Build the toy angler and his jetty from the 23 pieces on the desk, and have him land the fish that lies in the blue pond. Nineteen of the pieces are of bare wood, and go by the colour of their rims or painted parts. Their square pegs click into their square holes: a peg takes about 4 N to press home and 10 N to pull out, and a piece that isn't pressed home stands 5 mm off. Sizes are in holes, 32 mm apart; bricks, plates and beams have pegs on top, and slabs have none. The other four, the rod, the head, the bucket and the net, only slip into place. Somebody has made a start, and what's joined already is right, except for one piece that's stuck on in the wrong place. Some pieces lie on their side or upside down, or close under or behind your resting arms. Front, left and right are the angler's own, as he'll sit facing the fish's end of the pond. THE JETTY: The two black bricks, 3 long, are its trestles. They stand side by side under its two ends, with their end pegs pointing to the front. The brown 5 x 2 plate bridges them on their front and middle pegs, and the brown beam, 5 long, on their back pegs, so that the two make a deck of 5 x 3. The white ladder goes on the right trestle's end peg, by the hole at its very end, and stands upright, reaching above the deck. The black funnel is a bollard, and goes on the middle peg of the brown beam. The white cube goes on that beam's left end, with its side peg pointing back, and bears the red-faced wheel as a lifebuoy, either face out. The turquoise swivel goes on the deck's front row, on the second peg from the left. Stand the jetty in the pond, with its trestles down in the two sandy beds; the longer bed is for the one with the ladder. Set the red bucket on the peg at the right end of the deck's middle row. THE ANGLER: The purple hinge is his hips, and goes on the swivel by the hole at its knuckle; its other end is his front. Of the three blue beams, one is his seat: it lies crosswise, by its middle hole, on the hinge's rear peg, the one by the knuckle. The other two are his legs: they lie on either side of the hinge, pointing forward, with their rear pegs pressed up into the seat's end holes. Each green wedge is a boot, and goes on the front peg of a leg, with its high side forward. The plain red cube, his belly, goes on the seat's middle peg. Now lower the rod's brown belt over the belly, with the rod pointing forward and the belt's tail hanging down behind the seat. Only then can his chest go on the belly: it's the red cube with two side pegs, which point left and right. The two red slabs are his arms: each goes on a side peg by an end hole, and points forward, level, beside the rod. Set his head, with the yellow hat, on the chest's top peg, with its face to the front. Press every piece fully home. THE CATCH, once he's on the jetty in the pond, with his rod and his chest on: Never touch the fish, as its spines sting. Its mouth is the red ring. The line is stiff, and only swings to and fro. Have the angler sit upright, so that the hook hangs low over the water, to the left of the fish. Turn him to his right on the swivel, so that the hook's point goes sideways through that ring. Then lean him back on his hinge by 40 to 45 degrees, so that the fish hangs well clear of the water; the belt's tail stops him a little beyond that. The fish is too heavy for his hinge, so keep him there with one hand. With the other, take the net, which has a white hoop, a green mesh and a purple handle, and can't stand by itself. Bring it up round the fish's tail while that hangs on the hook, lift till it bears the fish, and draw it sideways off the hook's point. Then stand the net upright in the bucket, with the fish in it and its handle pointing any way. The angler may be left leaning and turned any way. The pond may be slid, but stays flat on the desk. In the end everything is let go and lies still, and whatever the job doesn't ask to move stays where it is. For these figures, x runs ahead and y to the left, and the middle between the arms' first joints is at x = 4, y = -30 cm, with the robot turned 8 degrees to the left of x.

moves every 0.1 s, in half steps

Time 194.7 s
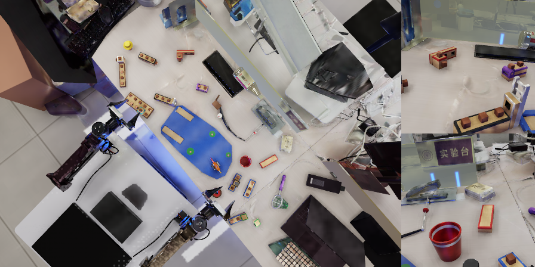C585 R530836211574507567566510425088 L417837316571510570571497429088

L512512507499512508468
L523522514498526516468
L532518511501536518481
L538508507505540515500
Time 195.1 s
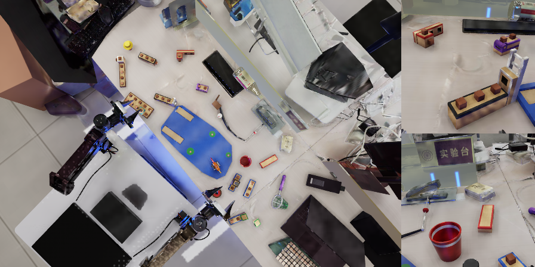C585 R530836211574507567566510425088 L420844318577524559560499420057

L537504511507540516500
L536506513507538516500
L534510512506538518500
L532512511506538518500
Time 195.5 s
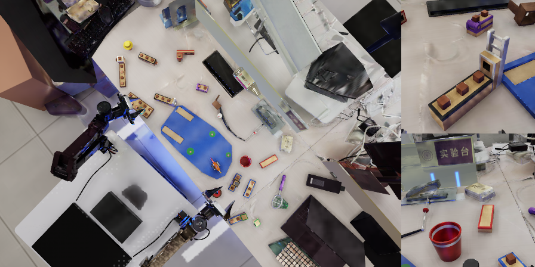C585 R530836211574507567566510425088 L426848322585535539541504409057

L532518511503538519500
L530524510501538520500
L528526510501538520500
L527526507499538519500
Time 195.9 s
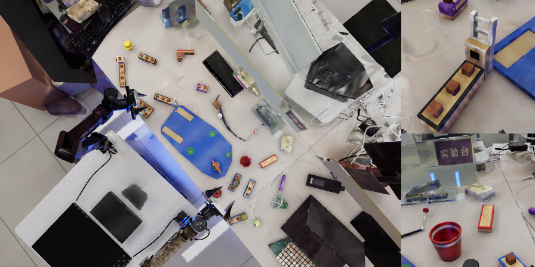C585 R530836211574507567566510425088 L431852325586545522521507403057

L528526505498538521500
L529528503496540520500
L527528503496540520500
L525528502494538519500
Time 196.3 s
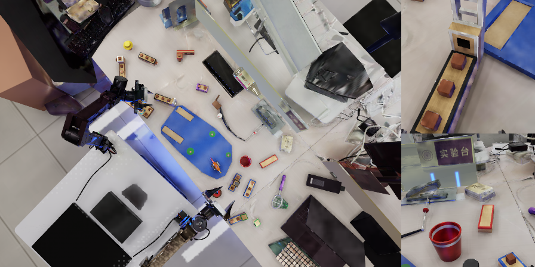C585 R530836211574507567566510425088 L437859329580560499495506400057

L523526501495536517500
L520522499496530516500
L514518497497524514500
L510514498495520511500
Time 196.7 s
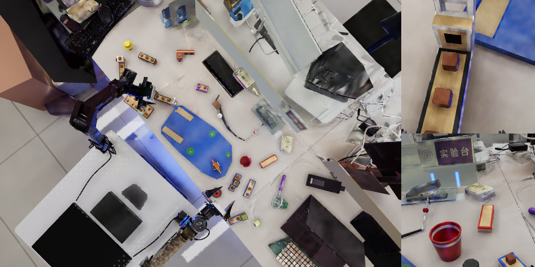C585 R530836211574507567566510425088 L441863331572567484477503403057

L508512497496516509500
L508510497497512507500
L509506495498512506500
L508506497496512505500
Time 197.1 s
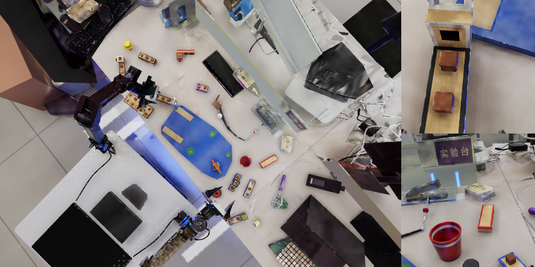C585 R530836211574507567566510425088 L443866331567571479469501405057

L508508497496512505500
L504504495496508505500
L500500494
L500496494
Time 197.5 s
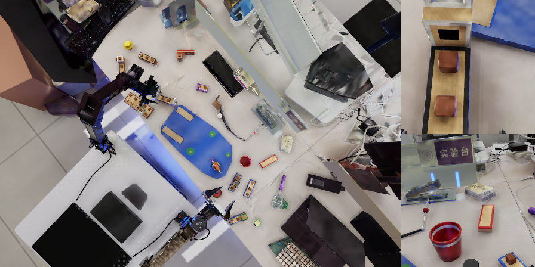C585 R530836211574507567566510425088 L444867332564572475465499406057

L500496494
L500496494
L500496494
L500496496
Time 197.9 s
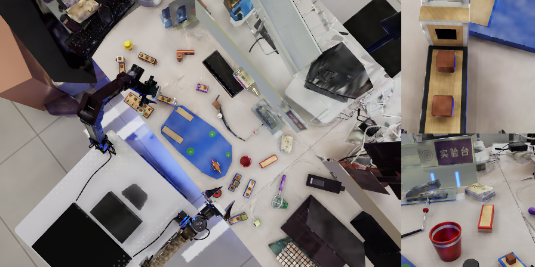C585 R530836211574507567566510425088 L444867331564573475465498406057

L502496496
L501496498
hold
L503496499
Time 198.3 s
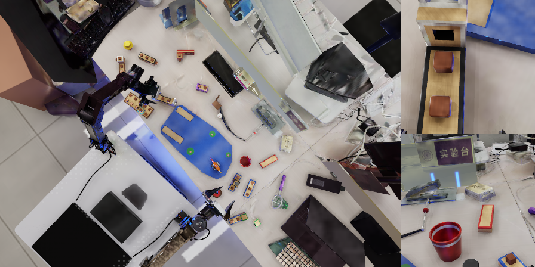C585 R530836211574507567566510425088 L444867331564572474465498406057

hold
hold
hold
L519504501
L534508501501502498500
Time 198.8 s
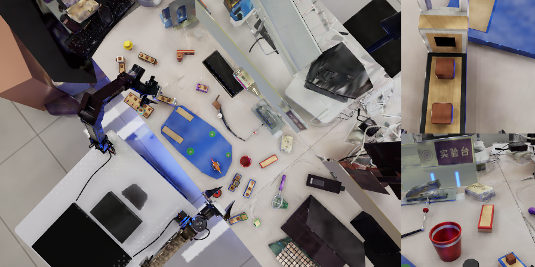C585 R530836211574507567566510425088 L446867331564572474464498407057

L536512502
L526516500
L518518499
L513518499
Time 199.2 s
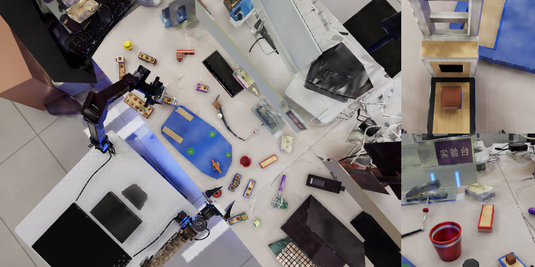C585 R530836211574507567566510425088 L451869330565571473463499407057

L512520498
L510518498
L510518498
L507518499
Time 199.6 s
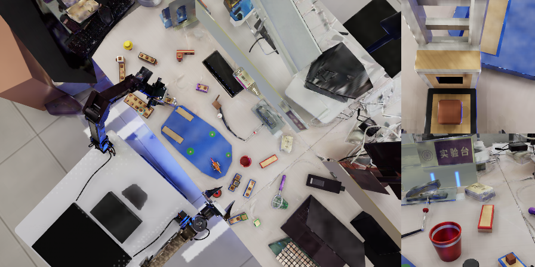C585 R530836211574507567566510425088 L453871329565571473463499407057

L506518500
L502514501
L499510502
L498508504
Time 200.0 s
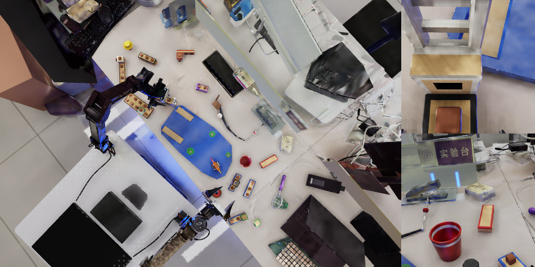C585 R530836211574507567566510425088 L454872329565571473463499407057

L498508504
L497508503
L497508503
L499506502
L497506501
hold
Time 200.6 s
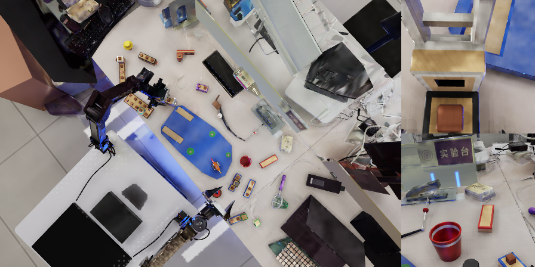C585 R530836211574507567566510425088 L454873329565572474464499407057

hold
hold
hold
L500500500500500500460
L500500500500500500460
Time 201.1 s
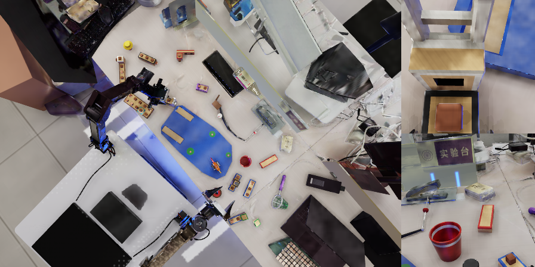C585 R530836211574507567566510425088 L454873329565572474464499407037

L500500500500500500460
L500500500500500500470
L500500500500500500470
L500500500500500500470
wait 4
L502484494
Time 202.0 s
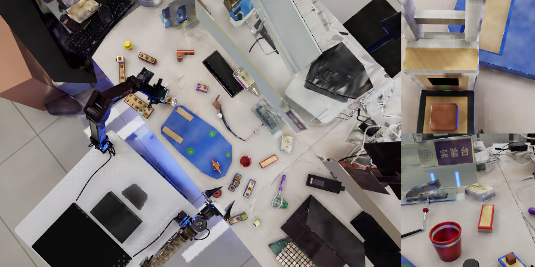C585 R530836211574507567566510425088 L454873329565572474464499407031

L503468486500502500490
L507458466500506500490
L512456449498510499490
L515466433498512499490
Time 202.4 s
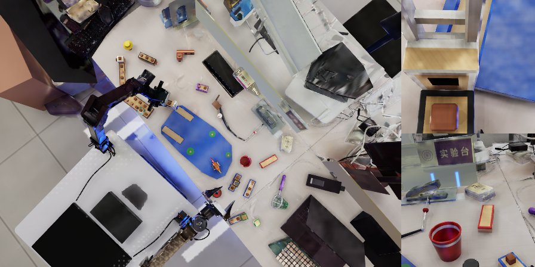C585 R530836211574507567566510425088 L455867323563572471459499409031

L513474425498514499490
L516476424498514499490
L510482454498508499490
L511490453498508499490
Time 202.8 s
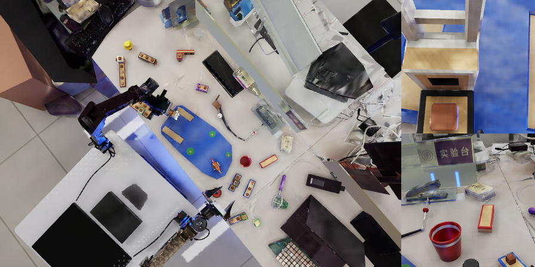C585 R530836211574507567566510425088 L458864311560572466452498412031

L512496440498510499490
L516494429499514497490
L515492452502508496490
L513498464502506496490
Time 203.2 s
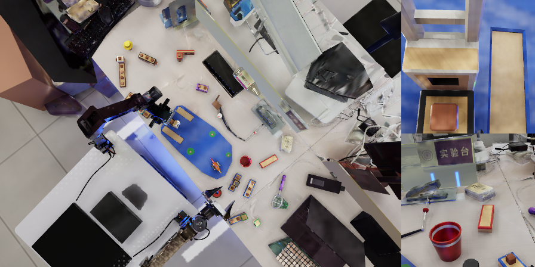C585 R530836211574507567566510425088 L459865299557572461446498416031

L511504468502506496490
L510506470501506498490
L510502476
L509500482500504496490
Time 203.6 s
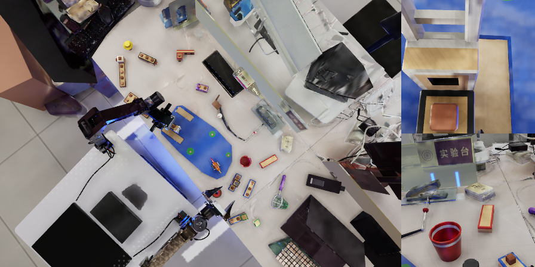C585 R530836211574507567566510425088 L460867294556573460443498418031

L509498484
L508498486
L507500483499504497490
L506498485
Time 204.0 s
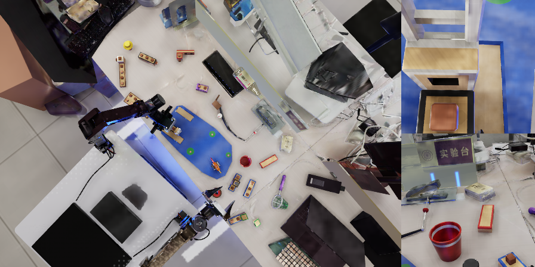C585 R530836211574507567566510425088 L461868291555572458441498419031

L506498485
L506498492
L505496498
L504494500
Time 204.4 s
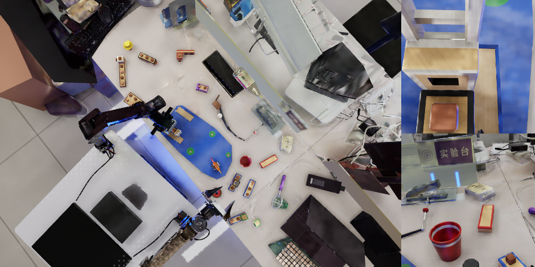C585 R530836211574507567566510425088 L461868290555572458441498419031

L504494500
L504494500
L503494499
L503494499
L503496499
hold
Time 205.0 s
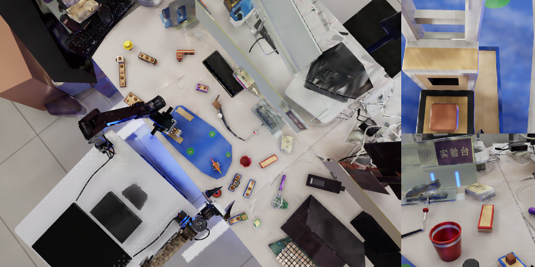C585 R530836211574507567566510425088 L462868290556572458441499419031

hold
L502502484500502500490
L504504469
L503506477
L502506484
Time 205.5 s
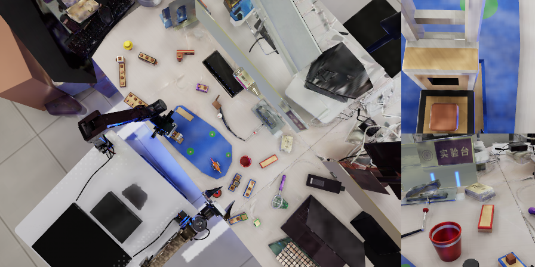C585 R530836211574507567566510425088 L463868285555571457440499420031

L501508483502500501490
L500508478
L501506487
L501508498
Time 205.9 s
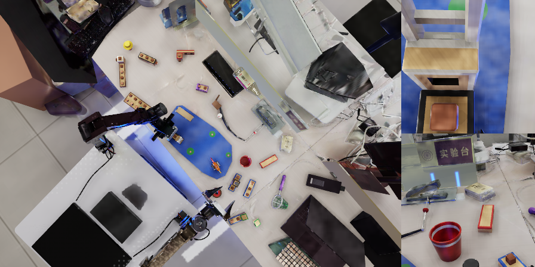C585 R530836211574507567566510425088 L463869282555571456439499421031

L501514503
L498516504
L497518503
L495518502500498504490
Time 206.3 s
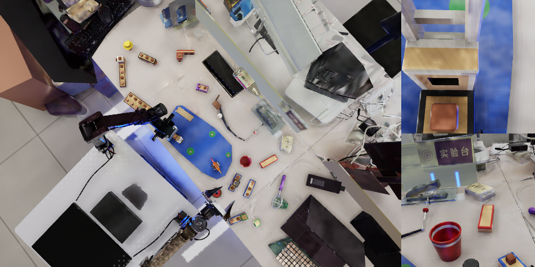C585 R530836211574507567566510425088 L463870282555571457439499421031

L492520503501498507490
L492516503
L495512502
L495510502
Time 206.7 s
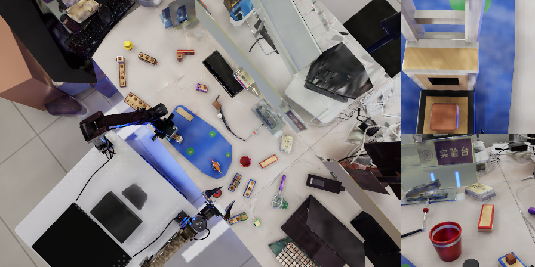C585 R530836211574507567566510425088 L463871282555572457440499420031

L495510502
L496508500
L496508500
L496506500
L496506500
L496506500
L497504501
L497504501
L497504501
L497504501
L498504499
L498504499
L497504501
L497504501
hold
L497502501500500500530
L497502501500500500530
L500500500500500500524
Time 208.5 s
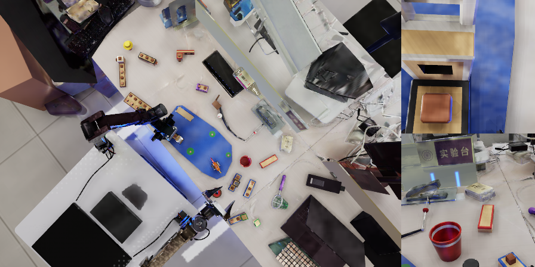C585 R530836211574507567566510425088 L461874282552574458440496420054

L509490499500502494506
L509490499
L509490499
L505492498
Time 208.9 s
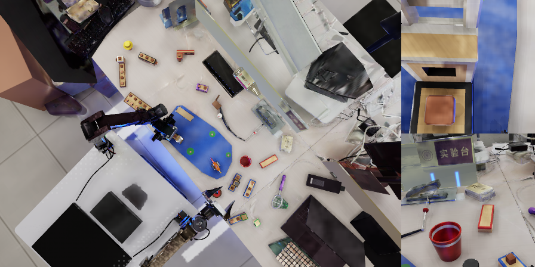C585 R530836211574507567566510425088 L462873282553573458440498420060

L503492497
L503494499
L490480513499496502500
L477462529498492504500
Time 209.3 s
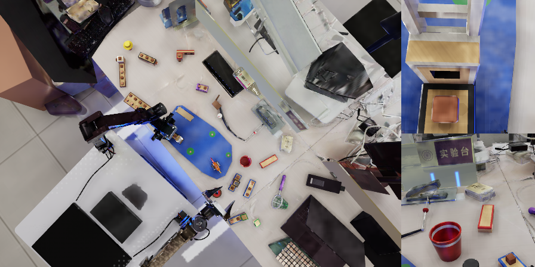C585 R530836211574507567566510425088 L461870284555573459441498419060

L468452547497482507500
L466450557495474511500
L464452567494466515500
L463456574495460517500
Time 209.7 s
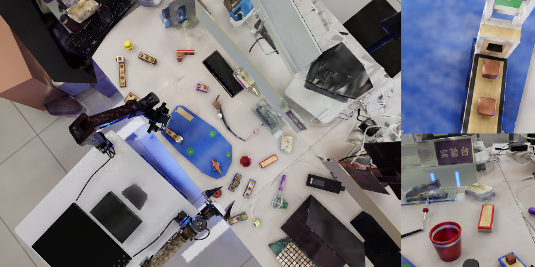C585 R530836211574507567566510425088 L457860294558574465453496412060

L462466571496460520500
L464472565495464517500
L471482549496472516500
L472484551497472514500
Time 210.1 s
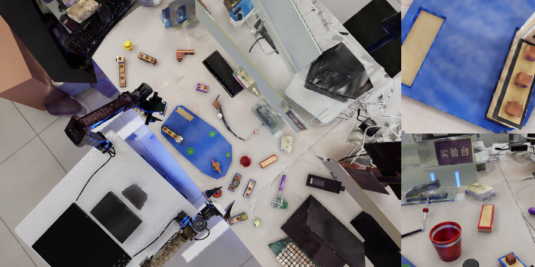C585 R530836211574507567566510425088 L451853308558578478476490403060

L469480559496468516500
L472484551497472514500
L472488551497472514500
L469488559496466516500
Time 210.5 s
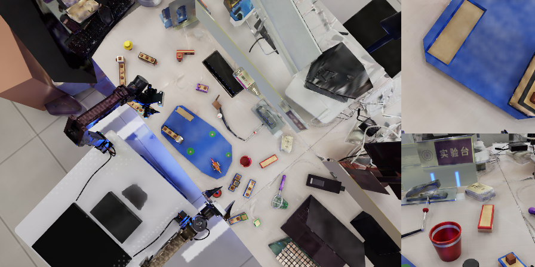C585 R530836211574507567566510425088 L448849316557581485491488401060

L475492550497472514500
L473496549497472514500
L469496561496466516500
L472496551497472514500
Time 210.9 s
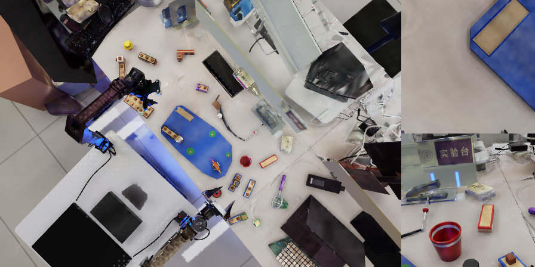C585 R530836211574507567566510425088 L443845329553584496513487402060

L470500551495472513500
L467500560494466515500
L470502551497472514500
L473504549497472514500
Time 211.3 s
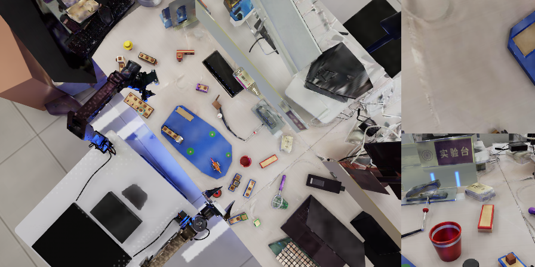C585 R530836211574507567566510425088 L439844339549587503530487405060

L469506559496466516500
L471508549497472514500
L469510550497470514500
L467510560496466516500
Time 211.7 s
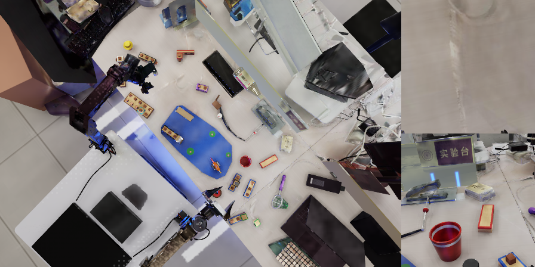C585 R530836211574507567566510425088 L435845349542590510547488412060

L470510551497472512500
L469514548495470513500
L467516560496466516500
L469516548497472514500
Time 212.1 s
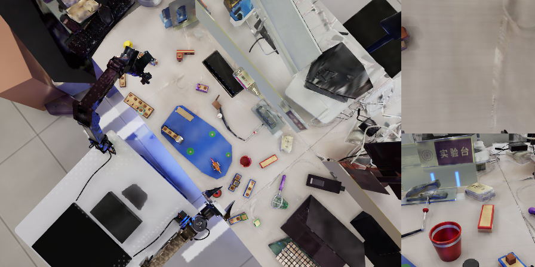C585 R530836211574507567566510425088 L431846359534593515562490422060

L469518548497470514500
L467520558497466514500
L469520550497472512500
L466522546497470514500
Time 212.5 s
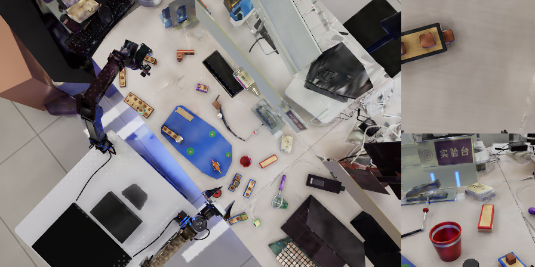C585 R530836211574507567566510425088 L427849369526595519575492434060

L469522550497470514500
L469524548497472514500
L470524537497476512500
L475522529498480510500
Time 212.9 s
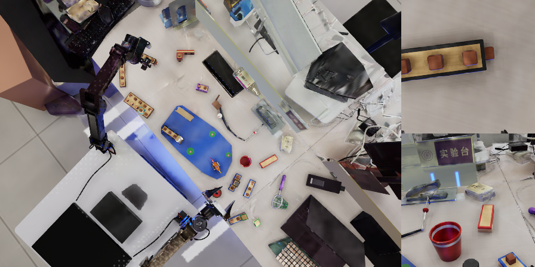C585 R530836211574507567566510425088 L424853377518596520584496446060

L479520524499482508500
L481518520499484508500
L482514518499488508500
L482512517499490508500
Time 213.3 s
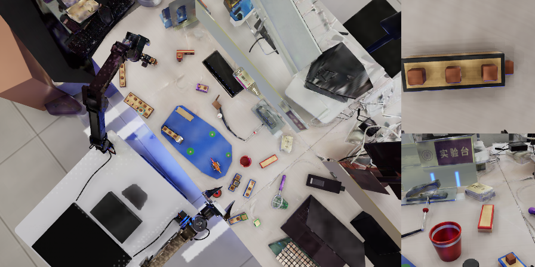C585 R530836211574507567566510425088 L422856381515597521587497451060

L484512513499490508500
L484512513497490507500
L484512513498490506500
L484510508500490506500
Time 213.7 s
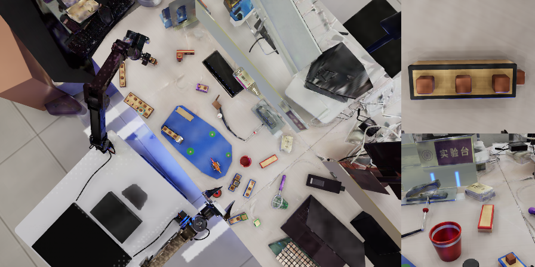C585 R530836211574507567566510425088 L421857383513597521589498455060

L486506503500494506500
L488504502500496506500
L490504502500496504500
L489504500500496504500
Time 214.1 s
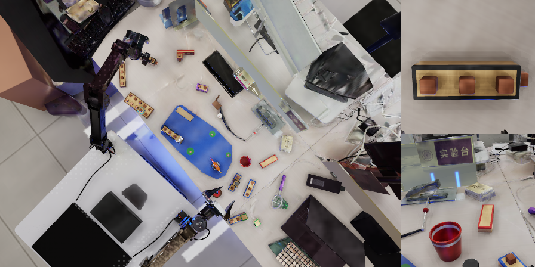C585 R530836211574507567566510425088 L421857383512597521590498456060

L489504500500496504500
L493502501
L495500502
hold
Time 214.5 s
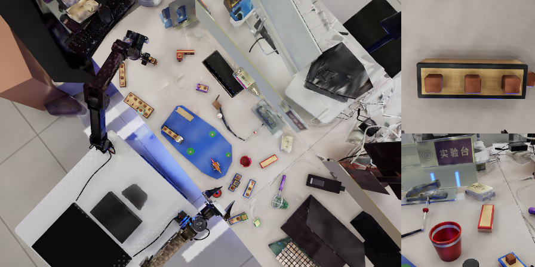C585 R530836211574507567566510425088 L420858383510597521590500457060

hold
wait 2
L508514512
L512524522
L513526521
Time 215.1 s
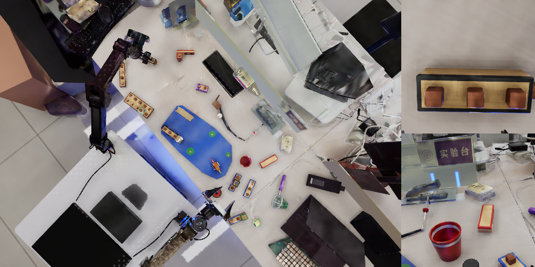C585 R530836211574507567566510425088 L421860386510597521591500458060

L510522513
L509518510
L507518509
L504520506
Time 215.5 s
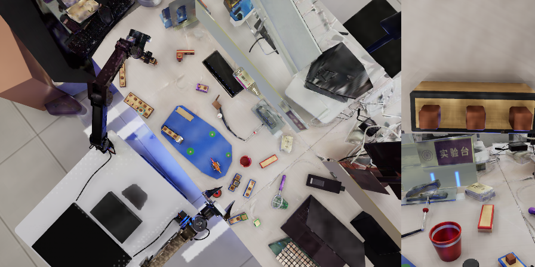C585 R530836211574507567566510425088 L422864388510597521591500458060

L505518504
L505518504
L505518504
L506514502
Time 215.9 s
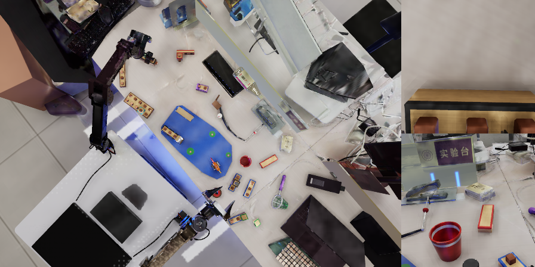C585 R530836211574507567566510425088 L422867388510597521591500458060

L504508502
L504504502
L503504499
L503504499
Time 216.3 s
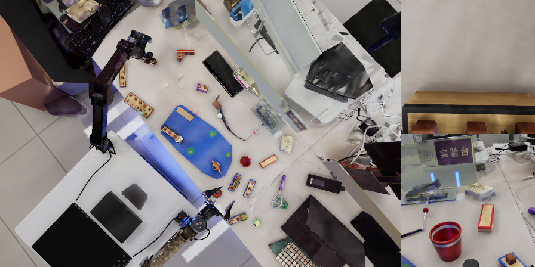C585 R530836211574507567566510425088 L422868388510597521591500458060

hold
hold
hold
hold
hold
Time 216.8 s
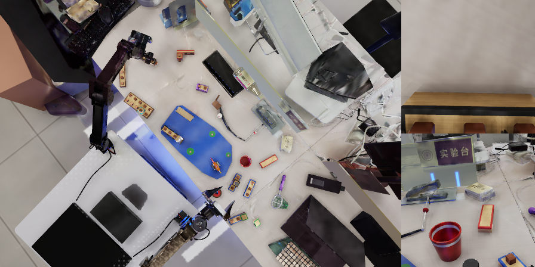C585 R530836211574507567566510425088 L422868388510597521591500457060

L500500500500500500460
L500500500500500500460
L500500500500500500460
L500500500500500500460
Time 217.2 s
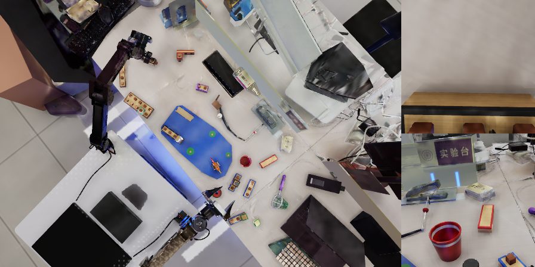C585 R530836211574507567566510425088 L422868388510597521590500457045

L500500500500500500460
L500500500500500500460
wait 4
L505484493
L510470487500502500490
L526466463500504500490
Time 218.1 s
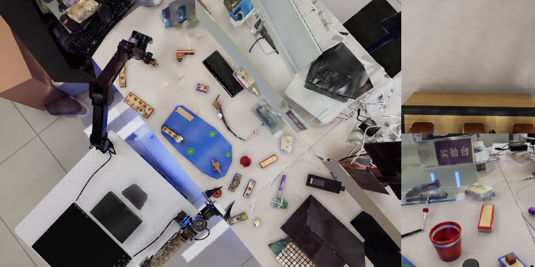C585 R530836211574507567566510425088 L423867386509597520590500457045

L539462447503506499490
L539468447
L538476449503504499490
L537480446
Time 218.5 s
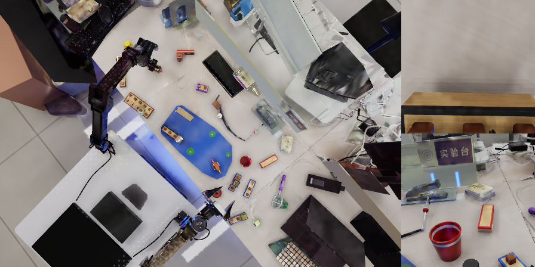C585 R530836211574507567566510425088 L431862375510597520589501454045

L543480442503504499490
L532482465
L527484466
L530486454501500498490
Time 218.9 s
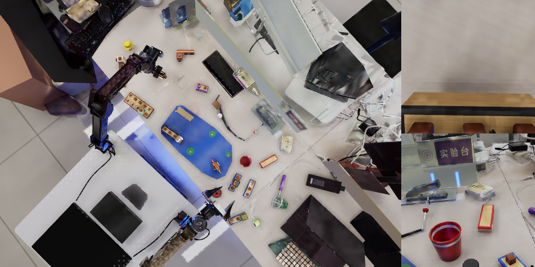C585 R530836211574507567566510425088 L437861366510597520588501452045

L545484438501504498490
L531486461
L528488464503502499490
L532490455
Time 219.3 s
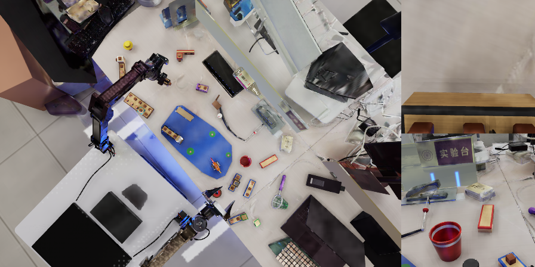C585 R530836211574507567566510425088 L444859357510597520586501449045

L545488438501504498490
L531488461
L526492463501502498490
L531494452
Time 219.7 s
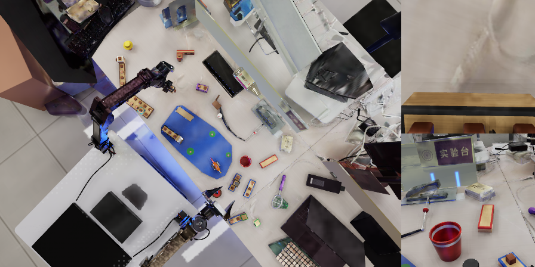C585 R530836211574507567566510425088 L451859348511597520585501447045

L545494438502504501490
L529492460
L524496462500502500490
L528498453
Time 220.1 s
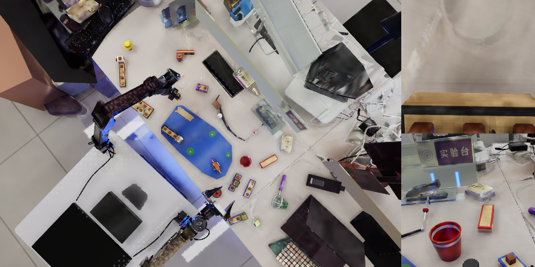C585 R530836211574507567566510425088 L458859338511597520583501445045

L541498437500504500490
L526496457
L522498462500500500490
L527502455502500501490
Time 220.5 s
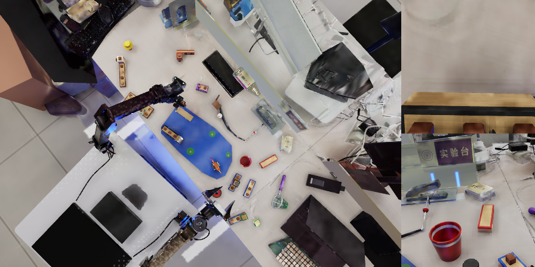C585 R530836211574507567566510425088 L464859329512597520582501443045

L537504442500504500490
L528504459
L520506473
L518506477502500501490
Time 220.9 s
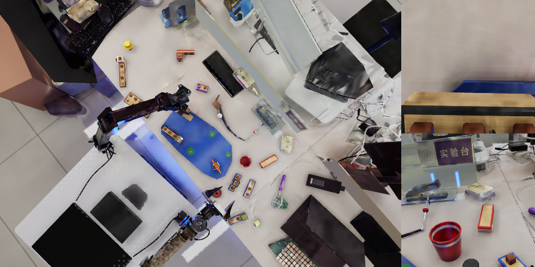C585 R530836211574507567566510425088 L469860320513597519581501441045

L519506475
L517504481
L513502488
L511502489502500501490
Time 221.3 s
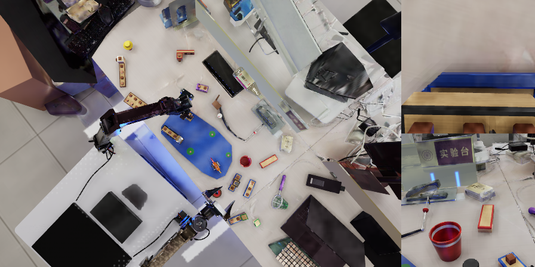C585 R530836211574507567566510425088 L472862316512597519580501440045

L510502491
L510502491
L508502490
L508500490500502500490
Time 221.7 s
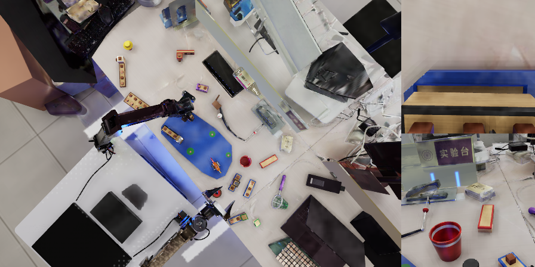C585 R530836211574507567566510425088 L474863314512597519580501440045

L504498495
hold
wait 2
L498506504
L496514505499498502490
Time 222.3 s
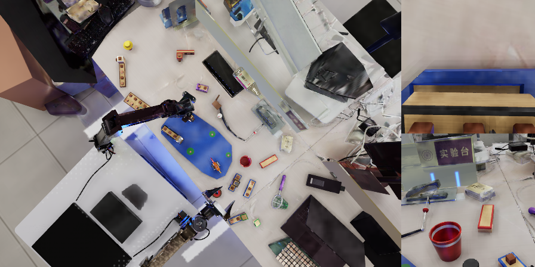C585 R530836211574507567566510425088 L474863313513597519580501440045

L497512503
L497512503
L499512502
L499514502
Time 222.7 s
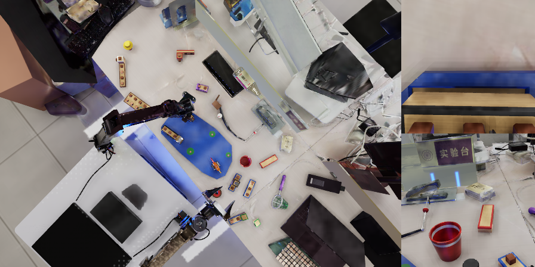C585 R530836211574507567566510425088 L474865313512598519580502440045

L499512502
L497512501
L496514500499500502490
L496512498
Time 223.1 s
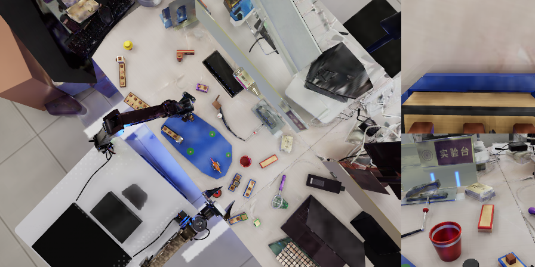C585 R530836211574507567566510425088 L474867314512598519580502440045

L497508497
L499506497
L499506497
L497506497
L497506497
L499506497
L499506497
L498506499497500501516
L498506499499500502516
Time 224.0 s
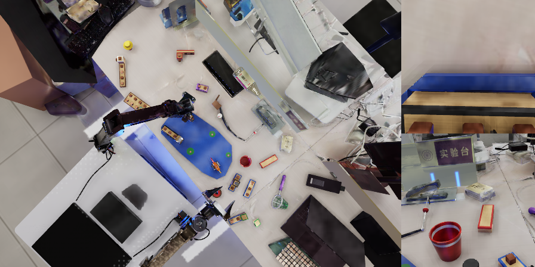C585 R530836211574507567566510425088 L473867314511598519580503440052

L498504499499500502513
hold
hold
hold
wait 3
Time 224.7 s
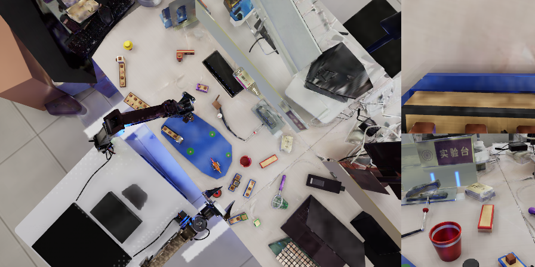C585 R530836211574507566566510425088 L473867314511598519580503440059

L495484496498504499500
L487468495500508500500
L469456502500518504500
L455448510502528505500
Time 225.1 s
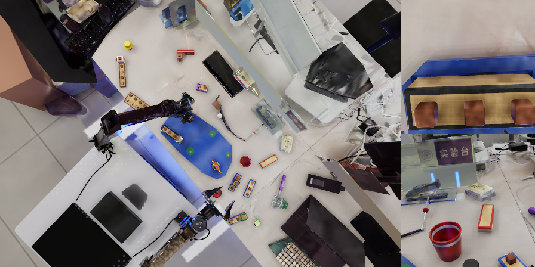C585 R530836211574507566566510425088 L471863312512598515575501434060

L442456515503536508500
L437464515503542508500
L438470513503546508500
L439472512501546507500
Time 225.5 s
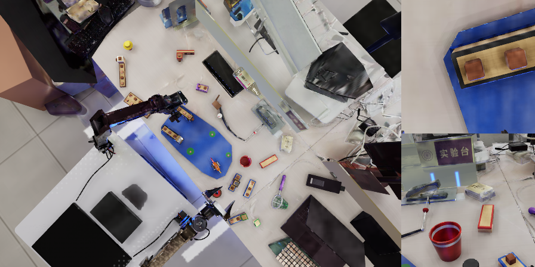C585 R530836211574507566566510425088 L461858315511599512559503419060

L439474512501546509500
L439478512501546509500
L439484512501546509500
L439486512501546507500
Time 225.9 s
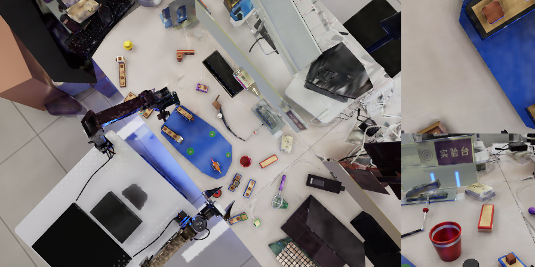C585 R530836211574507566566510425088 L449854317510599507530504405060

L439490512501546507500
L439492512501546507500
L440496510501546507500
L438498509501546507500
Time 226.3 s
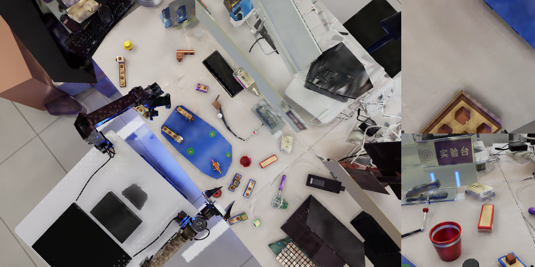C585 R530836211574507566566510425088 L438854319507600504503504400060

L438504509501546509500
L440506510501546509500
L440510508499546508500
L440512508500546506500
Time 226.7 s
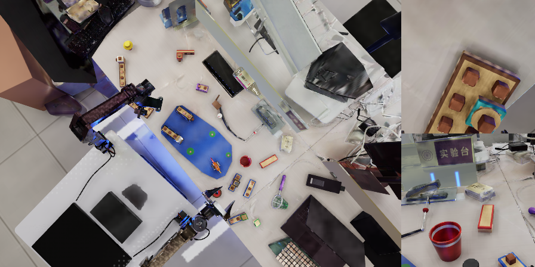C585 R530836211574507566566510425088 L429856321504600502478502402060

L443514507500544506500
L451514508502540505500
L464510509502532505500
L470510509503524503500
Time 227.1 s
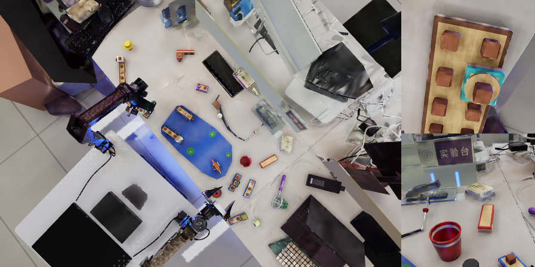C585 R530836211574507566566510425088 L419860322501600499454500411060

L473510508503520503500
L476508505503516503500
L481506505503512503500
L482506506503510503500
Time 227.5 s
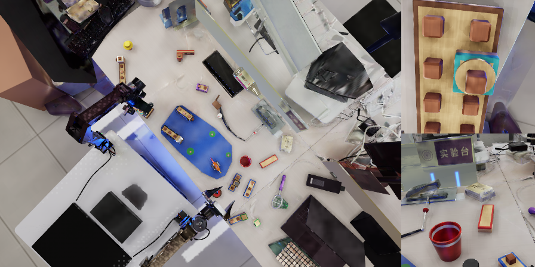C585 R530836211574507566566510425088 L416862322500600499446499416060

L482504506503510503500
L481504505501510503500
L482504506501510503500
L488502504501506503500
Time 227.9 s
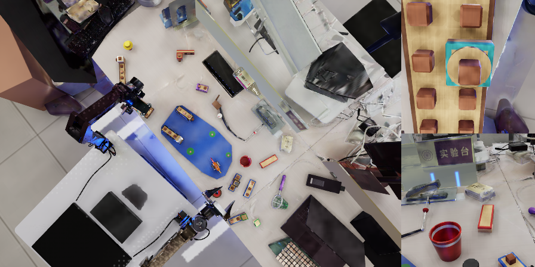C585 R530836211574507566566510425088 L414864323499600499442498419060

L493498501
L493498501
L493498501
L493498501
L493498501
L494498500
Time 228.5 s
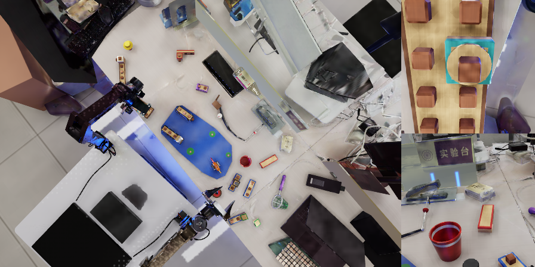C585 R530836211574507566566510425088 L414864323499600499441499419060

L496498498
L496498498
hold
hold
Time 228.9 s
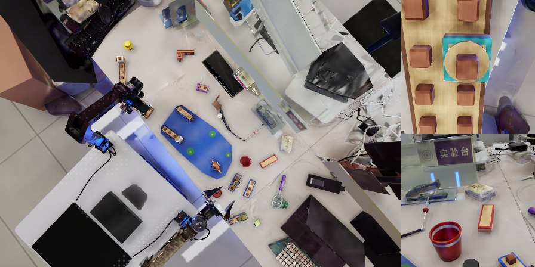C585 R530836211574507566566510425088 L413863323498600499441498419060

hold
L500500500500500500528
L500500500500500500528
L500500500500500500516
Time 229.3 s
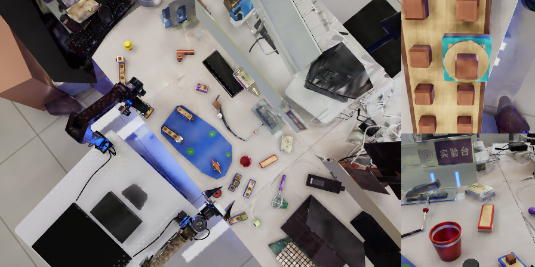C585 R530836211574507566566510425088 L413863323498600499441498419085

hold
hold
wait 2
L510518502
L516534502
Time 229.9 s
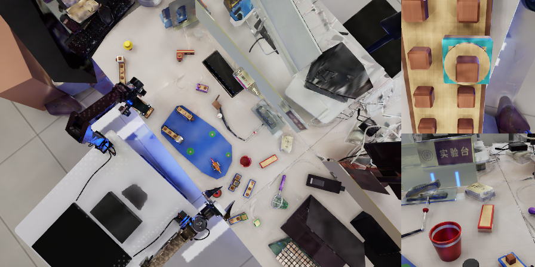C585 R530836211574507566566510425088 L414865323498600499440498420087

L516530502
L511526505
L506526502
L504528502
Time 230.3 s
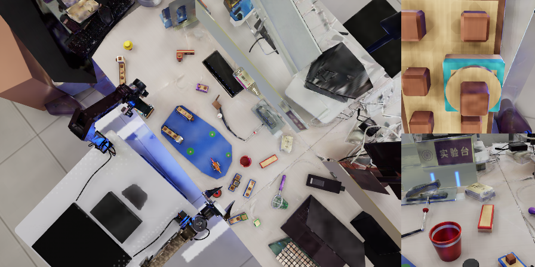C585 R530836211574507566566510425088 L415870323498600499440498420087

L506516502
L505514504
L504516502
L502520501
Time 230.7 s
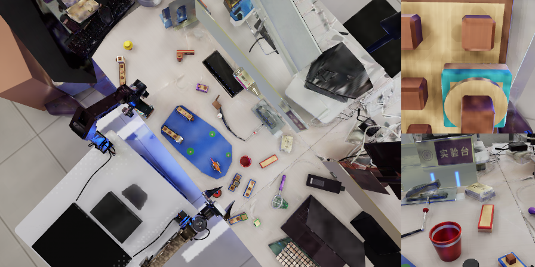C585 R530836211574507566566510425088 L415873323498600499440498420087

L504518502
L503518503
L503514503
L504508502
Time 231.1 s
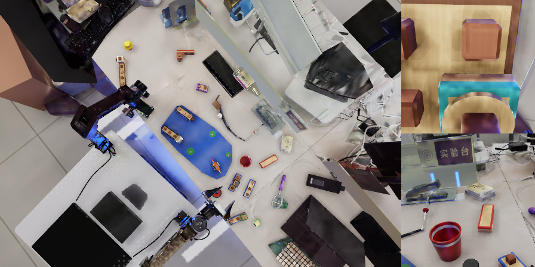C585 R530836211574507566566510425088 L415876323498600499440498420087

L504504502
L502504501
hold
hold
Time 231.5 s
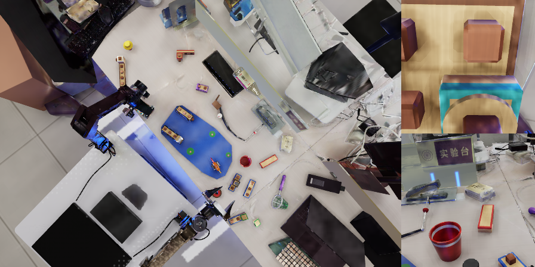C585 R530836211574507566566510425088 L415876323498600499440498420087

hold
hold
hold
L500500500500500500460
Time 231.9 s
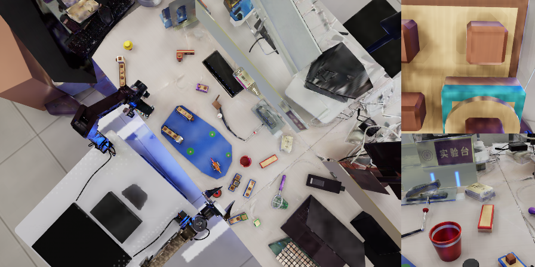C585 R530836211574507566566510425088 L415876324498600499441498419081

L500500500500500500460
L500500500500500500460
L500500500500500500460
L500500500500500500460
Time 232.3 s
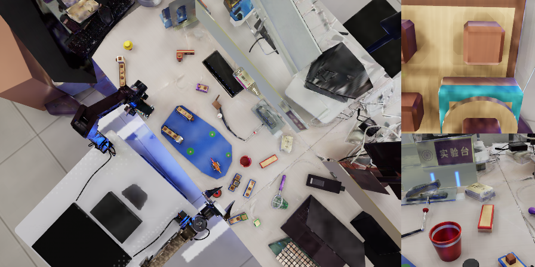C585 R530836211574507566566510425088 L415876323498600499441498419063

L500500500500500500460
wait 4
L503482499
L503464499500498500490
L518450492500484500490
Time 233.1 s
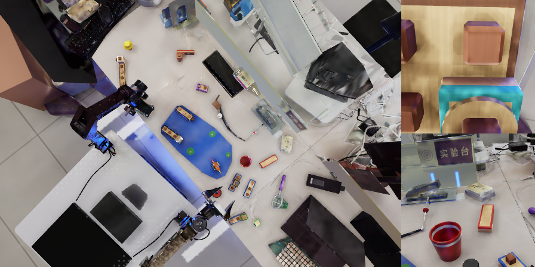C585 R530836211574507566566510425088 L416872323498600499442498418063

L530448484500470500490
L540458477500460500490
L540468477500456500490
L541476478500454500490
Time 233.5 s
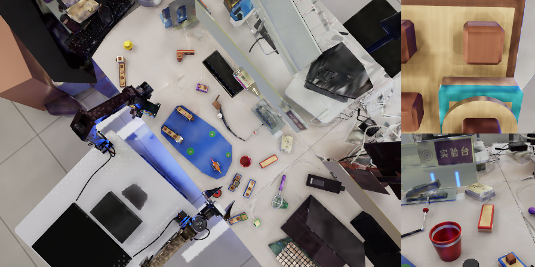C585 R530836211574507566566510425088 L424865320498600500462499408063

L543478481499452502490
L543482479499452502490
L543482479499452502490
L541484480499452502490
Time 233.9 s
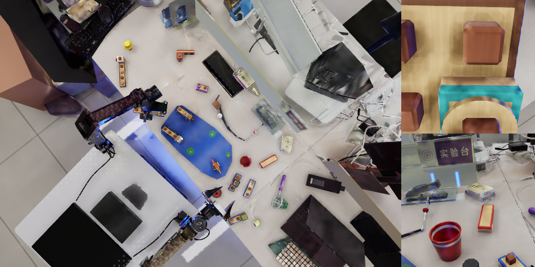C585 R530836211574507566566510425088 L433863315498600499490499401063

L541484480500452500490
L541486480500452500490
L543488481500452500490
L544490482499452502490
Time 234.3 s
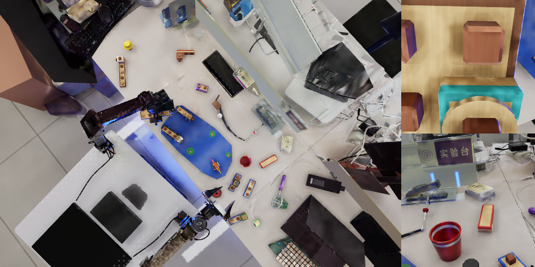C585 R530836211574507566566510425088 L442861312498600499518499402063

L543490479499454502490
L543492479500454500490
L543494479502452501490
L544496482502452501490
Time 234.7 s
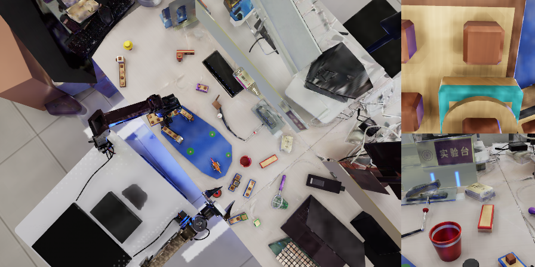C585 R530836211574507566566510425088 L451860307497600499545500411063

L543496481499452502490
L539498484499456502490
L535500484500460500490
L527498487500468500490
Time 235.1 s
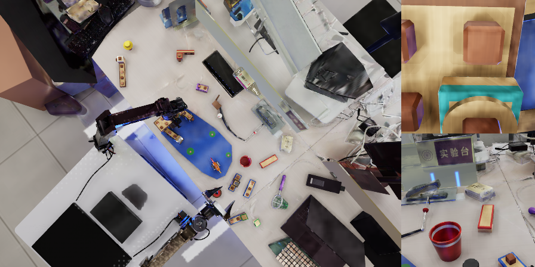C585 R530836211574507566566510425088 L458861304497600499567501425063

L522498489500476500490
L518500492500482500490
L516500492500484500490
L514498493500486500490
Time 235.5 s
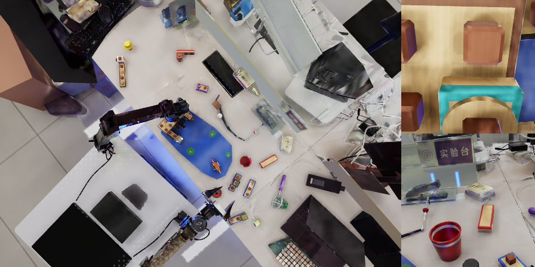C585 R530836211574507566566510425088 L462862302497600498575501434063

L513498495500488500490
L513498495500488500490
L513498495500488500490
L508496497500492500490
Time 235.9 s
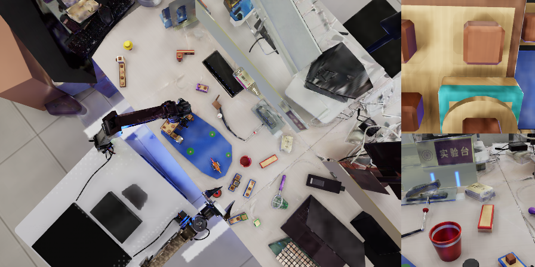C585 R530836211574507566566510425088 L464863301497600498579502439063

L503496499
L500496500
L500496500
L500494500
L500494500
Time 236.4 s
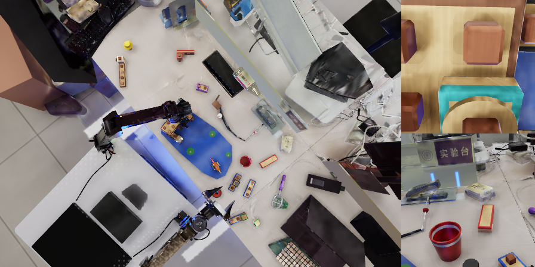C585 R530836211574507566566510425088 L464863301496600498580502440063

L500496500
hold
hold
L513498490
L523498481501498498490
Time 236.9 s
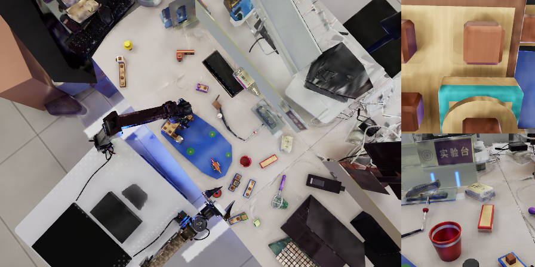C585 R530836211574507566566510425088 L466862300497600498580501440063

L519502484
L513506488
L513504490
L513504488502498501490
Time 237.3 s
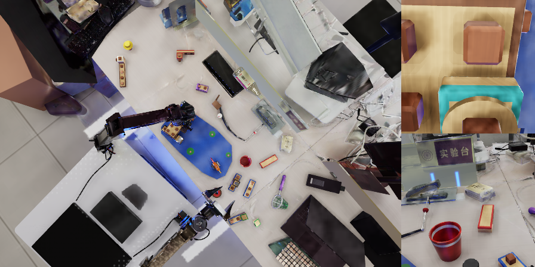C585 R530836211574507566566510425088 L469862297498600499580501440063

L513504488
L507504494
L503504499
L499504502
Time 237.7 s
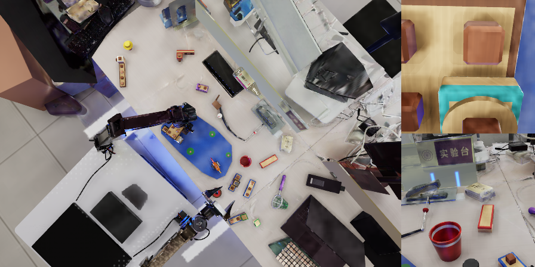C585 R530836211574507566566510425088 L470863295497600499581501441063

L501506503
L501508503
L501510503
L501510503
L501510503
L501510503
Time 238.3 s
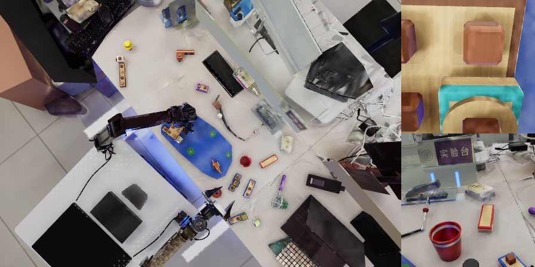C585 R530836211574507566566510425088 L470863295497600499581501441063

L501510503
L501512503
L501510503
L501508503
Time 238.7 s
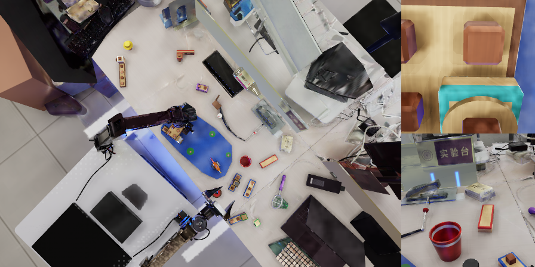C585 R530836211574507566566510425088 L470864296497600499581502441063

L500506500
L500506500
L500506500
hold
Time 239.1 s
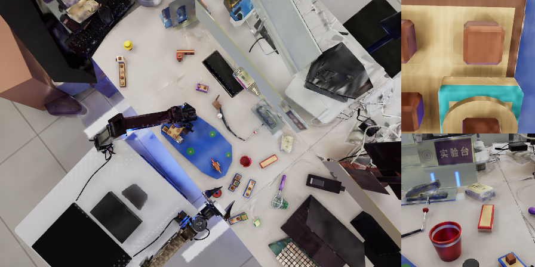C585 R530836211574507566566510425088 L470865296497600499581502441063

hold
hold
L500504500
L498508499
L496512498499500502490
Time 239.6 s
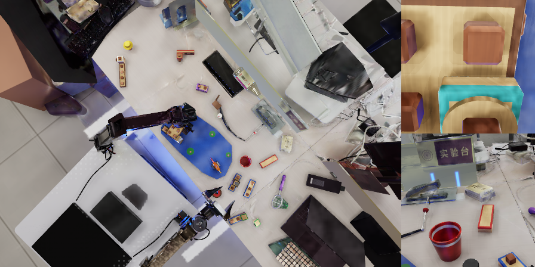C585 R530836211574507566566510425088 L470866296498600499581502441063

L496512498
L494516498498500504490
L494518500
L492522499498500506490
L491526496497500507490
L491530496499500508490
L488532497499500508490
L488536497498500510490
L486538497498500510490
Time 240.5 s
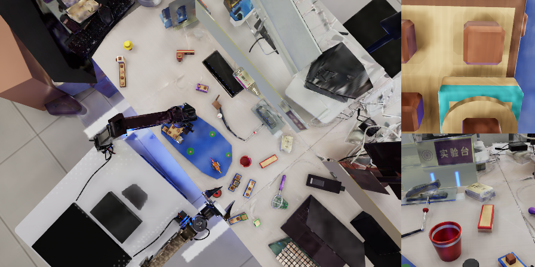C585 R530836211574507566566510425088 L470866296497600499581502441063

L484542496498500510490
L484544496497500512490
L483544495497500512490
L481546494497500514490
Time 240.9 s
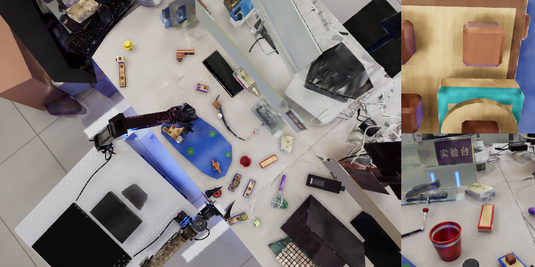C585 R530836211574507566566510425088 L470867296497600499581502441063

L483544495497500512490
L500500500500500500490
L500500500500500500490
L496510498
L496508498
R500500500500500500488 L496508498499500502516
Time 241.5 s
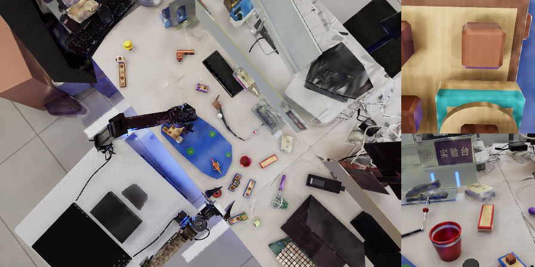C585 R530836211574507566566510425085 L470868296497600499581502442064

R500500500500500500488 L496508498499500502516
R500500500500500500494 L496508498499500502513
hold
hold
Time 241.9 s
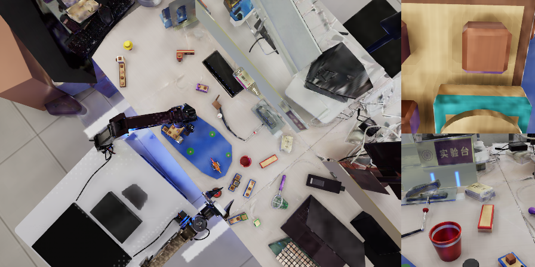C585 R530836211574507566566510425077 L470869296496600499581502442078

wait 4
R488508497494508510500 L493472506500496500500
R478516495487516521500 L487446510498490499500
R477526486483524525500 L476430522494480498500
R482534480480526527500 L465432531493472495500
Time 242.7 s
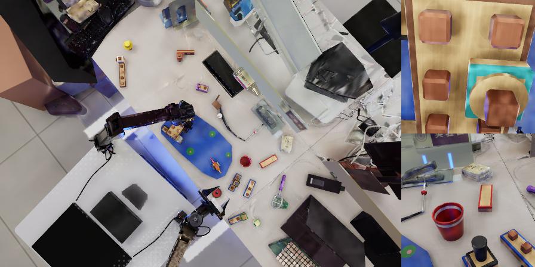C585 R525839212577521561560511421077 L467860298497600496586500448078

R491524481486520518500 L471456523496478498500
R490524483489520517500 L467462521494476498500
R484528487488520519500 L460458524493470497500
R488524487489518515500 L465460527493474495500
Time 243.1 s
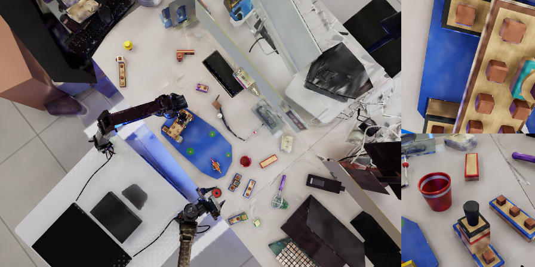C585 R521844210579535551551510415077 L461852304500600493593497464078

R487528484491522516500 L465462527493472495500
R482534486487522521500 L458462528491468496500
R486526486491518516500 L463468526494474498500
R487530484491520516500 L463470526493472497500
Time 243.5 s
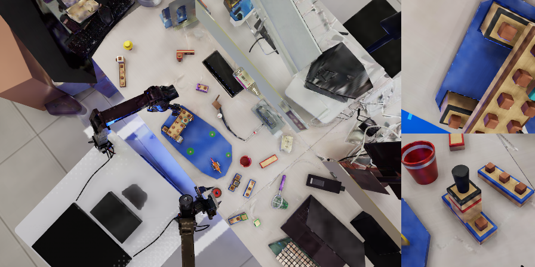C585 R518850209578548540541508409077 L454846309505599489598493481078

R483540484488522519500 L456466527491466496500
R488530487491518511500 L464472524493474497500
R485534485491518516500 L464474524493474497500
R477546488487520521500 L458474528490468494500
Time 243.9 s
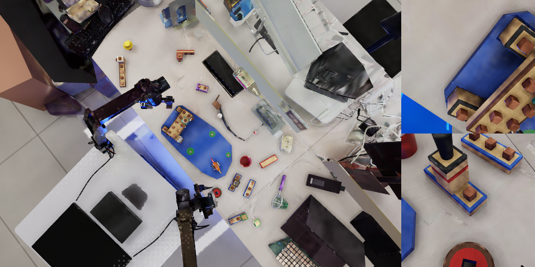C585 R514857207576559527530505405077 L447841315510598485600490500078

R473564487483522525500 L446470541492460494500
R476572486483524525500 L447472539492458494500
R485544489491516516500 L468484519493474497500
R495514496500506506500 L467486521491474496500
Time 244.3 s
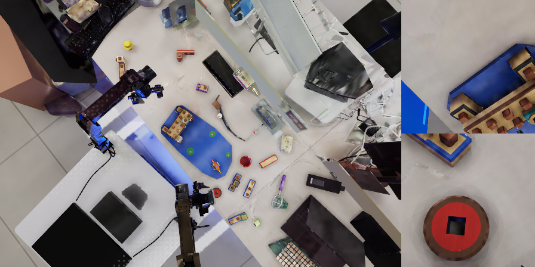C585 R510867206569571514519500402077 L438837322516597484597488523078

R502500496 L458486528490468494500
R502500494 L445486540490458494500
R503500493 L447488539490458494500
R503500493 L448494537489460495500
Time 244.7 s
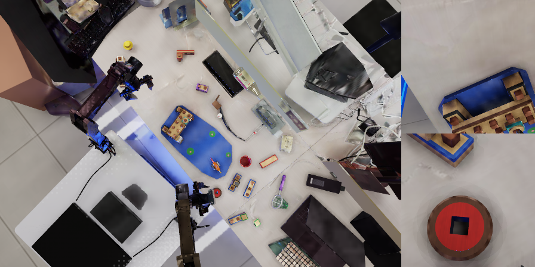C585 R510867206569571514519502402077 L428836330524596483587487548078

R503500493 L448498537489460495500
R502500494 L448504537488460493500
R502500496 L450506538489460491500
L451510540490458492500
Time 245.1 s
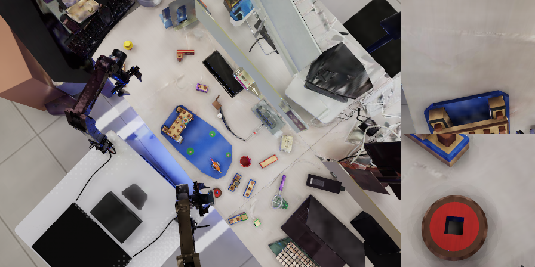C585 R510867205569571513519500402077 L418837337531594484570488570078

L452514543490458492500
L452520543490460494500
L452526543490460494500
L452530543490460494500
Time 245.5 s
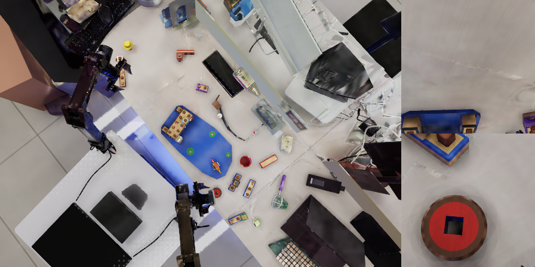C585 R510867205569571513519500402077 L407841345538592488549491587078

L451532545490458492500
L471520527494474493500
L473522528494474493500
L467530534492468492500
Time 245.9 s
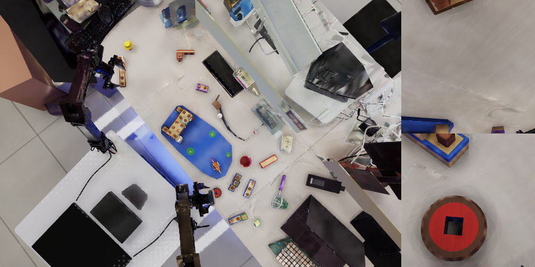C585 R510867205569571513519500402077 L400846352543590492530494595078

L467528528493474495500
L469528528495474496500
L470532531493472495500
L468532530493474495500
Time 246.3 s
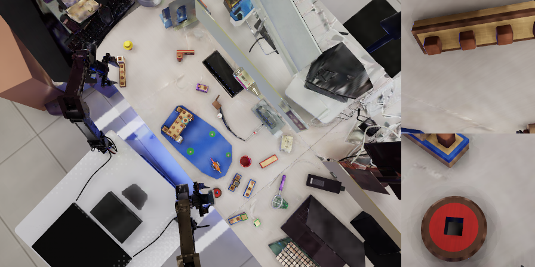C585 R510867205569571513519500402077 L393853357546589496513498599078

L477528523495480496500
L484524517496484494500
L488524514498486495500
L488520513497488497500
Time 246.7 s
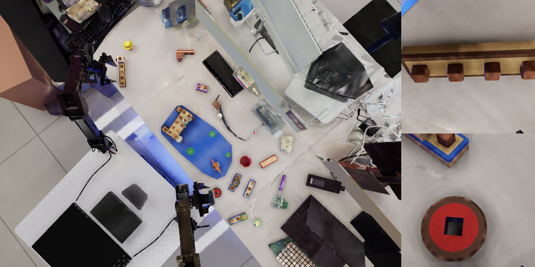C585 R510867205570571513519500402077 L389858360547588499503500600078

L493514512497490497500
L494512508497492497500
L494510508499492497500
L494510508499492497500
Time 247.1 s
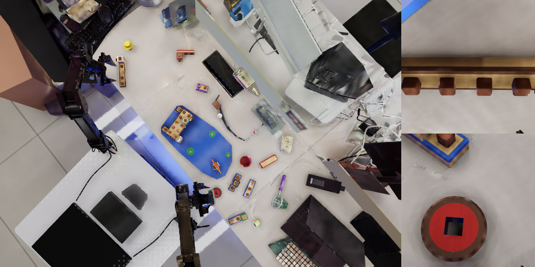C585 R510867205570571513519500402077 L388861362548588500498501600078

L494510508499492497500
L496508505499494497500
L498504504
hold
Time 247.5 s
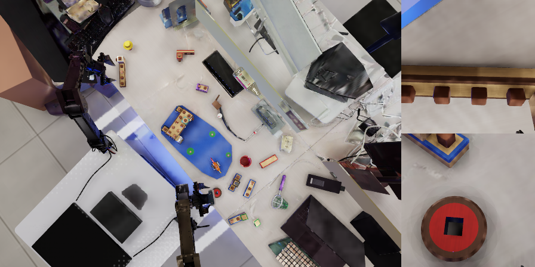C585 R510867205570571513519500402077 L387862362548588501495502600078

hold
hold
hold
R497498497500492500500 L502500501499498497482
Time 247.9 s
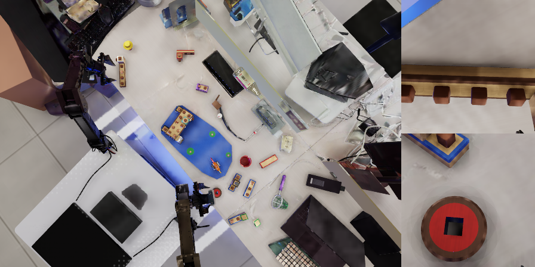C585 R510867205569571514519500402077 L387862362549587501495502600074

R495496496500482500500 L500500500501498498482
R500500496498476499500 L500498500500500500490
R503506497496474500500
R501506503497484501500
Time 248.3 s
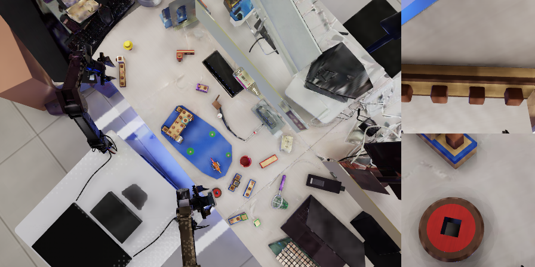C585 R511867204568570522530500405077 L387862363549587501494502600061

R495506507498492504500
R496506505
R495504502
R494504504
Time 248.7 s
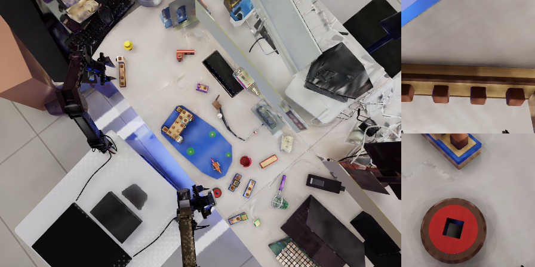C585 R511867204568570523533499406077 L387862363549587501494502600061

R494504504
R497502503
hold
hold
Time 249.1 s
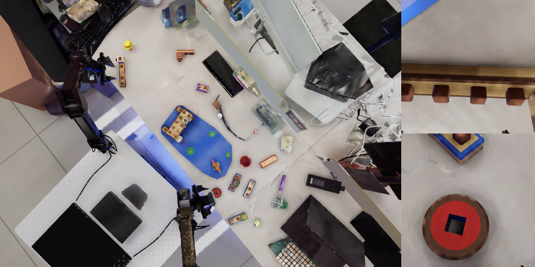C585 R510868204566571524534500406077 L387862363549587501494502600061

hold
hold
R513508505 L508514506503498497500
R524514510501498498500 L518526509508496492500
R518512509 L516520509506498492500
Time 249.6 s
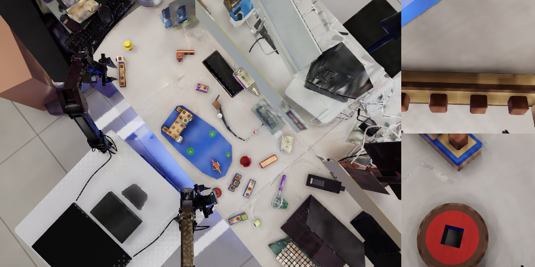C585 R513869205567571523533500406077 L388865363550587503494501600061

R513512510 L515516511504498495500
R514516508 L515520506
R510514506 L512518503
R508512508 L510516502
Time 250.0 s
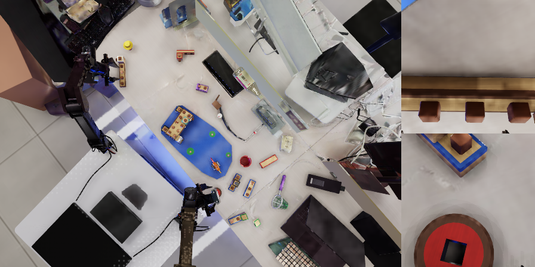C585 R516872206567571524534500406077 L391867364551586504494499600061

R508512506 L510516502
R511512505 L510518502
R510510506 L510516502
R508512506 L510516502
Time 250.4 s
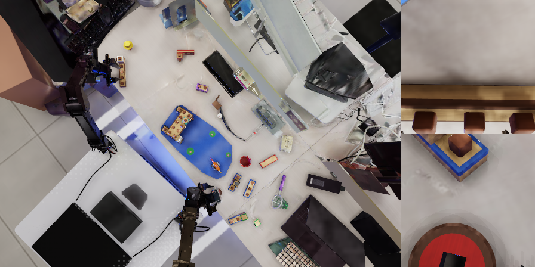C585 R517873207567571524534500406077 L392870364551586504494499600061

R508512506 L508516501
R505506504 L506510500
R500502504 L504506502
L502504501
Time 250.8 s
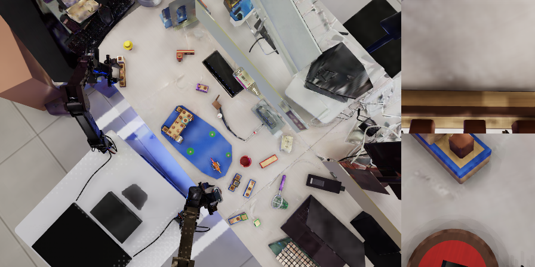C585 R518875207566571524534499406077 L393871364551586504493499600061

hold
hold
hold
hold
hold
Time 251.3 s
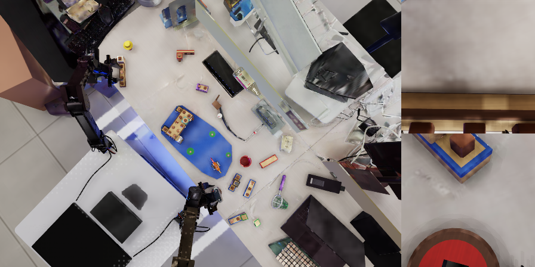C585 R518875207566571524534500406077 L393872364551586504493499600061

R500500500499500502460 L502500501501500498460
R500500500499500502460 L500500500500500500460
R500500500500500500460 L500500500500500500460
R500498500500500500460 L500500500500500500460
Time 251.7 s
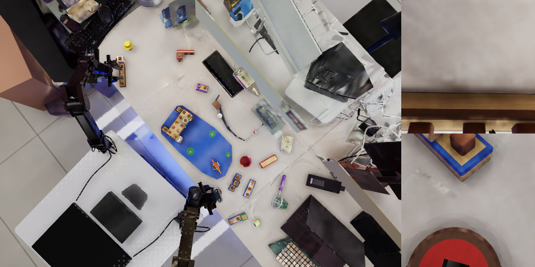C585 R518875208566571524535500406051 L393872364551586504493499600045

R501498498500500500460 L500500500500500500460
R501498498500500500460 L500500500500500500460
hold
hold
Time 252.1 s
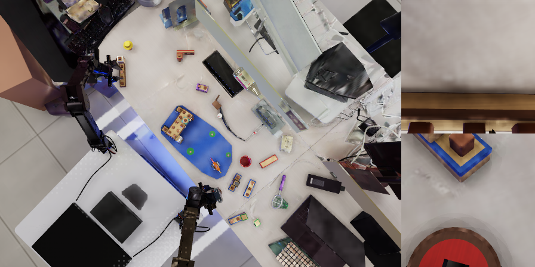C585 R518875207566571524535500406051 L393872364551586504493499600045

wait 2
L503482497504504502490
L507464494508508501490
L513454490518518503490
L516452487526526506490
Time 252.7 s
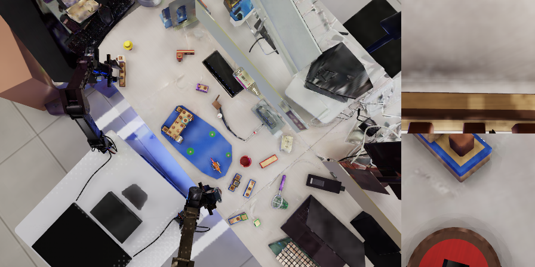C585 R518875207566571524535500406051 L395866363551586506500493600045

L519460484529530508490
L519466486533532509490
L519470491536532508490
L518472492536532508490
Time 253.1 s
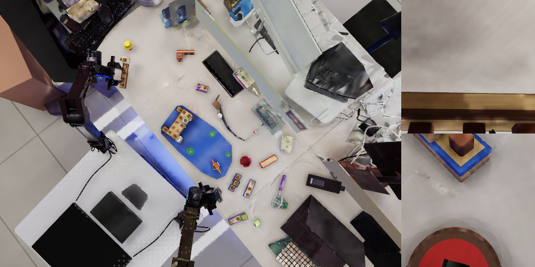C585 R518875207566571524535500406051 L399860359550586512520475595045

L520472493536532508490
L521474491536532508490
L521476491537532509490
L520476493537532509490
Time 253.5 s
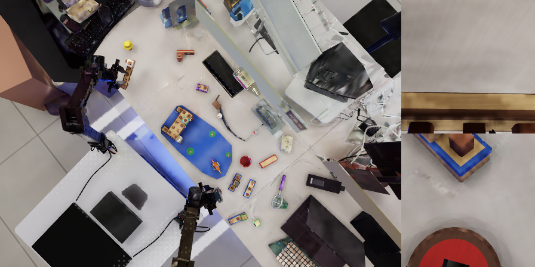C585 R518875207566571524535500406051 L404856355549585519539459582045

L519476495537532509490
L519478495537532509490
L520482493537532509490
L522482494538532507490
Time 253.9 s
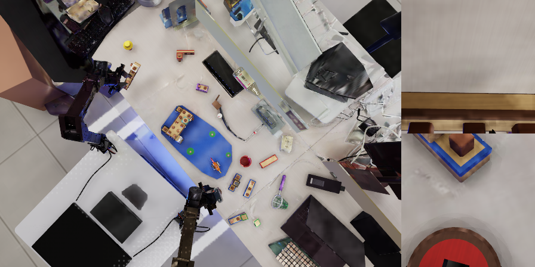C585 R518875207566571524535500406051 L407854352550583525554447566045

R498484504 L521482496538532507490
R494466508500496500490 L521482496538532507490
R485452522498488499490 L520484498536528508490
R475448529496482498490 L518486499534526507490
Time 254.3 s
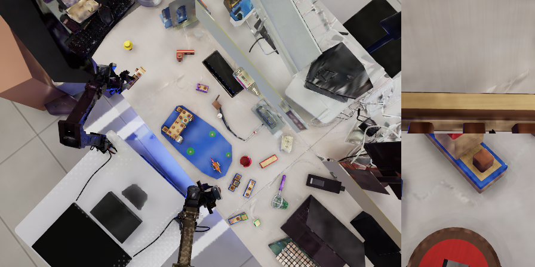C585 R516868211564571529540500409051 L412852349553579531568439541045

R475452529498482499490 L514488502530522506490
R474454531498482499490 L514488503528520505490
R470454537498478499490 L514488502526520504490
R466454545498476499490 L514488502528520505490
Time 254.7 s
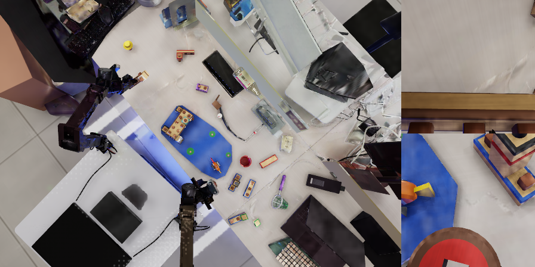C585 R511858219560571537552501415051 L414852347555576534573436523045

R477472529498482499490 L511490505523514503490
R474472531498480499490 L511490505523514503490
R468466541496476500490 L514490502524518504490
R461458553498472499490 L517490501528522505490
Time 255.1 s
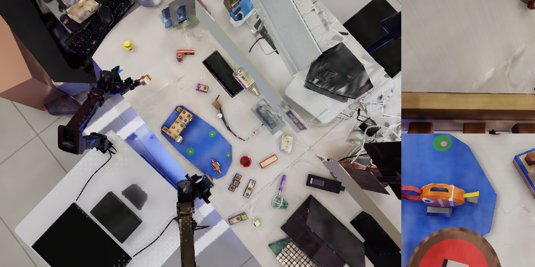C585 R505851227554571545564500423051 L417853345557574536576436509045

R476476531500482500490 L511490505523514503490
R474480531500482500490 L511490505523514503490
R466472545500476500490 L514490502524518504490
R461464553500472500490 L517492501527520503490
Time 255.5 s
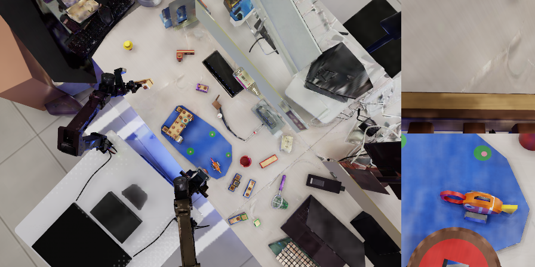C585 R500847233548572550573499431051 L418853344559572537578437497045

R459466557500470500490 L518492499529522503490
R456470560500468500490 L520492498531524504490
R460474555502470501490 L520490499530522501490
R459476557502470501490 L520492499530524501490
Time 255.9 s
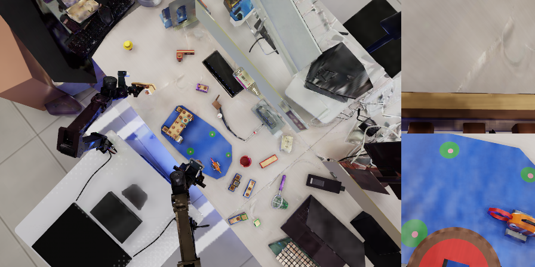C585 R492841245536573558586499448051 L421855342563568538578442476045

R455476562502466501490 L522492498532526502490
R458480554502470501490 L522492498530522501490
R456482555502470501490 L520494498530522501490
R453486561502466501490 L523494497532524502490
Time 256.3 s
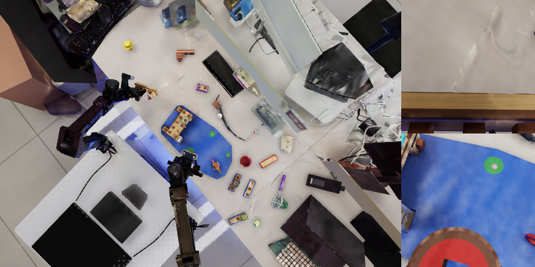C585 R485838255524574563594499466051 L424856339566565538575449458045

R458488554504470502490 L520494498530522501490
R457490556504470502490 L522496498530524501490
R453492563504468502490 L522500498532524502490
R458494554504470502490 L520498498527522503490
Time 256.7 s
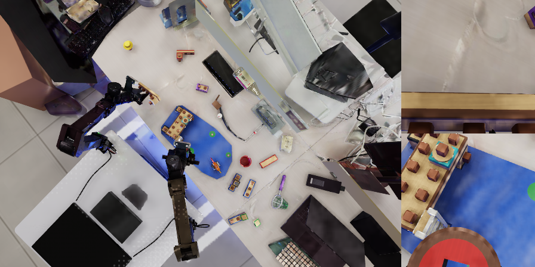C585 R477838265511574566599499485051 L427858337570561537569458441045

R458498554504470502490 L520498498527522503490
R453502561504468502490 L523500497530524501490
R458502554504470502490 L521500496528522501490
R456504553504470502490 L521500496530522501490
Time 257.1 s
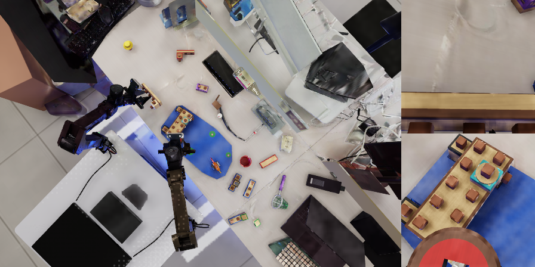C585 R469840275498575567600500503051 L430861335573559535561468428045

R454508559506468502490 L524502495532524502490
R456510553506470502490 L521502496528524501490
R458512554504470502490 L520502498528524501490
R455514557504468502490 L521506496530524501490
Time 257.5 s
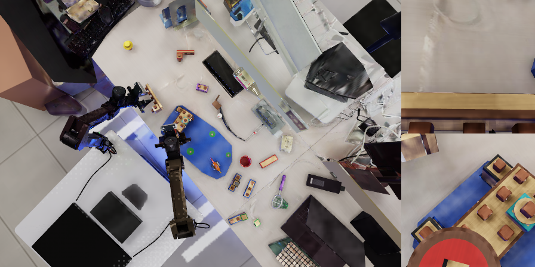C585 R462844285485575565598500521051 L433864333576556532550480416045

R456516553506470502490 L522506494528522501490
R457522552506470502490 L521510496529522499490
R456524555505468504490 L523514497529522499490
R457524552503468503490 L521516496529522499490
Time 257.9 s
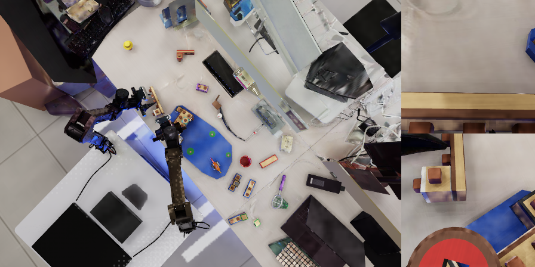C585 R455850295473575561592501539051 L436870331579554529539492408045

R470510531504480502490 L517502501522516498490
R476510522504484502490 L511490505514508497490
R475514524503486503490 L507486505510504496490
R476518522503486503490 L507486505508502497490
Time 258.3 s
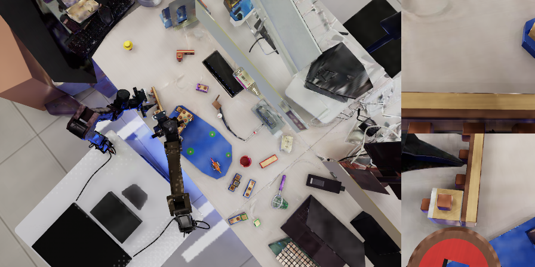C585 R451855300468575558588502547051 L437871330580553528535497406045

R479512519503488503490 L507488505506502496490
R479504519505488504490 L505490504506502496490
R482502517503490503490 L505490504
R484502513503492503490 L503494503
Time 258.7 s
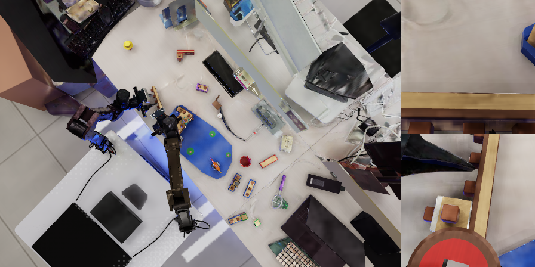C585 R449858303464575556585502552051 L438869331581551529534499406045

R485502511503492503490
R485504509503492503490
R485504511503492503490
R487498510503494503490
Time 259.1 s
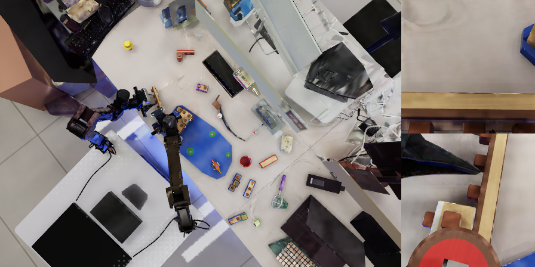C585 R448860304463575555584502554051 L438869331581551529534499406045

R489494506503496503490
R492492503
R493492501
R491492501
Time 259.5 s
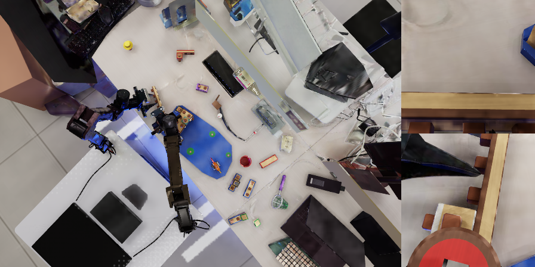C585 R447860305462574555584502555051 L438869331581551529534499406045

R491492501
R493494501
R495494502
R497496501
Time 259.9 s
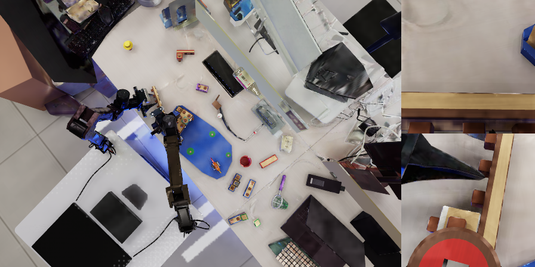C585 R447859305461574555583503556051 L438869331581551529534499406045

hold
hold
hold
L499512497499500502490
L497520497
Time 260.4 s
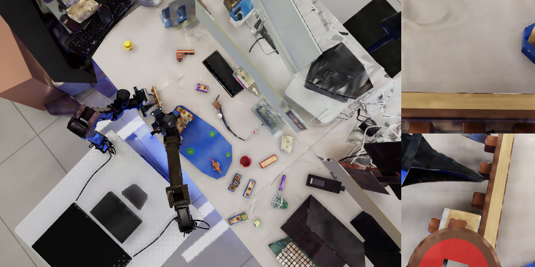C585 R447859305461573555583503556051 L438870331581551529534499406045

L497520497
L499514497
L498512499
L495514496498500504490
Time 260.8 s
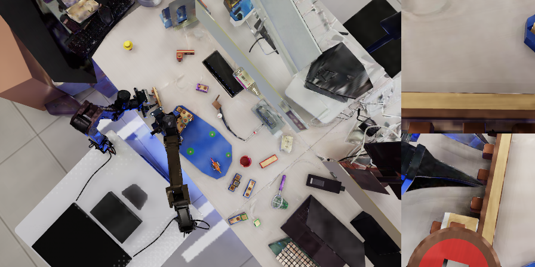C585 R447859305461573555583503556051 L438873331581552528534499406045

L494516493496500505490
L492518492493498506490
L490520492492498508490
L490520492492498508490
L490520492492498508490
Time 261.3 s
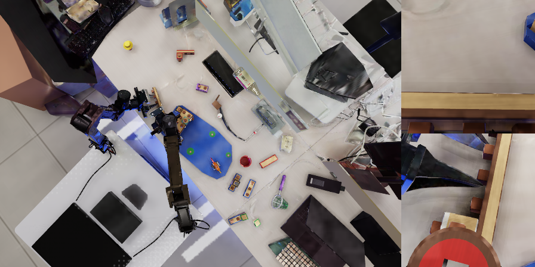C585 R447859305461574555583503556051 L438873331581552528533499406045

L490520492492496508490
L490520492492496508490
L490520492492496508490
L490520492492496508490
L490518494493496506490
L490518494493496506490
R490504513 L490518492493496506490
R484508524502498501490 L490518492493496506490
R486512518 L492516492493498506490
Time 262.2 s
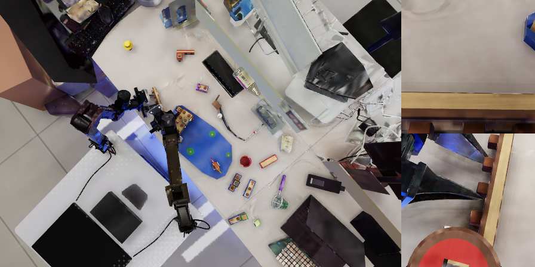C585 R445859307460572556582502557051 L438873331581552528533499406045

R488516514 L492516492493498506490
R487512516497498501490 L492516492493498506490
R488512514 L492516492493498506490
R489516511 L492516492493498506490
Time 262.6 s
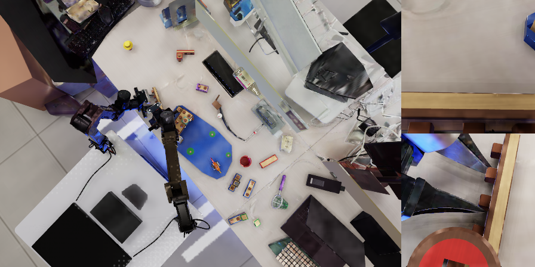C585 R443860310459572556582502558051 L438873331581552528533499406045

R493516506 L492516492493498506490
R496518500 L492516492493498506490
R498522499 L492516492493498506490
R500524500 L492516492493498506490
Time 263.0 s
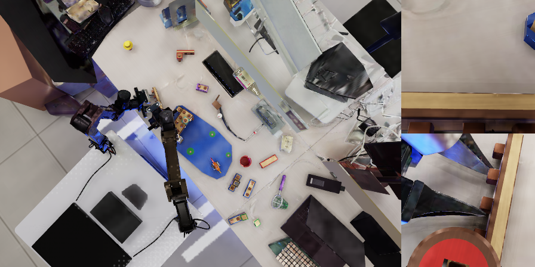C585 R442861311459572555582502558051 L438873331581552528533499406045

R500522500 L492516492493498506490
R500516500 L492516492493498506490
R500510500 L492516492493498506490
R500510500 L492516492494498504490
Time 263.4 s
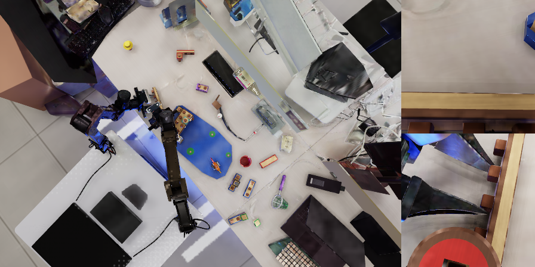C585 R442862311459572555582502558051 L438873331581552528533499406045

R500510500 L492516492494498504490
R500508500 L492516492493498506490
R500504500 L492516492493498506490
L492516492493498506490
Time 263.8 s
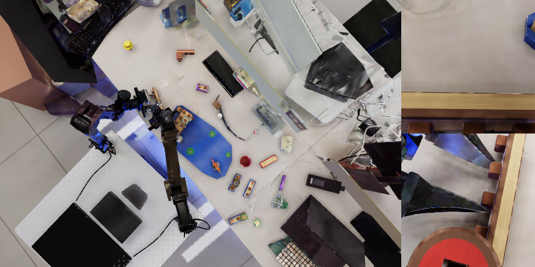C585 R442863311459573555582503558051 L438873331581552528534499406045

L492516492493498506490
R500506500 L492516492493498506490
R501510498499498502490 L492516492493498506490
R501510498 L492516492494498504490
R501508498 L492516492494498504490
R502506501 L492516492493498506490
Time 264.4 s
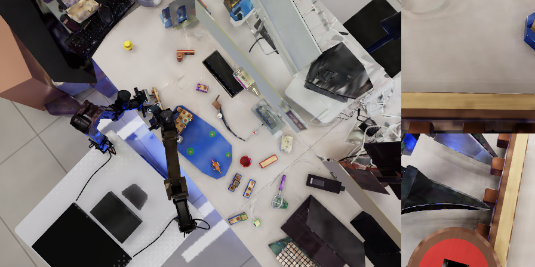C585 R442865311458573554581504558051 L438873331581552528534499406045

R502504501 L492516492493498506490
R502506501 L492516492493498506490
R502508501 L492516492493498506490
R502510501 L492516492493498506490
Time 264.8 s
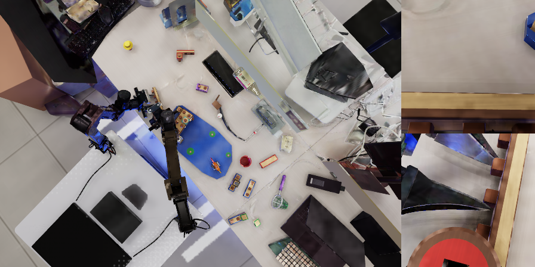C585 R442865311457572554581505558051 L438873331581552528534499406045

R502512501 L492516492493498506490
R502512501 L492516492493498506490
R502512501 L492516492493498506490
R502512501 L492516492494498504490
R502512501 L490516492494498504490
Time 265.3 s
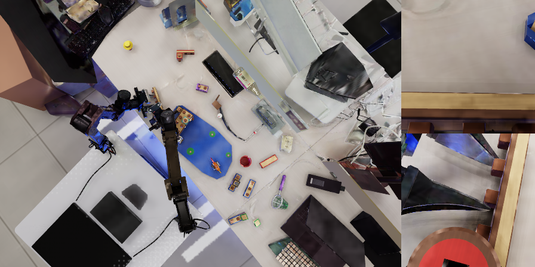C585 R442865311457572554581505558051 L438873331581552528534499406045

R502512501 L492516492494498504490
R502512501 L492516492493498506490
R502512501 L492516494493498506490
R502512501 L492516492493498506490
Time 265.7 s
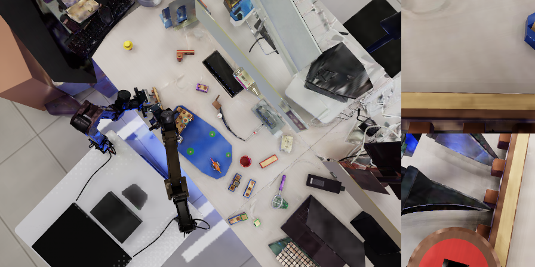C585 R442865311457572554581505558051 L438873331581552528534499406045

R507512503500504496490 L492516492493498506490
R512510507502504494490 L490516492493498506490
R512510507502504494490 L492516492493498506490
R507510503500502496490 L492516492493498506490
R503512499 L490516492493498506490
R503512499 L492516492493498506490
R504512502 L492516492493498506490
R504512502 L492514492494498504490
R504512500 L492514492494498504490
R504512500 L492514492494498504490
R504512502 L492514492494498504490
R504512502 L492514492494498504490
R504512500 L492516492494498504490
R511510505 L492516492494498504490
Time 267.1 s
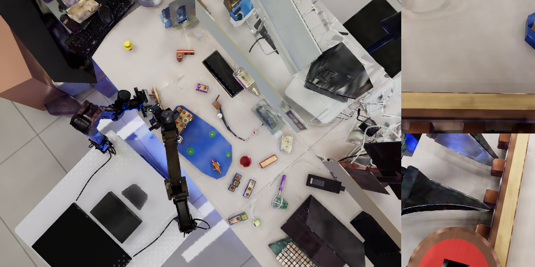C585 R442865311457572554581505558051 L438873331580552528534499406045

R517508511502504494490 L492514492494498504490
R509506510503502497490 L492514492494500504490
R499504508 L492514492494500504490
R495510496498500499490 L492514492494498504490
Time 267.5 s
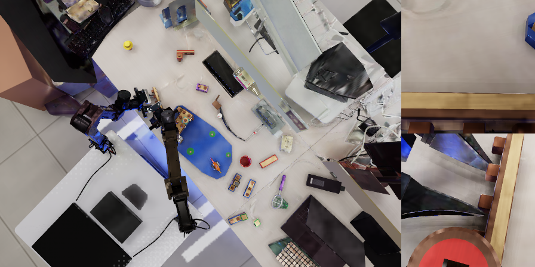C585 R442865312457571556581503558051 L438873331580552529534499406045

R493514486494498500490 L492516492494498504490
R495514485494498500490 L492516492496498505490
R502516486492498499490 L492514492494498504490
R508518486493500497490 L492514492493500506490
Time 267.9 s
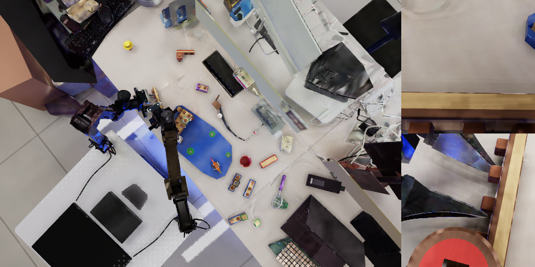C585 R442865312457571556581503558051 L438873331581552529534499406045

R512520486491502496490 L492516492493500506490
R511516489493502497490 L492516492494498504490
R508514492495502496490 L492514492494498504490
R508514492495502496490 L492514492494498504490
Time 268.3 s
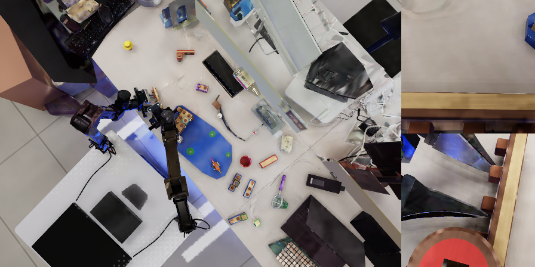C585 R442865312457571556581503558051 L438873331581552528534499406045

R508514492493502495490 L492514492494498504490
R508514492493502495490 L492514492494498504490
R508514492495500496490 L492514492494498504490
R508514492 L492514492494498504490
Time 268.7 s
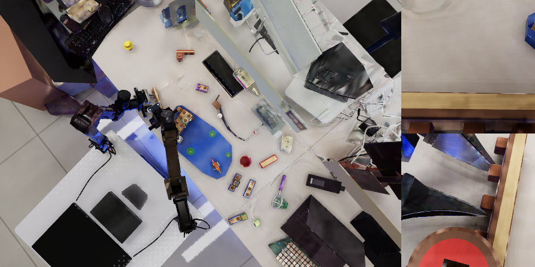C585 R442865312457571556581503558051 L438873331581552528534499406045

R508514492 L492516492494498504490
R507514494 L492516492494498504490
R507512494 L492514492493498506490
R505512493 L492514492493500506490
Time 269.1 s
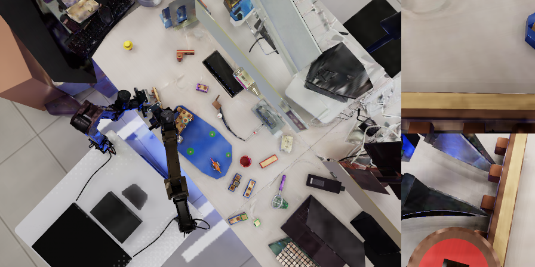C585 R442865312457571556581503559051 L438873331580552529534499406045

R505512493 L492516492494500504490
R507510494 L492516492494498504490
R507510494 L492514492494498504490
R505510493 L492514492494498504490
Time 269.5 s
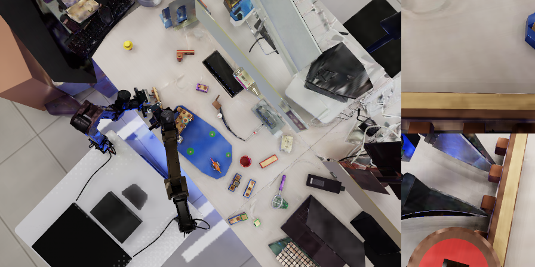C585 R442865312457571556581503559051 L438873331581552529534499406045

R505510493 L492514492494498504490
R505506493 L492514492494498504490
R503500493 L492514492494498504490
R501494492 L492516492494498504490
R500492494 L492516492493498506490
R500494496 L492514492493498506490
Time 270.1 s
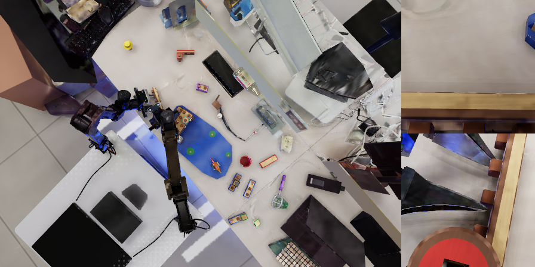C585 R442865311458572555581503558051 L438873331580552529534499406045

R499494497 L492514492494500504490
R496494498 L492514492494500504490
R496494498 L492514492494498504490
R498494499 L492516492494498504490
R498494499 L492514492494498504490
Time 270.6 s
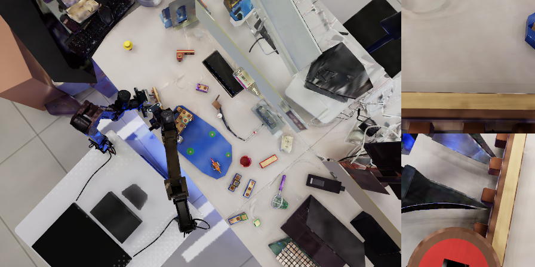C585 R442865311458573554581503558051 L438873331580552529534499406045

R498494499 L492514492494498504490
R497496501 L492514492494498504490
R497496501 L492514492494498504490
R497496501 L492514492494498504490
R497496501 L492516492493498506490
R497496501 L492516492493498506490
R497496501 L492514492494500504490
R499496502 L492514492494500504490
R499496502 L492514492494498504490
R499496502 L492516492494498504490
L492514494494498504490
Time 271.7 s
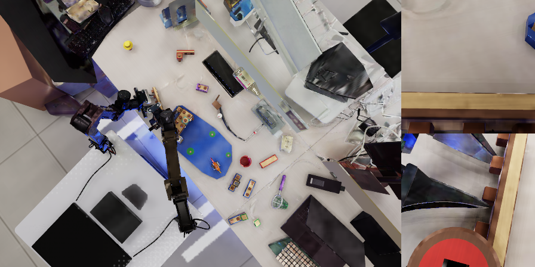C585 R442865310459573554581503558051 L438873331580552529534499406045

L492514492493498506490
L492514492493498506490
L492516492494498504490
L492516492494500504490
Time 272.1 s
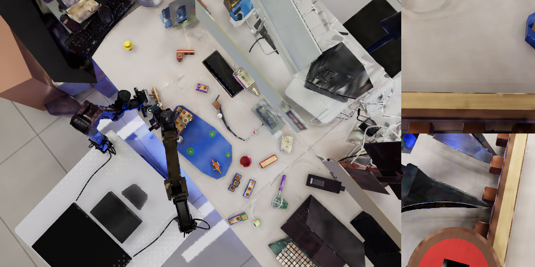C585 R442865310458573554581503558051 L438873331580552529534499406045

L492514492494498504490
R498496504 L492514492494498504490
R500494504503502499490 L492514492494498504490
R500496504 L492514492494498504490
R500498504 L492514492494498504490
R500498504 L492516492494500504490
R502500505 L492516492494500504490
R502502505 L492514492493498506490
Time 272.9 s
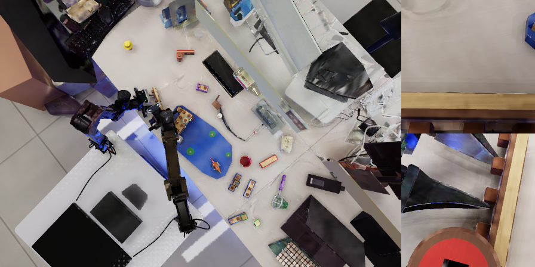C585 R442865310458573554581503558051 L438873331581552529534499406045

R502504505 L492514492493498506490
R501506503 L492516492494498504490
R501508503 L492514492494498504490
R503506503 L492514492494498504490
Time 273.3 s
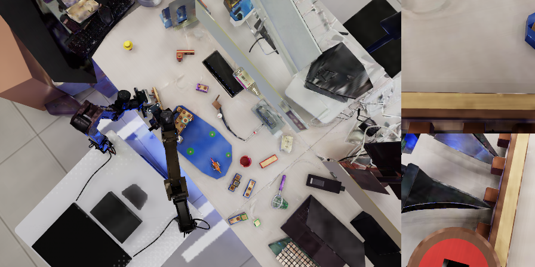C585 R442865310458573555581503558051 L438873331580552529534499406045

R503504503 L492514492494498504490
R503504503 L492514492494498504490
R503504503 L492514492494500504490
R503504503 L492514492494500504490
R501504503 L492514492494498504490
R501504503 L492516492493498506490
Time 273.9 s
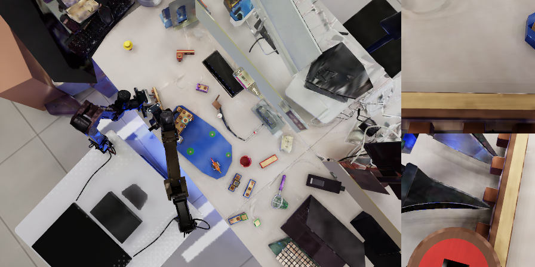C585 R442865311459573555581503558051 L438873331580552529534499406045

L492514492494498504490
L492514492494498504490
R504518495494502498490 L492514492494498504490
R505532487489502495490 L492516492494498504490
R508544480484502496490 L492514492494498504490
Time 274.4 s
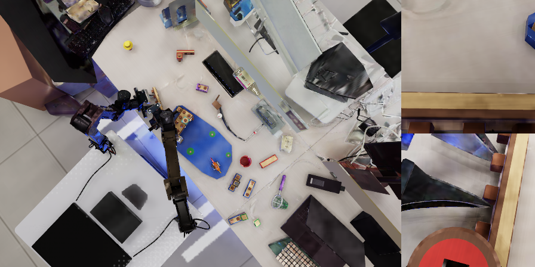C585 R442867311459573554582503558051 L438873331581552529534499406045

R510556472479502493490 L492514492493500506490
R512568466475502492490 L492514492494500504490
R515580459472504490490 L492514492494498504490
R515576459474502489490 L492514492494498504490
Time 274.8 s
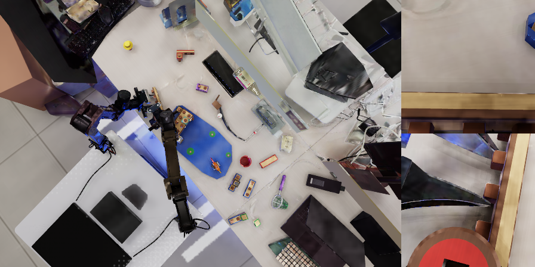C585 R442867311459574554582503557051 L438873331580552529534499406045

R514572460474502489490 L492516492494498504490
R514572460474502489490 L492516492494498504490
R514574460474504489490 L492516492494498504490
R514574460474504489490 L492514492493498506490
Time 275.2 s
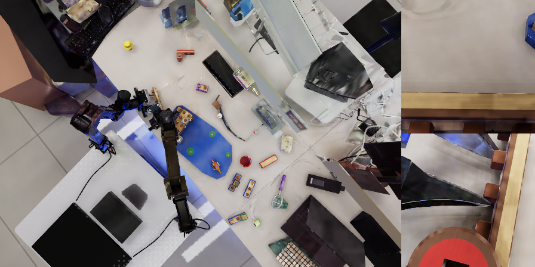C585 R442867311459574554582504557051 L438873331581552529534499406045

R514572460474502489490 L492514492493498506490
R514572460474502489490 L492514492494500504490
R514574460476502490490 L492514492494498504490
R510554470482502492490 L492516492494498504490
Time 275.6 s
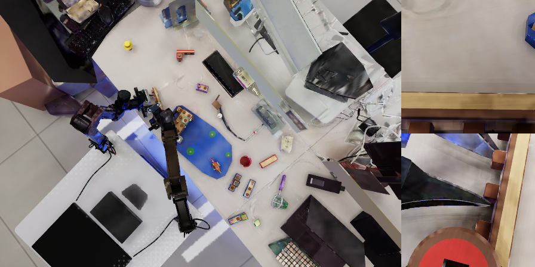C585 R442867311459574553582504558051 L438873331580552529534499406045

R508534480489502495490 L492516492493498506490
R509538478488502493490 L492516492493498506490
R506526485493502495490 L490518492493498506490
R504514491497502497490 L490518492493498506490
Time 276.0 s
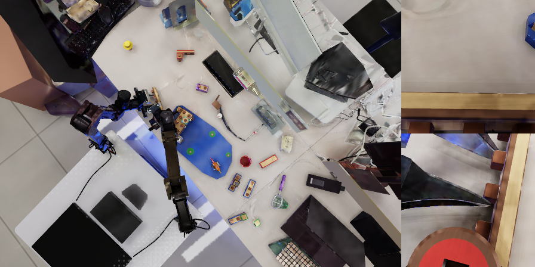C585 R442867311459573554582503557051 L438873331580552529534499406045

R502506496499500497490 L490518492493498506490
R502506494 L490520492493498506490
R501500498498500499490 L490520492493498506490
R499494502502500501490 L490520492492498508490
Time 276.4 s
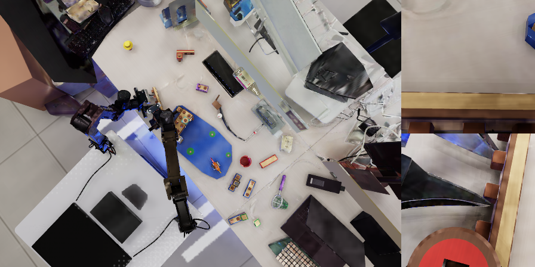C585 R442868311459573555582502558051 L438873331581552529534499406045

R498490504 L490520492492498508490
R500484506504500502490 L489522491492498508490
R497480507506500502490 L489522491492498508490
R496476509507500503490 L489522491492498508490
R497474512509500504490 L489522491492498508490
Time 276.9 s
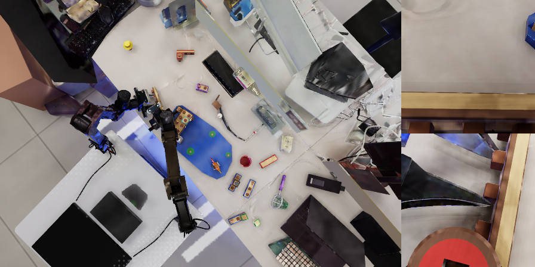C585 R442868311459573555582502558051 L438873331580552529534499406045

R497476512509500504490 L489522491492498508490
R495476511507500503490 L489522491492498508490
R495474511507500503490 L489522491492498508490
R497476512507500503490 L489522491492498508490
R497476512507500503490 L489522491492498508490
R496476509507500503490 L489522491492498508490
R496478509507500503490 L489522491492498508490
R498480510507500503490 L489522491492498508490
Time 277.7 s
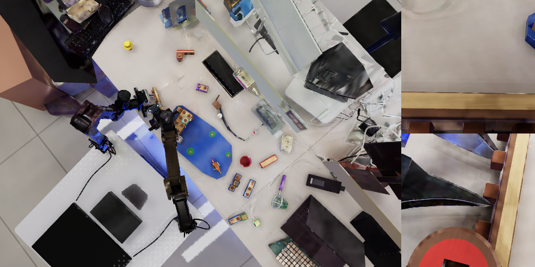C585 R442868311459573555582502557051 L438873331581552529534499406045

R498488506504500502515 L489522491492498508490
R498498499500500500515 L489522491492498508490
R498498499500500500511 L489522491492498508490
R503526482489498495500 L489522491492498508490
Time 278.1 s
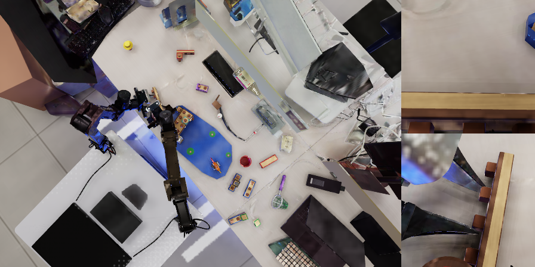C585 R441860315458567562582499557064 L438873331581552529534500406045

R507538466483498495500 L489522491492498508490
R512532460483498495500 L489522491492498508490
R521516450483498495500 L489522491492498508490
R528504442483498495500 L489522491492498508490
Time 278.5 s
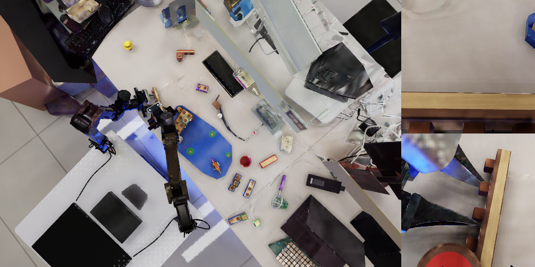C585 R443857312459567562583500556064 L438873331581552529534500406045

R520518452483498495500 L489522491492498508490
R508536464483496495500 L489522491492498508490
R502550468481496494500 L489522491492498508490
R502550468481496494500 L489522491492498508490
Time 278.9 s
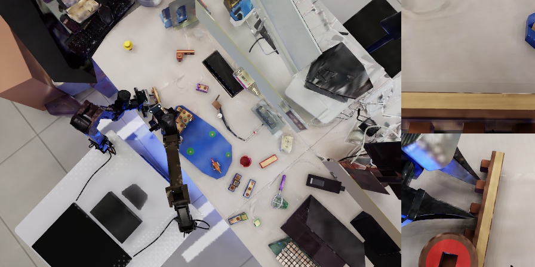C585 R445854310459567562583499556064 L438873331581552529534500406045

R503548471483496495500 L489522491492498508490
R503548471483498495500 L489522491492498508490
R502536479486498497500 L489522491492498508490
R501524487490498498500 L489522491492498508490
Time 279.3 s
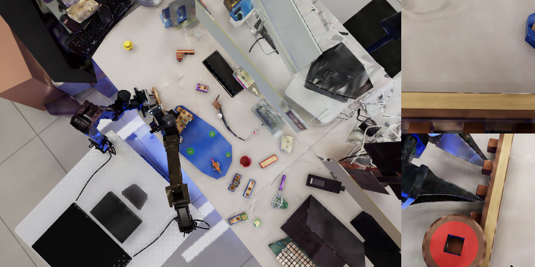C585 R445858307459571557582501557064 L438873331581552529534500406045

R501516492 L489522491492498508490
R499506497 L489522491492498508490
L489522491492498508490
L489522491492498508490
L489522491492498508490
L489522491492498508490
R519488480497506501491 L489510489491496507490
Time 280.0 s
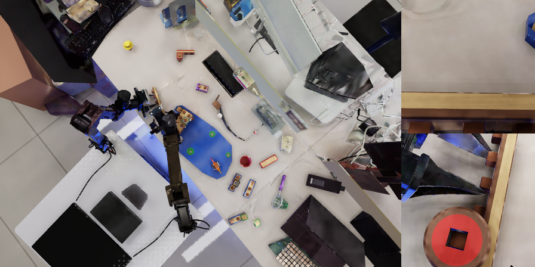C585 R446860305459573555582502557062 L438873331580552529534500406045

R536476459495514502491 L489500489490494509490
R549462449493518501495 L491492490488494508490
R534468471497514501500 L494492493490496502490
R536480465493514501500 L500490494489494500490
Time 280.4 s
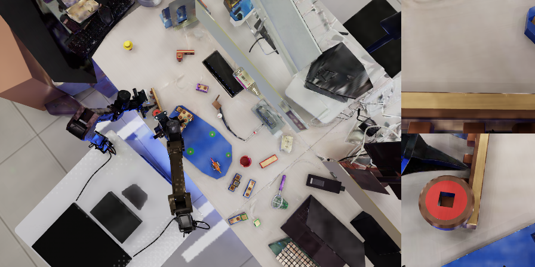C585 R452854298462574556586505551056 L436873329577558529537497407045

R546486452490518502500 L505484493489492500490
R555476445490522502500 L505482493487490499490
R538480466496518500500 L506484496491494496490
R537486463492516499500 L510482498491494496490
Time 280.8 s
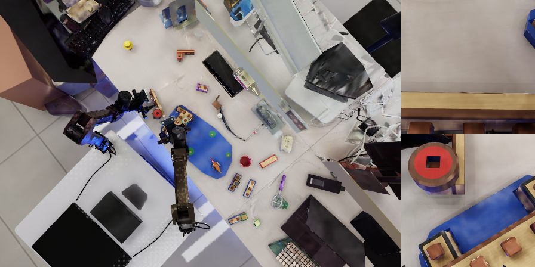C585 R460851290467576556591509542056 L436872328573561529542492410045

R546488452489520500500 L512480498491492496490
R556484443488522502500 L512478496489490495490
R539488464493516501500 L512480498492492494490
R536492461493516501500 L512480498492492494490
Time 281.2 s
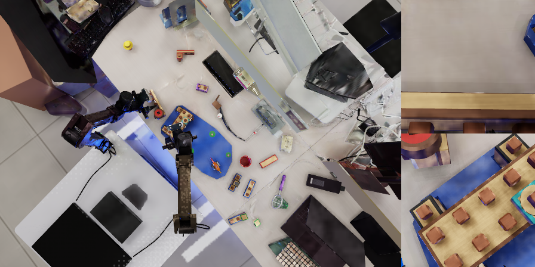C585 R468848281472579554594512531056 L436871327570565529548487413045

R545492449491520501500 L514478497489490495490
R556488443488524502500 L515476495487488495490
R539492462491516501500 L514478497492492494490
R536496459491516501500 L516476498492492494490
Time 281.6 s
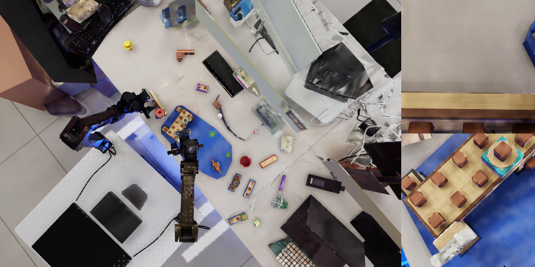C585 R475846273476581553597515520056 L437870326567568530555482418045

R546496447489518500500 L517476496488490493490
R555492440488522502500 L517474496486488492490
R538496460491516501500 L516476498492492492490
R535500458491516501500 L518476499492492492490
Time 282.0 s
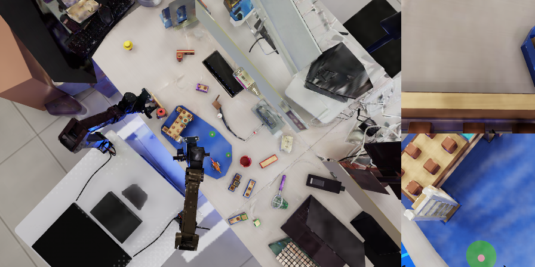C585 R483844264481584551598517509056 L437869324564571529561477424045

R545498449488518502500 L519472497490490494490
R554496438487522501500 L519472495485486494490
R535500456491516501500 L518474499490490492490
R534502455490514502500 L519472501491490490490
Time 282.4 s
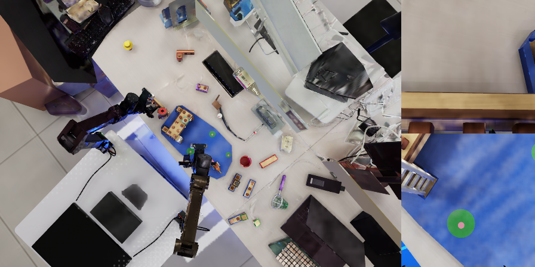C585 R491842255485586548598518498056 L438868323560575528567471432045

R545502449488518502500 L522470500490488492490
R552502437487522501500 L523470497488486493490
R532502455491514501500 L521470502492490492490
R534504455490514502500 L521470502491490490490
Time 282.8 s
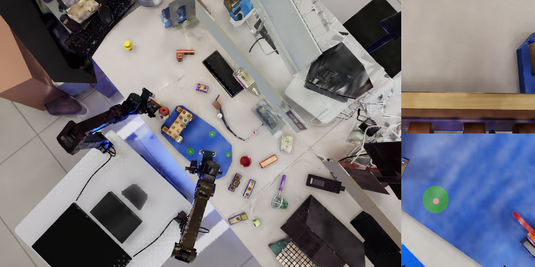C585 R499842247489589545597520485056 L439867321556579526574467441045

R543506448488516502500 L523468501489488491490
R549506438486518503500 L526466500489486491490
R529506456490512502500 L524468504494490489490
R529506456490512502500 L525466508494488489490
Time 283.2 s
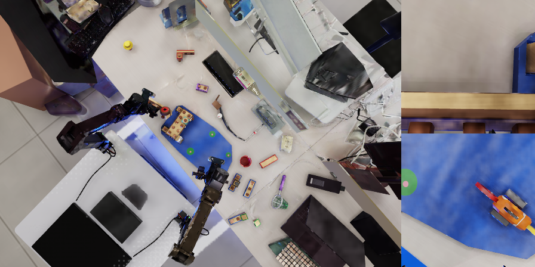C585 R507842238492591541594520473056 L439866319553582523579463451045

R539506447490516502500 L528464505491484490490
R547508437488518504500 L529464503489482491490
R529508456490512502500 L526468506493488491490
R528508458490510502500 L526468506493488491490
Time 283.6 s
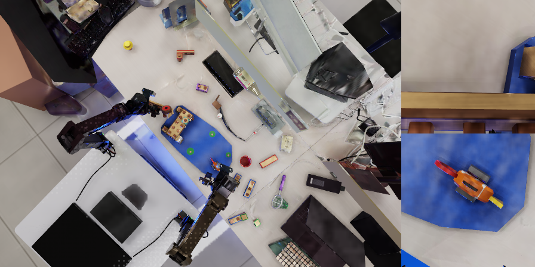C585 R515843229495593536591520462056 L440865317549585520584461462045

R538508449490514502500 L528466505491486490490
R547510437488518504500 L531464504489482489490
R530508458490512502500 L527468507494488489490
R529510460490510502500 L526470504493488491490
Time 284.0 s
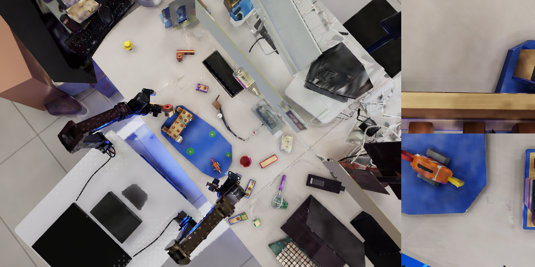C585 R523844220497595532586519452056 L441863316545587517588460474045

R538512449488514502500 L529468503489484491490
R547514439486518503500 L532468502487482490490
R531510457488512502500 L527472507494488489490
R531512457490512502500 L526472504491488490490
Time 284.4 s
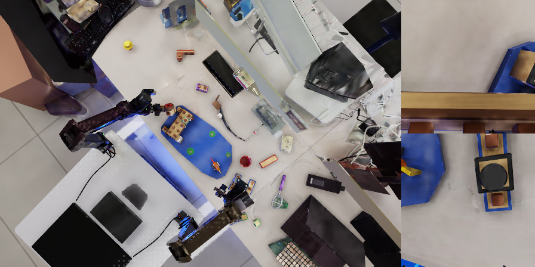C585 R530846211499596527580517442056 L442862315542590514591460487045

R539514447488516504500 L530468501489484489490
R547518439486518503500 L532468500487482490490
R528512458490510502500 L529472503492488488490
R528514458490510502500 L528472501490488487490
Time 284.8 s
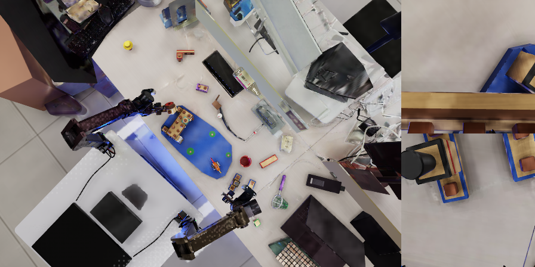C585 R538848203500597522574515434056 L443861313539591510592461499045

R537516448488514504500 L530470500487486488490
R545520438486518503500 L533470498485482489490
R528514458490512502500 L530474501491488490490
R529516460490512502500 L528474501489488489490
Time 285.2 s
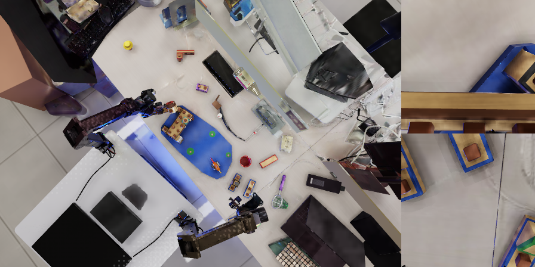C585 R545851194500599517566513426056 L445860311537593505592463513045

R540518451490514504500 L530472500487486488490
R547522439486518503500 L533472498485482489490
R530516458490512502500 L530474500491488490490
R530516458490512502500 L529476499489488489490
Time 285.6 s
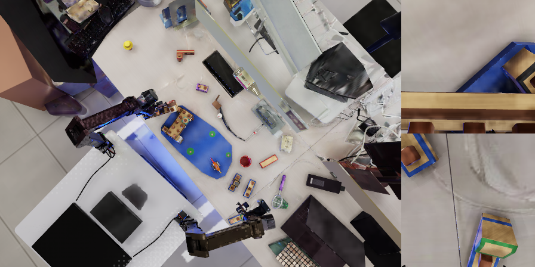C585 R553854186500599512558510419056 L446859310535594500591466525045

R536522450490514502500 L530474500487486488490
R544526440486518503500 L533474498485482489490
R528518458488512502500 L530474501489488489490
R527522461490512502500 L529476499489488489490
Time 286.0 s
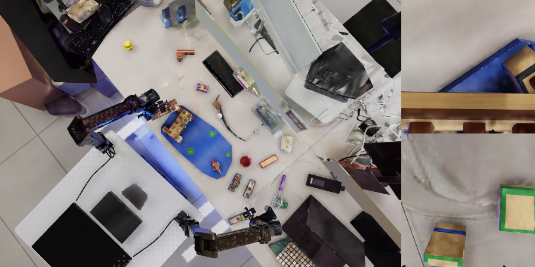C585 R560858178500600506551506414056 L447858309534594495588470536045

R531528457490514504500 L529476497487486488490
R533530451490516504500 L531476498487484488490
R526524459490514502500 L529476499489488489490
R513512475493508501500 L532474496485482489490
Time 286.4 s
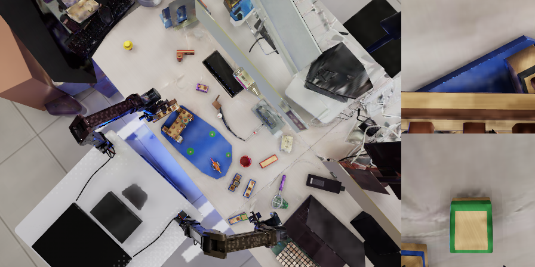C585 R566863170498600502543503410056 L449858307533594489584476548045

R502504490495504502500 L534474492478476491490
R498502495 L537476489472472490490
R495502496 L535476488471470492490
R493502495 L535476488473470493490
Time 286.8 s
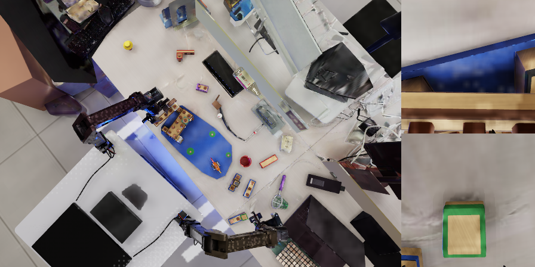C585 R567863170498600502542502409056 L451857304533592479574488566045

R493502495 L534476490475474492490
R494502498 L530478495480480490490
R496500498 L530482495485484489490
L532482496485482489490
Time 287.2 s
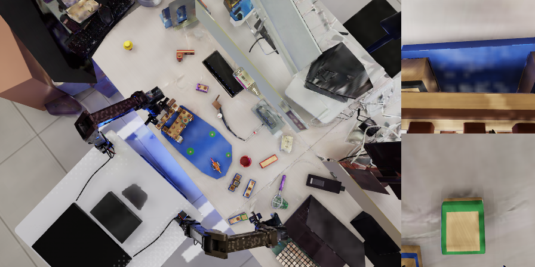C585 R567863170497600500542502409056 L453857301534590472564499577045

L534484497483482489490
L534482497488486487490
L530480501495494485490
L526478504499498487490
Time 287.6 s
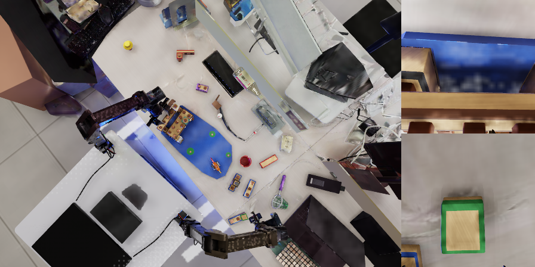C585 R566863169497600500542501409056 L454858300536588469558505581045

L524478505501500487490
L524480505501500487490
L522480505502500486490
L522480505502500486490
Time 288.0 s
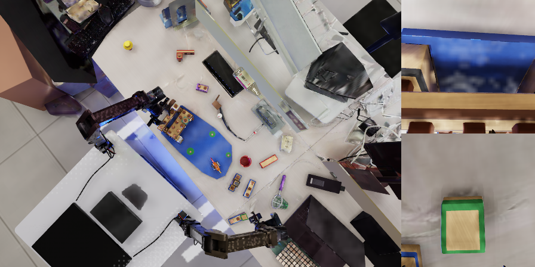C585 R566863169497600500542501409056 L455857300537587469558504581045

L517482505503500488490
L511488505500500494490
L507492503
L502496501
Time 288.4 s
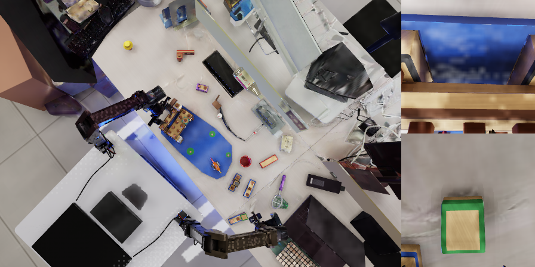C585 R566863169497600500542501409056 L457855301541586469558502581045

hold
hold
L503508497503500499490
L507516494504498500490
L508518492506498502490
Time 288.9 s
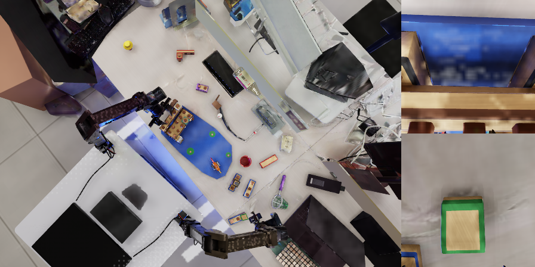C585 R566863169497600500542501409056 L458856300541586470558501582045

L505514498
L504514502
L502514501
L501514498
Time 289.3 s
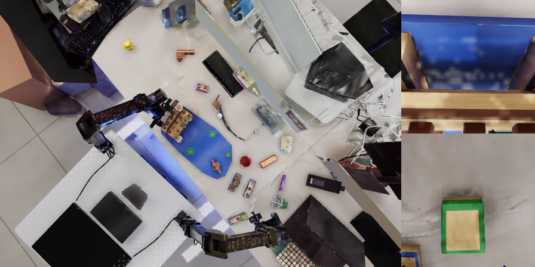C585 R566863169497600500542501409056 L459858299542586471557499582045

L500512500
L499510502
L499512502
L499512502
L499514502
L499516502
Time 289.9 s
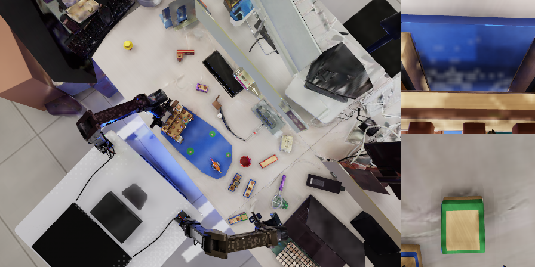C585 R566863169497600500542501409056 L459858299542586471557500582045

L499516502
L499514502
L499514502
L499514502
L499514502
L499514502
L499514502
L499514502
L496508505506500507490
L491500505509498510490
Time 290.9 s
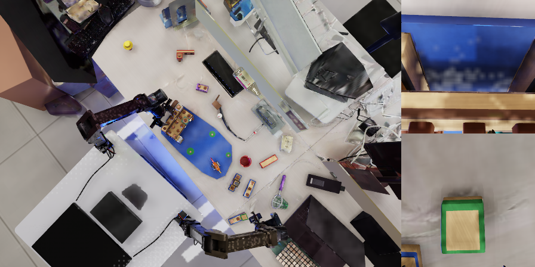C585 R566863169497600500542501409056 L459859299541587472557499582045

L491504505507498509490
L494508504504500506490
L499506502
L503506499
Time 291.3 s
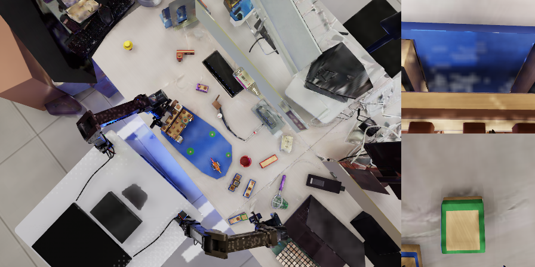C585 R566863169497600500542501409056 L459859299539588474557499582045

L503506499
L502506501
L501506503
L501508503
L501510503
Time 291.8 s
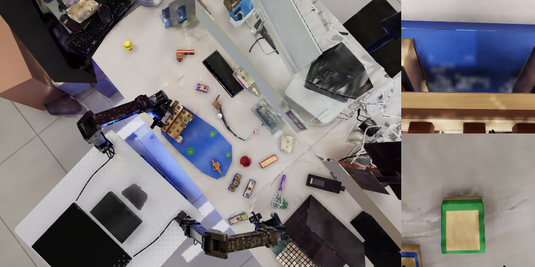C585 R566863169497600500542501409056 L459859299539588474557499582045

L501510503
L499510502
L499510502
L499510502
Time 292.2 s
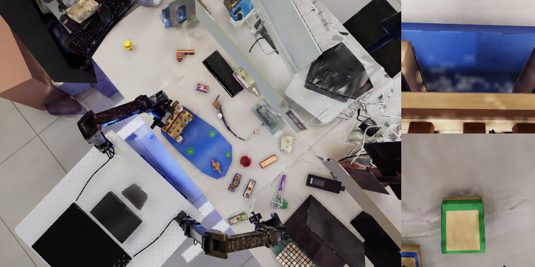C585 R566863169497600500542501409056 L459860299539588474557499582045

L499508502
L499506502
L499506502
L499506502
L499506502
L499504502
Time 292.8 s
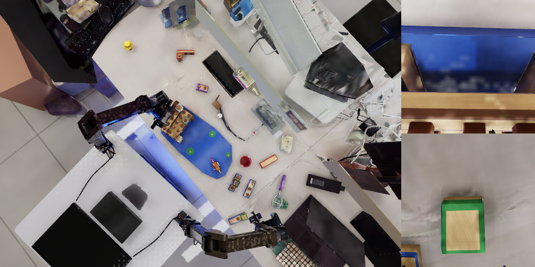C585 R566863169497600500542501409056 L459861299538589474557499582045

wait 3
L497504501
L493510501500498504490
L491512501
L488514502500498506490
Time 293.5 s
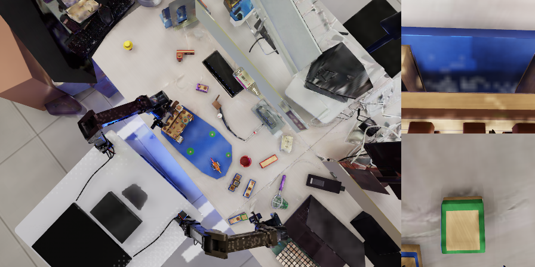C585 R566863169497600500542501409056 L459861299538589474557499582045

L487518501499498508490
L486520498501498509490
L483524499500498511490
L481528499499498513490
L478530500501496513490
L477534499500496515490
L474536500499496517490
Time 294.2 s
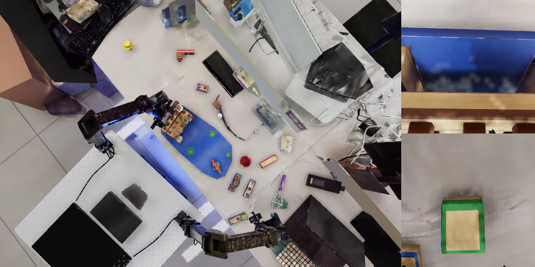C585 R566863169497600500542501409056 L459861299539588473557499582045

L472540499501496518490
L472540499501496518490
L472538499501496518490
L472538499501496518490
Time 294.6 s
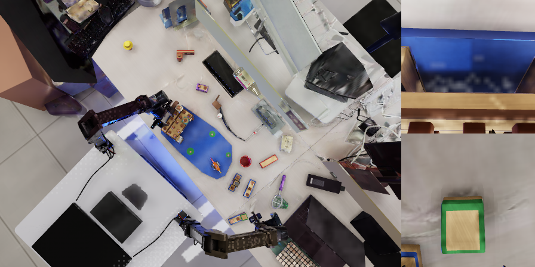C585 R566863169497600500542501409056 L459862299539588473557499582045

L472538499501496518490
L472538499501496518490
L472538499502496520490
L488516502502498510490
L504496502503500499490
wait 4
L497506501502498505490
L494510500502498505490
L491514501501498507490
L489516500501498509490
L487520501501498509490
L485524500500498511490
L482526501499498513490
L478530500498498514490
L476532501500496515490
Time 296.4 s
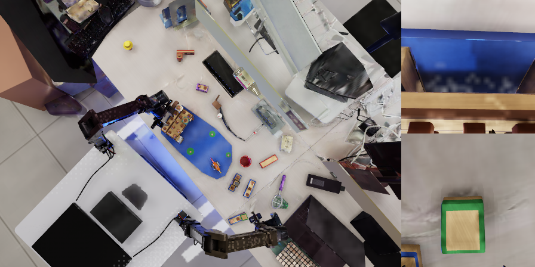C585 R566863169497600500542501409056 L459862299539588473557500582045

L474534500499496517490
L471538501499496519490
L470542500501496520490
L465544501500496522490
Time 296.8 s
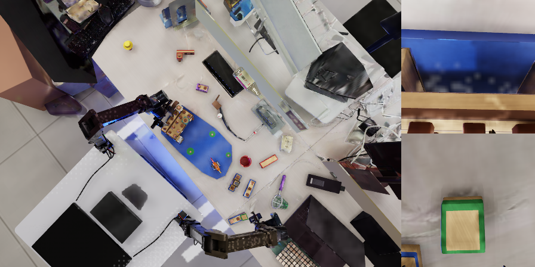C585 R566863169497600500542501409056 L459862299539588472557501582045

L463546500501496524490
L463546500501496524490
L465544501502496522490
L465544501502496522490
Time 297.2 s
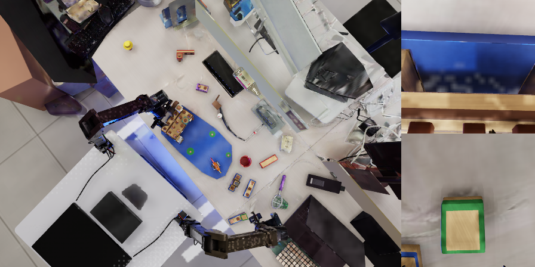C585 R566863169497600500542501409056 L459862299539588472557501582045

L465544501502496522490
L465542501502494522490
L465540501502496522490
L465542501502496522490
L465542501502496522490
L465540501502496522490
L465540501502496522490
L465542501502496522490
L465542501502496522490
L465540501502496522490
L465540501502496522490
L474530500502496516515
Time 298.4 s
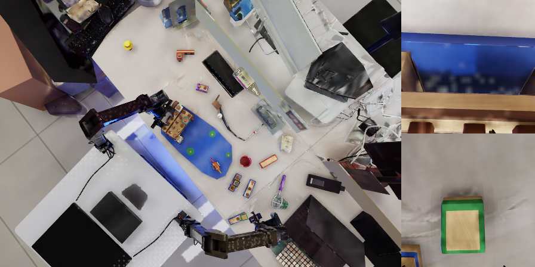C585 R566863169497600500542501409056 L459863299538588471557502582046

L482518501502498512515
L492508503500498504512
L505498509503498499500
L505500509
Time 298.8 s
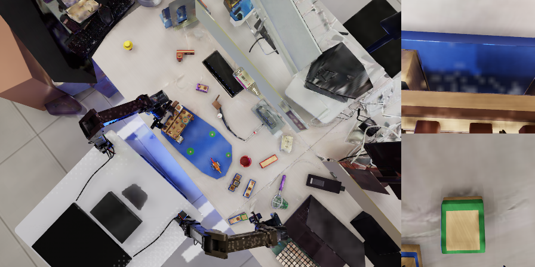C585 R566863169497600500542501409056 L459863299538588471557502582058

L501502507
L494494504
L491486507
L483470510
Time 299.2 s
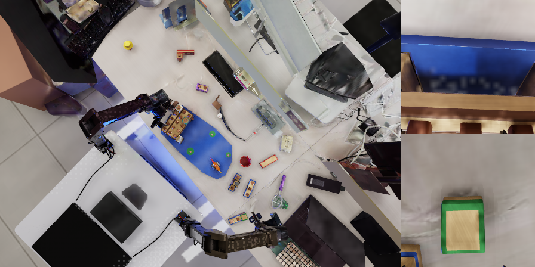C585 R566863169497600500542501409056 L458861300538588472556502583058

L476454510
L483466504
L491486496
L494496493
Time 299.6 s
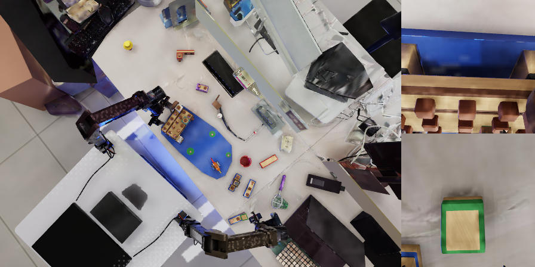C585 R566863169497600500542501409056 L456857302538589473556501583058

L496496494
L496496494
L498496495
L500496496
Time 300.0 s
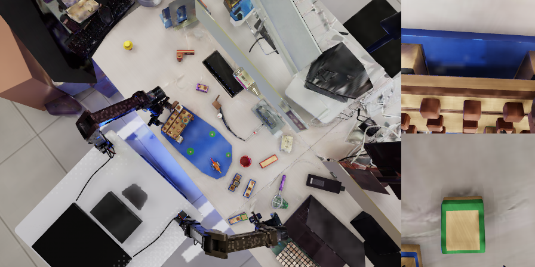C585 R566863169497600500542501409056 L456857302537588472556503583058

hold
hold
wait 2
R509516499501498498500
R515530500
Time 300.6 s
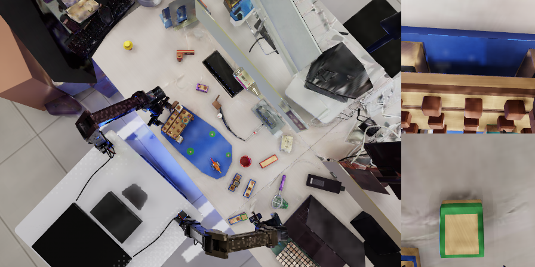C585 R567865169498600500542501409056 L456856301537588472556503583058

R518532499501496498500
R509526499
R504522500
R502522501
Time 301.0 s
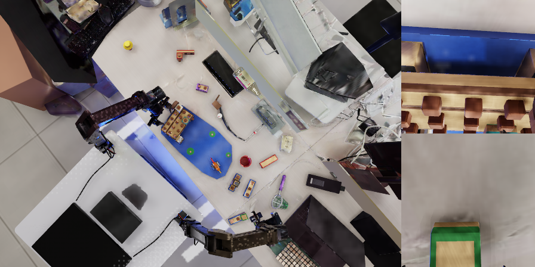C585 R569870169498600500543501410056 L456856301537588472556503583058

R502520501
R500518500
R500516500
R502516501
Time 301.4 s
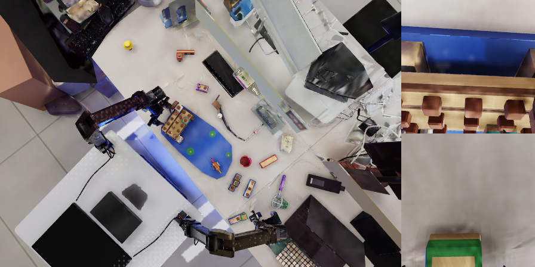C585 R569873169498600500543501410056 L456856301537588472556503583058

R502512501
R500508500
hold
hold
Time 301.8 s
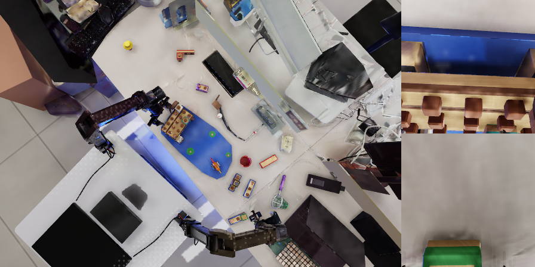C585 R569874169498600500543501410056 L456856301537588472556503583058

hold
R500502500500500500460
R500502500500500500460
R500502500500500500460
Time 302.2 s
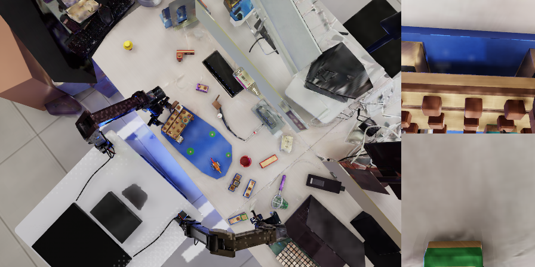C585 R569874169498600500543501410031 L456856301537588472556503583058

R500500500500500500470
R500500500500500500470
R500500500500500500470
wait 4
R498490506500498500490 L505476519500498500500
R496480509500494500490 L509454536500496500500
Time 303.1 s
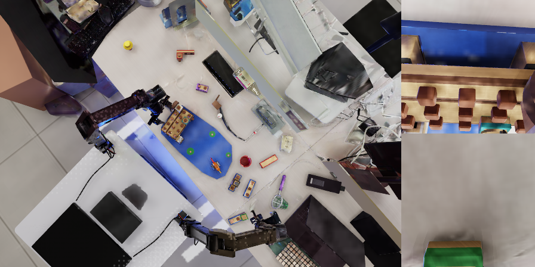C585 R569874170498600500544501410031 L457853304539588473556501583058

R495474513500492500490 L507450542500494500500
R492472525501486498490 L517470542497492503500
R487474538501480498490 L534484549497490503500
R482476544500476500490 L543490552497488501500
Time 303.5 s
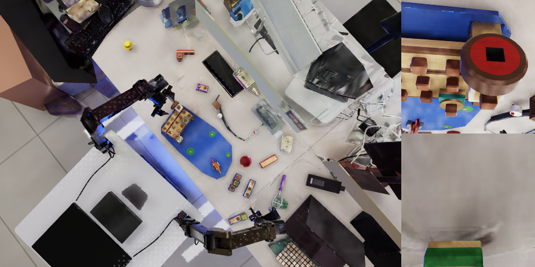C585 R567870175498600500553501415031 L463846314541588475551501586058

R486484529500484500490 L526496532497490501500
R487486527500484500490 L525502534497490501500
R485484537500480500490 L537506548497488503500
R481482546500474500490 L545508560497486501500
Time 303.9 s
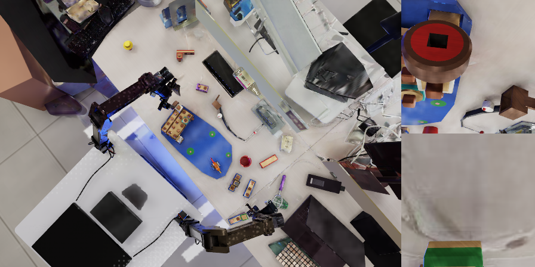C585 R565868182498600500563501422031 L470845322543587477546501589058

R485488531500482500490 L526508537499490502500
R487488527499484502490 L527516535499490502500
R484484534499480502490 L537522548499488502500
R481480546500474500490 L544530557499486502500
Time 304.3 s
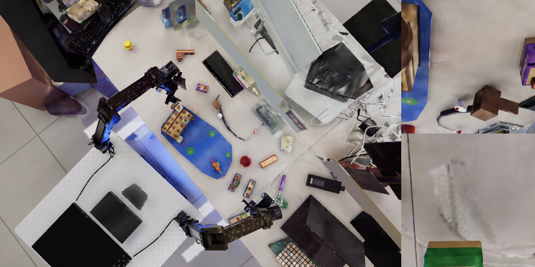C585 R562866187497600500571502430031 L476847329545587479541501591058

R490484530501482498490 L524522540498488504500
R490484528501484498490 L523524538498490504500
R487482536500480500490 L533532546499488502500
R484480543500476500490 L536542549499488502500
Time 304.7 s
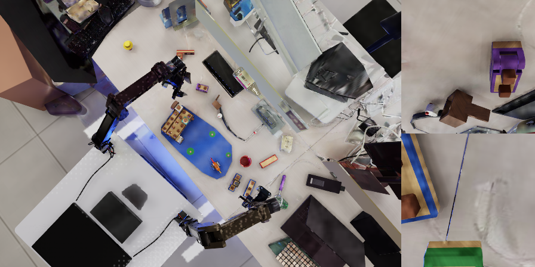C585 R559864195497600500581502441031 L484852339546587481534502594058

R488486530500482500490 L522532535501490503500
R490488524500486500490 L517526527501492503500
R491490522501488498490 L518526525502492501500
R491490522501488498490 L517532522499494502500
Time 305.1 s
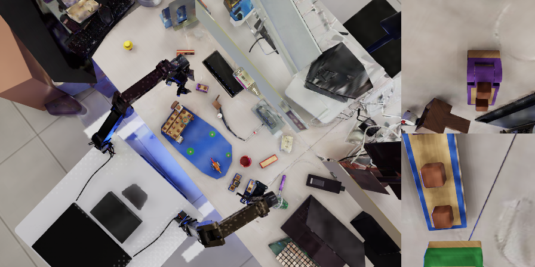C585 R557863200497600500586503449031 L488857343547587483530502595058

R493492517501490498490 L514528519
R495492513500492500490 L511522515501496503500
R495492511498492499490 L508518512
R495492511498494499490 L506518511501494503500
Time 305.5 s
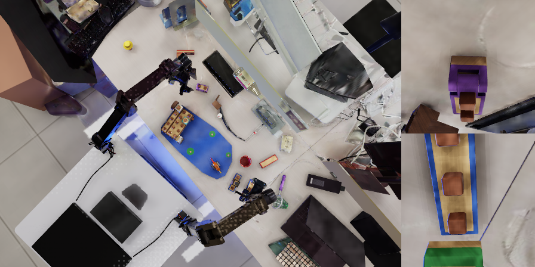C585 R556862203497600500589503454031 L490860346547587484529502596058

R495494511500494500490 L505520509
R496494509 L506518511
R496496509500494500490 L508518512
R498496506 L505512509
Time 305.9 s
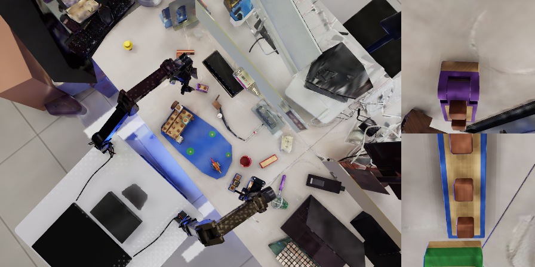C585 R556862204497600500590503456031 L492862347547587485528502596058

R498496504 L498510504
R499496502 L497508501
L498508504
L498506504
L498506504
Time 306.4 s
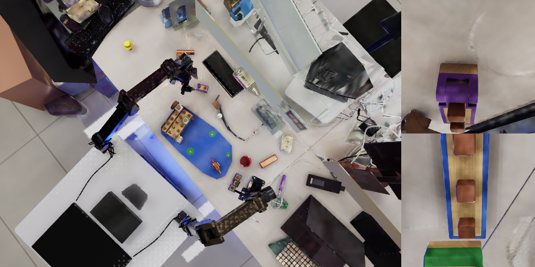C585 R555862205497600500590503457031 L492863347547587485527502596058

L499506502
L500504500
hold
hold
R506506500
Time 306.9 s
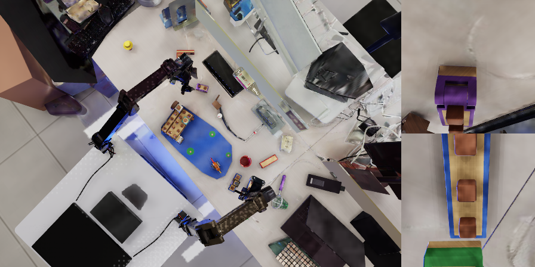C585 R555862205497600499590503457031 L491863347546587485527502596058

R509512499
R511514500501498498490
R511512500
R507514499
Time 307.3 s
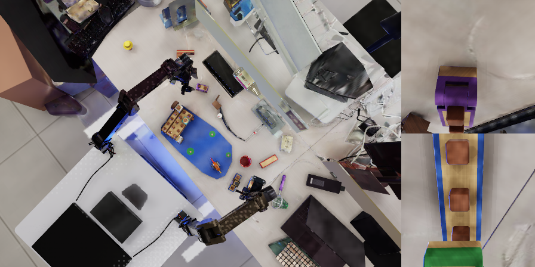C585 R557863205497600500591502458031 L492863347546587485527502596058

R503518499
R501518498
R503510499
R503504499
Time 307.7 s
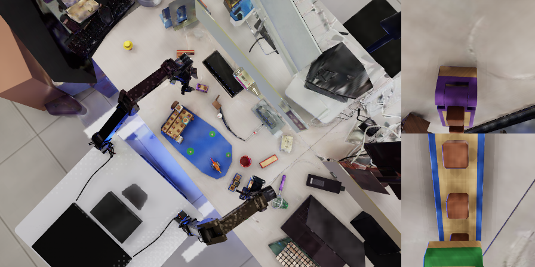C585 R557866205497600500591502458031 L492863347546587485527502596058

hold
hold
hold
hold
hold
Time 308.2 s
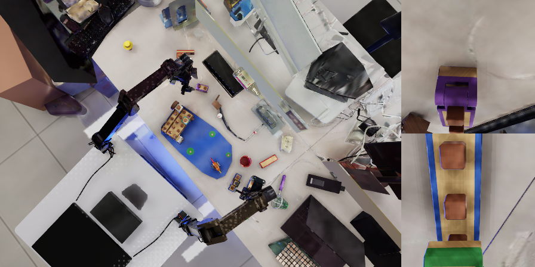C585 R557866205498600500591502458031 L492863347546587485527502596058

hold
R498504499
R496506498
R498506499
R500504500
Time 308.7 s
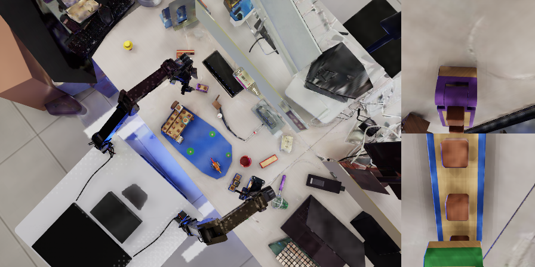C585 R557867204497600500591502458031 L492863347546587485527502596058

R502504501
R500504500
R500504500
R500504500
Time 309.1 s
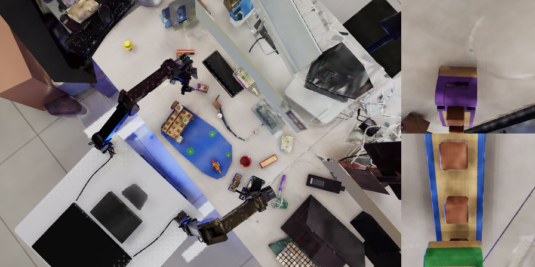C585 R557868205498600500591502458031 L492863347546587485527502596058

R500504500
R500506500
R498504499
hold
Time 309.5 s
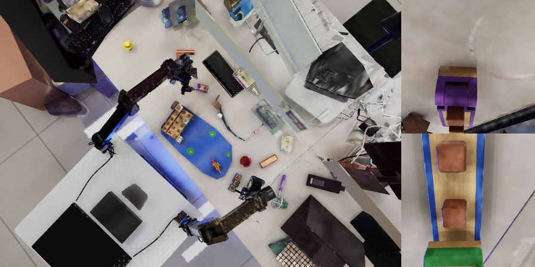C585 R557868204498600500591502458031 L492863347546587485527502596058

hold
hold
R496510500501500507490
R494518500502500512490
R491520501503500514490
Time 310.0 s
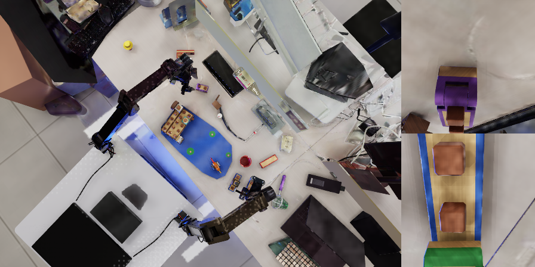C585 R557869204494600501590505457031 L492863347546587485527502596058

R489520500501500513490
R491518501501498509490
R491518501500500506490
R491518501
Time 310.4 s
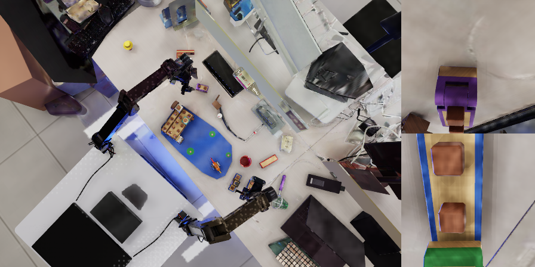C585 R557869204492600501590507457031 L492863347546587485527502596058

R491518501
R491518501
R491516501
R497508503499500497490
R503498503496500488490
R501500503498500490490
hold
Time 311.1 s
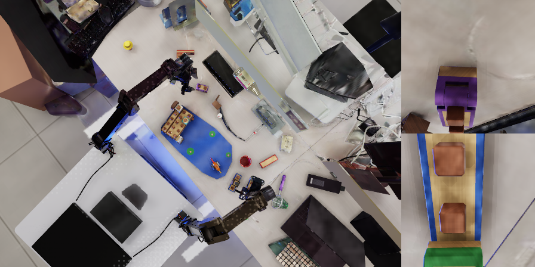C585 R557869204496600499591503458031 L492863347546587485527502596058

hold
hold
hold
R499508502496504494490
R497514501493508491490
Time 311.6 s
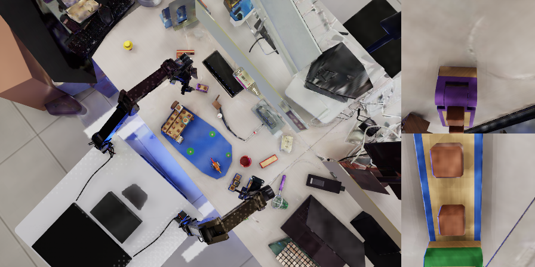C585 R557870204499600498590500457031 L492863347546587485527502596058

R497510501491502505490
R500504500492496520490
R497504497503492523490
R492504492518490520490
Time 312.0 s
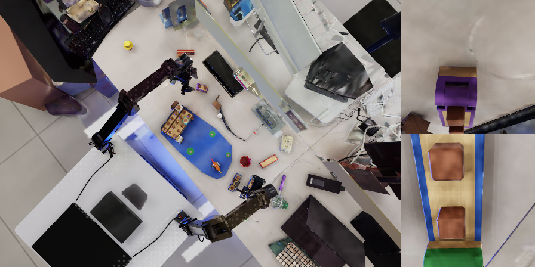C585 R557870205491600498590507458031 L492863347546587485527502596058

R487510495518496508490
R481514499515504495490
R483518499497506497490
R483522504486506507490
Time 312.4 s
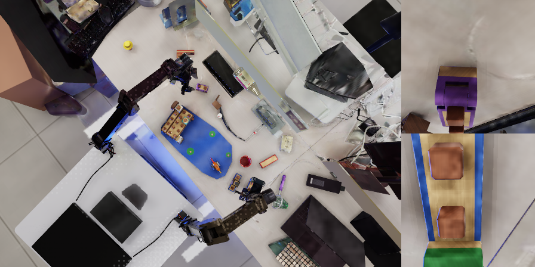C585 R557870204496600505590506458031 L492863347546587485527502596058

R484518502486502514490
R487516501492498518490
R486516498500498515490
R482516497505498509490
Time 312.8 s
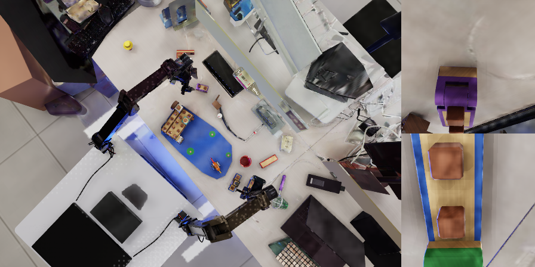C585 R557870205492600499590506457031 L492863347546587485527502596058

R484516498503498508490
R484516498502500510490
R490504498500500500490
R497492501498500488490
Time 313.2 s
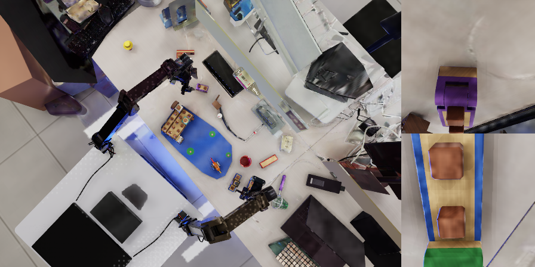C585 R557870204495600500590505457031 L492863347546587485527502596058

R498494499497500492490
R498496499
hold
hold
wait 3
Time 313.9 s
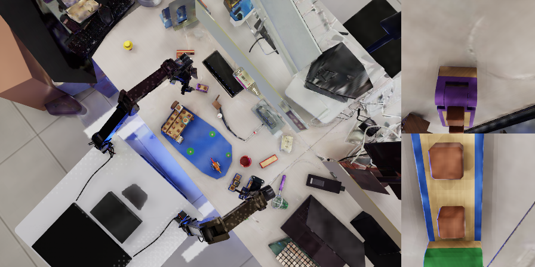C585 R557870204496600498591503458031 L492863347546587485527502596058

hold
hold
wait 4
L510516502
L519528501501502498500
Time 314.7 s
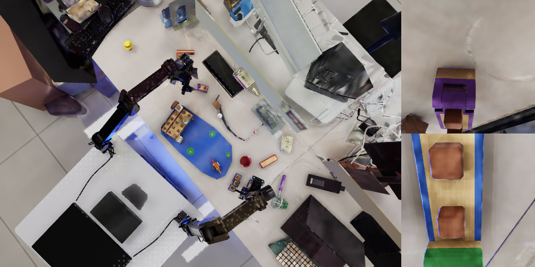C585 R557870204497600498591502458031 L492865347546587485527502596058

L517524501
L515516500
L515514500
L515516500
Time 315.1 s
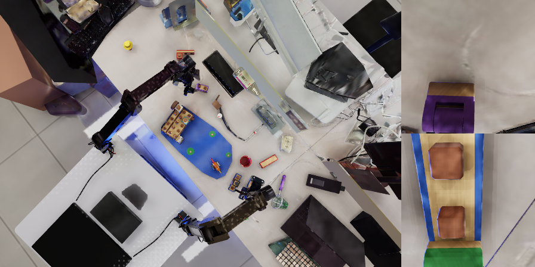C585 R557870204497600498591502458031 L495869347547587485528502596058

L509510499
L506508500
L508508501
L509512499
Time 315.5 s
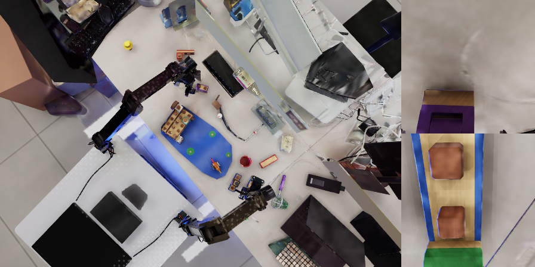C585 R557870204497600498591502458031 L496872347547587485528502596058

L510514498
L509514499
L506508500
L506500502
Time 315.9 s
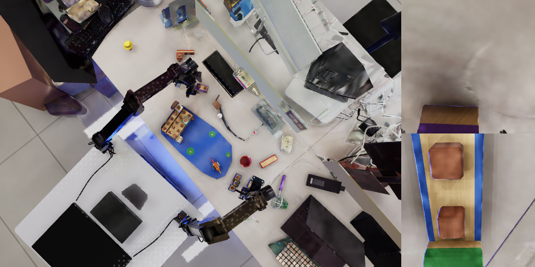C585 R557870204497600498591502458031 L497874346546587485528502596058

L503496503
L501496503
hold
hold
L501498503502500501460
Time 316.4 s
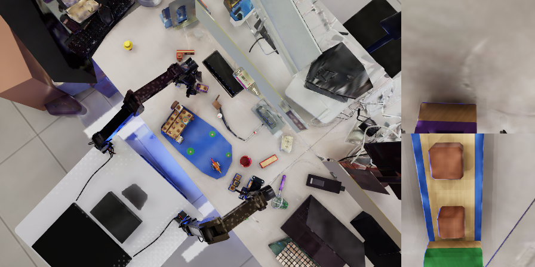C585 R557870204497600498591502458031 L497874346547587485528502596052

L501498503502500501460
L500500500500500500460
L499502497498500499470
L499502497498500499470
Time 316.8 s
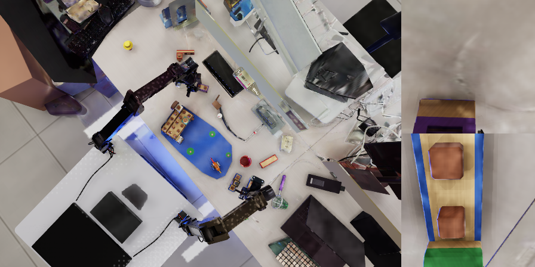C585 R557870204497600498591502458031 L498874347547587486527501596031

L499502497499500502470
hold
hold
hold
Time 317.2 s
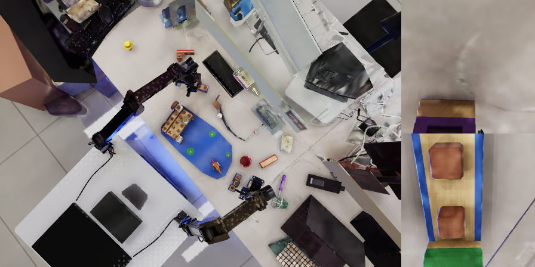C585 R557870204497600498591502458031 L498873347547587486527501596031

hold
R500500500500500500540
R500500500500500500540
R500500500500500500540
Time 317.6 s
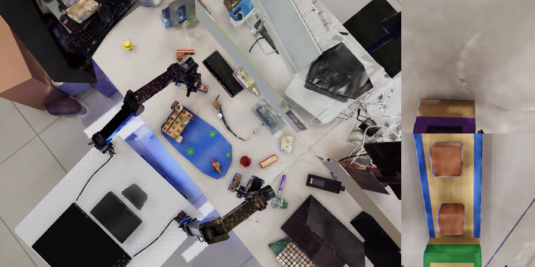C585 R557870204497600498591502458065 L498873347547587486527501596031

R500500500500500500525
R500502500500500500510
hold
hold
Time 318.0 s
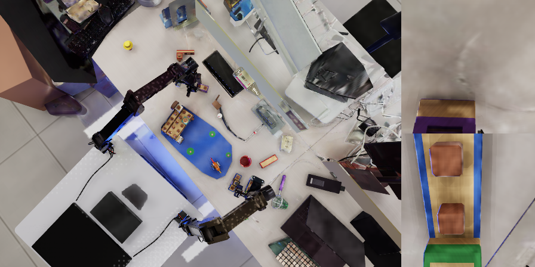C585 R557870204497600499591502458082 L498873347547587486527501596031

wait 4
R499472502 L500484494
R499442502503500499500 L499470487500502500490
R499414523510496496500 L498448462501510498490
R497406540515494495500 L497428440503516497490
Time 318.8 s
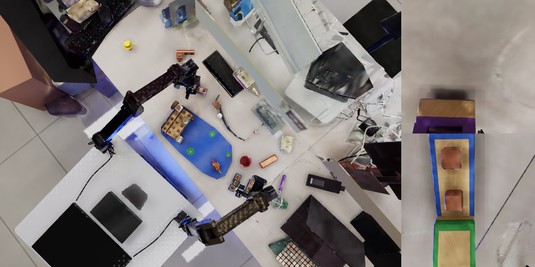C585 R558858207500600502591501459082 L496870341543588482530505595031

R492410566525490493500 L494414424505520493490
R490418578531486493500 L490418414504522491490
R488446577531486493500 L484434424503520493490
R488472566528488494500 L485444437504518491490
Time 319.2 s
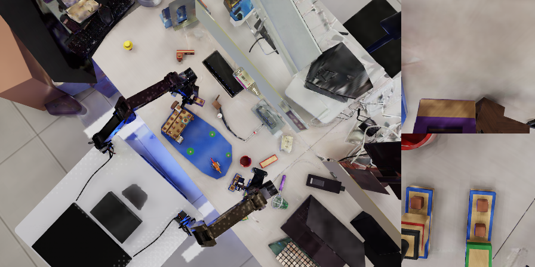C585 R557845220505598519594502466082 L492859324540588476542505591031

R491484563526490494500 L484450444504516491490
R496490542517494496500 L495462470504510491490
R495506543519492495500 L492464466504510491490
R490520550522490494500 L480466453503512493490
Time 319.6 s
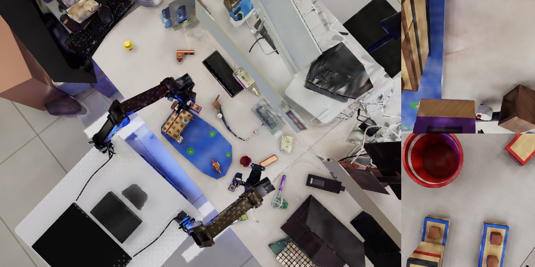C585 R555846229507595530596502471082 L487854315539588473548505587031

R490522561525488493500 L479458446503514493490
R496510546519492495500 L490464466504510491490
R499514534517494496500 L489476474503508493490
R499522530512494496500 L488482478503508493490
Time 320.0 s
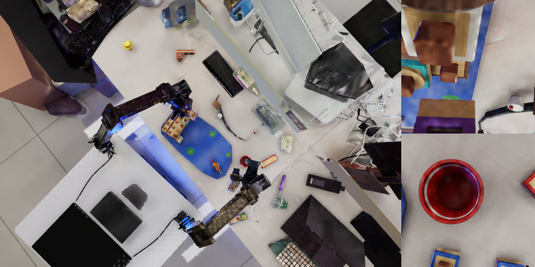C585 R554849235508592539597502476082 L483851308537588471553505585031

R497524529512494496500 L490480476504508491490
R498520525512496498500 L495480481502506490490
R500518522509496499500 L498482484502506490490
R501514520507496499500 L500482489503506493490
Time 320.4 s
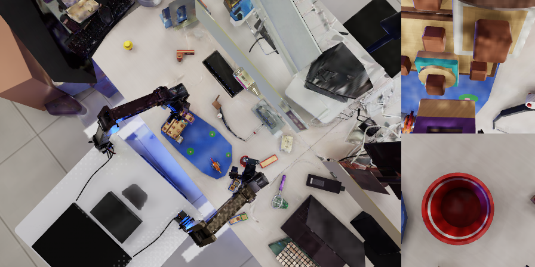C585 R553854239508589544598502479082 L480849303537588470556505582031

R499512519507496499500 L502482490503504493490
R498512516506498500500 L499484491503504493490
R498512516506498500500 L498486490503504493490
R498512516506498500500 L499484491503504493490
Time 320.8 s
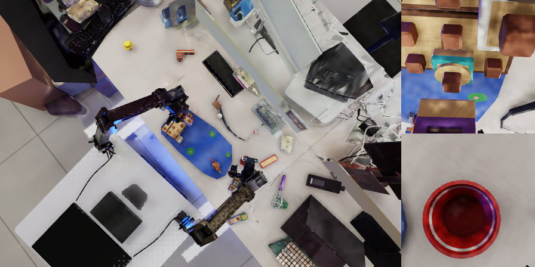C585 R552856241508589546598501480082 L478849300536588469558505581031

R499508513506498500500 L505486498501504492490
R501502509 L507486503501502492490
R500500506 L507488503503502493490
R500500506 L507488503503500493490
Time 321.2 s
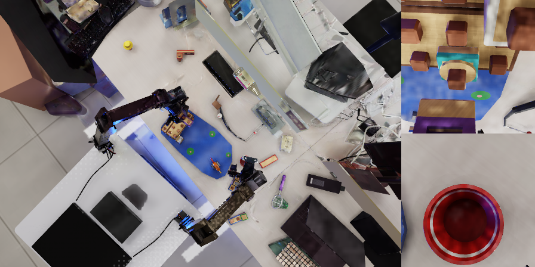C585 R552857241508588547598501480082 L478848300536588468559505581031

R500500506 L507488505503500493490
R500500506 L508488506503500493490
L507490505502500494490
L504494502
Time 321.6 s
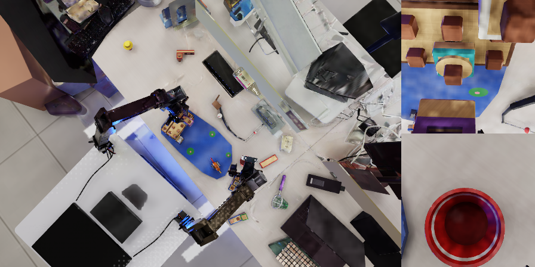C585 R552857242508588548598502480082 L479848300538587469559503581031

L502494501
hold
hold
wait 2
L501508498500494500490
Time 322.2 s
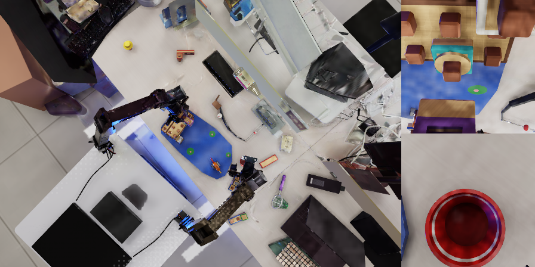C585 R552857242508587548598502480082 L479847300539587470559502581031

L503514497502490501490
L503518497504486502490
L503512499504490502490
L501510503504494502490
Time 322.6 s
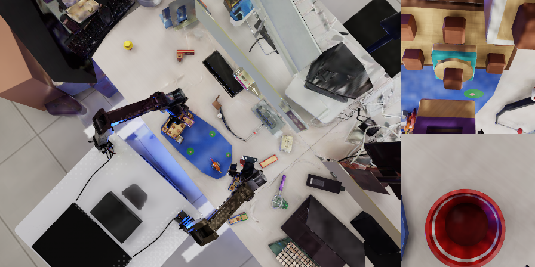C585 R552857242508587548598502480082 L479849299541587472554501584031

L500514504
L499520502
L499516502
L499510502
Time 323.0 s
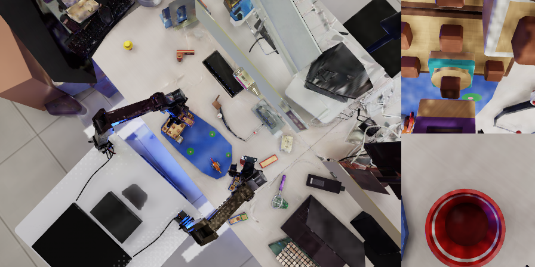C585 R552857242508587548598502480082 L479851299541587473554500584031

L499506502
L499506502
L499508502
L499508502
L500506500
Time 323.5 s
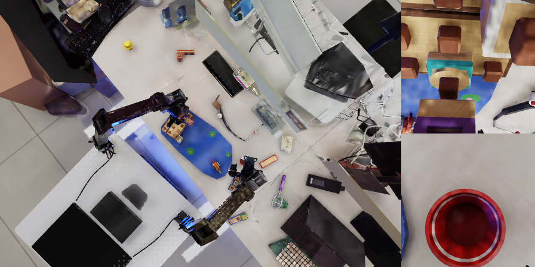C585 R552857242508587548598502480082 L480851300541587474554500584031

L498506499
L498504499
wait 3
L500502500
L501506498498500499490
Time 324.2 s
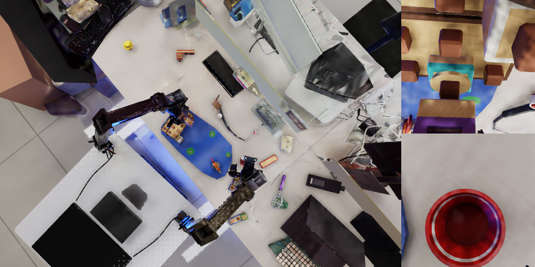C585 R552857242508587548598502480082 L479852300540588474553500585031

L501506498
L501504498
L501502498
L501504498
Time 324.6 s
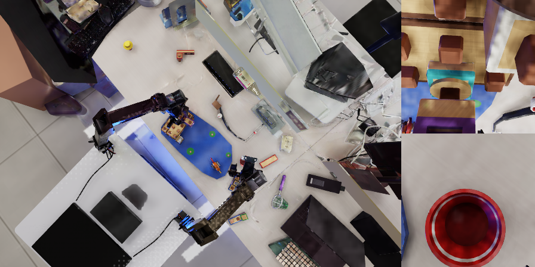C585 R552857242508587548598502480082 L479853300540588474553501585031

hold
L503502499
L501504498
L500506500
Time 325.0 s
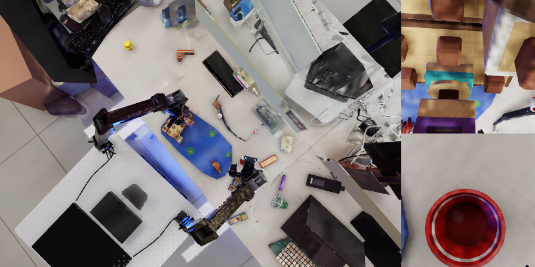C585 R552857242508587548598502480082 L480853300541587474553500585031

L498504499
L497504501
hold
hold
L491514501500500506490
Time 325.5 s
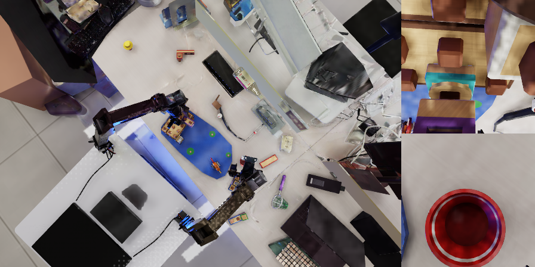C585 R552857242508587548598502480082 L480854299541587473554501584031

L487528501501500509490
L482536501501500513490
L477540503502498516490
L478534502501498513490
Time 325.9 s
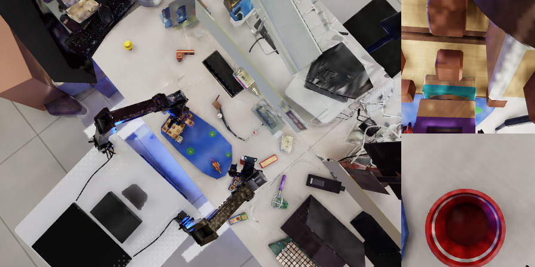C585 R552857242508587548598502480082 L480856299540587473554502584031

L478530502501498513490
L478530502501498513490
L478528502501498513490
L478528502503498514490
L478530502503498514490
L478530502503498514490
L484518502502500512490
L488508502501500507490
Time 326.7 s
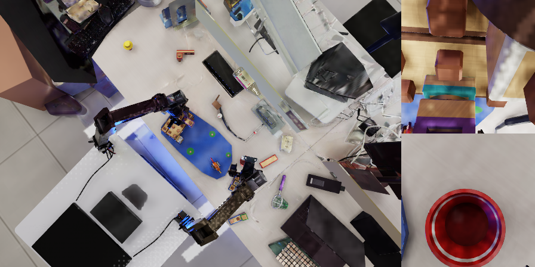C585 R552857242508587548598502480082 L480856299540587473554502584031

L496498500501500503490
L500490500501500498490
L499492502
L499494502
L497494501
L497494501
L499494502
L497494501
L498494499
L500496500
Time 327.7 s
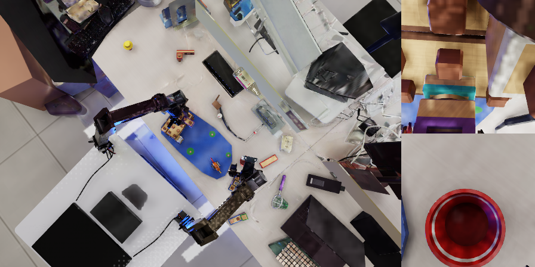C585 R552857242508587548598502480082 L479856299540588473554501584031

hold
hold
R508512512500512500500
R514520523500520500500
R513518521498520499500
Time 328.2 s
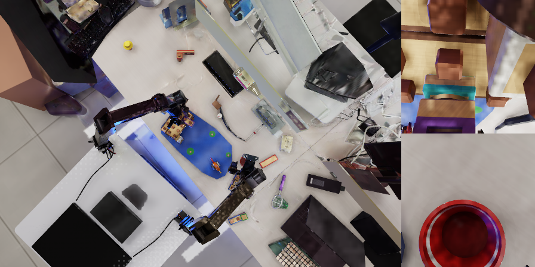C585 R553860245510587547596503474082 L479856299540588473554501584031

R512516513499512497500
R509518510499506497500
R507520509
R507516509
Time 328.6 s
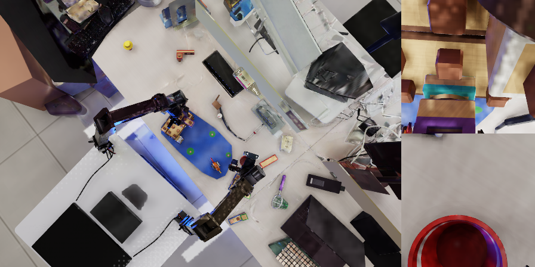C585 R554863247512588547596503471082 L479856299540588473554501584031

R508512508
R506512507
R506512507
R504510506
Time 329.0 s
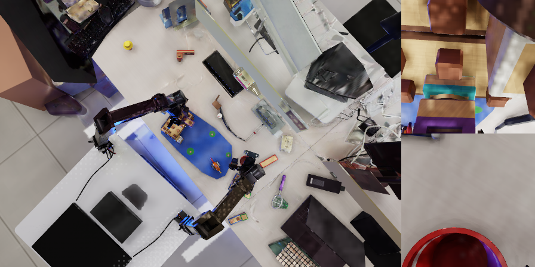C585 R555866248512588547595503470082 L479856299540588473554501584031

R503506503
R504502502
hold
hold
hold
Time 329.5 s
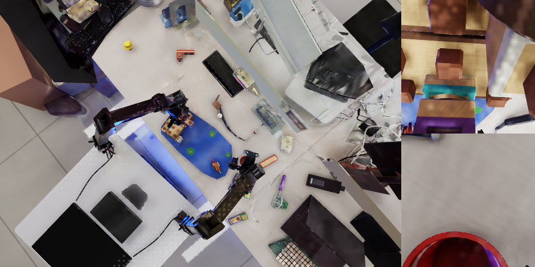C585 R555866248512588547595503470082 L479856299540588473554501584031

R504500500
hold
hold
hold
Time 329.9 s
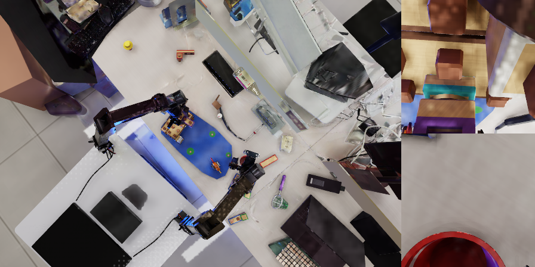C585 R555866248513588546595502470082 L479856299540588473554501584031

hold
R500498500500500500460
R500498500500500500460
R500500500500500500460
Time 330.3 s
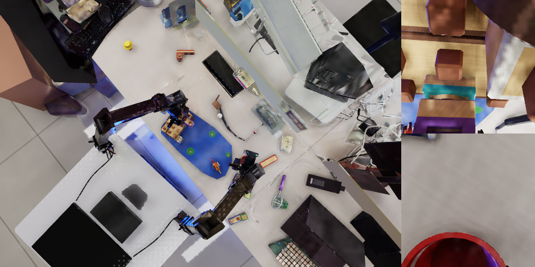C585 R555866248513588546595502470059 L479856299540588473554501584031

R500500500500500500460
R500500500500500500460
R500500500500500500460
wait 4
L500500500500500500516
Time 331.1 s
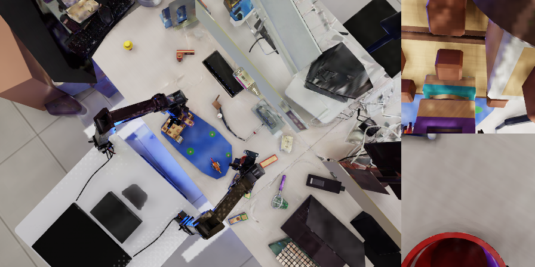C585 R555866248513588546595502470059 L479856299540588473554501584031

L500500500500500500516
L500500500500500500513
L497506501
L497506501
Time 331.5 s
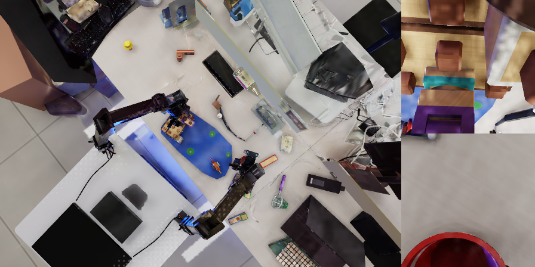C585 R555866248513588546595502470059 L480855299541587473554501584046

L497506501
L497506501
L497504503
L497504501
R498482499 L489492506504502502500
R496464500 L482478512504504500500
R478446506 L479474515507508499500
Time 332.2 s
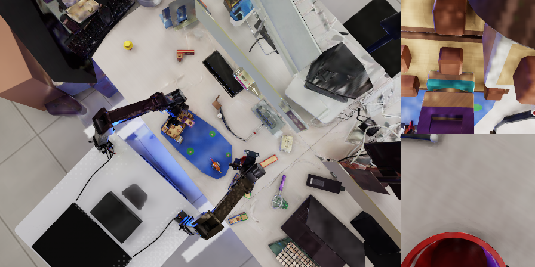C585 R555863249513588546595501470059 L478853301540588474555500584046

R461438512502504501490 L483474515510510496500
R454444511 L485480511512512496500
R450452512500506500490 L487484512512512496500
R443456511498508499490 L485488511512512498500
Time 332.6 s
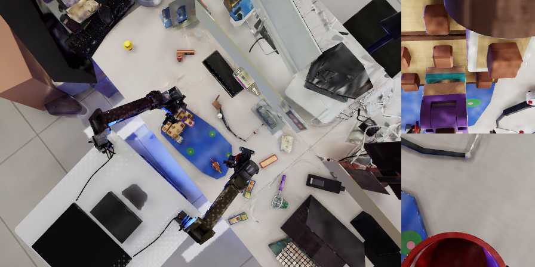C585 R546852252515588546595501468059 L475850303541588477560493580046

R437456515500506500490 L485490511512512498500
R456472506 L488492508509508499500
R458474507499506502490 L487492512512510498500
R449468509500508500490 L483488515514514497500
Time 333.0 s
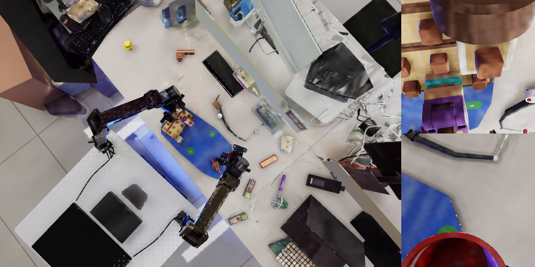C585 R538847254516588545594501466059 L473849305540589480563489577046

R435460516500508500490 L480486518517516496500
R459470511500508500490 L485490511512514496500
R459476509500508500490 L484490513514514497500
R448474511500508500490 L481488516517516496500
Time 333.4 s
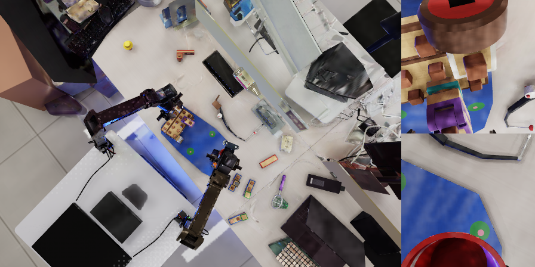C585 R526841257518588544593500462059 L470847308541590485570480569046

R432466517501508498490 L478484521521518496500
R454474511501508498490 L485488515515514495500
R458480508500508500490 L486490514515514495500
R448480511500510500490 L484488517517516496500
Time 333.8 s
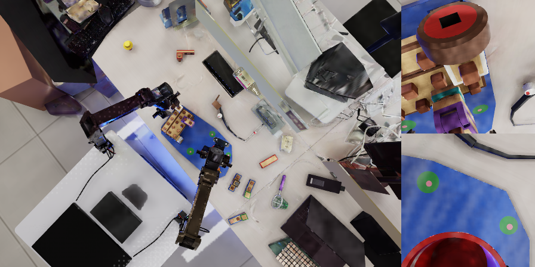C585 R515837261520588544591500460059 L467845311542590489575473560046

R434476518501508498490 L483484521521518496500
R457484510501508498490 L487488516517514496500
R459490509499510497490 L487488516515514495500
R447492513498510499490 L485486520518516494500
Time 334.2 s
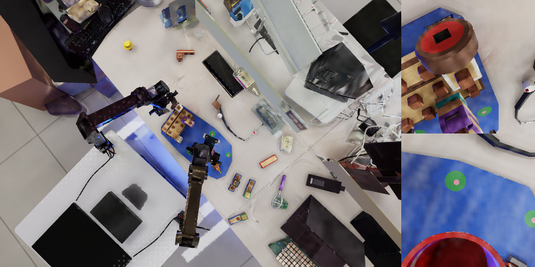C585 R506834264522587544590499457059 L464843313543590493579467552046

R431490519500508500490 L483484521522518494500
R457492510501508498490 L489488515517516496500
R459498509499510497490 L489488517517516496500
R449500514499510497490 L485486520518516494500
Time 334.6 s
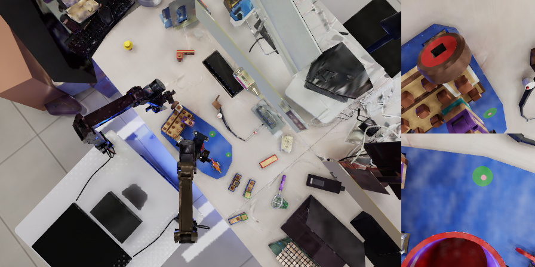C585 R492832268523587543589499454059 L460841316545589498583460539046

R431502519499510497490 L482482523522518494500
R457500510499508497490 L489486517517514496500
R461502510502510496490 L496494509510508498500
R451506514502510496490 L501498503
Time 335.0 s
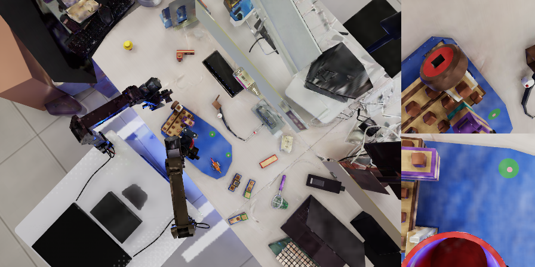C585 R481833271525587542587499451059 L458839319546589502584456531046

R436510519500510496490 L503496503
R459508511499508497490 L503494503
R463510511502510496490 L503494503
R453512515502510496490 L503496503
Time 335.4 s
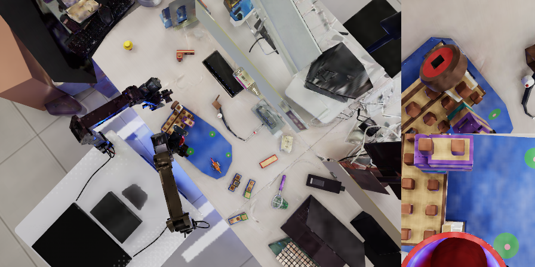C585 R470836274527587541585499447059 L458839319546589502584455530046

R441516517500508496490 L501496503
R459514509500508496490
R478516506502508494490
R486520507502506494490
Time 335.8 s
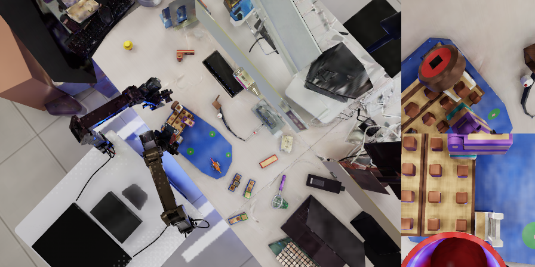C585 R461839276528587540584498445059 L458839319547588502584455530046

R485520509502506496490
R488516508
R491510507
R493506506502502494490
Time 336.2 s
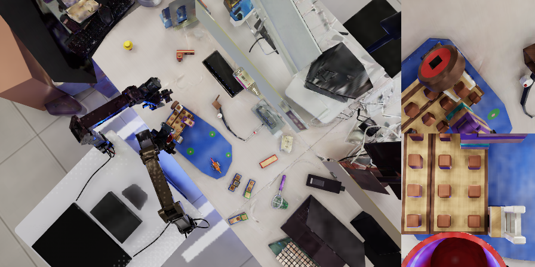C585 R457844277529588539583498444059 L458839319547588502584455530046

R496506505
R498506506
R498506506503504497490
R496506505503504497490
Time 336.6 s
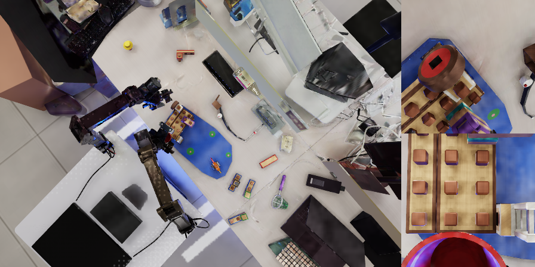C585 R455846278529587539582498443059 L458839319547588502584455530046

R500502504
R505498504
R507496503
R508496501
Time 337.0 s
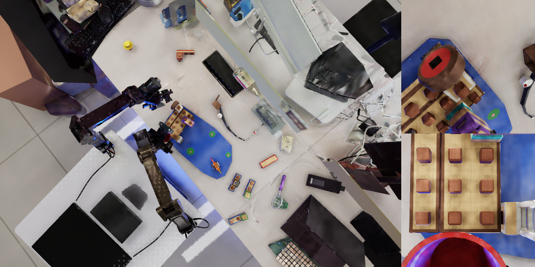C585 R454846278529587539582498443059 L458839319547588502584455530046

R508496501
R508496501
R506498500
hold
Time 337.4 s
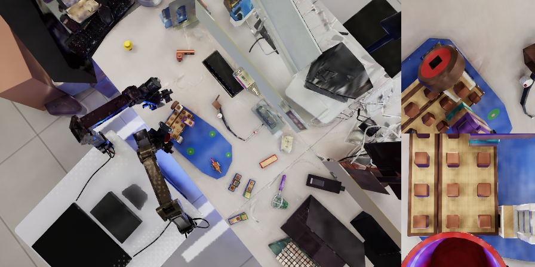C585 R455846279531587540582497443059 L458839319547588502584455530046

hold
hold
hold
R505504513
R510508524
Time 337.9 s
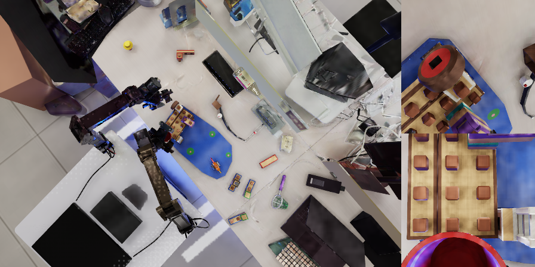C585 R455846279531586540582497442059 L458839319547588502584455530046

R507508525
R504506521
R503504519501498503490
R503506519
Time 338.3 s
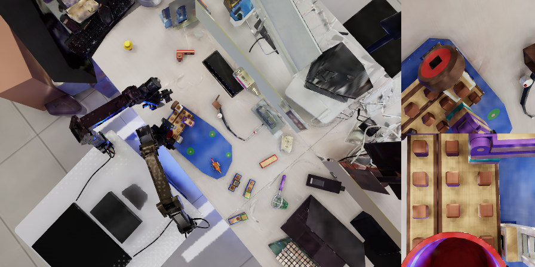C585 R458847283532586540581497441059 L458839319547588502584455530046

R499506517
R496506516
R496508509
R496512505
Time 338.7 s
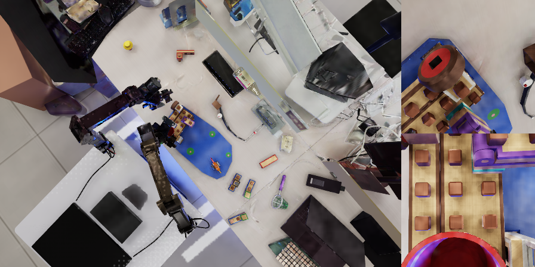C585 R459848286532586540581497441059 L458839319547588502584455530046

R495510502
R494506500
R494504500
R494504500
R494504500
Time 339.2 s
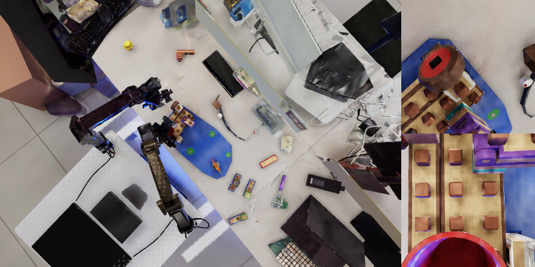C585 R459849286532586540581498441059 L458839319547588502584455530046

R494504500
R496504500
R497504501
hold
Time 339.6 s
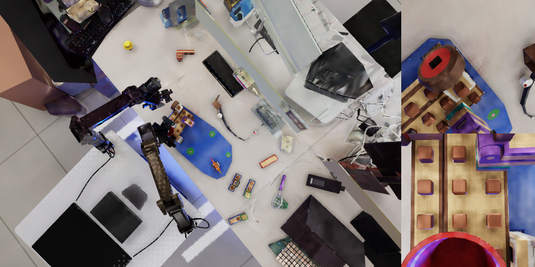C585 R458849286530586540581498442059 L458839319547588502584455530046

hold
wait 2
R502506501
R503512499
R502510501
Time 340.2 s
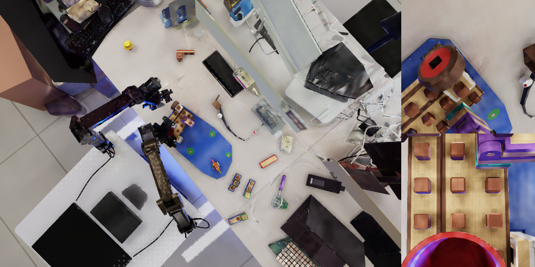C585 R458851286530587540581498442059 L458839319547588502584455530046

hold
hold
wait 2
R500504500501490503490
R500508500501480503490
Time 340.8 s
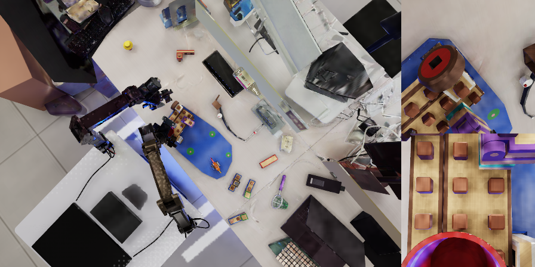C585 R458851286528586542584499445059 L458839319547588502584455530046

R497506501499474502490
R497504503498472499490
R497504503498472499490
R497504503499472502490
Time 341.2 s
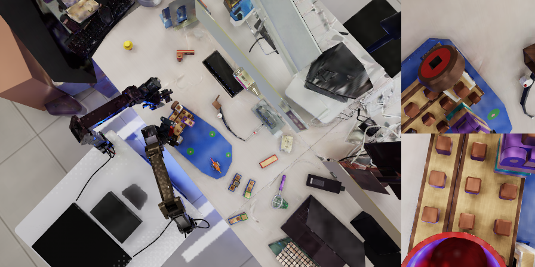C585 R458851286522587545592498460059 L458839319547588502584455530046

R497504503499472502490
R497506503499470502490
R495506502499470502490
R495506502499470502490
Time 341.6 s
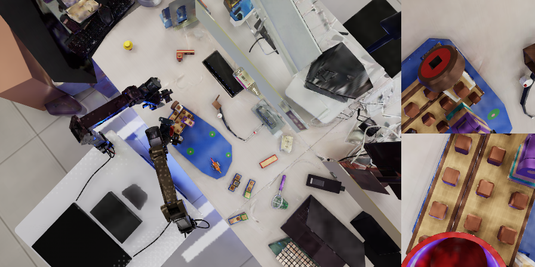C585 R458851286514587548597499474059 L458839319547588502584455530046

R494506504499472502490
R494506504500472500490
R494506504500470500490
R494506504499470502490
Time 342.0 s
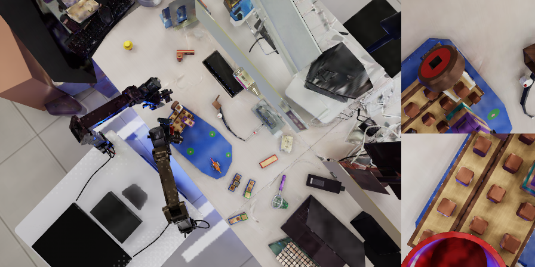C585 R457851286505587549600498493059 L458839319547588502584455530046

R494508504499470502490
R494508504499470502490
R494508504500472500490
R494508504500472500490
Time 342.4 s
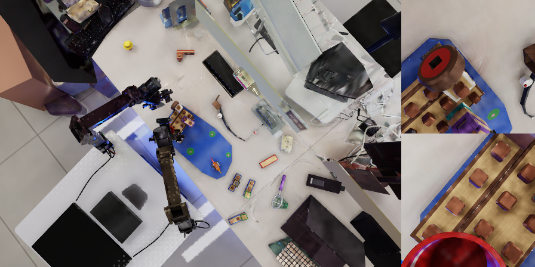C585 R457851286496588548599499510059 L458839319547588502584455530046

R494508504500472500490
R494508504501470503490
R494508504501470503490
R494506504501470503490
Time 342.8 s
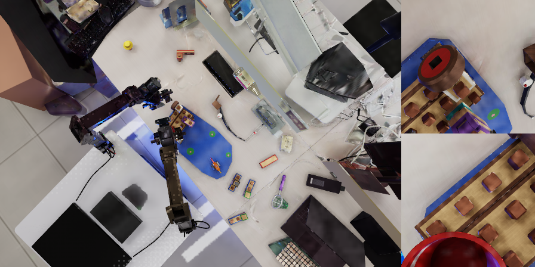C585 R457851286487588546596500527059 L458839319547588502584455530046

R492508503500470500490
R492508503500470500490
R492508503500470500490
R492508503499470502490
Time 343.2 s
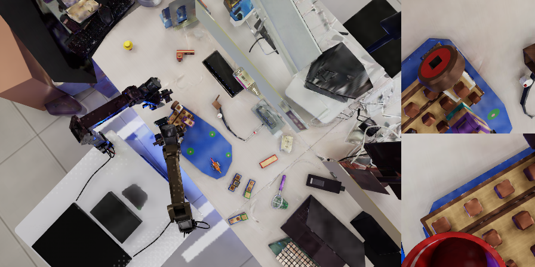C585 R457851286480588543590500544059 L458839319547588502584455530046

R490506502499470502490
R490506502499470502490
R490508502501470503490
R490506502501470503490
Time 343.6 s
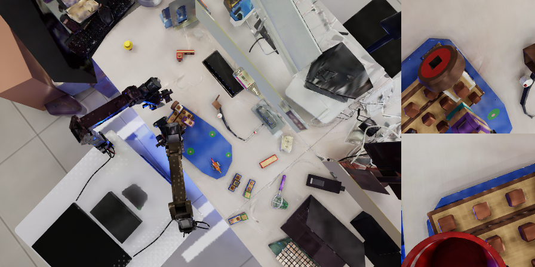C585 R457851286472588538581500558059 L458839319547588502584455530046

R490506502501470503490
R490506502500470500490
R488506502500470500490
R488506502501470503490
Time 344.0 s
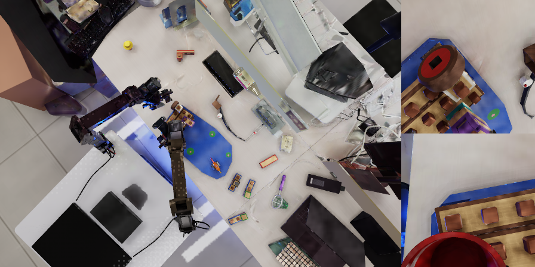C585 R457852286467589532570500571059 L458839319547588502584455530046

R489506500501470503490
R489506500501470503490
R489506500501468503490
R489504500498468504490
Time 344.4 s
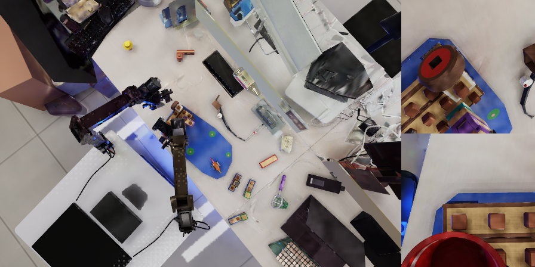C585 R457852286462589526557501582059 L458839319547588502584455530046

R487504501498468504490
R500500500500500500490
R500500500500500500490
hold
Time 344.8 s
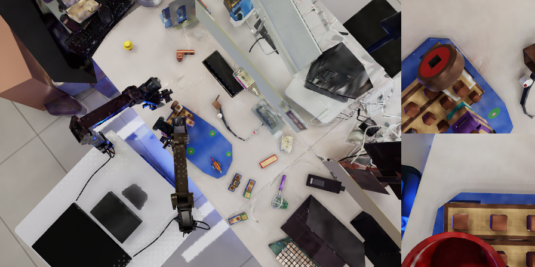C585 R457852286461589523554502584059 L458839319547588502584455530046

hold
hold
hold
R496500500502504501490
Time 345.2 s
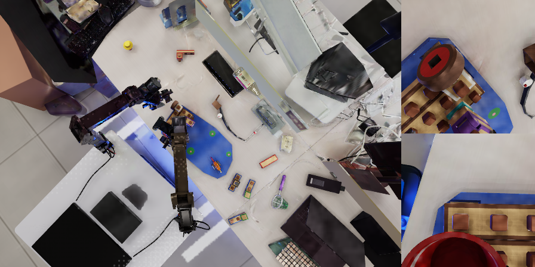C585 R457852286461589523554502584059 L458839319547588502584455530046

R491500501503512503490
R488500502505518504490
R485500500504520506490
R487500501502514505490
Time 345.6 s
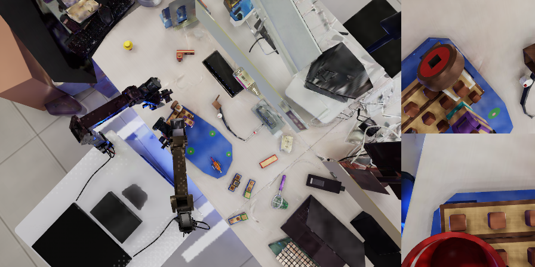C585 R457853286464589528561500579059 L458839319547588502584455530046

R487504499500508506490
R489504500
R489502500
R489502500
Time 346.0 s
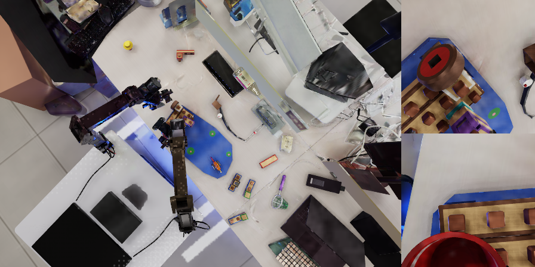C585 R457853286464589529563500578059 L458839319547588502584455530046

R489502500
R489502500
R489504500
R489502500
R489502500
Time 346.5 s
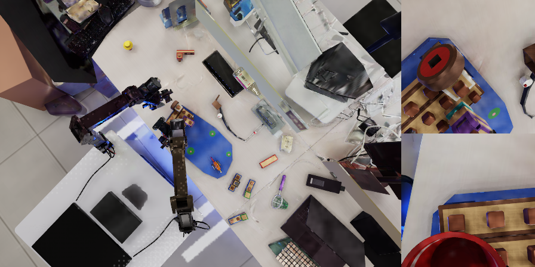C585 R457853286464588529563500577059 L458839319547588502584455530046

R489502500500498504516
R489502500500498504516
R490502498500500504513
R497498497
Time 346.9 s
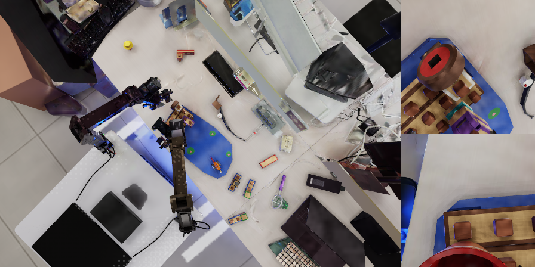C585 R455855286462588529563502578074 L458839319547588502584455530046

R503494499
R502494501
R502494501
R503494499
R501496498
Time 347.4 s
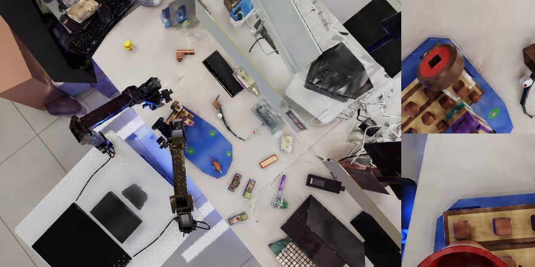C585 R455854286462588529563502578074 L458839319547588502584455530046

R519484484499498497500
R539474468495498496500
R555482456494496493500
R562500450493494491500
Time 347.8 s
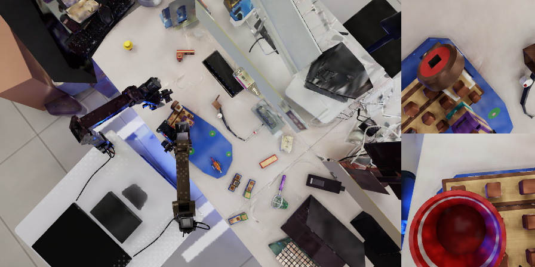C585 R463850280464589528563502577074 L458839319547588502584455530046

R547510459493494491500
R546510461493494491500
R555510456494494489500
R566510449495494487500
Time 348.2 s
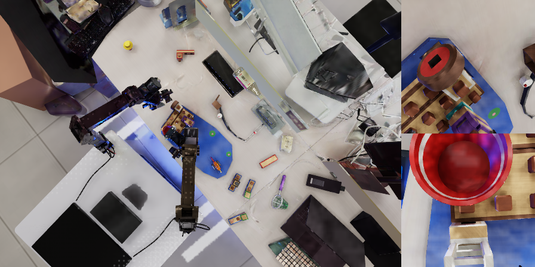C585 R471850273466591524562502579074 L458839319547588502584455530046

R546508467496496490500
R543508468495494491500
R552512459493494491500
R563512448492494488500
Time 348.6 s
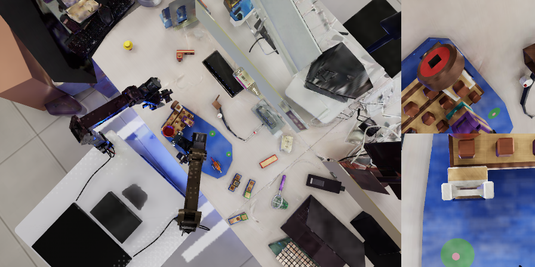C585 R482851266470593520560501580074 L458839319547588502584455530046

R545510464494494489500
R540508465493494491500
R552510457493494491500
R565512447492494488500
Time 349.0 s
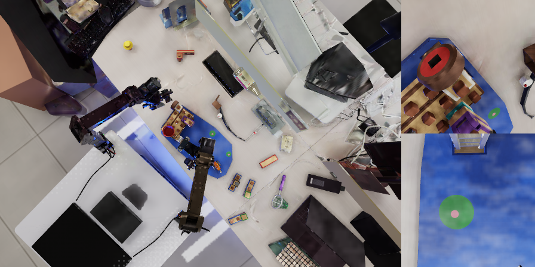C585 R492852259474595517558501581074 L458839319547588502584455530046

R543510464493494491500
R540510465493492491500
R551510456491492490500
R565510447490494487500
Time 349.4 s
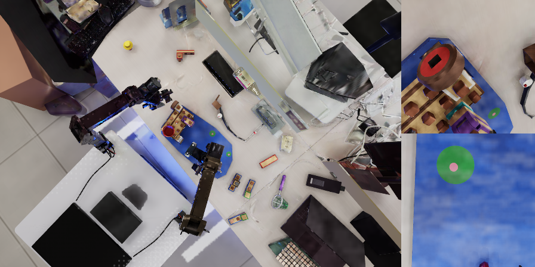C585 R499852253478596515556500583074 L458839319547588502584455530046

R544510462490494492500
R539510462492494492500
R550510453490494492500
R563510446489494489500
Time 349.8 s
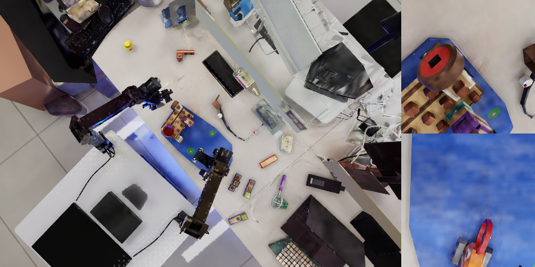C585 R510853245483598511555501583074 L458839319547588502584455530046

R542510461492494492500
R539510462492492492500
R550510453490492492500
R562510443489492489500
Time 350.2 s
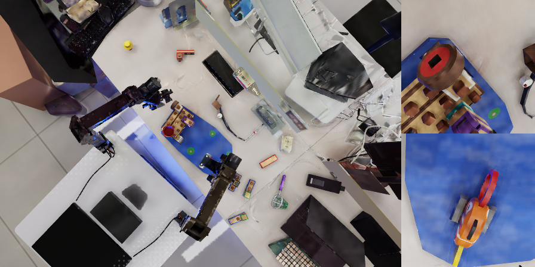C585 R520854238487599508553500585074 L458839319547588502584455530046

R541508458490494492500
R538508461490492492500
R549510455490492492500
R558510448489494491500
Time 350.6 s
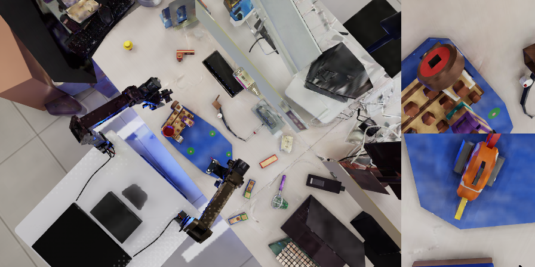C585 R529855231492600505551500586074 L458839319547588502584455530046

R540508460490494494500
R531510467491494496500
R530512469491494496500
R530512469491494496500
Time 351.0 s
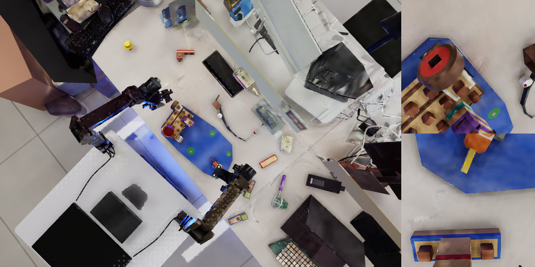C585 R536855225495600502550501587074 L458839319547588502584455530046

R526510474493496495500
R519510480493496495500
R516510483493496497500
R514508482494496500500
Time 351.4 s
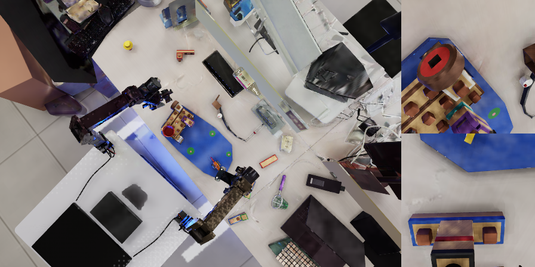C585 R539856223497600501549501587074 L458839319547588502584455530046

R514510482494496500500
R513508484494496498500
R513508484493498497500
R508508486494498500500
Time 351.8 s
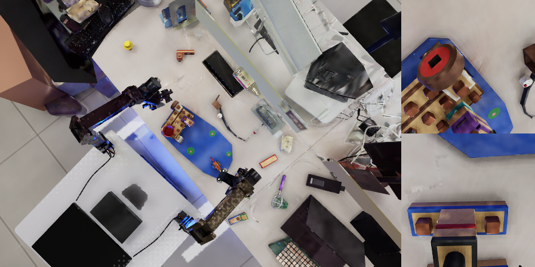C585 R542856221498600500549501587074 L458839319547588502584455530046

R504508491494498500500
R500508494
R500506494
R500506494
R500506494
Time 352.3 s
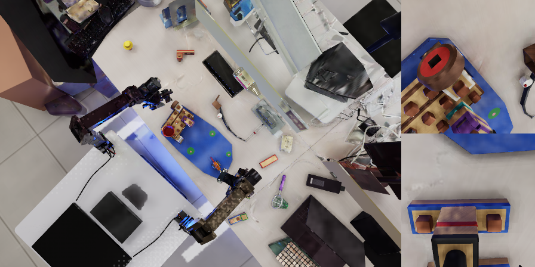C585 R542857221499600499548501587074 L458839319547588502584455530046

R500504494
R500502496
hold
hold
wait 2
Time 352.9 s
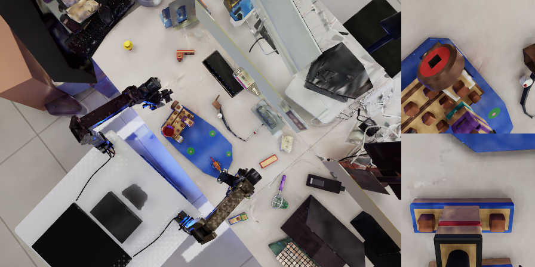C585 R542857220499600498548503588074 L458839319547588502584455530046

R502518501500502500481
R504534502500502500481
R504530502501502498490
R506524502
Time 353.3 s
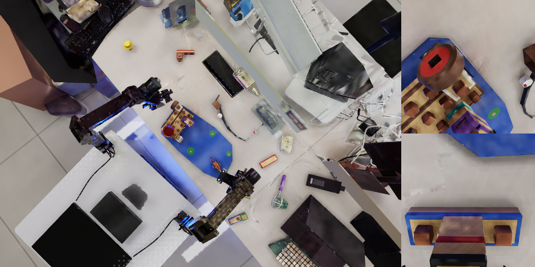C585 R542862220498600497548504588056 L458839319547588502584455530046

R504522502
R504522502
R504518502
R504516502
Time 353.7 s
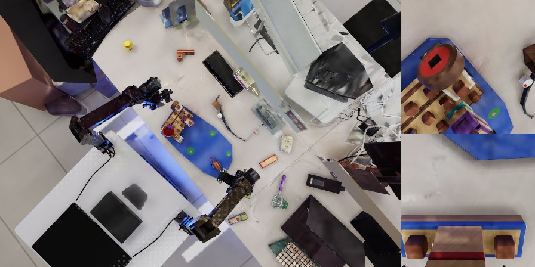C585 R542866220499600498548503588056 L458839319547588502584455530046

R502516501
R502518501
R502516501
R502510501
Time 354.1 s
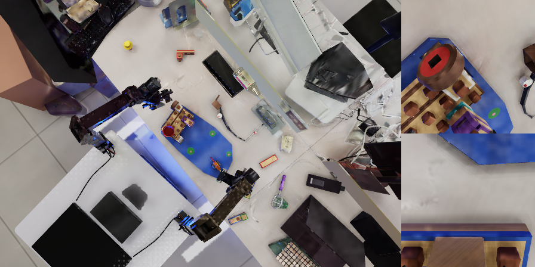C585 R542869220499600498548503588056 L458839319547588502584455530046

R502504501
hold
hold
hold
hold
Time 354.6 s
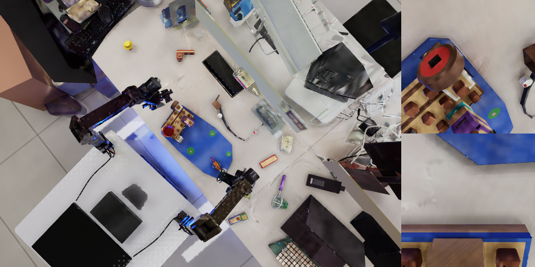C585 R542869220499600498548502588056 L458839319547588502584455530046

hold
R500500500500500500460
R500500500500500500460
R500500500500500500460
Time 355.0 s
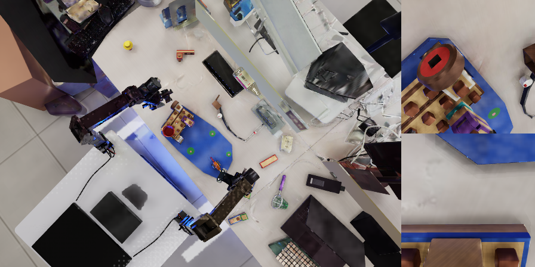C585 R542869220499600498548502588031 L458839319547588502584455530046

R500500500500500500470
R500500500500500500470
R500500500500500500470
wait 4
R499484497500506500490
R499466493500512500490
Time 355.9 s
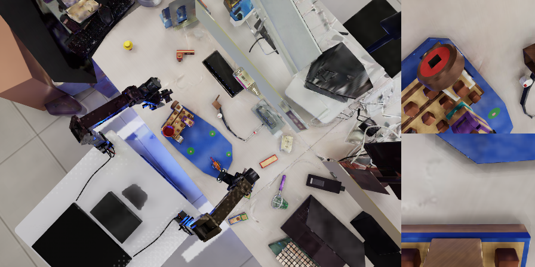C585 R542868220499600498550503587031 L458839319547588502584455530046

R498456484500524500490
R496456479502532501490
R493464475501540503490
R491468475500542500490
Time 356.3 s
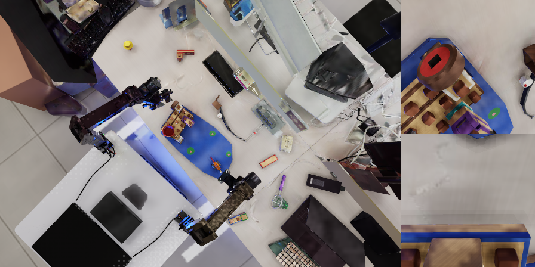C585 R542861216499600498567503574031 L458839319547588502584455530046

R491470475502542501490
R491472475502542501490
R489476474501544503490
R489478474501544503490
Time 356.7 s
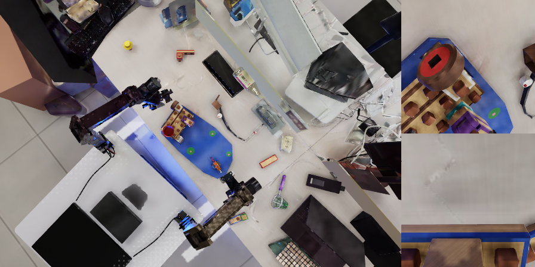C585 R541856210498600498585503553031 L458839319547588502584455530046

R489480474502544501490
R490480476502542501490
R490480476502542501490
R490482476502544501490
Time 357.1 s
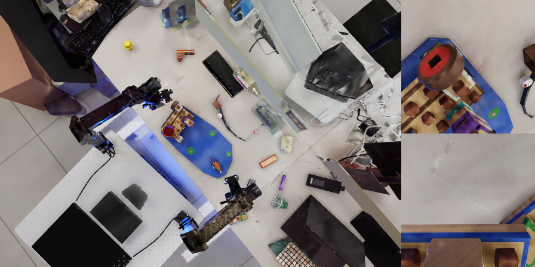C585 R540853205498600498596502528031 L458839319547588502584455530046

R490484476501544503490
R491486475501544503490
R491488475502542501490
R490490476502542501490
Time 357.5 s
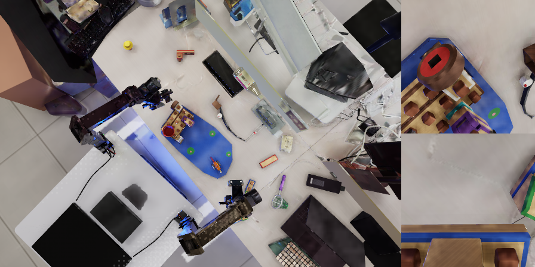C585 R539851200498600498600502501031 L458839319547588502584455530046

R489492478504542502490
R490492476504544502490
R490492476502544501490
R490494476502542501490
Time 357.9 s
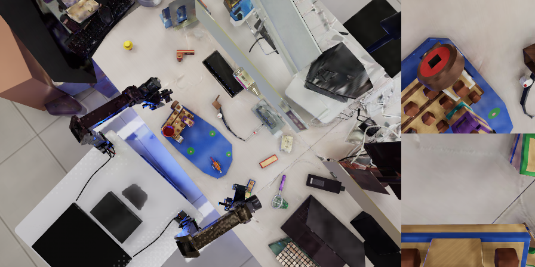C585 R537850195498600499596502473031 L458839319547588502584455530046

R490498476502542501490
R492498477502542501490
R492500477502542501490
R492502477503544499490
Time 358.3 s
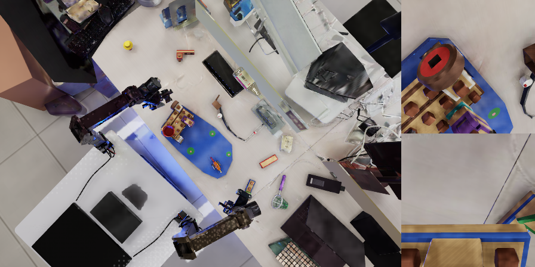C585 R536850190497600499586502448031 L458839319547588502584455530046

R492502477503544499490
R495504481503542499490
R496506479503542499490
R496506479504542500490
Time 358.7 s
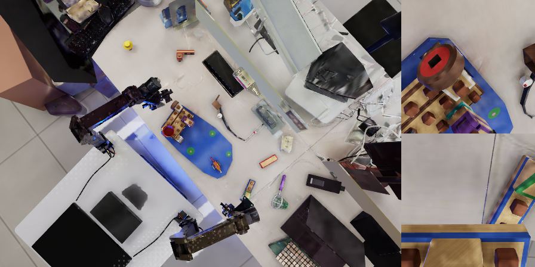C585 R534851185497600499568502427031 L458839319547588502584455530046

R496508479503542499490
R496508483503538499490
R498506488503526499490
R500506494503520497490
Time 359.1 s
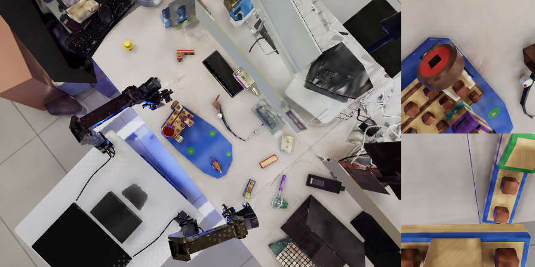C585 R533853181497600500551502414031 L458839319547588502584455530046

R502508496503516497490
R500510494503516499490
R500510494503516499490
R500508494501516498490
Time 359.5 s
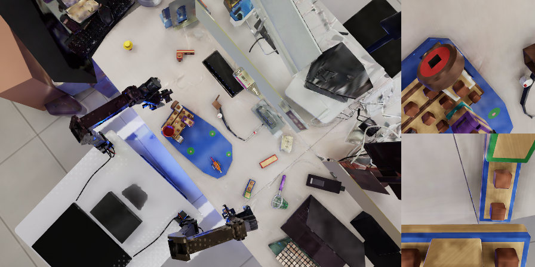C585 R533855179496600500542502409031 L458839319547588502584455530046

R501504498502512496490
R503502499502506496490
R504500502
R504498502
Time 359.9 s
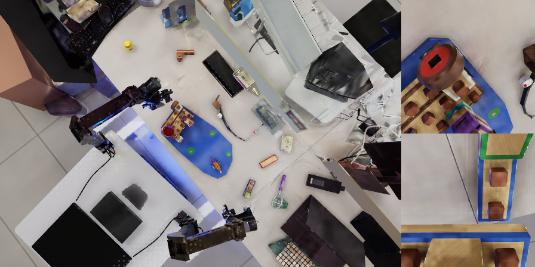C585 R533856178497600500538501408031 L458839319547588502584455530046

R504498502
R503498503
R503498503
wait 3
R506506502
R509512504
R509516504
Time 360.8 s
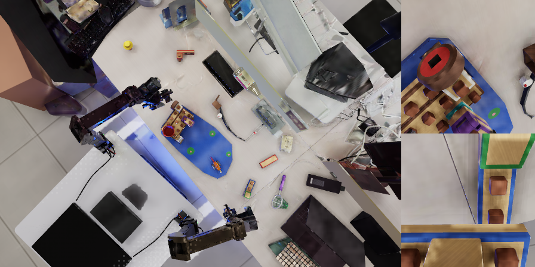C585 R534857179499600501538501408031 L458839319547588502584455530046

R506514502
R502514501
R500516500
R498518499
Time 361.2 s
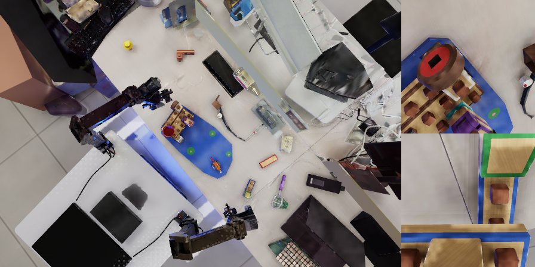C585 R535859179499600501538501408031 L458839319547588502584455530046

R498514499
R498508499
hold
hold
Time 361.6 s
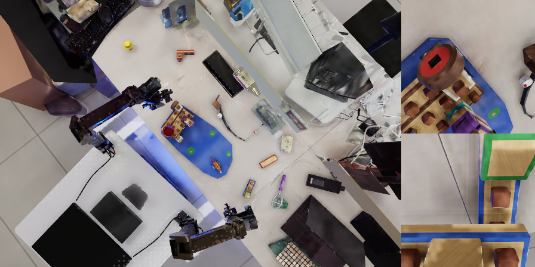C585 R535860179499600501538501408031 L458839319547588502584455530046

hold
hold
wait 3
R500504500501500498490
R500508500
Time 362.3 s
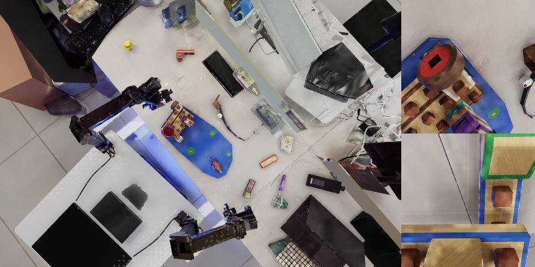C585 R534861179498600501538502408031 L458839319547588502584455530046

R502506501
R502504501
hold
R500502500
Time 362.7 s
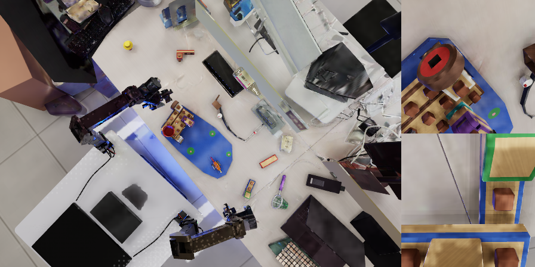C585 R534862179499600501538502408031 L458839319547588502584455530046

R502504501
R500504500
hold
hold
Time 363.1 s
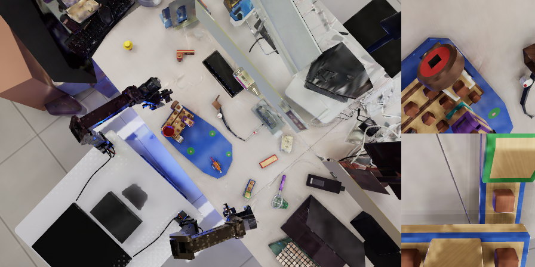C585 R534863179499600501538501408031 L458839319547588502584455530046

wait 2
R498508499506502502490
R496514500508502506490
R495516502508500506490
R494516500507498505490
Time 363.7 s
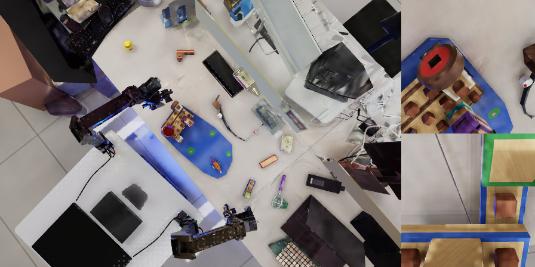C585 R534865179498600505537506407031 L458839319547588502584455530046

R494512500505498504490
R495508502
R495508502
R495508502
R495508502
R495508502
R498502504496498500490
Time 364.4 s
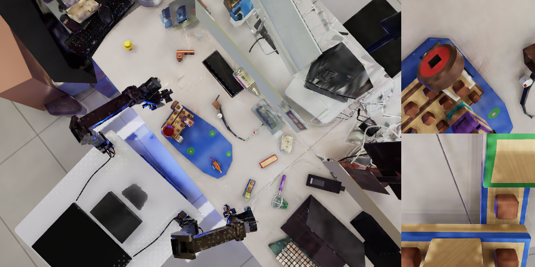C585 R534865179498600506537507407031 L458839319547588502584455530046

R503494503489498495490
R502496501491500496490
hold
hold
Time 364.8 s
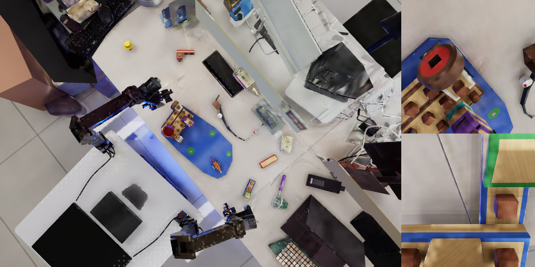C585 R534865180498600503537503407031 L458839319547588502584455530046

R501498498
R502498496
hold
hold
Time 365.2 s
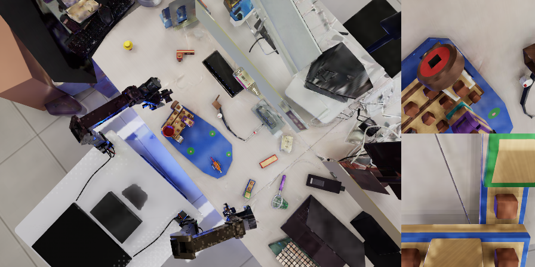C585 R534864179499600502537502407031 L458839319547588502584455530046

hold
hold
R504480506500510500490
R507462514500520500490
R511460522500532500490
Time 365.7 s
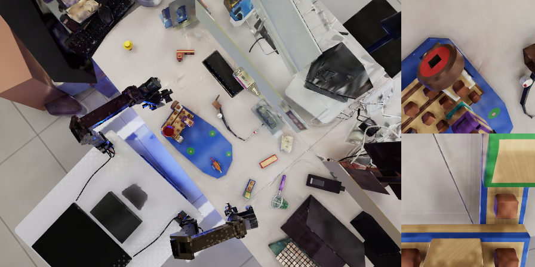C585 R536860181500600502530502405031 L458839319547588502584455530046

R508468523499540502490
R507476525501546503490
R509480525501546503490
R511482526501546503490
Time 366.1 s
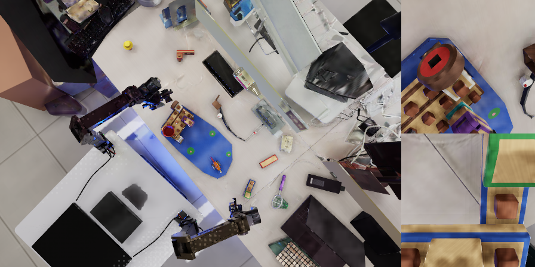C585 R538855185500600502507502400031 L458839319547588502584455530046

R511482526501548503490
R511484526501548503490
R511484526499548502490
R510486528499546502490
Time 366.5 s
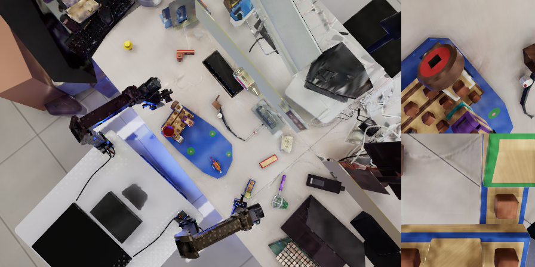C585 R541852191501600502475502403031 L458839319547588502584455530046

R511486526499546502490
R512490524499548502490
R512490524499548502490
R512492524499546502490
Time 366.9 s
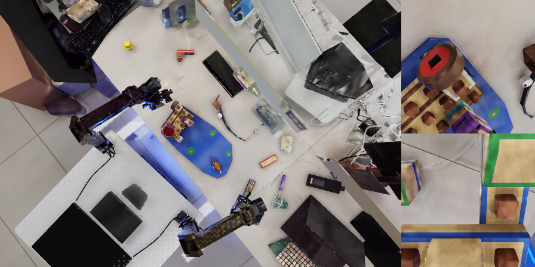C585 R543849196501600502448502414031 L458839319547588502584455530046

R513492525499546502490
R514494523499546502490
R512496522499548502490
R512498524499548502490
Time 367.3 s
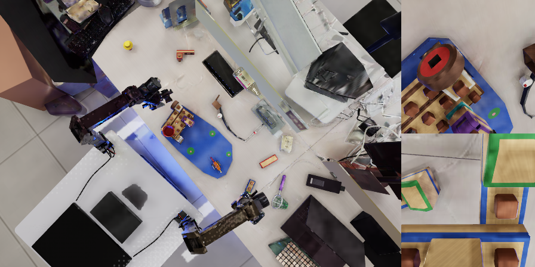C585 R546848201501600502426502433031 L458839319547588502584455530046

R512498524499546502490
R512500524499546502490
R512502524499546502490
R512502524497548501490
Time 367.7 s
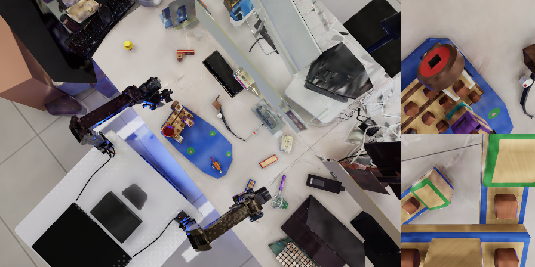C585 R549848207501600502410501456031 L458839319547588502584455530046

R512504524497548501490
R512506524499546502490
R512508522499546502490
R513508525500546500490
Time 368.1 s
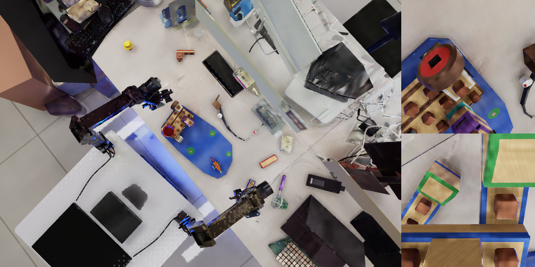C585 R551849211500600501401500484031 L458839319547588502584455530046

R513508527500546500490
R515510526500548500490
R515512526497548501490
R513514525497546501490
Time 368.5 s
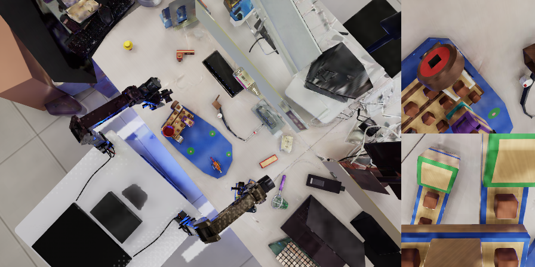C585 R554851217500600500401500513031 L458839319547588502584455530046

R511514522500540500490
R507510514500530500490
R508510512500522500490
R506512511498518499490
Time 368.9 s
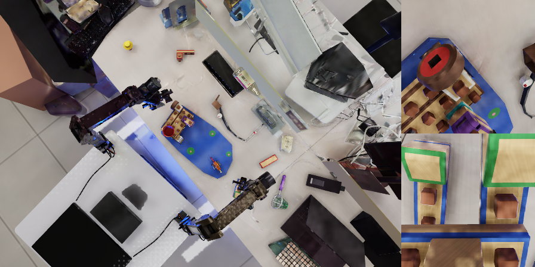C585 R555854220501600500405500531031 L458839319547588502584455530046

R505512509498518499490
R505512509498516499490
R505512509500516500490
R505510509500514500490
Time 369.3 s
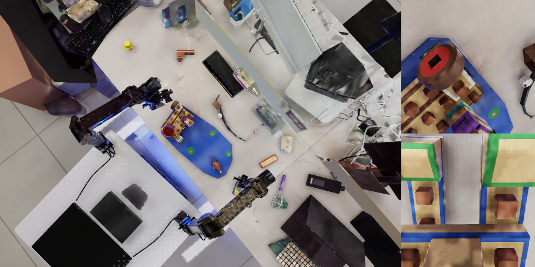C585 R556856221501600500408501540031 L458839319547588502584455530046

R502506505500508500490
hold
hold
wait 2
R498508504
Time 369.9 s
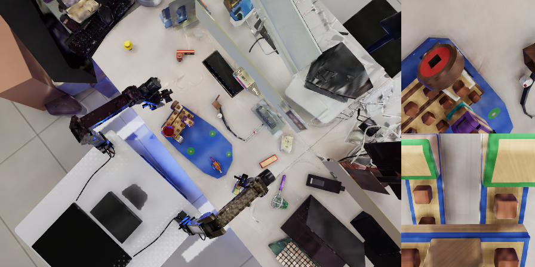C585 R556857222501600500409501542031 L458839319547588502584455530046

R501512507
R503514508
R502512505
R501512503
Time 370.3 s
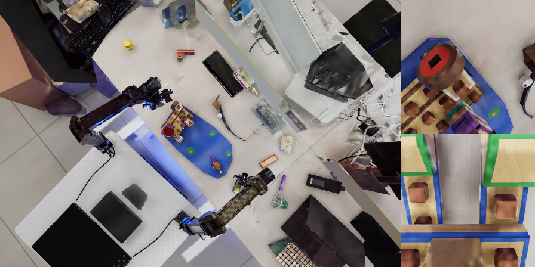C585 R557859223501600500409501542031 L458839319547588502584455530046

R500516500
R500514500
R500508500
hold
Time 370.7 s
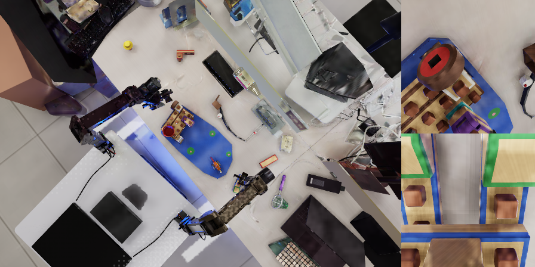C585 R557860223501600500409501542031 L458839319547588502584455530046

hold
hold
R498506499
R500510500
R500508500
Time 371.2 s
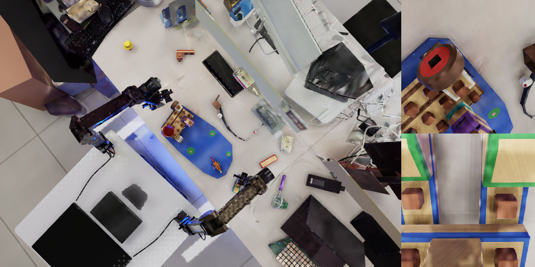C585 R557862223501600500409501542031 L458839319547588502584455530046

R500506500
R501504498
R500504500
R500506500
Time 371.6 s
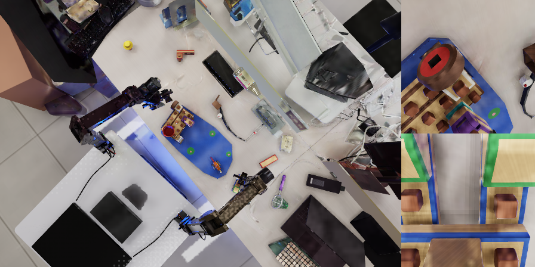C585 R557862223501600500409501542031 L458839319547588502584455530046

R501508498499500502490
R501506498
hold
hold
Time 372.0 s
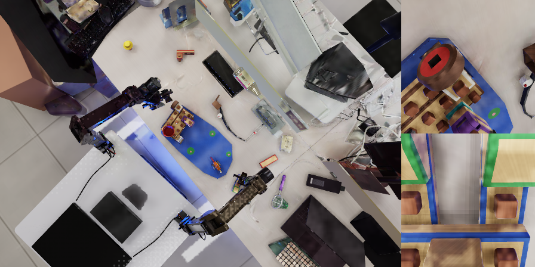C585 R557863223500600499409501542031 L458839319547588502584455530046

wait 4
R496510500501500507490
R494520498502500512490
R493522497501498513490
R490524498501498513490
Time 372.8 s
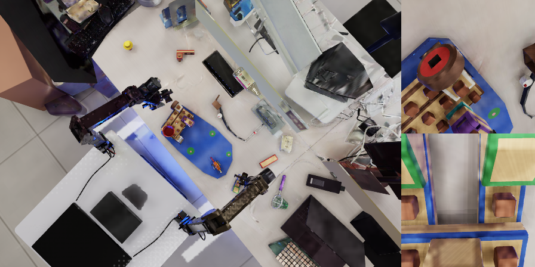C585 R557865223497600501410497543031 L458839319547588502584455530046

R490518498501498509490
R488516497500498506490
R488518497500498506490
R490518498500500506490
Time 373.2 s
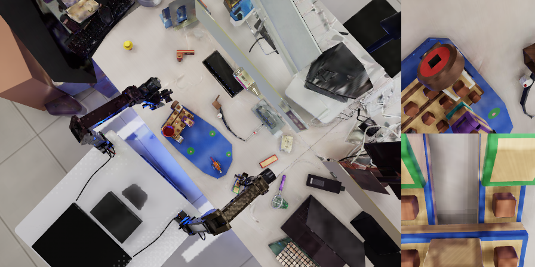C585 R557865223496600501410496543031 L458839319547588502584455530046

R490518498499500508490
R490518498499498508490
R493506501499498497490
R498494504498498488490
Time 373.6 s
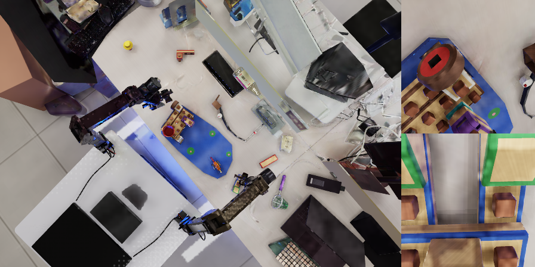C585 R557865223496600501410496542031 L458839319547588502584455530046

R499496502498500490490
hold
hold
hold
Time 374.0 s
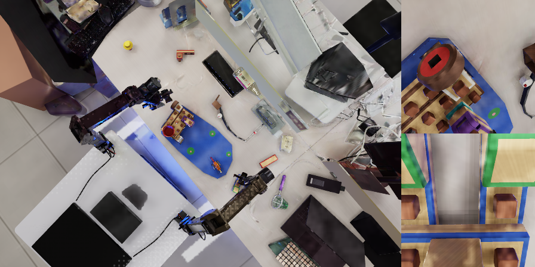C585 R557865223499600500409500542031 L458839319547588502584455530046

hold
hold
hold
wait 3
R500500500500500500525
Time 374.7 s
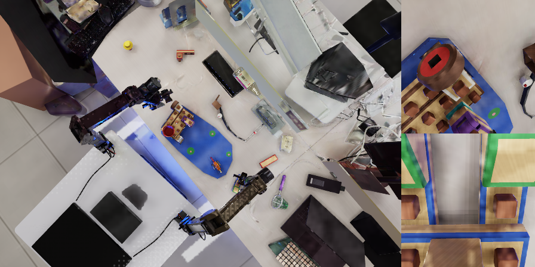C585 R557864223500600500409500542033 L458839319547588502584455530046

R500500500500500500525
R500500500500500500520
hold
hold
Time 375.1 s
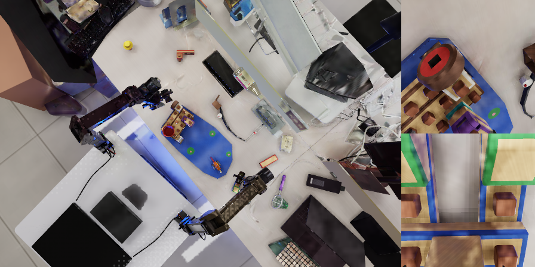C585 R557864223500600500409500542055 L458839319547588502584455530046

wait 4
R498478499496496498500
R497456501493492497500
R494446500485482494500
R490446498479474493500
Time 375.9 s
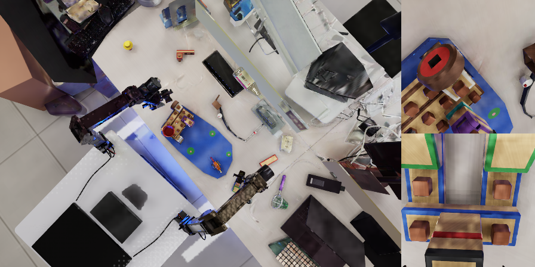C585 R557857224504600494407506536055 L458839319547588502584455530046

R491454496474470494500
R491462496474468494500
R492474494473468493500
R492476494473468493500
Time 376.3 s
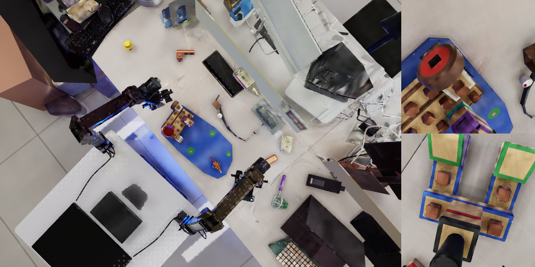C585 R555849225512598481402515515055 L458839319547588502584455530046

R493480495473468491500
R495480496473468491500
R494482498473468491500
R495486496472468490500
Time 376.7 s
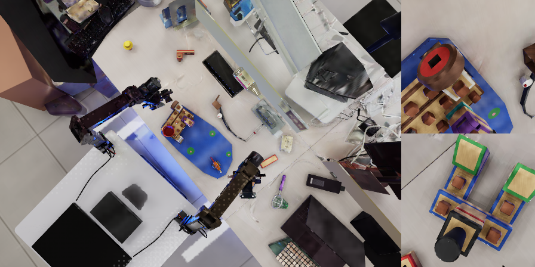C585 R554845225523593470403521492055 L458839319547588502584454530046

R495490496471466492500
R497494497469466491500
R497498497470466490500
R496502498470466490500
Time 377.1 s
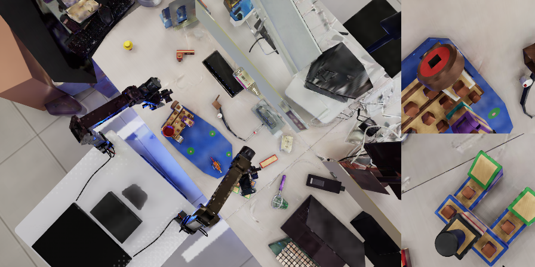C585 R552844225533586462407523471055 L458839319547588502584454530046

R498504499472466489500
R500504500472466489500
R501508503472466489500
R501510503473466487500
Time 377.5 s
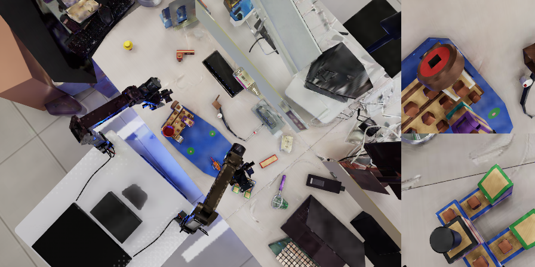C585 R551847226548576456419520445055 L458839319547588502584454530046

R499514502475466487500
R500516504475466487500
R501520507473466487500
R501524507473466487500
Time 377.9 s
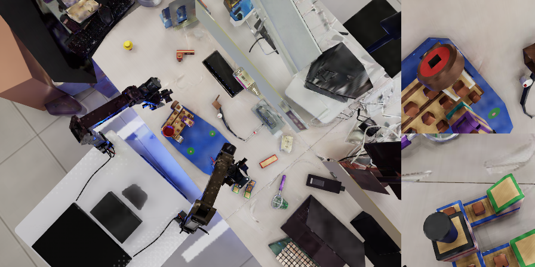C585 R549852226562565456434514427055 L458839319547588502584454530046

R502528505475466487500
R502528505477470488500
R504518506483478489500
R504512506487484490500
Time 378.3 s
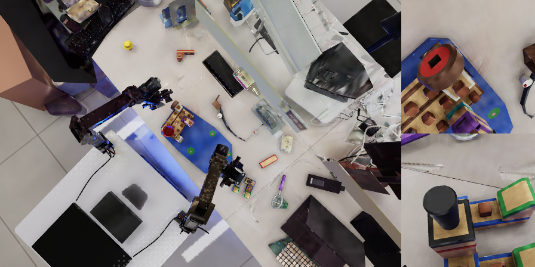C585 R549857227572557460447508415055 L458839319547588502584454530046

R506514502488486493500
R504514502490488494500
R504514502492490494500
R506512502492490494500
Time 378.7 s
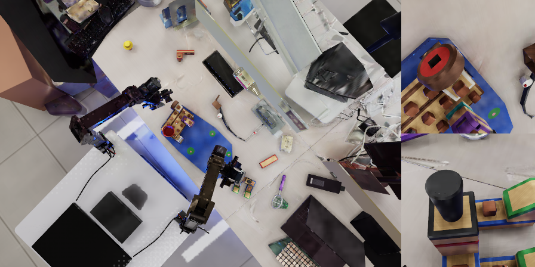C585 R549860227576554463453505412055 L458839319547588502584454530046

R506512502490490494500
R504512502490490494500
R504508502492492494500
R504500502495496496500
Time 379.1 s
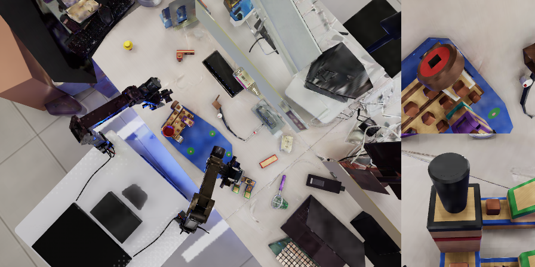C585 R549862227578551465457502410055 L458839319547588502584454530046

R504496500
R503498499
R503498499
R503496499
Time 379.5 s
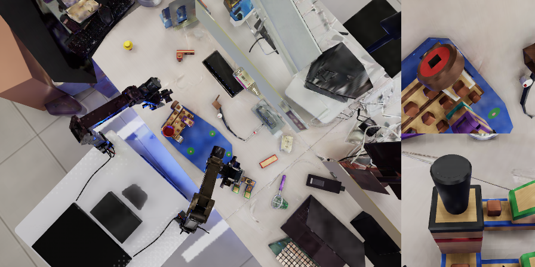C585 R549862227579551465458502409055 L458839319547588502584454530046

hold
hold
hold
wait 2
R511512494
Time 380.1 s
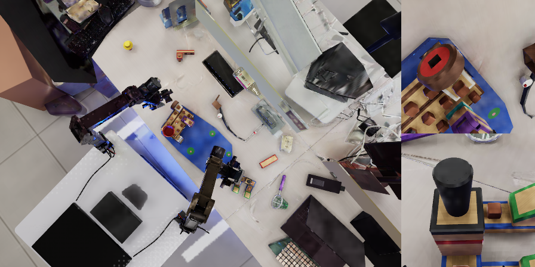C585 R549862227579550465458501409055 L458839319547588502584454530046

R521522487
R520520489
R520514493
R517512496
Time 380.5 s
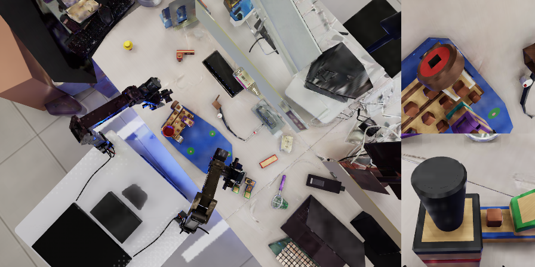C585 R553866225579550464458501409055 L458839319547588502584454530046

R518510494
R515508495
R514508497
R512508496
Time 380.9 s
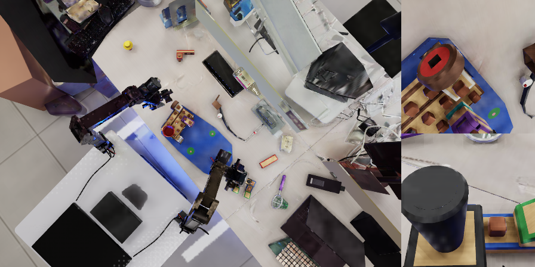C585 R555867224579550464458501409055 L458839319547588502584454530046

R513508495
R510506498
R506504500
hold
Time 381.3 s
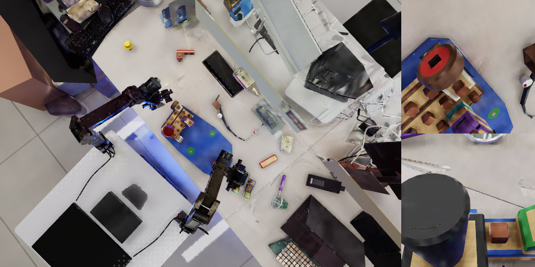C585 R557868223579549464458501409055 L458839319547588502584454530046

hold
hold
hold
R500502500500500500460
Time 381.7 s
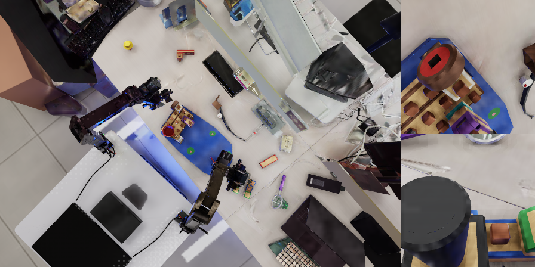C585 R557868223579549464458501409048 L458839319547588502584454530046

R500502500500500500460
R500502500500500500460
R500500500500500500470
R500500500500500500470
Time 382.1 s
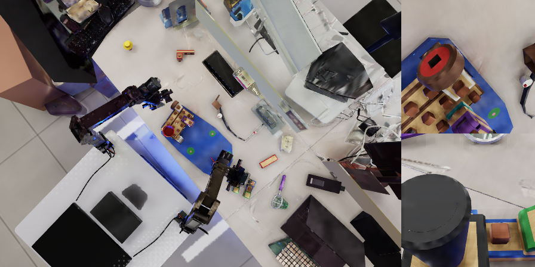C585 R557868223579549464458501409031 L458839319547588502584454530046

R500500500500500500470
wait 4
R495484502500496500490 L506500490505514493506
R491466505500492500490 L512500481512526486506
R479448515500478500490 L518498477517534481500
R471438523500466500490 L523496477518538477500
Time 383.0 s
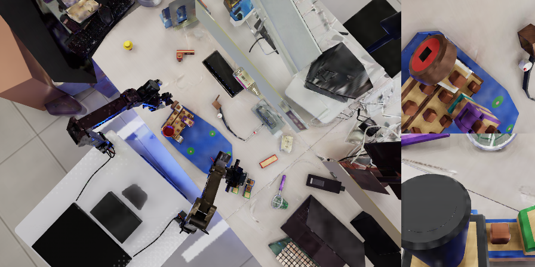C585 R554862224582550472467501406031 L460839316554584501583446514051

R464444530500460500490 L523496477518538477500
R465448533499456497490 L521496474518538477500
R462454534499456497490 L521494474518538477500
R464456535501456498490 L521494474518538477500
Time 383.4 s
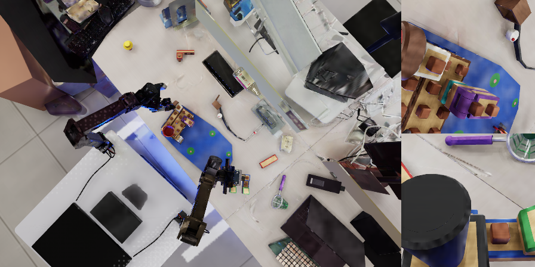C585 R546854229586550495494500400031 L463839312564577495576436489051

R461460536500456500490 L521494474518538477500
R461460536501454498490 L521494474518540477500
R460464535501454498490 L521494474518540477500
R460464535501454498490 L520494473518538477500
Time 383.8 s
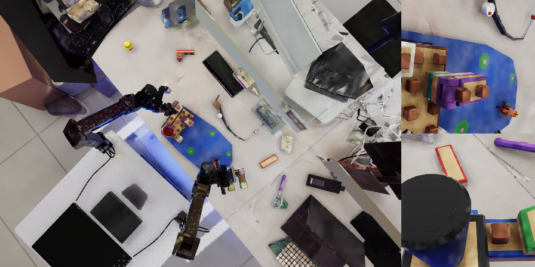C585 R538848234584551519522499403031 L466839307572569487562429466051

R459466537503454499490 L520496473518538477500
R458468539503454499490 L520496473518540477500
R458472539503454499490 L519498471516540476500
R456474538503454499490 L519498471516538476500
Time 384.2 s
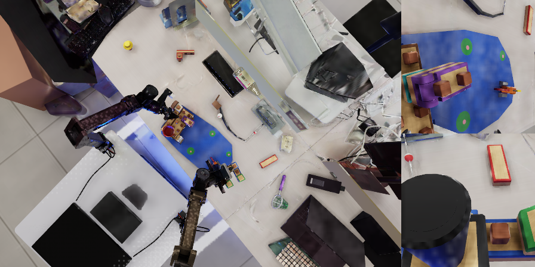C585 R531845239575552541549499413031 L469838303576561476542427447051

R456476538504454500490 L519498471518538477500
R454476539504454500490 L519498471518540477500
R454478539506454500490 L517498470516540476500
R454480539506452500490 L517496470516540476500
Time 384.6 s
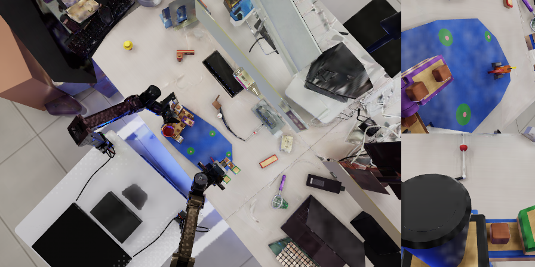C585 R522843245560554560571499430031 L472839298576554464519429432051

R454482539507452499490 L519492471517540475500
R452484538507452499490 L519494471519540475500
R452484538507452499490 L517494470517538475500
R451484540507452499490 L515496469516538476500
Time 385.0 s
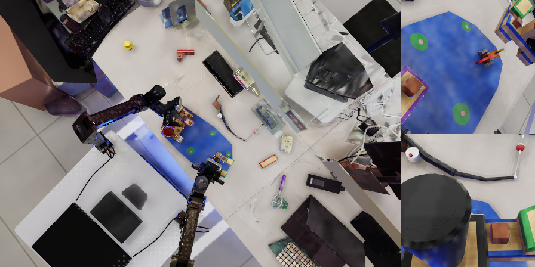C585 R514844250540555573588500453031 L475839294574548453493436423051

R449486540509452499490 L513496469515540478500
R450490538509452499490 L511496468515540478500
R450494538509452499490 L509498467514540477500
R450494538509450499490 L511498468514540477500
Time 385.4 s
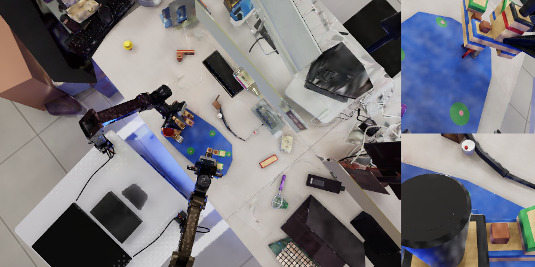C585 R507846254520556580597501475031 L478839290568545442470446422051

R448494537509450499490 L511498468514540477500
R446496536509450499490 L509498467514538477500
R447494539511450500490 L507498466514538477500
R447496539513450501490 L509496469514540477500
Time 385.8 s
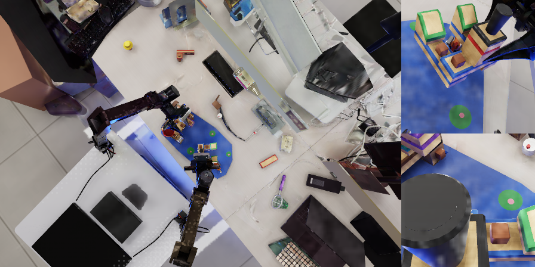C585 R497851259492557582600503507031 L481839285558544431443462427051

R448502537513450501490 L507496468514540477500
R450504533513452501490 L504498469511536479500
R463494526513466499490 L502498475506526485500
R480482518513480499490 L504496476506526485500
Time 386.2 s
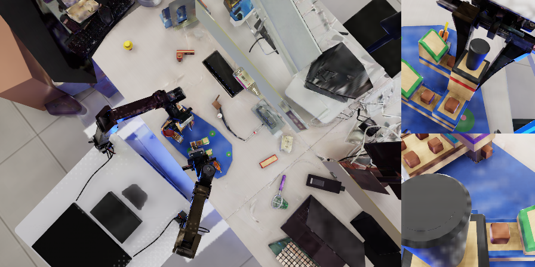C585 R490856262474557578596504528031 L483839281548545425426475438051

R489474515513490501490 L507496473507532483500
R490474513510492502490 L507498468510536480500
R491476511510494502490 L504500469509534482500
R492478510510494502490 L500498478507524488500
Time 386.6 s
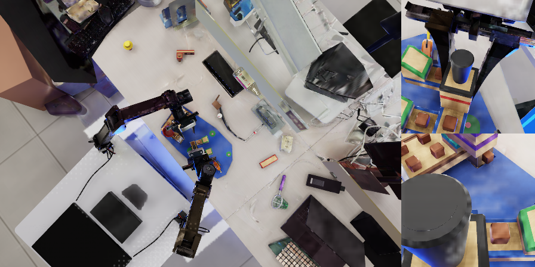C585 R490855263474556579595503530031 L485838277537546420412489453051

R492480510508494501490 L499502482505518493500
R492484508506494500490 L500504485502514494500
R496488505504496500490 L501506481502514494500
R497494503 L503504482503514493500
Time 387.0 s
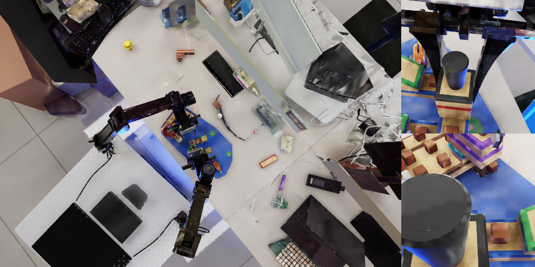C585 R489853264471554579595503532031 L486839275532548418408495461051

R499496502 L503502482505514493500
L501502487502510496500
L498502490
L496502494
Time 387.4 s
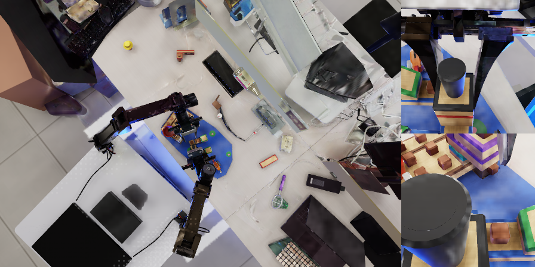C585 R489853264471553580595503532031 L487839273530549418406500466051

L497502497
L497502497
L498500495
L499500497
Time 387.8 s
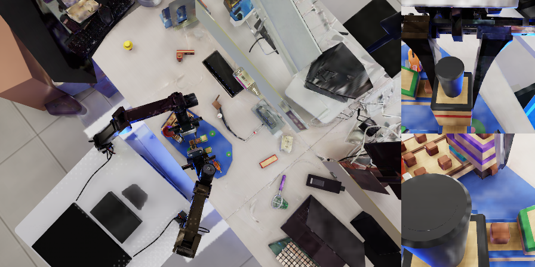C585 R489853264471553580595503533031 L487840273529549418406499466051

L499498497
hold
hold
hold
L508500482494502498500
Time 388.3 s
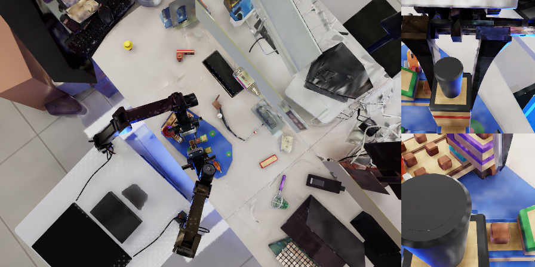C585 R489853264471553580595503533031 L487839272529548417406498466051

L512502470491504496500
L512504470491502496500
L509508478494500500500
L509508484
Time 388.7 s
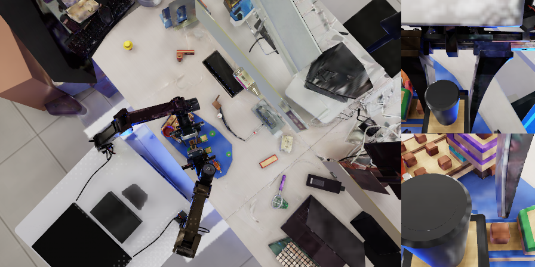C585 R489853264471553580595503533031 L488841267528544414405498468051

L509506484
L506504485
L507502488
L507498488
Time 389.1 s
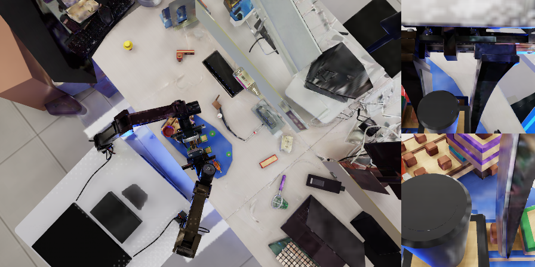C585 R489853264471553580595503533031 L489843264527543414405497468051

L507498488
L504498491
L503496497
L502494501
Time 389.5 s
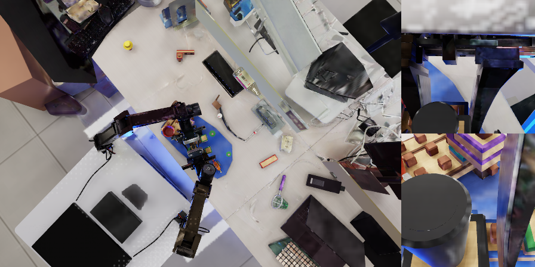C585 R489853264471553580595503533031 L490844263527543414405497468051

L502492501
L502492501
L502492501
L502496501
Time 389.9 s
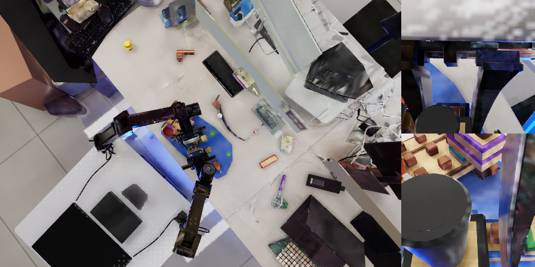C585 R489853264471553580595503533031 L490843263528543414405498468052

hold
hold
hold
L498500499500500500460
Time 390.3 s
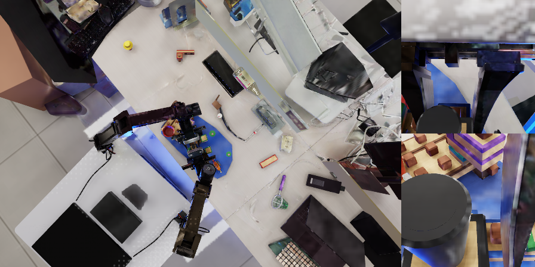C585 R489853264471553580595503533031 L490843263528543414405498468045

L500500500500500500460
L500500500500500500463
L500500500500500500470
L500500500500500500470
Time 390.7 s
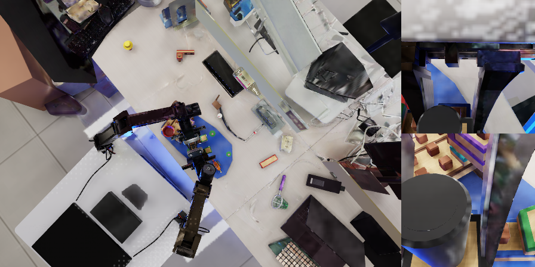C585 R489853264471553580594503533031 L490843263528543414405498468031

L500500500500500500470
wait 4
R500512494495502502490 L501490498497500497490
R500524489490502502490 L502480496495500496490
R501532483486504503490 L504472495492500492490
R500542478481504503490 L505464493490500492490
R500552474477504503490 L506454492487502488490
R500550474477504503490 L504456491487502488490
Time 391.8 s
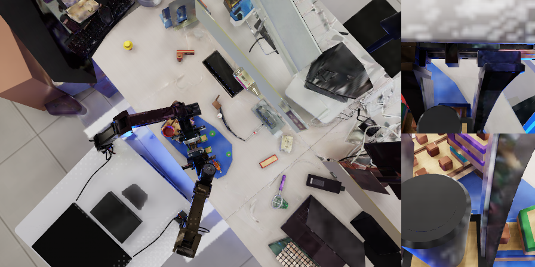C585 R489853264470553580594503533031 L490843263528544415406498467031

R500550474479506504490 L504456491487502490490
R501550472480506502490 L504458491487502490490
R500550474478506502490 L504458491487502488490
R501550472478506502490 L504458491486502488490
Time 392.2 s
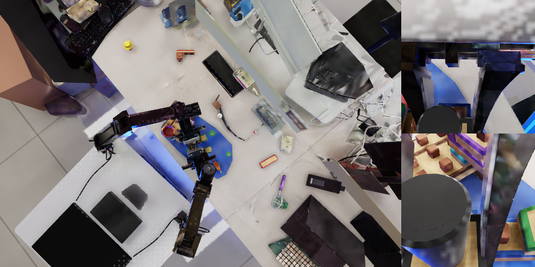C585 R489852265470552580594503533031 L490843263528544415406497467031

R501550472478506502490 L504458491486502488490
R501550472478506502490 L504460491487502488490
R501552472477506503490 L504462491487502490490
R500554470475506503490 L505466489486502492490
R498556469475504503490 L503470488486502492490
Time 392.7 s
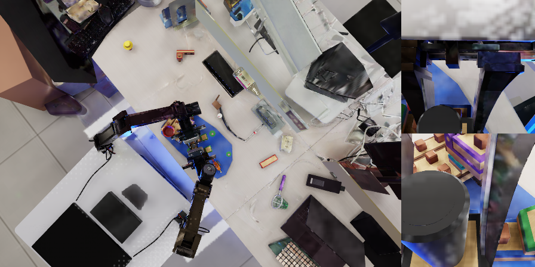C585 R489851265471551581594502533031 L490841264529544415406499467031

R498560469473504502490 L501474487485502494490
R498560469472504504490 L501476487487502495490
R497562466472506504490 L501478487487502495490
R497562466472506504490 L501478487487502495490
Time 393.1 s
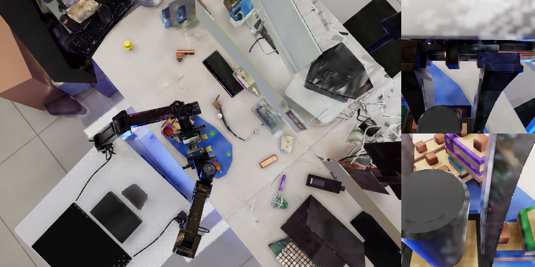C585 R489851265471551581594502533031 L490841264530543415406500467031

R497562466472506504490 L501480487489502495490
R496562468472506504490 L501480487489502495490
R496564468472506504490 L500480489489502495490
R496564468472506504490 L500480489489502495490
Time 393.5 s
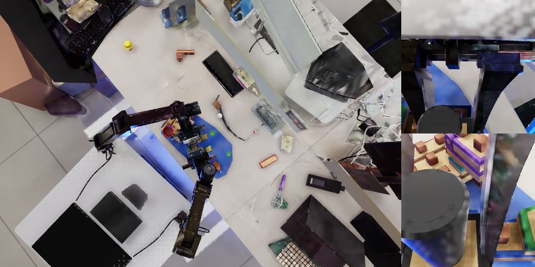C585 R489851265471551581594502533031 L490841264530543415406500467031

R497564466472506504490 L500480489489502495490
R497566464471506503490 L499486493490502498490
R498570462470506505490 L496494498493500501490
R499572461468506504490 L495498502496500505490
R500574459466508503490 L492504508498498506490
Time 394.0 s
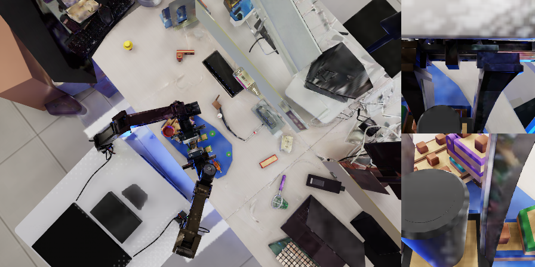C585 R489850265470550581594502533031 L490840264530543415406500467031

R501580455464508504490 L493500506
R502586453462510504490 L496496505495500502490
R502586453462510504490 L496494505
R504590450459510505490 L497488503494500500490
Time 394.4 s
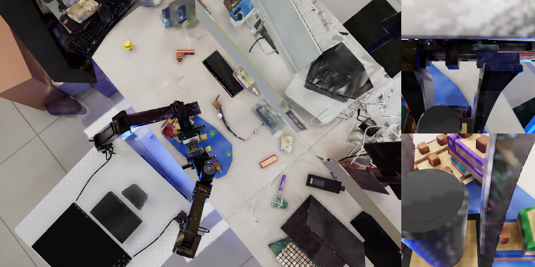C585 R489850265470550581594503534031 L490840264530543415406499467031

R504596448457510504490 L498486504494498500490
R501598444455510503490 L499484502492500499490
R503594445457510504490 L497484501492500499490
R505592446458512502490 L498484499492500499490
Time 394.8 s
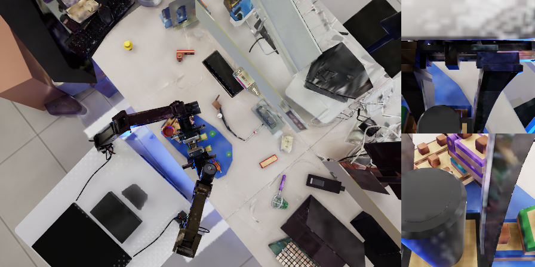C585 R489853264470553579594505532031 L490838263530539413406500467031

R502592447458510502490 L498486499492500499490
R498566458469506502490 L497518512508498508490
R498536478482504501490 L498536516511496511490
R498538478482504501490 L496536516511496511490
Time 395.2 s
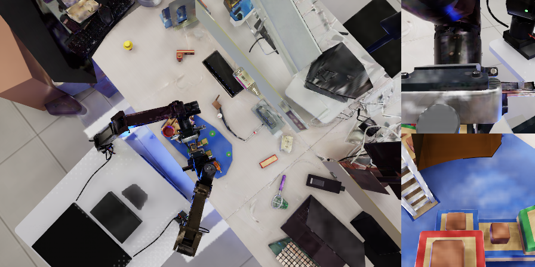C585 R489860261471561574595509530031 L490833262531535411405501468031

R499538476482504501490 L498536514511496509490
R500532478487504501490 L498530514510498508490
R499528482488502502490 L499526513508498506490
R498516488493500501490 L499518508507498503490
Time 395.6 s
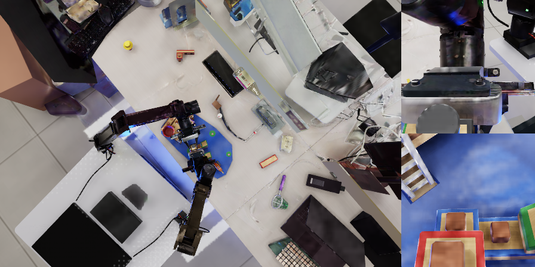C585 R489863258472565571595510528031 L491834263531534411406501467031

R500504496 L497526507512498507490
R499504497 L497524507512498507490
R499504497 L498522506510498508490
R499502497 L498514504507500505490
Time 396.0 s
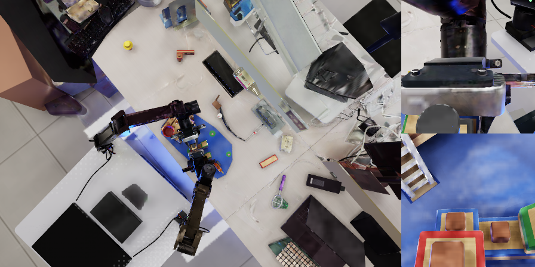C585 R489864258472565571595510529031 L490836263531538413406501467031

L497510501
L499506502
L500506500
L500504500
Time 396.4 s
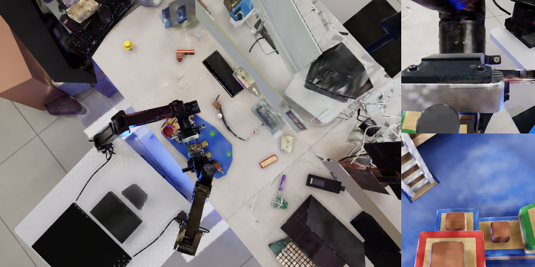C585 R489864258472565571595510529031 L490837264531539413406500467031

hold
R500490500497502501490 L487498527500496500490
R500478500500504500490 L472492553499492502490
R497472501 L464488567501490503490
R496466509504504500490 L453494561502486501490
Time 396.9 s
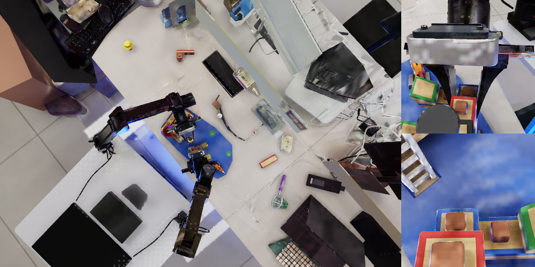C585 R489862256473568568596513525031 L485837273535540415408498462031

R496458520508504497490 L447506550502482501490
R496452524512506496490 L450514553504478500490
R497454527515502495490 L472506536505486498490
R496446535519502495490 L473508534504486500490
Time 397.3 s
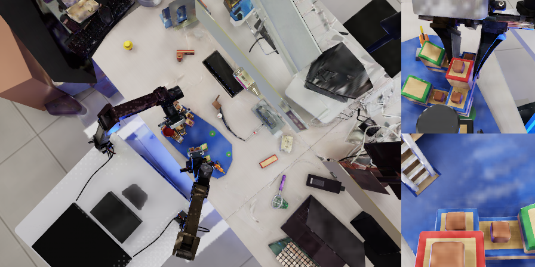C585 R488861256477571566597514519031 L476839281543542420412499452031

R494438541522504494490 L460512540502482501490
R492432544524506495490 L451516556504476502490
R497442540521504496490 L471508538503484499490
R492434544524508495490 L471508533503486499490
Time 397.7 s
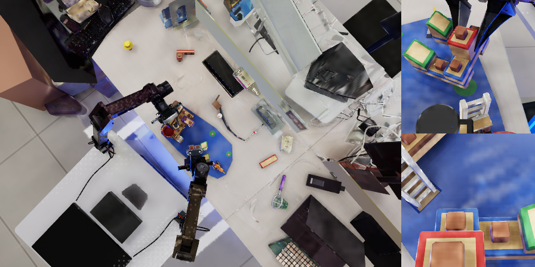C585 R487857258482571568598512513031 L469842289552543426419498442031

R487422553525514493490 L459512542504482502490
R483410562526518494490 L449516555504478502490
R492426551526512495490 L470510535504486500490
R491430548523514497490 L469510533504486500490
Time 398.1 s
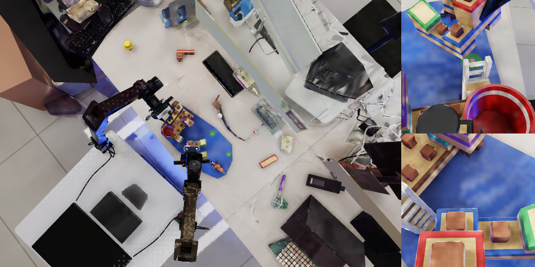C585 R485851263492569572600509503031 L461844297559545433426498433031

R486424555524520495490 L459512542504482500490
R480414563528522494490 L449518555504478502490
R489432547525514497490 L469512533504486500490
R490438546523516497490 L469510533504486500490
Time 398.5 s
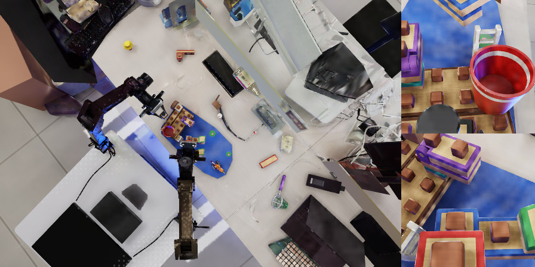C585 R483845268502566575600506492031 L454847304565547441434498425031

R484434554524520495490 L458514543504482500490
R479426563526524495490 L447520554504478502490
R489436547524516499490 L467512532504488502490
R487440553525522497490 L489502511
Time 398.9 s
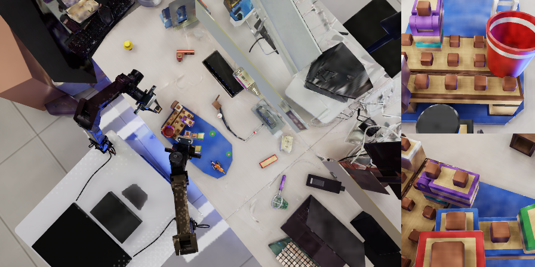C585 R480841275516563576597502477031 L446850312571549450443499418031

R479436567526530495490
R480438554527522498490
R485446548526522500490
R484450554525526497490
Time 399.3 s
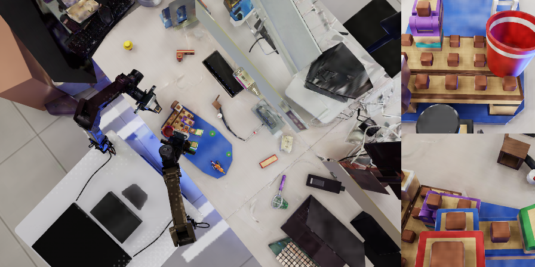C585 R478839281529560575593500464031 L446850312571549450443500418031

R480450554525524497490
R488452539522514500490
R493458532522512500490
R490464535522512500490
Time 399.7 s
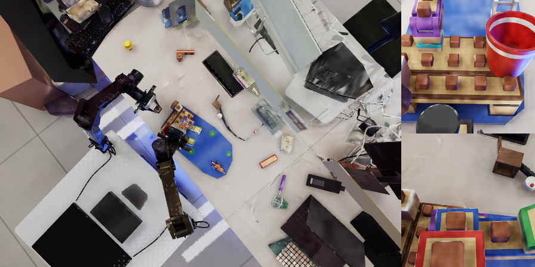C585 R475838286540556573588498453031 L446850312571549450442500418031

R486466535522512500490
R488462534521510502490
R491460533521510502490
R491462531519510501490
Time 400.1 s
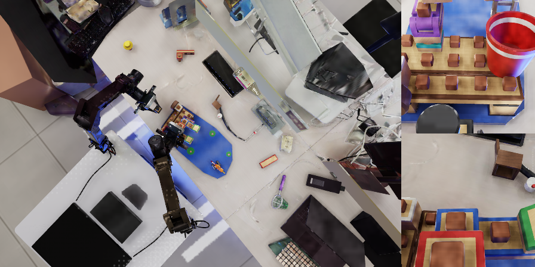C585 R474839290545554571585499448031 L446850312571549450442500418031

R488464530520510499490
R489462526519508501490
R493460521517504501490
R497458518517502501490
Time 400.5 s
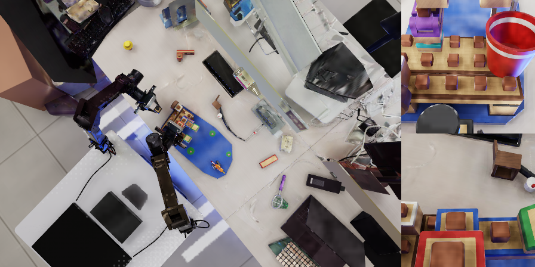C585 R473840291548553570583498445031 L446850312571549450442500418031

R497458518517500501490
R495460517516500502490
R494460519516500502490
R496466516514500502490
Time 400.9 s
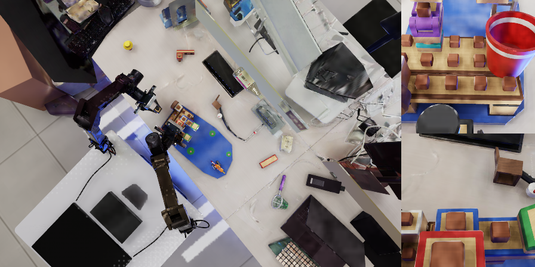C585 R473837293548550572583501444031 L446850312571549450442500418031

R496476509511500500490
R498486504
R499492502
hold
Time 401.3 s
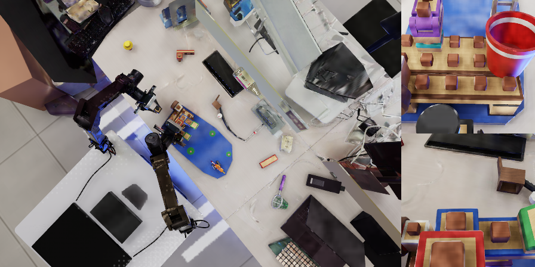C585 R473835293548548574583503444031 L446850312571549450442500418031

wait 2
R511504515497498501490
R523510529494498500490
R514512523493498501490
R511518520493496501490
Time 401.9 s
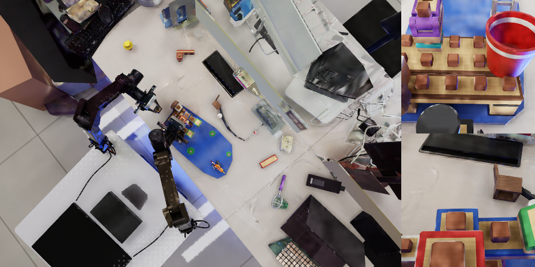C585 R476835297549548573582502443031 L446850312571549450442500418031

R506518522493494501490
R511518526493494501490
R506514518495496502490
R499518508495496502490
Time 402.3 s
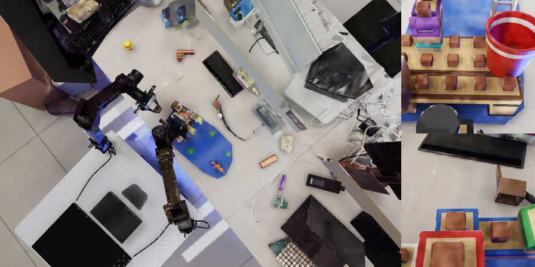C585 R479836300548550572583501444031 L446850312571549450442500418031

R496524505
R497528503
R497528503
R495526502
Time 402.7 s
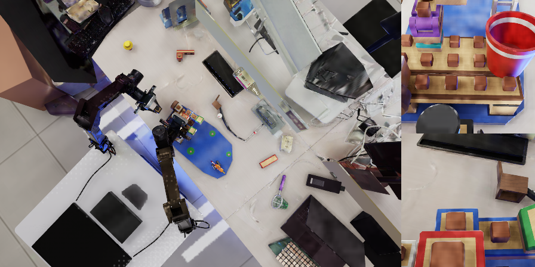C585 R479839300548550572583500445031 L446850312571549450442500418031

R495524502
R495520502
R495514502
R495512502
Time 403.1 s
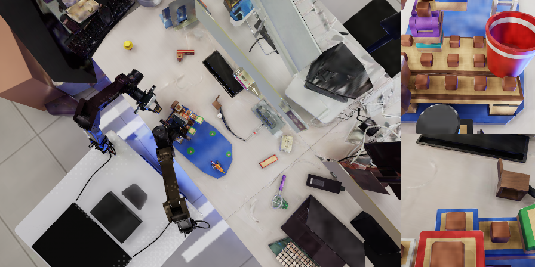C585 R479840300548550572583501445031 L446850312571549450442500418031

R497512503
R497512503
R495512502
R497510501
R499506502
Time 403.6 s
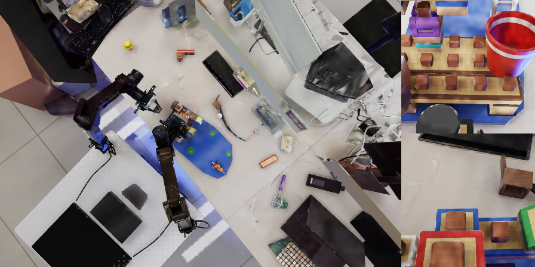C585 R478841301547551572584501445031 L446850312571549450442500418031

R500504500
hold
hold
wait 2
R500506500
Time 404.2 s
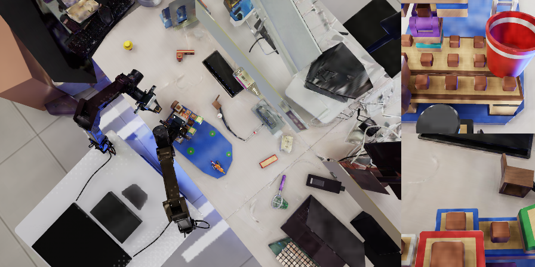C585 R478842301546552572584501446031 L446850312571549450442500418031

R500512500
R500514500
R500512500
R502508501
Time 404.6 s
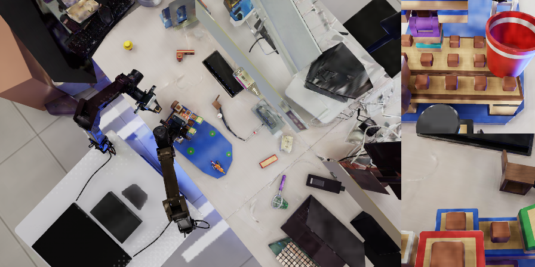C585 R478844301546551572584501446031 L446850312571549450442500418031

R500506500
R500506500
R500506500
R500508500
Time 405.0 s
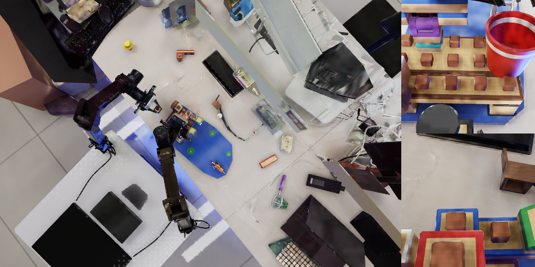C585 R478845301546551572584501446031 L446850312571549450442500418031

R500506500
R500504500
hold
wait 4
R498522495492498499490
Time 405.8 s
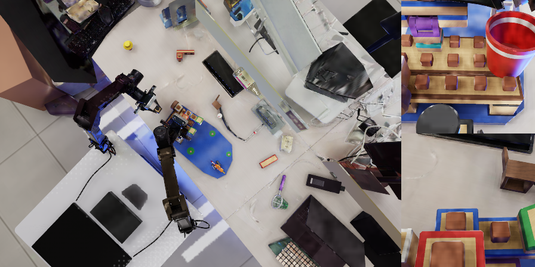C585 R478846301546552572584501446031 L446850312571549450442500418031

R498542488486496498490
R496556483481494499490
R496568479477494499490
R496562479476494501490
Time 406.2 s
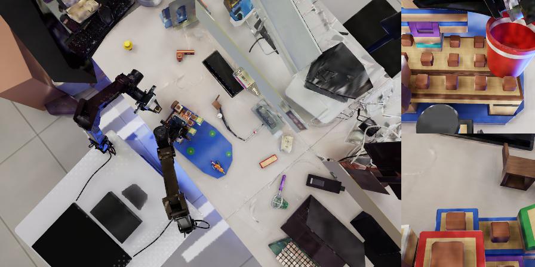C585 R478847301547552572584500446031 L446850312571549450442500418031

R495556481478494502490
R493556480478494502490
R494556478478494502490
R496556479478492502490
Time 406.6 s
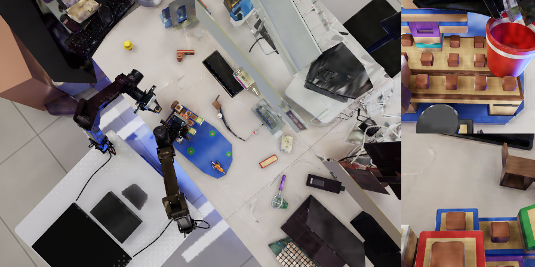C585 R478847301547552571584499445031 L446850312571549450442500418031

R496556479478492502490
R493556480478492502490
R493538484484494502490
R497520492493496501490
R500504496497498501490
R499488502504498502490
R499492502
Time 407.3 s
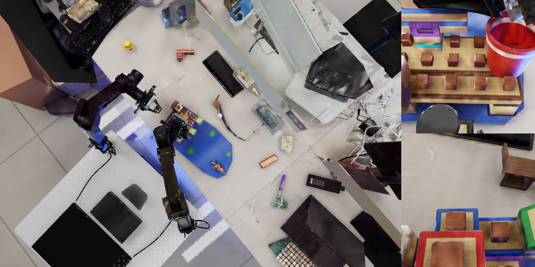C585 R478847301547552572584500445031 L446850312571549450442500418031

R500494500
R500494500
R500494500
R500494500
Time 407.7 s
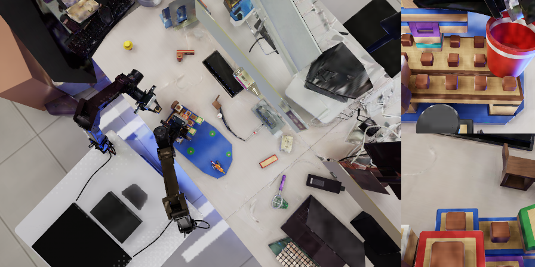C585 R478847301546552572584500446031 L446850312571549450442500418031

R499494502
R500494500
R500494500
R500496500
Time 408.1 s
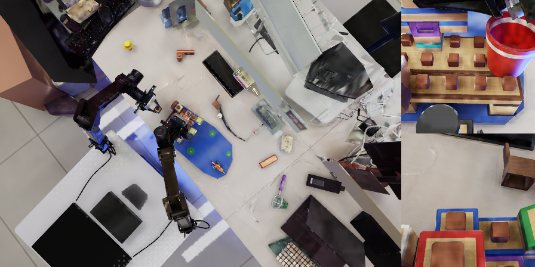C585 R478847301546552572584500446031 L446850312571549450442500418031

hold
R500496500
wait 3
R500498500502502501514
R499496502502502501514
R500498500500502500511
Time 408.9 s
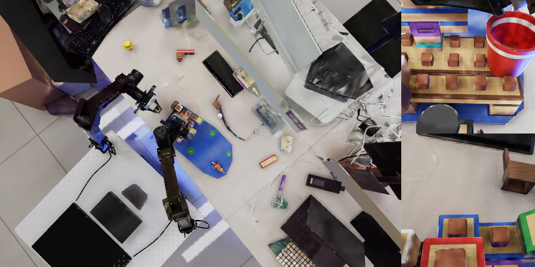C585 R478845301546550573584501446043 L446850312571549450442500418031

R500508500
R501512498
R501510498
R501510498
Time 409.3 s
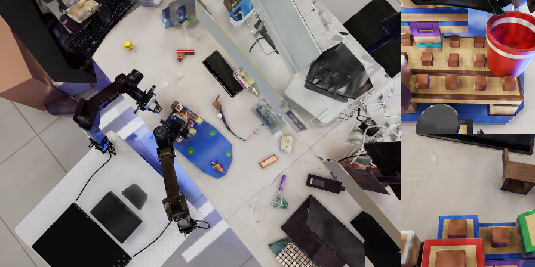C585 R478846301546551572584501446044 L446850312571549450442500418031

R500508500
R500506500
R496490490500498500500
R494476478500496500500
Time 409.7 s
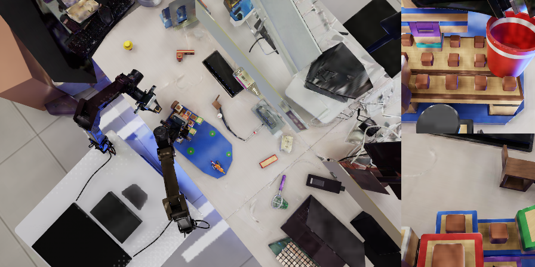C585 R478846300546552572584500446044 L446850312571549450442500418031

R500464478500492500500 L526506485497500497490
R510458487499488497500 L551512471496500494490
R511472494497488497500 L551506476495500491490
R519474495497486497500 L552506478496498490490
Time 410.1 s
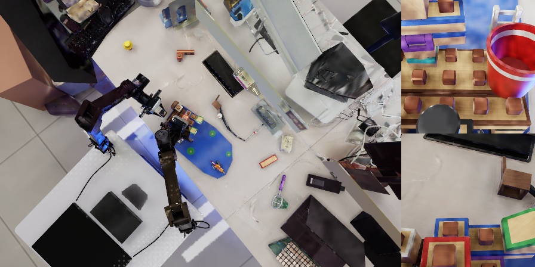C585 R479839298542552575587500451044 L453853307572547448442500419031

R528468494497484497500 L559512472494498489490
R526468495499488497500 L551510476495500491490
R534468497498482495500 L529500493497498492490
R538468496494472493500 L510498502
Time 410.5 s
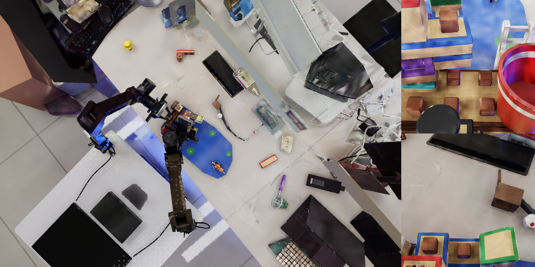C585 R486833297536552577591498459044 L460855303574544448442500418031

R552464495494464493500 L504498502
R561468495494460493500 L504496500
R535486495496470494500 L503496499
R533498494494466493500 L502496501
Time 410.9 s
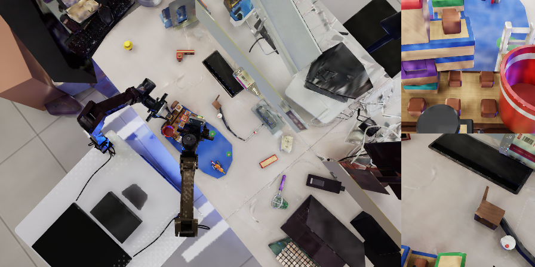C585 R497828296525553581596495474044 L460855303574543448443501418031

R544504494494460493500
R561516493495458491500
R557526493497458492500
R527524498498466495500
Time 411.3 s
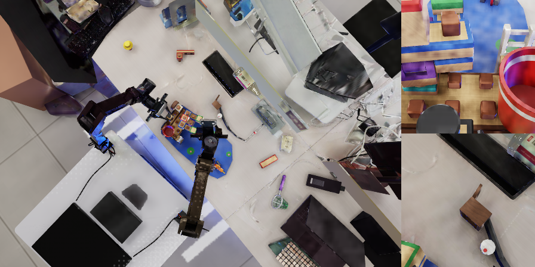C585 R510832294508557582600491497044 L460854303574542448442500418031

R524534499498468495500
R529542499500466496500
R538546498500468496500
R535546499500470496500
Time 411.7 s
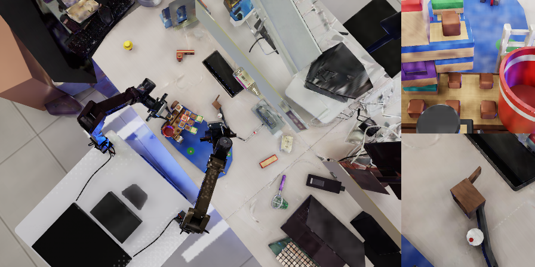C585 R518842293495560580599489514044 L460854303574542448442500418031

R528550501500468496500
R530554500502468496500
R529558497502472496500
R525558497502472496500
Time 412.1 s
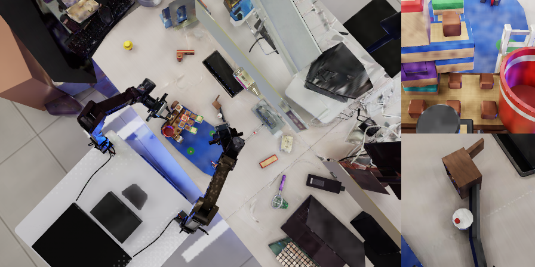C585 R526854292484562577595488529044 L460854303574542448442500418031

R520550499504474495500
R511530500503480497500
R504526502503484499500
R500524504504486500500
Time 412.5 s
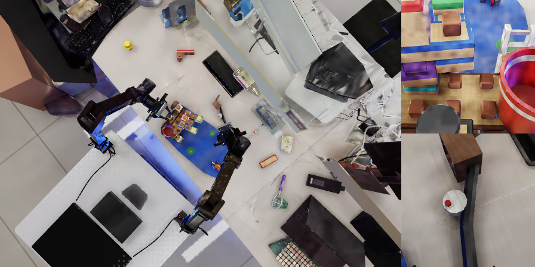C585 R529862292479562575592486537044 L460854303574542448442500418031

R502530501502488501500
R502522501504488502500
R501512503504490502500
R497510501504490502500
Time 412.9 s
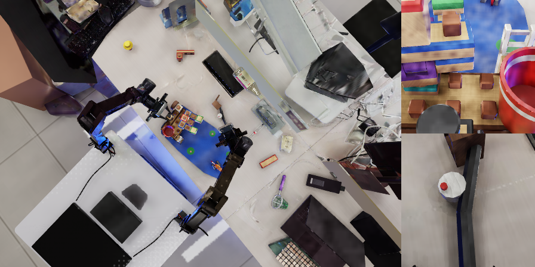C585 R531867292477563574590486540044 L460854303574542448442500418031

R496510500504490502500
R496510500503492503500
R497510501503492503500
R497508501503492503500
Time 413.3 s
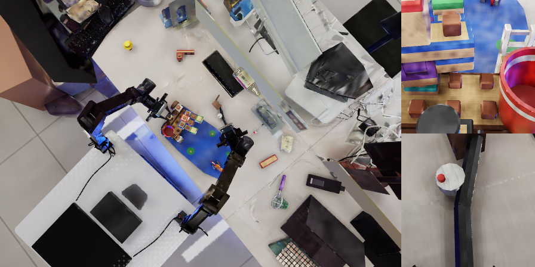C585 R532870292475563574589485542044 L460854303574542448442500418031

R494504500503492503500
R489498500503494503500
R489496500503494503500
R491496501503494503500
R489496500503494503500
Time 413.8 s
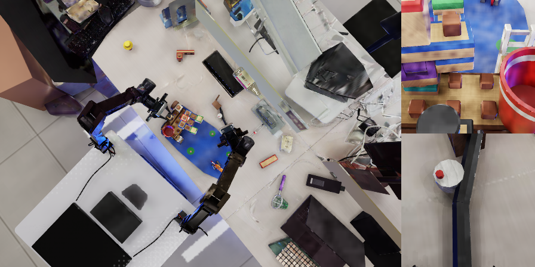C585 R532870292475563574589485543044 L460854303574542448442500418031

R489496500503496503500
R492498499
R496498500
R497496501
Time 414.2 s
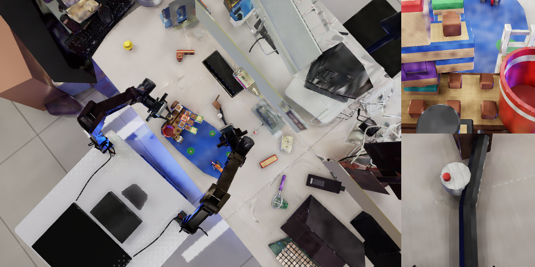C585 R531870292473562574589486544044 L460854303574542448442500418031

hold
hold
hold
hold
L503506497
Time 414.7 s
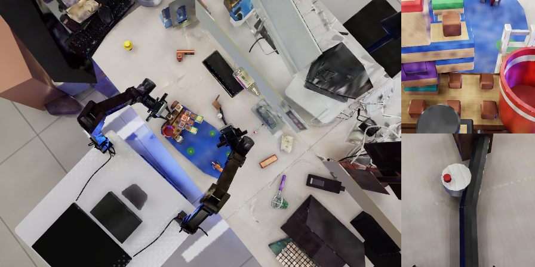C585 R531870292473562574588486545044 L461854303574542448442501418031

L508510497
L509514495
L508514492
L509514493
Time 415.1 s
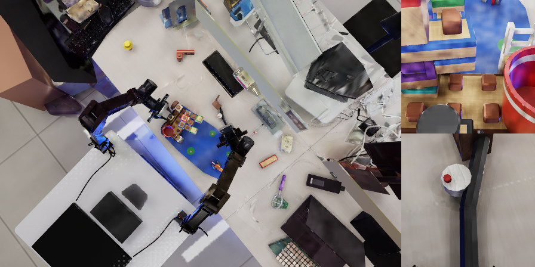C585 R531870292473562574588486545044 L462856302574542448442501418031

L506512496501500503490
L503510499
L500506500
L500506500
L500506500
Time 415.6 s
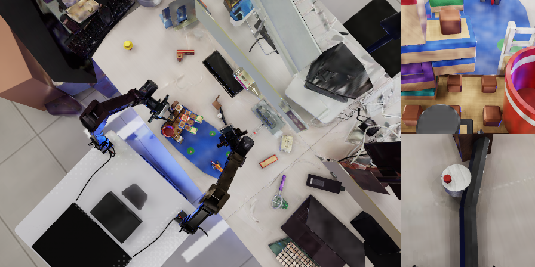C585 R531870292473562574588486545044 L463857302574542447442500419031

L499506502
L499504502
hold
hold
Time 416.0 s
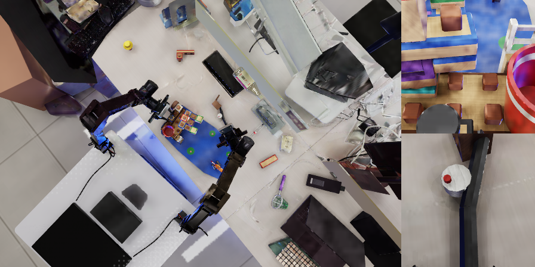C585 R531870292473562574588486545044 L463857302574543448442501418031

hold
hold
L501502498498500499490
L499504497
L501504498
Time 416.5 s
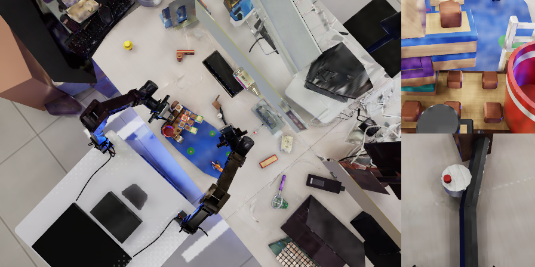C585 R531870292473562574588486545044 L463858302574543448442500418031

L501504498
hold
L501502498
L501504498
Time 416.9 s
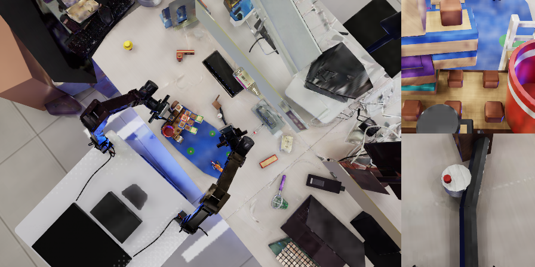C585 R531870292473562574588486545044 L463858302574542448442501418031

L501506498
L499508497
L499512497
L498510499
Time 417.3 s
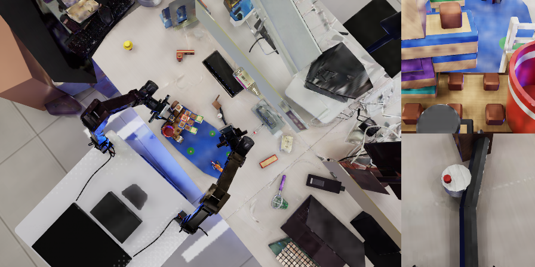C585 R531870292473562574588486545044 L463858302575541447442502419031

L496510498
L496512498
L496512498
L496512498
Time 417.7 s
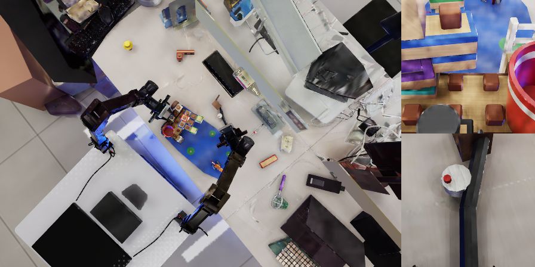C585 R531870292473562574588486545044 L463858302575540447442502419031

L496510500
L497510501
L496510500
L491510501
L487512501500498506490
L489510500500500506490
L495508502
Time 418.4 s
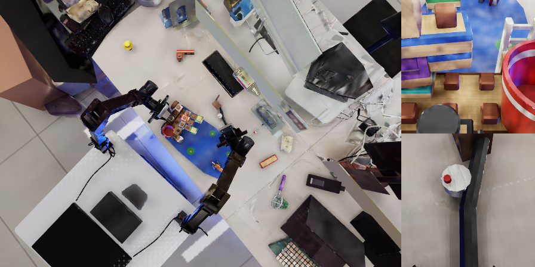C585 R531870292473562574588486545044 L462858301575539446441501419031

L497508503
L497510503
L497510503
L497508503
L497508503
L497508503
L497508503
L498508504
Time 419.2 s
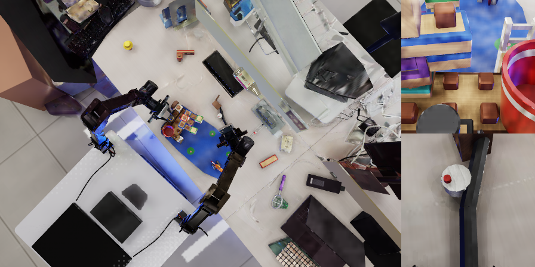C585 R531870292473562574588486545044 L462858301574540446441500419031

L498508510504498502490
L500508515506496502490
L496508509503496503490
L494510504502498505490
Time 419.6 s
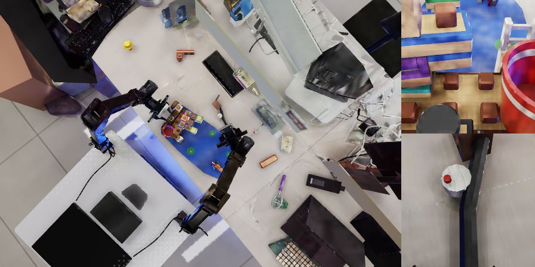C585 R531870292473562574588486545044 L462858302574539446441500419031

L496508500
L497506497500498504490
L501506503501498503490
L505504509504498502490
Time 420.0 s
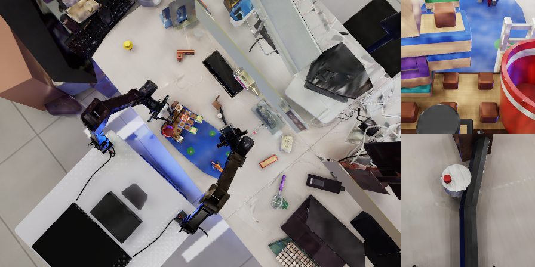C585 R531870292473562574588486545044 L462858301574539446441500419031

L501506507
L498508506502498505490
L498508506502498505490
L498508506
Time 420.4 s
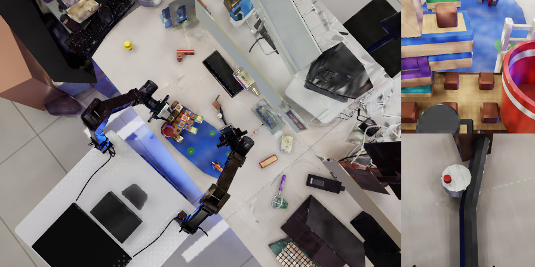C585 R531870292473562574588486545044 L462858302574539446441500419031

L498508506
L498508506
L498508506
L498508506
L498508506
L498508506
L501498503
L504490500
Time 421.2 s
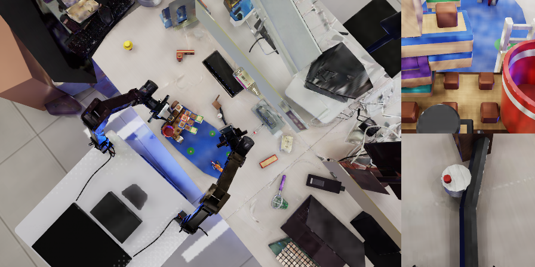C585 R531870292473562574588486545044 L462858302574540446441499419031

L504492502
L504492502
L504492502
L504492502
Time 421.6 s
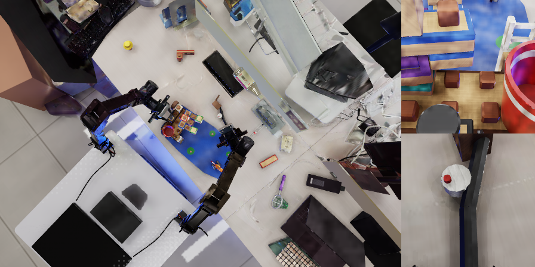C585 R531870292473562574588486545044 L462858302573542447442499419031

L504492502
L504492502
L504492502
L502494501
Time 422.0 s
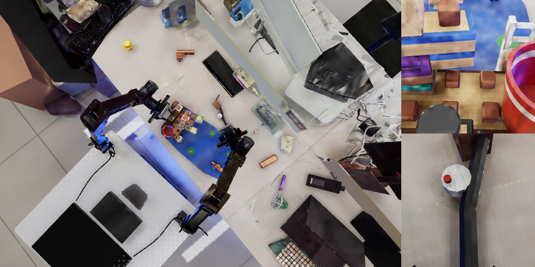C585 R531870292473562574588486545044 L462858302573543447442499419031

L502494501
L502494501
L502494501
L502494501
L502494501
L502494501
L503494499
L501496498
L501496498
L501496498
hold
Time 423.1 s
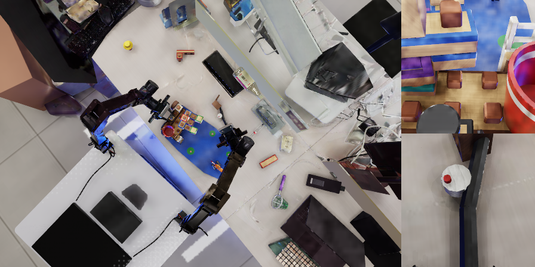C585 R531870292473562574588486545044 L463858302574543447442499418031

hold
hold
hold
hold
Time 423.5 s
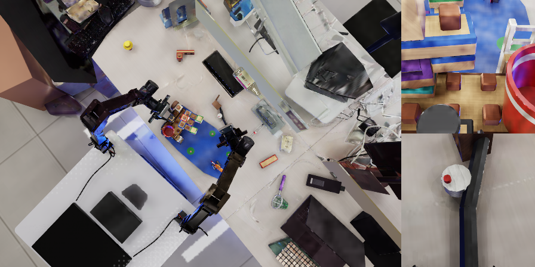C585 R531870292473562574588486545044 L463858302574542447442499419031

hold
L499500502501500498490
L498500504502498496490
L498502504
L499504502
L497506501
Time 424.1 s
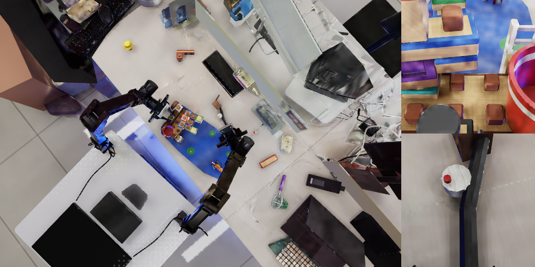C585 R531870292473562574588486545044 L463857302575541448442502418031

L498508499
L498508499
L498510499
L498512499
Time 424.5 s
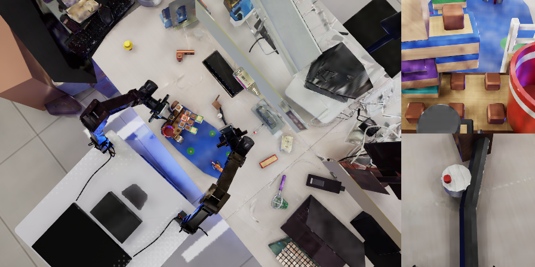C585 R531870292473562574588486545044 L463858303575541448442502418031

L498514499
L498510499
L496508498
L496508498
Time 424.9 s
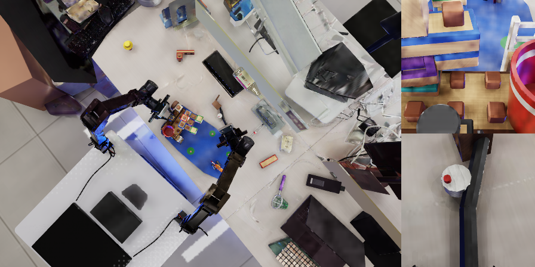C585 R531870292473562574588486545044 L463858302575540448442502418031

L498508499
L498508499
L498508499
L498508499
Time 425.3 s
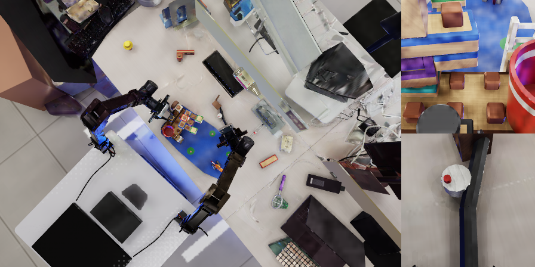C585 R531870292473562574588486545044 L463858302575540448442502418031

L497506501
L497506501
L497506501
L497506501
L497506501
L497506501
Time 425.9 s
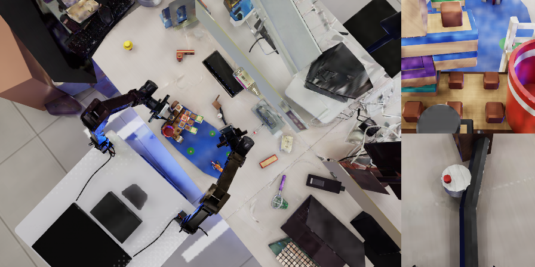C585 R531870292473562574588486545044 L463858302575540447442501418031

L499506502
L501504503
L502494501
L502496501
L499508502501500503490
L497520503501498507490
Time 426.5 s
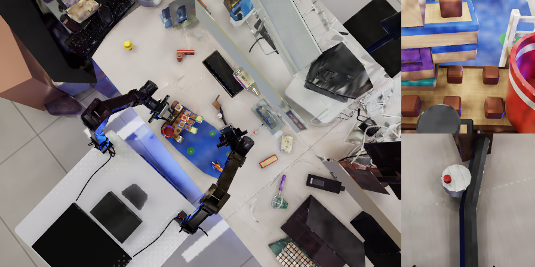C585 R531870292473562574588486545044 L462860302574541448443500418031

L493532501502498512490
L490540502503496514490
L492534503503496514490
L492528503503496514490
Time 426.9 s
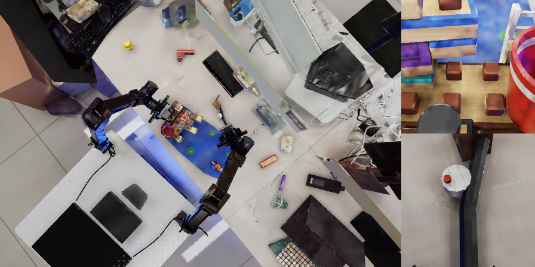C585 R531870292473562574588486545044 L462861302574541447442500418031

L491530505503496514490
L491530505503496514490
L492528503503496514490
L492530503503496514490
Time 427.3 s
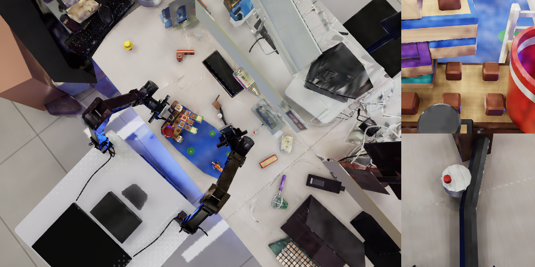C585 R531870292473562574588486545044 L462861302574541447442500419031

L494518504502496510490
L497504501500498504490
L500494500500500500490
L503484499500500496490
L503486499
L503488499
L503488499
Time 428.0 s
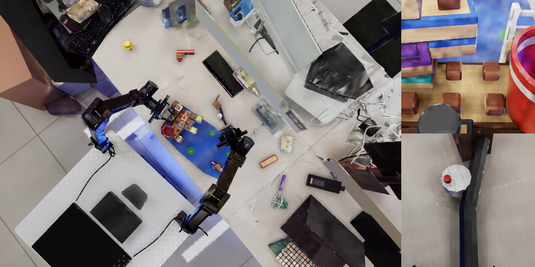C585 R531870292473562574588486545044 L462861302574542447442501419031

L503486499
L503486499
L503488499
L503488499
L503488499
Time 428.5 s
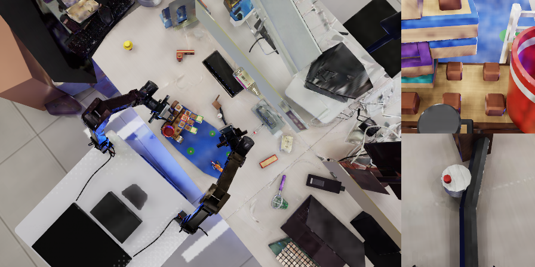C585 R531870292473562574588486545044 L462861302574542448442500418031

L503490499
L501492498
L501492498
L501492498
L501492498
L502492496
L502494496
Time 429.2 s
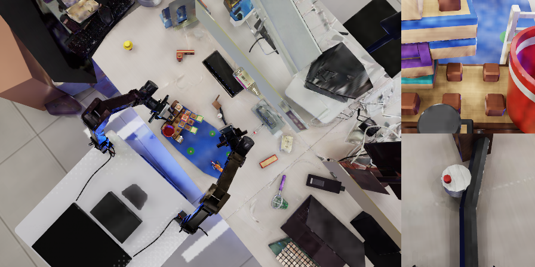C585 R531870292473562574588486545044 L462860302575541448442500418031

L502494496
L502494496
L502496496
R499502519503498497493 L502496496
R497504533506498496493 L501496498
R498506536509498495500 L501496498
R497514527 L501496498
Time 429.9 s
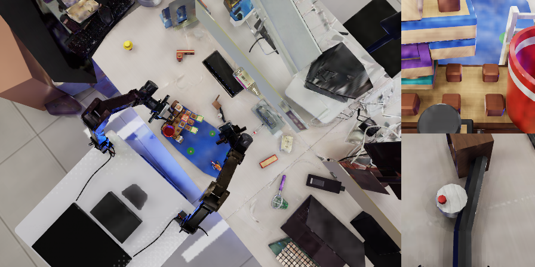C585 R530870297472559576587482546037 L462860302575541448442500418031

R500514522
R499514517
R500516515
R501516513
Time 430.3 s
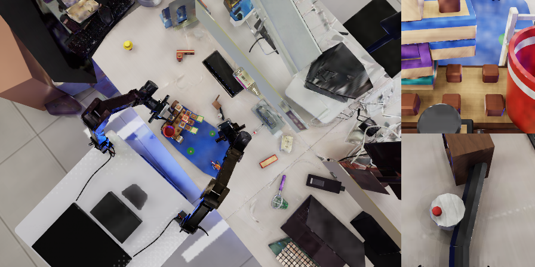C585 R529872300472559576587482546037 L462860302575541447442500418031

R501516513
R501514513
R502512510
R504508506
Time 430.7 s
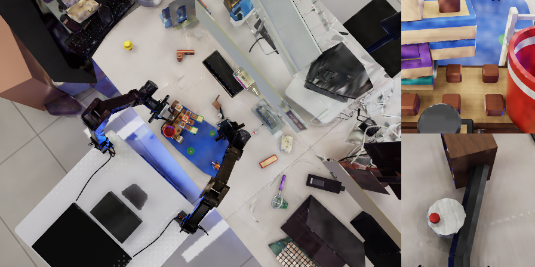C585 R529873302472559576587482546037 L462860302575541447442500418031

R506506502
R506506502
R504506502
R504506502
R504504502
hold
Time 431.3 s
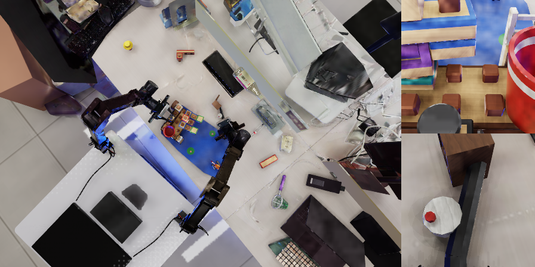C585 R529874302473559576587481545037 L462860302575541447442500418031

hold
hold
hold
hold
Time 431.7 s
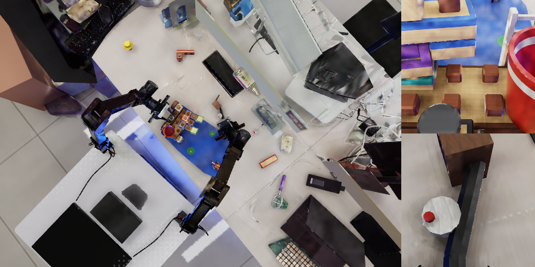C585 R529874302473559576587481545037 L462859302575540447442500419031

R500500500500500500463
R500500500500500500463
R500500500500500500479
R500500500500500500488
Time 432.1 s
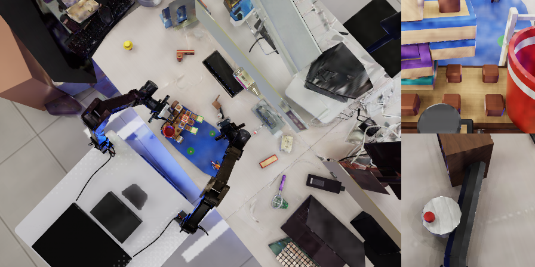C585 R529874302473559576587481545013 L462859302575540447442500419031

R500500500500500500488
R500500500500500500488
hold
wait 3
L500502500502500501514
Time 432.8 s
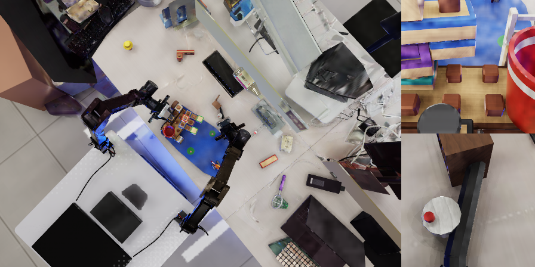C585 R529874302473559576587481545013 L462859302575540447442500419032

L500502500502500501506
hold
L495526507504496510500
L495528507504496512500
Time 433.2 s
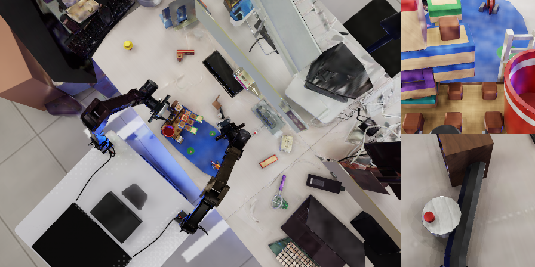C585 R529874302473559576587481545013 L463857302576537446441502419037

L494524504502496512500
L497516503501498507500
L497508501
L497504501
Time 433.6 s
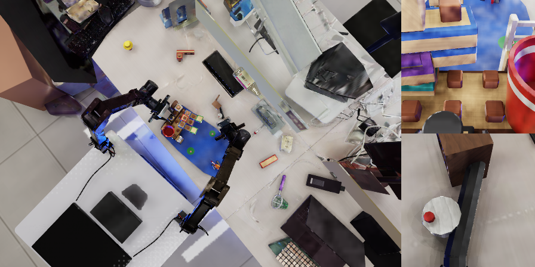C585 R529874302473559576587481545013 L463859302575540447442501419037

R496484500499500502490 L488492508502496501500
R492466499498500504490 L478480517503494497500
R486454498497500507490 L477464519505486493500
R480444501499500508490 L483456515506480490500
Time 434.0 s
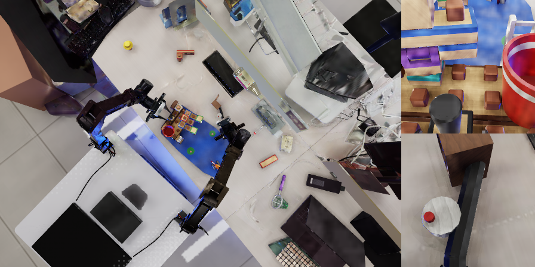C585 R528871302473560575588484545013 L459856304577540451445503416037

R474446500498500510490 L491448516510474487500
R470450499497500514490 L494442519512468486500
R468452498497500514490 L496436520513464484500
R469450496498498514490 L495434522514462482500
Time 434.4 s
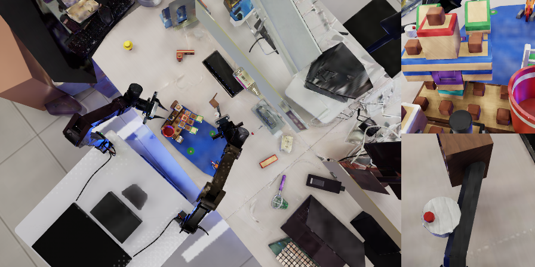C585 R524862302470561573590492544013 L456845306589535472465515407037

R460438497497498518490 L495432524512462481500
R451428497496500524490 L495430522512462481500
R432410496493500532490 L493430521515460480500
R421400493491500537490 L491430522515460480500
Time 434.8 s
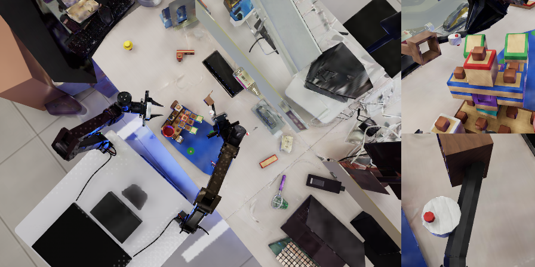C585 R517852302463559572590504543013 L455834309596527494487525404037

R415398491490500541490 L490430524513460479500
R414402488488500540490 L491430522512460481500
R412410488486502544490 L489430521514458482500
R409412489485502546490 L488430523515458480500
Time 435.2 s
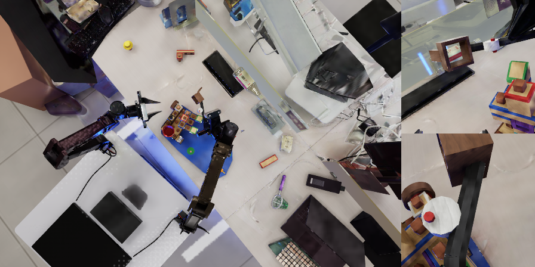C585 R499833301449553568586533539013 L453821312596515523517535408037

R409418489485502546490 L491430527513458479500
R409422489486502544490 L495428528513458479500
R418434490488502540490 L498450521510472487500
R432446491492502536490 L497468514506486490500
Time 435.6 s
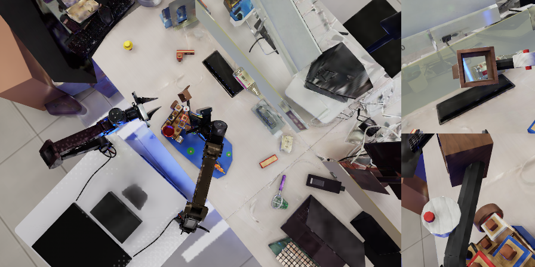C585 R483821300439545565576557532013 L452813315590506542537539416037

R447458493494500530490 L499482508502496494500
R466470494497500518490 L500484504502498494500
R469474496498500514490 L498486504
R470476494498500514490 L498486504
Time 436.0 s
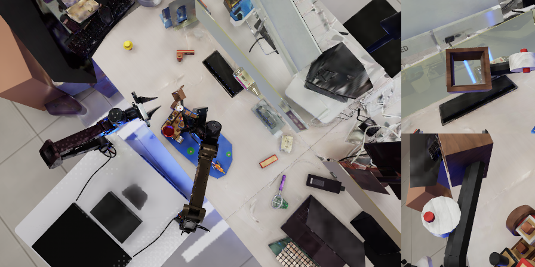C585 R477818300435540564569567528013 L452812315590505543538539416037

R470476494500498515490 L499488502
R474478496501498513490 L499490502
R478478495502498510490 L499494502
R480480496501498507490
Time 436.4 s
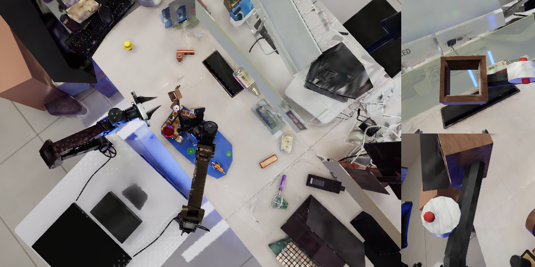C585 R473816299433537564564572526013 L452811316590503543539539416037

R483480495501498507490
R483482495501498509490
R483482495503498508490
R486482497504498506490
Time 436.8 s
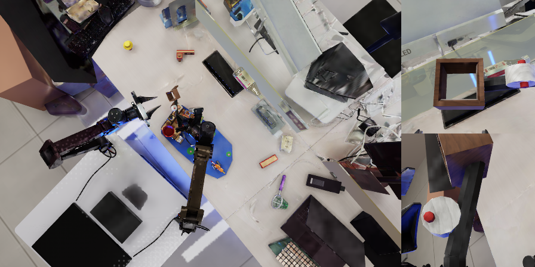C585 R470815299431535564561575524013 L452811316590503543539539416037

R493484497
R495486496
R496486494
R496486494
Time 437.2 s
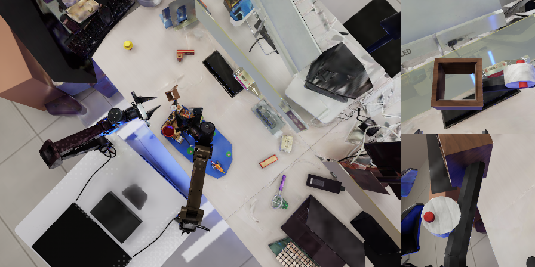C585 R470815299431535564560576524013 L452811316590503543539539416037

R497486497
R497492497
R498496499
hold
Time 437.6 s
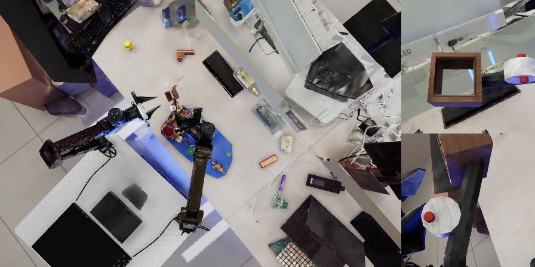C585 R469814299430534564560576526013 L452811316590503543539539416037

hold
hold
L500500500500500500527
L500500500500500500527
L500500500500500500515
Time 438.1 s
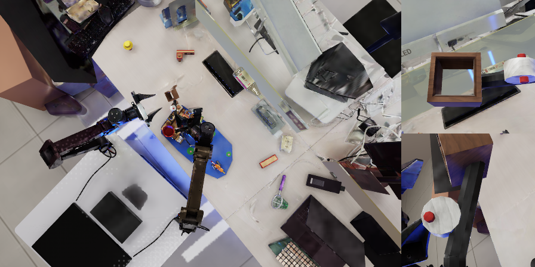C585 R469814299430533564560576526013 L452811316590503543539539416062

hold
hold
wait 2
L516502509496502500500
L530504517490506502500
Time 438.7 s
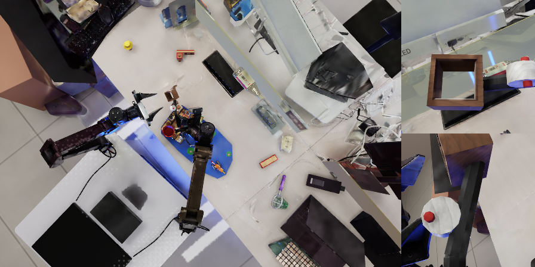C585 R469814299430533564560576526013 L454811317590504543539537416063

L524506510493506501500
L524504505
L525504508
L525502508
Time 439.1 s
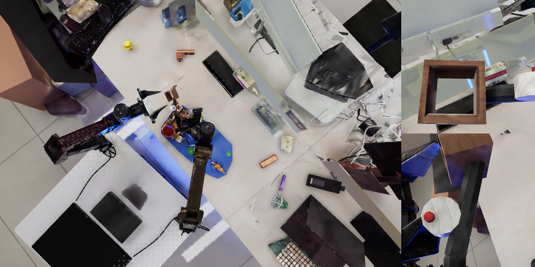C585 R469814299430533564560576526013 L458811319591506542537536414063

L514500503
L512500503
L514500503
L515502506
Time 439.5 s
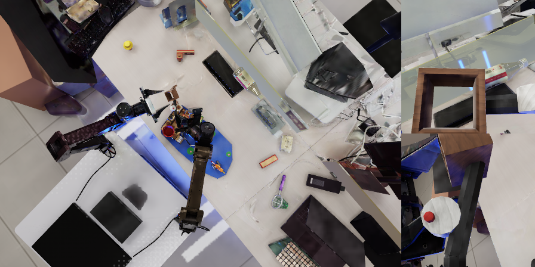C585 R469814299430533564560576526013 L461811320591505541537536414063

L515502506
L514502503
L510502502
L506502502
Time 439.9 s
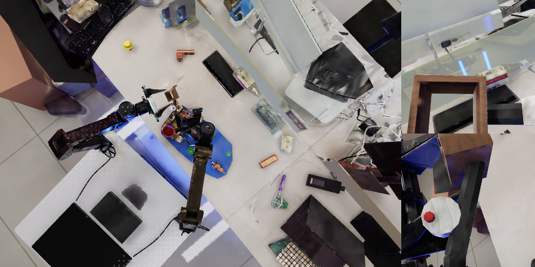C585 R469814299430533564560576526013 L463811321591505541537536414063

hold
hold
hold
hold
L501500498500500500460
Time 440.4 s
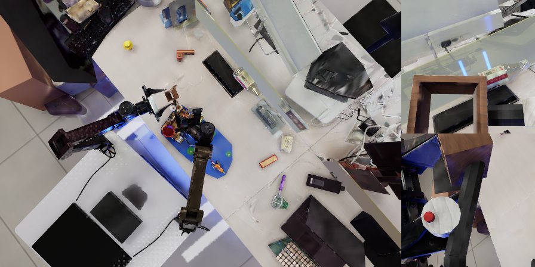C585 R469814299430533564560576526013 L463812321591505541537536414056

L501500498500500500460
L500500500500500500460
L500500500500500500460
L500500500500500500460
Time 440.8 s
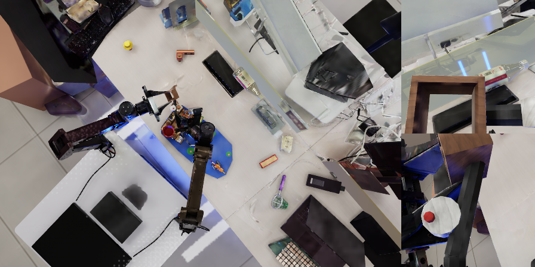C585 R469814299430533564560576526013 L463812321591505541537536414045

L500500500500500500460
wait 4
R500500500500500500515
R500500500500500500515
R500500500500500500511
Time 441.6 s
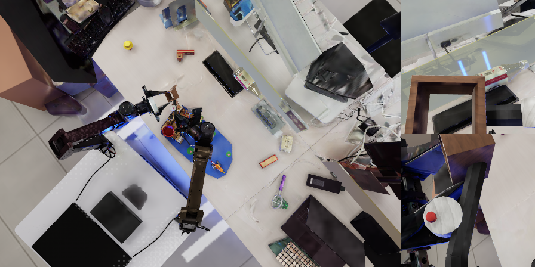C585 R469813299430533564560576526026 L463812321591505541537536414045

hold
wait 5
R509498493
R516494487
R520494482
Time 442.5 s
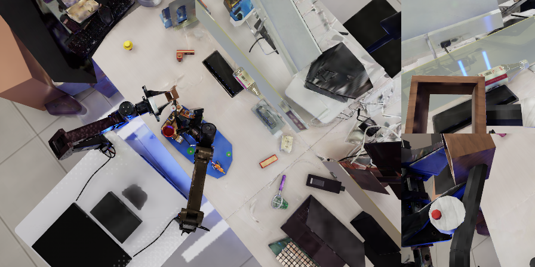C585 R471812298431533564560575527026 L463812321591505541537536414045

R517498481
R513502484
R512502486
R512502487
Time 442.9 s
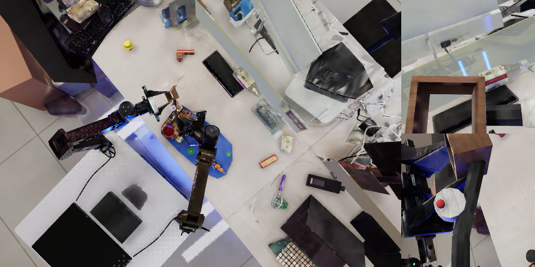C585 R474810295431533564560575527026 L463812321591505541537536414045

R510502487
R510500487
R508502490
R505504493
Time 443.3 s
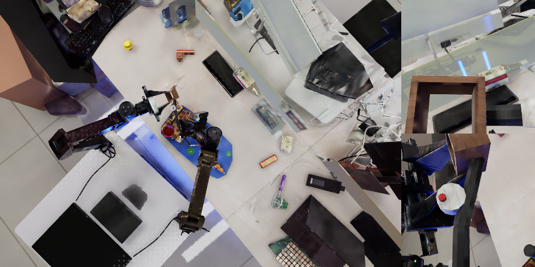C585 R475810294431533564560575527026 L463812321591505541537536414045

R502504496
R499504497
R501504498
R501504498
R501504498
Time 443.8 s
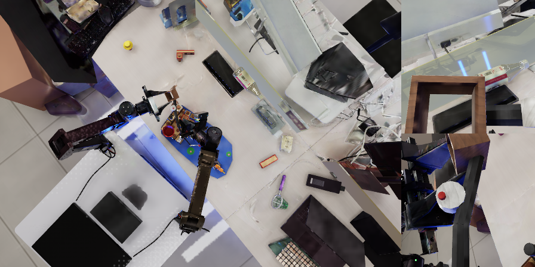C585 R475810293430533564560575527026 L463812321591505541537536414045

hold
hold
R522490483499506497500
R545478469498514495500
R551472465498516495500
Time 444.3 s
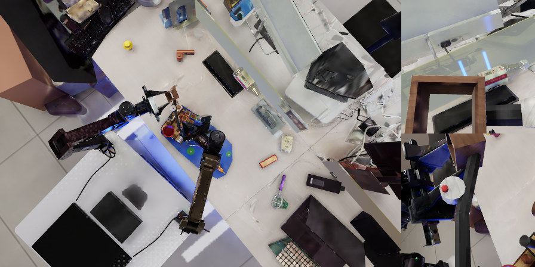C585 R480807289434534567562575524026 L463812321591505541537536414045

R557474467497520492500 L504494491492492503490
R556478465495522491500 L507486483484484507490
R555478466497522492500 L507484483479480509490
R555476466497522492500 L505494489478476511490
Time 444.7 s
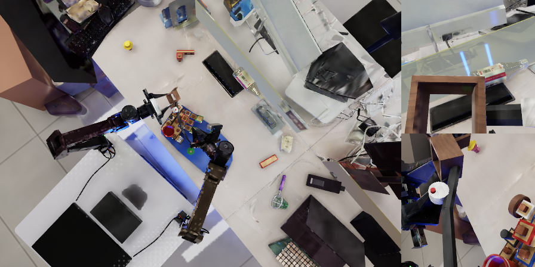C585 R490801283443537573567572516026 L465808318588510546541531414045

R559476466495522491500 L505502487478476511490
R556476469495522491500 L505502487479476509490
R557474467497522492500 L507504488479476509490
R558474465497522492500 L509508489478476511490
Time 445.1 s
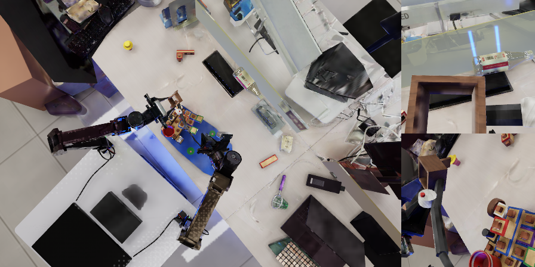C585 R502795275456541580572569504026 L468807314579523557553522418045

R557474467497522492500 L507510488480478511490
R555472466497522492500 L505512487480476511490
R558472465497522492500 L506516485478476511490
R557474467495522491500 L503516486479476509490
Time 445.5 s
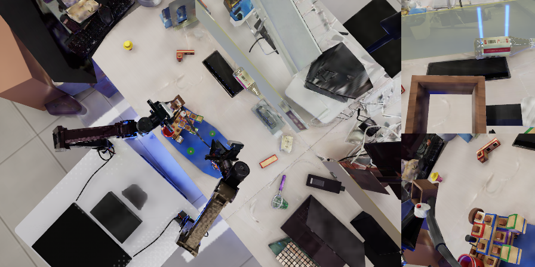C585 R512789269469543585575566493026 L471809310570535562561515422045

R534488481496514494500 L507524483476474510490
R513500495497506497500 L508528480473470513490
R504504500 L508540475472466515490
R506504502 L505546476472464515490
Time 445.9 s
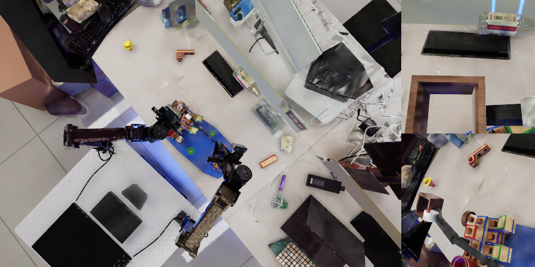C585 R515787267473544585575565490026 L475814305556550566573507432045

R506504502 L505550478472466515490
R506504502 L501548481475470513490
R504502502 L495536487483476510490
L492530492490480509490
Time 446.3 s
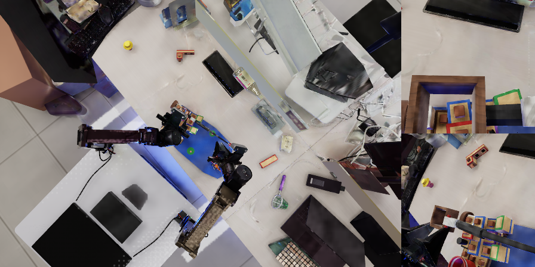C585 R515788267474545585576564489026 L477821301543563564582503442045

L493524495493484506490
L494522498496488505490
L494516498498490506490
L496514498498492506490
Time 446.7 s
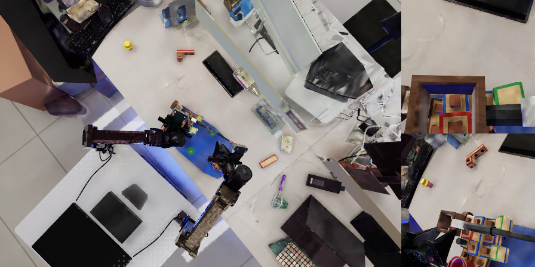C585 R515788267474545585576564489026 L478826299537568564586502449045

L494514498498492506490
L494514498498492506490
L495514496498494506490
L494512500498496506490
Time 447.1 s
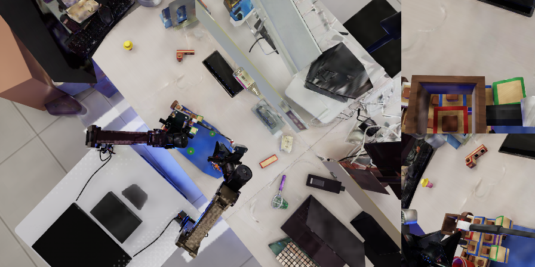C585 R515788267474545585576564489026 L478828298533570563588501452045

L493506501
L492500503
L492500503
L491500505
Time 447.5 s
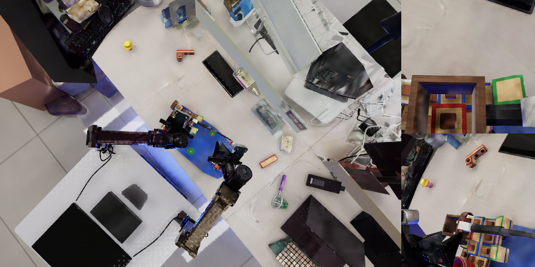C585 R515788267474545585576564489026 L478829298533571562588501452045

L491500505
L494500504
L497498503
L497498503
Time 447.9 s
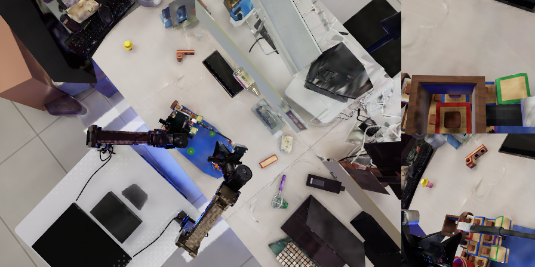C585 R515788267474545585576564489026 L477829298532571563588503452045

hold
hold
hold
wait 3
L500508500502496501490
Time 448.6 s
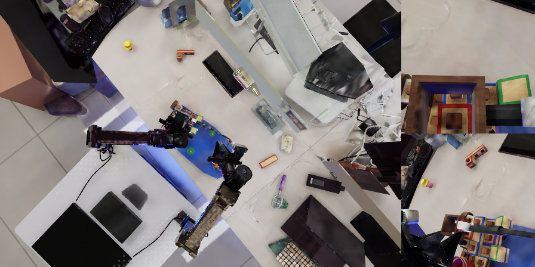C585 R515788267474545585576564489026 L477829298532571563588503453045

L499514497504494502490
L500518496504494502490
L500512496
L502508501491498505490
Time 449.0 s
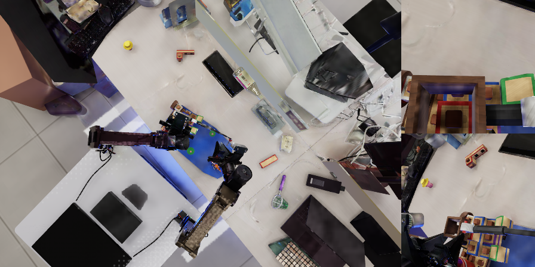C585 R515788267474545585576564489026 L477831298529570566590504456045

L505508504480500511490
L504510506471500514490
L501512503468502515490
L499512497480504511490
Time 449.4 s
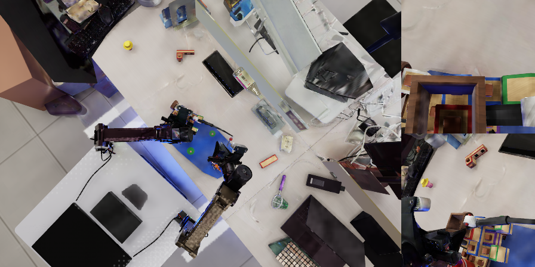C585 R515788267474545585576564489026 L478832300523581555590504457045

L499510493491504507490
L501504492495504502490
L502502494
L502502494
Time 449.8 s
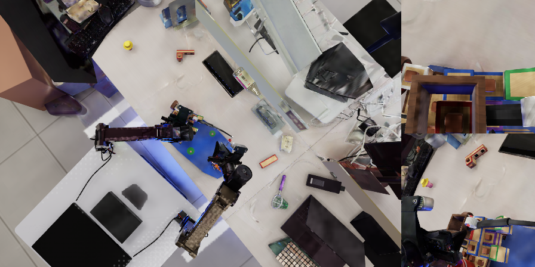C585 R515788267474545585576564489026 L478833300521582553590505456045

L502502496
L503500497
hold
hold
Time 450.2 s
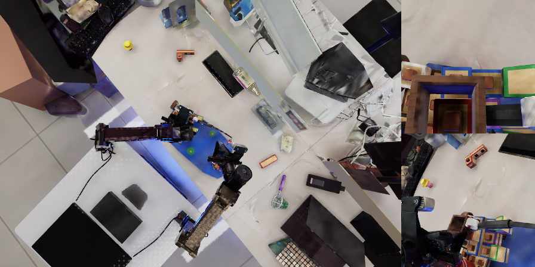C585 R515788267474545585576564489026 L478833299522583552589504455045

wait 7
L500504500
L499508502499498502490
L499512502
L497516501
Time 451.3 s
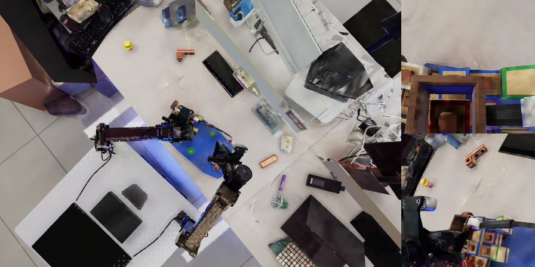C585 R515788267474545585576564489026 L478834299522583551589505455045

L495510496
L494506493
L494502493
L495500491
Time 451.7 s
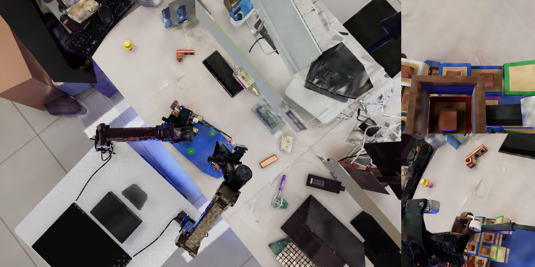C585 R515788267474545585576564489026 L478835299521583551589505455045

L494504493506500496490
L494508493511500494490
L497510497516500492490
L497512497519498491490
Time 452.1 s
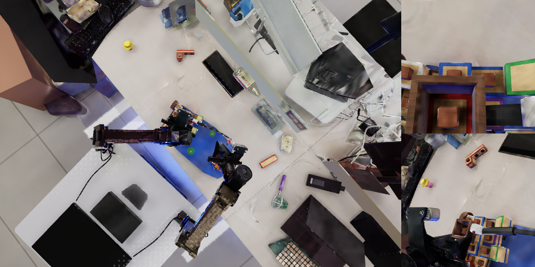C585 R515788267474545585576564489026 L477837298524578558589505455045

L499508497519498491490
L499510497516498492490
L499508497515500491490
L498504499508500492490
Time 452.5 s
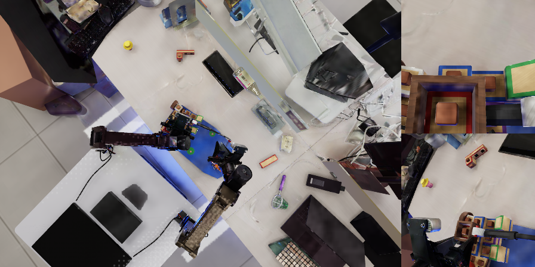C585 R515788267474545585576564489026 L477839298528570566590506456045

hold
hold
hold
hold
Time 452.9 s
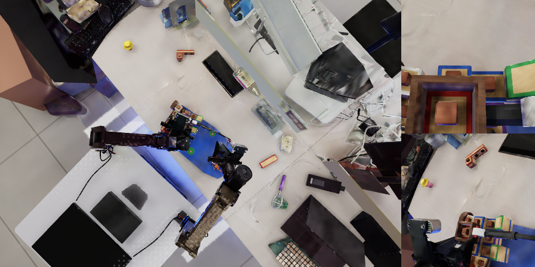C585 R515788267474545585576564489026 L477839298528570566590505456045

hold
hold
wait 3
L498506499
L498512499
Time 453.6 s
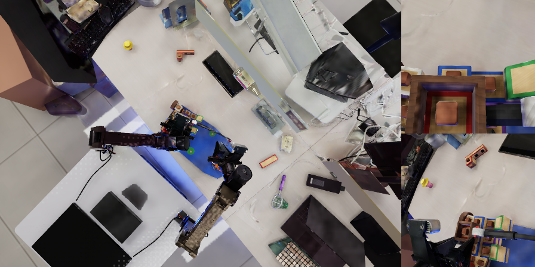C585 R515788267474545585576564489026 L477840298529569566590504456045

L498518499
L498516499
L498518499
L498522499
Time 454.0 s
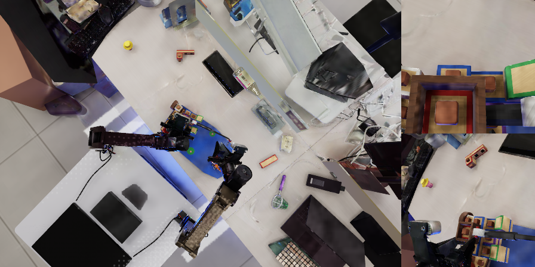C585 R515788267474545585576564489026 L477840298530568567590503456045

L498524499
L498522499
L499522497498500506490
L498522499497500507490
L498522499497500507490
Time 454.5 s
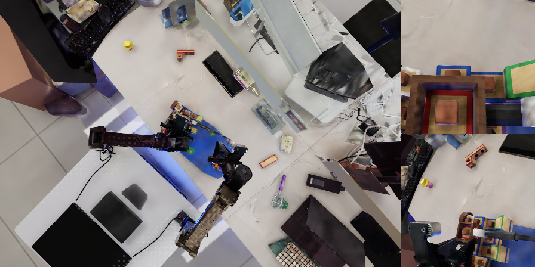C585 R515788267474545585576564489026 L477840297530568567590503456045

L498522499495500507490
L498522499496500505490
L498522499496500505490
L498522499496500505490
L496522498504504502490
L494524498512508498490
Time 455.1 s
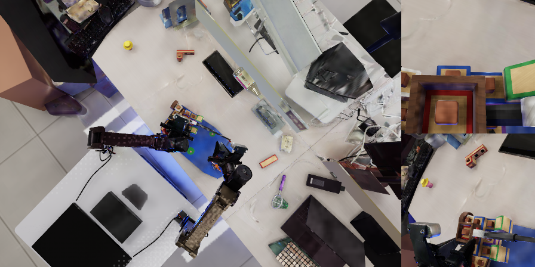C585 R515788267474545585576564489026 L477840297532565569589503455045

L496522498496504498490
L498522504479498498490
L498522504474492511490
L503522499477488523490
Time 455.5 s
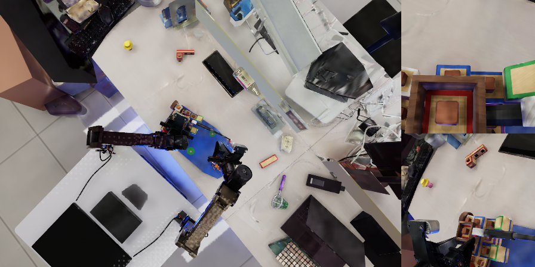C585 R515788267474545585576564489026 L477840298532569565590500456045

L500526496496496524490
L494520493514504519490
L493514495514508503490
L490516498508508492490
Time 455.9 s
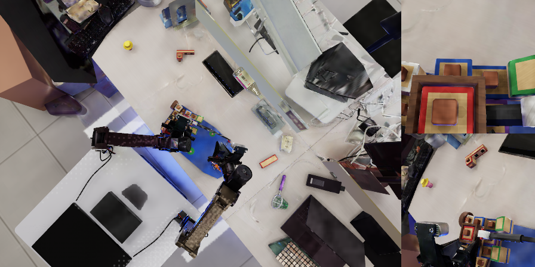C585 R515788267474545585576564489026 L477843297528569567590506456045

L491512501496504494490
L496510500488500497490
L496512498491500505490
L497512497497500512490
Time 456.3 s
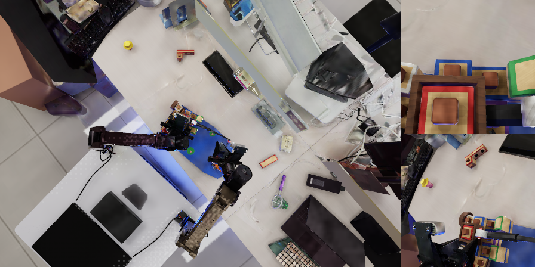C585 R515788267474545585576564489026 L477843298530570565589503455045

L495510496500500511490
L495510496500500506490
L495510496
L494510498
L494510498
L494510498
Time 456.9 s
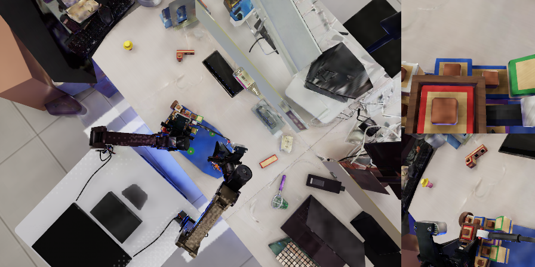C585 R515788267474545585576564489026 L477843298529570565590504456045

L496508498
L496508498
L496508498
L496508498
L496506498
L496506498
L498506499
L498504499
L498504499
L498504499
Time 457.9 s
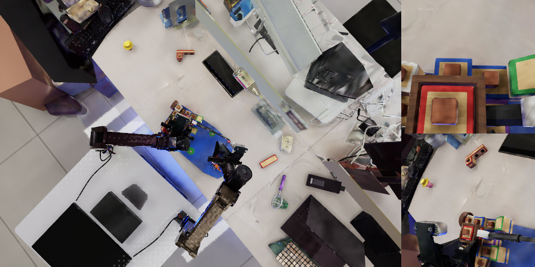C585 R515788267474545585576564489026 L477843297529570566590505456045

R500500500500500500529 L498504499499500502516
R500500500500500500529 L498504499499500502516
R500500500500500500516 L498502499499500502513
L512480507504498491500
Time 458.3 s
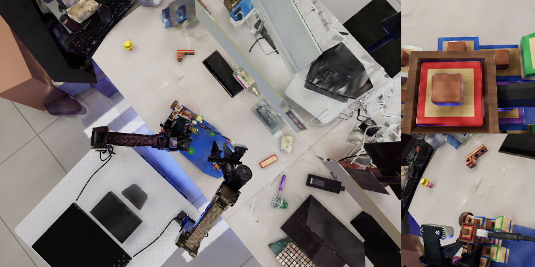C585 R515788267474545585576564489055 L475847296525573563589509454059

L512478507505498489500
L510482506504498491500
L507486505502498494500
L503492503
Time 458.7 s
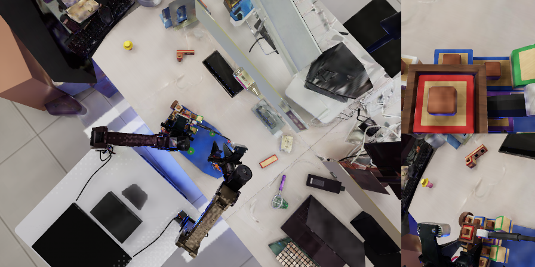C585 R515788267474545585576564489055 L476845297527572564589506455059

L499496502
R521522496492504499500 L496486500
R542544492486510498500 L493472497
R555560488480514496500 L489464495500498500500
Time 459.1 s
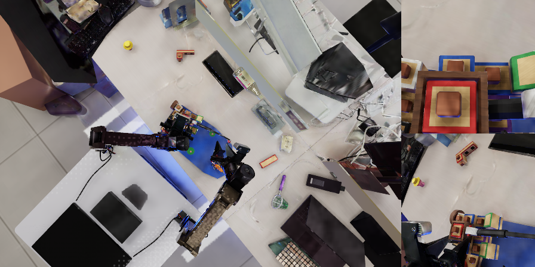C585 R520792266477550584575563483055 L476841297528571565590505456059

R539544490484510496500 L491476496
R536542491486508497500 L492482508501496503500
R546550489484510496500 L493480521
R555560486480512496500 L495476528499496502500
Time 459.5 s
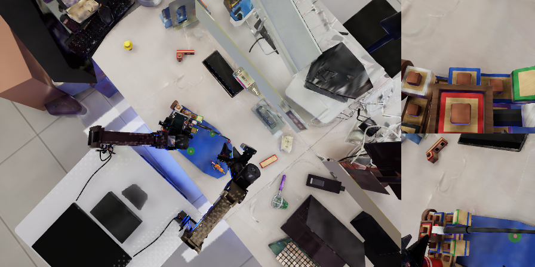C585 R528801264484558580575560471055 L475836299527571566591505458059

R539544490484508498500 L494484519
R537542489484508496500 L496480526499498502500
R546544489483510495500 L495476539499496502500
R555556486481512494500 L494472552499492502500
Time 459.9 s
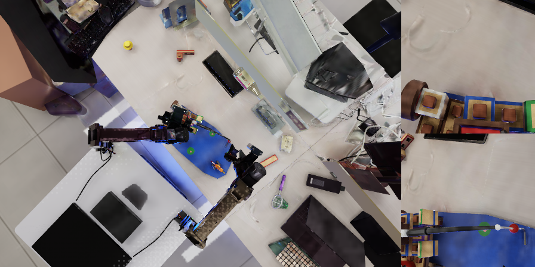C585 R535809263489566574574555462055 L475832305525570567592504462059

R538542487484508496500 L495482533
R537540489486508497500 L496488537497498503500
R544548488484510496500 L496490550496496505500
R555556486480514496500 L496486568497492503500
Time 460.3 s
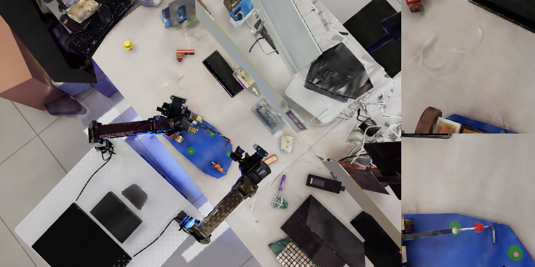C585 R545819260496575566571549450055 L474826317521570569595503468059

R541538489484510496500 L498496542497496503500
R539538490484508496500 L497504540496496505500
R544544488483510495500 L498506551497496503500
R554556483480512496500 L495506569497492503500
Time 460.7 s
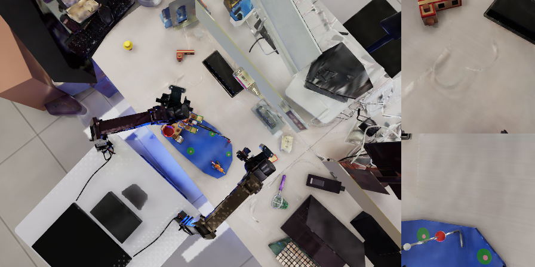C585 R553828259502582558569541440055 L472825328516570569596504473059

R538540486486508497500 L501506546
R538538487486508497500 L502514542496496500500
R546544489483510495500 L505522552496496500500
R556556484478514495500 L500526569498492499500
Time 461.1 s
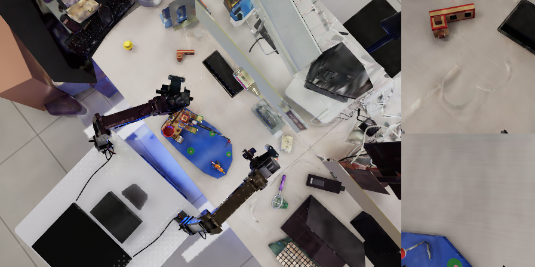C585 R561837257507587549565533432055 L471827339512571570598504479059

R538540486484510496500 L503520545
R537536485486510497500 L505524541498498499500
R547542487484512496500 L506532548496496498500
R556556484480514496500 L502542564496492498500
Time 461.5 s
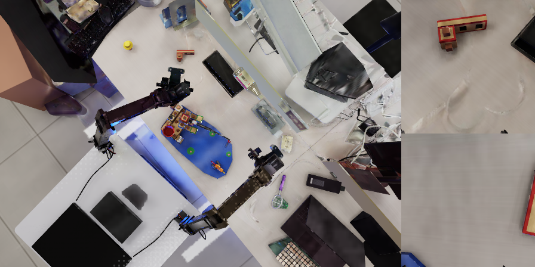C585 R570845255512591539562524425055 L470832349508571570599504484059

R538540486484510498500 L503532540
R537536485484510498500 L506532537499498497500
R545542486482512497500 L506540544499498497500
R553556481480514496500 L501554555496494498500
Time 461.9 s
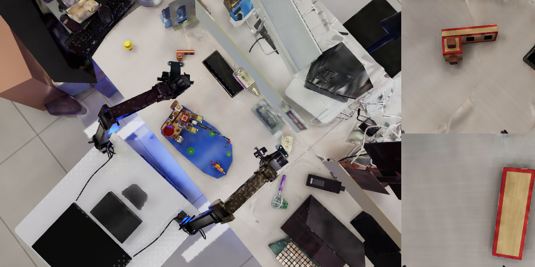C585 R578854253516595528557515419055 L469838358505571570599503489059

R536542480484512498500 L502540538
R535536484484512498500 L506540533498498499500
R543542485482512497500 L507544540499498497500
R549556481479514498500 L504558549498496499500
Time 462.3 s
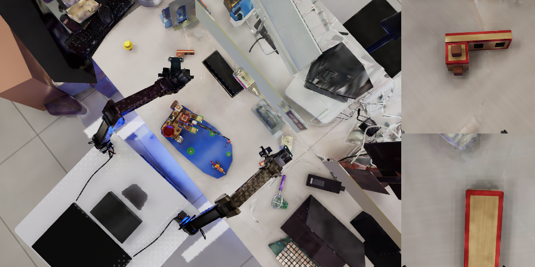C585 R586863252519597518552505415055 L469847366502571570600503494059

R532542481483510499500 L503542536
R513516484492506499500 L507540531499498497500
R503498493 L508548538500498496500
R502496494 L504560543497496497500
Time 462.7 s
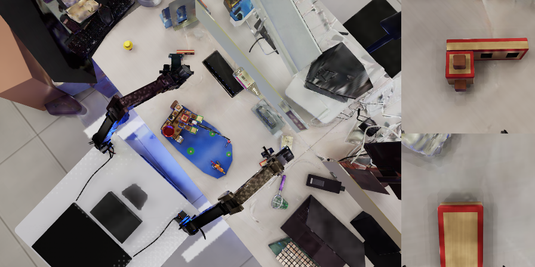C585 R589867250519597512549501413055 L468854372500571570600503497059

R502494494 L502544531
R502494494 L506534522
R502494494 L509532519499500497500
R502494496 L508534518
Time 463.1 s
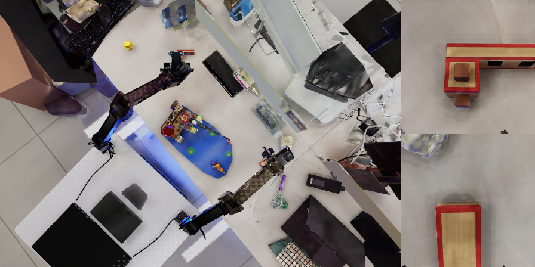C585 R589867250520597512549501413055 L468862378499571570600503499059

R501496498 L505530515
L505524513
L507520509
L506520507499502497500
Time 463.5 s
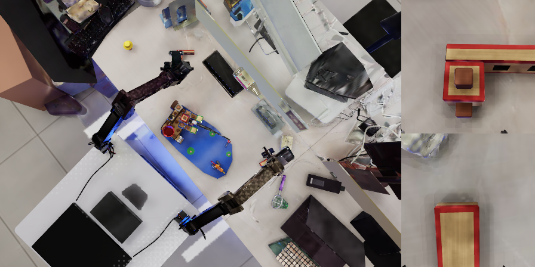C585 R589867249520597512549500413055 L467866381498571570600503500059

L506518507
L505520509
L503522508498500499500
L505514504
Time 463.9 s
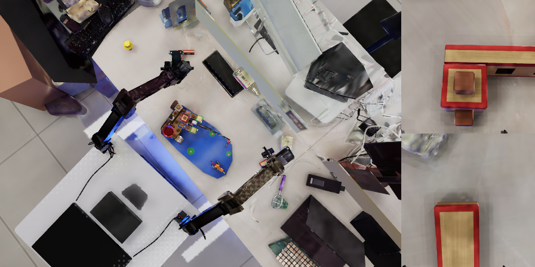C585 R589867249520597512549500413055 L467869382497571570600502501059

L506508500
L506504500
L504506500
L504506500
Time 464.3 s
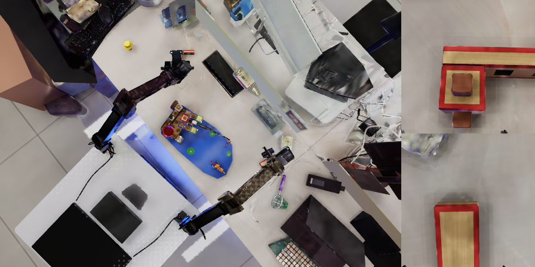C585 R589867249520597512549500413055 L467869382498571570600502501059

L504506500
L504504500
L503502499
hold
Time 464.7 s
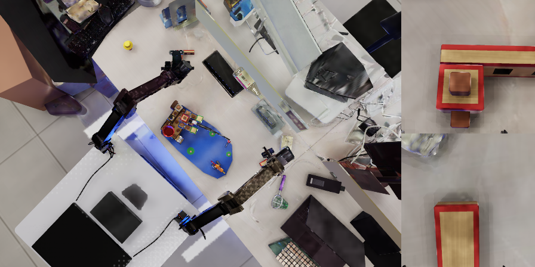C585 R589867249520597512549500413055 L468869382498572570600502501059

hold
hold
R510502506 L507500516
R519504512 L510500532502500496500
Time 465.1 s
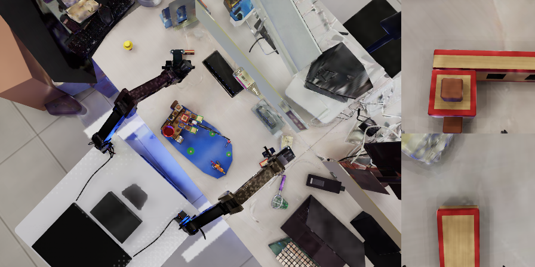C585 R591865251521597513549501413055 L469869384499571570600501501059

R514510508 L503502523
R504528500 L497512518
R504532502 L499516517
R506528502 L500514511
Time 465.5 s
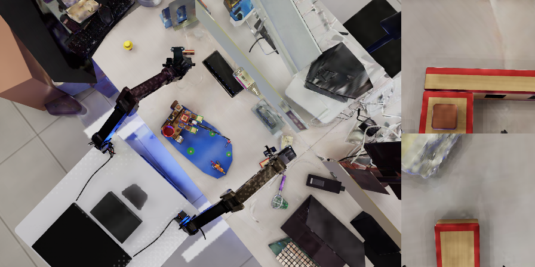C585 R592868251521597512549500413055 L469872388499572570600500501059

R505526504 L497510512
R505526504 L501506513
R505528504 L501508513
R504528502 L499510513
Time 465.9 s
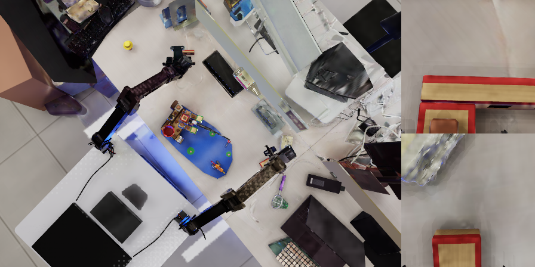C585 R593871252521597512548500413055 L469874390499572570600500501059

R504526502 L499510513
R506526502 L499508513
R503520503 L500504506
R501516503
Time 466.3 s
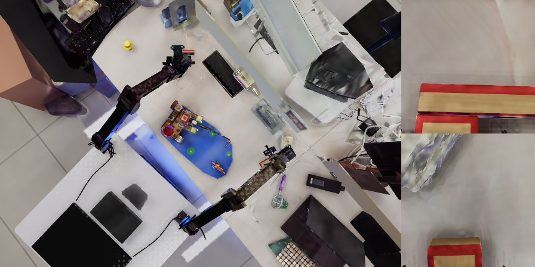C585 R593873252520597512548500412055 L469875391499572570600500501059

R502510501
R502510501
R502510501
R501510503
R499508502
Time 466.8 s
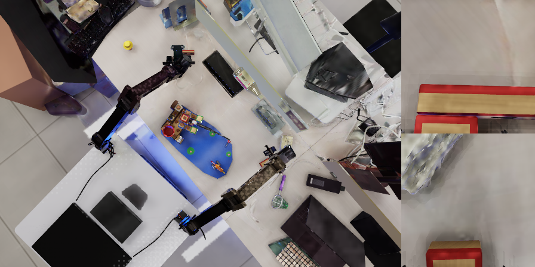C585 R593874252520597512548500412055 L469875391499571570600500501059

R500504500
hold
hold
hold
R500502500500498500460 L502500501502500501460
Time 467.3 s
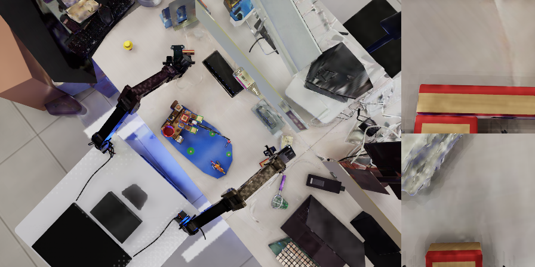C585 R593874252520597512548500413048 L469875391499571570600500501053

R500500500500498500460 L500500500502500501460
R500500500500498500460 L499500502500500500460
R498500499500500500471 L497502501499500502470
R497500501500500500471 L498500499499500502470
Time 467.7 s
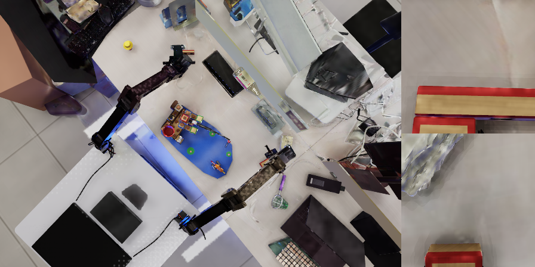C585 R594874252521597512549500413031 L469875392500571570600500500031

R499500502500500500471 L498500499499500502470
R497500501
R498500499
hold
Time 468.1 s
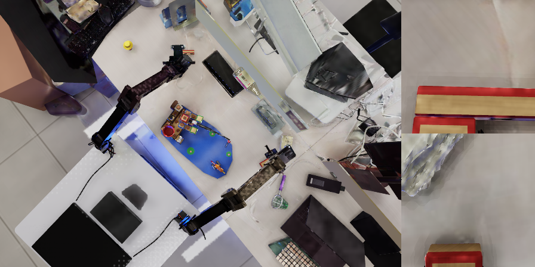C585 R594874252521597512549500413031 L469875392499571570600501500031

hold
L496490494
L495478487500496500490
L484476465497492501490
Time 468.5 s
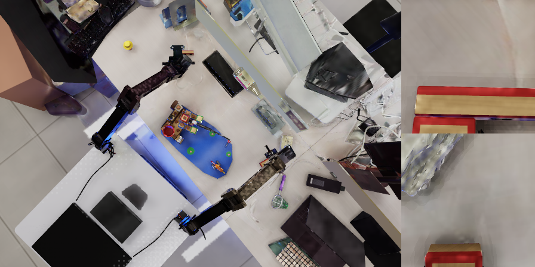C585 R594874252521597512549500413031 L468874390497572569600502501031

L478476448498488499490
L477480441499486497490
L476484447499486497490
L477488456499486497490
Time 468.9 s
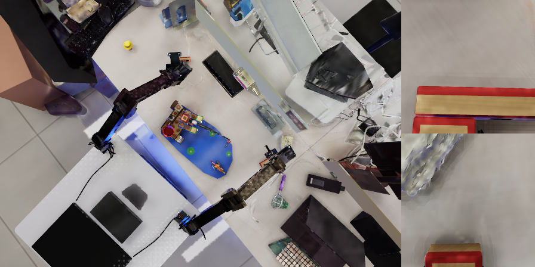C585 R594874252521597512549500413031 L464872379492574567600503508031

L485490474499490497490
L488492478502490496490
L488492478501492498490
L489492478501492498490
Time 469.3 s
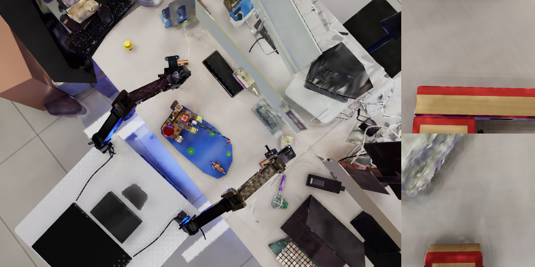C585 R594874252521597512549500413031 L462873374489574566599503512031

L491492481501494498490
L491492485501494498490
L493492486501494498490
L491492485501494498490
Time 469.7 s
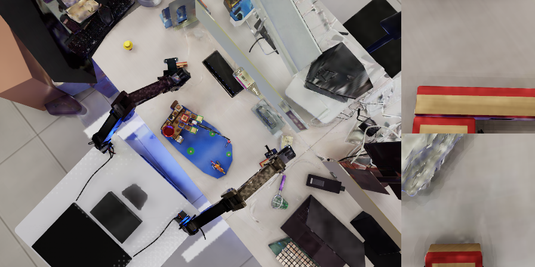C585 R594874252521597512549500413031 L460873371488575565599503515031

L491492485
L493492491
L495490496
L498490499
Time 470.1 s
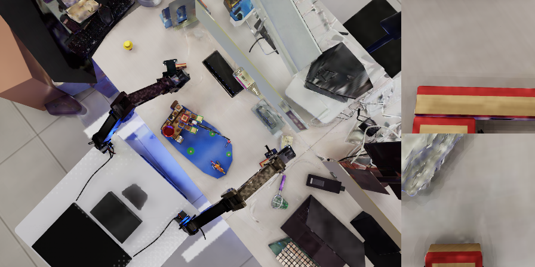C585 R594874252521597512549500413031 L459873370487575564599503516031

L498490499
L498490499
L500490500
L499492502
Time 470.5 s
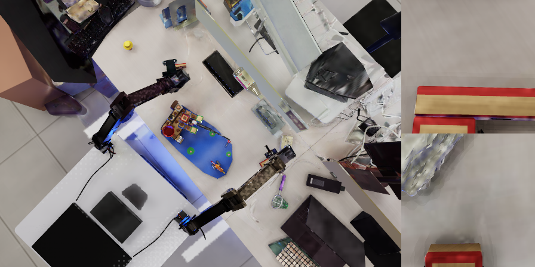C585 R594874252521597512549500413031 L459872369487575565599503516031

hold
hold
hold
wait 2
L500506500
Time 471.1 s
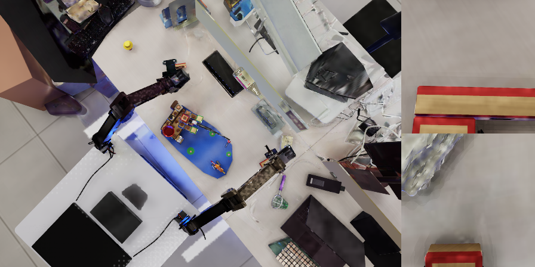C585 R594874252521597512549500413031 L459872370487575565599502517031

L500512500
L500516500498498499490
L500518500
L501520498
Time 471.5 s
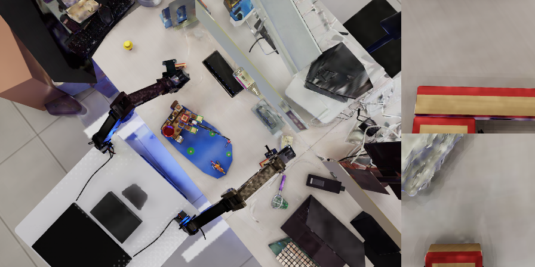C585 R594874252521597512549500413031 L459873370487575565598501517031

L503516499
L500514500
L500512500
L501510498
L501512498
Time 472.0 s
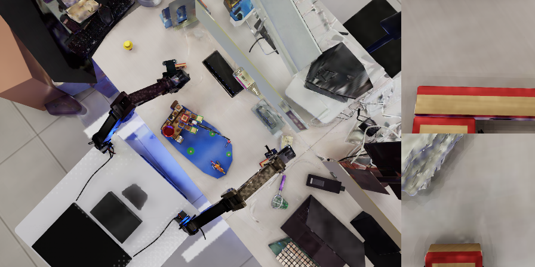C585 R594874252521597512549500413031 L459874370487575565598501518031

L500510500
L500508500
hold
hold
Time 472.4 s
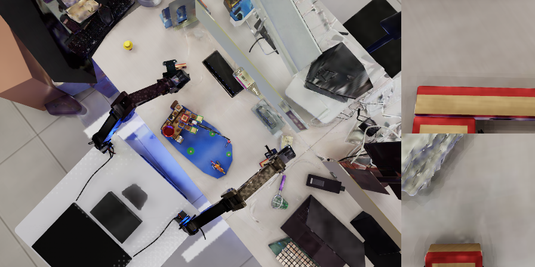C585 R593874252521597512549500413031 L459874370487575565598502518031

L501502498500502500525
L501502498500502500525
L501502498497500501520
hold
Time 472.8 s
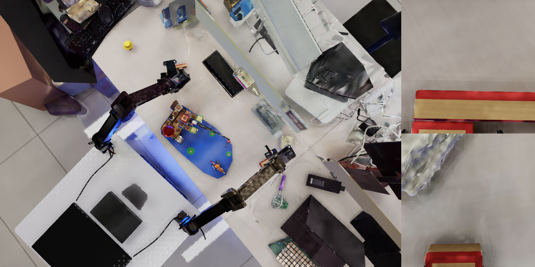C585 R593874252521597512549500413031 L460874370487575565598501518054

hold
hold
hold
hold
hold
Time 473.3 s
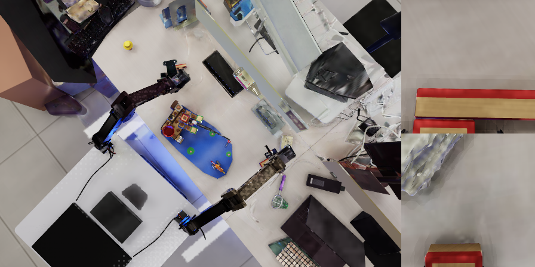C585 R593874252521597512549500413031 L459875369487575564598502517054

hold
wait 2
L503484493496500498500
L507468483492502499500
L508460482482502497500
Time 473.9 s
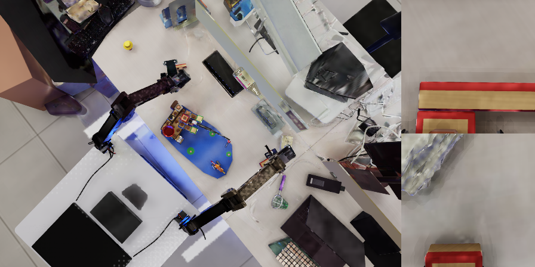C585 R593874252521597512549500413031 L460873368487578561599504517054

L509454484476500495500
L503456486473498493500
L495464487471498497500
L490472483467500497500
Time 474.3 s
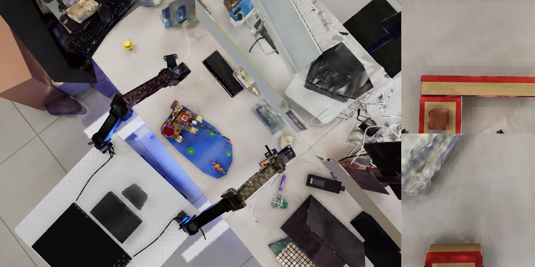C585 R593874252521597512549500413031 L462863366491588547599501517054

L486474477465500496500
L488484482477498499500
L494496489488500502500
L499506493
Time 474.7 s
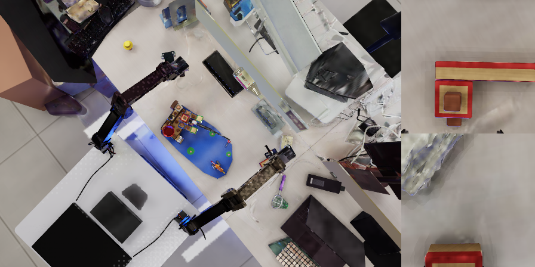C585 R593874252521597512549500413031 L460861364492593536598502517054

L500502496
hold
hold
L500516506
L499528513
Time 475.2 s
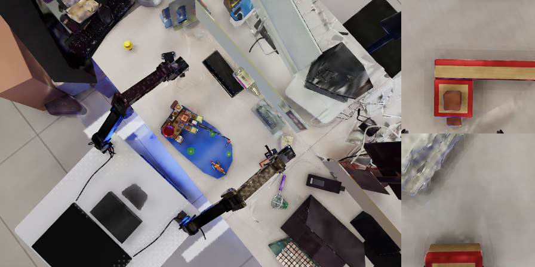C585 R593874252521597512549500413031 L460862364492593535598502517054

L502526512
L499526513
L499522513
L497524512
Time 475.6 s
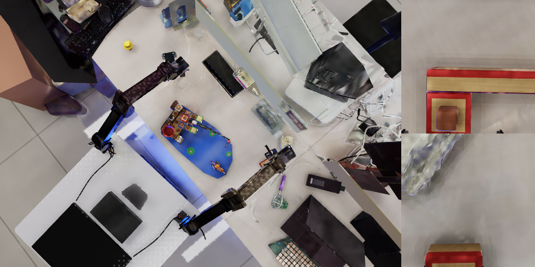C585 R593874252521597512549500413031 L460866366491593535598503517054

L498520510
L499518508
L499516508
L498518510
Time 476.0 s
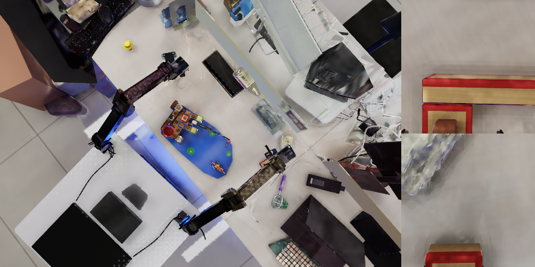C585 R593874252521597512549500413031 L460869367492593535598502517054

L498516510
L500512506
L499506502
hold
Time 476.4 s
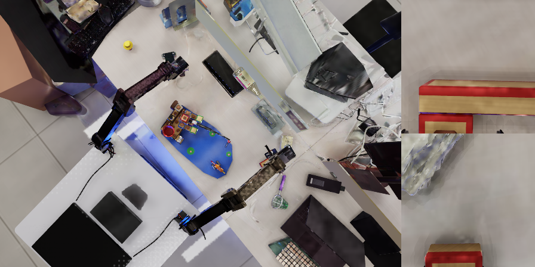C585 R593874252521597512549500413031 L460871368491593535598503517054

hold
hold
hold
L501500503503500499460
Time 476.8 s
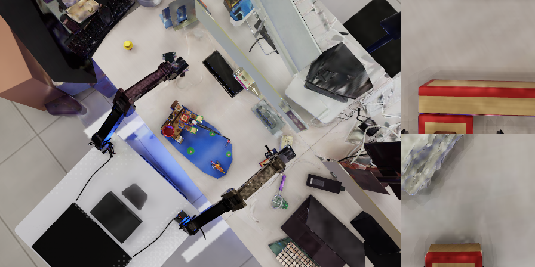C585 R593874252521597512549500413031 L460872368491593535598503517048

L499498502503500499460
L499496502502500501460
L501494503502500501470
L499494502502500501470
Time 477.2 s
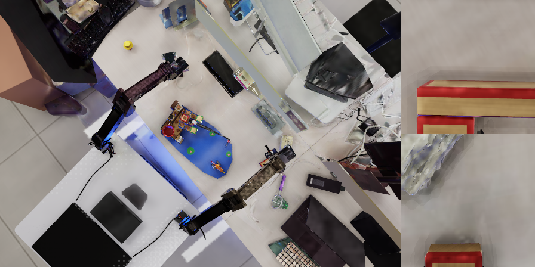C585 R593874252521597512549500413031 L460872368492593535599502517031

L497498501500500500470
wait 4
R489474511499488497490
R478448521500478496490
R468438536500466489490
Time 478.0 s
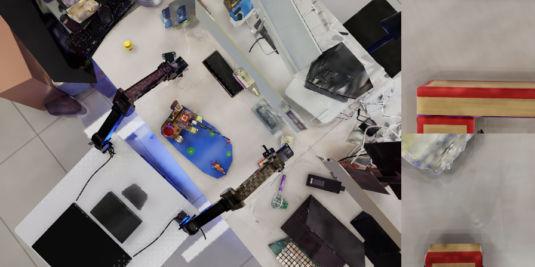C585 R589871253519598511556499417031 L460872368492593535599502517031

R468432547502460484490
R466440546502456484490
R466448540501456483490
R467448538501456481490
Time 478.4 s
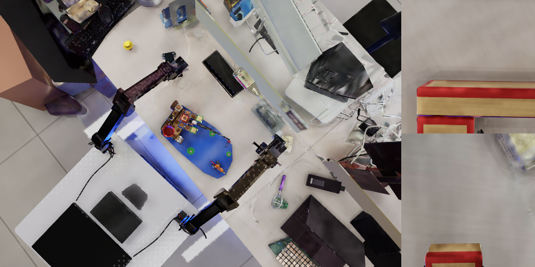C585 R580861261521596517577494436031 L460872368492593535599502517031

R466446540501456481490
R464446539501458481490
R464448535501458481490
R464448530502458479490
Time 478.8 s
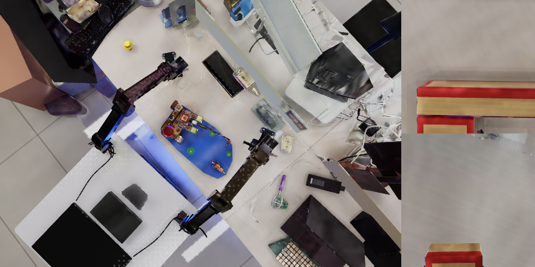C585 R571853267523595522591487460031 L460871368492593535599502517031

R462448530502458479490
R461448532502458479490
R459450531502456479490
R457452526502458479490
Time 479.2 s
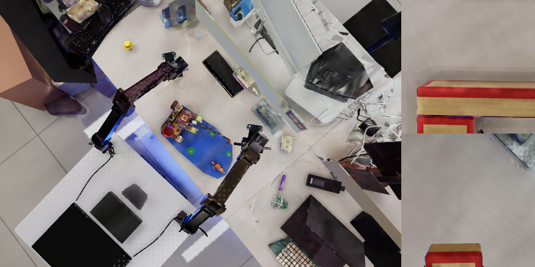C585 R561846271524593528597479486031 L460871368492593535599502517031

R458450524505458478490
R458450524505458478490
R456452523505458478490
R455454520503458477490
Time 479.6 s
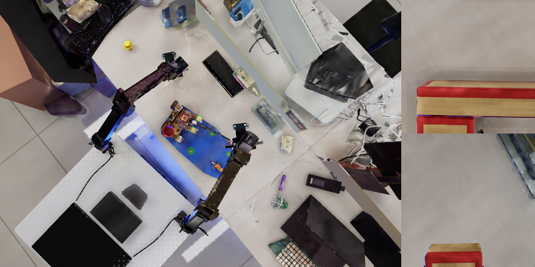C585 R550839274525591534594469513031 L460871368492593535599502517031

R453454520503458477490
R455454516505460478490
R453456513505460478490
R453458513505460476490
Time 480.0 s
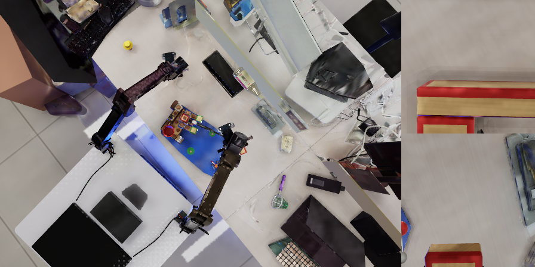C585 R539833275524588540584460537031 L460871368492593535599502517031

R453458513505458476490
R455458510505460476490
R454458507505460476490
R452460506506460474490 L501480492
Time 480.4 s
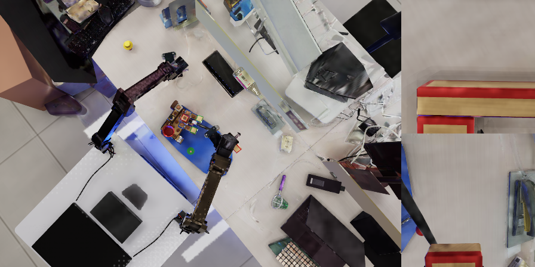C585 R528827275523585547565451558031 L460871368492593535599502517031

R453462504506460474490 L504460484499500497490
R462466504507466477490 L507448466496500490490
R470470505508472480490 L514444450493502484490
R474472506508474482490 L515448441492502484490
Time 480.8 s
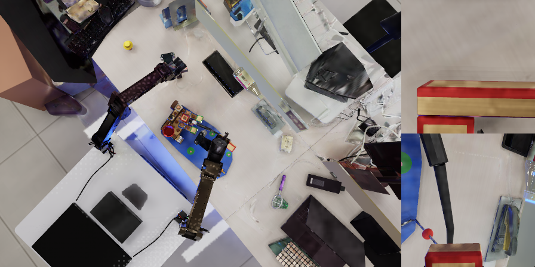C585 R520823273521583552545444569031 L461861362498594533599496516031

R484478508505484487490 L510470461496500490490
R484478507507484488490 L508474460494500489490
R480478501506482485490 L510468450493500486490
R473472502507478483490 L518456440492500482490
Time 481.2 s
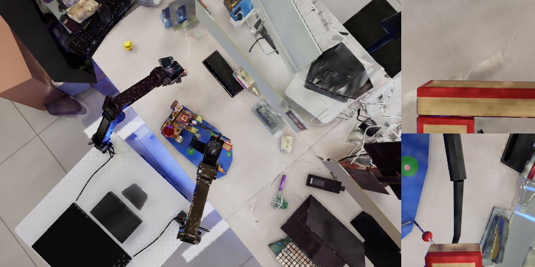C585 R514821272520581555533442574031 L462854353506595529598489515031

R482476506508482486490 L516466455495500485490
R485478505508482486490 L515472454493500486490
R480478502508480486490 L513470447491500485490
R473474502509478484490 L518460436491502481490
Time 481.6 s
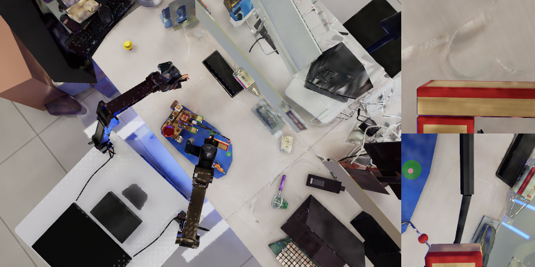C585 R510819270518579558518439577031 L464847343516595525597480515031

R483478504509484489490 L515470452493502486490
R483480504508484486490 L515474454493500486490
R478478502509480484490 L512472444492500484490
R472476499509476484490 L519462434491500479490
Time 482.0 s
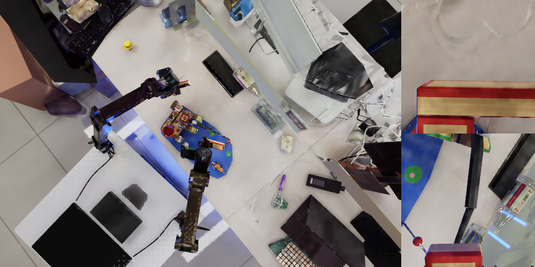C585 R505818269516577561504438578031 L466840333525595521595472515031

R485478505509484489490 L519472454493500484490
R483480504510484487490 L517478453493500484490
R478480500509480484490 L517476444492500484490
R473476497509478484490 L521464433489502478490
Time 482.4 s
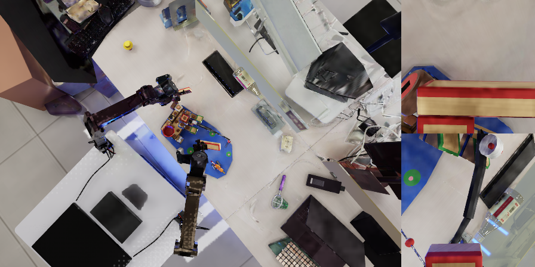C585 R500816266514576564490437577031 L468834322535592517592463515031

R484478502510484487490 L520474452492502484490
R484482502510484487490 L517480453492500484490
R481482499511482485490 L518478440491500481490
R476478496509478482490 L523468429489502478490
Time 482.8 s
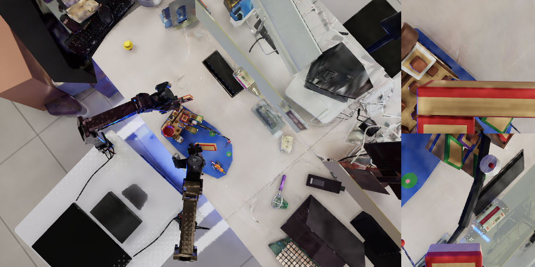C585 R495815264511573567475437573031 L470829311544589512587454516031

R484480502510484487490 L521476450492502482490
R485482500510484487490 L519482449492500484490
R481482499511482485490 L521482439491500481490
R477480497511478483490 L523474427488502478490
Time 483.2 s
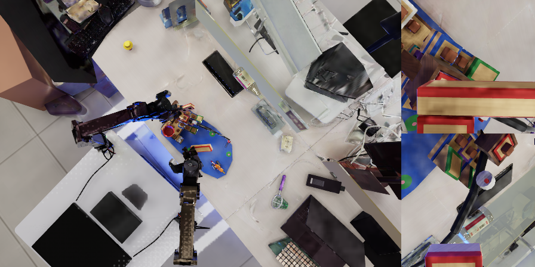C585 R491814261509571570462438568031 L472825300554584508582446518031

R487482501510486487490 L521480450491502481490
R485482500510486487490 L521482448491500481490
R480482496511482485490 L521484437491500481490
R479482493511478483490 L524478426490502476490
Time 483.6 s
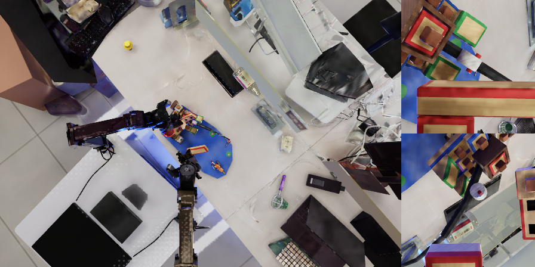C585 R487813259506569572449440562031 L475821288563578502576438519031

R485482500510484487490 L521482450492500482490
R485482500511486489490 L521486455492500482490
R485484500511486489490 L520492452492500482490
R485484500511486489490 L521490448492500484490
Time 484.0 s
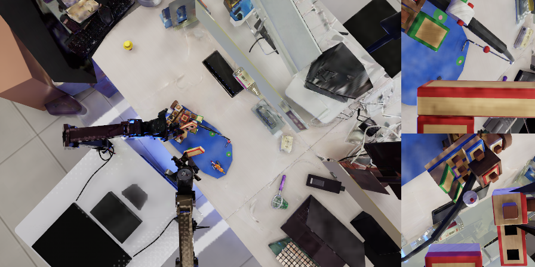C585 R484813256503567574439443555031 L477820278571571498570431521031

R488484504511488489490 L520488461493500484490
R490484504510490491490 L517490468495500487490
R493484506509492493490 L515492474494500489490
R497486507509496495490 L513494484497500492490
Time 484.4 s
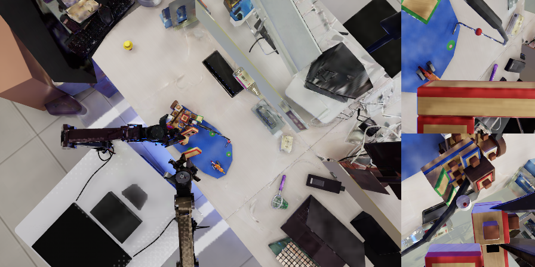C585 R482813255502566575433445550031 L478818272575566496565428524031

R493486506509494493490 L509496493
R491486505510490491490 L510496498
R490486504511488489490 L510498498
R488486504511488489490 L508498497
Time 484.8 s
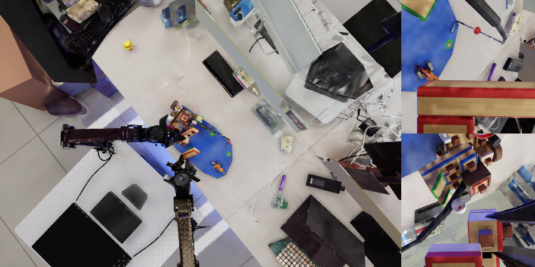C585 R480813254500565576427448544031 L478818272575566496565427524031

R488486504511488489490 L508496497
R491484507509490493490 L507500499
R496484509509496495490 L504502500
R500484511507498499490
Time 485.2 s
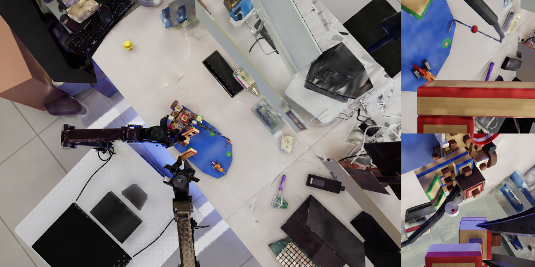C585 R478813253498564577423450540031 L479818272576565496564427524031

R502484512507500499490
R502486512506500500490
R500486511508500501490
R501486509506500500490
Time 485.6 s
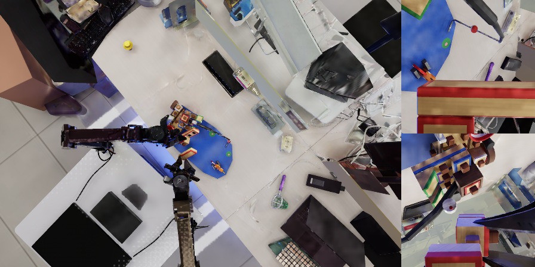C585 R478812253499562578423450539031 L479818272576565496564427524031

R500492506
R499496502
hold
hold
R497496514503504497490
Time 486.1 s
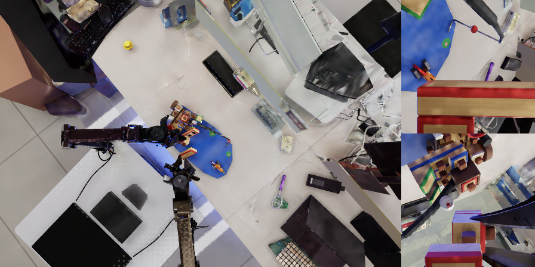C585 R478811254499561579423449538031 L479818272576565496564427524031

R494494526506506496490
R498494521506506496490
R504500517503504499490
R506504518
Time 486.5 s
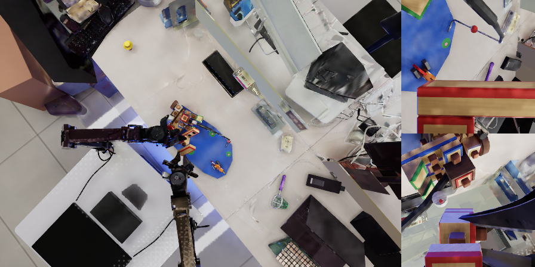C585 R478811258501559580422450538031 L479818272576565496564427524031

R505508519
R502502512
R501502509
R502502512
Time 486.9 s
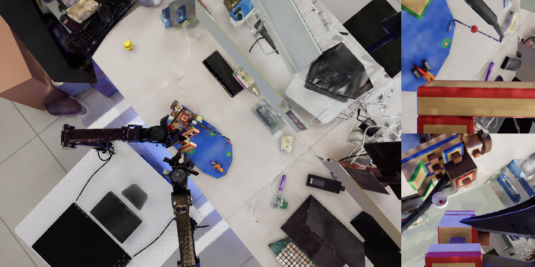C585 R478812261502560580423450539031 L479818272576565496564427524031

R503506514
R503506514
R501502509
R500500504
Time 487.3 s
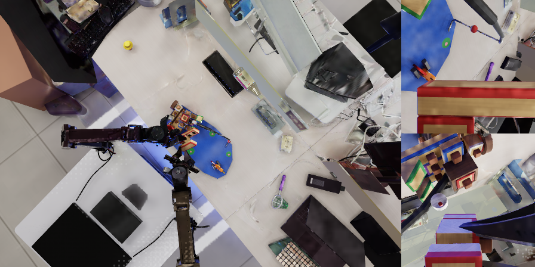C585 R479814263502560580423450539031 L479818272576565496564427524031

hold
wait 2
R499500502503500499490
R501502503
R501506503
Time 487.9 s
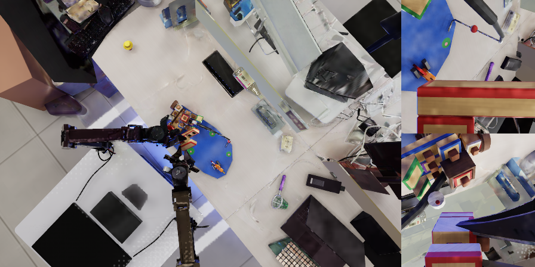C585 R478813263502558581423449538031 L479818272576565496564427524031

R501506503
R501504503
R501506503
R503504503
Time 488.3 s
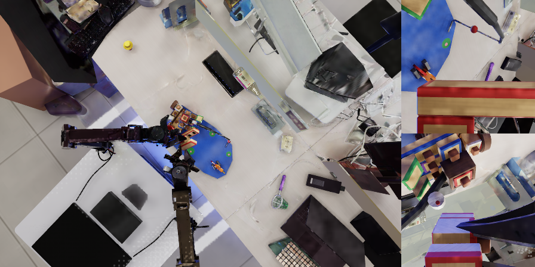C585 R479814264501558581423449538031 L479818272576565496564427524031

R502504505
R501506507 L500498496
R503506508 L500494489496504498490
R504504506 L500496489496504498490
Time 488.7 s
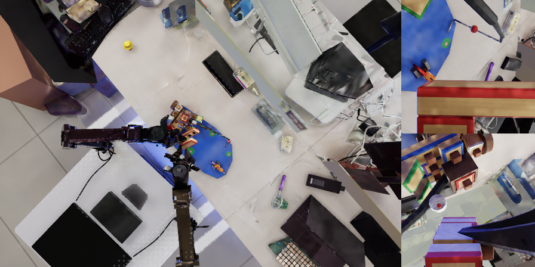C585 R479815265501559581423450538031 L479818272576565496564427524031

R500500504 L500496494
L500496494
L500496494
L500496494
L500496494
L500496494
L500496494
R504502506501502498490 L501490481495508496490
R506506511 L504484469492512494490
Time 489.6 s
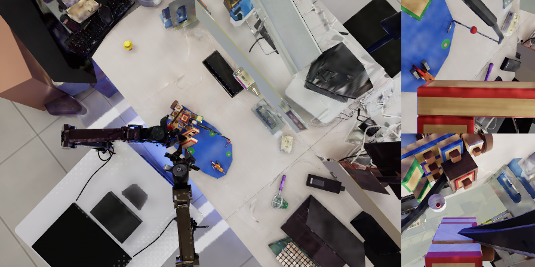C585 R479815266502559581423450538031 L479818272576565496564427525031

R508510516501504498490 L505478457489516491490
R510510517 L506474444487522490490
R510508513 L506474444487524490490
R505508509 L507474442485524489490
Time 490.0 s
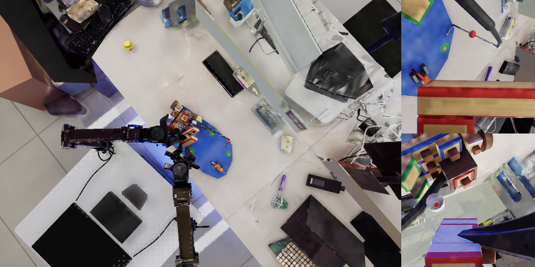C585 R479815267502558581423450538031 L479818273576565498563427524031

R506506507 L507474442485524489490
R506506507 L507474442485524489490
R506506507 L507474442485524489490
R506506507 L505474440485526489490
R506506507 L505474440485526489490
R506506507 L507474440485526489490
R504504502 L504482454488520493490
R501502498 L503488467489514495490
R501502498 L502492475493512497490
R503504497 L502492475493512497490
R503502497498500499490 L501496481494508498490
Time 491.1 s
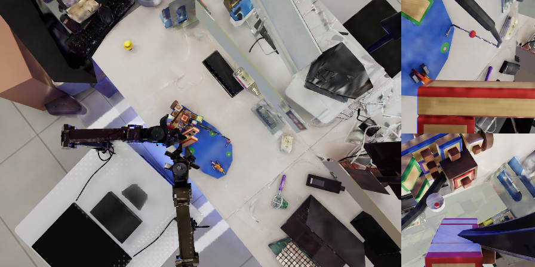C585 R479815267502558581423450538031 L479818273576565498563427524031

R502502496 L499498487494506498490
R502502494 L499500493496504500490
R500500494 L499504497497502501490
R499500493 L498506504499500502490
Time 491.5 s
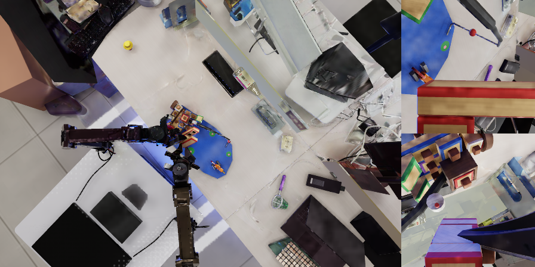C585 R479815267502558581423450538031 L479818272576565497563427525031

R499500493498498499490 L496508509501496503490
R499500493 L498508510
R499500493 L498508510
R499500493 L498508510
R499500493 L497508512
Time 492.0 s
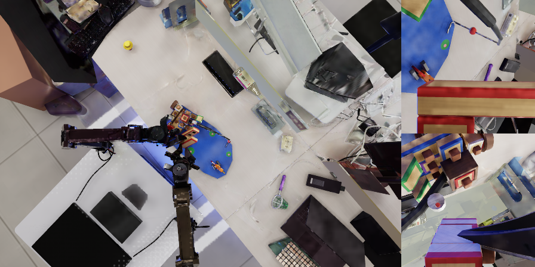C585 R479815266502559581423450539031 L479818272576565496563427525031

R500500496 L497508512503496503490
L497508514503496503490
L497508514503496503490
L497508512503496503490
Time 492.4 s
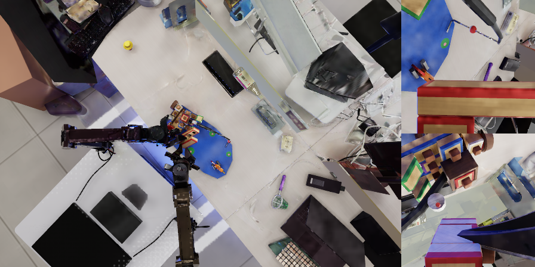C585 R479815266502559581423450538031 L479818272576565496563427525031

L497508512503496503490
L496508509503496503490
L496506509
L498506510
L498506510
L496506509
L496506509
R501502503500500500514 L498506510
R502504505500502500510 L498504510
R503504503500502500507 L499504508
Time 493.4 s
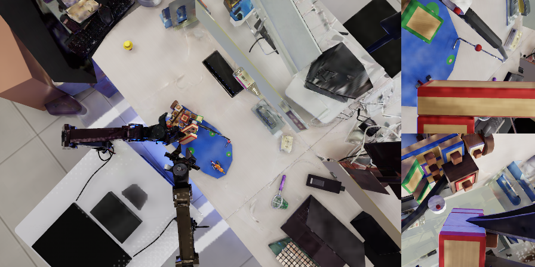C585 R479815266501559580421451537040 L478821276573568503565429526031

R504500506 L506488481496506494490
R503494497503504503500 L507484477495508491490
R503488488503506503500 L506488485496506494490
R503478471500506504500 L505490493
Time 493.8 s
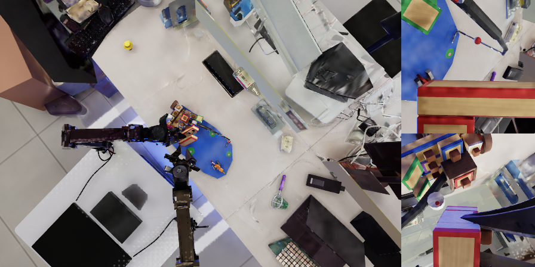C585 R479814264501559581421451536040 L479820274574567499565428525031

R503472460500506504500 L502494494
R504480474501506503500 L503494499
R505494493501506503500 L503494499
R507504505498508504500 L500496500
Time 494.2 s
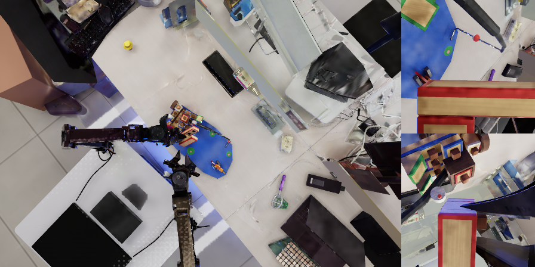C585 R479810259500559581420451536040 L479819274575566499564428525031

R506504507500508504500
R506502507503508503500
R506502507503506503500
R504500506
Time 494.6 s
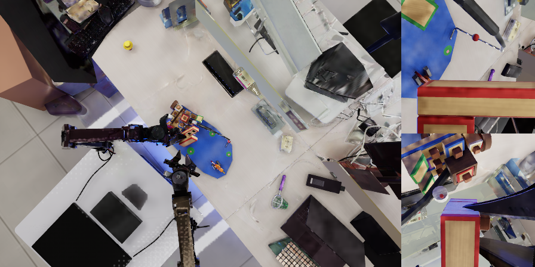C585 R479810259502559581421451537040 L479819273575566499564427525031

R502500505
hold
hold
hold
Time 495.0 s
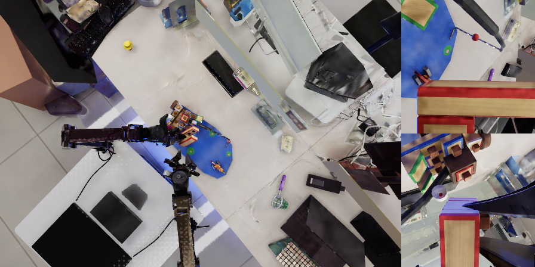C585 R479810259502558581422450538040 L479819273575566499564427525031

hold
R499474491499508513500 L501486513509506510490
R499448482497516523500 L501472524519514523490
R497436481499518530500 L498476532524518531490
R497446486496520531500 L490492530526520537490
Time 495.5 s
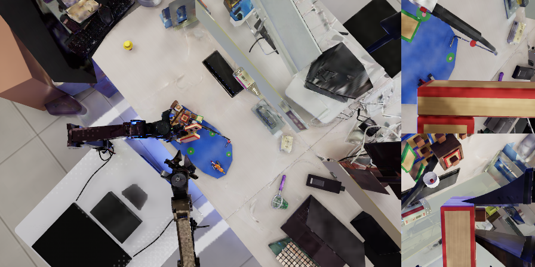C585 R479800258502558582434439544040 L481812278568574500573433512031

R496452488493520532500 L487502531525520539490
R496450488493520532500 L486504533525520539490
R496450488495520533500 L486510535528520537490
R495452487495518533500 L486516535528520537490
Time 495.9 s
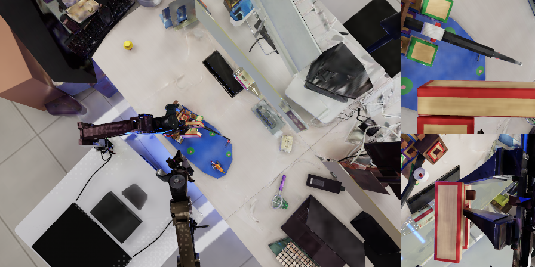C585 R479790257501559581451430551040 L481810283554584504584447494031

R496474490495510522500 L486520535528518537490
R494494493496504509500 L485524537525518539490
R495506496 L485530537525518539490
R497502497 L484534539528518537490
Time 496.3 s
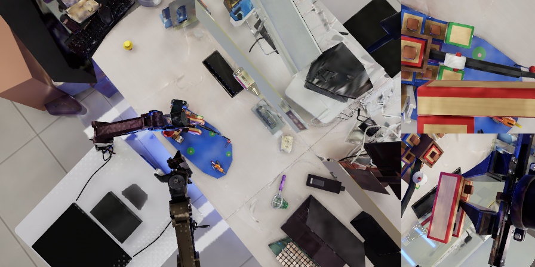C585 R478787256500560580460426555040 L481813291535593514592469475031

L485540537528518537490
L486538535525518534490
L486530524517512527490
L488526519513508521490
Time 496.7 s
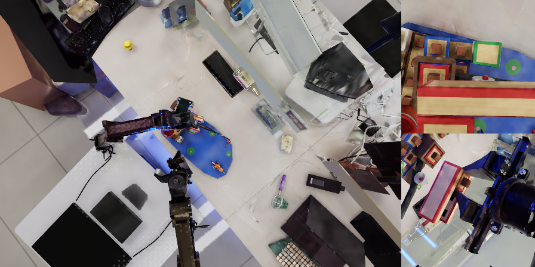C585 R478787256500560580460427555040 L480819295522595523592488463031

L489524517513506516490
L489524517511506515490
L492522514510504513490
L495520513508504512490
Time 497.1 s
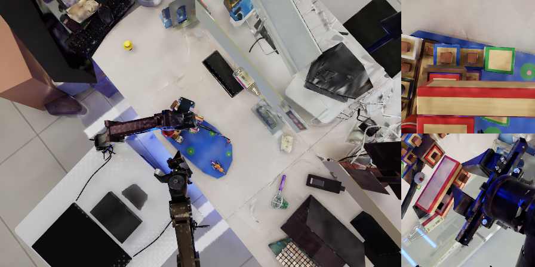C585 R478787256500560580460427555040 L479822297517595527591495459031

L495522513508504512490
L493520512508504512490
L492516514509502510490
L494514510507500509490
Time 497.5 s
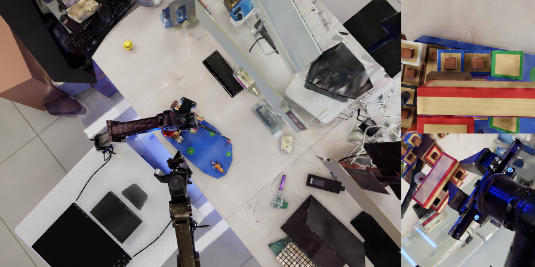C585 R478787256500560580460427555040 L479824299514595529590500456031

L492510508506500507490
L491506505504500506490
L491504505504500506490
L491500505
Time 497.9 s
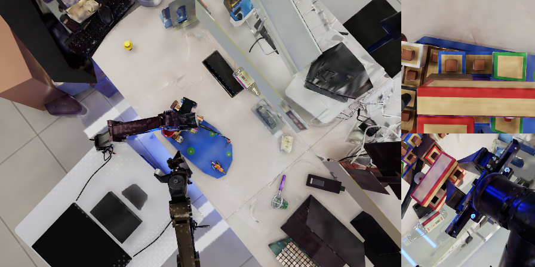C585 R478787256500560580460427555040 L479825299513595530590502456031

L491500505
L493502501
L496504500
hold
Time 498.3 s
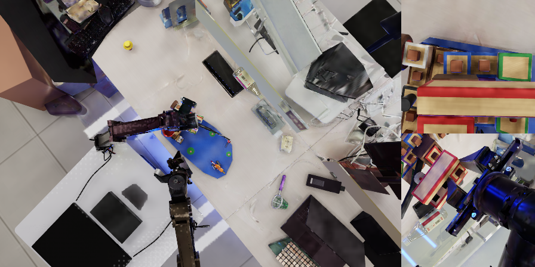C585 R478787256500560580460427555040 L479825299511594531590503456031

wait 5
L501508503498500499490
L502514505
L506514507
L505502504498500495490
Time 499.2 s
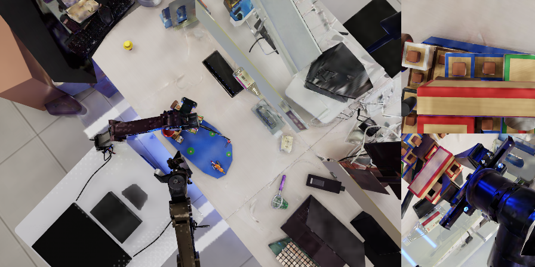C585 R478787256500560580460427555040 L478829300509595531590506456031

L504500502498502495490
L503502499
L504506500
L504504500
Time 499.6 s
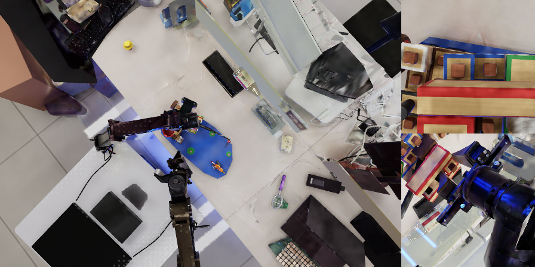C585 R478787256500560580460427555040 L478831300509595531589506456031

L504498500
L503494499
L503492499
L503492499
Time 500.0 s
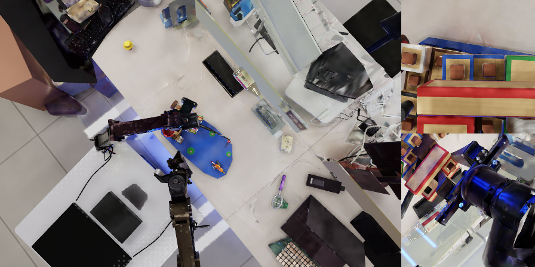C585 R478787256500560580460427555040 L478832300510595531589505456031

L503492499
L503492499
L503494499
L503496499
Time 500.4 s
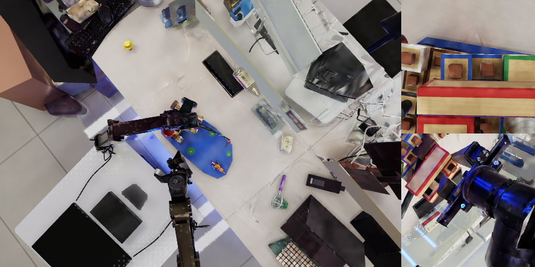C585 R478787256500560580460427555040 L479831300511595530589504455031

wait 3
L499500502
hold
L497502501
L498506499
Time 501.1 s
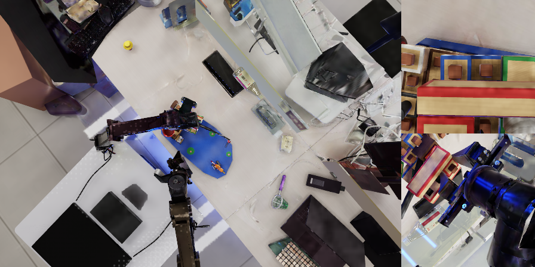C585 R478787256500560580460427555040 L479831301512595530589503455031

L500506500
L500506500
L500506500
L498506499
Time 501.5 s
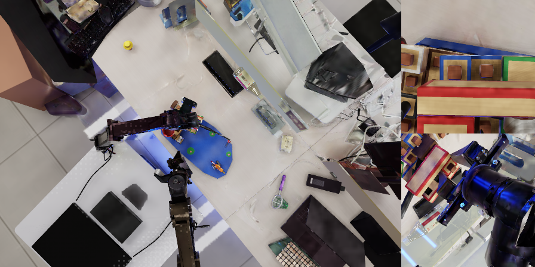C585 R478787256500560580460427555040 L479832300511595530589503455031

L498506499
L500508500
L500506500
hold
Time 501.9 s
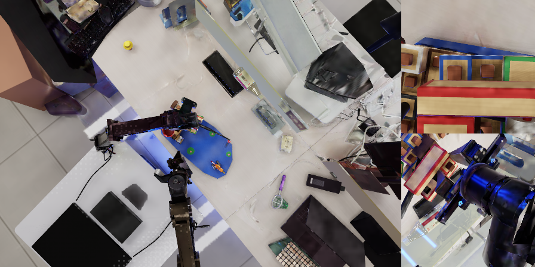C585 R478787256500560580460427555040 L479833300511595530590503456031

hold
hold
L496512498497500503490
L493524495495500507490
L492530492494500508490
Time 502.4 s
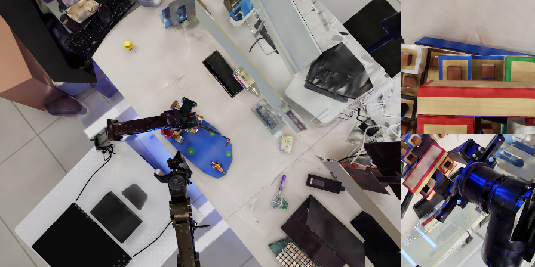C585 R478787256500560580460427555040 L479834301511595529590503456031

L489534491494500510490
L489532491494500510490
L490528492494500510490
L490528492494500510490
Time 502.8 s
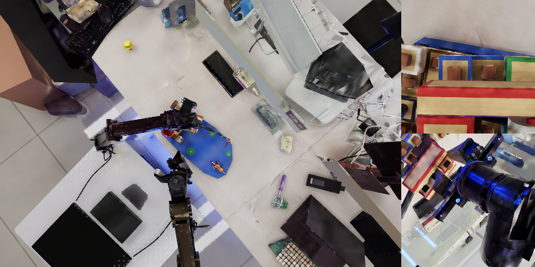C585 R478787256500560580460427555040 L479834301512595530590503456031

L489528491494500510490
L490528492494502510490
L490528492494502510490
L490528492494500510490
L495510496498500506490
L500490500501500498490
L499494502
hold
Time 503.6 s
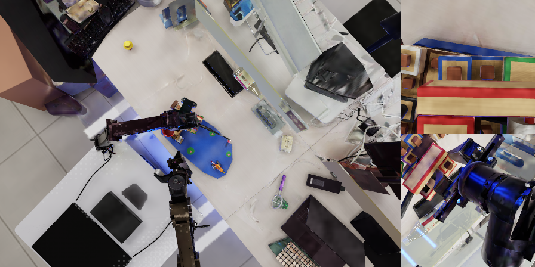C585 R478787256500560580460427555040 L479834301512595530590502456031

hold
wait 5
L501508498504504510490
L502516496508508518490
L495518496511502505490
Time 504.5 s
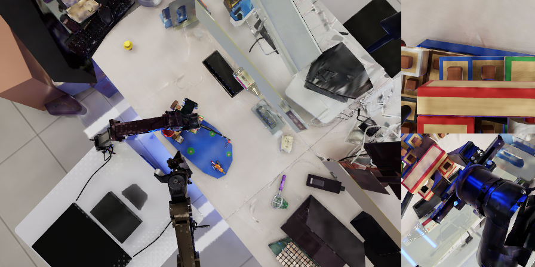C585 R478787256500560580460427555040 L479834301509594533588507454031

L490516494509496489490
L491516496493490486490
L490518498476488495490
L494520498474496511490
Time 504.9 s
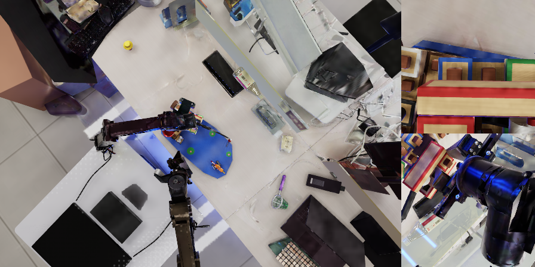C585 R478787256500560580460427555040 L478835301514594530591500458031

L498520495479504524490
L493526484495510524490
L488532478504510517490
L485532479505504509490
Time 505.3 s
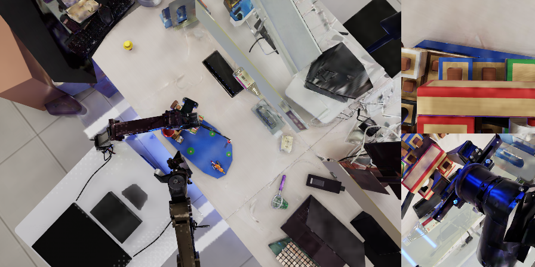C585 R478787256500560580460427555040 L479835301510595531589505455031

L481532483498498504490
L483530489491498507490
L487528490487498512490
L487530490486498514490
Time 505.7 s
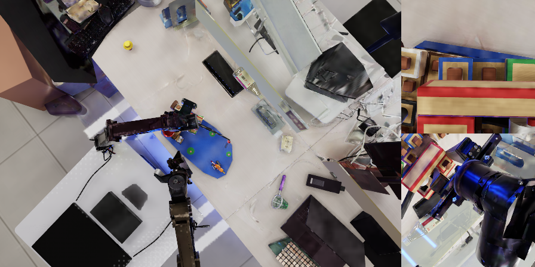C585 R478787256500560580460427555040 L479835301512594532589504455031

L487530488488500513490
L491518490492500508490
L494506493494500504490
L497498497497500501490
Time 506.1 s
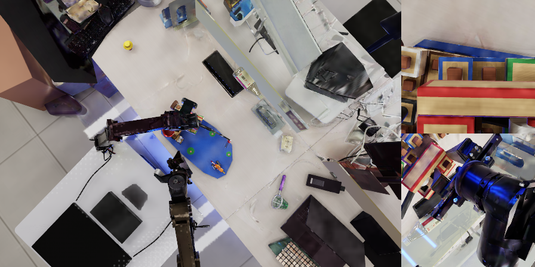C585 R478787256500560580460427555040 L479835301511594531589504455031

L498490499499500497490
L500492500
L499494497
L499494497
L499494497
L499494497
L498494499
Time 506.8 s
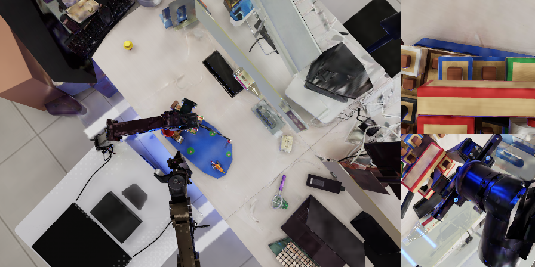C585 R478787256500560580460427555040 L479835301511595530589504455031

L500494500
L500494500
L500494500
L500494500
L500496500
L500496500
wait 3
L500498500502500501525
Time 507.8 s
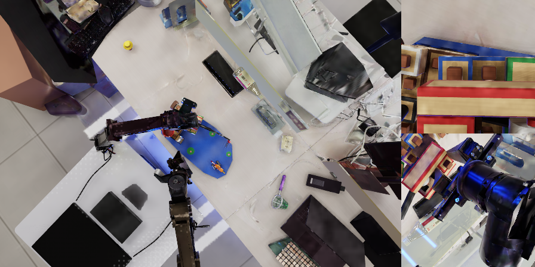C585 R478787256500560580460427555040 L478834301512595530589503455033

L500498500502500501525
L501500503502500501520
L499512502
L499514502
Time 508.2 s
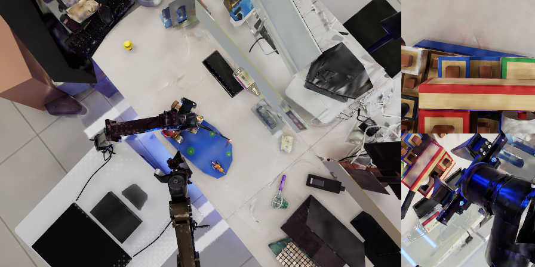C585 R478787256500560580460427555040 L479832300513594531589502455055

L499514502
L499510502
L499504502
hold
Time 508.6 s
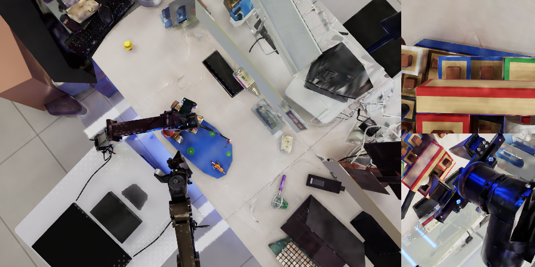C585 R478787256500560580460427555040 L479833301512594531589503455055

L493480495500498500500
L489458491
L474456515503488499500
L460470540506480502500
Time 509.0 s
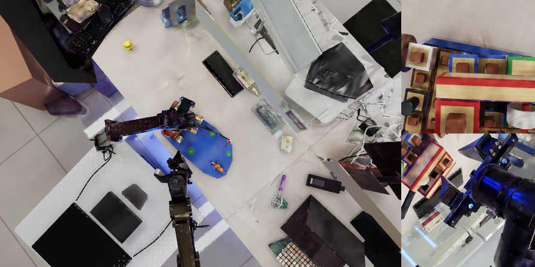C585 R478787256500560580460427555040 L476828302510594532591504459055

L464482539506482502500
L465484544507482499500
L462490551507480499500
L465492555507478499500
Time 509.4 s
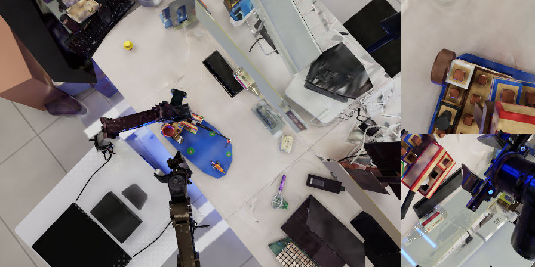C585 R478787256500560580460427555040 L468826312504593537595508471055

L464496556508478497500
L462498556508478497500
L459496563510476498500
L473494545508482497500
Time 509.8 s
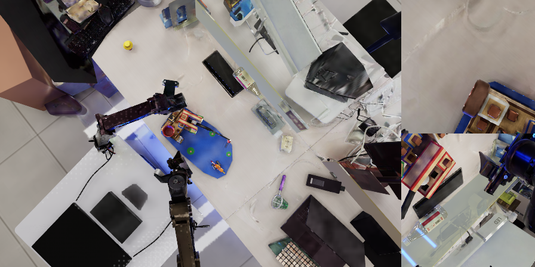C585 R478787256500560580460427555040 L460827323498591541598509485055

L473498545508482497500
L465500553508480497500
L458502565510474498500
L470498546508482497500
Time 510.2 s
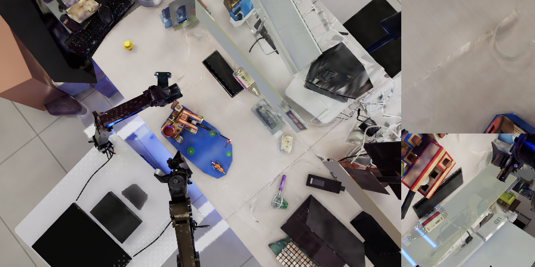C585 R478787256500560580460427555040 L453828333491589544599510499055

L472500542507482499500
L466504551507480499500
L458508565509476499500
L472506547507482499500
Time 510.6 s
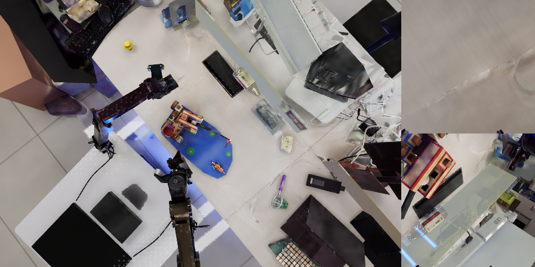C585 R478787256500560580460427555040 L446830342485588546599510512055

L473508545507484499500
L468514552509480499500
L459516563511476500500
L472512547509482499500
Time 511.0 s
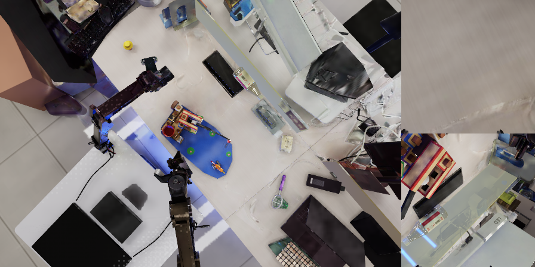C585 R478787256500560580460427555040 L439832352479585548596510525055

L473514545507484499500
L468518552507480499500
L459522563508476501500
L471514544508482501500
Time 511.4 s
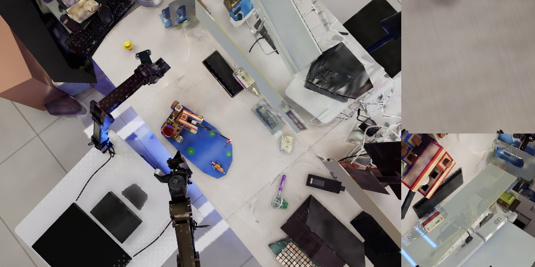C585 R478787256500560580460427555040 L432837361472584547592510537055

L475512544509484499500
L470516552510482498500
L459524563509476499500
L472514547509482499500
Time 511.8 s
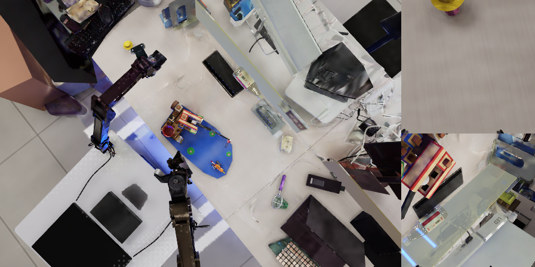C585 R478787256500560580460427555040 L426841371466582547587509548055

L475514544509484499500
L472518551509482499500
L460524561511476500500
L469518543508482501500
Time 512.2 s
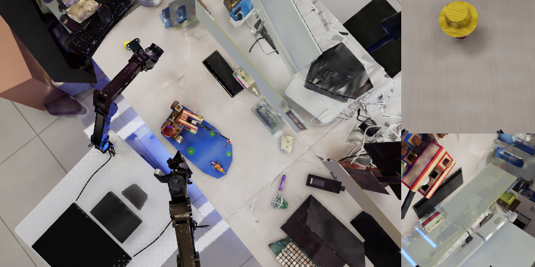C585 R478787256500560580460427555040 L419846380459579545581508559055

L474516543509484499500
L472520551509482499500
L463526558509478499500
L469520543508482501500
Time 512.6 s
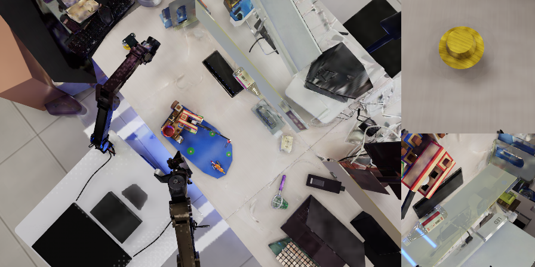C585 R478787256500560580460427555040 L414850388455578544574506567055

L476516531506488500500
L481514529506490500500
L481516529506492500500
L483512525506492500500
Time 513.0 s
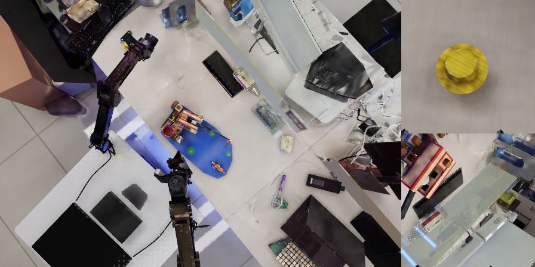C585 R478787256500560580460427555040 L410855393451577542569505572055

L489508521504494500500
L491506516504494500500
L490504513504496500500
L492504514504496500500
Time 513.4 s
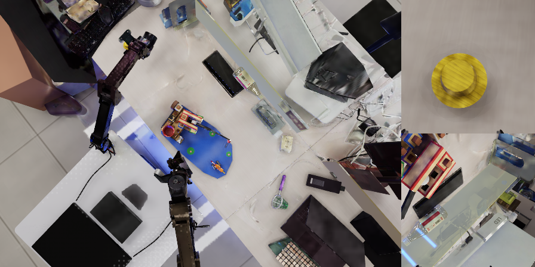C585 R478787256500560580460427555040 L408857396450576541567503574055

L492504514504496500500
L490506513504496502500
L494500510
L497496507
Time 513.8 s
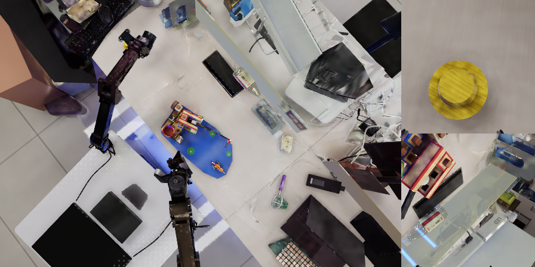C585 R478787256500560580460427555040 L406859397449576541566504575055

L500496506
L500496504
L501498503
L501498503
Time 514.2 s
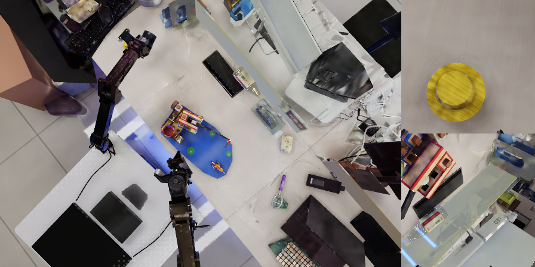C585 R478787256500560580460427555040 L407858398449575542565502576055

hold
hold
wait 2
L487508510
L478514517
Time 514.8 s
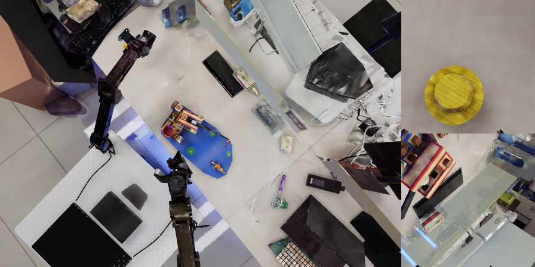C585 R478787256500560580460427555040 L406859399449575542565502576055

L477514519
L483516515
L492518510
L494518508
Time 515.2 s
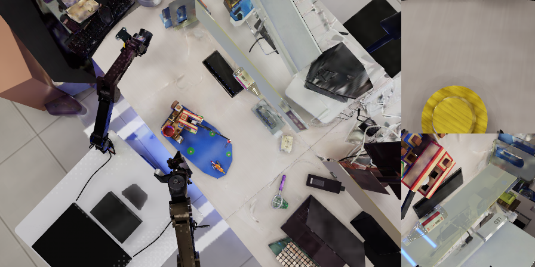C585 R478787256500560580460427555040 L402861402448575542565502576055

L494516508
L494516508
L495516507
L495516507
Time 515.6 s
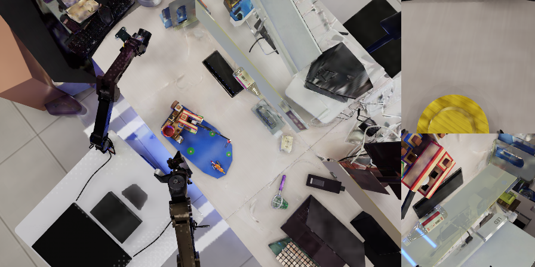C585 R478787256500560580460427555040 L400863403448574542565502576055

L498512506
L501508503
L503506499
L504504500
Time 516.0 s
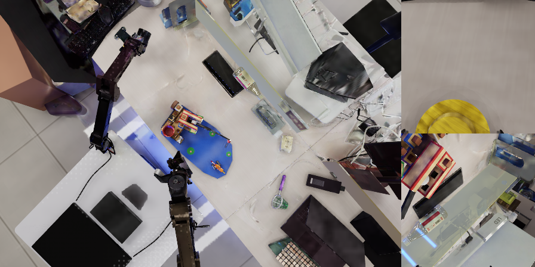C585 R478787256500560580460427555040 L400864403448574542565502576055

L504504500
L504502500
hold
hold
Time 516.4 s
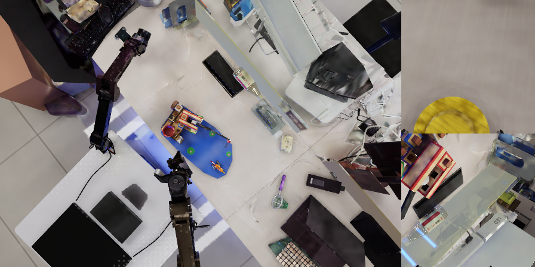C585 R478787256500560580460427555040 L400865403449575542565502576055

L502500501501502498460
L500500500501500498460
L500498500500500500460
L499500497500500500470
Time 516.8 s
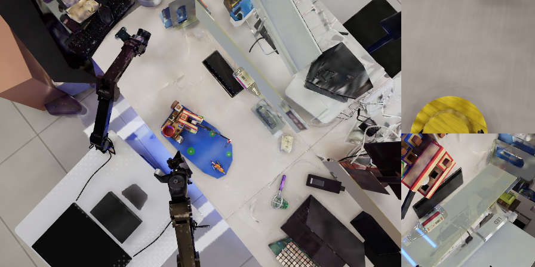C585 R478787256500560580460427555040 L400865404449575542566502576032

L498500499500500500470
L498500499500500500470
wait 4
L511478483500512500490
L524454467500522500490
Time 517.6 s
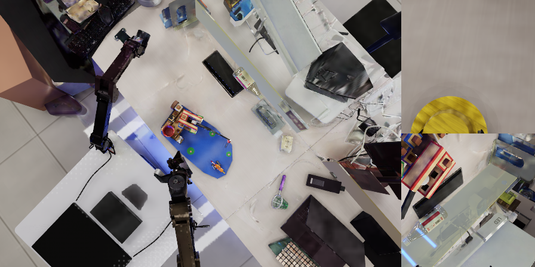C585 R478787256500560580460427555040 L400865402450576542567503574032

L543448459503532499490
L552454457505538498490
L539474473504528500490
L537476474504528500490
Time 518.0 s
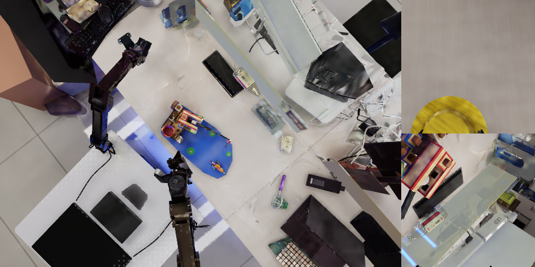C585 R478787256500560580460427555040 L407857393460576551581503559032

L539472462504534500490
L537474472504528500490
L541470474505528498490
L540474460503532499490
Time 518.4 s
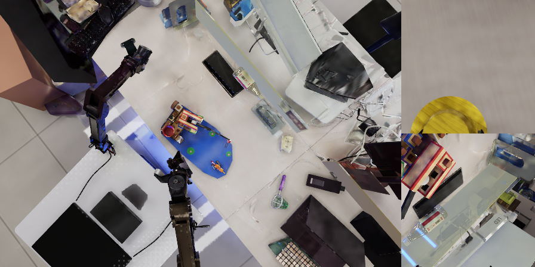C585 R478787256500560580460427555040 L413853384471576558591503541032

L536476470503526499490
L542472472505530498490
L543474459504534500490
L536474470505526498490
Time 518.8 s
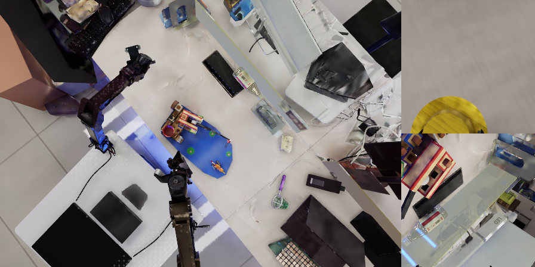C585 R478787256500560580460427555040 L420848376483576562597503523032

L541472469503528497490
L543472459503534499490
L537476468503528499490
L539474468503528497490
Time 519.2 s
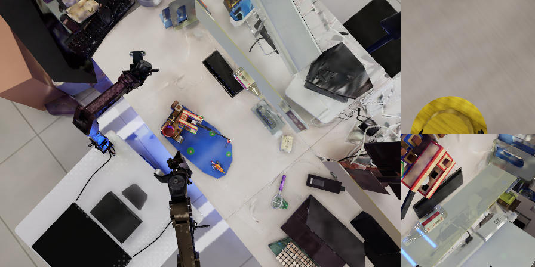C585 R478787256500560580460427555040 L425844368495577564600503505032

L543474459503532499490
L540476467503528497490
L540476467503528497490
L544474457503534499490
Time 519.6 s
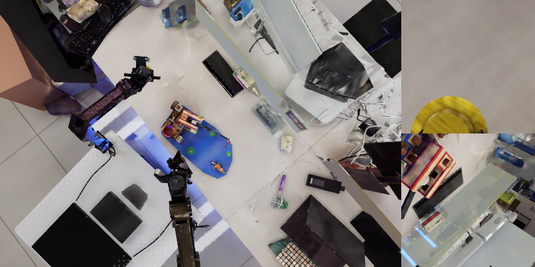C585 R478787256500560580460427555040 L430841361505577564599503489032

L540478465503528499490
L537478463503528499490
L541476454503532499490
L537478463501528498490
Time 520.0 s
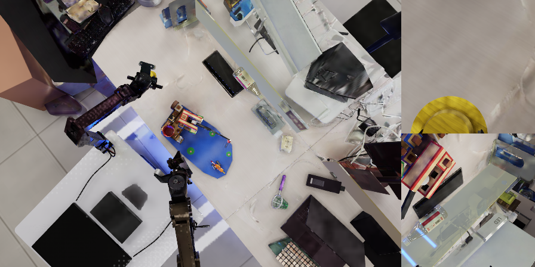C585 R478787256500560580460427555040 L438836352520576562594502467032

L537478463501528498490
L541476454500534500490
L538476461501528498490
L538478461503528499490
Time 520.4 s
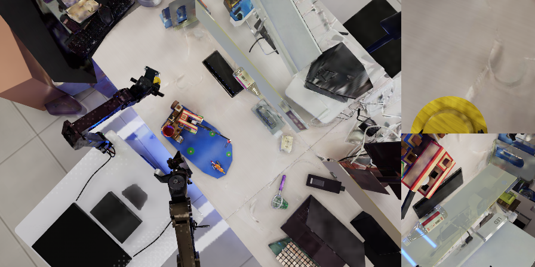C585 R478787256500560580460427555040 L444833344530577556587502451032

L545472454503534499490
L539474462502528496490
L539474462502528496490
L543470453501534498490
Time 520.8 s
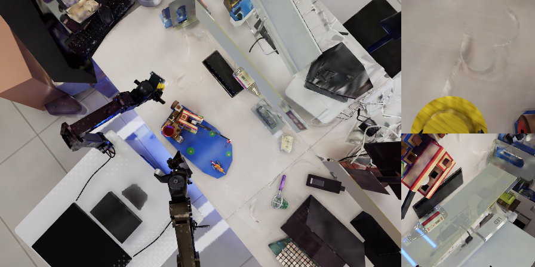C585 R478787256500560580460427555040 L450830336540577550576502435032

L538472461502528496490
L538472460502528496490
L543470453503534499490
L538474460502528496490
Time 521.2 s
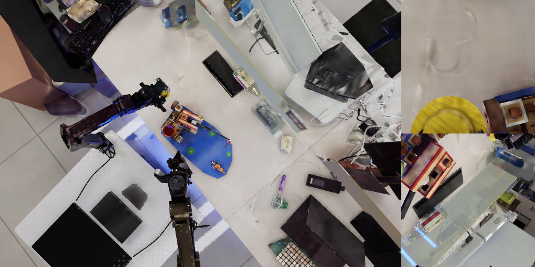C585 R478787256500560580460427555040 L456825327549577541562502422032

L538476460502530496490
L544472451501534498490
L539474458502528496490
L539478458499530497490
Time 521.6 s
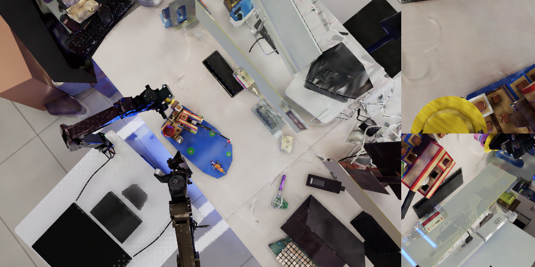C585 R478787256500560580460427555040 L462821319555577532547502412032

L544474451500534500490
L539478458499528497490
L535482458499528497490
L536480459501528498490
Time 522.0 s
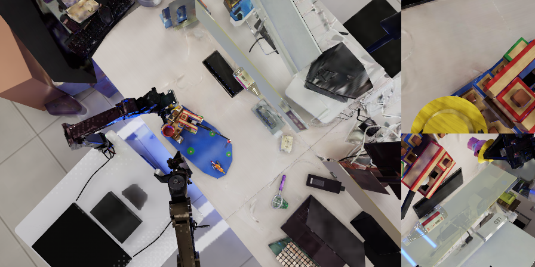C585 R478787256500560580460427555040 L467818313559578522534502406032

L537478457499528497490
L527484472499518497490
L523490477499516497490
L524490478499516497490
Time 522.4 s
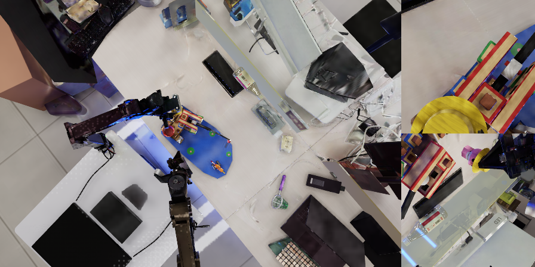C585 R478787256500560580460427555040 L471815307561578513520501402032

L525490476500516496490
L522490479500514496490
L521490481499512497490
L520490482499512497490
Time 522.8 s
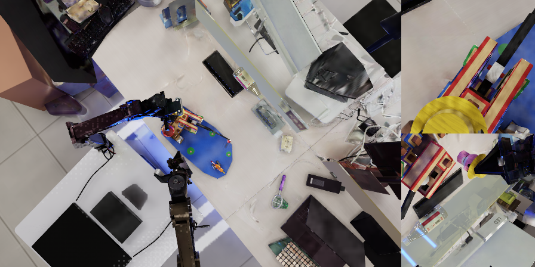C585 R478787256500560580460427555040 L474814303562578509513501401032

L518492483499512497490
L518492483500510496490
L517492485500508496490
L515494491500506496490
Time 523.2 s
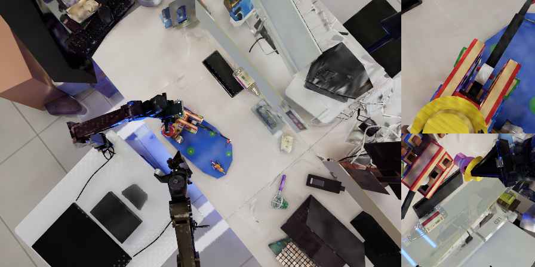C585 R478787256500560580460427555040 L475814301563578506508501400032

L513494495
L512494496
L512494496
L512494496
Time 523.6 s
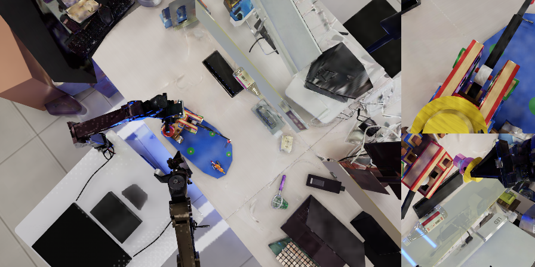C585 R478787256500560580460427555040 L475814301563578506508501400032

L510494498
L507496499
L504498500
hold
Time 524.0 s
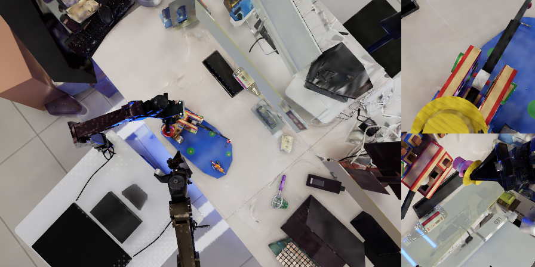C585 R478787256500560580460427555040 L476814301564577505507501400032

hold
hold
L503502499500488500490
L504502500499476502490
L503504503499468502490
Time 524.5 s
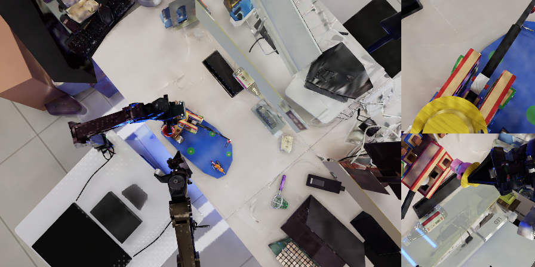C585 R478787256500560580460427555040 L477814300563577510514501401032

L500506506499464502490
L501506507498464499490
L501508507498462499490
L501508509500462500490
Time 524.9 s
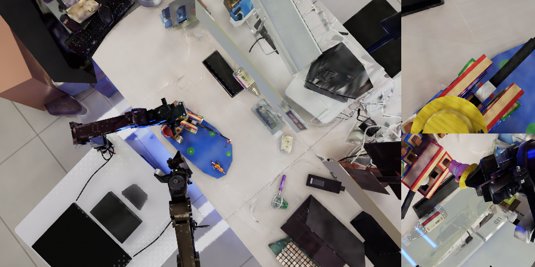C585 R478787256500560580460427555040 L478814300560577522534500406032

L501508509499462502490
L499508508499464502490
L497506507499464502490
L497506507499462502490
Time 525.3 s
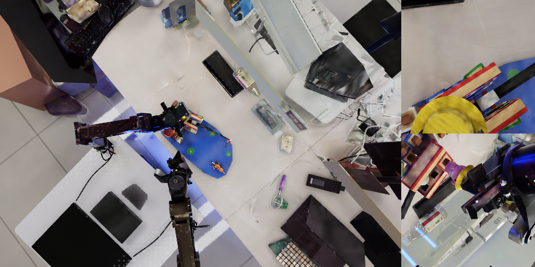C585 R478787256500560580460427555040 L480815299555577533552500415032

L497506507499462502490
L492506508501474503490
L490504509501486503490
L492500510502492501490
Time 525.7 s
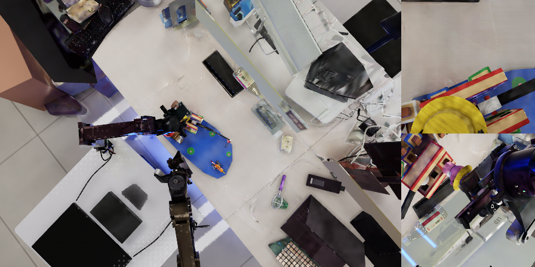C585 R478787256500560580460427555040 L480816299550577538562499421032

L492500508
L492500508
L492500508
L493500506
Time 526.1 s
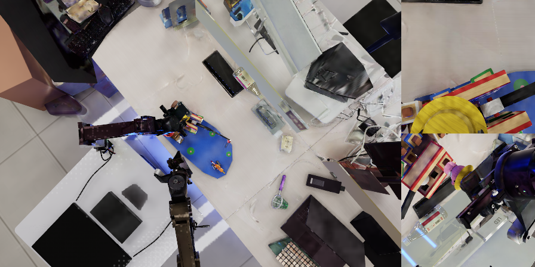C585 R478787256500560580460427555040 L480816300550577540563500422032

L495500502
L497502503
hold
hold
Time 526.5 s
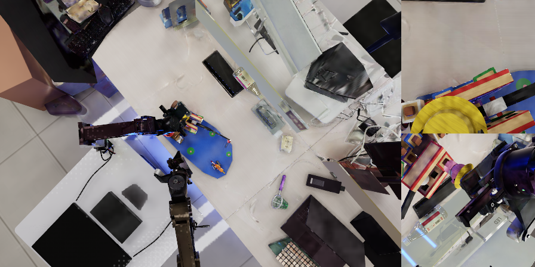C585 R478787256500560580460427555040 L479816300549577540564500423032

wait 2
L499502502
L498504506
L500504504
L502502501
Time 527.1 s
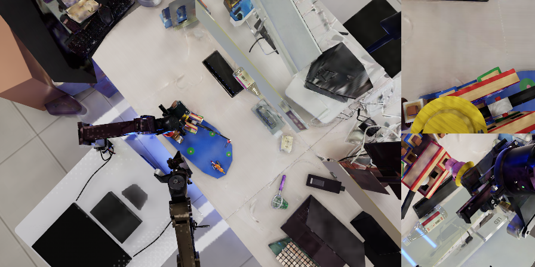C585 R478787256500560580460427555040 L478817301548578541564500423032

L503502499
L503502499
L503502497
L503502497
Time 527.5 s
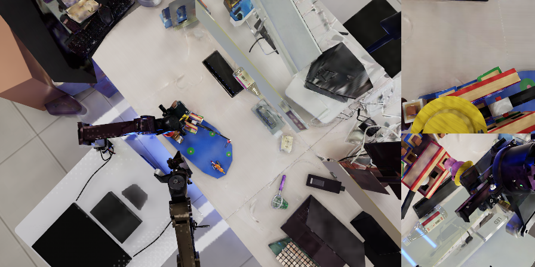C585 R478787256500560580460427555040 L478818301548577541564500423032

L503506499
L503508499
L502506496
L502504496
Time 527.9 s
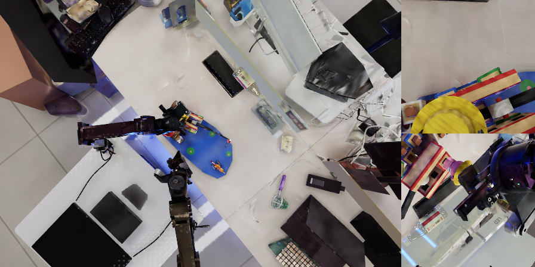C585 R478787256500560580460427555040 L479818301549577541564500423032

hold
hold
L502502496
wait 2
L499508497
L500514496
L498514495
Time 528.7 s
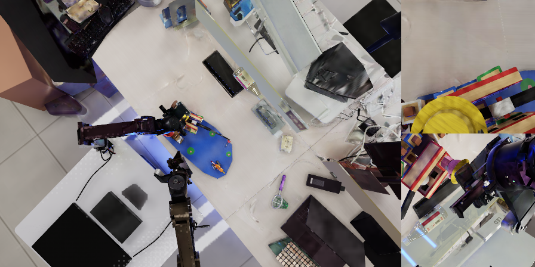C585 R478787256500560580460427555040 L478820301549577541564500423032

L497506497
L497504497
L499506497
L499506497
L497504497
L497504497
L499504497
L498504499
L498504499
L499504497
L499504497
L498504499
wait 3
L497502497507504499490
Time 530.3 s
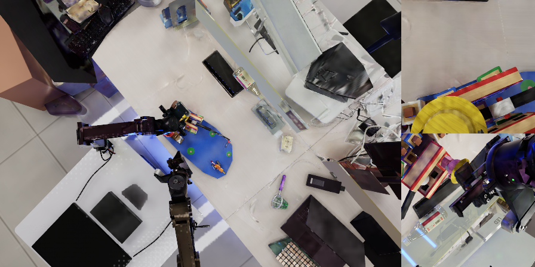C585 R478787256500560580460427555040 L478820301550576542564500423032

L495504491513508495490
L496504498500502494490
L497502507483496493490
L501504507480492507490
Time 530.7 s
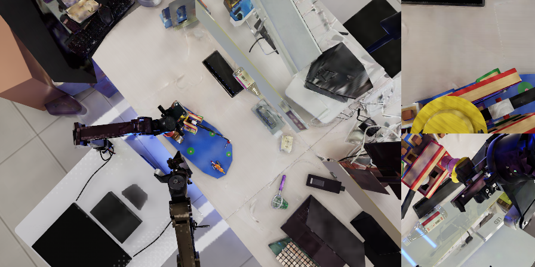C585 R478787256500560580460427555040 L478820301553575540563497423031

L506506502483490521490
L503508497502496522490
L499510491517504518490
L493510491514508502490
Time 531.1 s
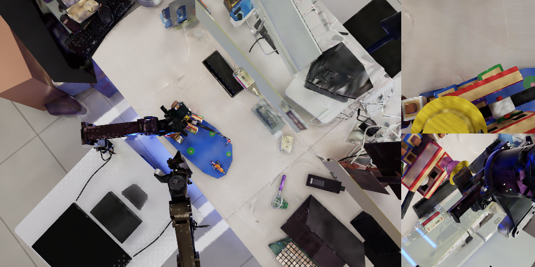C585 R478787256500560580460427555040 L479820300546578543565504424031

L486512497506508492490
L488512502495502491490
L495510502486500497490
L498512499491500505490
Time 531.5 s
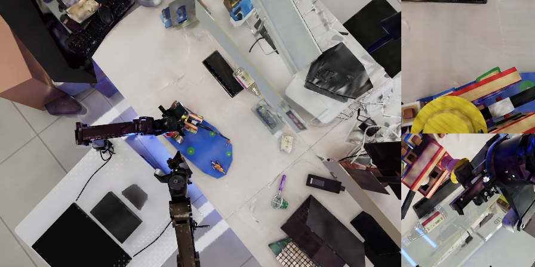C585 R478787256500560580460427555040 L478820301551576541564499423031

L497512497497500512490
L495510496500500511490
L494510498500500506490
L494512498
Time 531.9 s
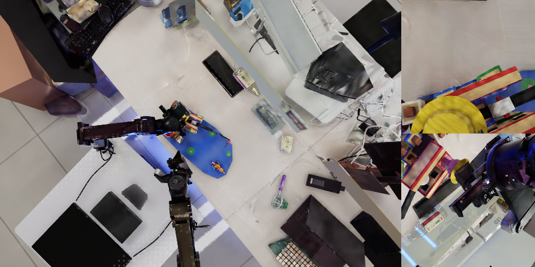C585 R478787256500560580460427555040 L478820301549577541564500423031

L494512498
L494510498
L494510498
L494510498
L494508498
L494508498
L495510496
L495506496505504498490
L496500494514506493490
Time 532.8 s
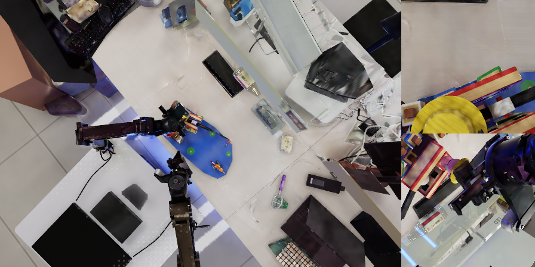C585 R478787256500560580460427555040 L478820300551575543563501423031

L496502498499502493490
L497504507483496493490
L501506507480492507490
L506508502483490521490
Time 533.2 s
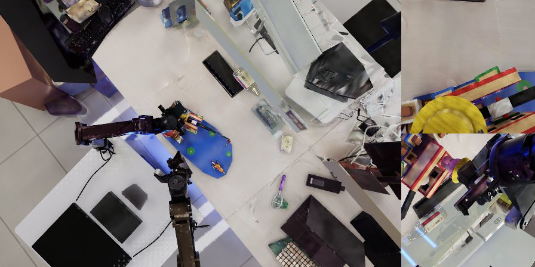C585 R478787256500560580460427555040 L478820301552576539564496423031

L503510497502498522490
L498512488517506518490
L493512491513508505490
L487514495504508495490
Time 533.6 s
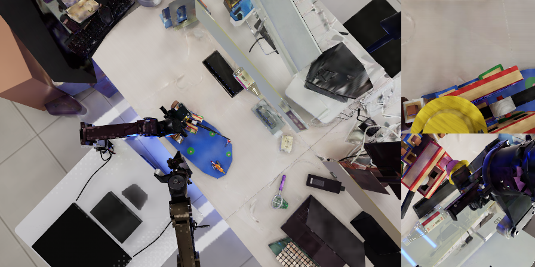C585 R478787256500560580460427555040 L479820300547577544564504423031

L488516497499506493490
L492514499492502499490
L493514501487500501490
L494514498491500507490
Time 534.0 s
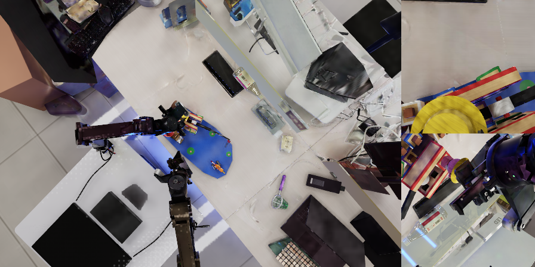C585 R478787256500560580460427555040 L478820301551576541564499423031

L498514495497500512490
L495514496500500511490
L493514495499500508490
L493514497498500506490
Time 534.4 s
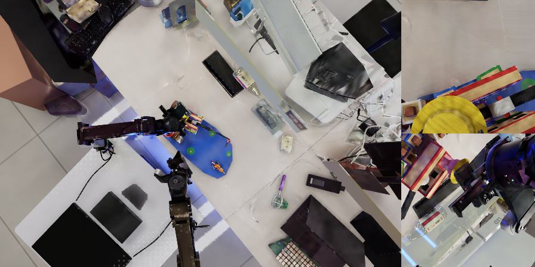C585 R478787256500560580460427555040 L478820301549577542564501423031

L493514497498500506490
L494514498498502506490
L493514495497502507490
L493514495497502507490
L493514497498500506490
L493514497498500506490
L493514497498502506490
L496500498
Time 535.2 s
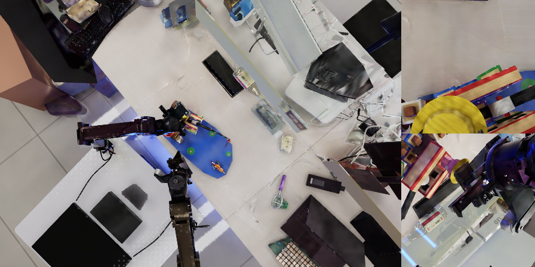C585 R478787256500560580460427555040 L478820301549577541564501423031

L500484500497500501490
L502472501
L507460505502500494490
L508464508504498491490
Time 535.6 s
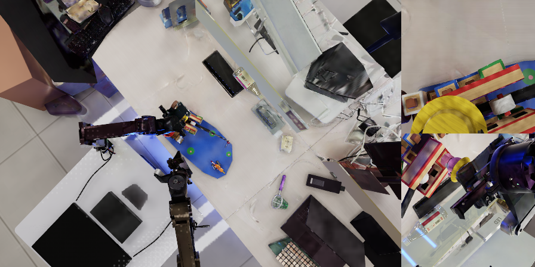C585 R478787256500560580460427555040 L477819300546580539563502422031

L510468508505498489490
L511468511505496489490
L511468511505498489490
L511468511505498489490
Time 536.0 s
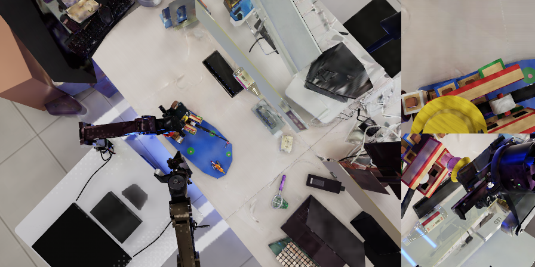C585 R478787256500560580460427555040 L477819300545581538563501422031

L511468511505496489490
L511472509505496489490
L508480508506498492490
L503496503
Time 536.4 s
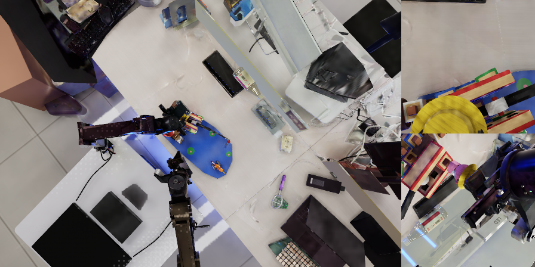C585 R478787256500560580460427555040 L479815301549578540564500423031

hold
hold
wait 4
L500508500499500502490
L500516500498500504490
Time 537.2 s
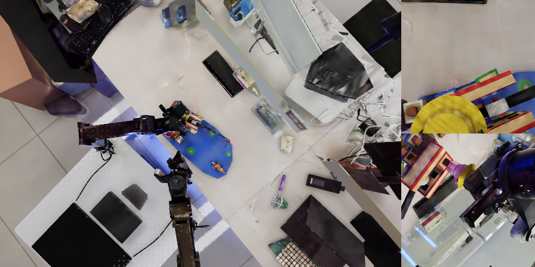C585 R478787256500560580460427555040 L479816301549577541564500423031

L500514500
L500512500
L502510501
L502508501
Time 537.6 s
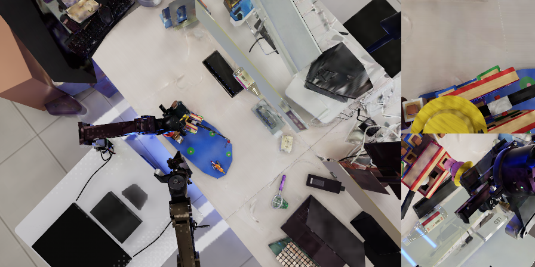C585 R478787256500560580460427555040 L478817301548578540564501423031

L502508501
L500508500
L500510500
L498512499
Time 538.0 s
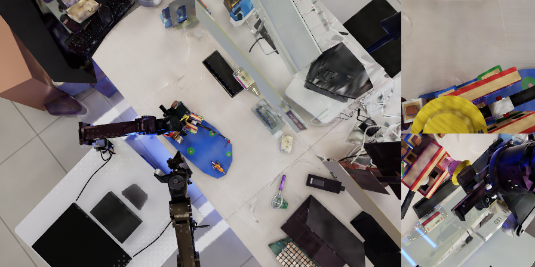C585 R478787256500560580460427555040 L479819301547578541564501423031

L500510500
L501508498
L501508498
L498508499
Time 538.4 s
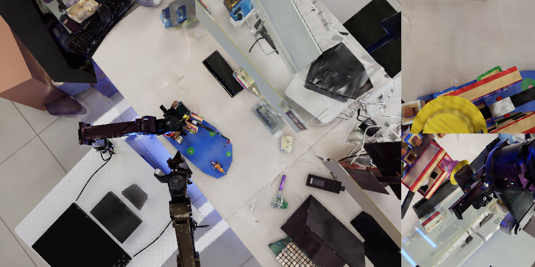C585 R478787256500560580460427555040 L479820301548577541564501423031

L496508498
L497508497
L497508497
L496508498
L498508499
L499508497
L497506497
L498506499
L498506499
L498506499
L498506499
L498504499
L498504499
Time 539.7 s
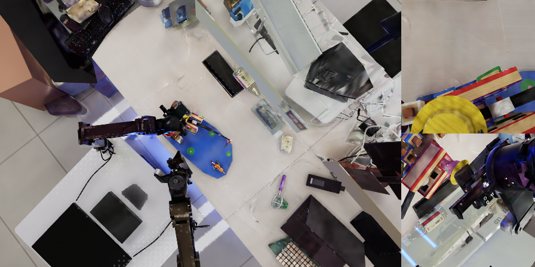C585 R478787256500560580460427555040 L479820301549577541564500423031

L496504498
L498504499
L499504497
L499504497499500502516
L498504499499500502516
L498502499499500502513
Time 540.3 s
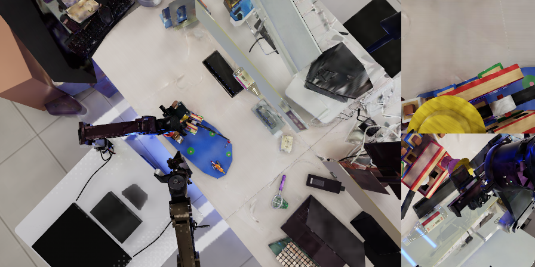C585 R478787256500560580460427555040 L478821301547578540564501423045

hold
hold
L502496501
L502496501
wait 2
R522516505494504515500 L497482492503504497500
R543530507487508527500 L489468485506508496500
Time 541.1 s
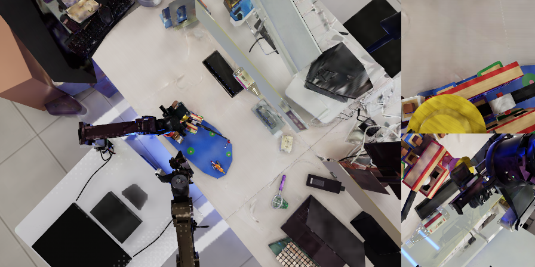C585 R481788256498561579465426557040 L478820300547579540563501422046

R551544508484510534500 L493464480510518496500
R545548506482510538500 L501462481516524492500
R544548508482510538500 L509470484519528491500
R544550508482510538500 L515470485520530489500
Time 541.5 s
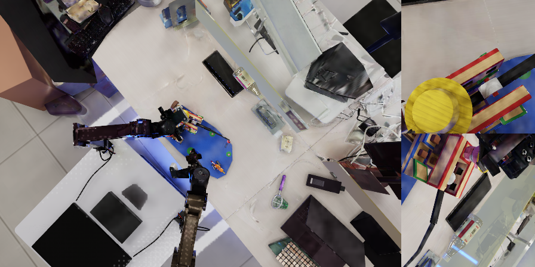C585 R493796258491568573488427567040 L477817296554575538551507414046

R545552506481508540500 L518470483522534489500
R545552506481508540500 L518472482522536488500
R543552507483510541500 L518474482524536488500
R543550507484510539500 L520476482525536487500
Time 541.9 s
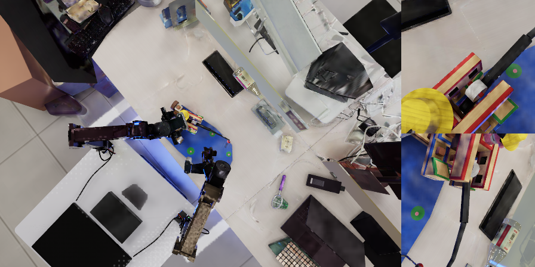C585 R503806260480572566511435575040 L479816293564569533531517406046

R543550505484510539500 L519478480525538487500
R543552505484510539500 L519478480523538486500
R521530502491504527500 L516478487516524487500
R521530502491504527500 L515480489516524487500
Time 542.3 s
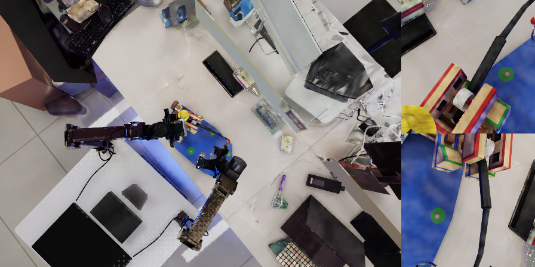C585 R511815261470573561527445579040 L480816290572564527512526404046

R531538504489508532500 L514484486520528489500
R525534502489506526500 L513482488515522489500
R523534501489506528500 L513484488516524487500
R528536505491506533500 L515488485519530486500
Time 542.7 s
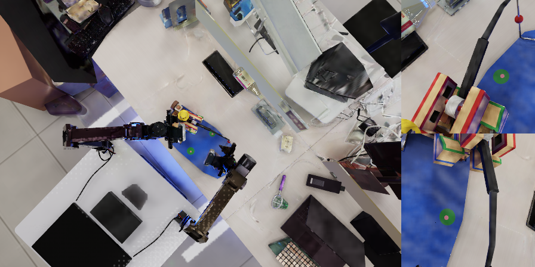C585 R518822262462572558540456580040 L482818287577561520498534406046

R523534501491506527500 L513486488515524489500
R523536501489506526500 L514486486516524487500
R527536507489508532500 L514492486519528486500
R521534502490506528500 L513490488514522486500
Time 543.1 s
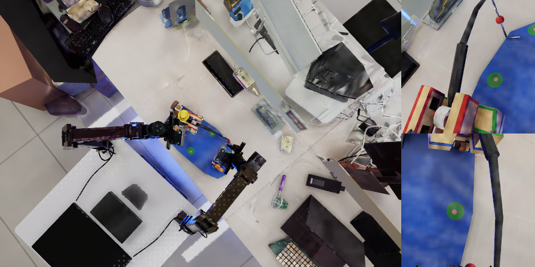C585 R526831263454570555550469581040 L483820284581558512484542411046

R522536498490508528500 L514488486516524487500
R528538505491508533500 L515492485519528486500
R523534503490506528500 L512490487516524487500
R522538500490508530500 L512494486516524487500
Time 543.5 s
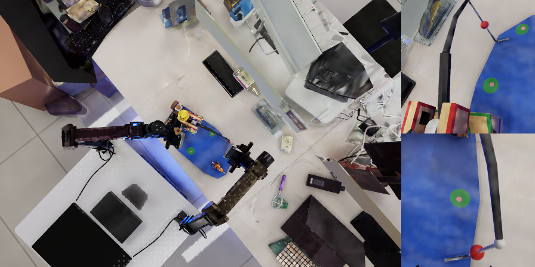C585 R532839264448567554558482579040 L484822282583555505473549417046

R528538505491508533500 L515500485519528486500
R523536503490508528500 L514498486515524489500
R507536505490506524500 L513498488513522488500
R497528514495506522500 L512498487513522488500
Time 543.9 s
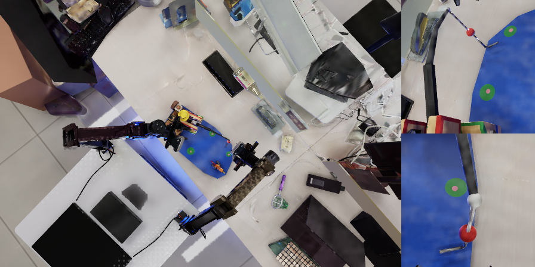C585 R538848266441562553564495577040 L485826280585553496462557427046

R493532517495506522500 L512500487511520489500
R494526515495504517500 L511494489511516489500
R495512511499502513500 L509490493509512489500
R493500506500502511500 L511494494509512489500
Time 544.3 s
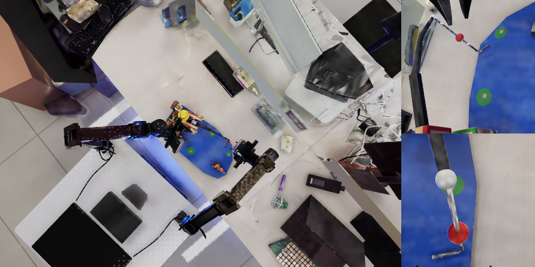C585 R538853268439559552565501576040 L486828278585552491456561434046

R493494501501502509500 L511498494508512490500
R492492499500502506500 L511498494508512490500
R492494499500502506500 L511494494508512490500
R492494499500502506500 L512494492508512490500
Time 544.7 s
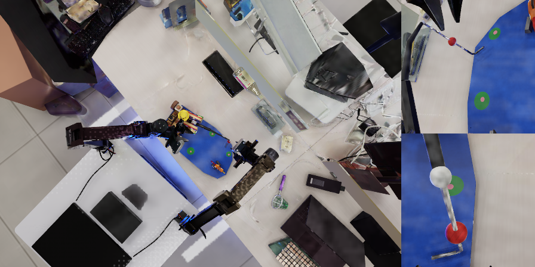C585 R538854268438559552566502575040 L487831277585551487452563439046

R492492499501500507500 L510496491508512490500
R494492500 L509494493506512490500
R496494500 L508488497504508491500
L507484499503504493500
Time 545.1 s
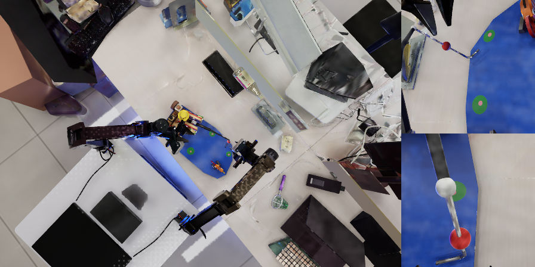C585 R537853268437557553566504575040 L487833276585551484450565443046

L507484499501502492500
L507484499501502492500
L507484499501502492500
L504488500
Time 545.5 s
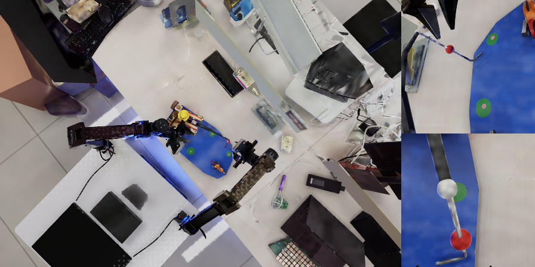C585 R537852268437557553566504575040 L488832276586549484451566444046

L503492499
L500494500
L500496500
hold
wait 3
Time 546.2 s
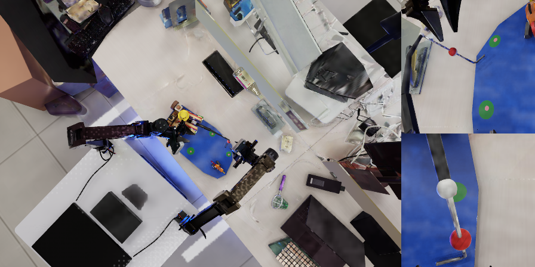C585 R537852268437557553566504575040 L488831276586548483452567444046

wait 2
R492510508
R487518516
R483518519
R487514516
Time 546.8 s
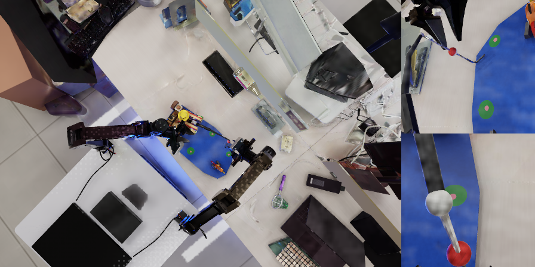C585 R535856270436557552565504576040 L488831276586548483452567444046

R491510511
R494506510
R492504510
R491502511
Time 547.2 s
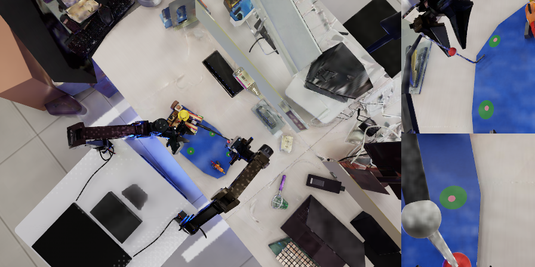C585 R533858272436557552565504576040 L488831276586548483452567444046

R491502511
R494498508
R498496504
R501494503
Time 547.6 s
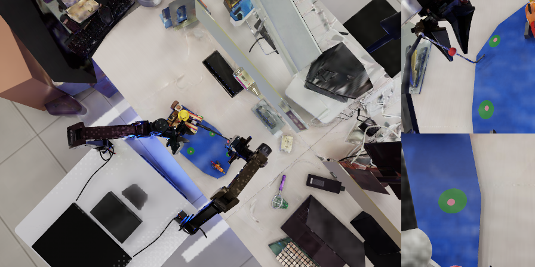C585 R532859273436557552565504576040 L488831276586548483452567444046

R502492501
R502492501
R502492501
R502496501
hold
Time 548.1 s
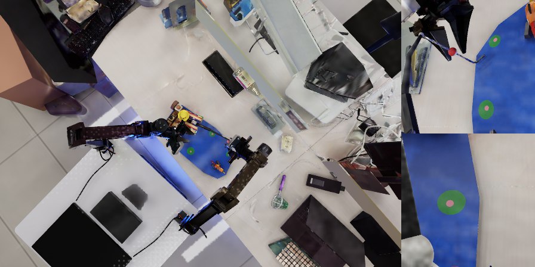C585 R532859273437557552566504575040 L488831276586548483452567444046

hold
hold
hold
R500500500500500500460
R500500500500500500460
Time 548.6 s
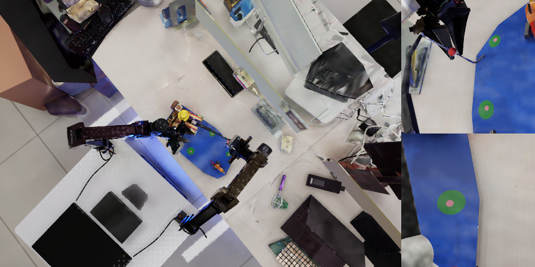C585 R532859273437557552566504575020 L488831276586548483452567444046

R500500500500500500476
R500500500500500500486
R500500500500500500486
R500500500500500500486
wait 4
R498500495498502499490
R497500492499506497490
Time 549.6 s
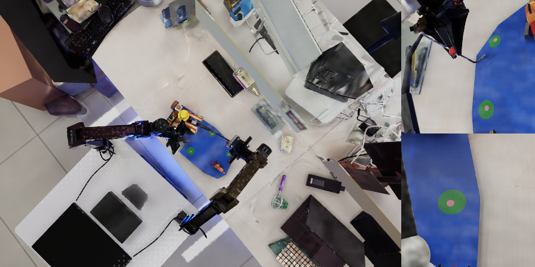C585 R531858273437557553566504575015 L488831276586548483452567444046

R495500487498508495490
R496502483498508495490
R494504478496512494490
R492506473495514491490
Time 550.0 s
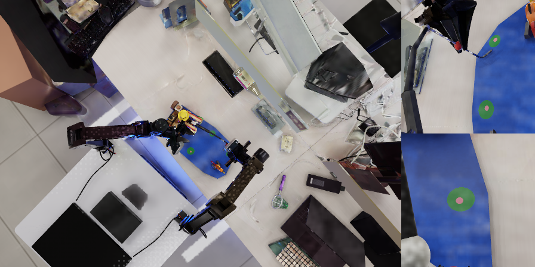C585 R529858269442558557572504569015 L488831276586548483452567444046

R491504470494518489490
R488504467494518489490
R486504466494520489490
R485506468493518491490
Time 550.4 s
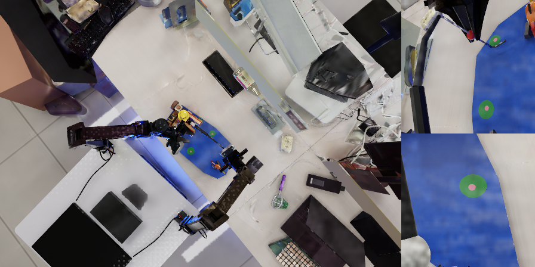C585 R526857262452563561580502560015 L488831276586548483452567444046

R492506482494512493490
R493506486496510494490
R491506485496510494490
R493504486498510495490
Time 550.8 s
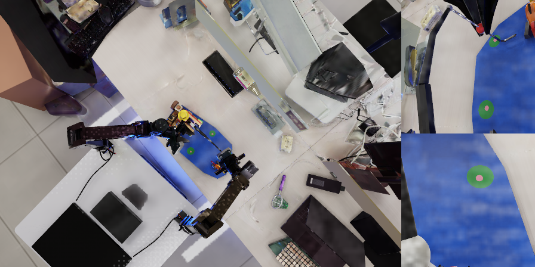C585 R523857258458565563584501554015 L488831276586548483452567444046

R497506492497506497490
R498506495497506497490
R495506491497506497490
R495504491499506497490
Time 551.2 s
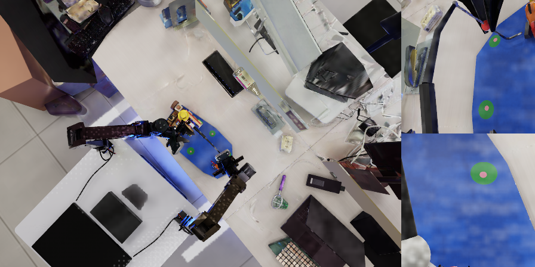C585 R522857256461566564586501551015 L488831276586548483452567444046

R494506493499506497490
R496506494499506497490
R499504497
R503504499
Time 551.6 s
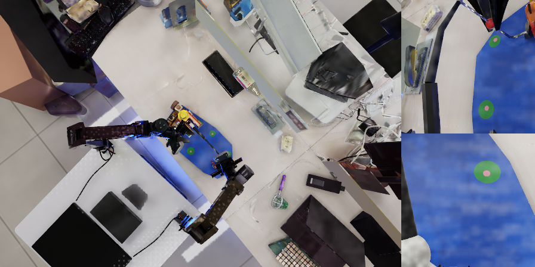C585 R520857255463565566587501548015 L488831276586548483452567444046

R504506502
R504506502
R504506502
R504506502
R504506502
R504504502
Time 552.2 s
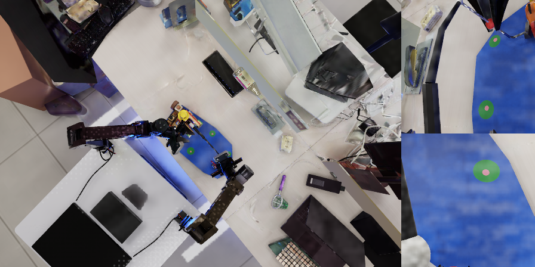C585 R521857255463566566588501548015 L488831276586548483452567444046

R502502501
R502502501
hold
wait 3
R498500499500502500490
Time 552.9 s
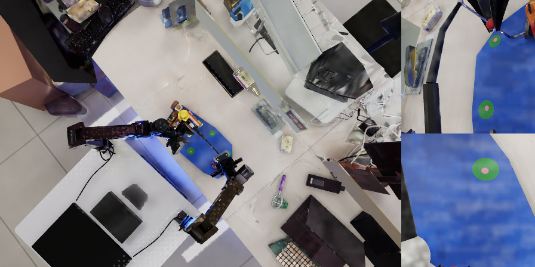C585 R521858255464566565588500548015 L488831276586548483452567444046

R495500496502504501490
R489500491503508503490
R482496491505510504490
R481494488503510503490
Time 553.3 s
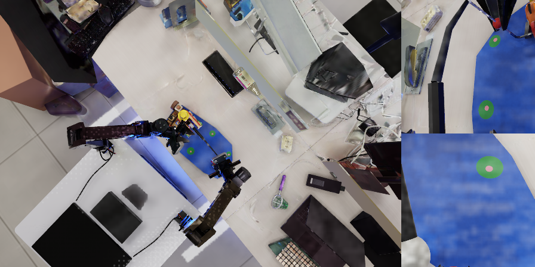C585 R518858253466565568590501544015 L488831276586548483452567444046

R485494489502510501490
R487496490502510501490
R487498490500508500490
R489498491500508500490
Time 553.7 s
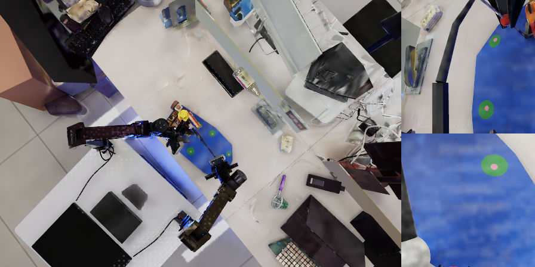C585 R516858251470565570592501539015 L488831276586548483452567444046

R490498492500508500490
R492498494502506501490
R493498495502506501490
R497498497
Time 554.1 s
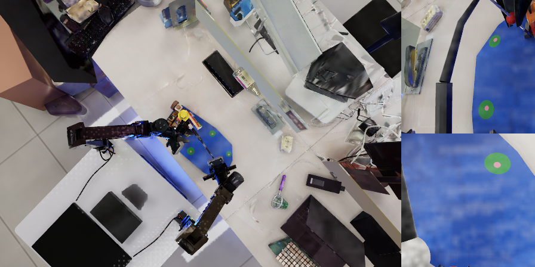C585 R514858250472565571593501536015 L488831276586548483452567444046

hold
hold
hold
L519502495500498500491
L534504492500498500491
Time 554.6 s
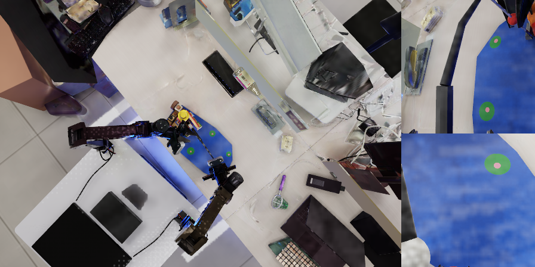C585 R514858250472564571594501535015 L490831275586548483452567444041

L537504494500498500495
L529502497
L523504497
L520506498
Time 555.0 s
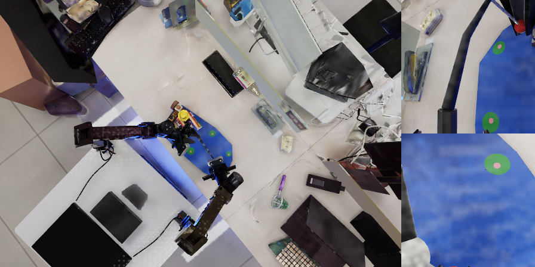C585 R514857250472564571594501535015 L495833274586548483451567444038

L518506499
L518506499
L518506499
L518506499
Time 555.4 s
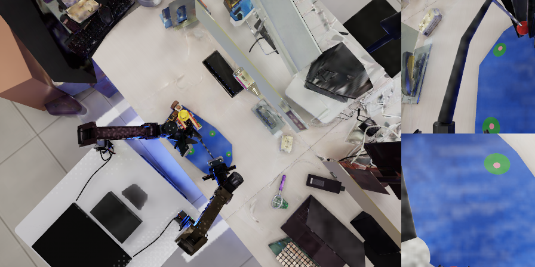C585 R514857250473564571594501535015 L498834274586548483451567444038

L513502499
L506500500
L504500502
L504500502
L504500502
hold
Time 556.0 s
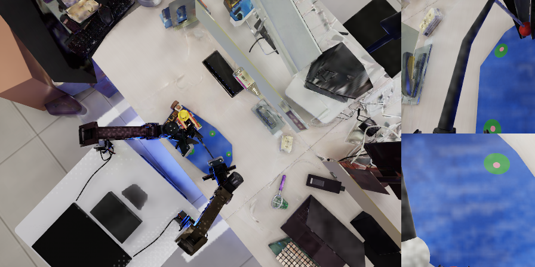C585 R514858250473565571594501535015 L499834274586548484452567444038

hold
hold
hold
R498500499500500500520 L500500500500500500462
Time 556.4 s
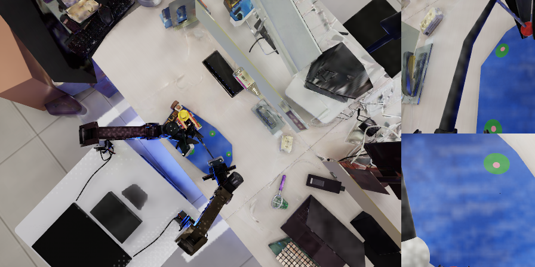C585 R514858250473565571594501535017 L499834274586548484452567444031

R498500499500500500520 L500500500500500500462
R500500500500498500515 L500500500500500500477
L500500500500500500489
R496500500 L500500500500500500489
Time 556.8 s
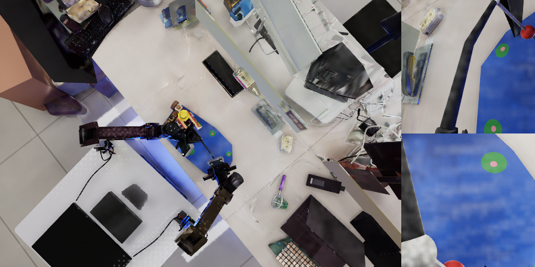C585 R514857250474565571594501534034 L499834274586548484452567444013

R496500500 L500500500500500500489
hold
hold
hold
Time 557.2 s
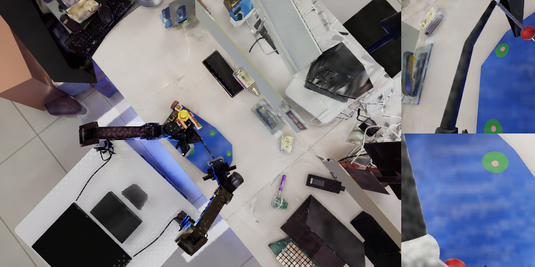C585 R514858250473565571594501535034 L499834274586548484452567444013

hold
hold
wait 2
R521490481494506498505
R542480461487510495505
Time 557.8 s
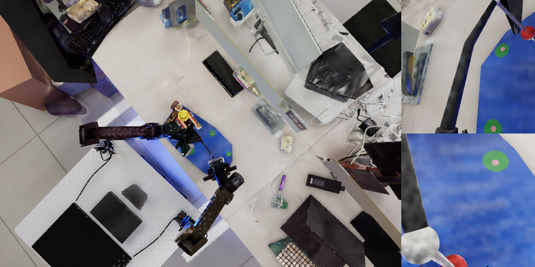C585 R516856248474566571594501534037 L499834274586548484452567444013

R535484467489508495500
R544500473482512492500
R560510475473518491500
R549510481480514492500
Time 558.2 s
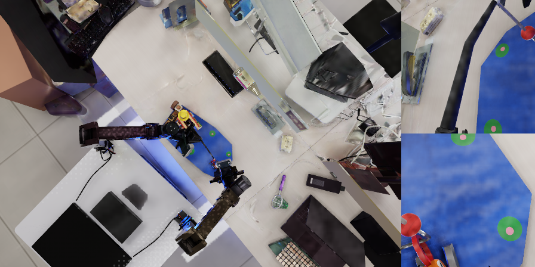C585 R525854244482574565596500526038 L499834274586548484452567444013

R550512478477516493500
R563512474473518491500
R553510476478516491500
R554512475475518492500
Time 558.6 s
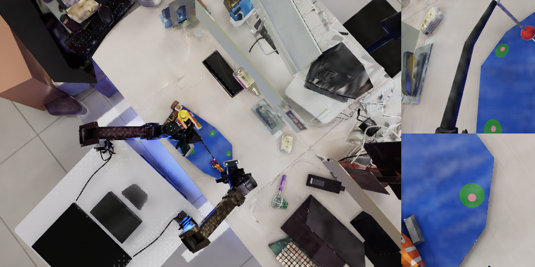C585 R535856241491582556598499518038 L499834274586548484452567444013

R565510475472520490500
R553508476478516491500
R553510472475518492500
R563510472472522490500
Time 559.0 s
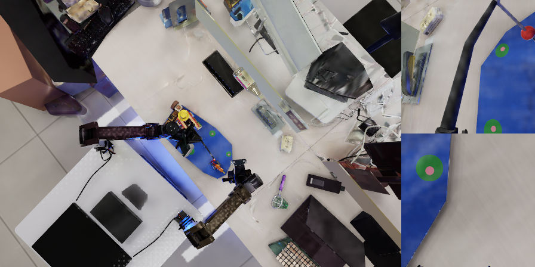C585 R545857238500590544600495509038 L499834274586548484452567444013

R553508476477518493500
R555508473475518492500
R564510470472522490500
R552508474478518491500
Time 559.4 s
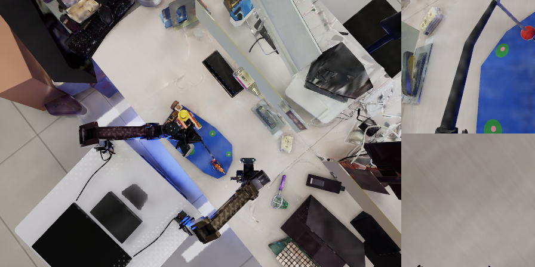C585 R556858234509595530600491499038 L499834274586548484452567444013

R553508472475520492500
R565506468472522490500
R553506472476518490500
R552506469475518492500
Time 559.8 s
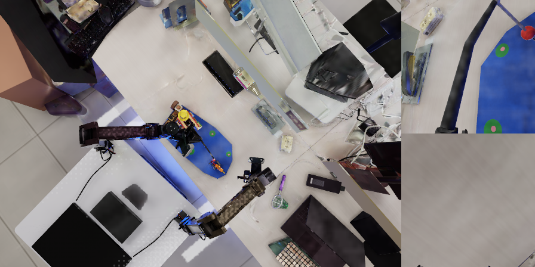C585 R565860231515597517599486492038 L499834274586548484452567444013

R564504470472522490500
R553504472478518491500
R550506467475520492500
R563504468472522490500
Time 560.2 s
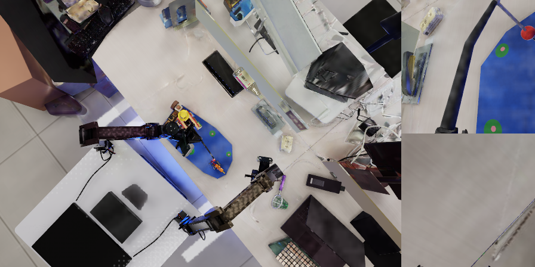C585 R577861228521598501596479484038 L499834274586548484452567444013

R552504469476518490500
R546502467475518492500
R552498469473518491500
R552502468474518489500
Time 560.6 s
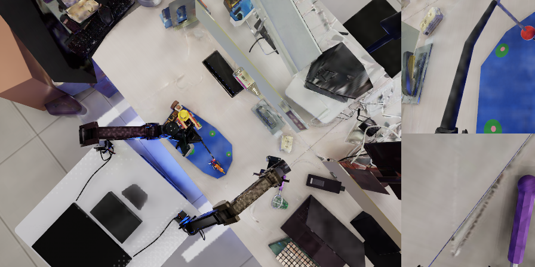C585 R587862225525596485594472478038 L499834274586548484452567444013

R527500472483514495500
R523498477485512494500
R526498478485510494500
R529500477483510493500
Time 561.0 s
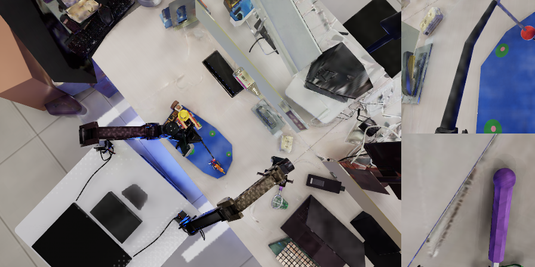C585 R592863223526594477592469475038 L499834274586548484452567444013

R523498477485510494500
R520496478487508495500
R517496481489508495500
R517496481489508495500
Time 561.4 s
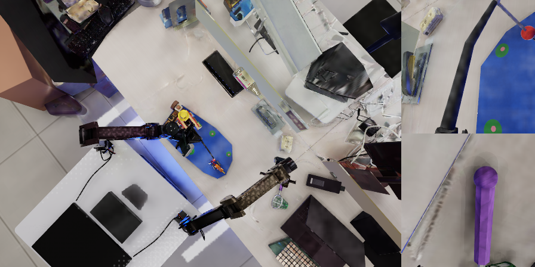C585 R595863222526592473590466474038 L499834274586548484452567444013

R517496481487508495500
R517496481487506495500
R509496482491504496500
R505494483493504495500
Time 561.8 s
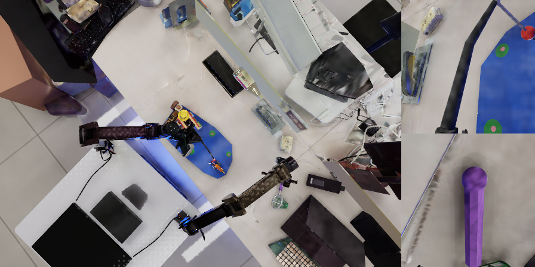C585 R597864221526591469590465473038 L499834274586548484452567444013

R503494486495504496500
R505490487495504496500
R506488490496502494500
R505490489495502496500
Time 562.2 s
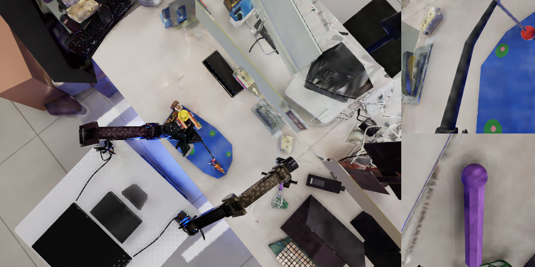C585 R597864220526591468590465473038 L499834274586548484452567444013

R504492491495502496500
R504490495
R502494496
hold
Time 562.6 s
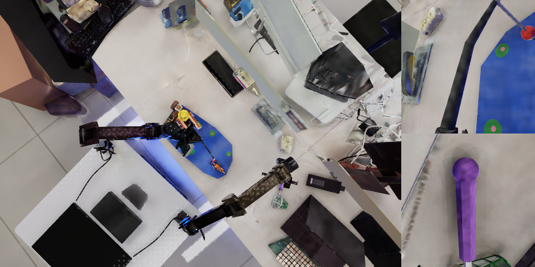C585 R598863219528590466589463473038 L499834274586548484452567444013

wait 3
L500496500
L499494502497500497490
L497492503495500496490
L497488503492500494490
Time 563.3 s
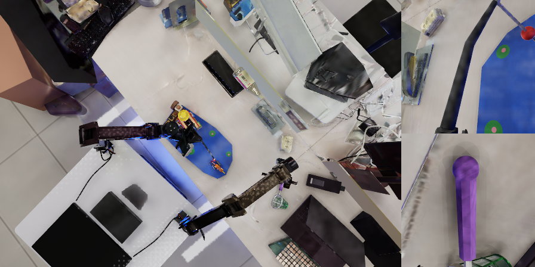C585 R598863219528590466589463473038 L499834274587547484453567443013

L495484507490500494490
L495482507490500494490
L492482508489500491490
L491480511487500490490
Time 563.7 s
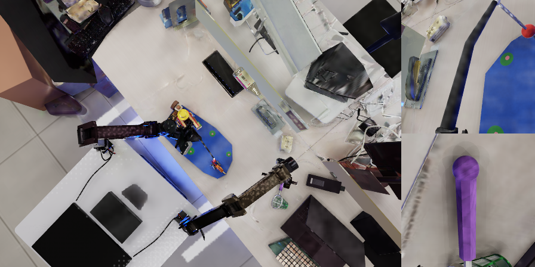C585 R598863219528590466589463473038 L498832275588542480455565439013

L490476513485498489490
L489474515483498489490
L488472519482498486490
L487472521480498485490
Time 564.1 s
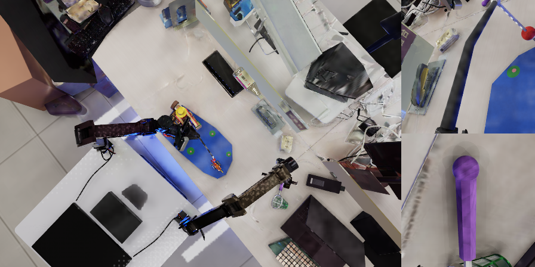C585 R598863219528590466589463473038 L496827277591534477460562433013

L486472523478498485490
L486472523478498485490
L484472524476498484490
L483472525476498484490
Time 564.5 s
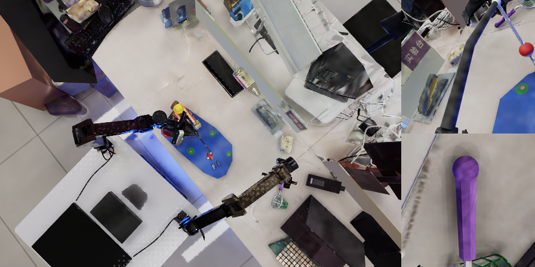C585 R598863219528590466589462473038 L494823281594521474466556425013

L482472527476498486490
L482474527476500486490
L481478525477500486490
L481478525478498485490
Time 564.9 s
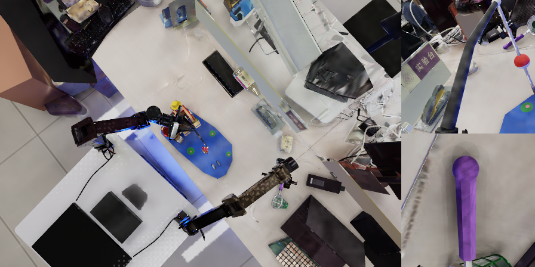C585 R598863219528590466589462473038 L491819285596508472471548417013

L484482524480498485490
L486484523481498488490
L486486518483500489490
L487488516485500489490
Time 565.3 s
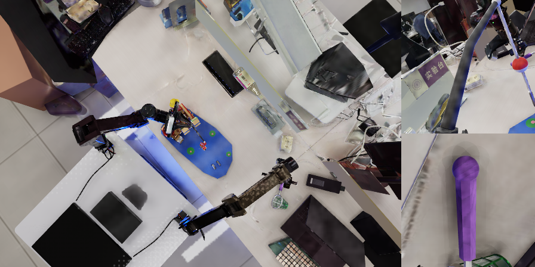C585 R598863219528590466589462473038 L488816289596498472476541412013

L491492511490500494490
L492492508492500494490
L492492510492500494490
L492492510490500494490
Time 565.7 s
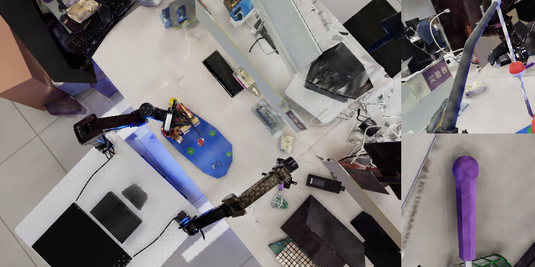C585 R598863219528590466589462473038 L487815291596493473477538410013

L492492510492500494490
L492494508492500494490
L493494506492502494490
L494494504495500496490
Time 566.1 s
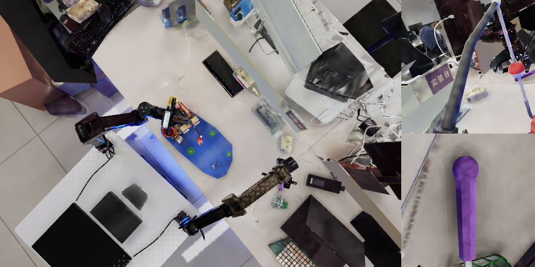C585 R598863219528590466589462473038 L486815293596490473478535409013

L497496501
hold
hold
hold
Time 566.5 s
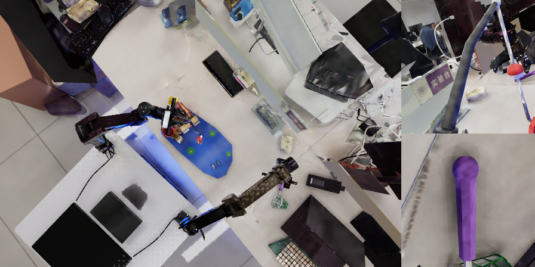C585 R598863219528590466589462473038 L486815293596489473478535409013

hold
hold
hold
hold
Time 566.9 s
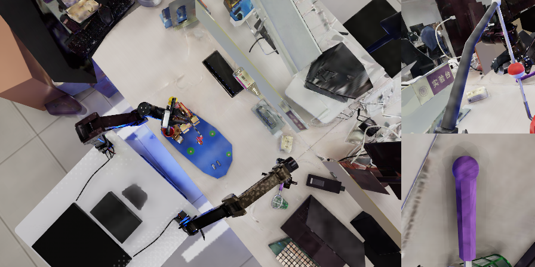C585 R598863219528590466589462473038 L486814293596489474479534408013

hold
hold
hold
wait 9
R513514499502498496500
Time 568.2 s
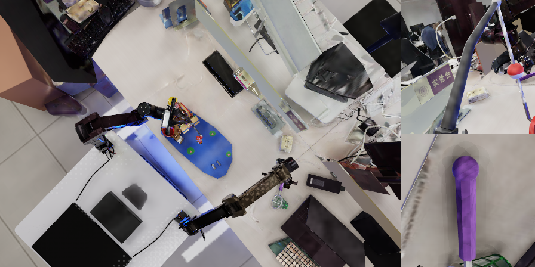C585 R598864219528590466589462473038 L486814293596489474479534408013

R524524499502498494500
R524522499500498494500
R517526496
R509532493
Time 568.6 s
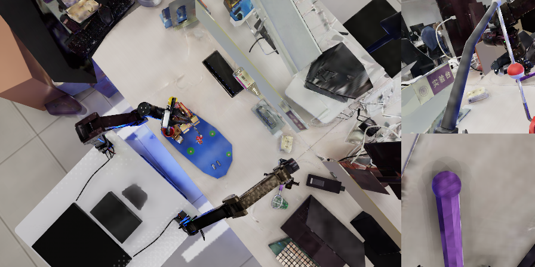C585 R601867219532589467587459472038 L486814293596489474479534408013

R507530494
R507524494
R506524496
R506526496
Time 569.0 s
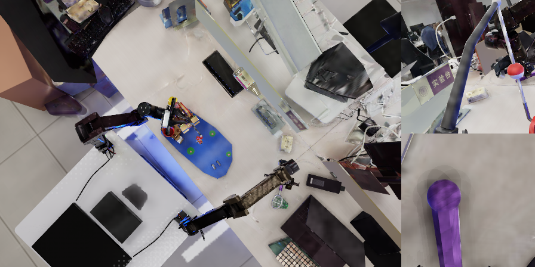C585 R603870218532589467587459473038 L486814293596489474479534408013

R504526495
R504522495
R503516497
R500512500
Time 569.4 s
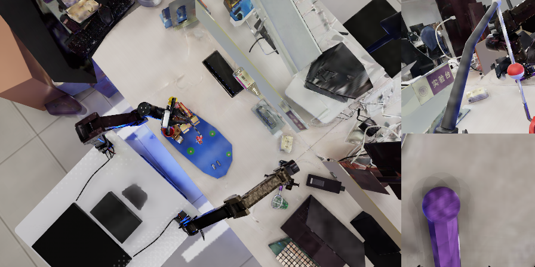C585 R603871217532589467587459473038 L486814293596489474479534408013

R498510499
R500510500
R500510500
R500508500
hold
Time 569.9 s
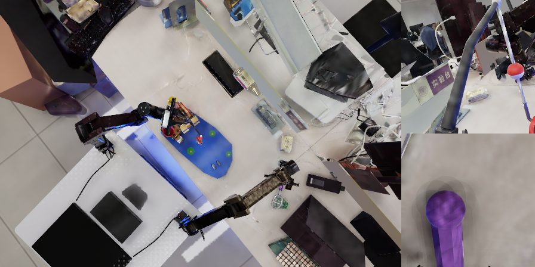C585 R603873217531589467587459473038 L486814293596489474479534408013

hold
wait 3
R499500502502500501462
R499500502502498501462
R499500502502498501477
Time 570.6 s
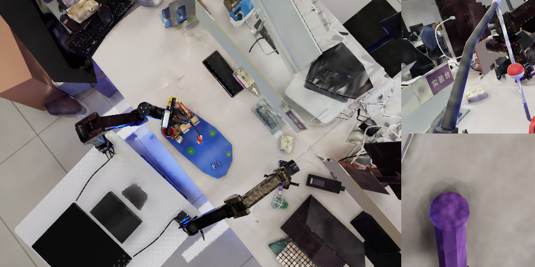C585 R603873217531589467588460474014 L486814293596489474479534408013

R500500500500500500487
R499500502500500500487
R499500502500500500487
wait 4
R492480503505504498490
R485462505510508498490
R466448510517518496490
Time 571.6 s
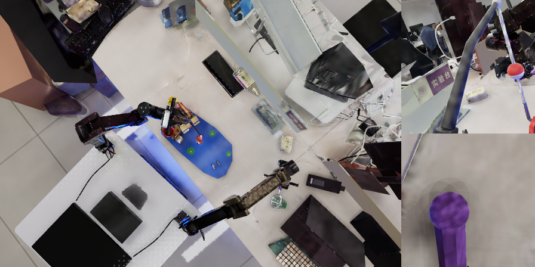C585 R601870218530591470587461469014 L486814293596489474479534408013

R453440509523526492490
R445446512527532492490
R448452515530534491490
R450458516529534488490
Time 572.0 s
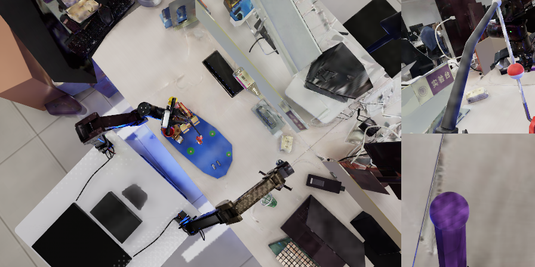C585 R591861220529594480577465448014 L486814293596489474479534408013

R450460516529534488490
R452460517531534489490
R453462515531534489490
R451464514531536489490
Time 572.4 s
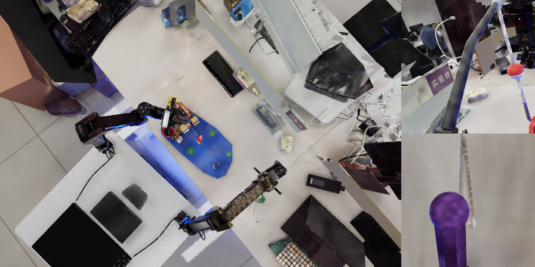C585 R580854223532594491562472427014 L486814293596489474479534408013

R450466516531536489490
R452468517532534491490
R452470517532534491490
R452472517531534489490
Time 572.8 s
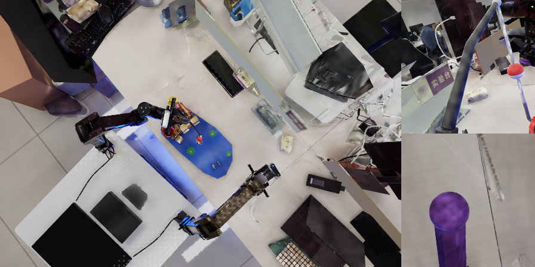C585 R569849226535593501544484412014 L486814293596489474479534408013

R452472517531534489490
R454474518532536490490
R455476516532536490490
R454478518532536490490
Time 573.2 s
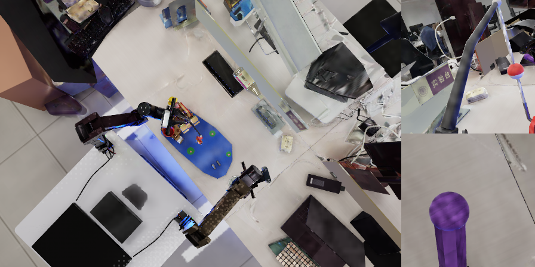C585 R560846229541591510528498404014 L486814293596489474479534408013

R456478517531536489490
R457480515531536489490
R458482513531538489490
R458484513531538489490
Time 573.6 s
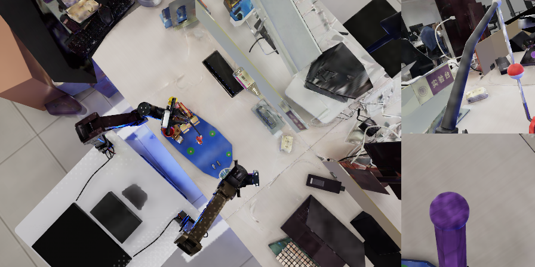C585 R548843233549585518506517402014 L486814293596489474479534408013

R458484513531538487490
R458486513531538487490
R461486512533538488490
R461488512533538488490
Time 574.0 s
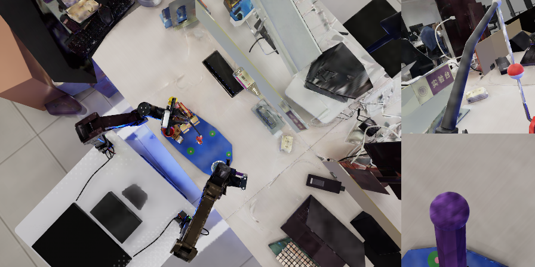C585 R538842235558579522488535407014 L486814293596489474479534408013

R461488512533540488490
R461490512531538489490
R468492509528536490490
R479492504524528490490
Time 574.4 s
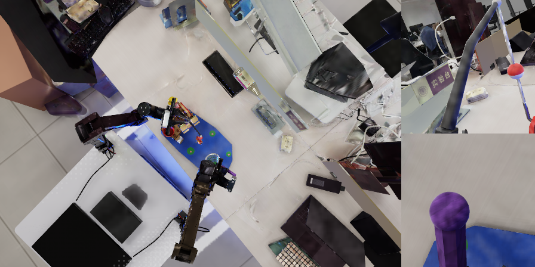C585 R529841238564573524474550417014 L486814293596489474479534408013

R487494501516524492490
R488496502514520493490
R490496502510516491490
R495496502508514490490
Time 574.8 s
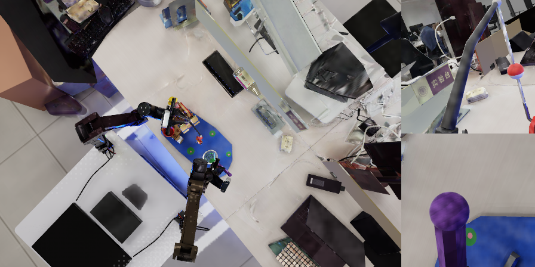C585 R525841240569569523467558425014 L486814293596489474479534408013

R496496500508512492490
R496496500508512492490
R496496500508512492490
R498496499505512493490
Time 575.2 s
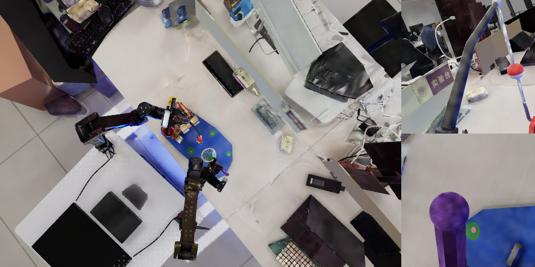C585 R522842241570567523464561430014 L486814293596489474479534408013

R503494497503508493490
R506492496501506492490
R508490497501504492490
R508492497500504494490
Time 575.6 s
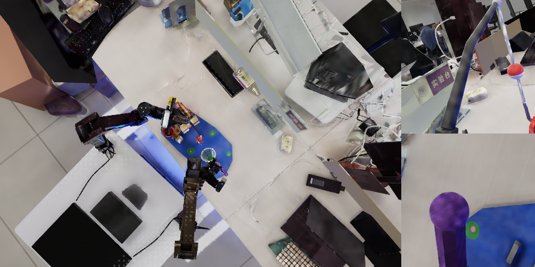C585 R522842241571567523464562431014 L486814293596489474479534408013

R510492498500504494490
R508492497500504494490
R507494499
R504496500
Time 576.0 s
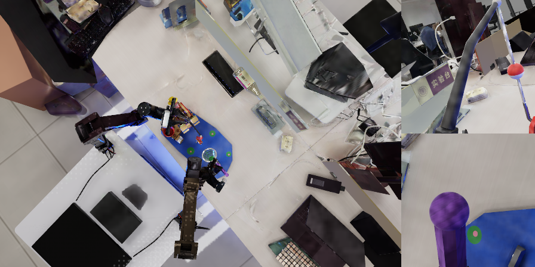C585 R522841241573565522464563431014 L486814293596489474479534408013

hold
hold
hold
hold
R489502517
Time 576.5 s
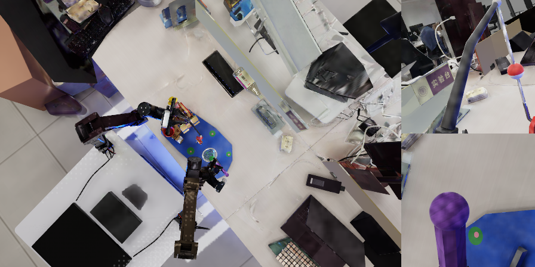C585 R523841241573565521464563431014 L486814293596489474479534408013

R476504533
R467506543
R468504541
R469504539500500500490
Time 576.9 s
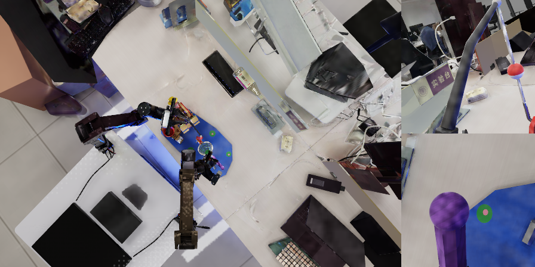C585 R517842250573565522465563431014 L486814293596489474479534408013

R469504539
R469504539499500502490
R470504537
R481504520
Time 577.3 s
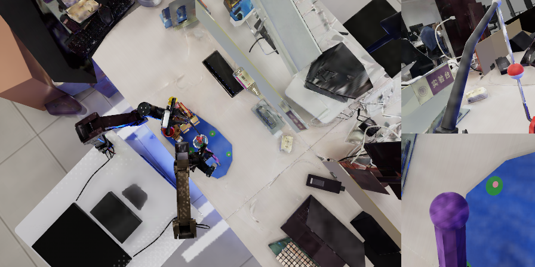C585 R511843258572565522464563431014 L486814293596489474479534408013

R493498501508500508490
R502490494516500513490
R499488497522498520490
R496492500523498523490
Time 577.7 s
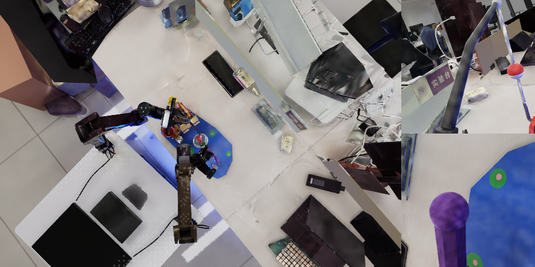C585 R512841257568567528459568439014 L486814293596489474479534408013

R496494500523496523490
R496492500523496523490
R495482502522496520490
R492474503520496519490
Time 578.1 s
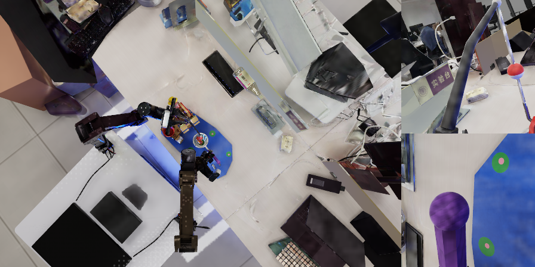C585 R512838256561570538451570449014 L486814293596489474479534408013

R493472501518496518490
R495472502517496518490
R494482504513496512490
R491492505506496507490
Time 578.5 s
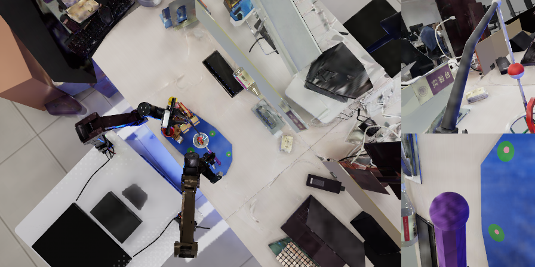C585 R513834256556571543446570454014 L486814293596489474479534408013

R491496507504496506490
R493496506505496504490
R493496506505496504490
R493496506505498504490
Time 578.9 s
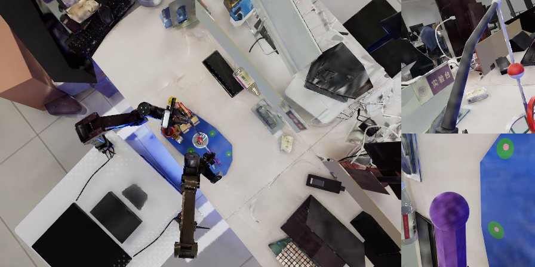C585 R512834256555571544446570454014 L486814293596489474479534408013

R493498506
R496498505
R498498504
hold
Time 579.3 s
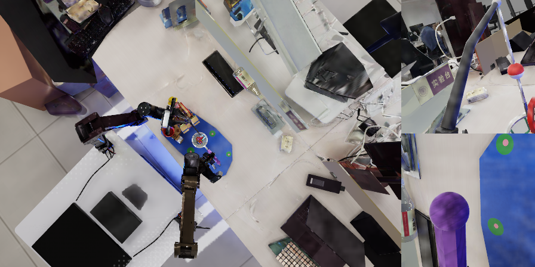C585 R512834256554571545445570454014 L486814293596489474479534408013

hold
hold
hold
R485500489
R472500480
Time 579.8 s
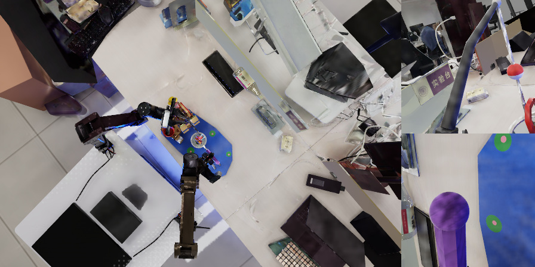C585 R509834256553572546445570454014 L486814293596489474479534408013

R466500473
R470500468
R474502468
R480504470497504497490
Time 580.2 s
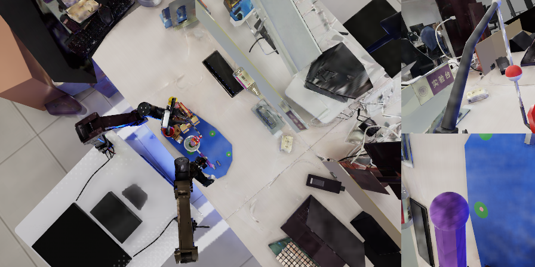C585 R502833252552571547445570454014 L486814293596489474479534408013

R487504475497504497490
R495504481497504497490
R498504484497504497490
R496504483496504494490
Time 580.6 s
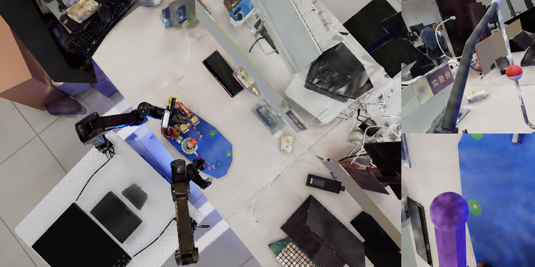C585 R499833250552571547445570455014 L486814293596489474479534408013

R494502482496502494490
R494502482497502497490
R496502483
R498504484498504495490
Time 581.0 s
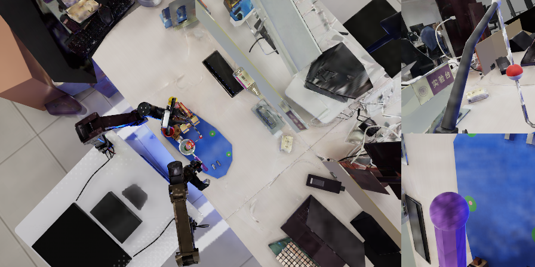C585 R497833248551571547445570454014 L486814293596489474479534408013

R502504486496504494490
R506504490496504494490
R508502492498504495490
R508500492
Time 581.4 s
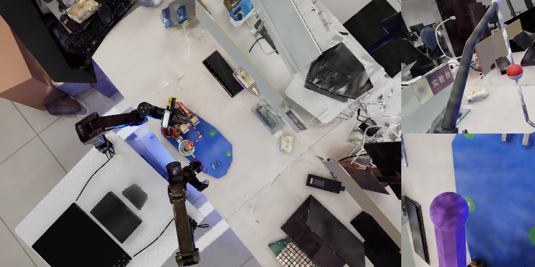C585 R496833247552571547445570455014 L486814293596489474479534408013

R508502492
R509502493498502495490
R507502494
R503500497
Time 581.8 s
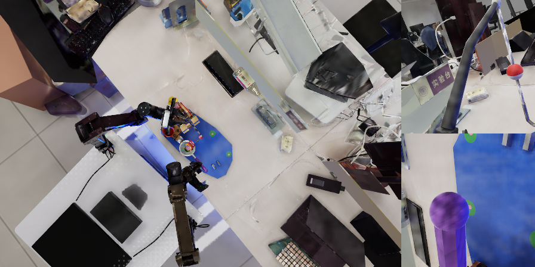C585 R497833247554571546445571455014 L486814293596489474479534408013

hold
hold
hold
hold
L498500499500502500521
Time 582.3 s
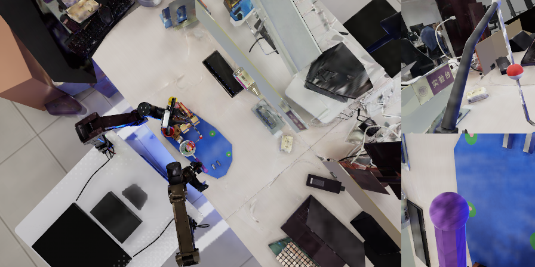C585 R497833246554571546446571455014 L486814293596489473479534408015

L500500500500502500521
L499502502499500502515
L502512505496498505500
L502512505496498505500
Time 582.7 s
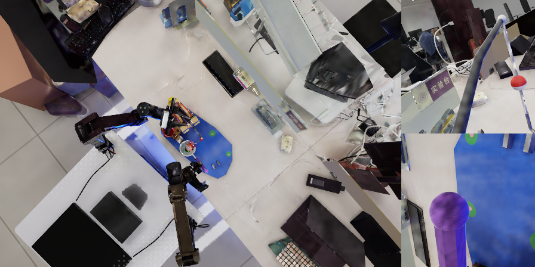C585 R497833246554571546446571455014 L485813292595487472478535409032

L500512504
L501512503
L501508503
L501504503
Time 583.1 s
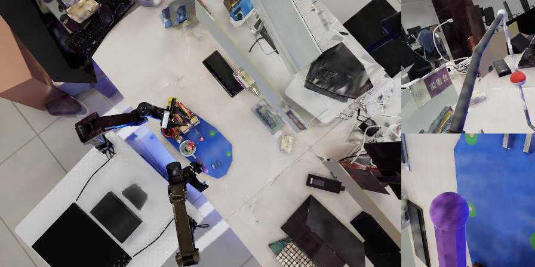C585 R497833246554571546446571455014 L485814293595488472477534409032

hold
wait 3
L477498514499496502500
L454498528499492502500
R485484520500494500490 L455486540497488503500
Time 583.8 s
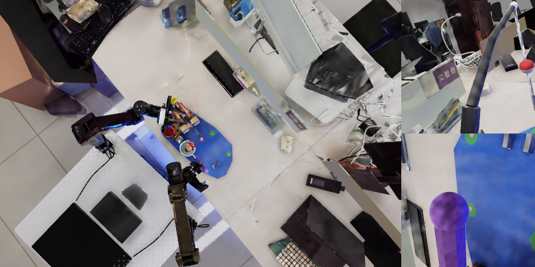C585 R497833246554571546446571455014 L481814296597489477481533407032

R471468540498488499490 L466480540494488504500
R469464543500488500490 L478484532494490504500
R466472545499486502490 L477484540493486506500
R460478550497484501490 L472478553492480508500
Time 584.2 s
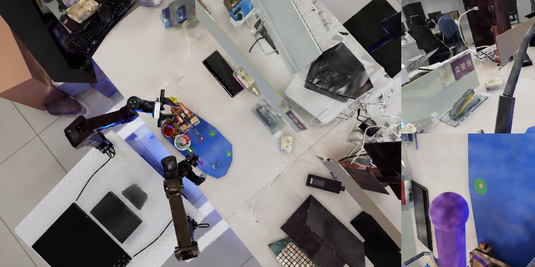C585 R492826256551570550450572451014 L475811306599492487490528405032

R459482546497484503490 L474476552493482506500
R459490546498484504490 L473476554493482506500
R459494548498484504490 L473476556491480505500
R458496550498484504490 L473474554491480505500
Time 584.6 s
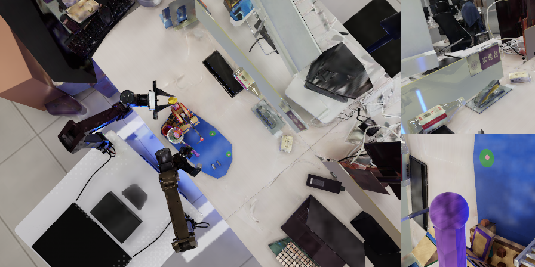C585 R485824265547571553454571446014 L469806317600495501502523403032

R468496535501488503490 L484484533494488504500
R476504527501490503490 L487486527497490503500
R477510525501490503490 L486484524497492503500
R477512525500490504490 L485480526497490501500
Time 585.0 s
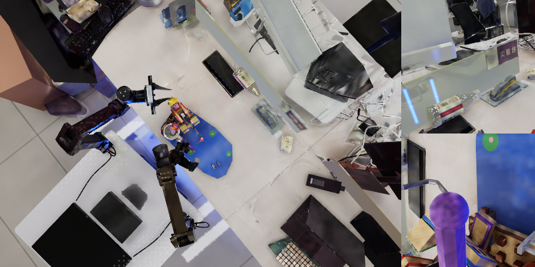C585 R482826269545571555457571444014 L466804323600498509510520402032

R477510523500492504490 L489484521499492502500
R481506520500492504490 L491488518499494502500
R482504517502494505490 L492488514499496502500
R483502515502494505490 L494486510500496500500
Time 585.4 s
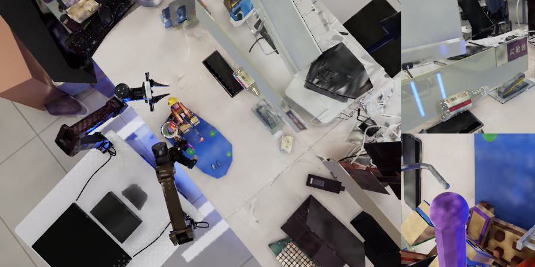C585 R480828272543571556458570442014 L465803327599500514514518403032

R482504517503494503490 L494486510
R482504517501494503490 L493486512500496500500
R486502514500494504490 L494488508
R490500509500496504490 L498490504
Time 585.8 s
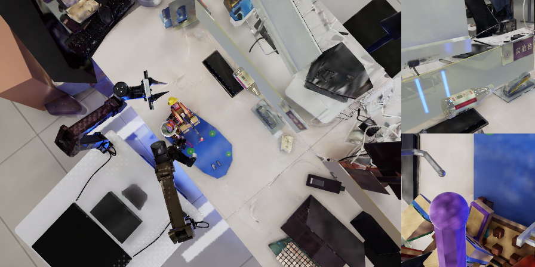C585 R479829273543571556460570442014 L463802329599501516516517403032

R491498507502496505490 L500490500
R491498505 L501490498
R491500505 L501492498
R492500503 L501492498
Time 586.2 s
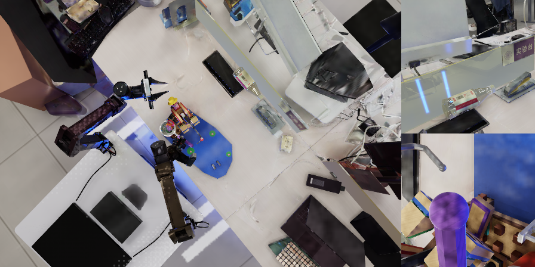C585 R478829274541571557459570442014 L463802329599501516516518403032

R495500502 L499494497
L499496497
L501496498
hold
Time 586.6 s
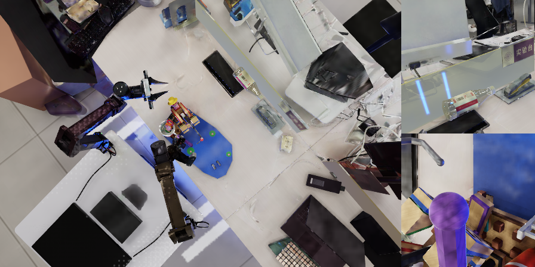C585 R478829274540571557459570442014 L463801329599500516516518403032

hold
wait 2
R498508499503500503490
R495518496506498507490
R493524497508498508490
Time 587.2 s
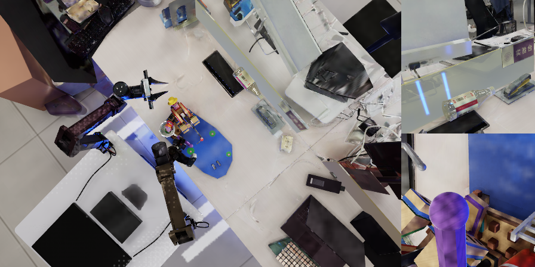C585 R477832273538571559458570442014 L463801329599500516516518403032

R492522499507498509490
R495526502506498507490
R497528503
R498520504
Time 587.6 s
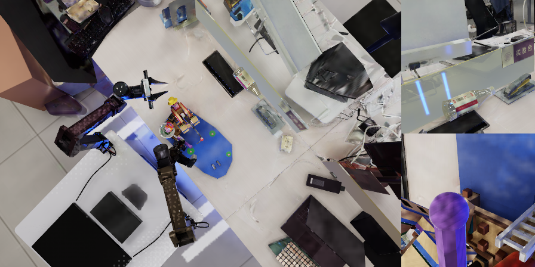C585 R477836273535571561456570443014 L463801329599500516516518403032

R498516504
R498516504
R498516504
R498516504
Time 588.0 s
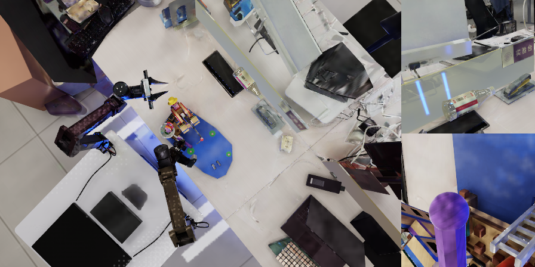C585 R477839273535571561456570444014 L463801329599500516516518403032

R498514504
R499516502
R499518502
R499514502
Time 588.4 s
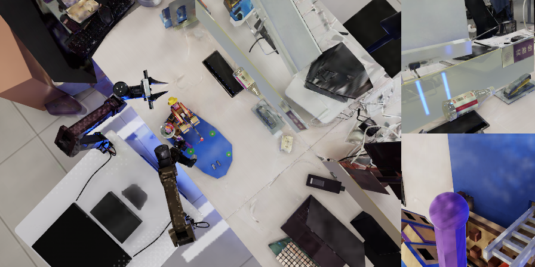C585 R477842273535571561456570444014 L463801329599500516516518403032

R499508502
R498502504
R497504501
R497504501
R497504501
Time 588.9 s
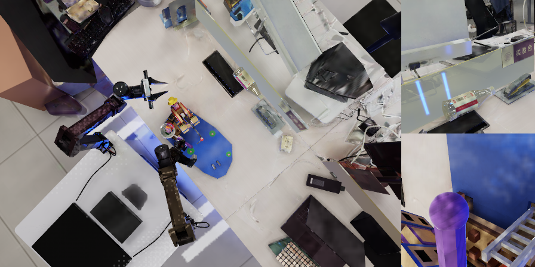C585 R477842273535571561456570444014 L463801329599500516516518403032

hold
hold
hold
R499506502
R500512500
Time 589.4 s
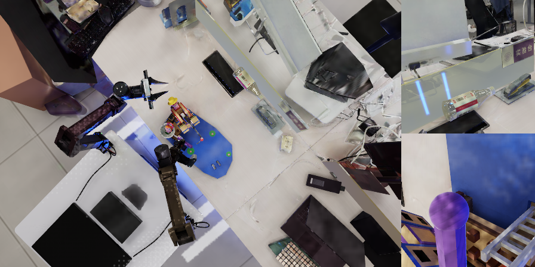C585 R476843273535570562456570444014 L463801329599500516516518403032

R500510500
R501508498
R501504498
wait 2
R501508498
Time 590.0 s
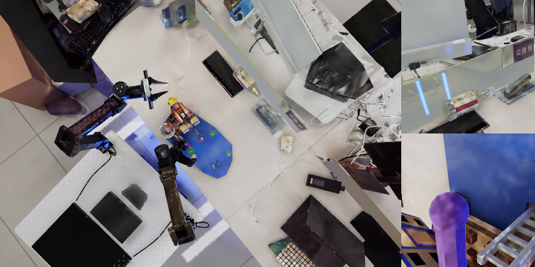C585 R476844273535571561456570444014 L463801329599500516516518403032

R501514498
R500510500
R501506498
R501506498
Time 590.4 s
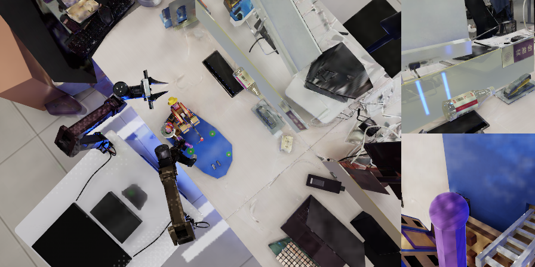C585 R477844274535570562456571445014 L463801329599500516516518403032

R499506497
R499506497
R499506497
R499504497
R499504497
R499504497
R499504497
R499504497
R501504498
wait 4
R500500500500500500519
R502498501500500500519
R502496501500500500514
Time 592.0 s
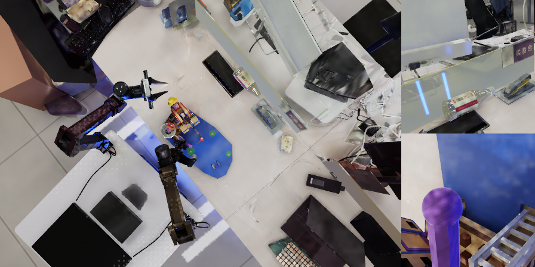C585 R476846273534571561456570443031 L463801329599500516516518403032

R504490502
R506490502
R505488504
R505488504
R506490502
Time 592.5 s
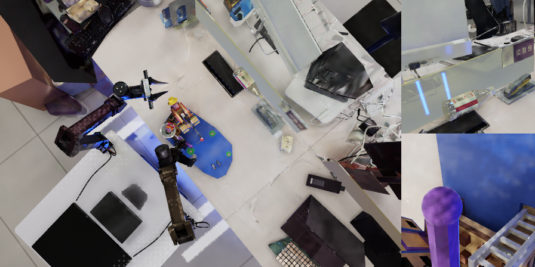C585 R476846273534572561456569443032 L463801329599500516516518403032

R506492502
R506492502
R504494502
R502496501
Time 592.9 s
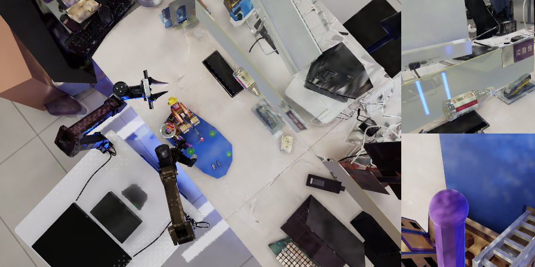C585 R477845273535571561456570444032 L463801329599500516516518403032

hold
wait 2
R493480486
R485462468
R508442460500506500500
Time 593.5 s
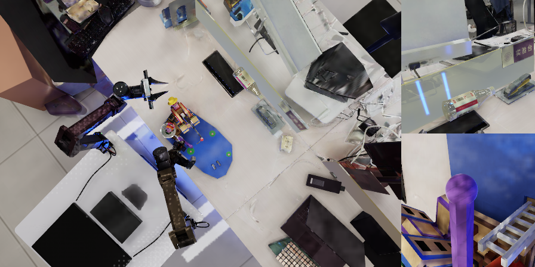C585 R475839270535570563456571445032 L463801329599500516516518403032

R535434458498512499500
R566434460496518498500
R585438462494520500500
R582458464494518500500
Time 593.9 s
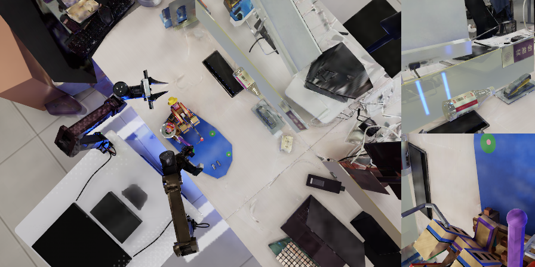C585 R486826265541569559451572451032 L463801329599500516516518403032

R569474468494514500500
R562484471493512501500
R537492483495506502500
R537500483495506502500
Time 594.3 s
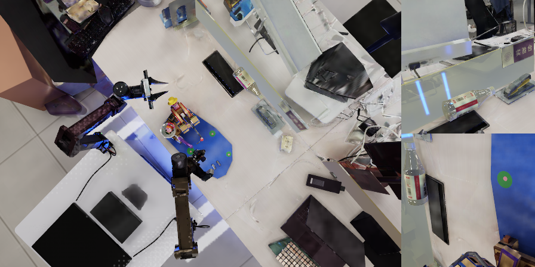C585 R500820260548570553446571455032 L463801329599500516516518403032

R552506478495510502500
R562504476495512502500
R540508482495508502500
R527516487495504502500
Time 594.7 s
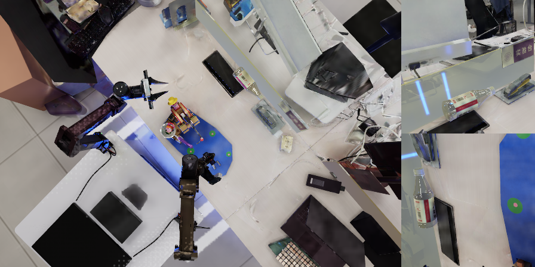C585 R511820256553570548443571459032 L463801329599500516516518403032

R527522487497504503500
R526520489498504504500
R519516495
R514514497498502504500
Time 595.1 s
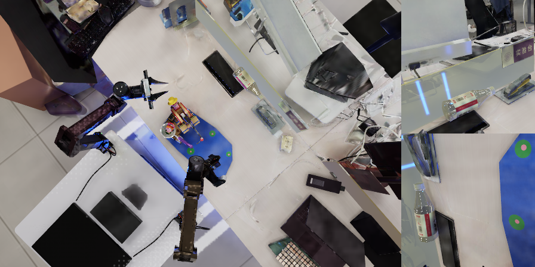C585 R516822253554571546441571461032 L463801329599500516516518403032

R510512498
R510512498
R510514498498500504500
R508512497
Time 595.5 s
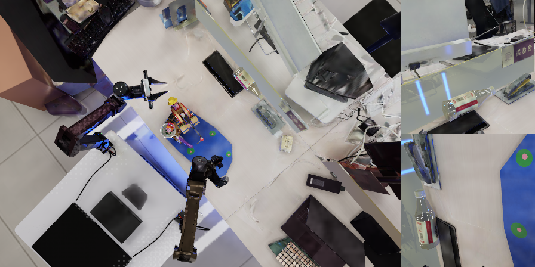C585 R519823252555571544440570461032 L463801329599500516516518403032

R508512497499502502500
R503510499
R499508502
R499508502
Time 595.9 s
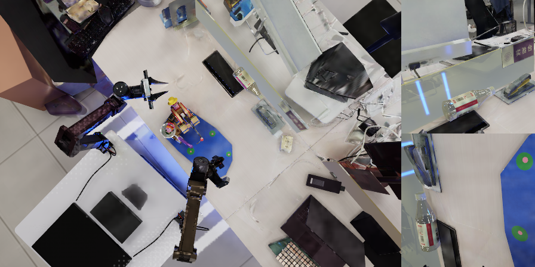C585 R520824252555571544440570462032 L463801329599500516516518403032

R497508501
R497508501
R498508499
R497506501
R499504502
hold
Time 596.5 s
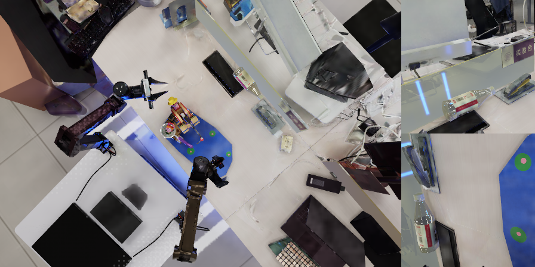C585 R520825252555571544440570462032 L463801329599500516516518403032

hold
hold
hold
hold
hold
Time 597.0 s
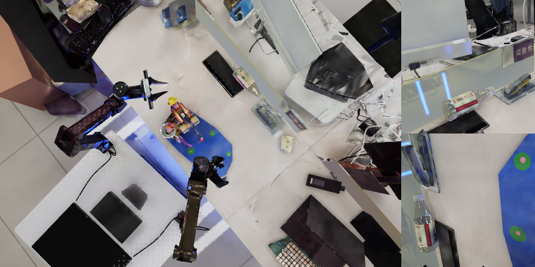C585 R520825252555572544439570462032 L463801329599500516516518403032

hold
hold
hold
hold
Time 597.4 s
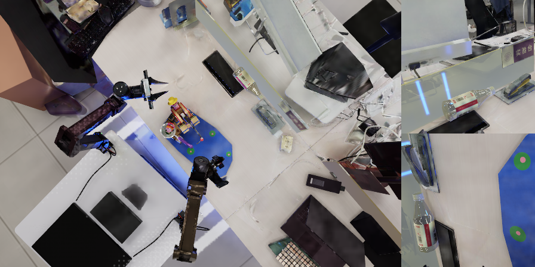C585 R520825252555572544439570462032 L463801329599500516516518403032

hold
hold
hold
hold
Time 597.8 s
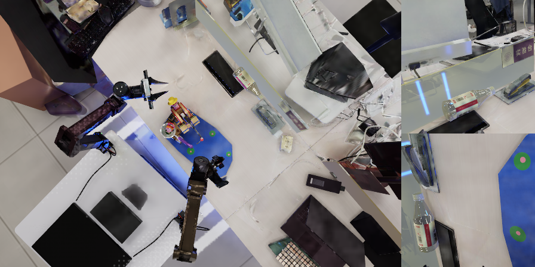C585 R520825252555572544439570462032 L463801329599500516516518403032

done
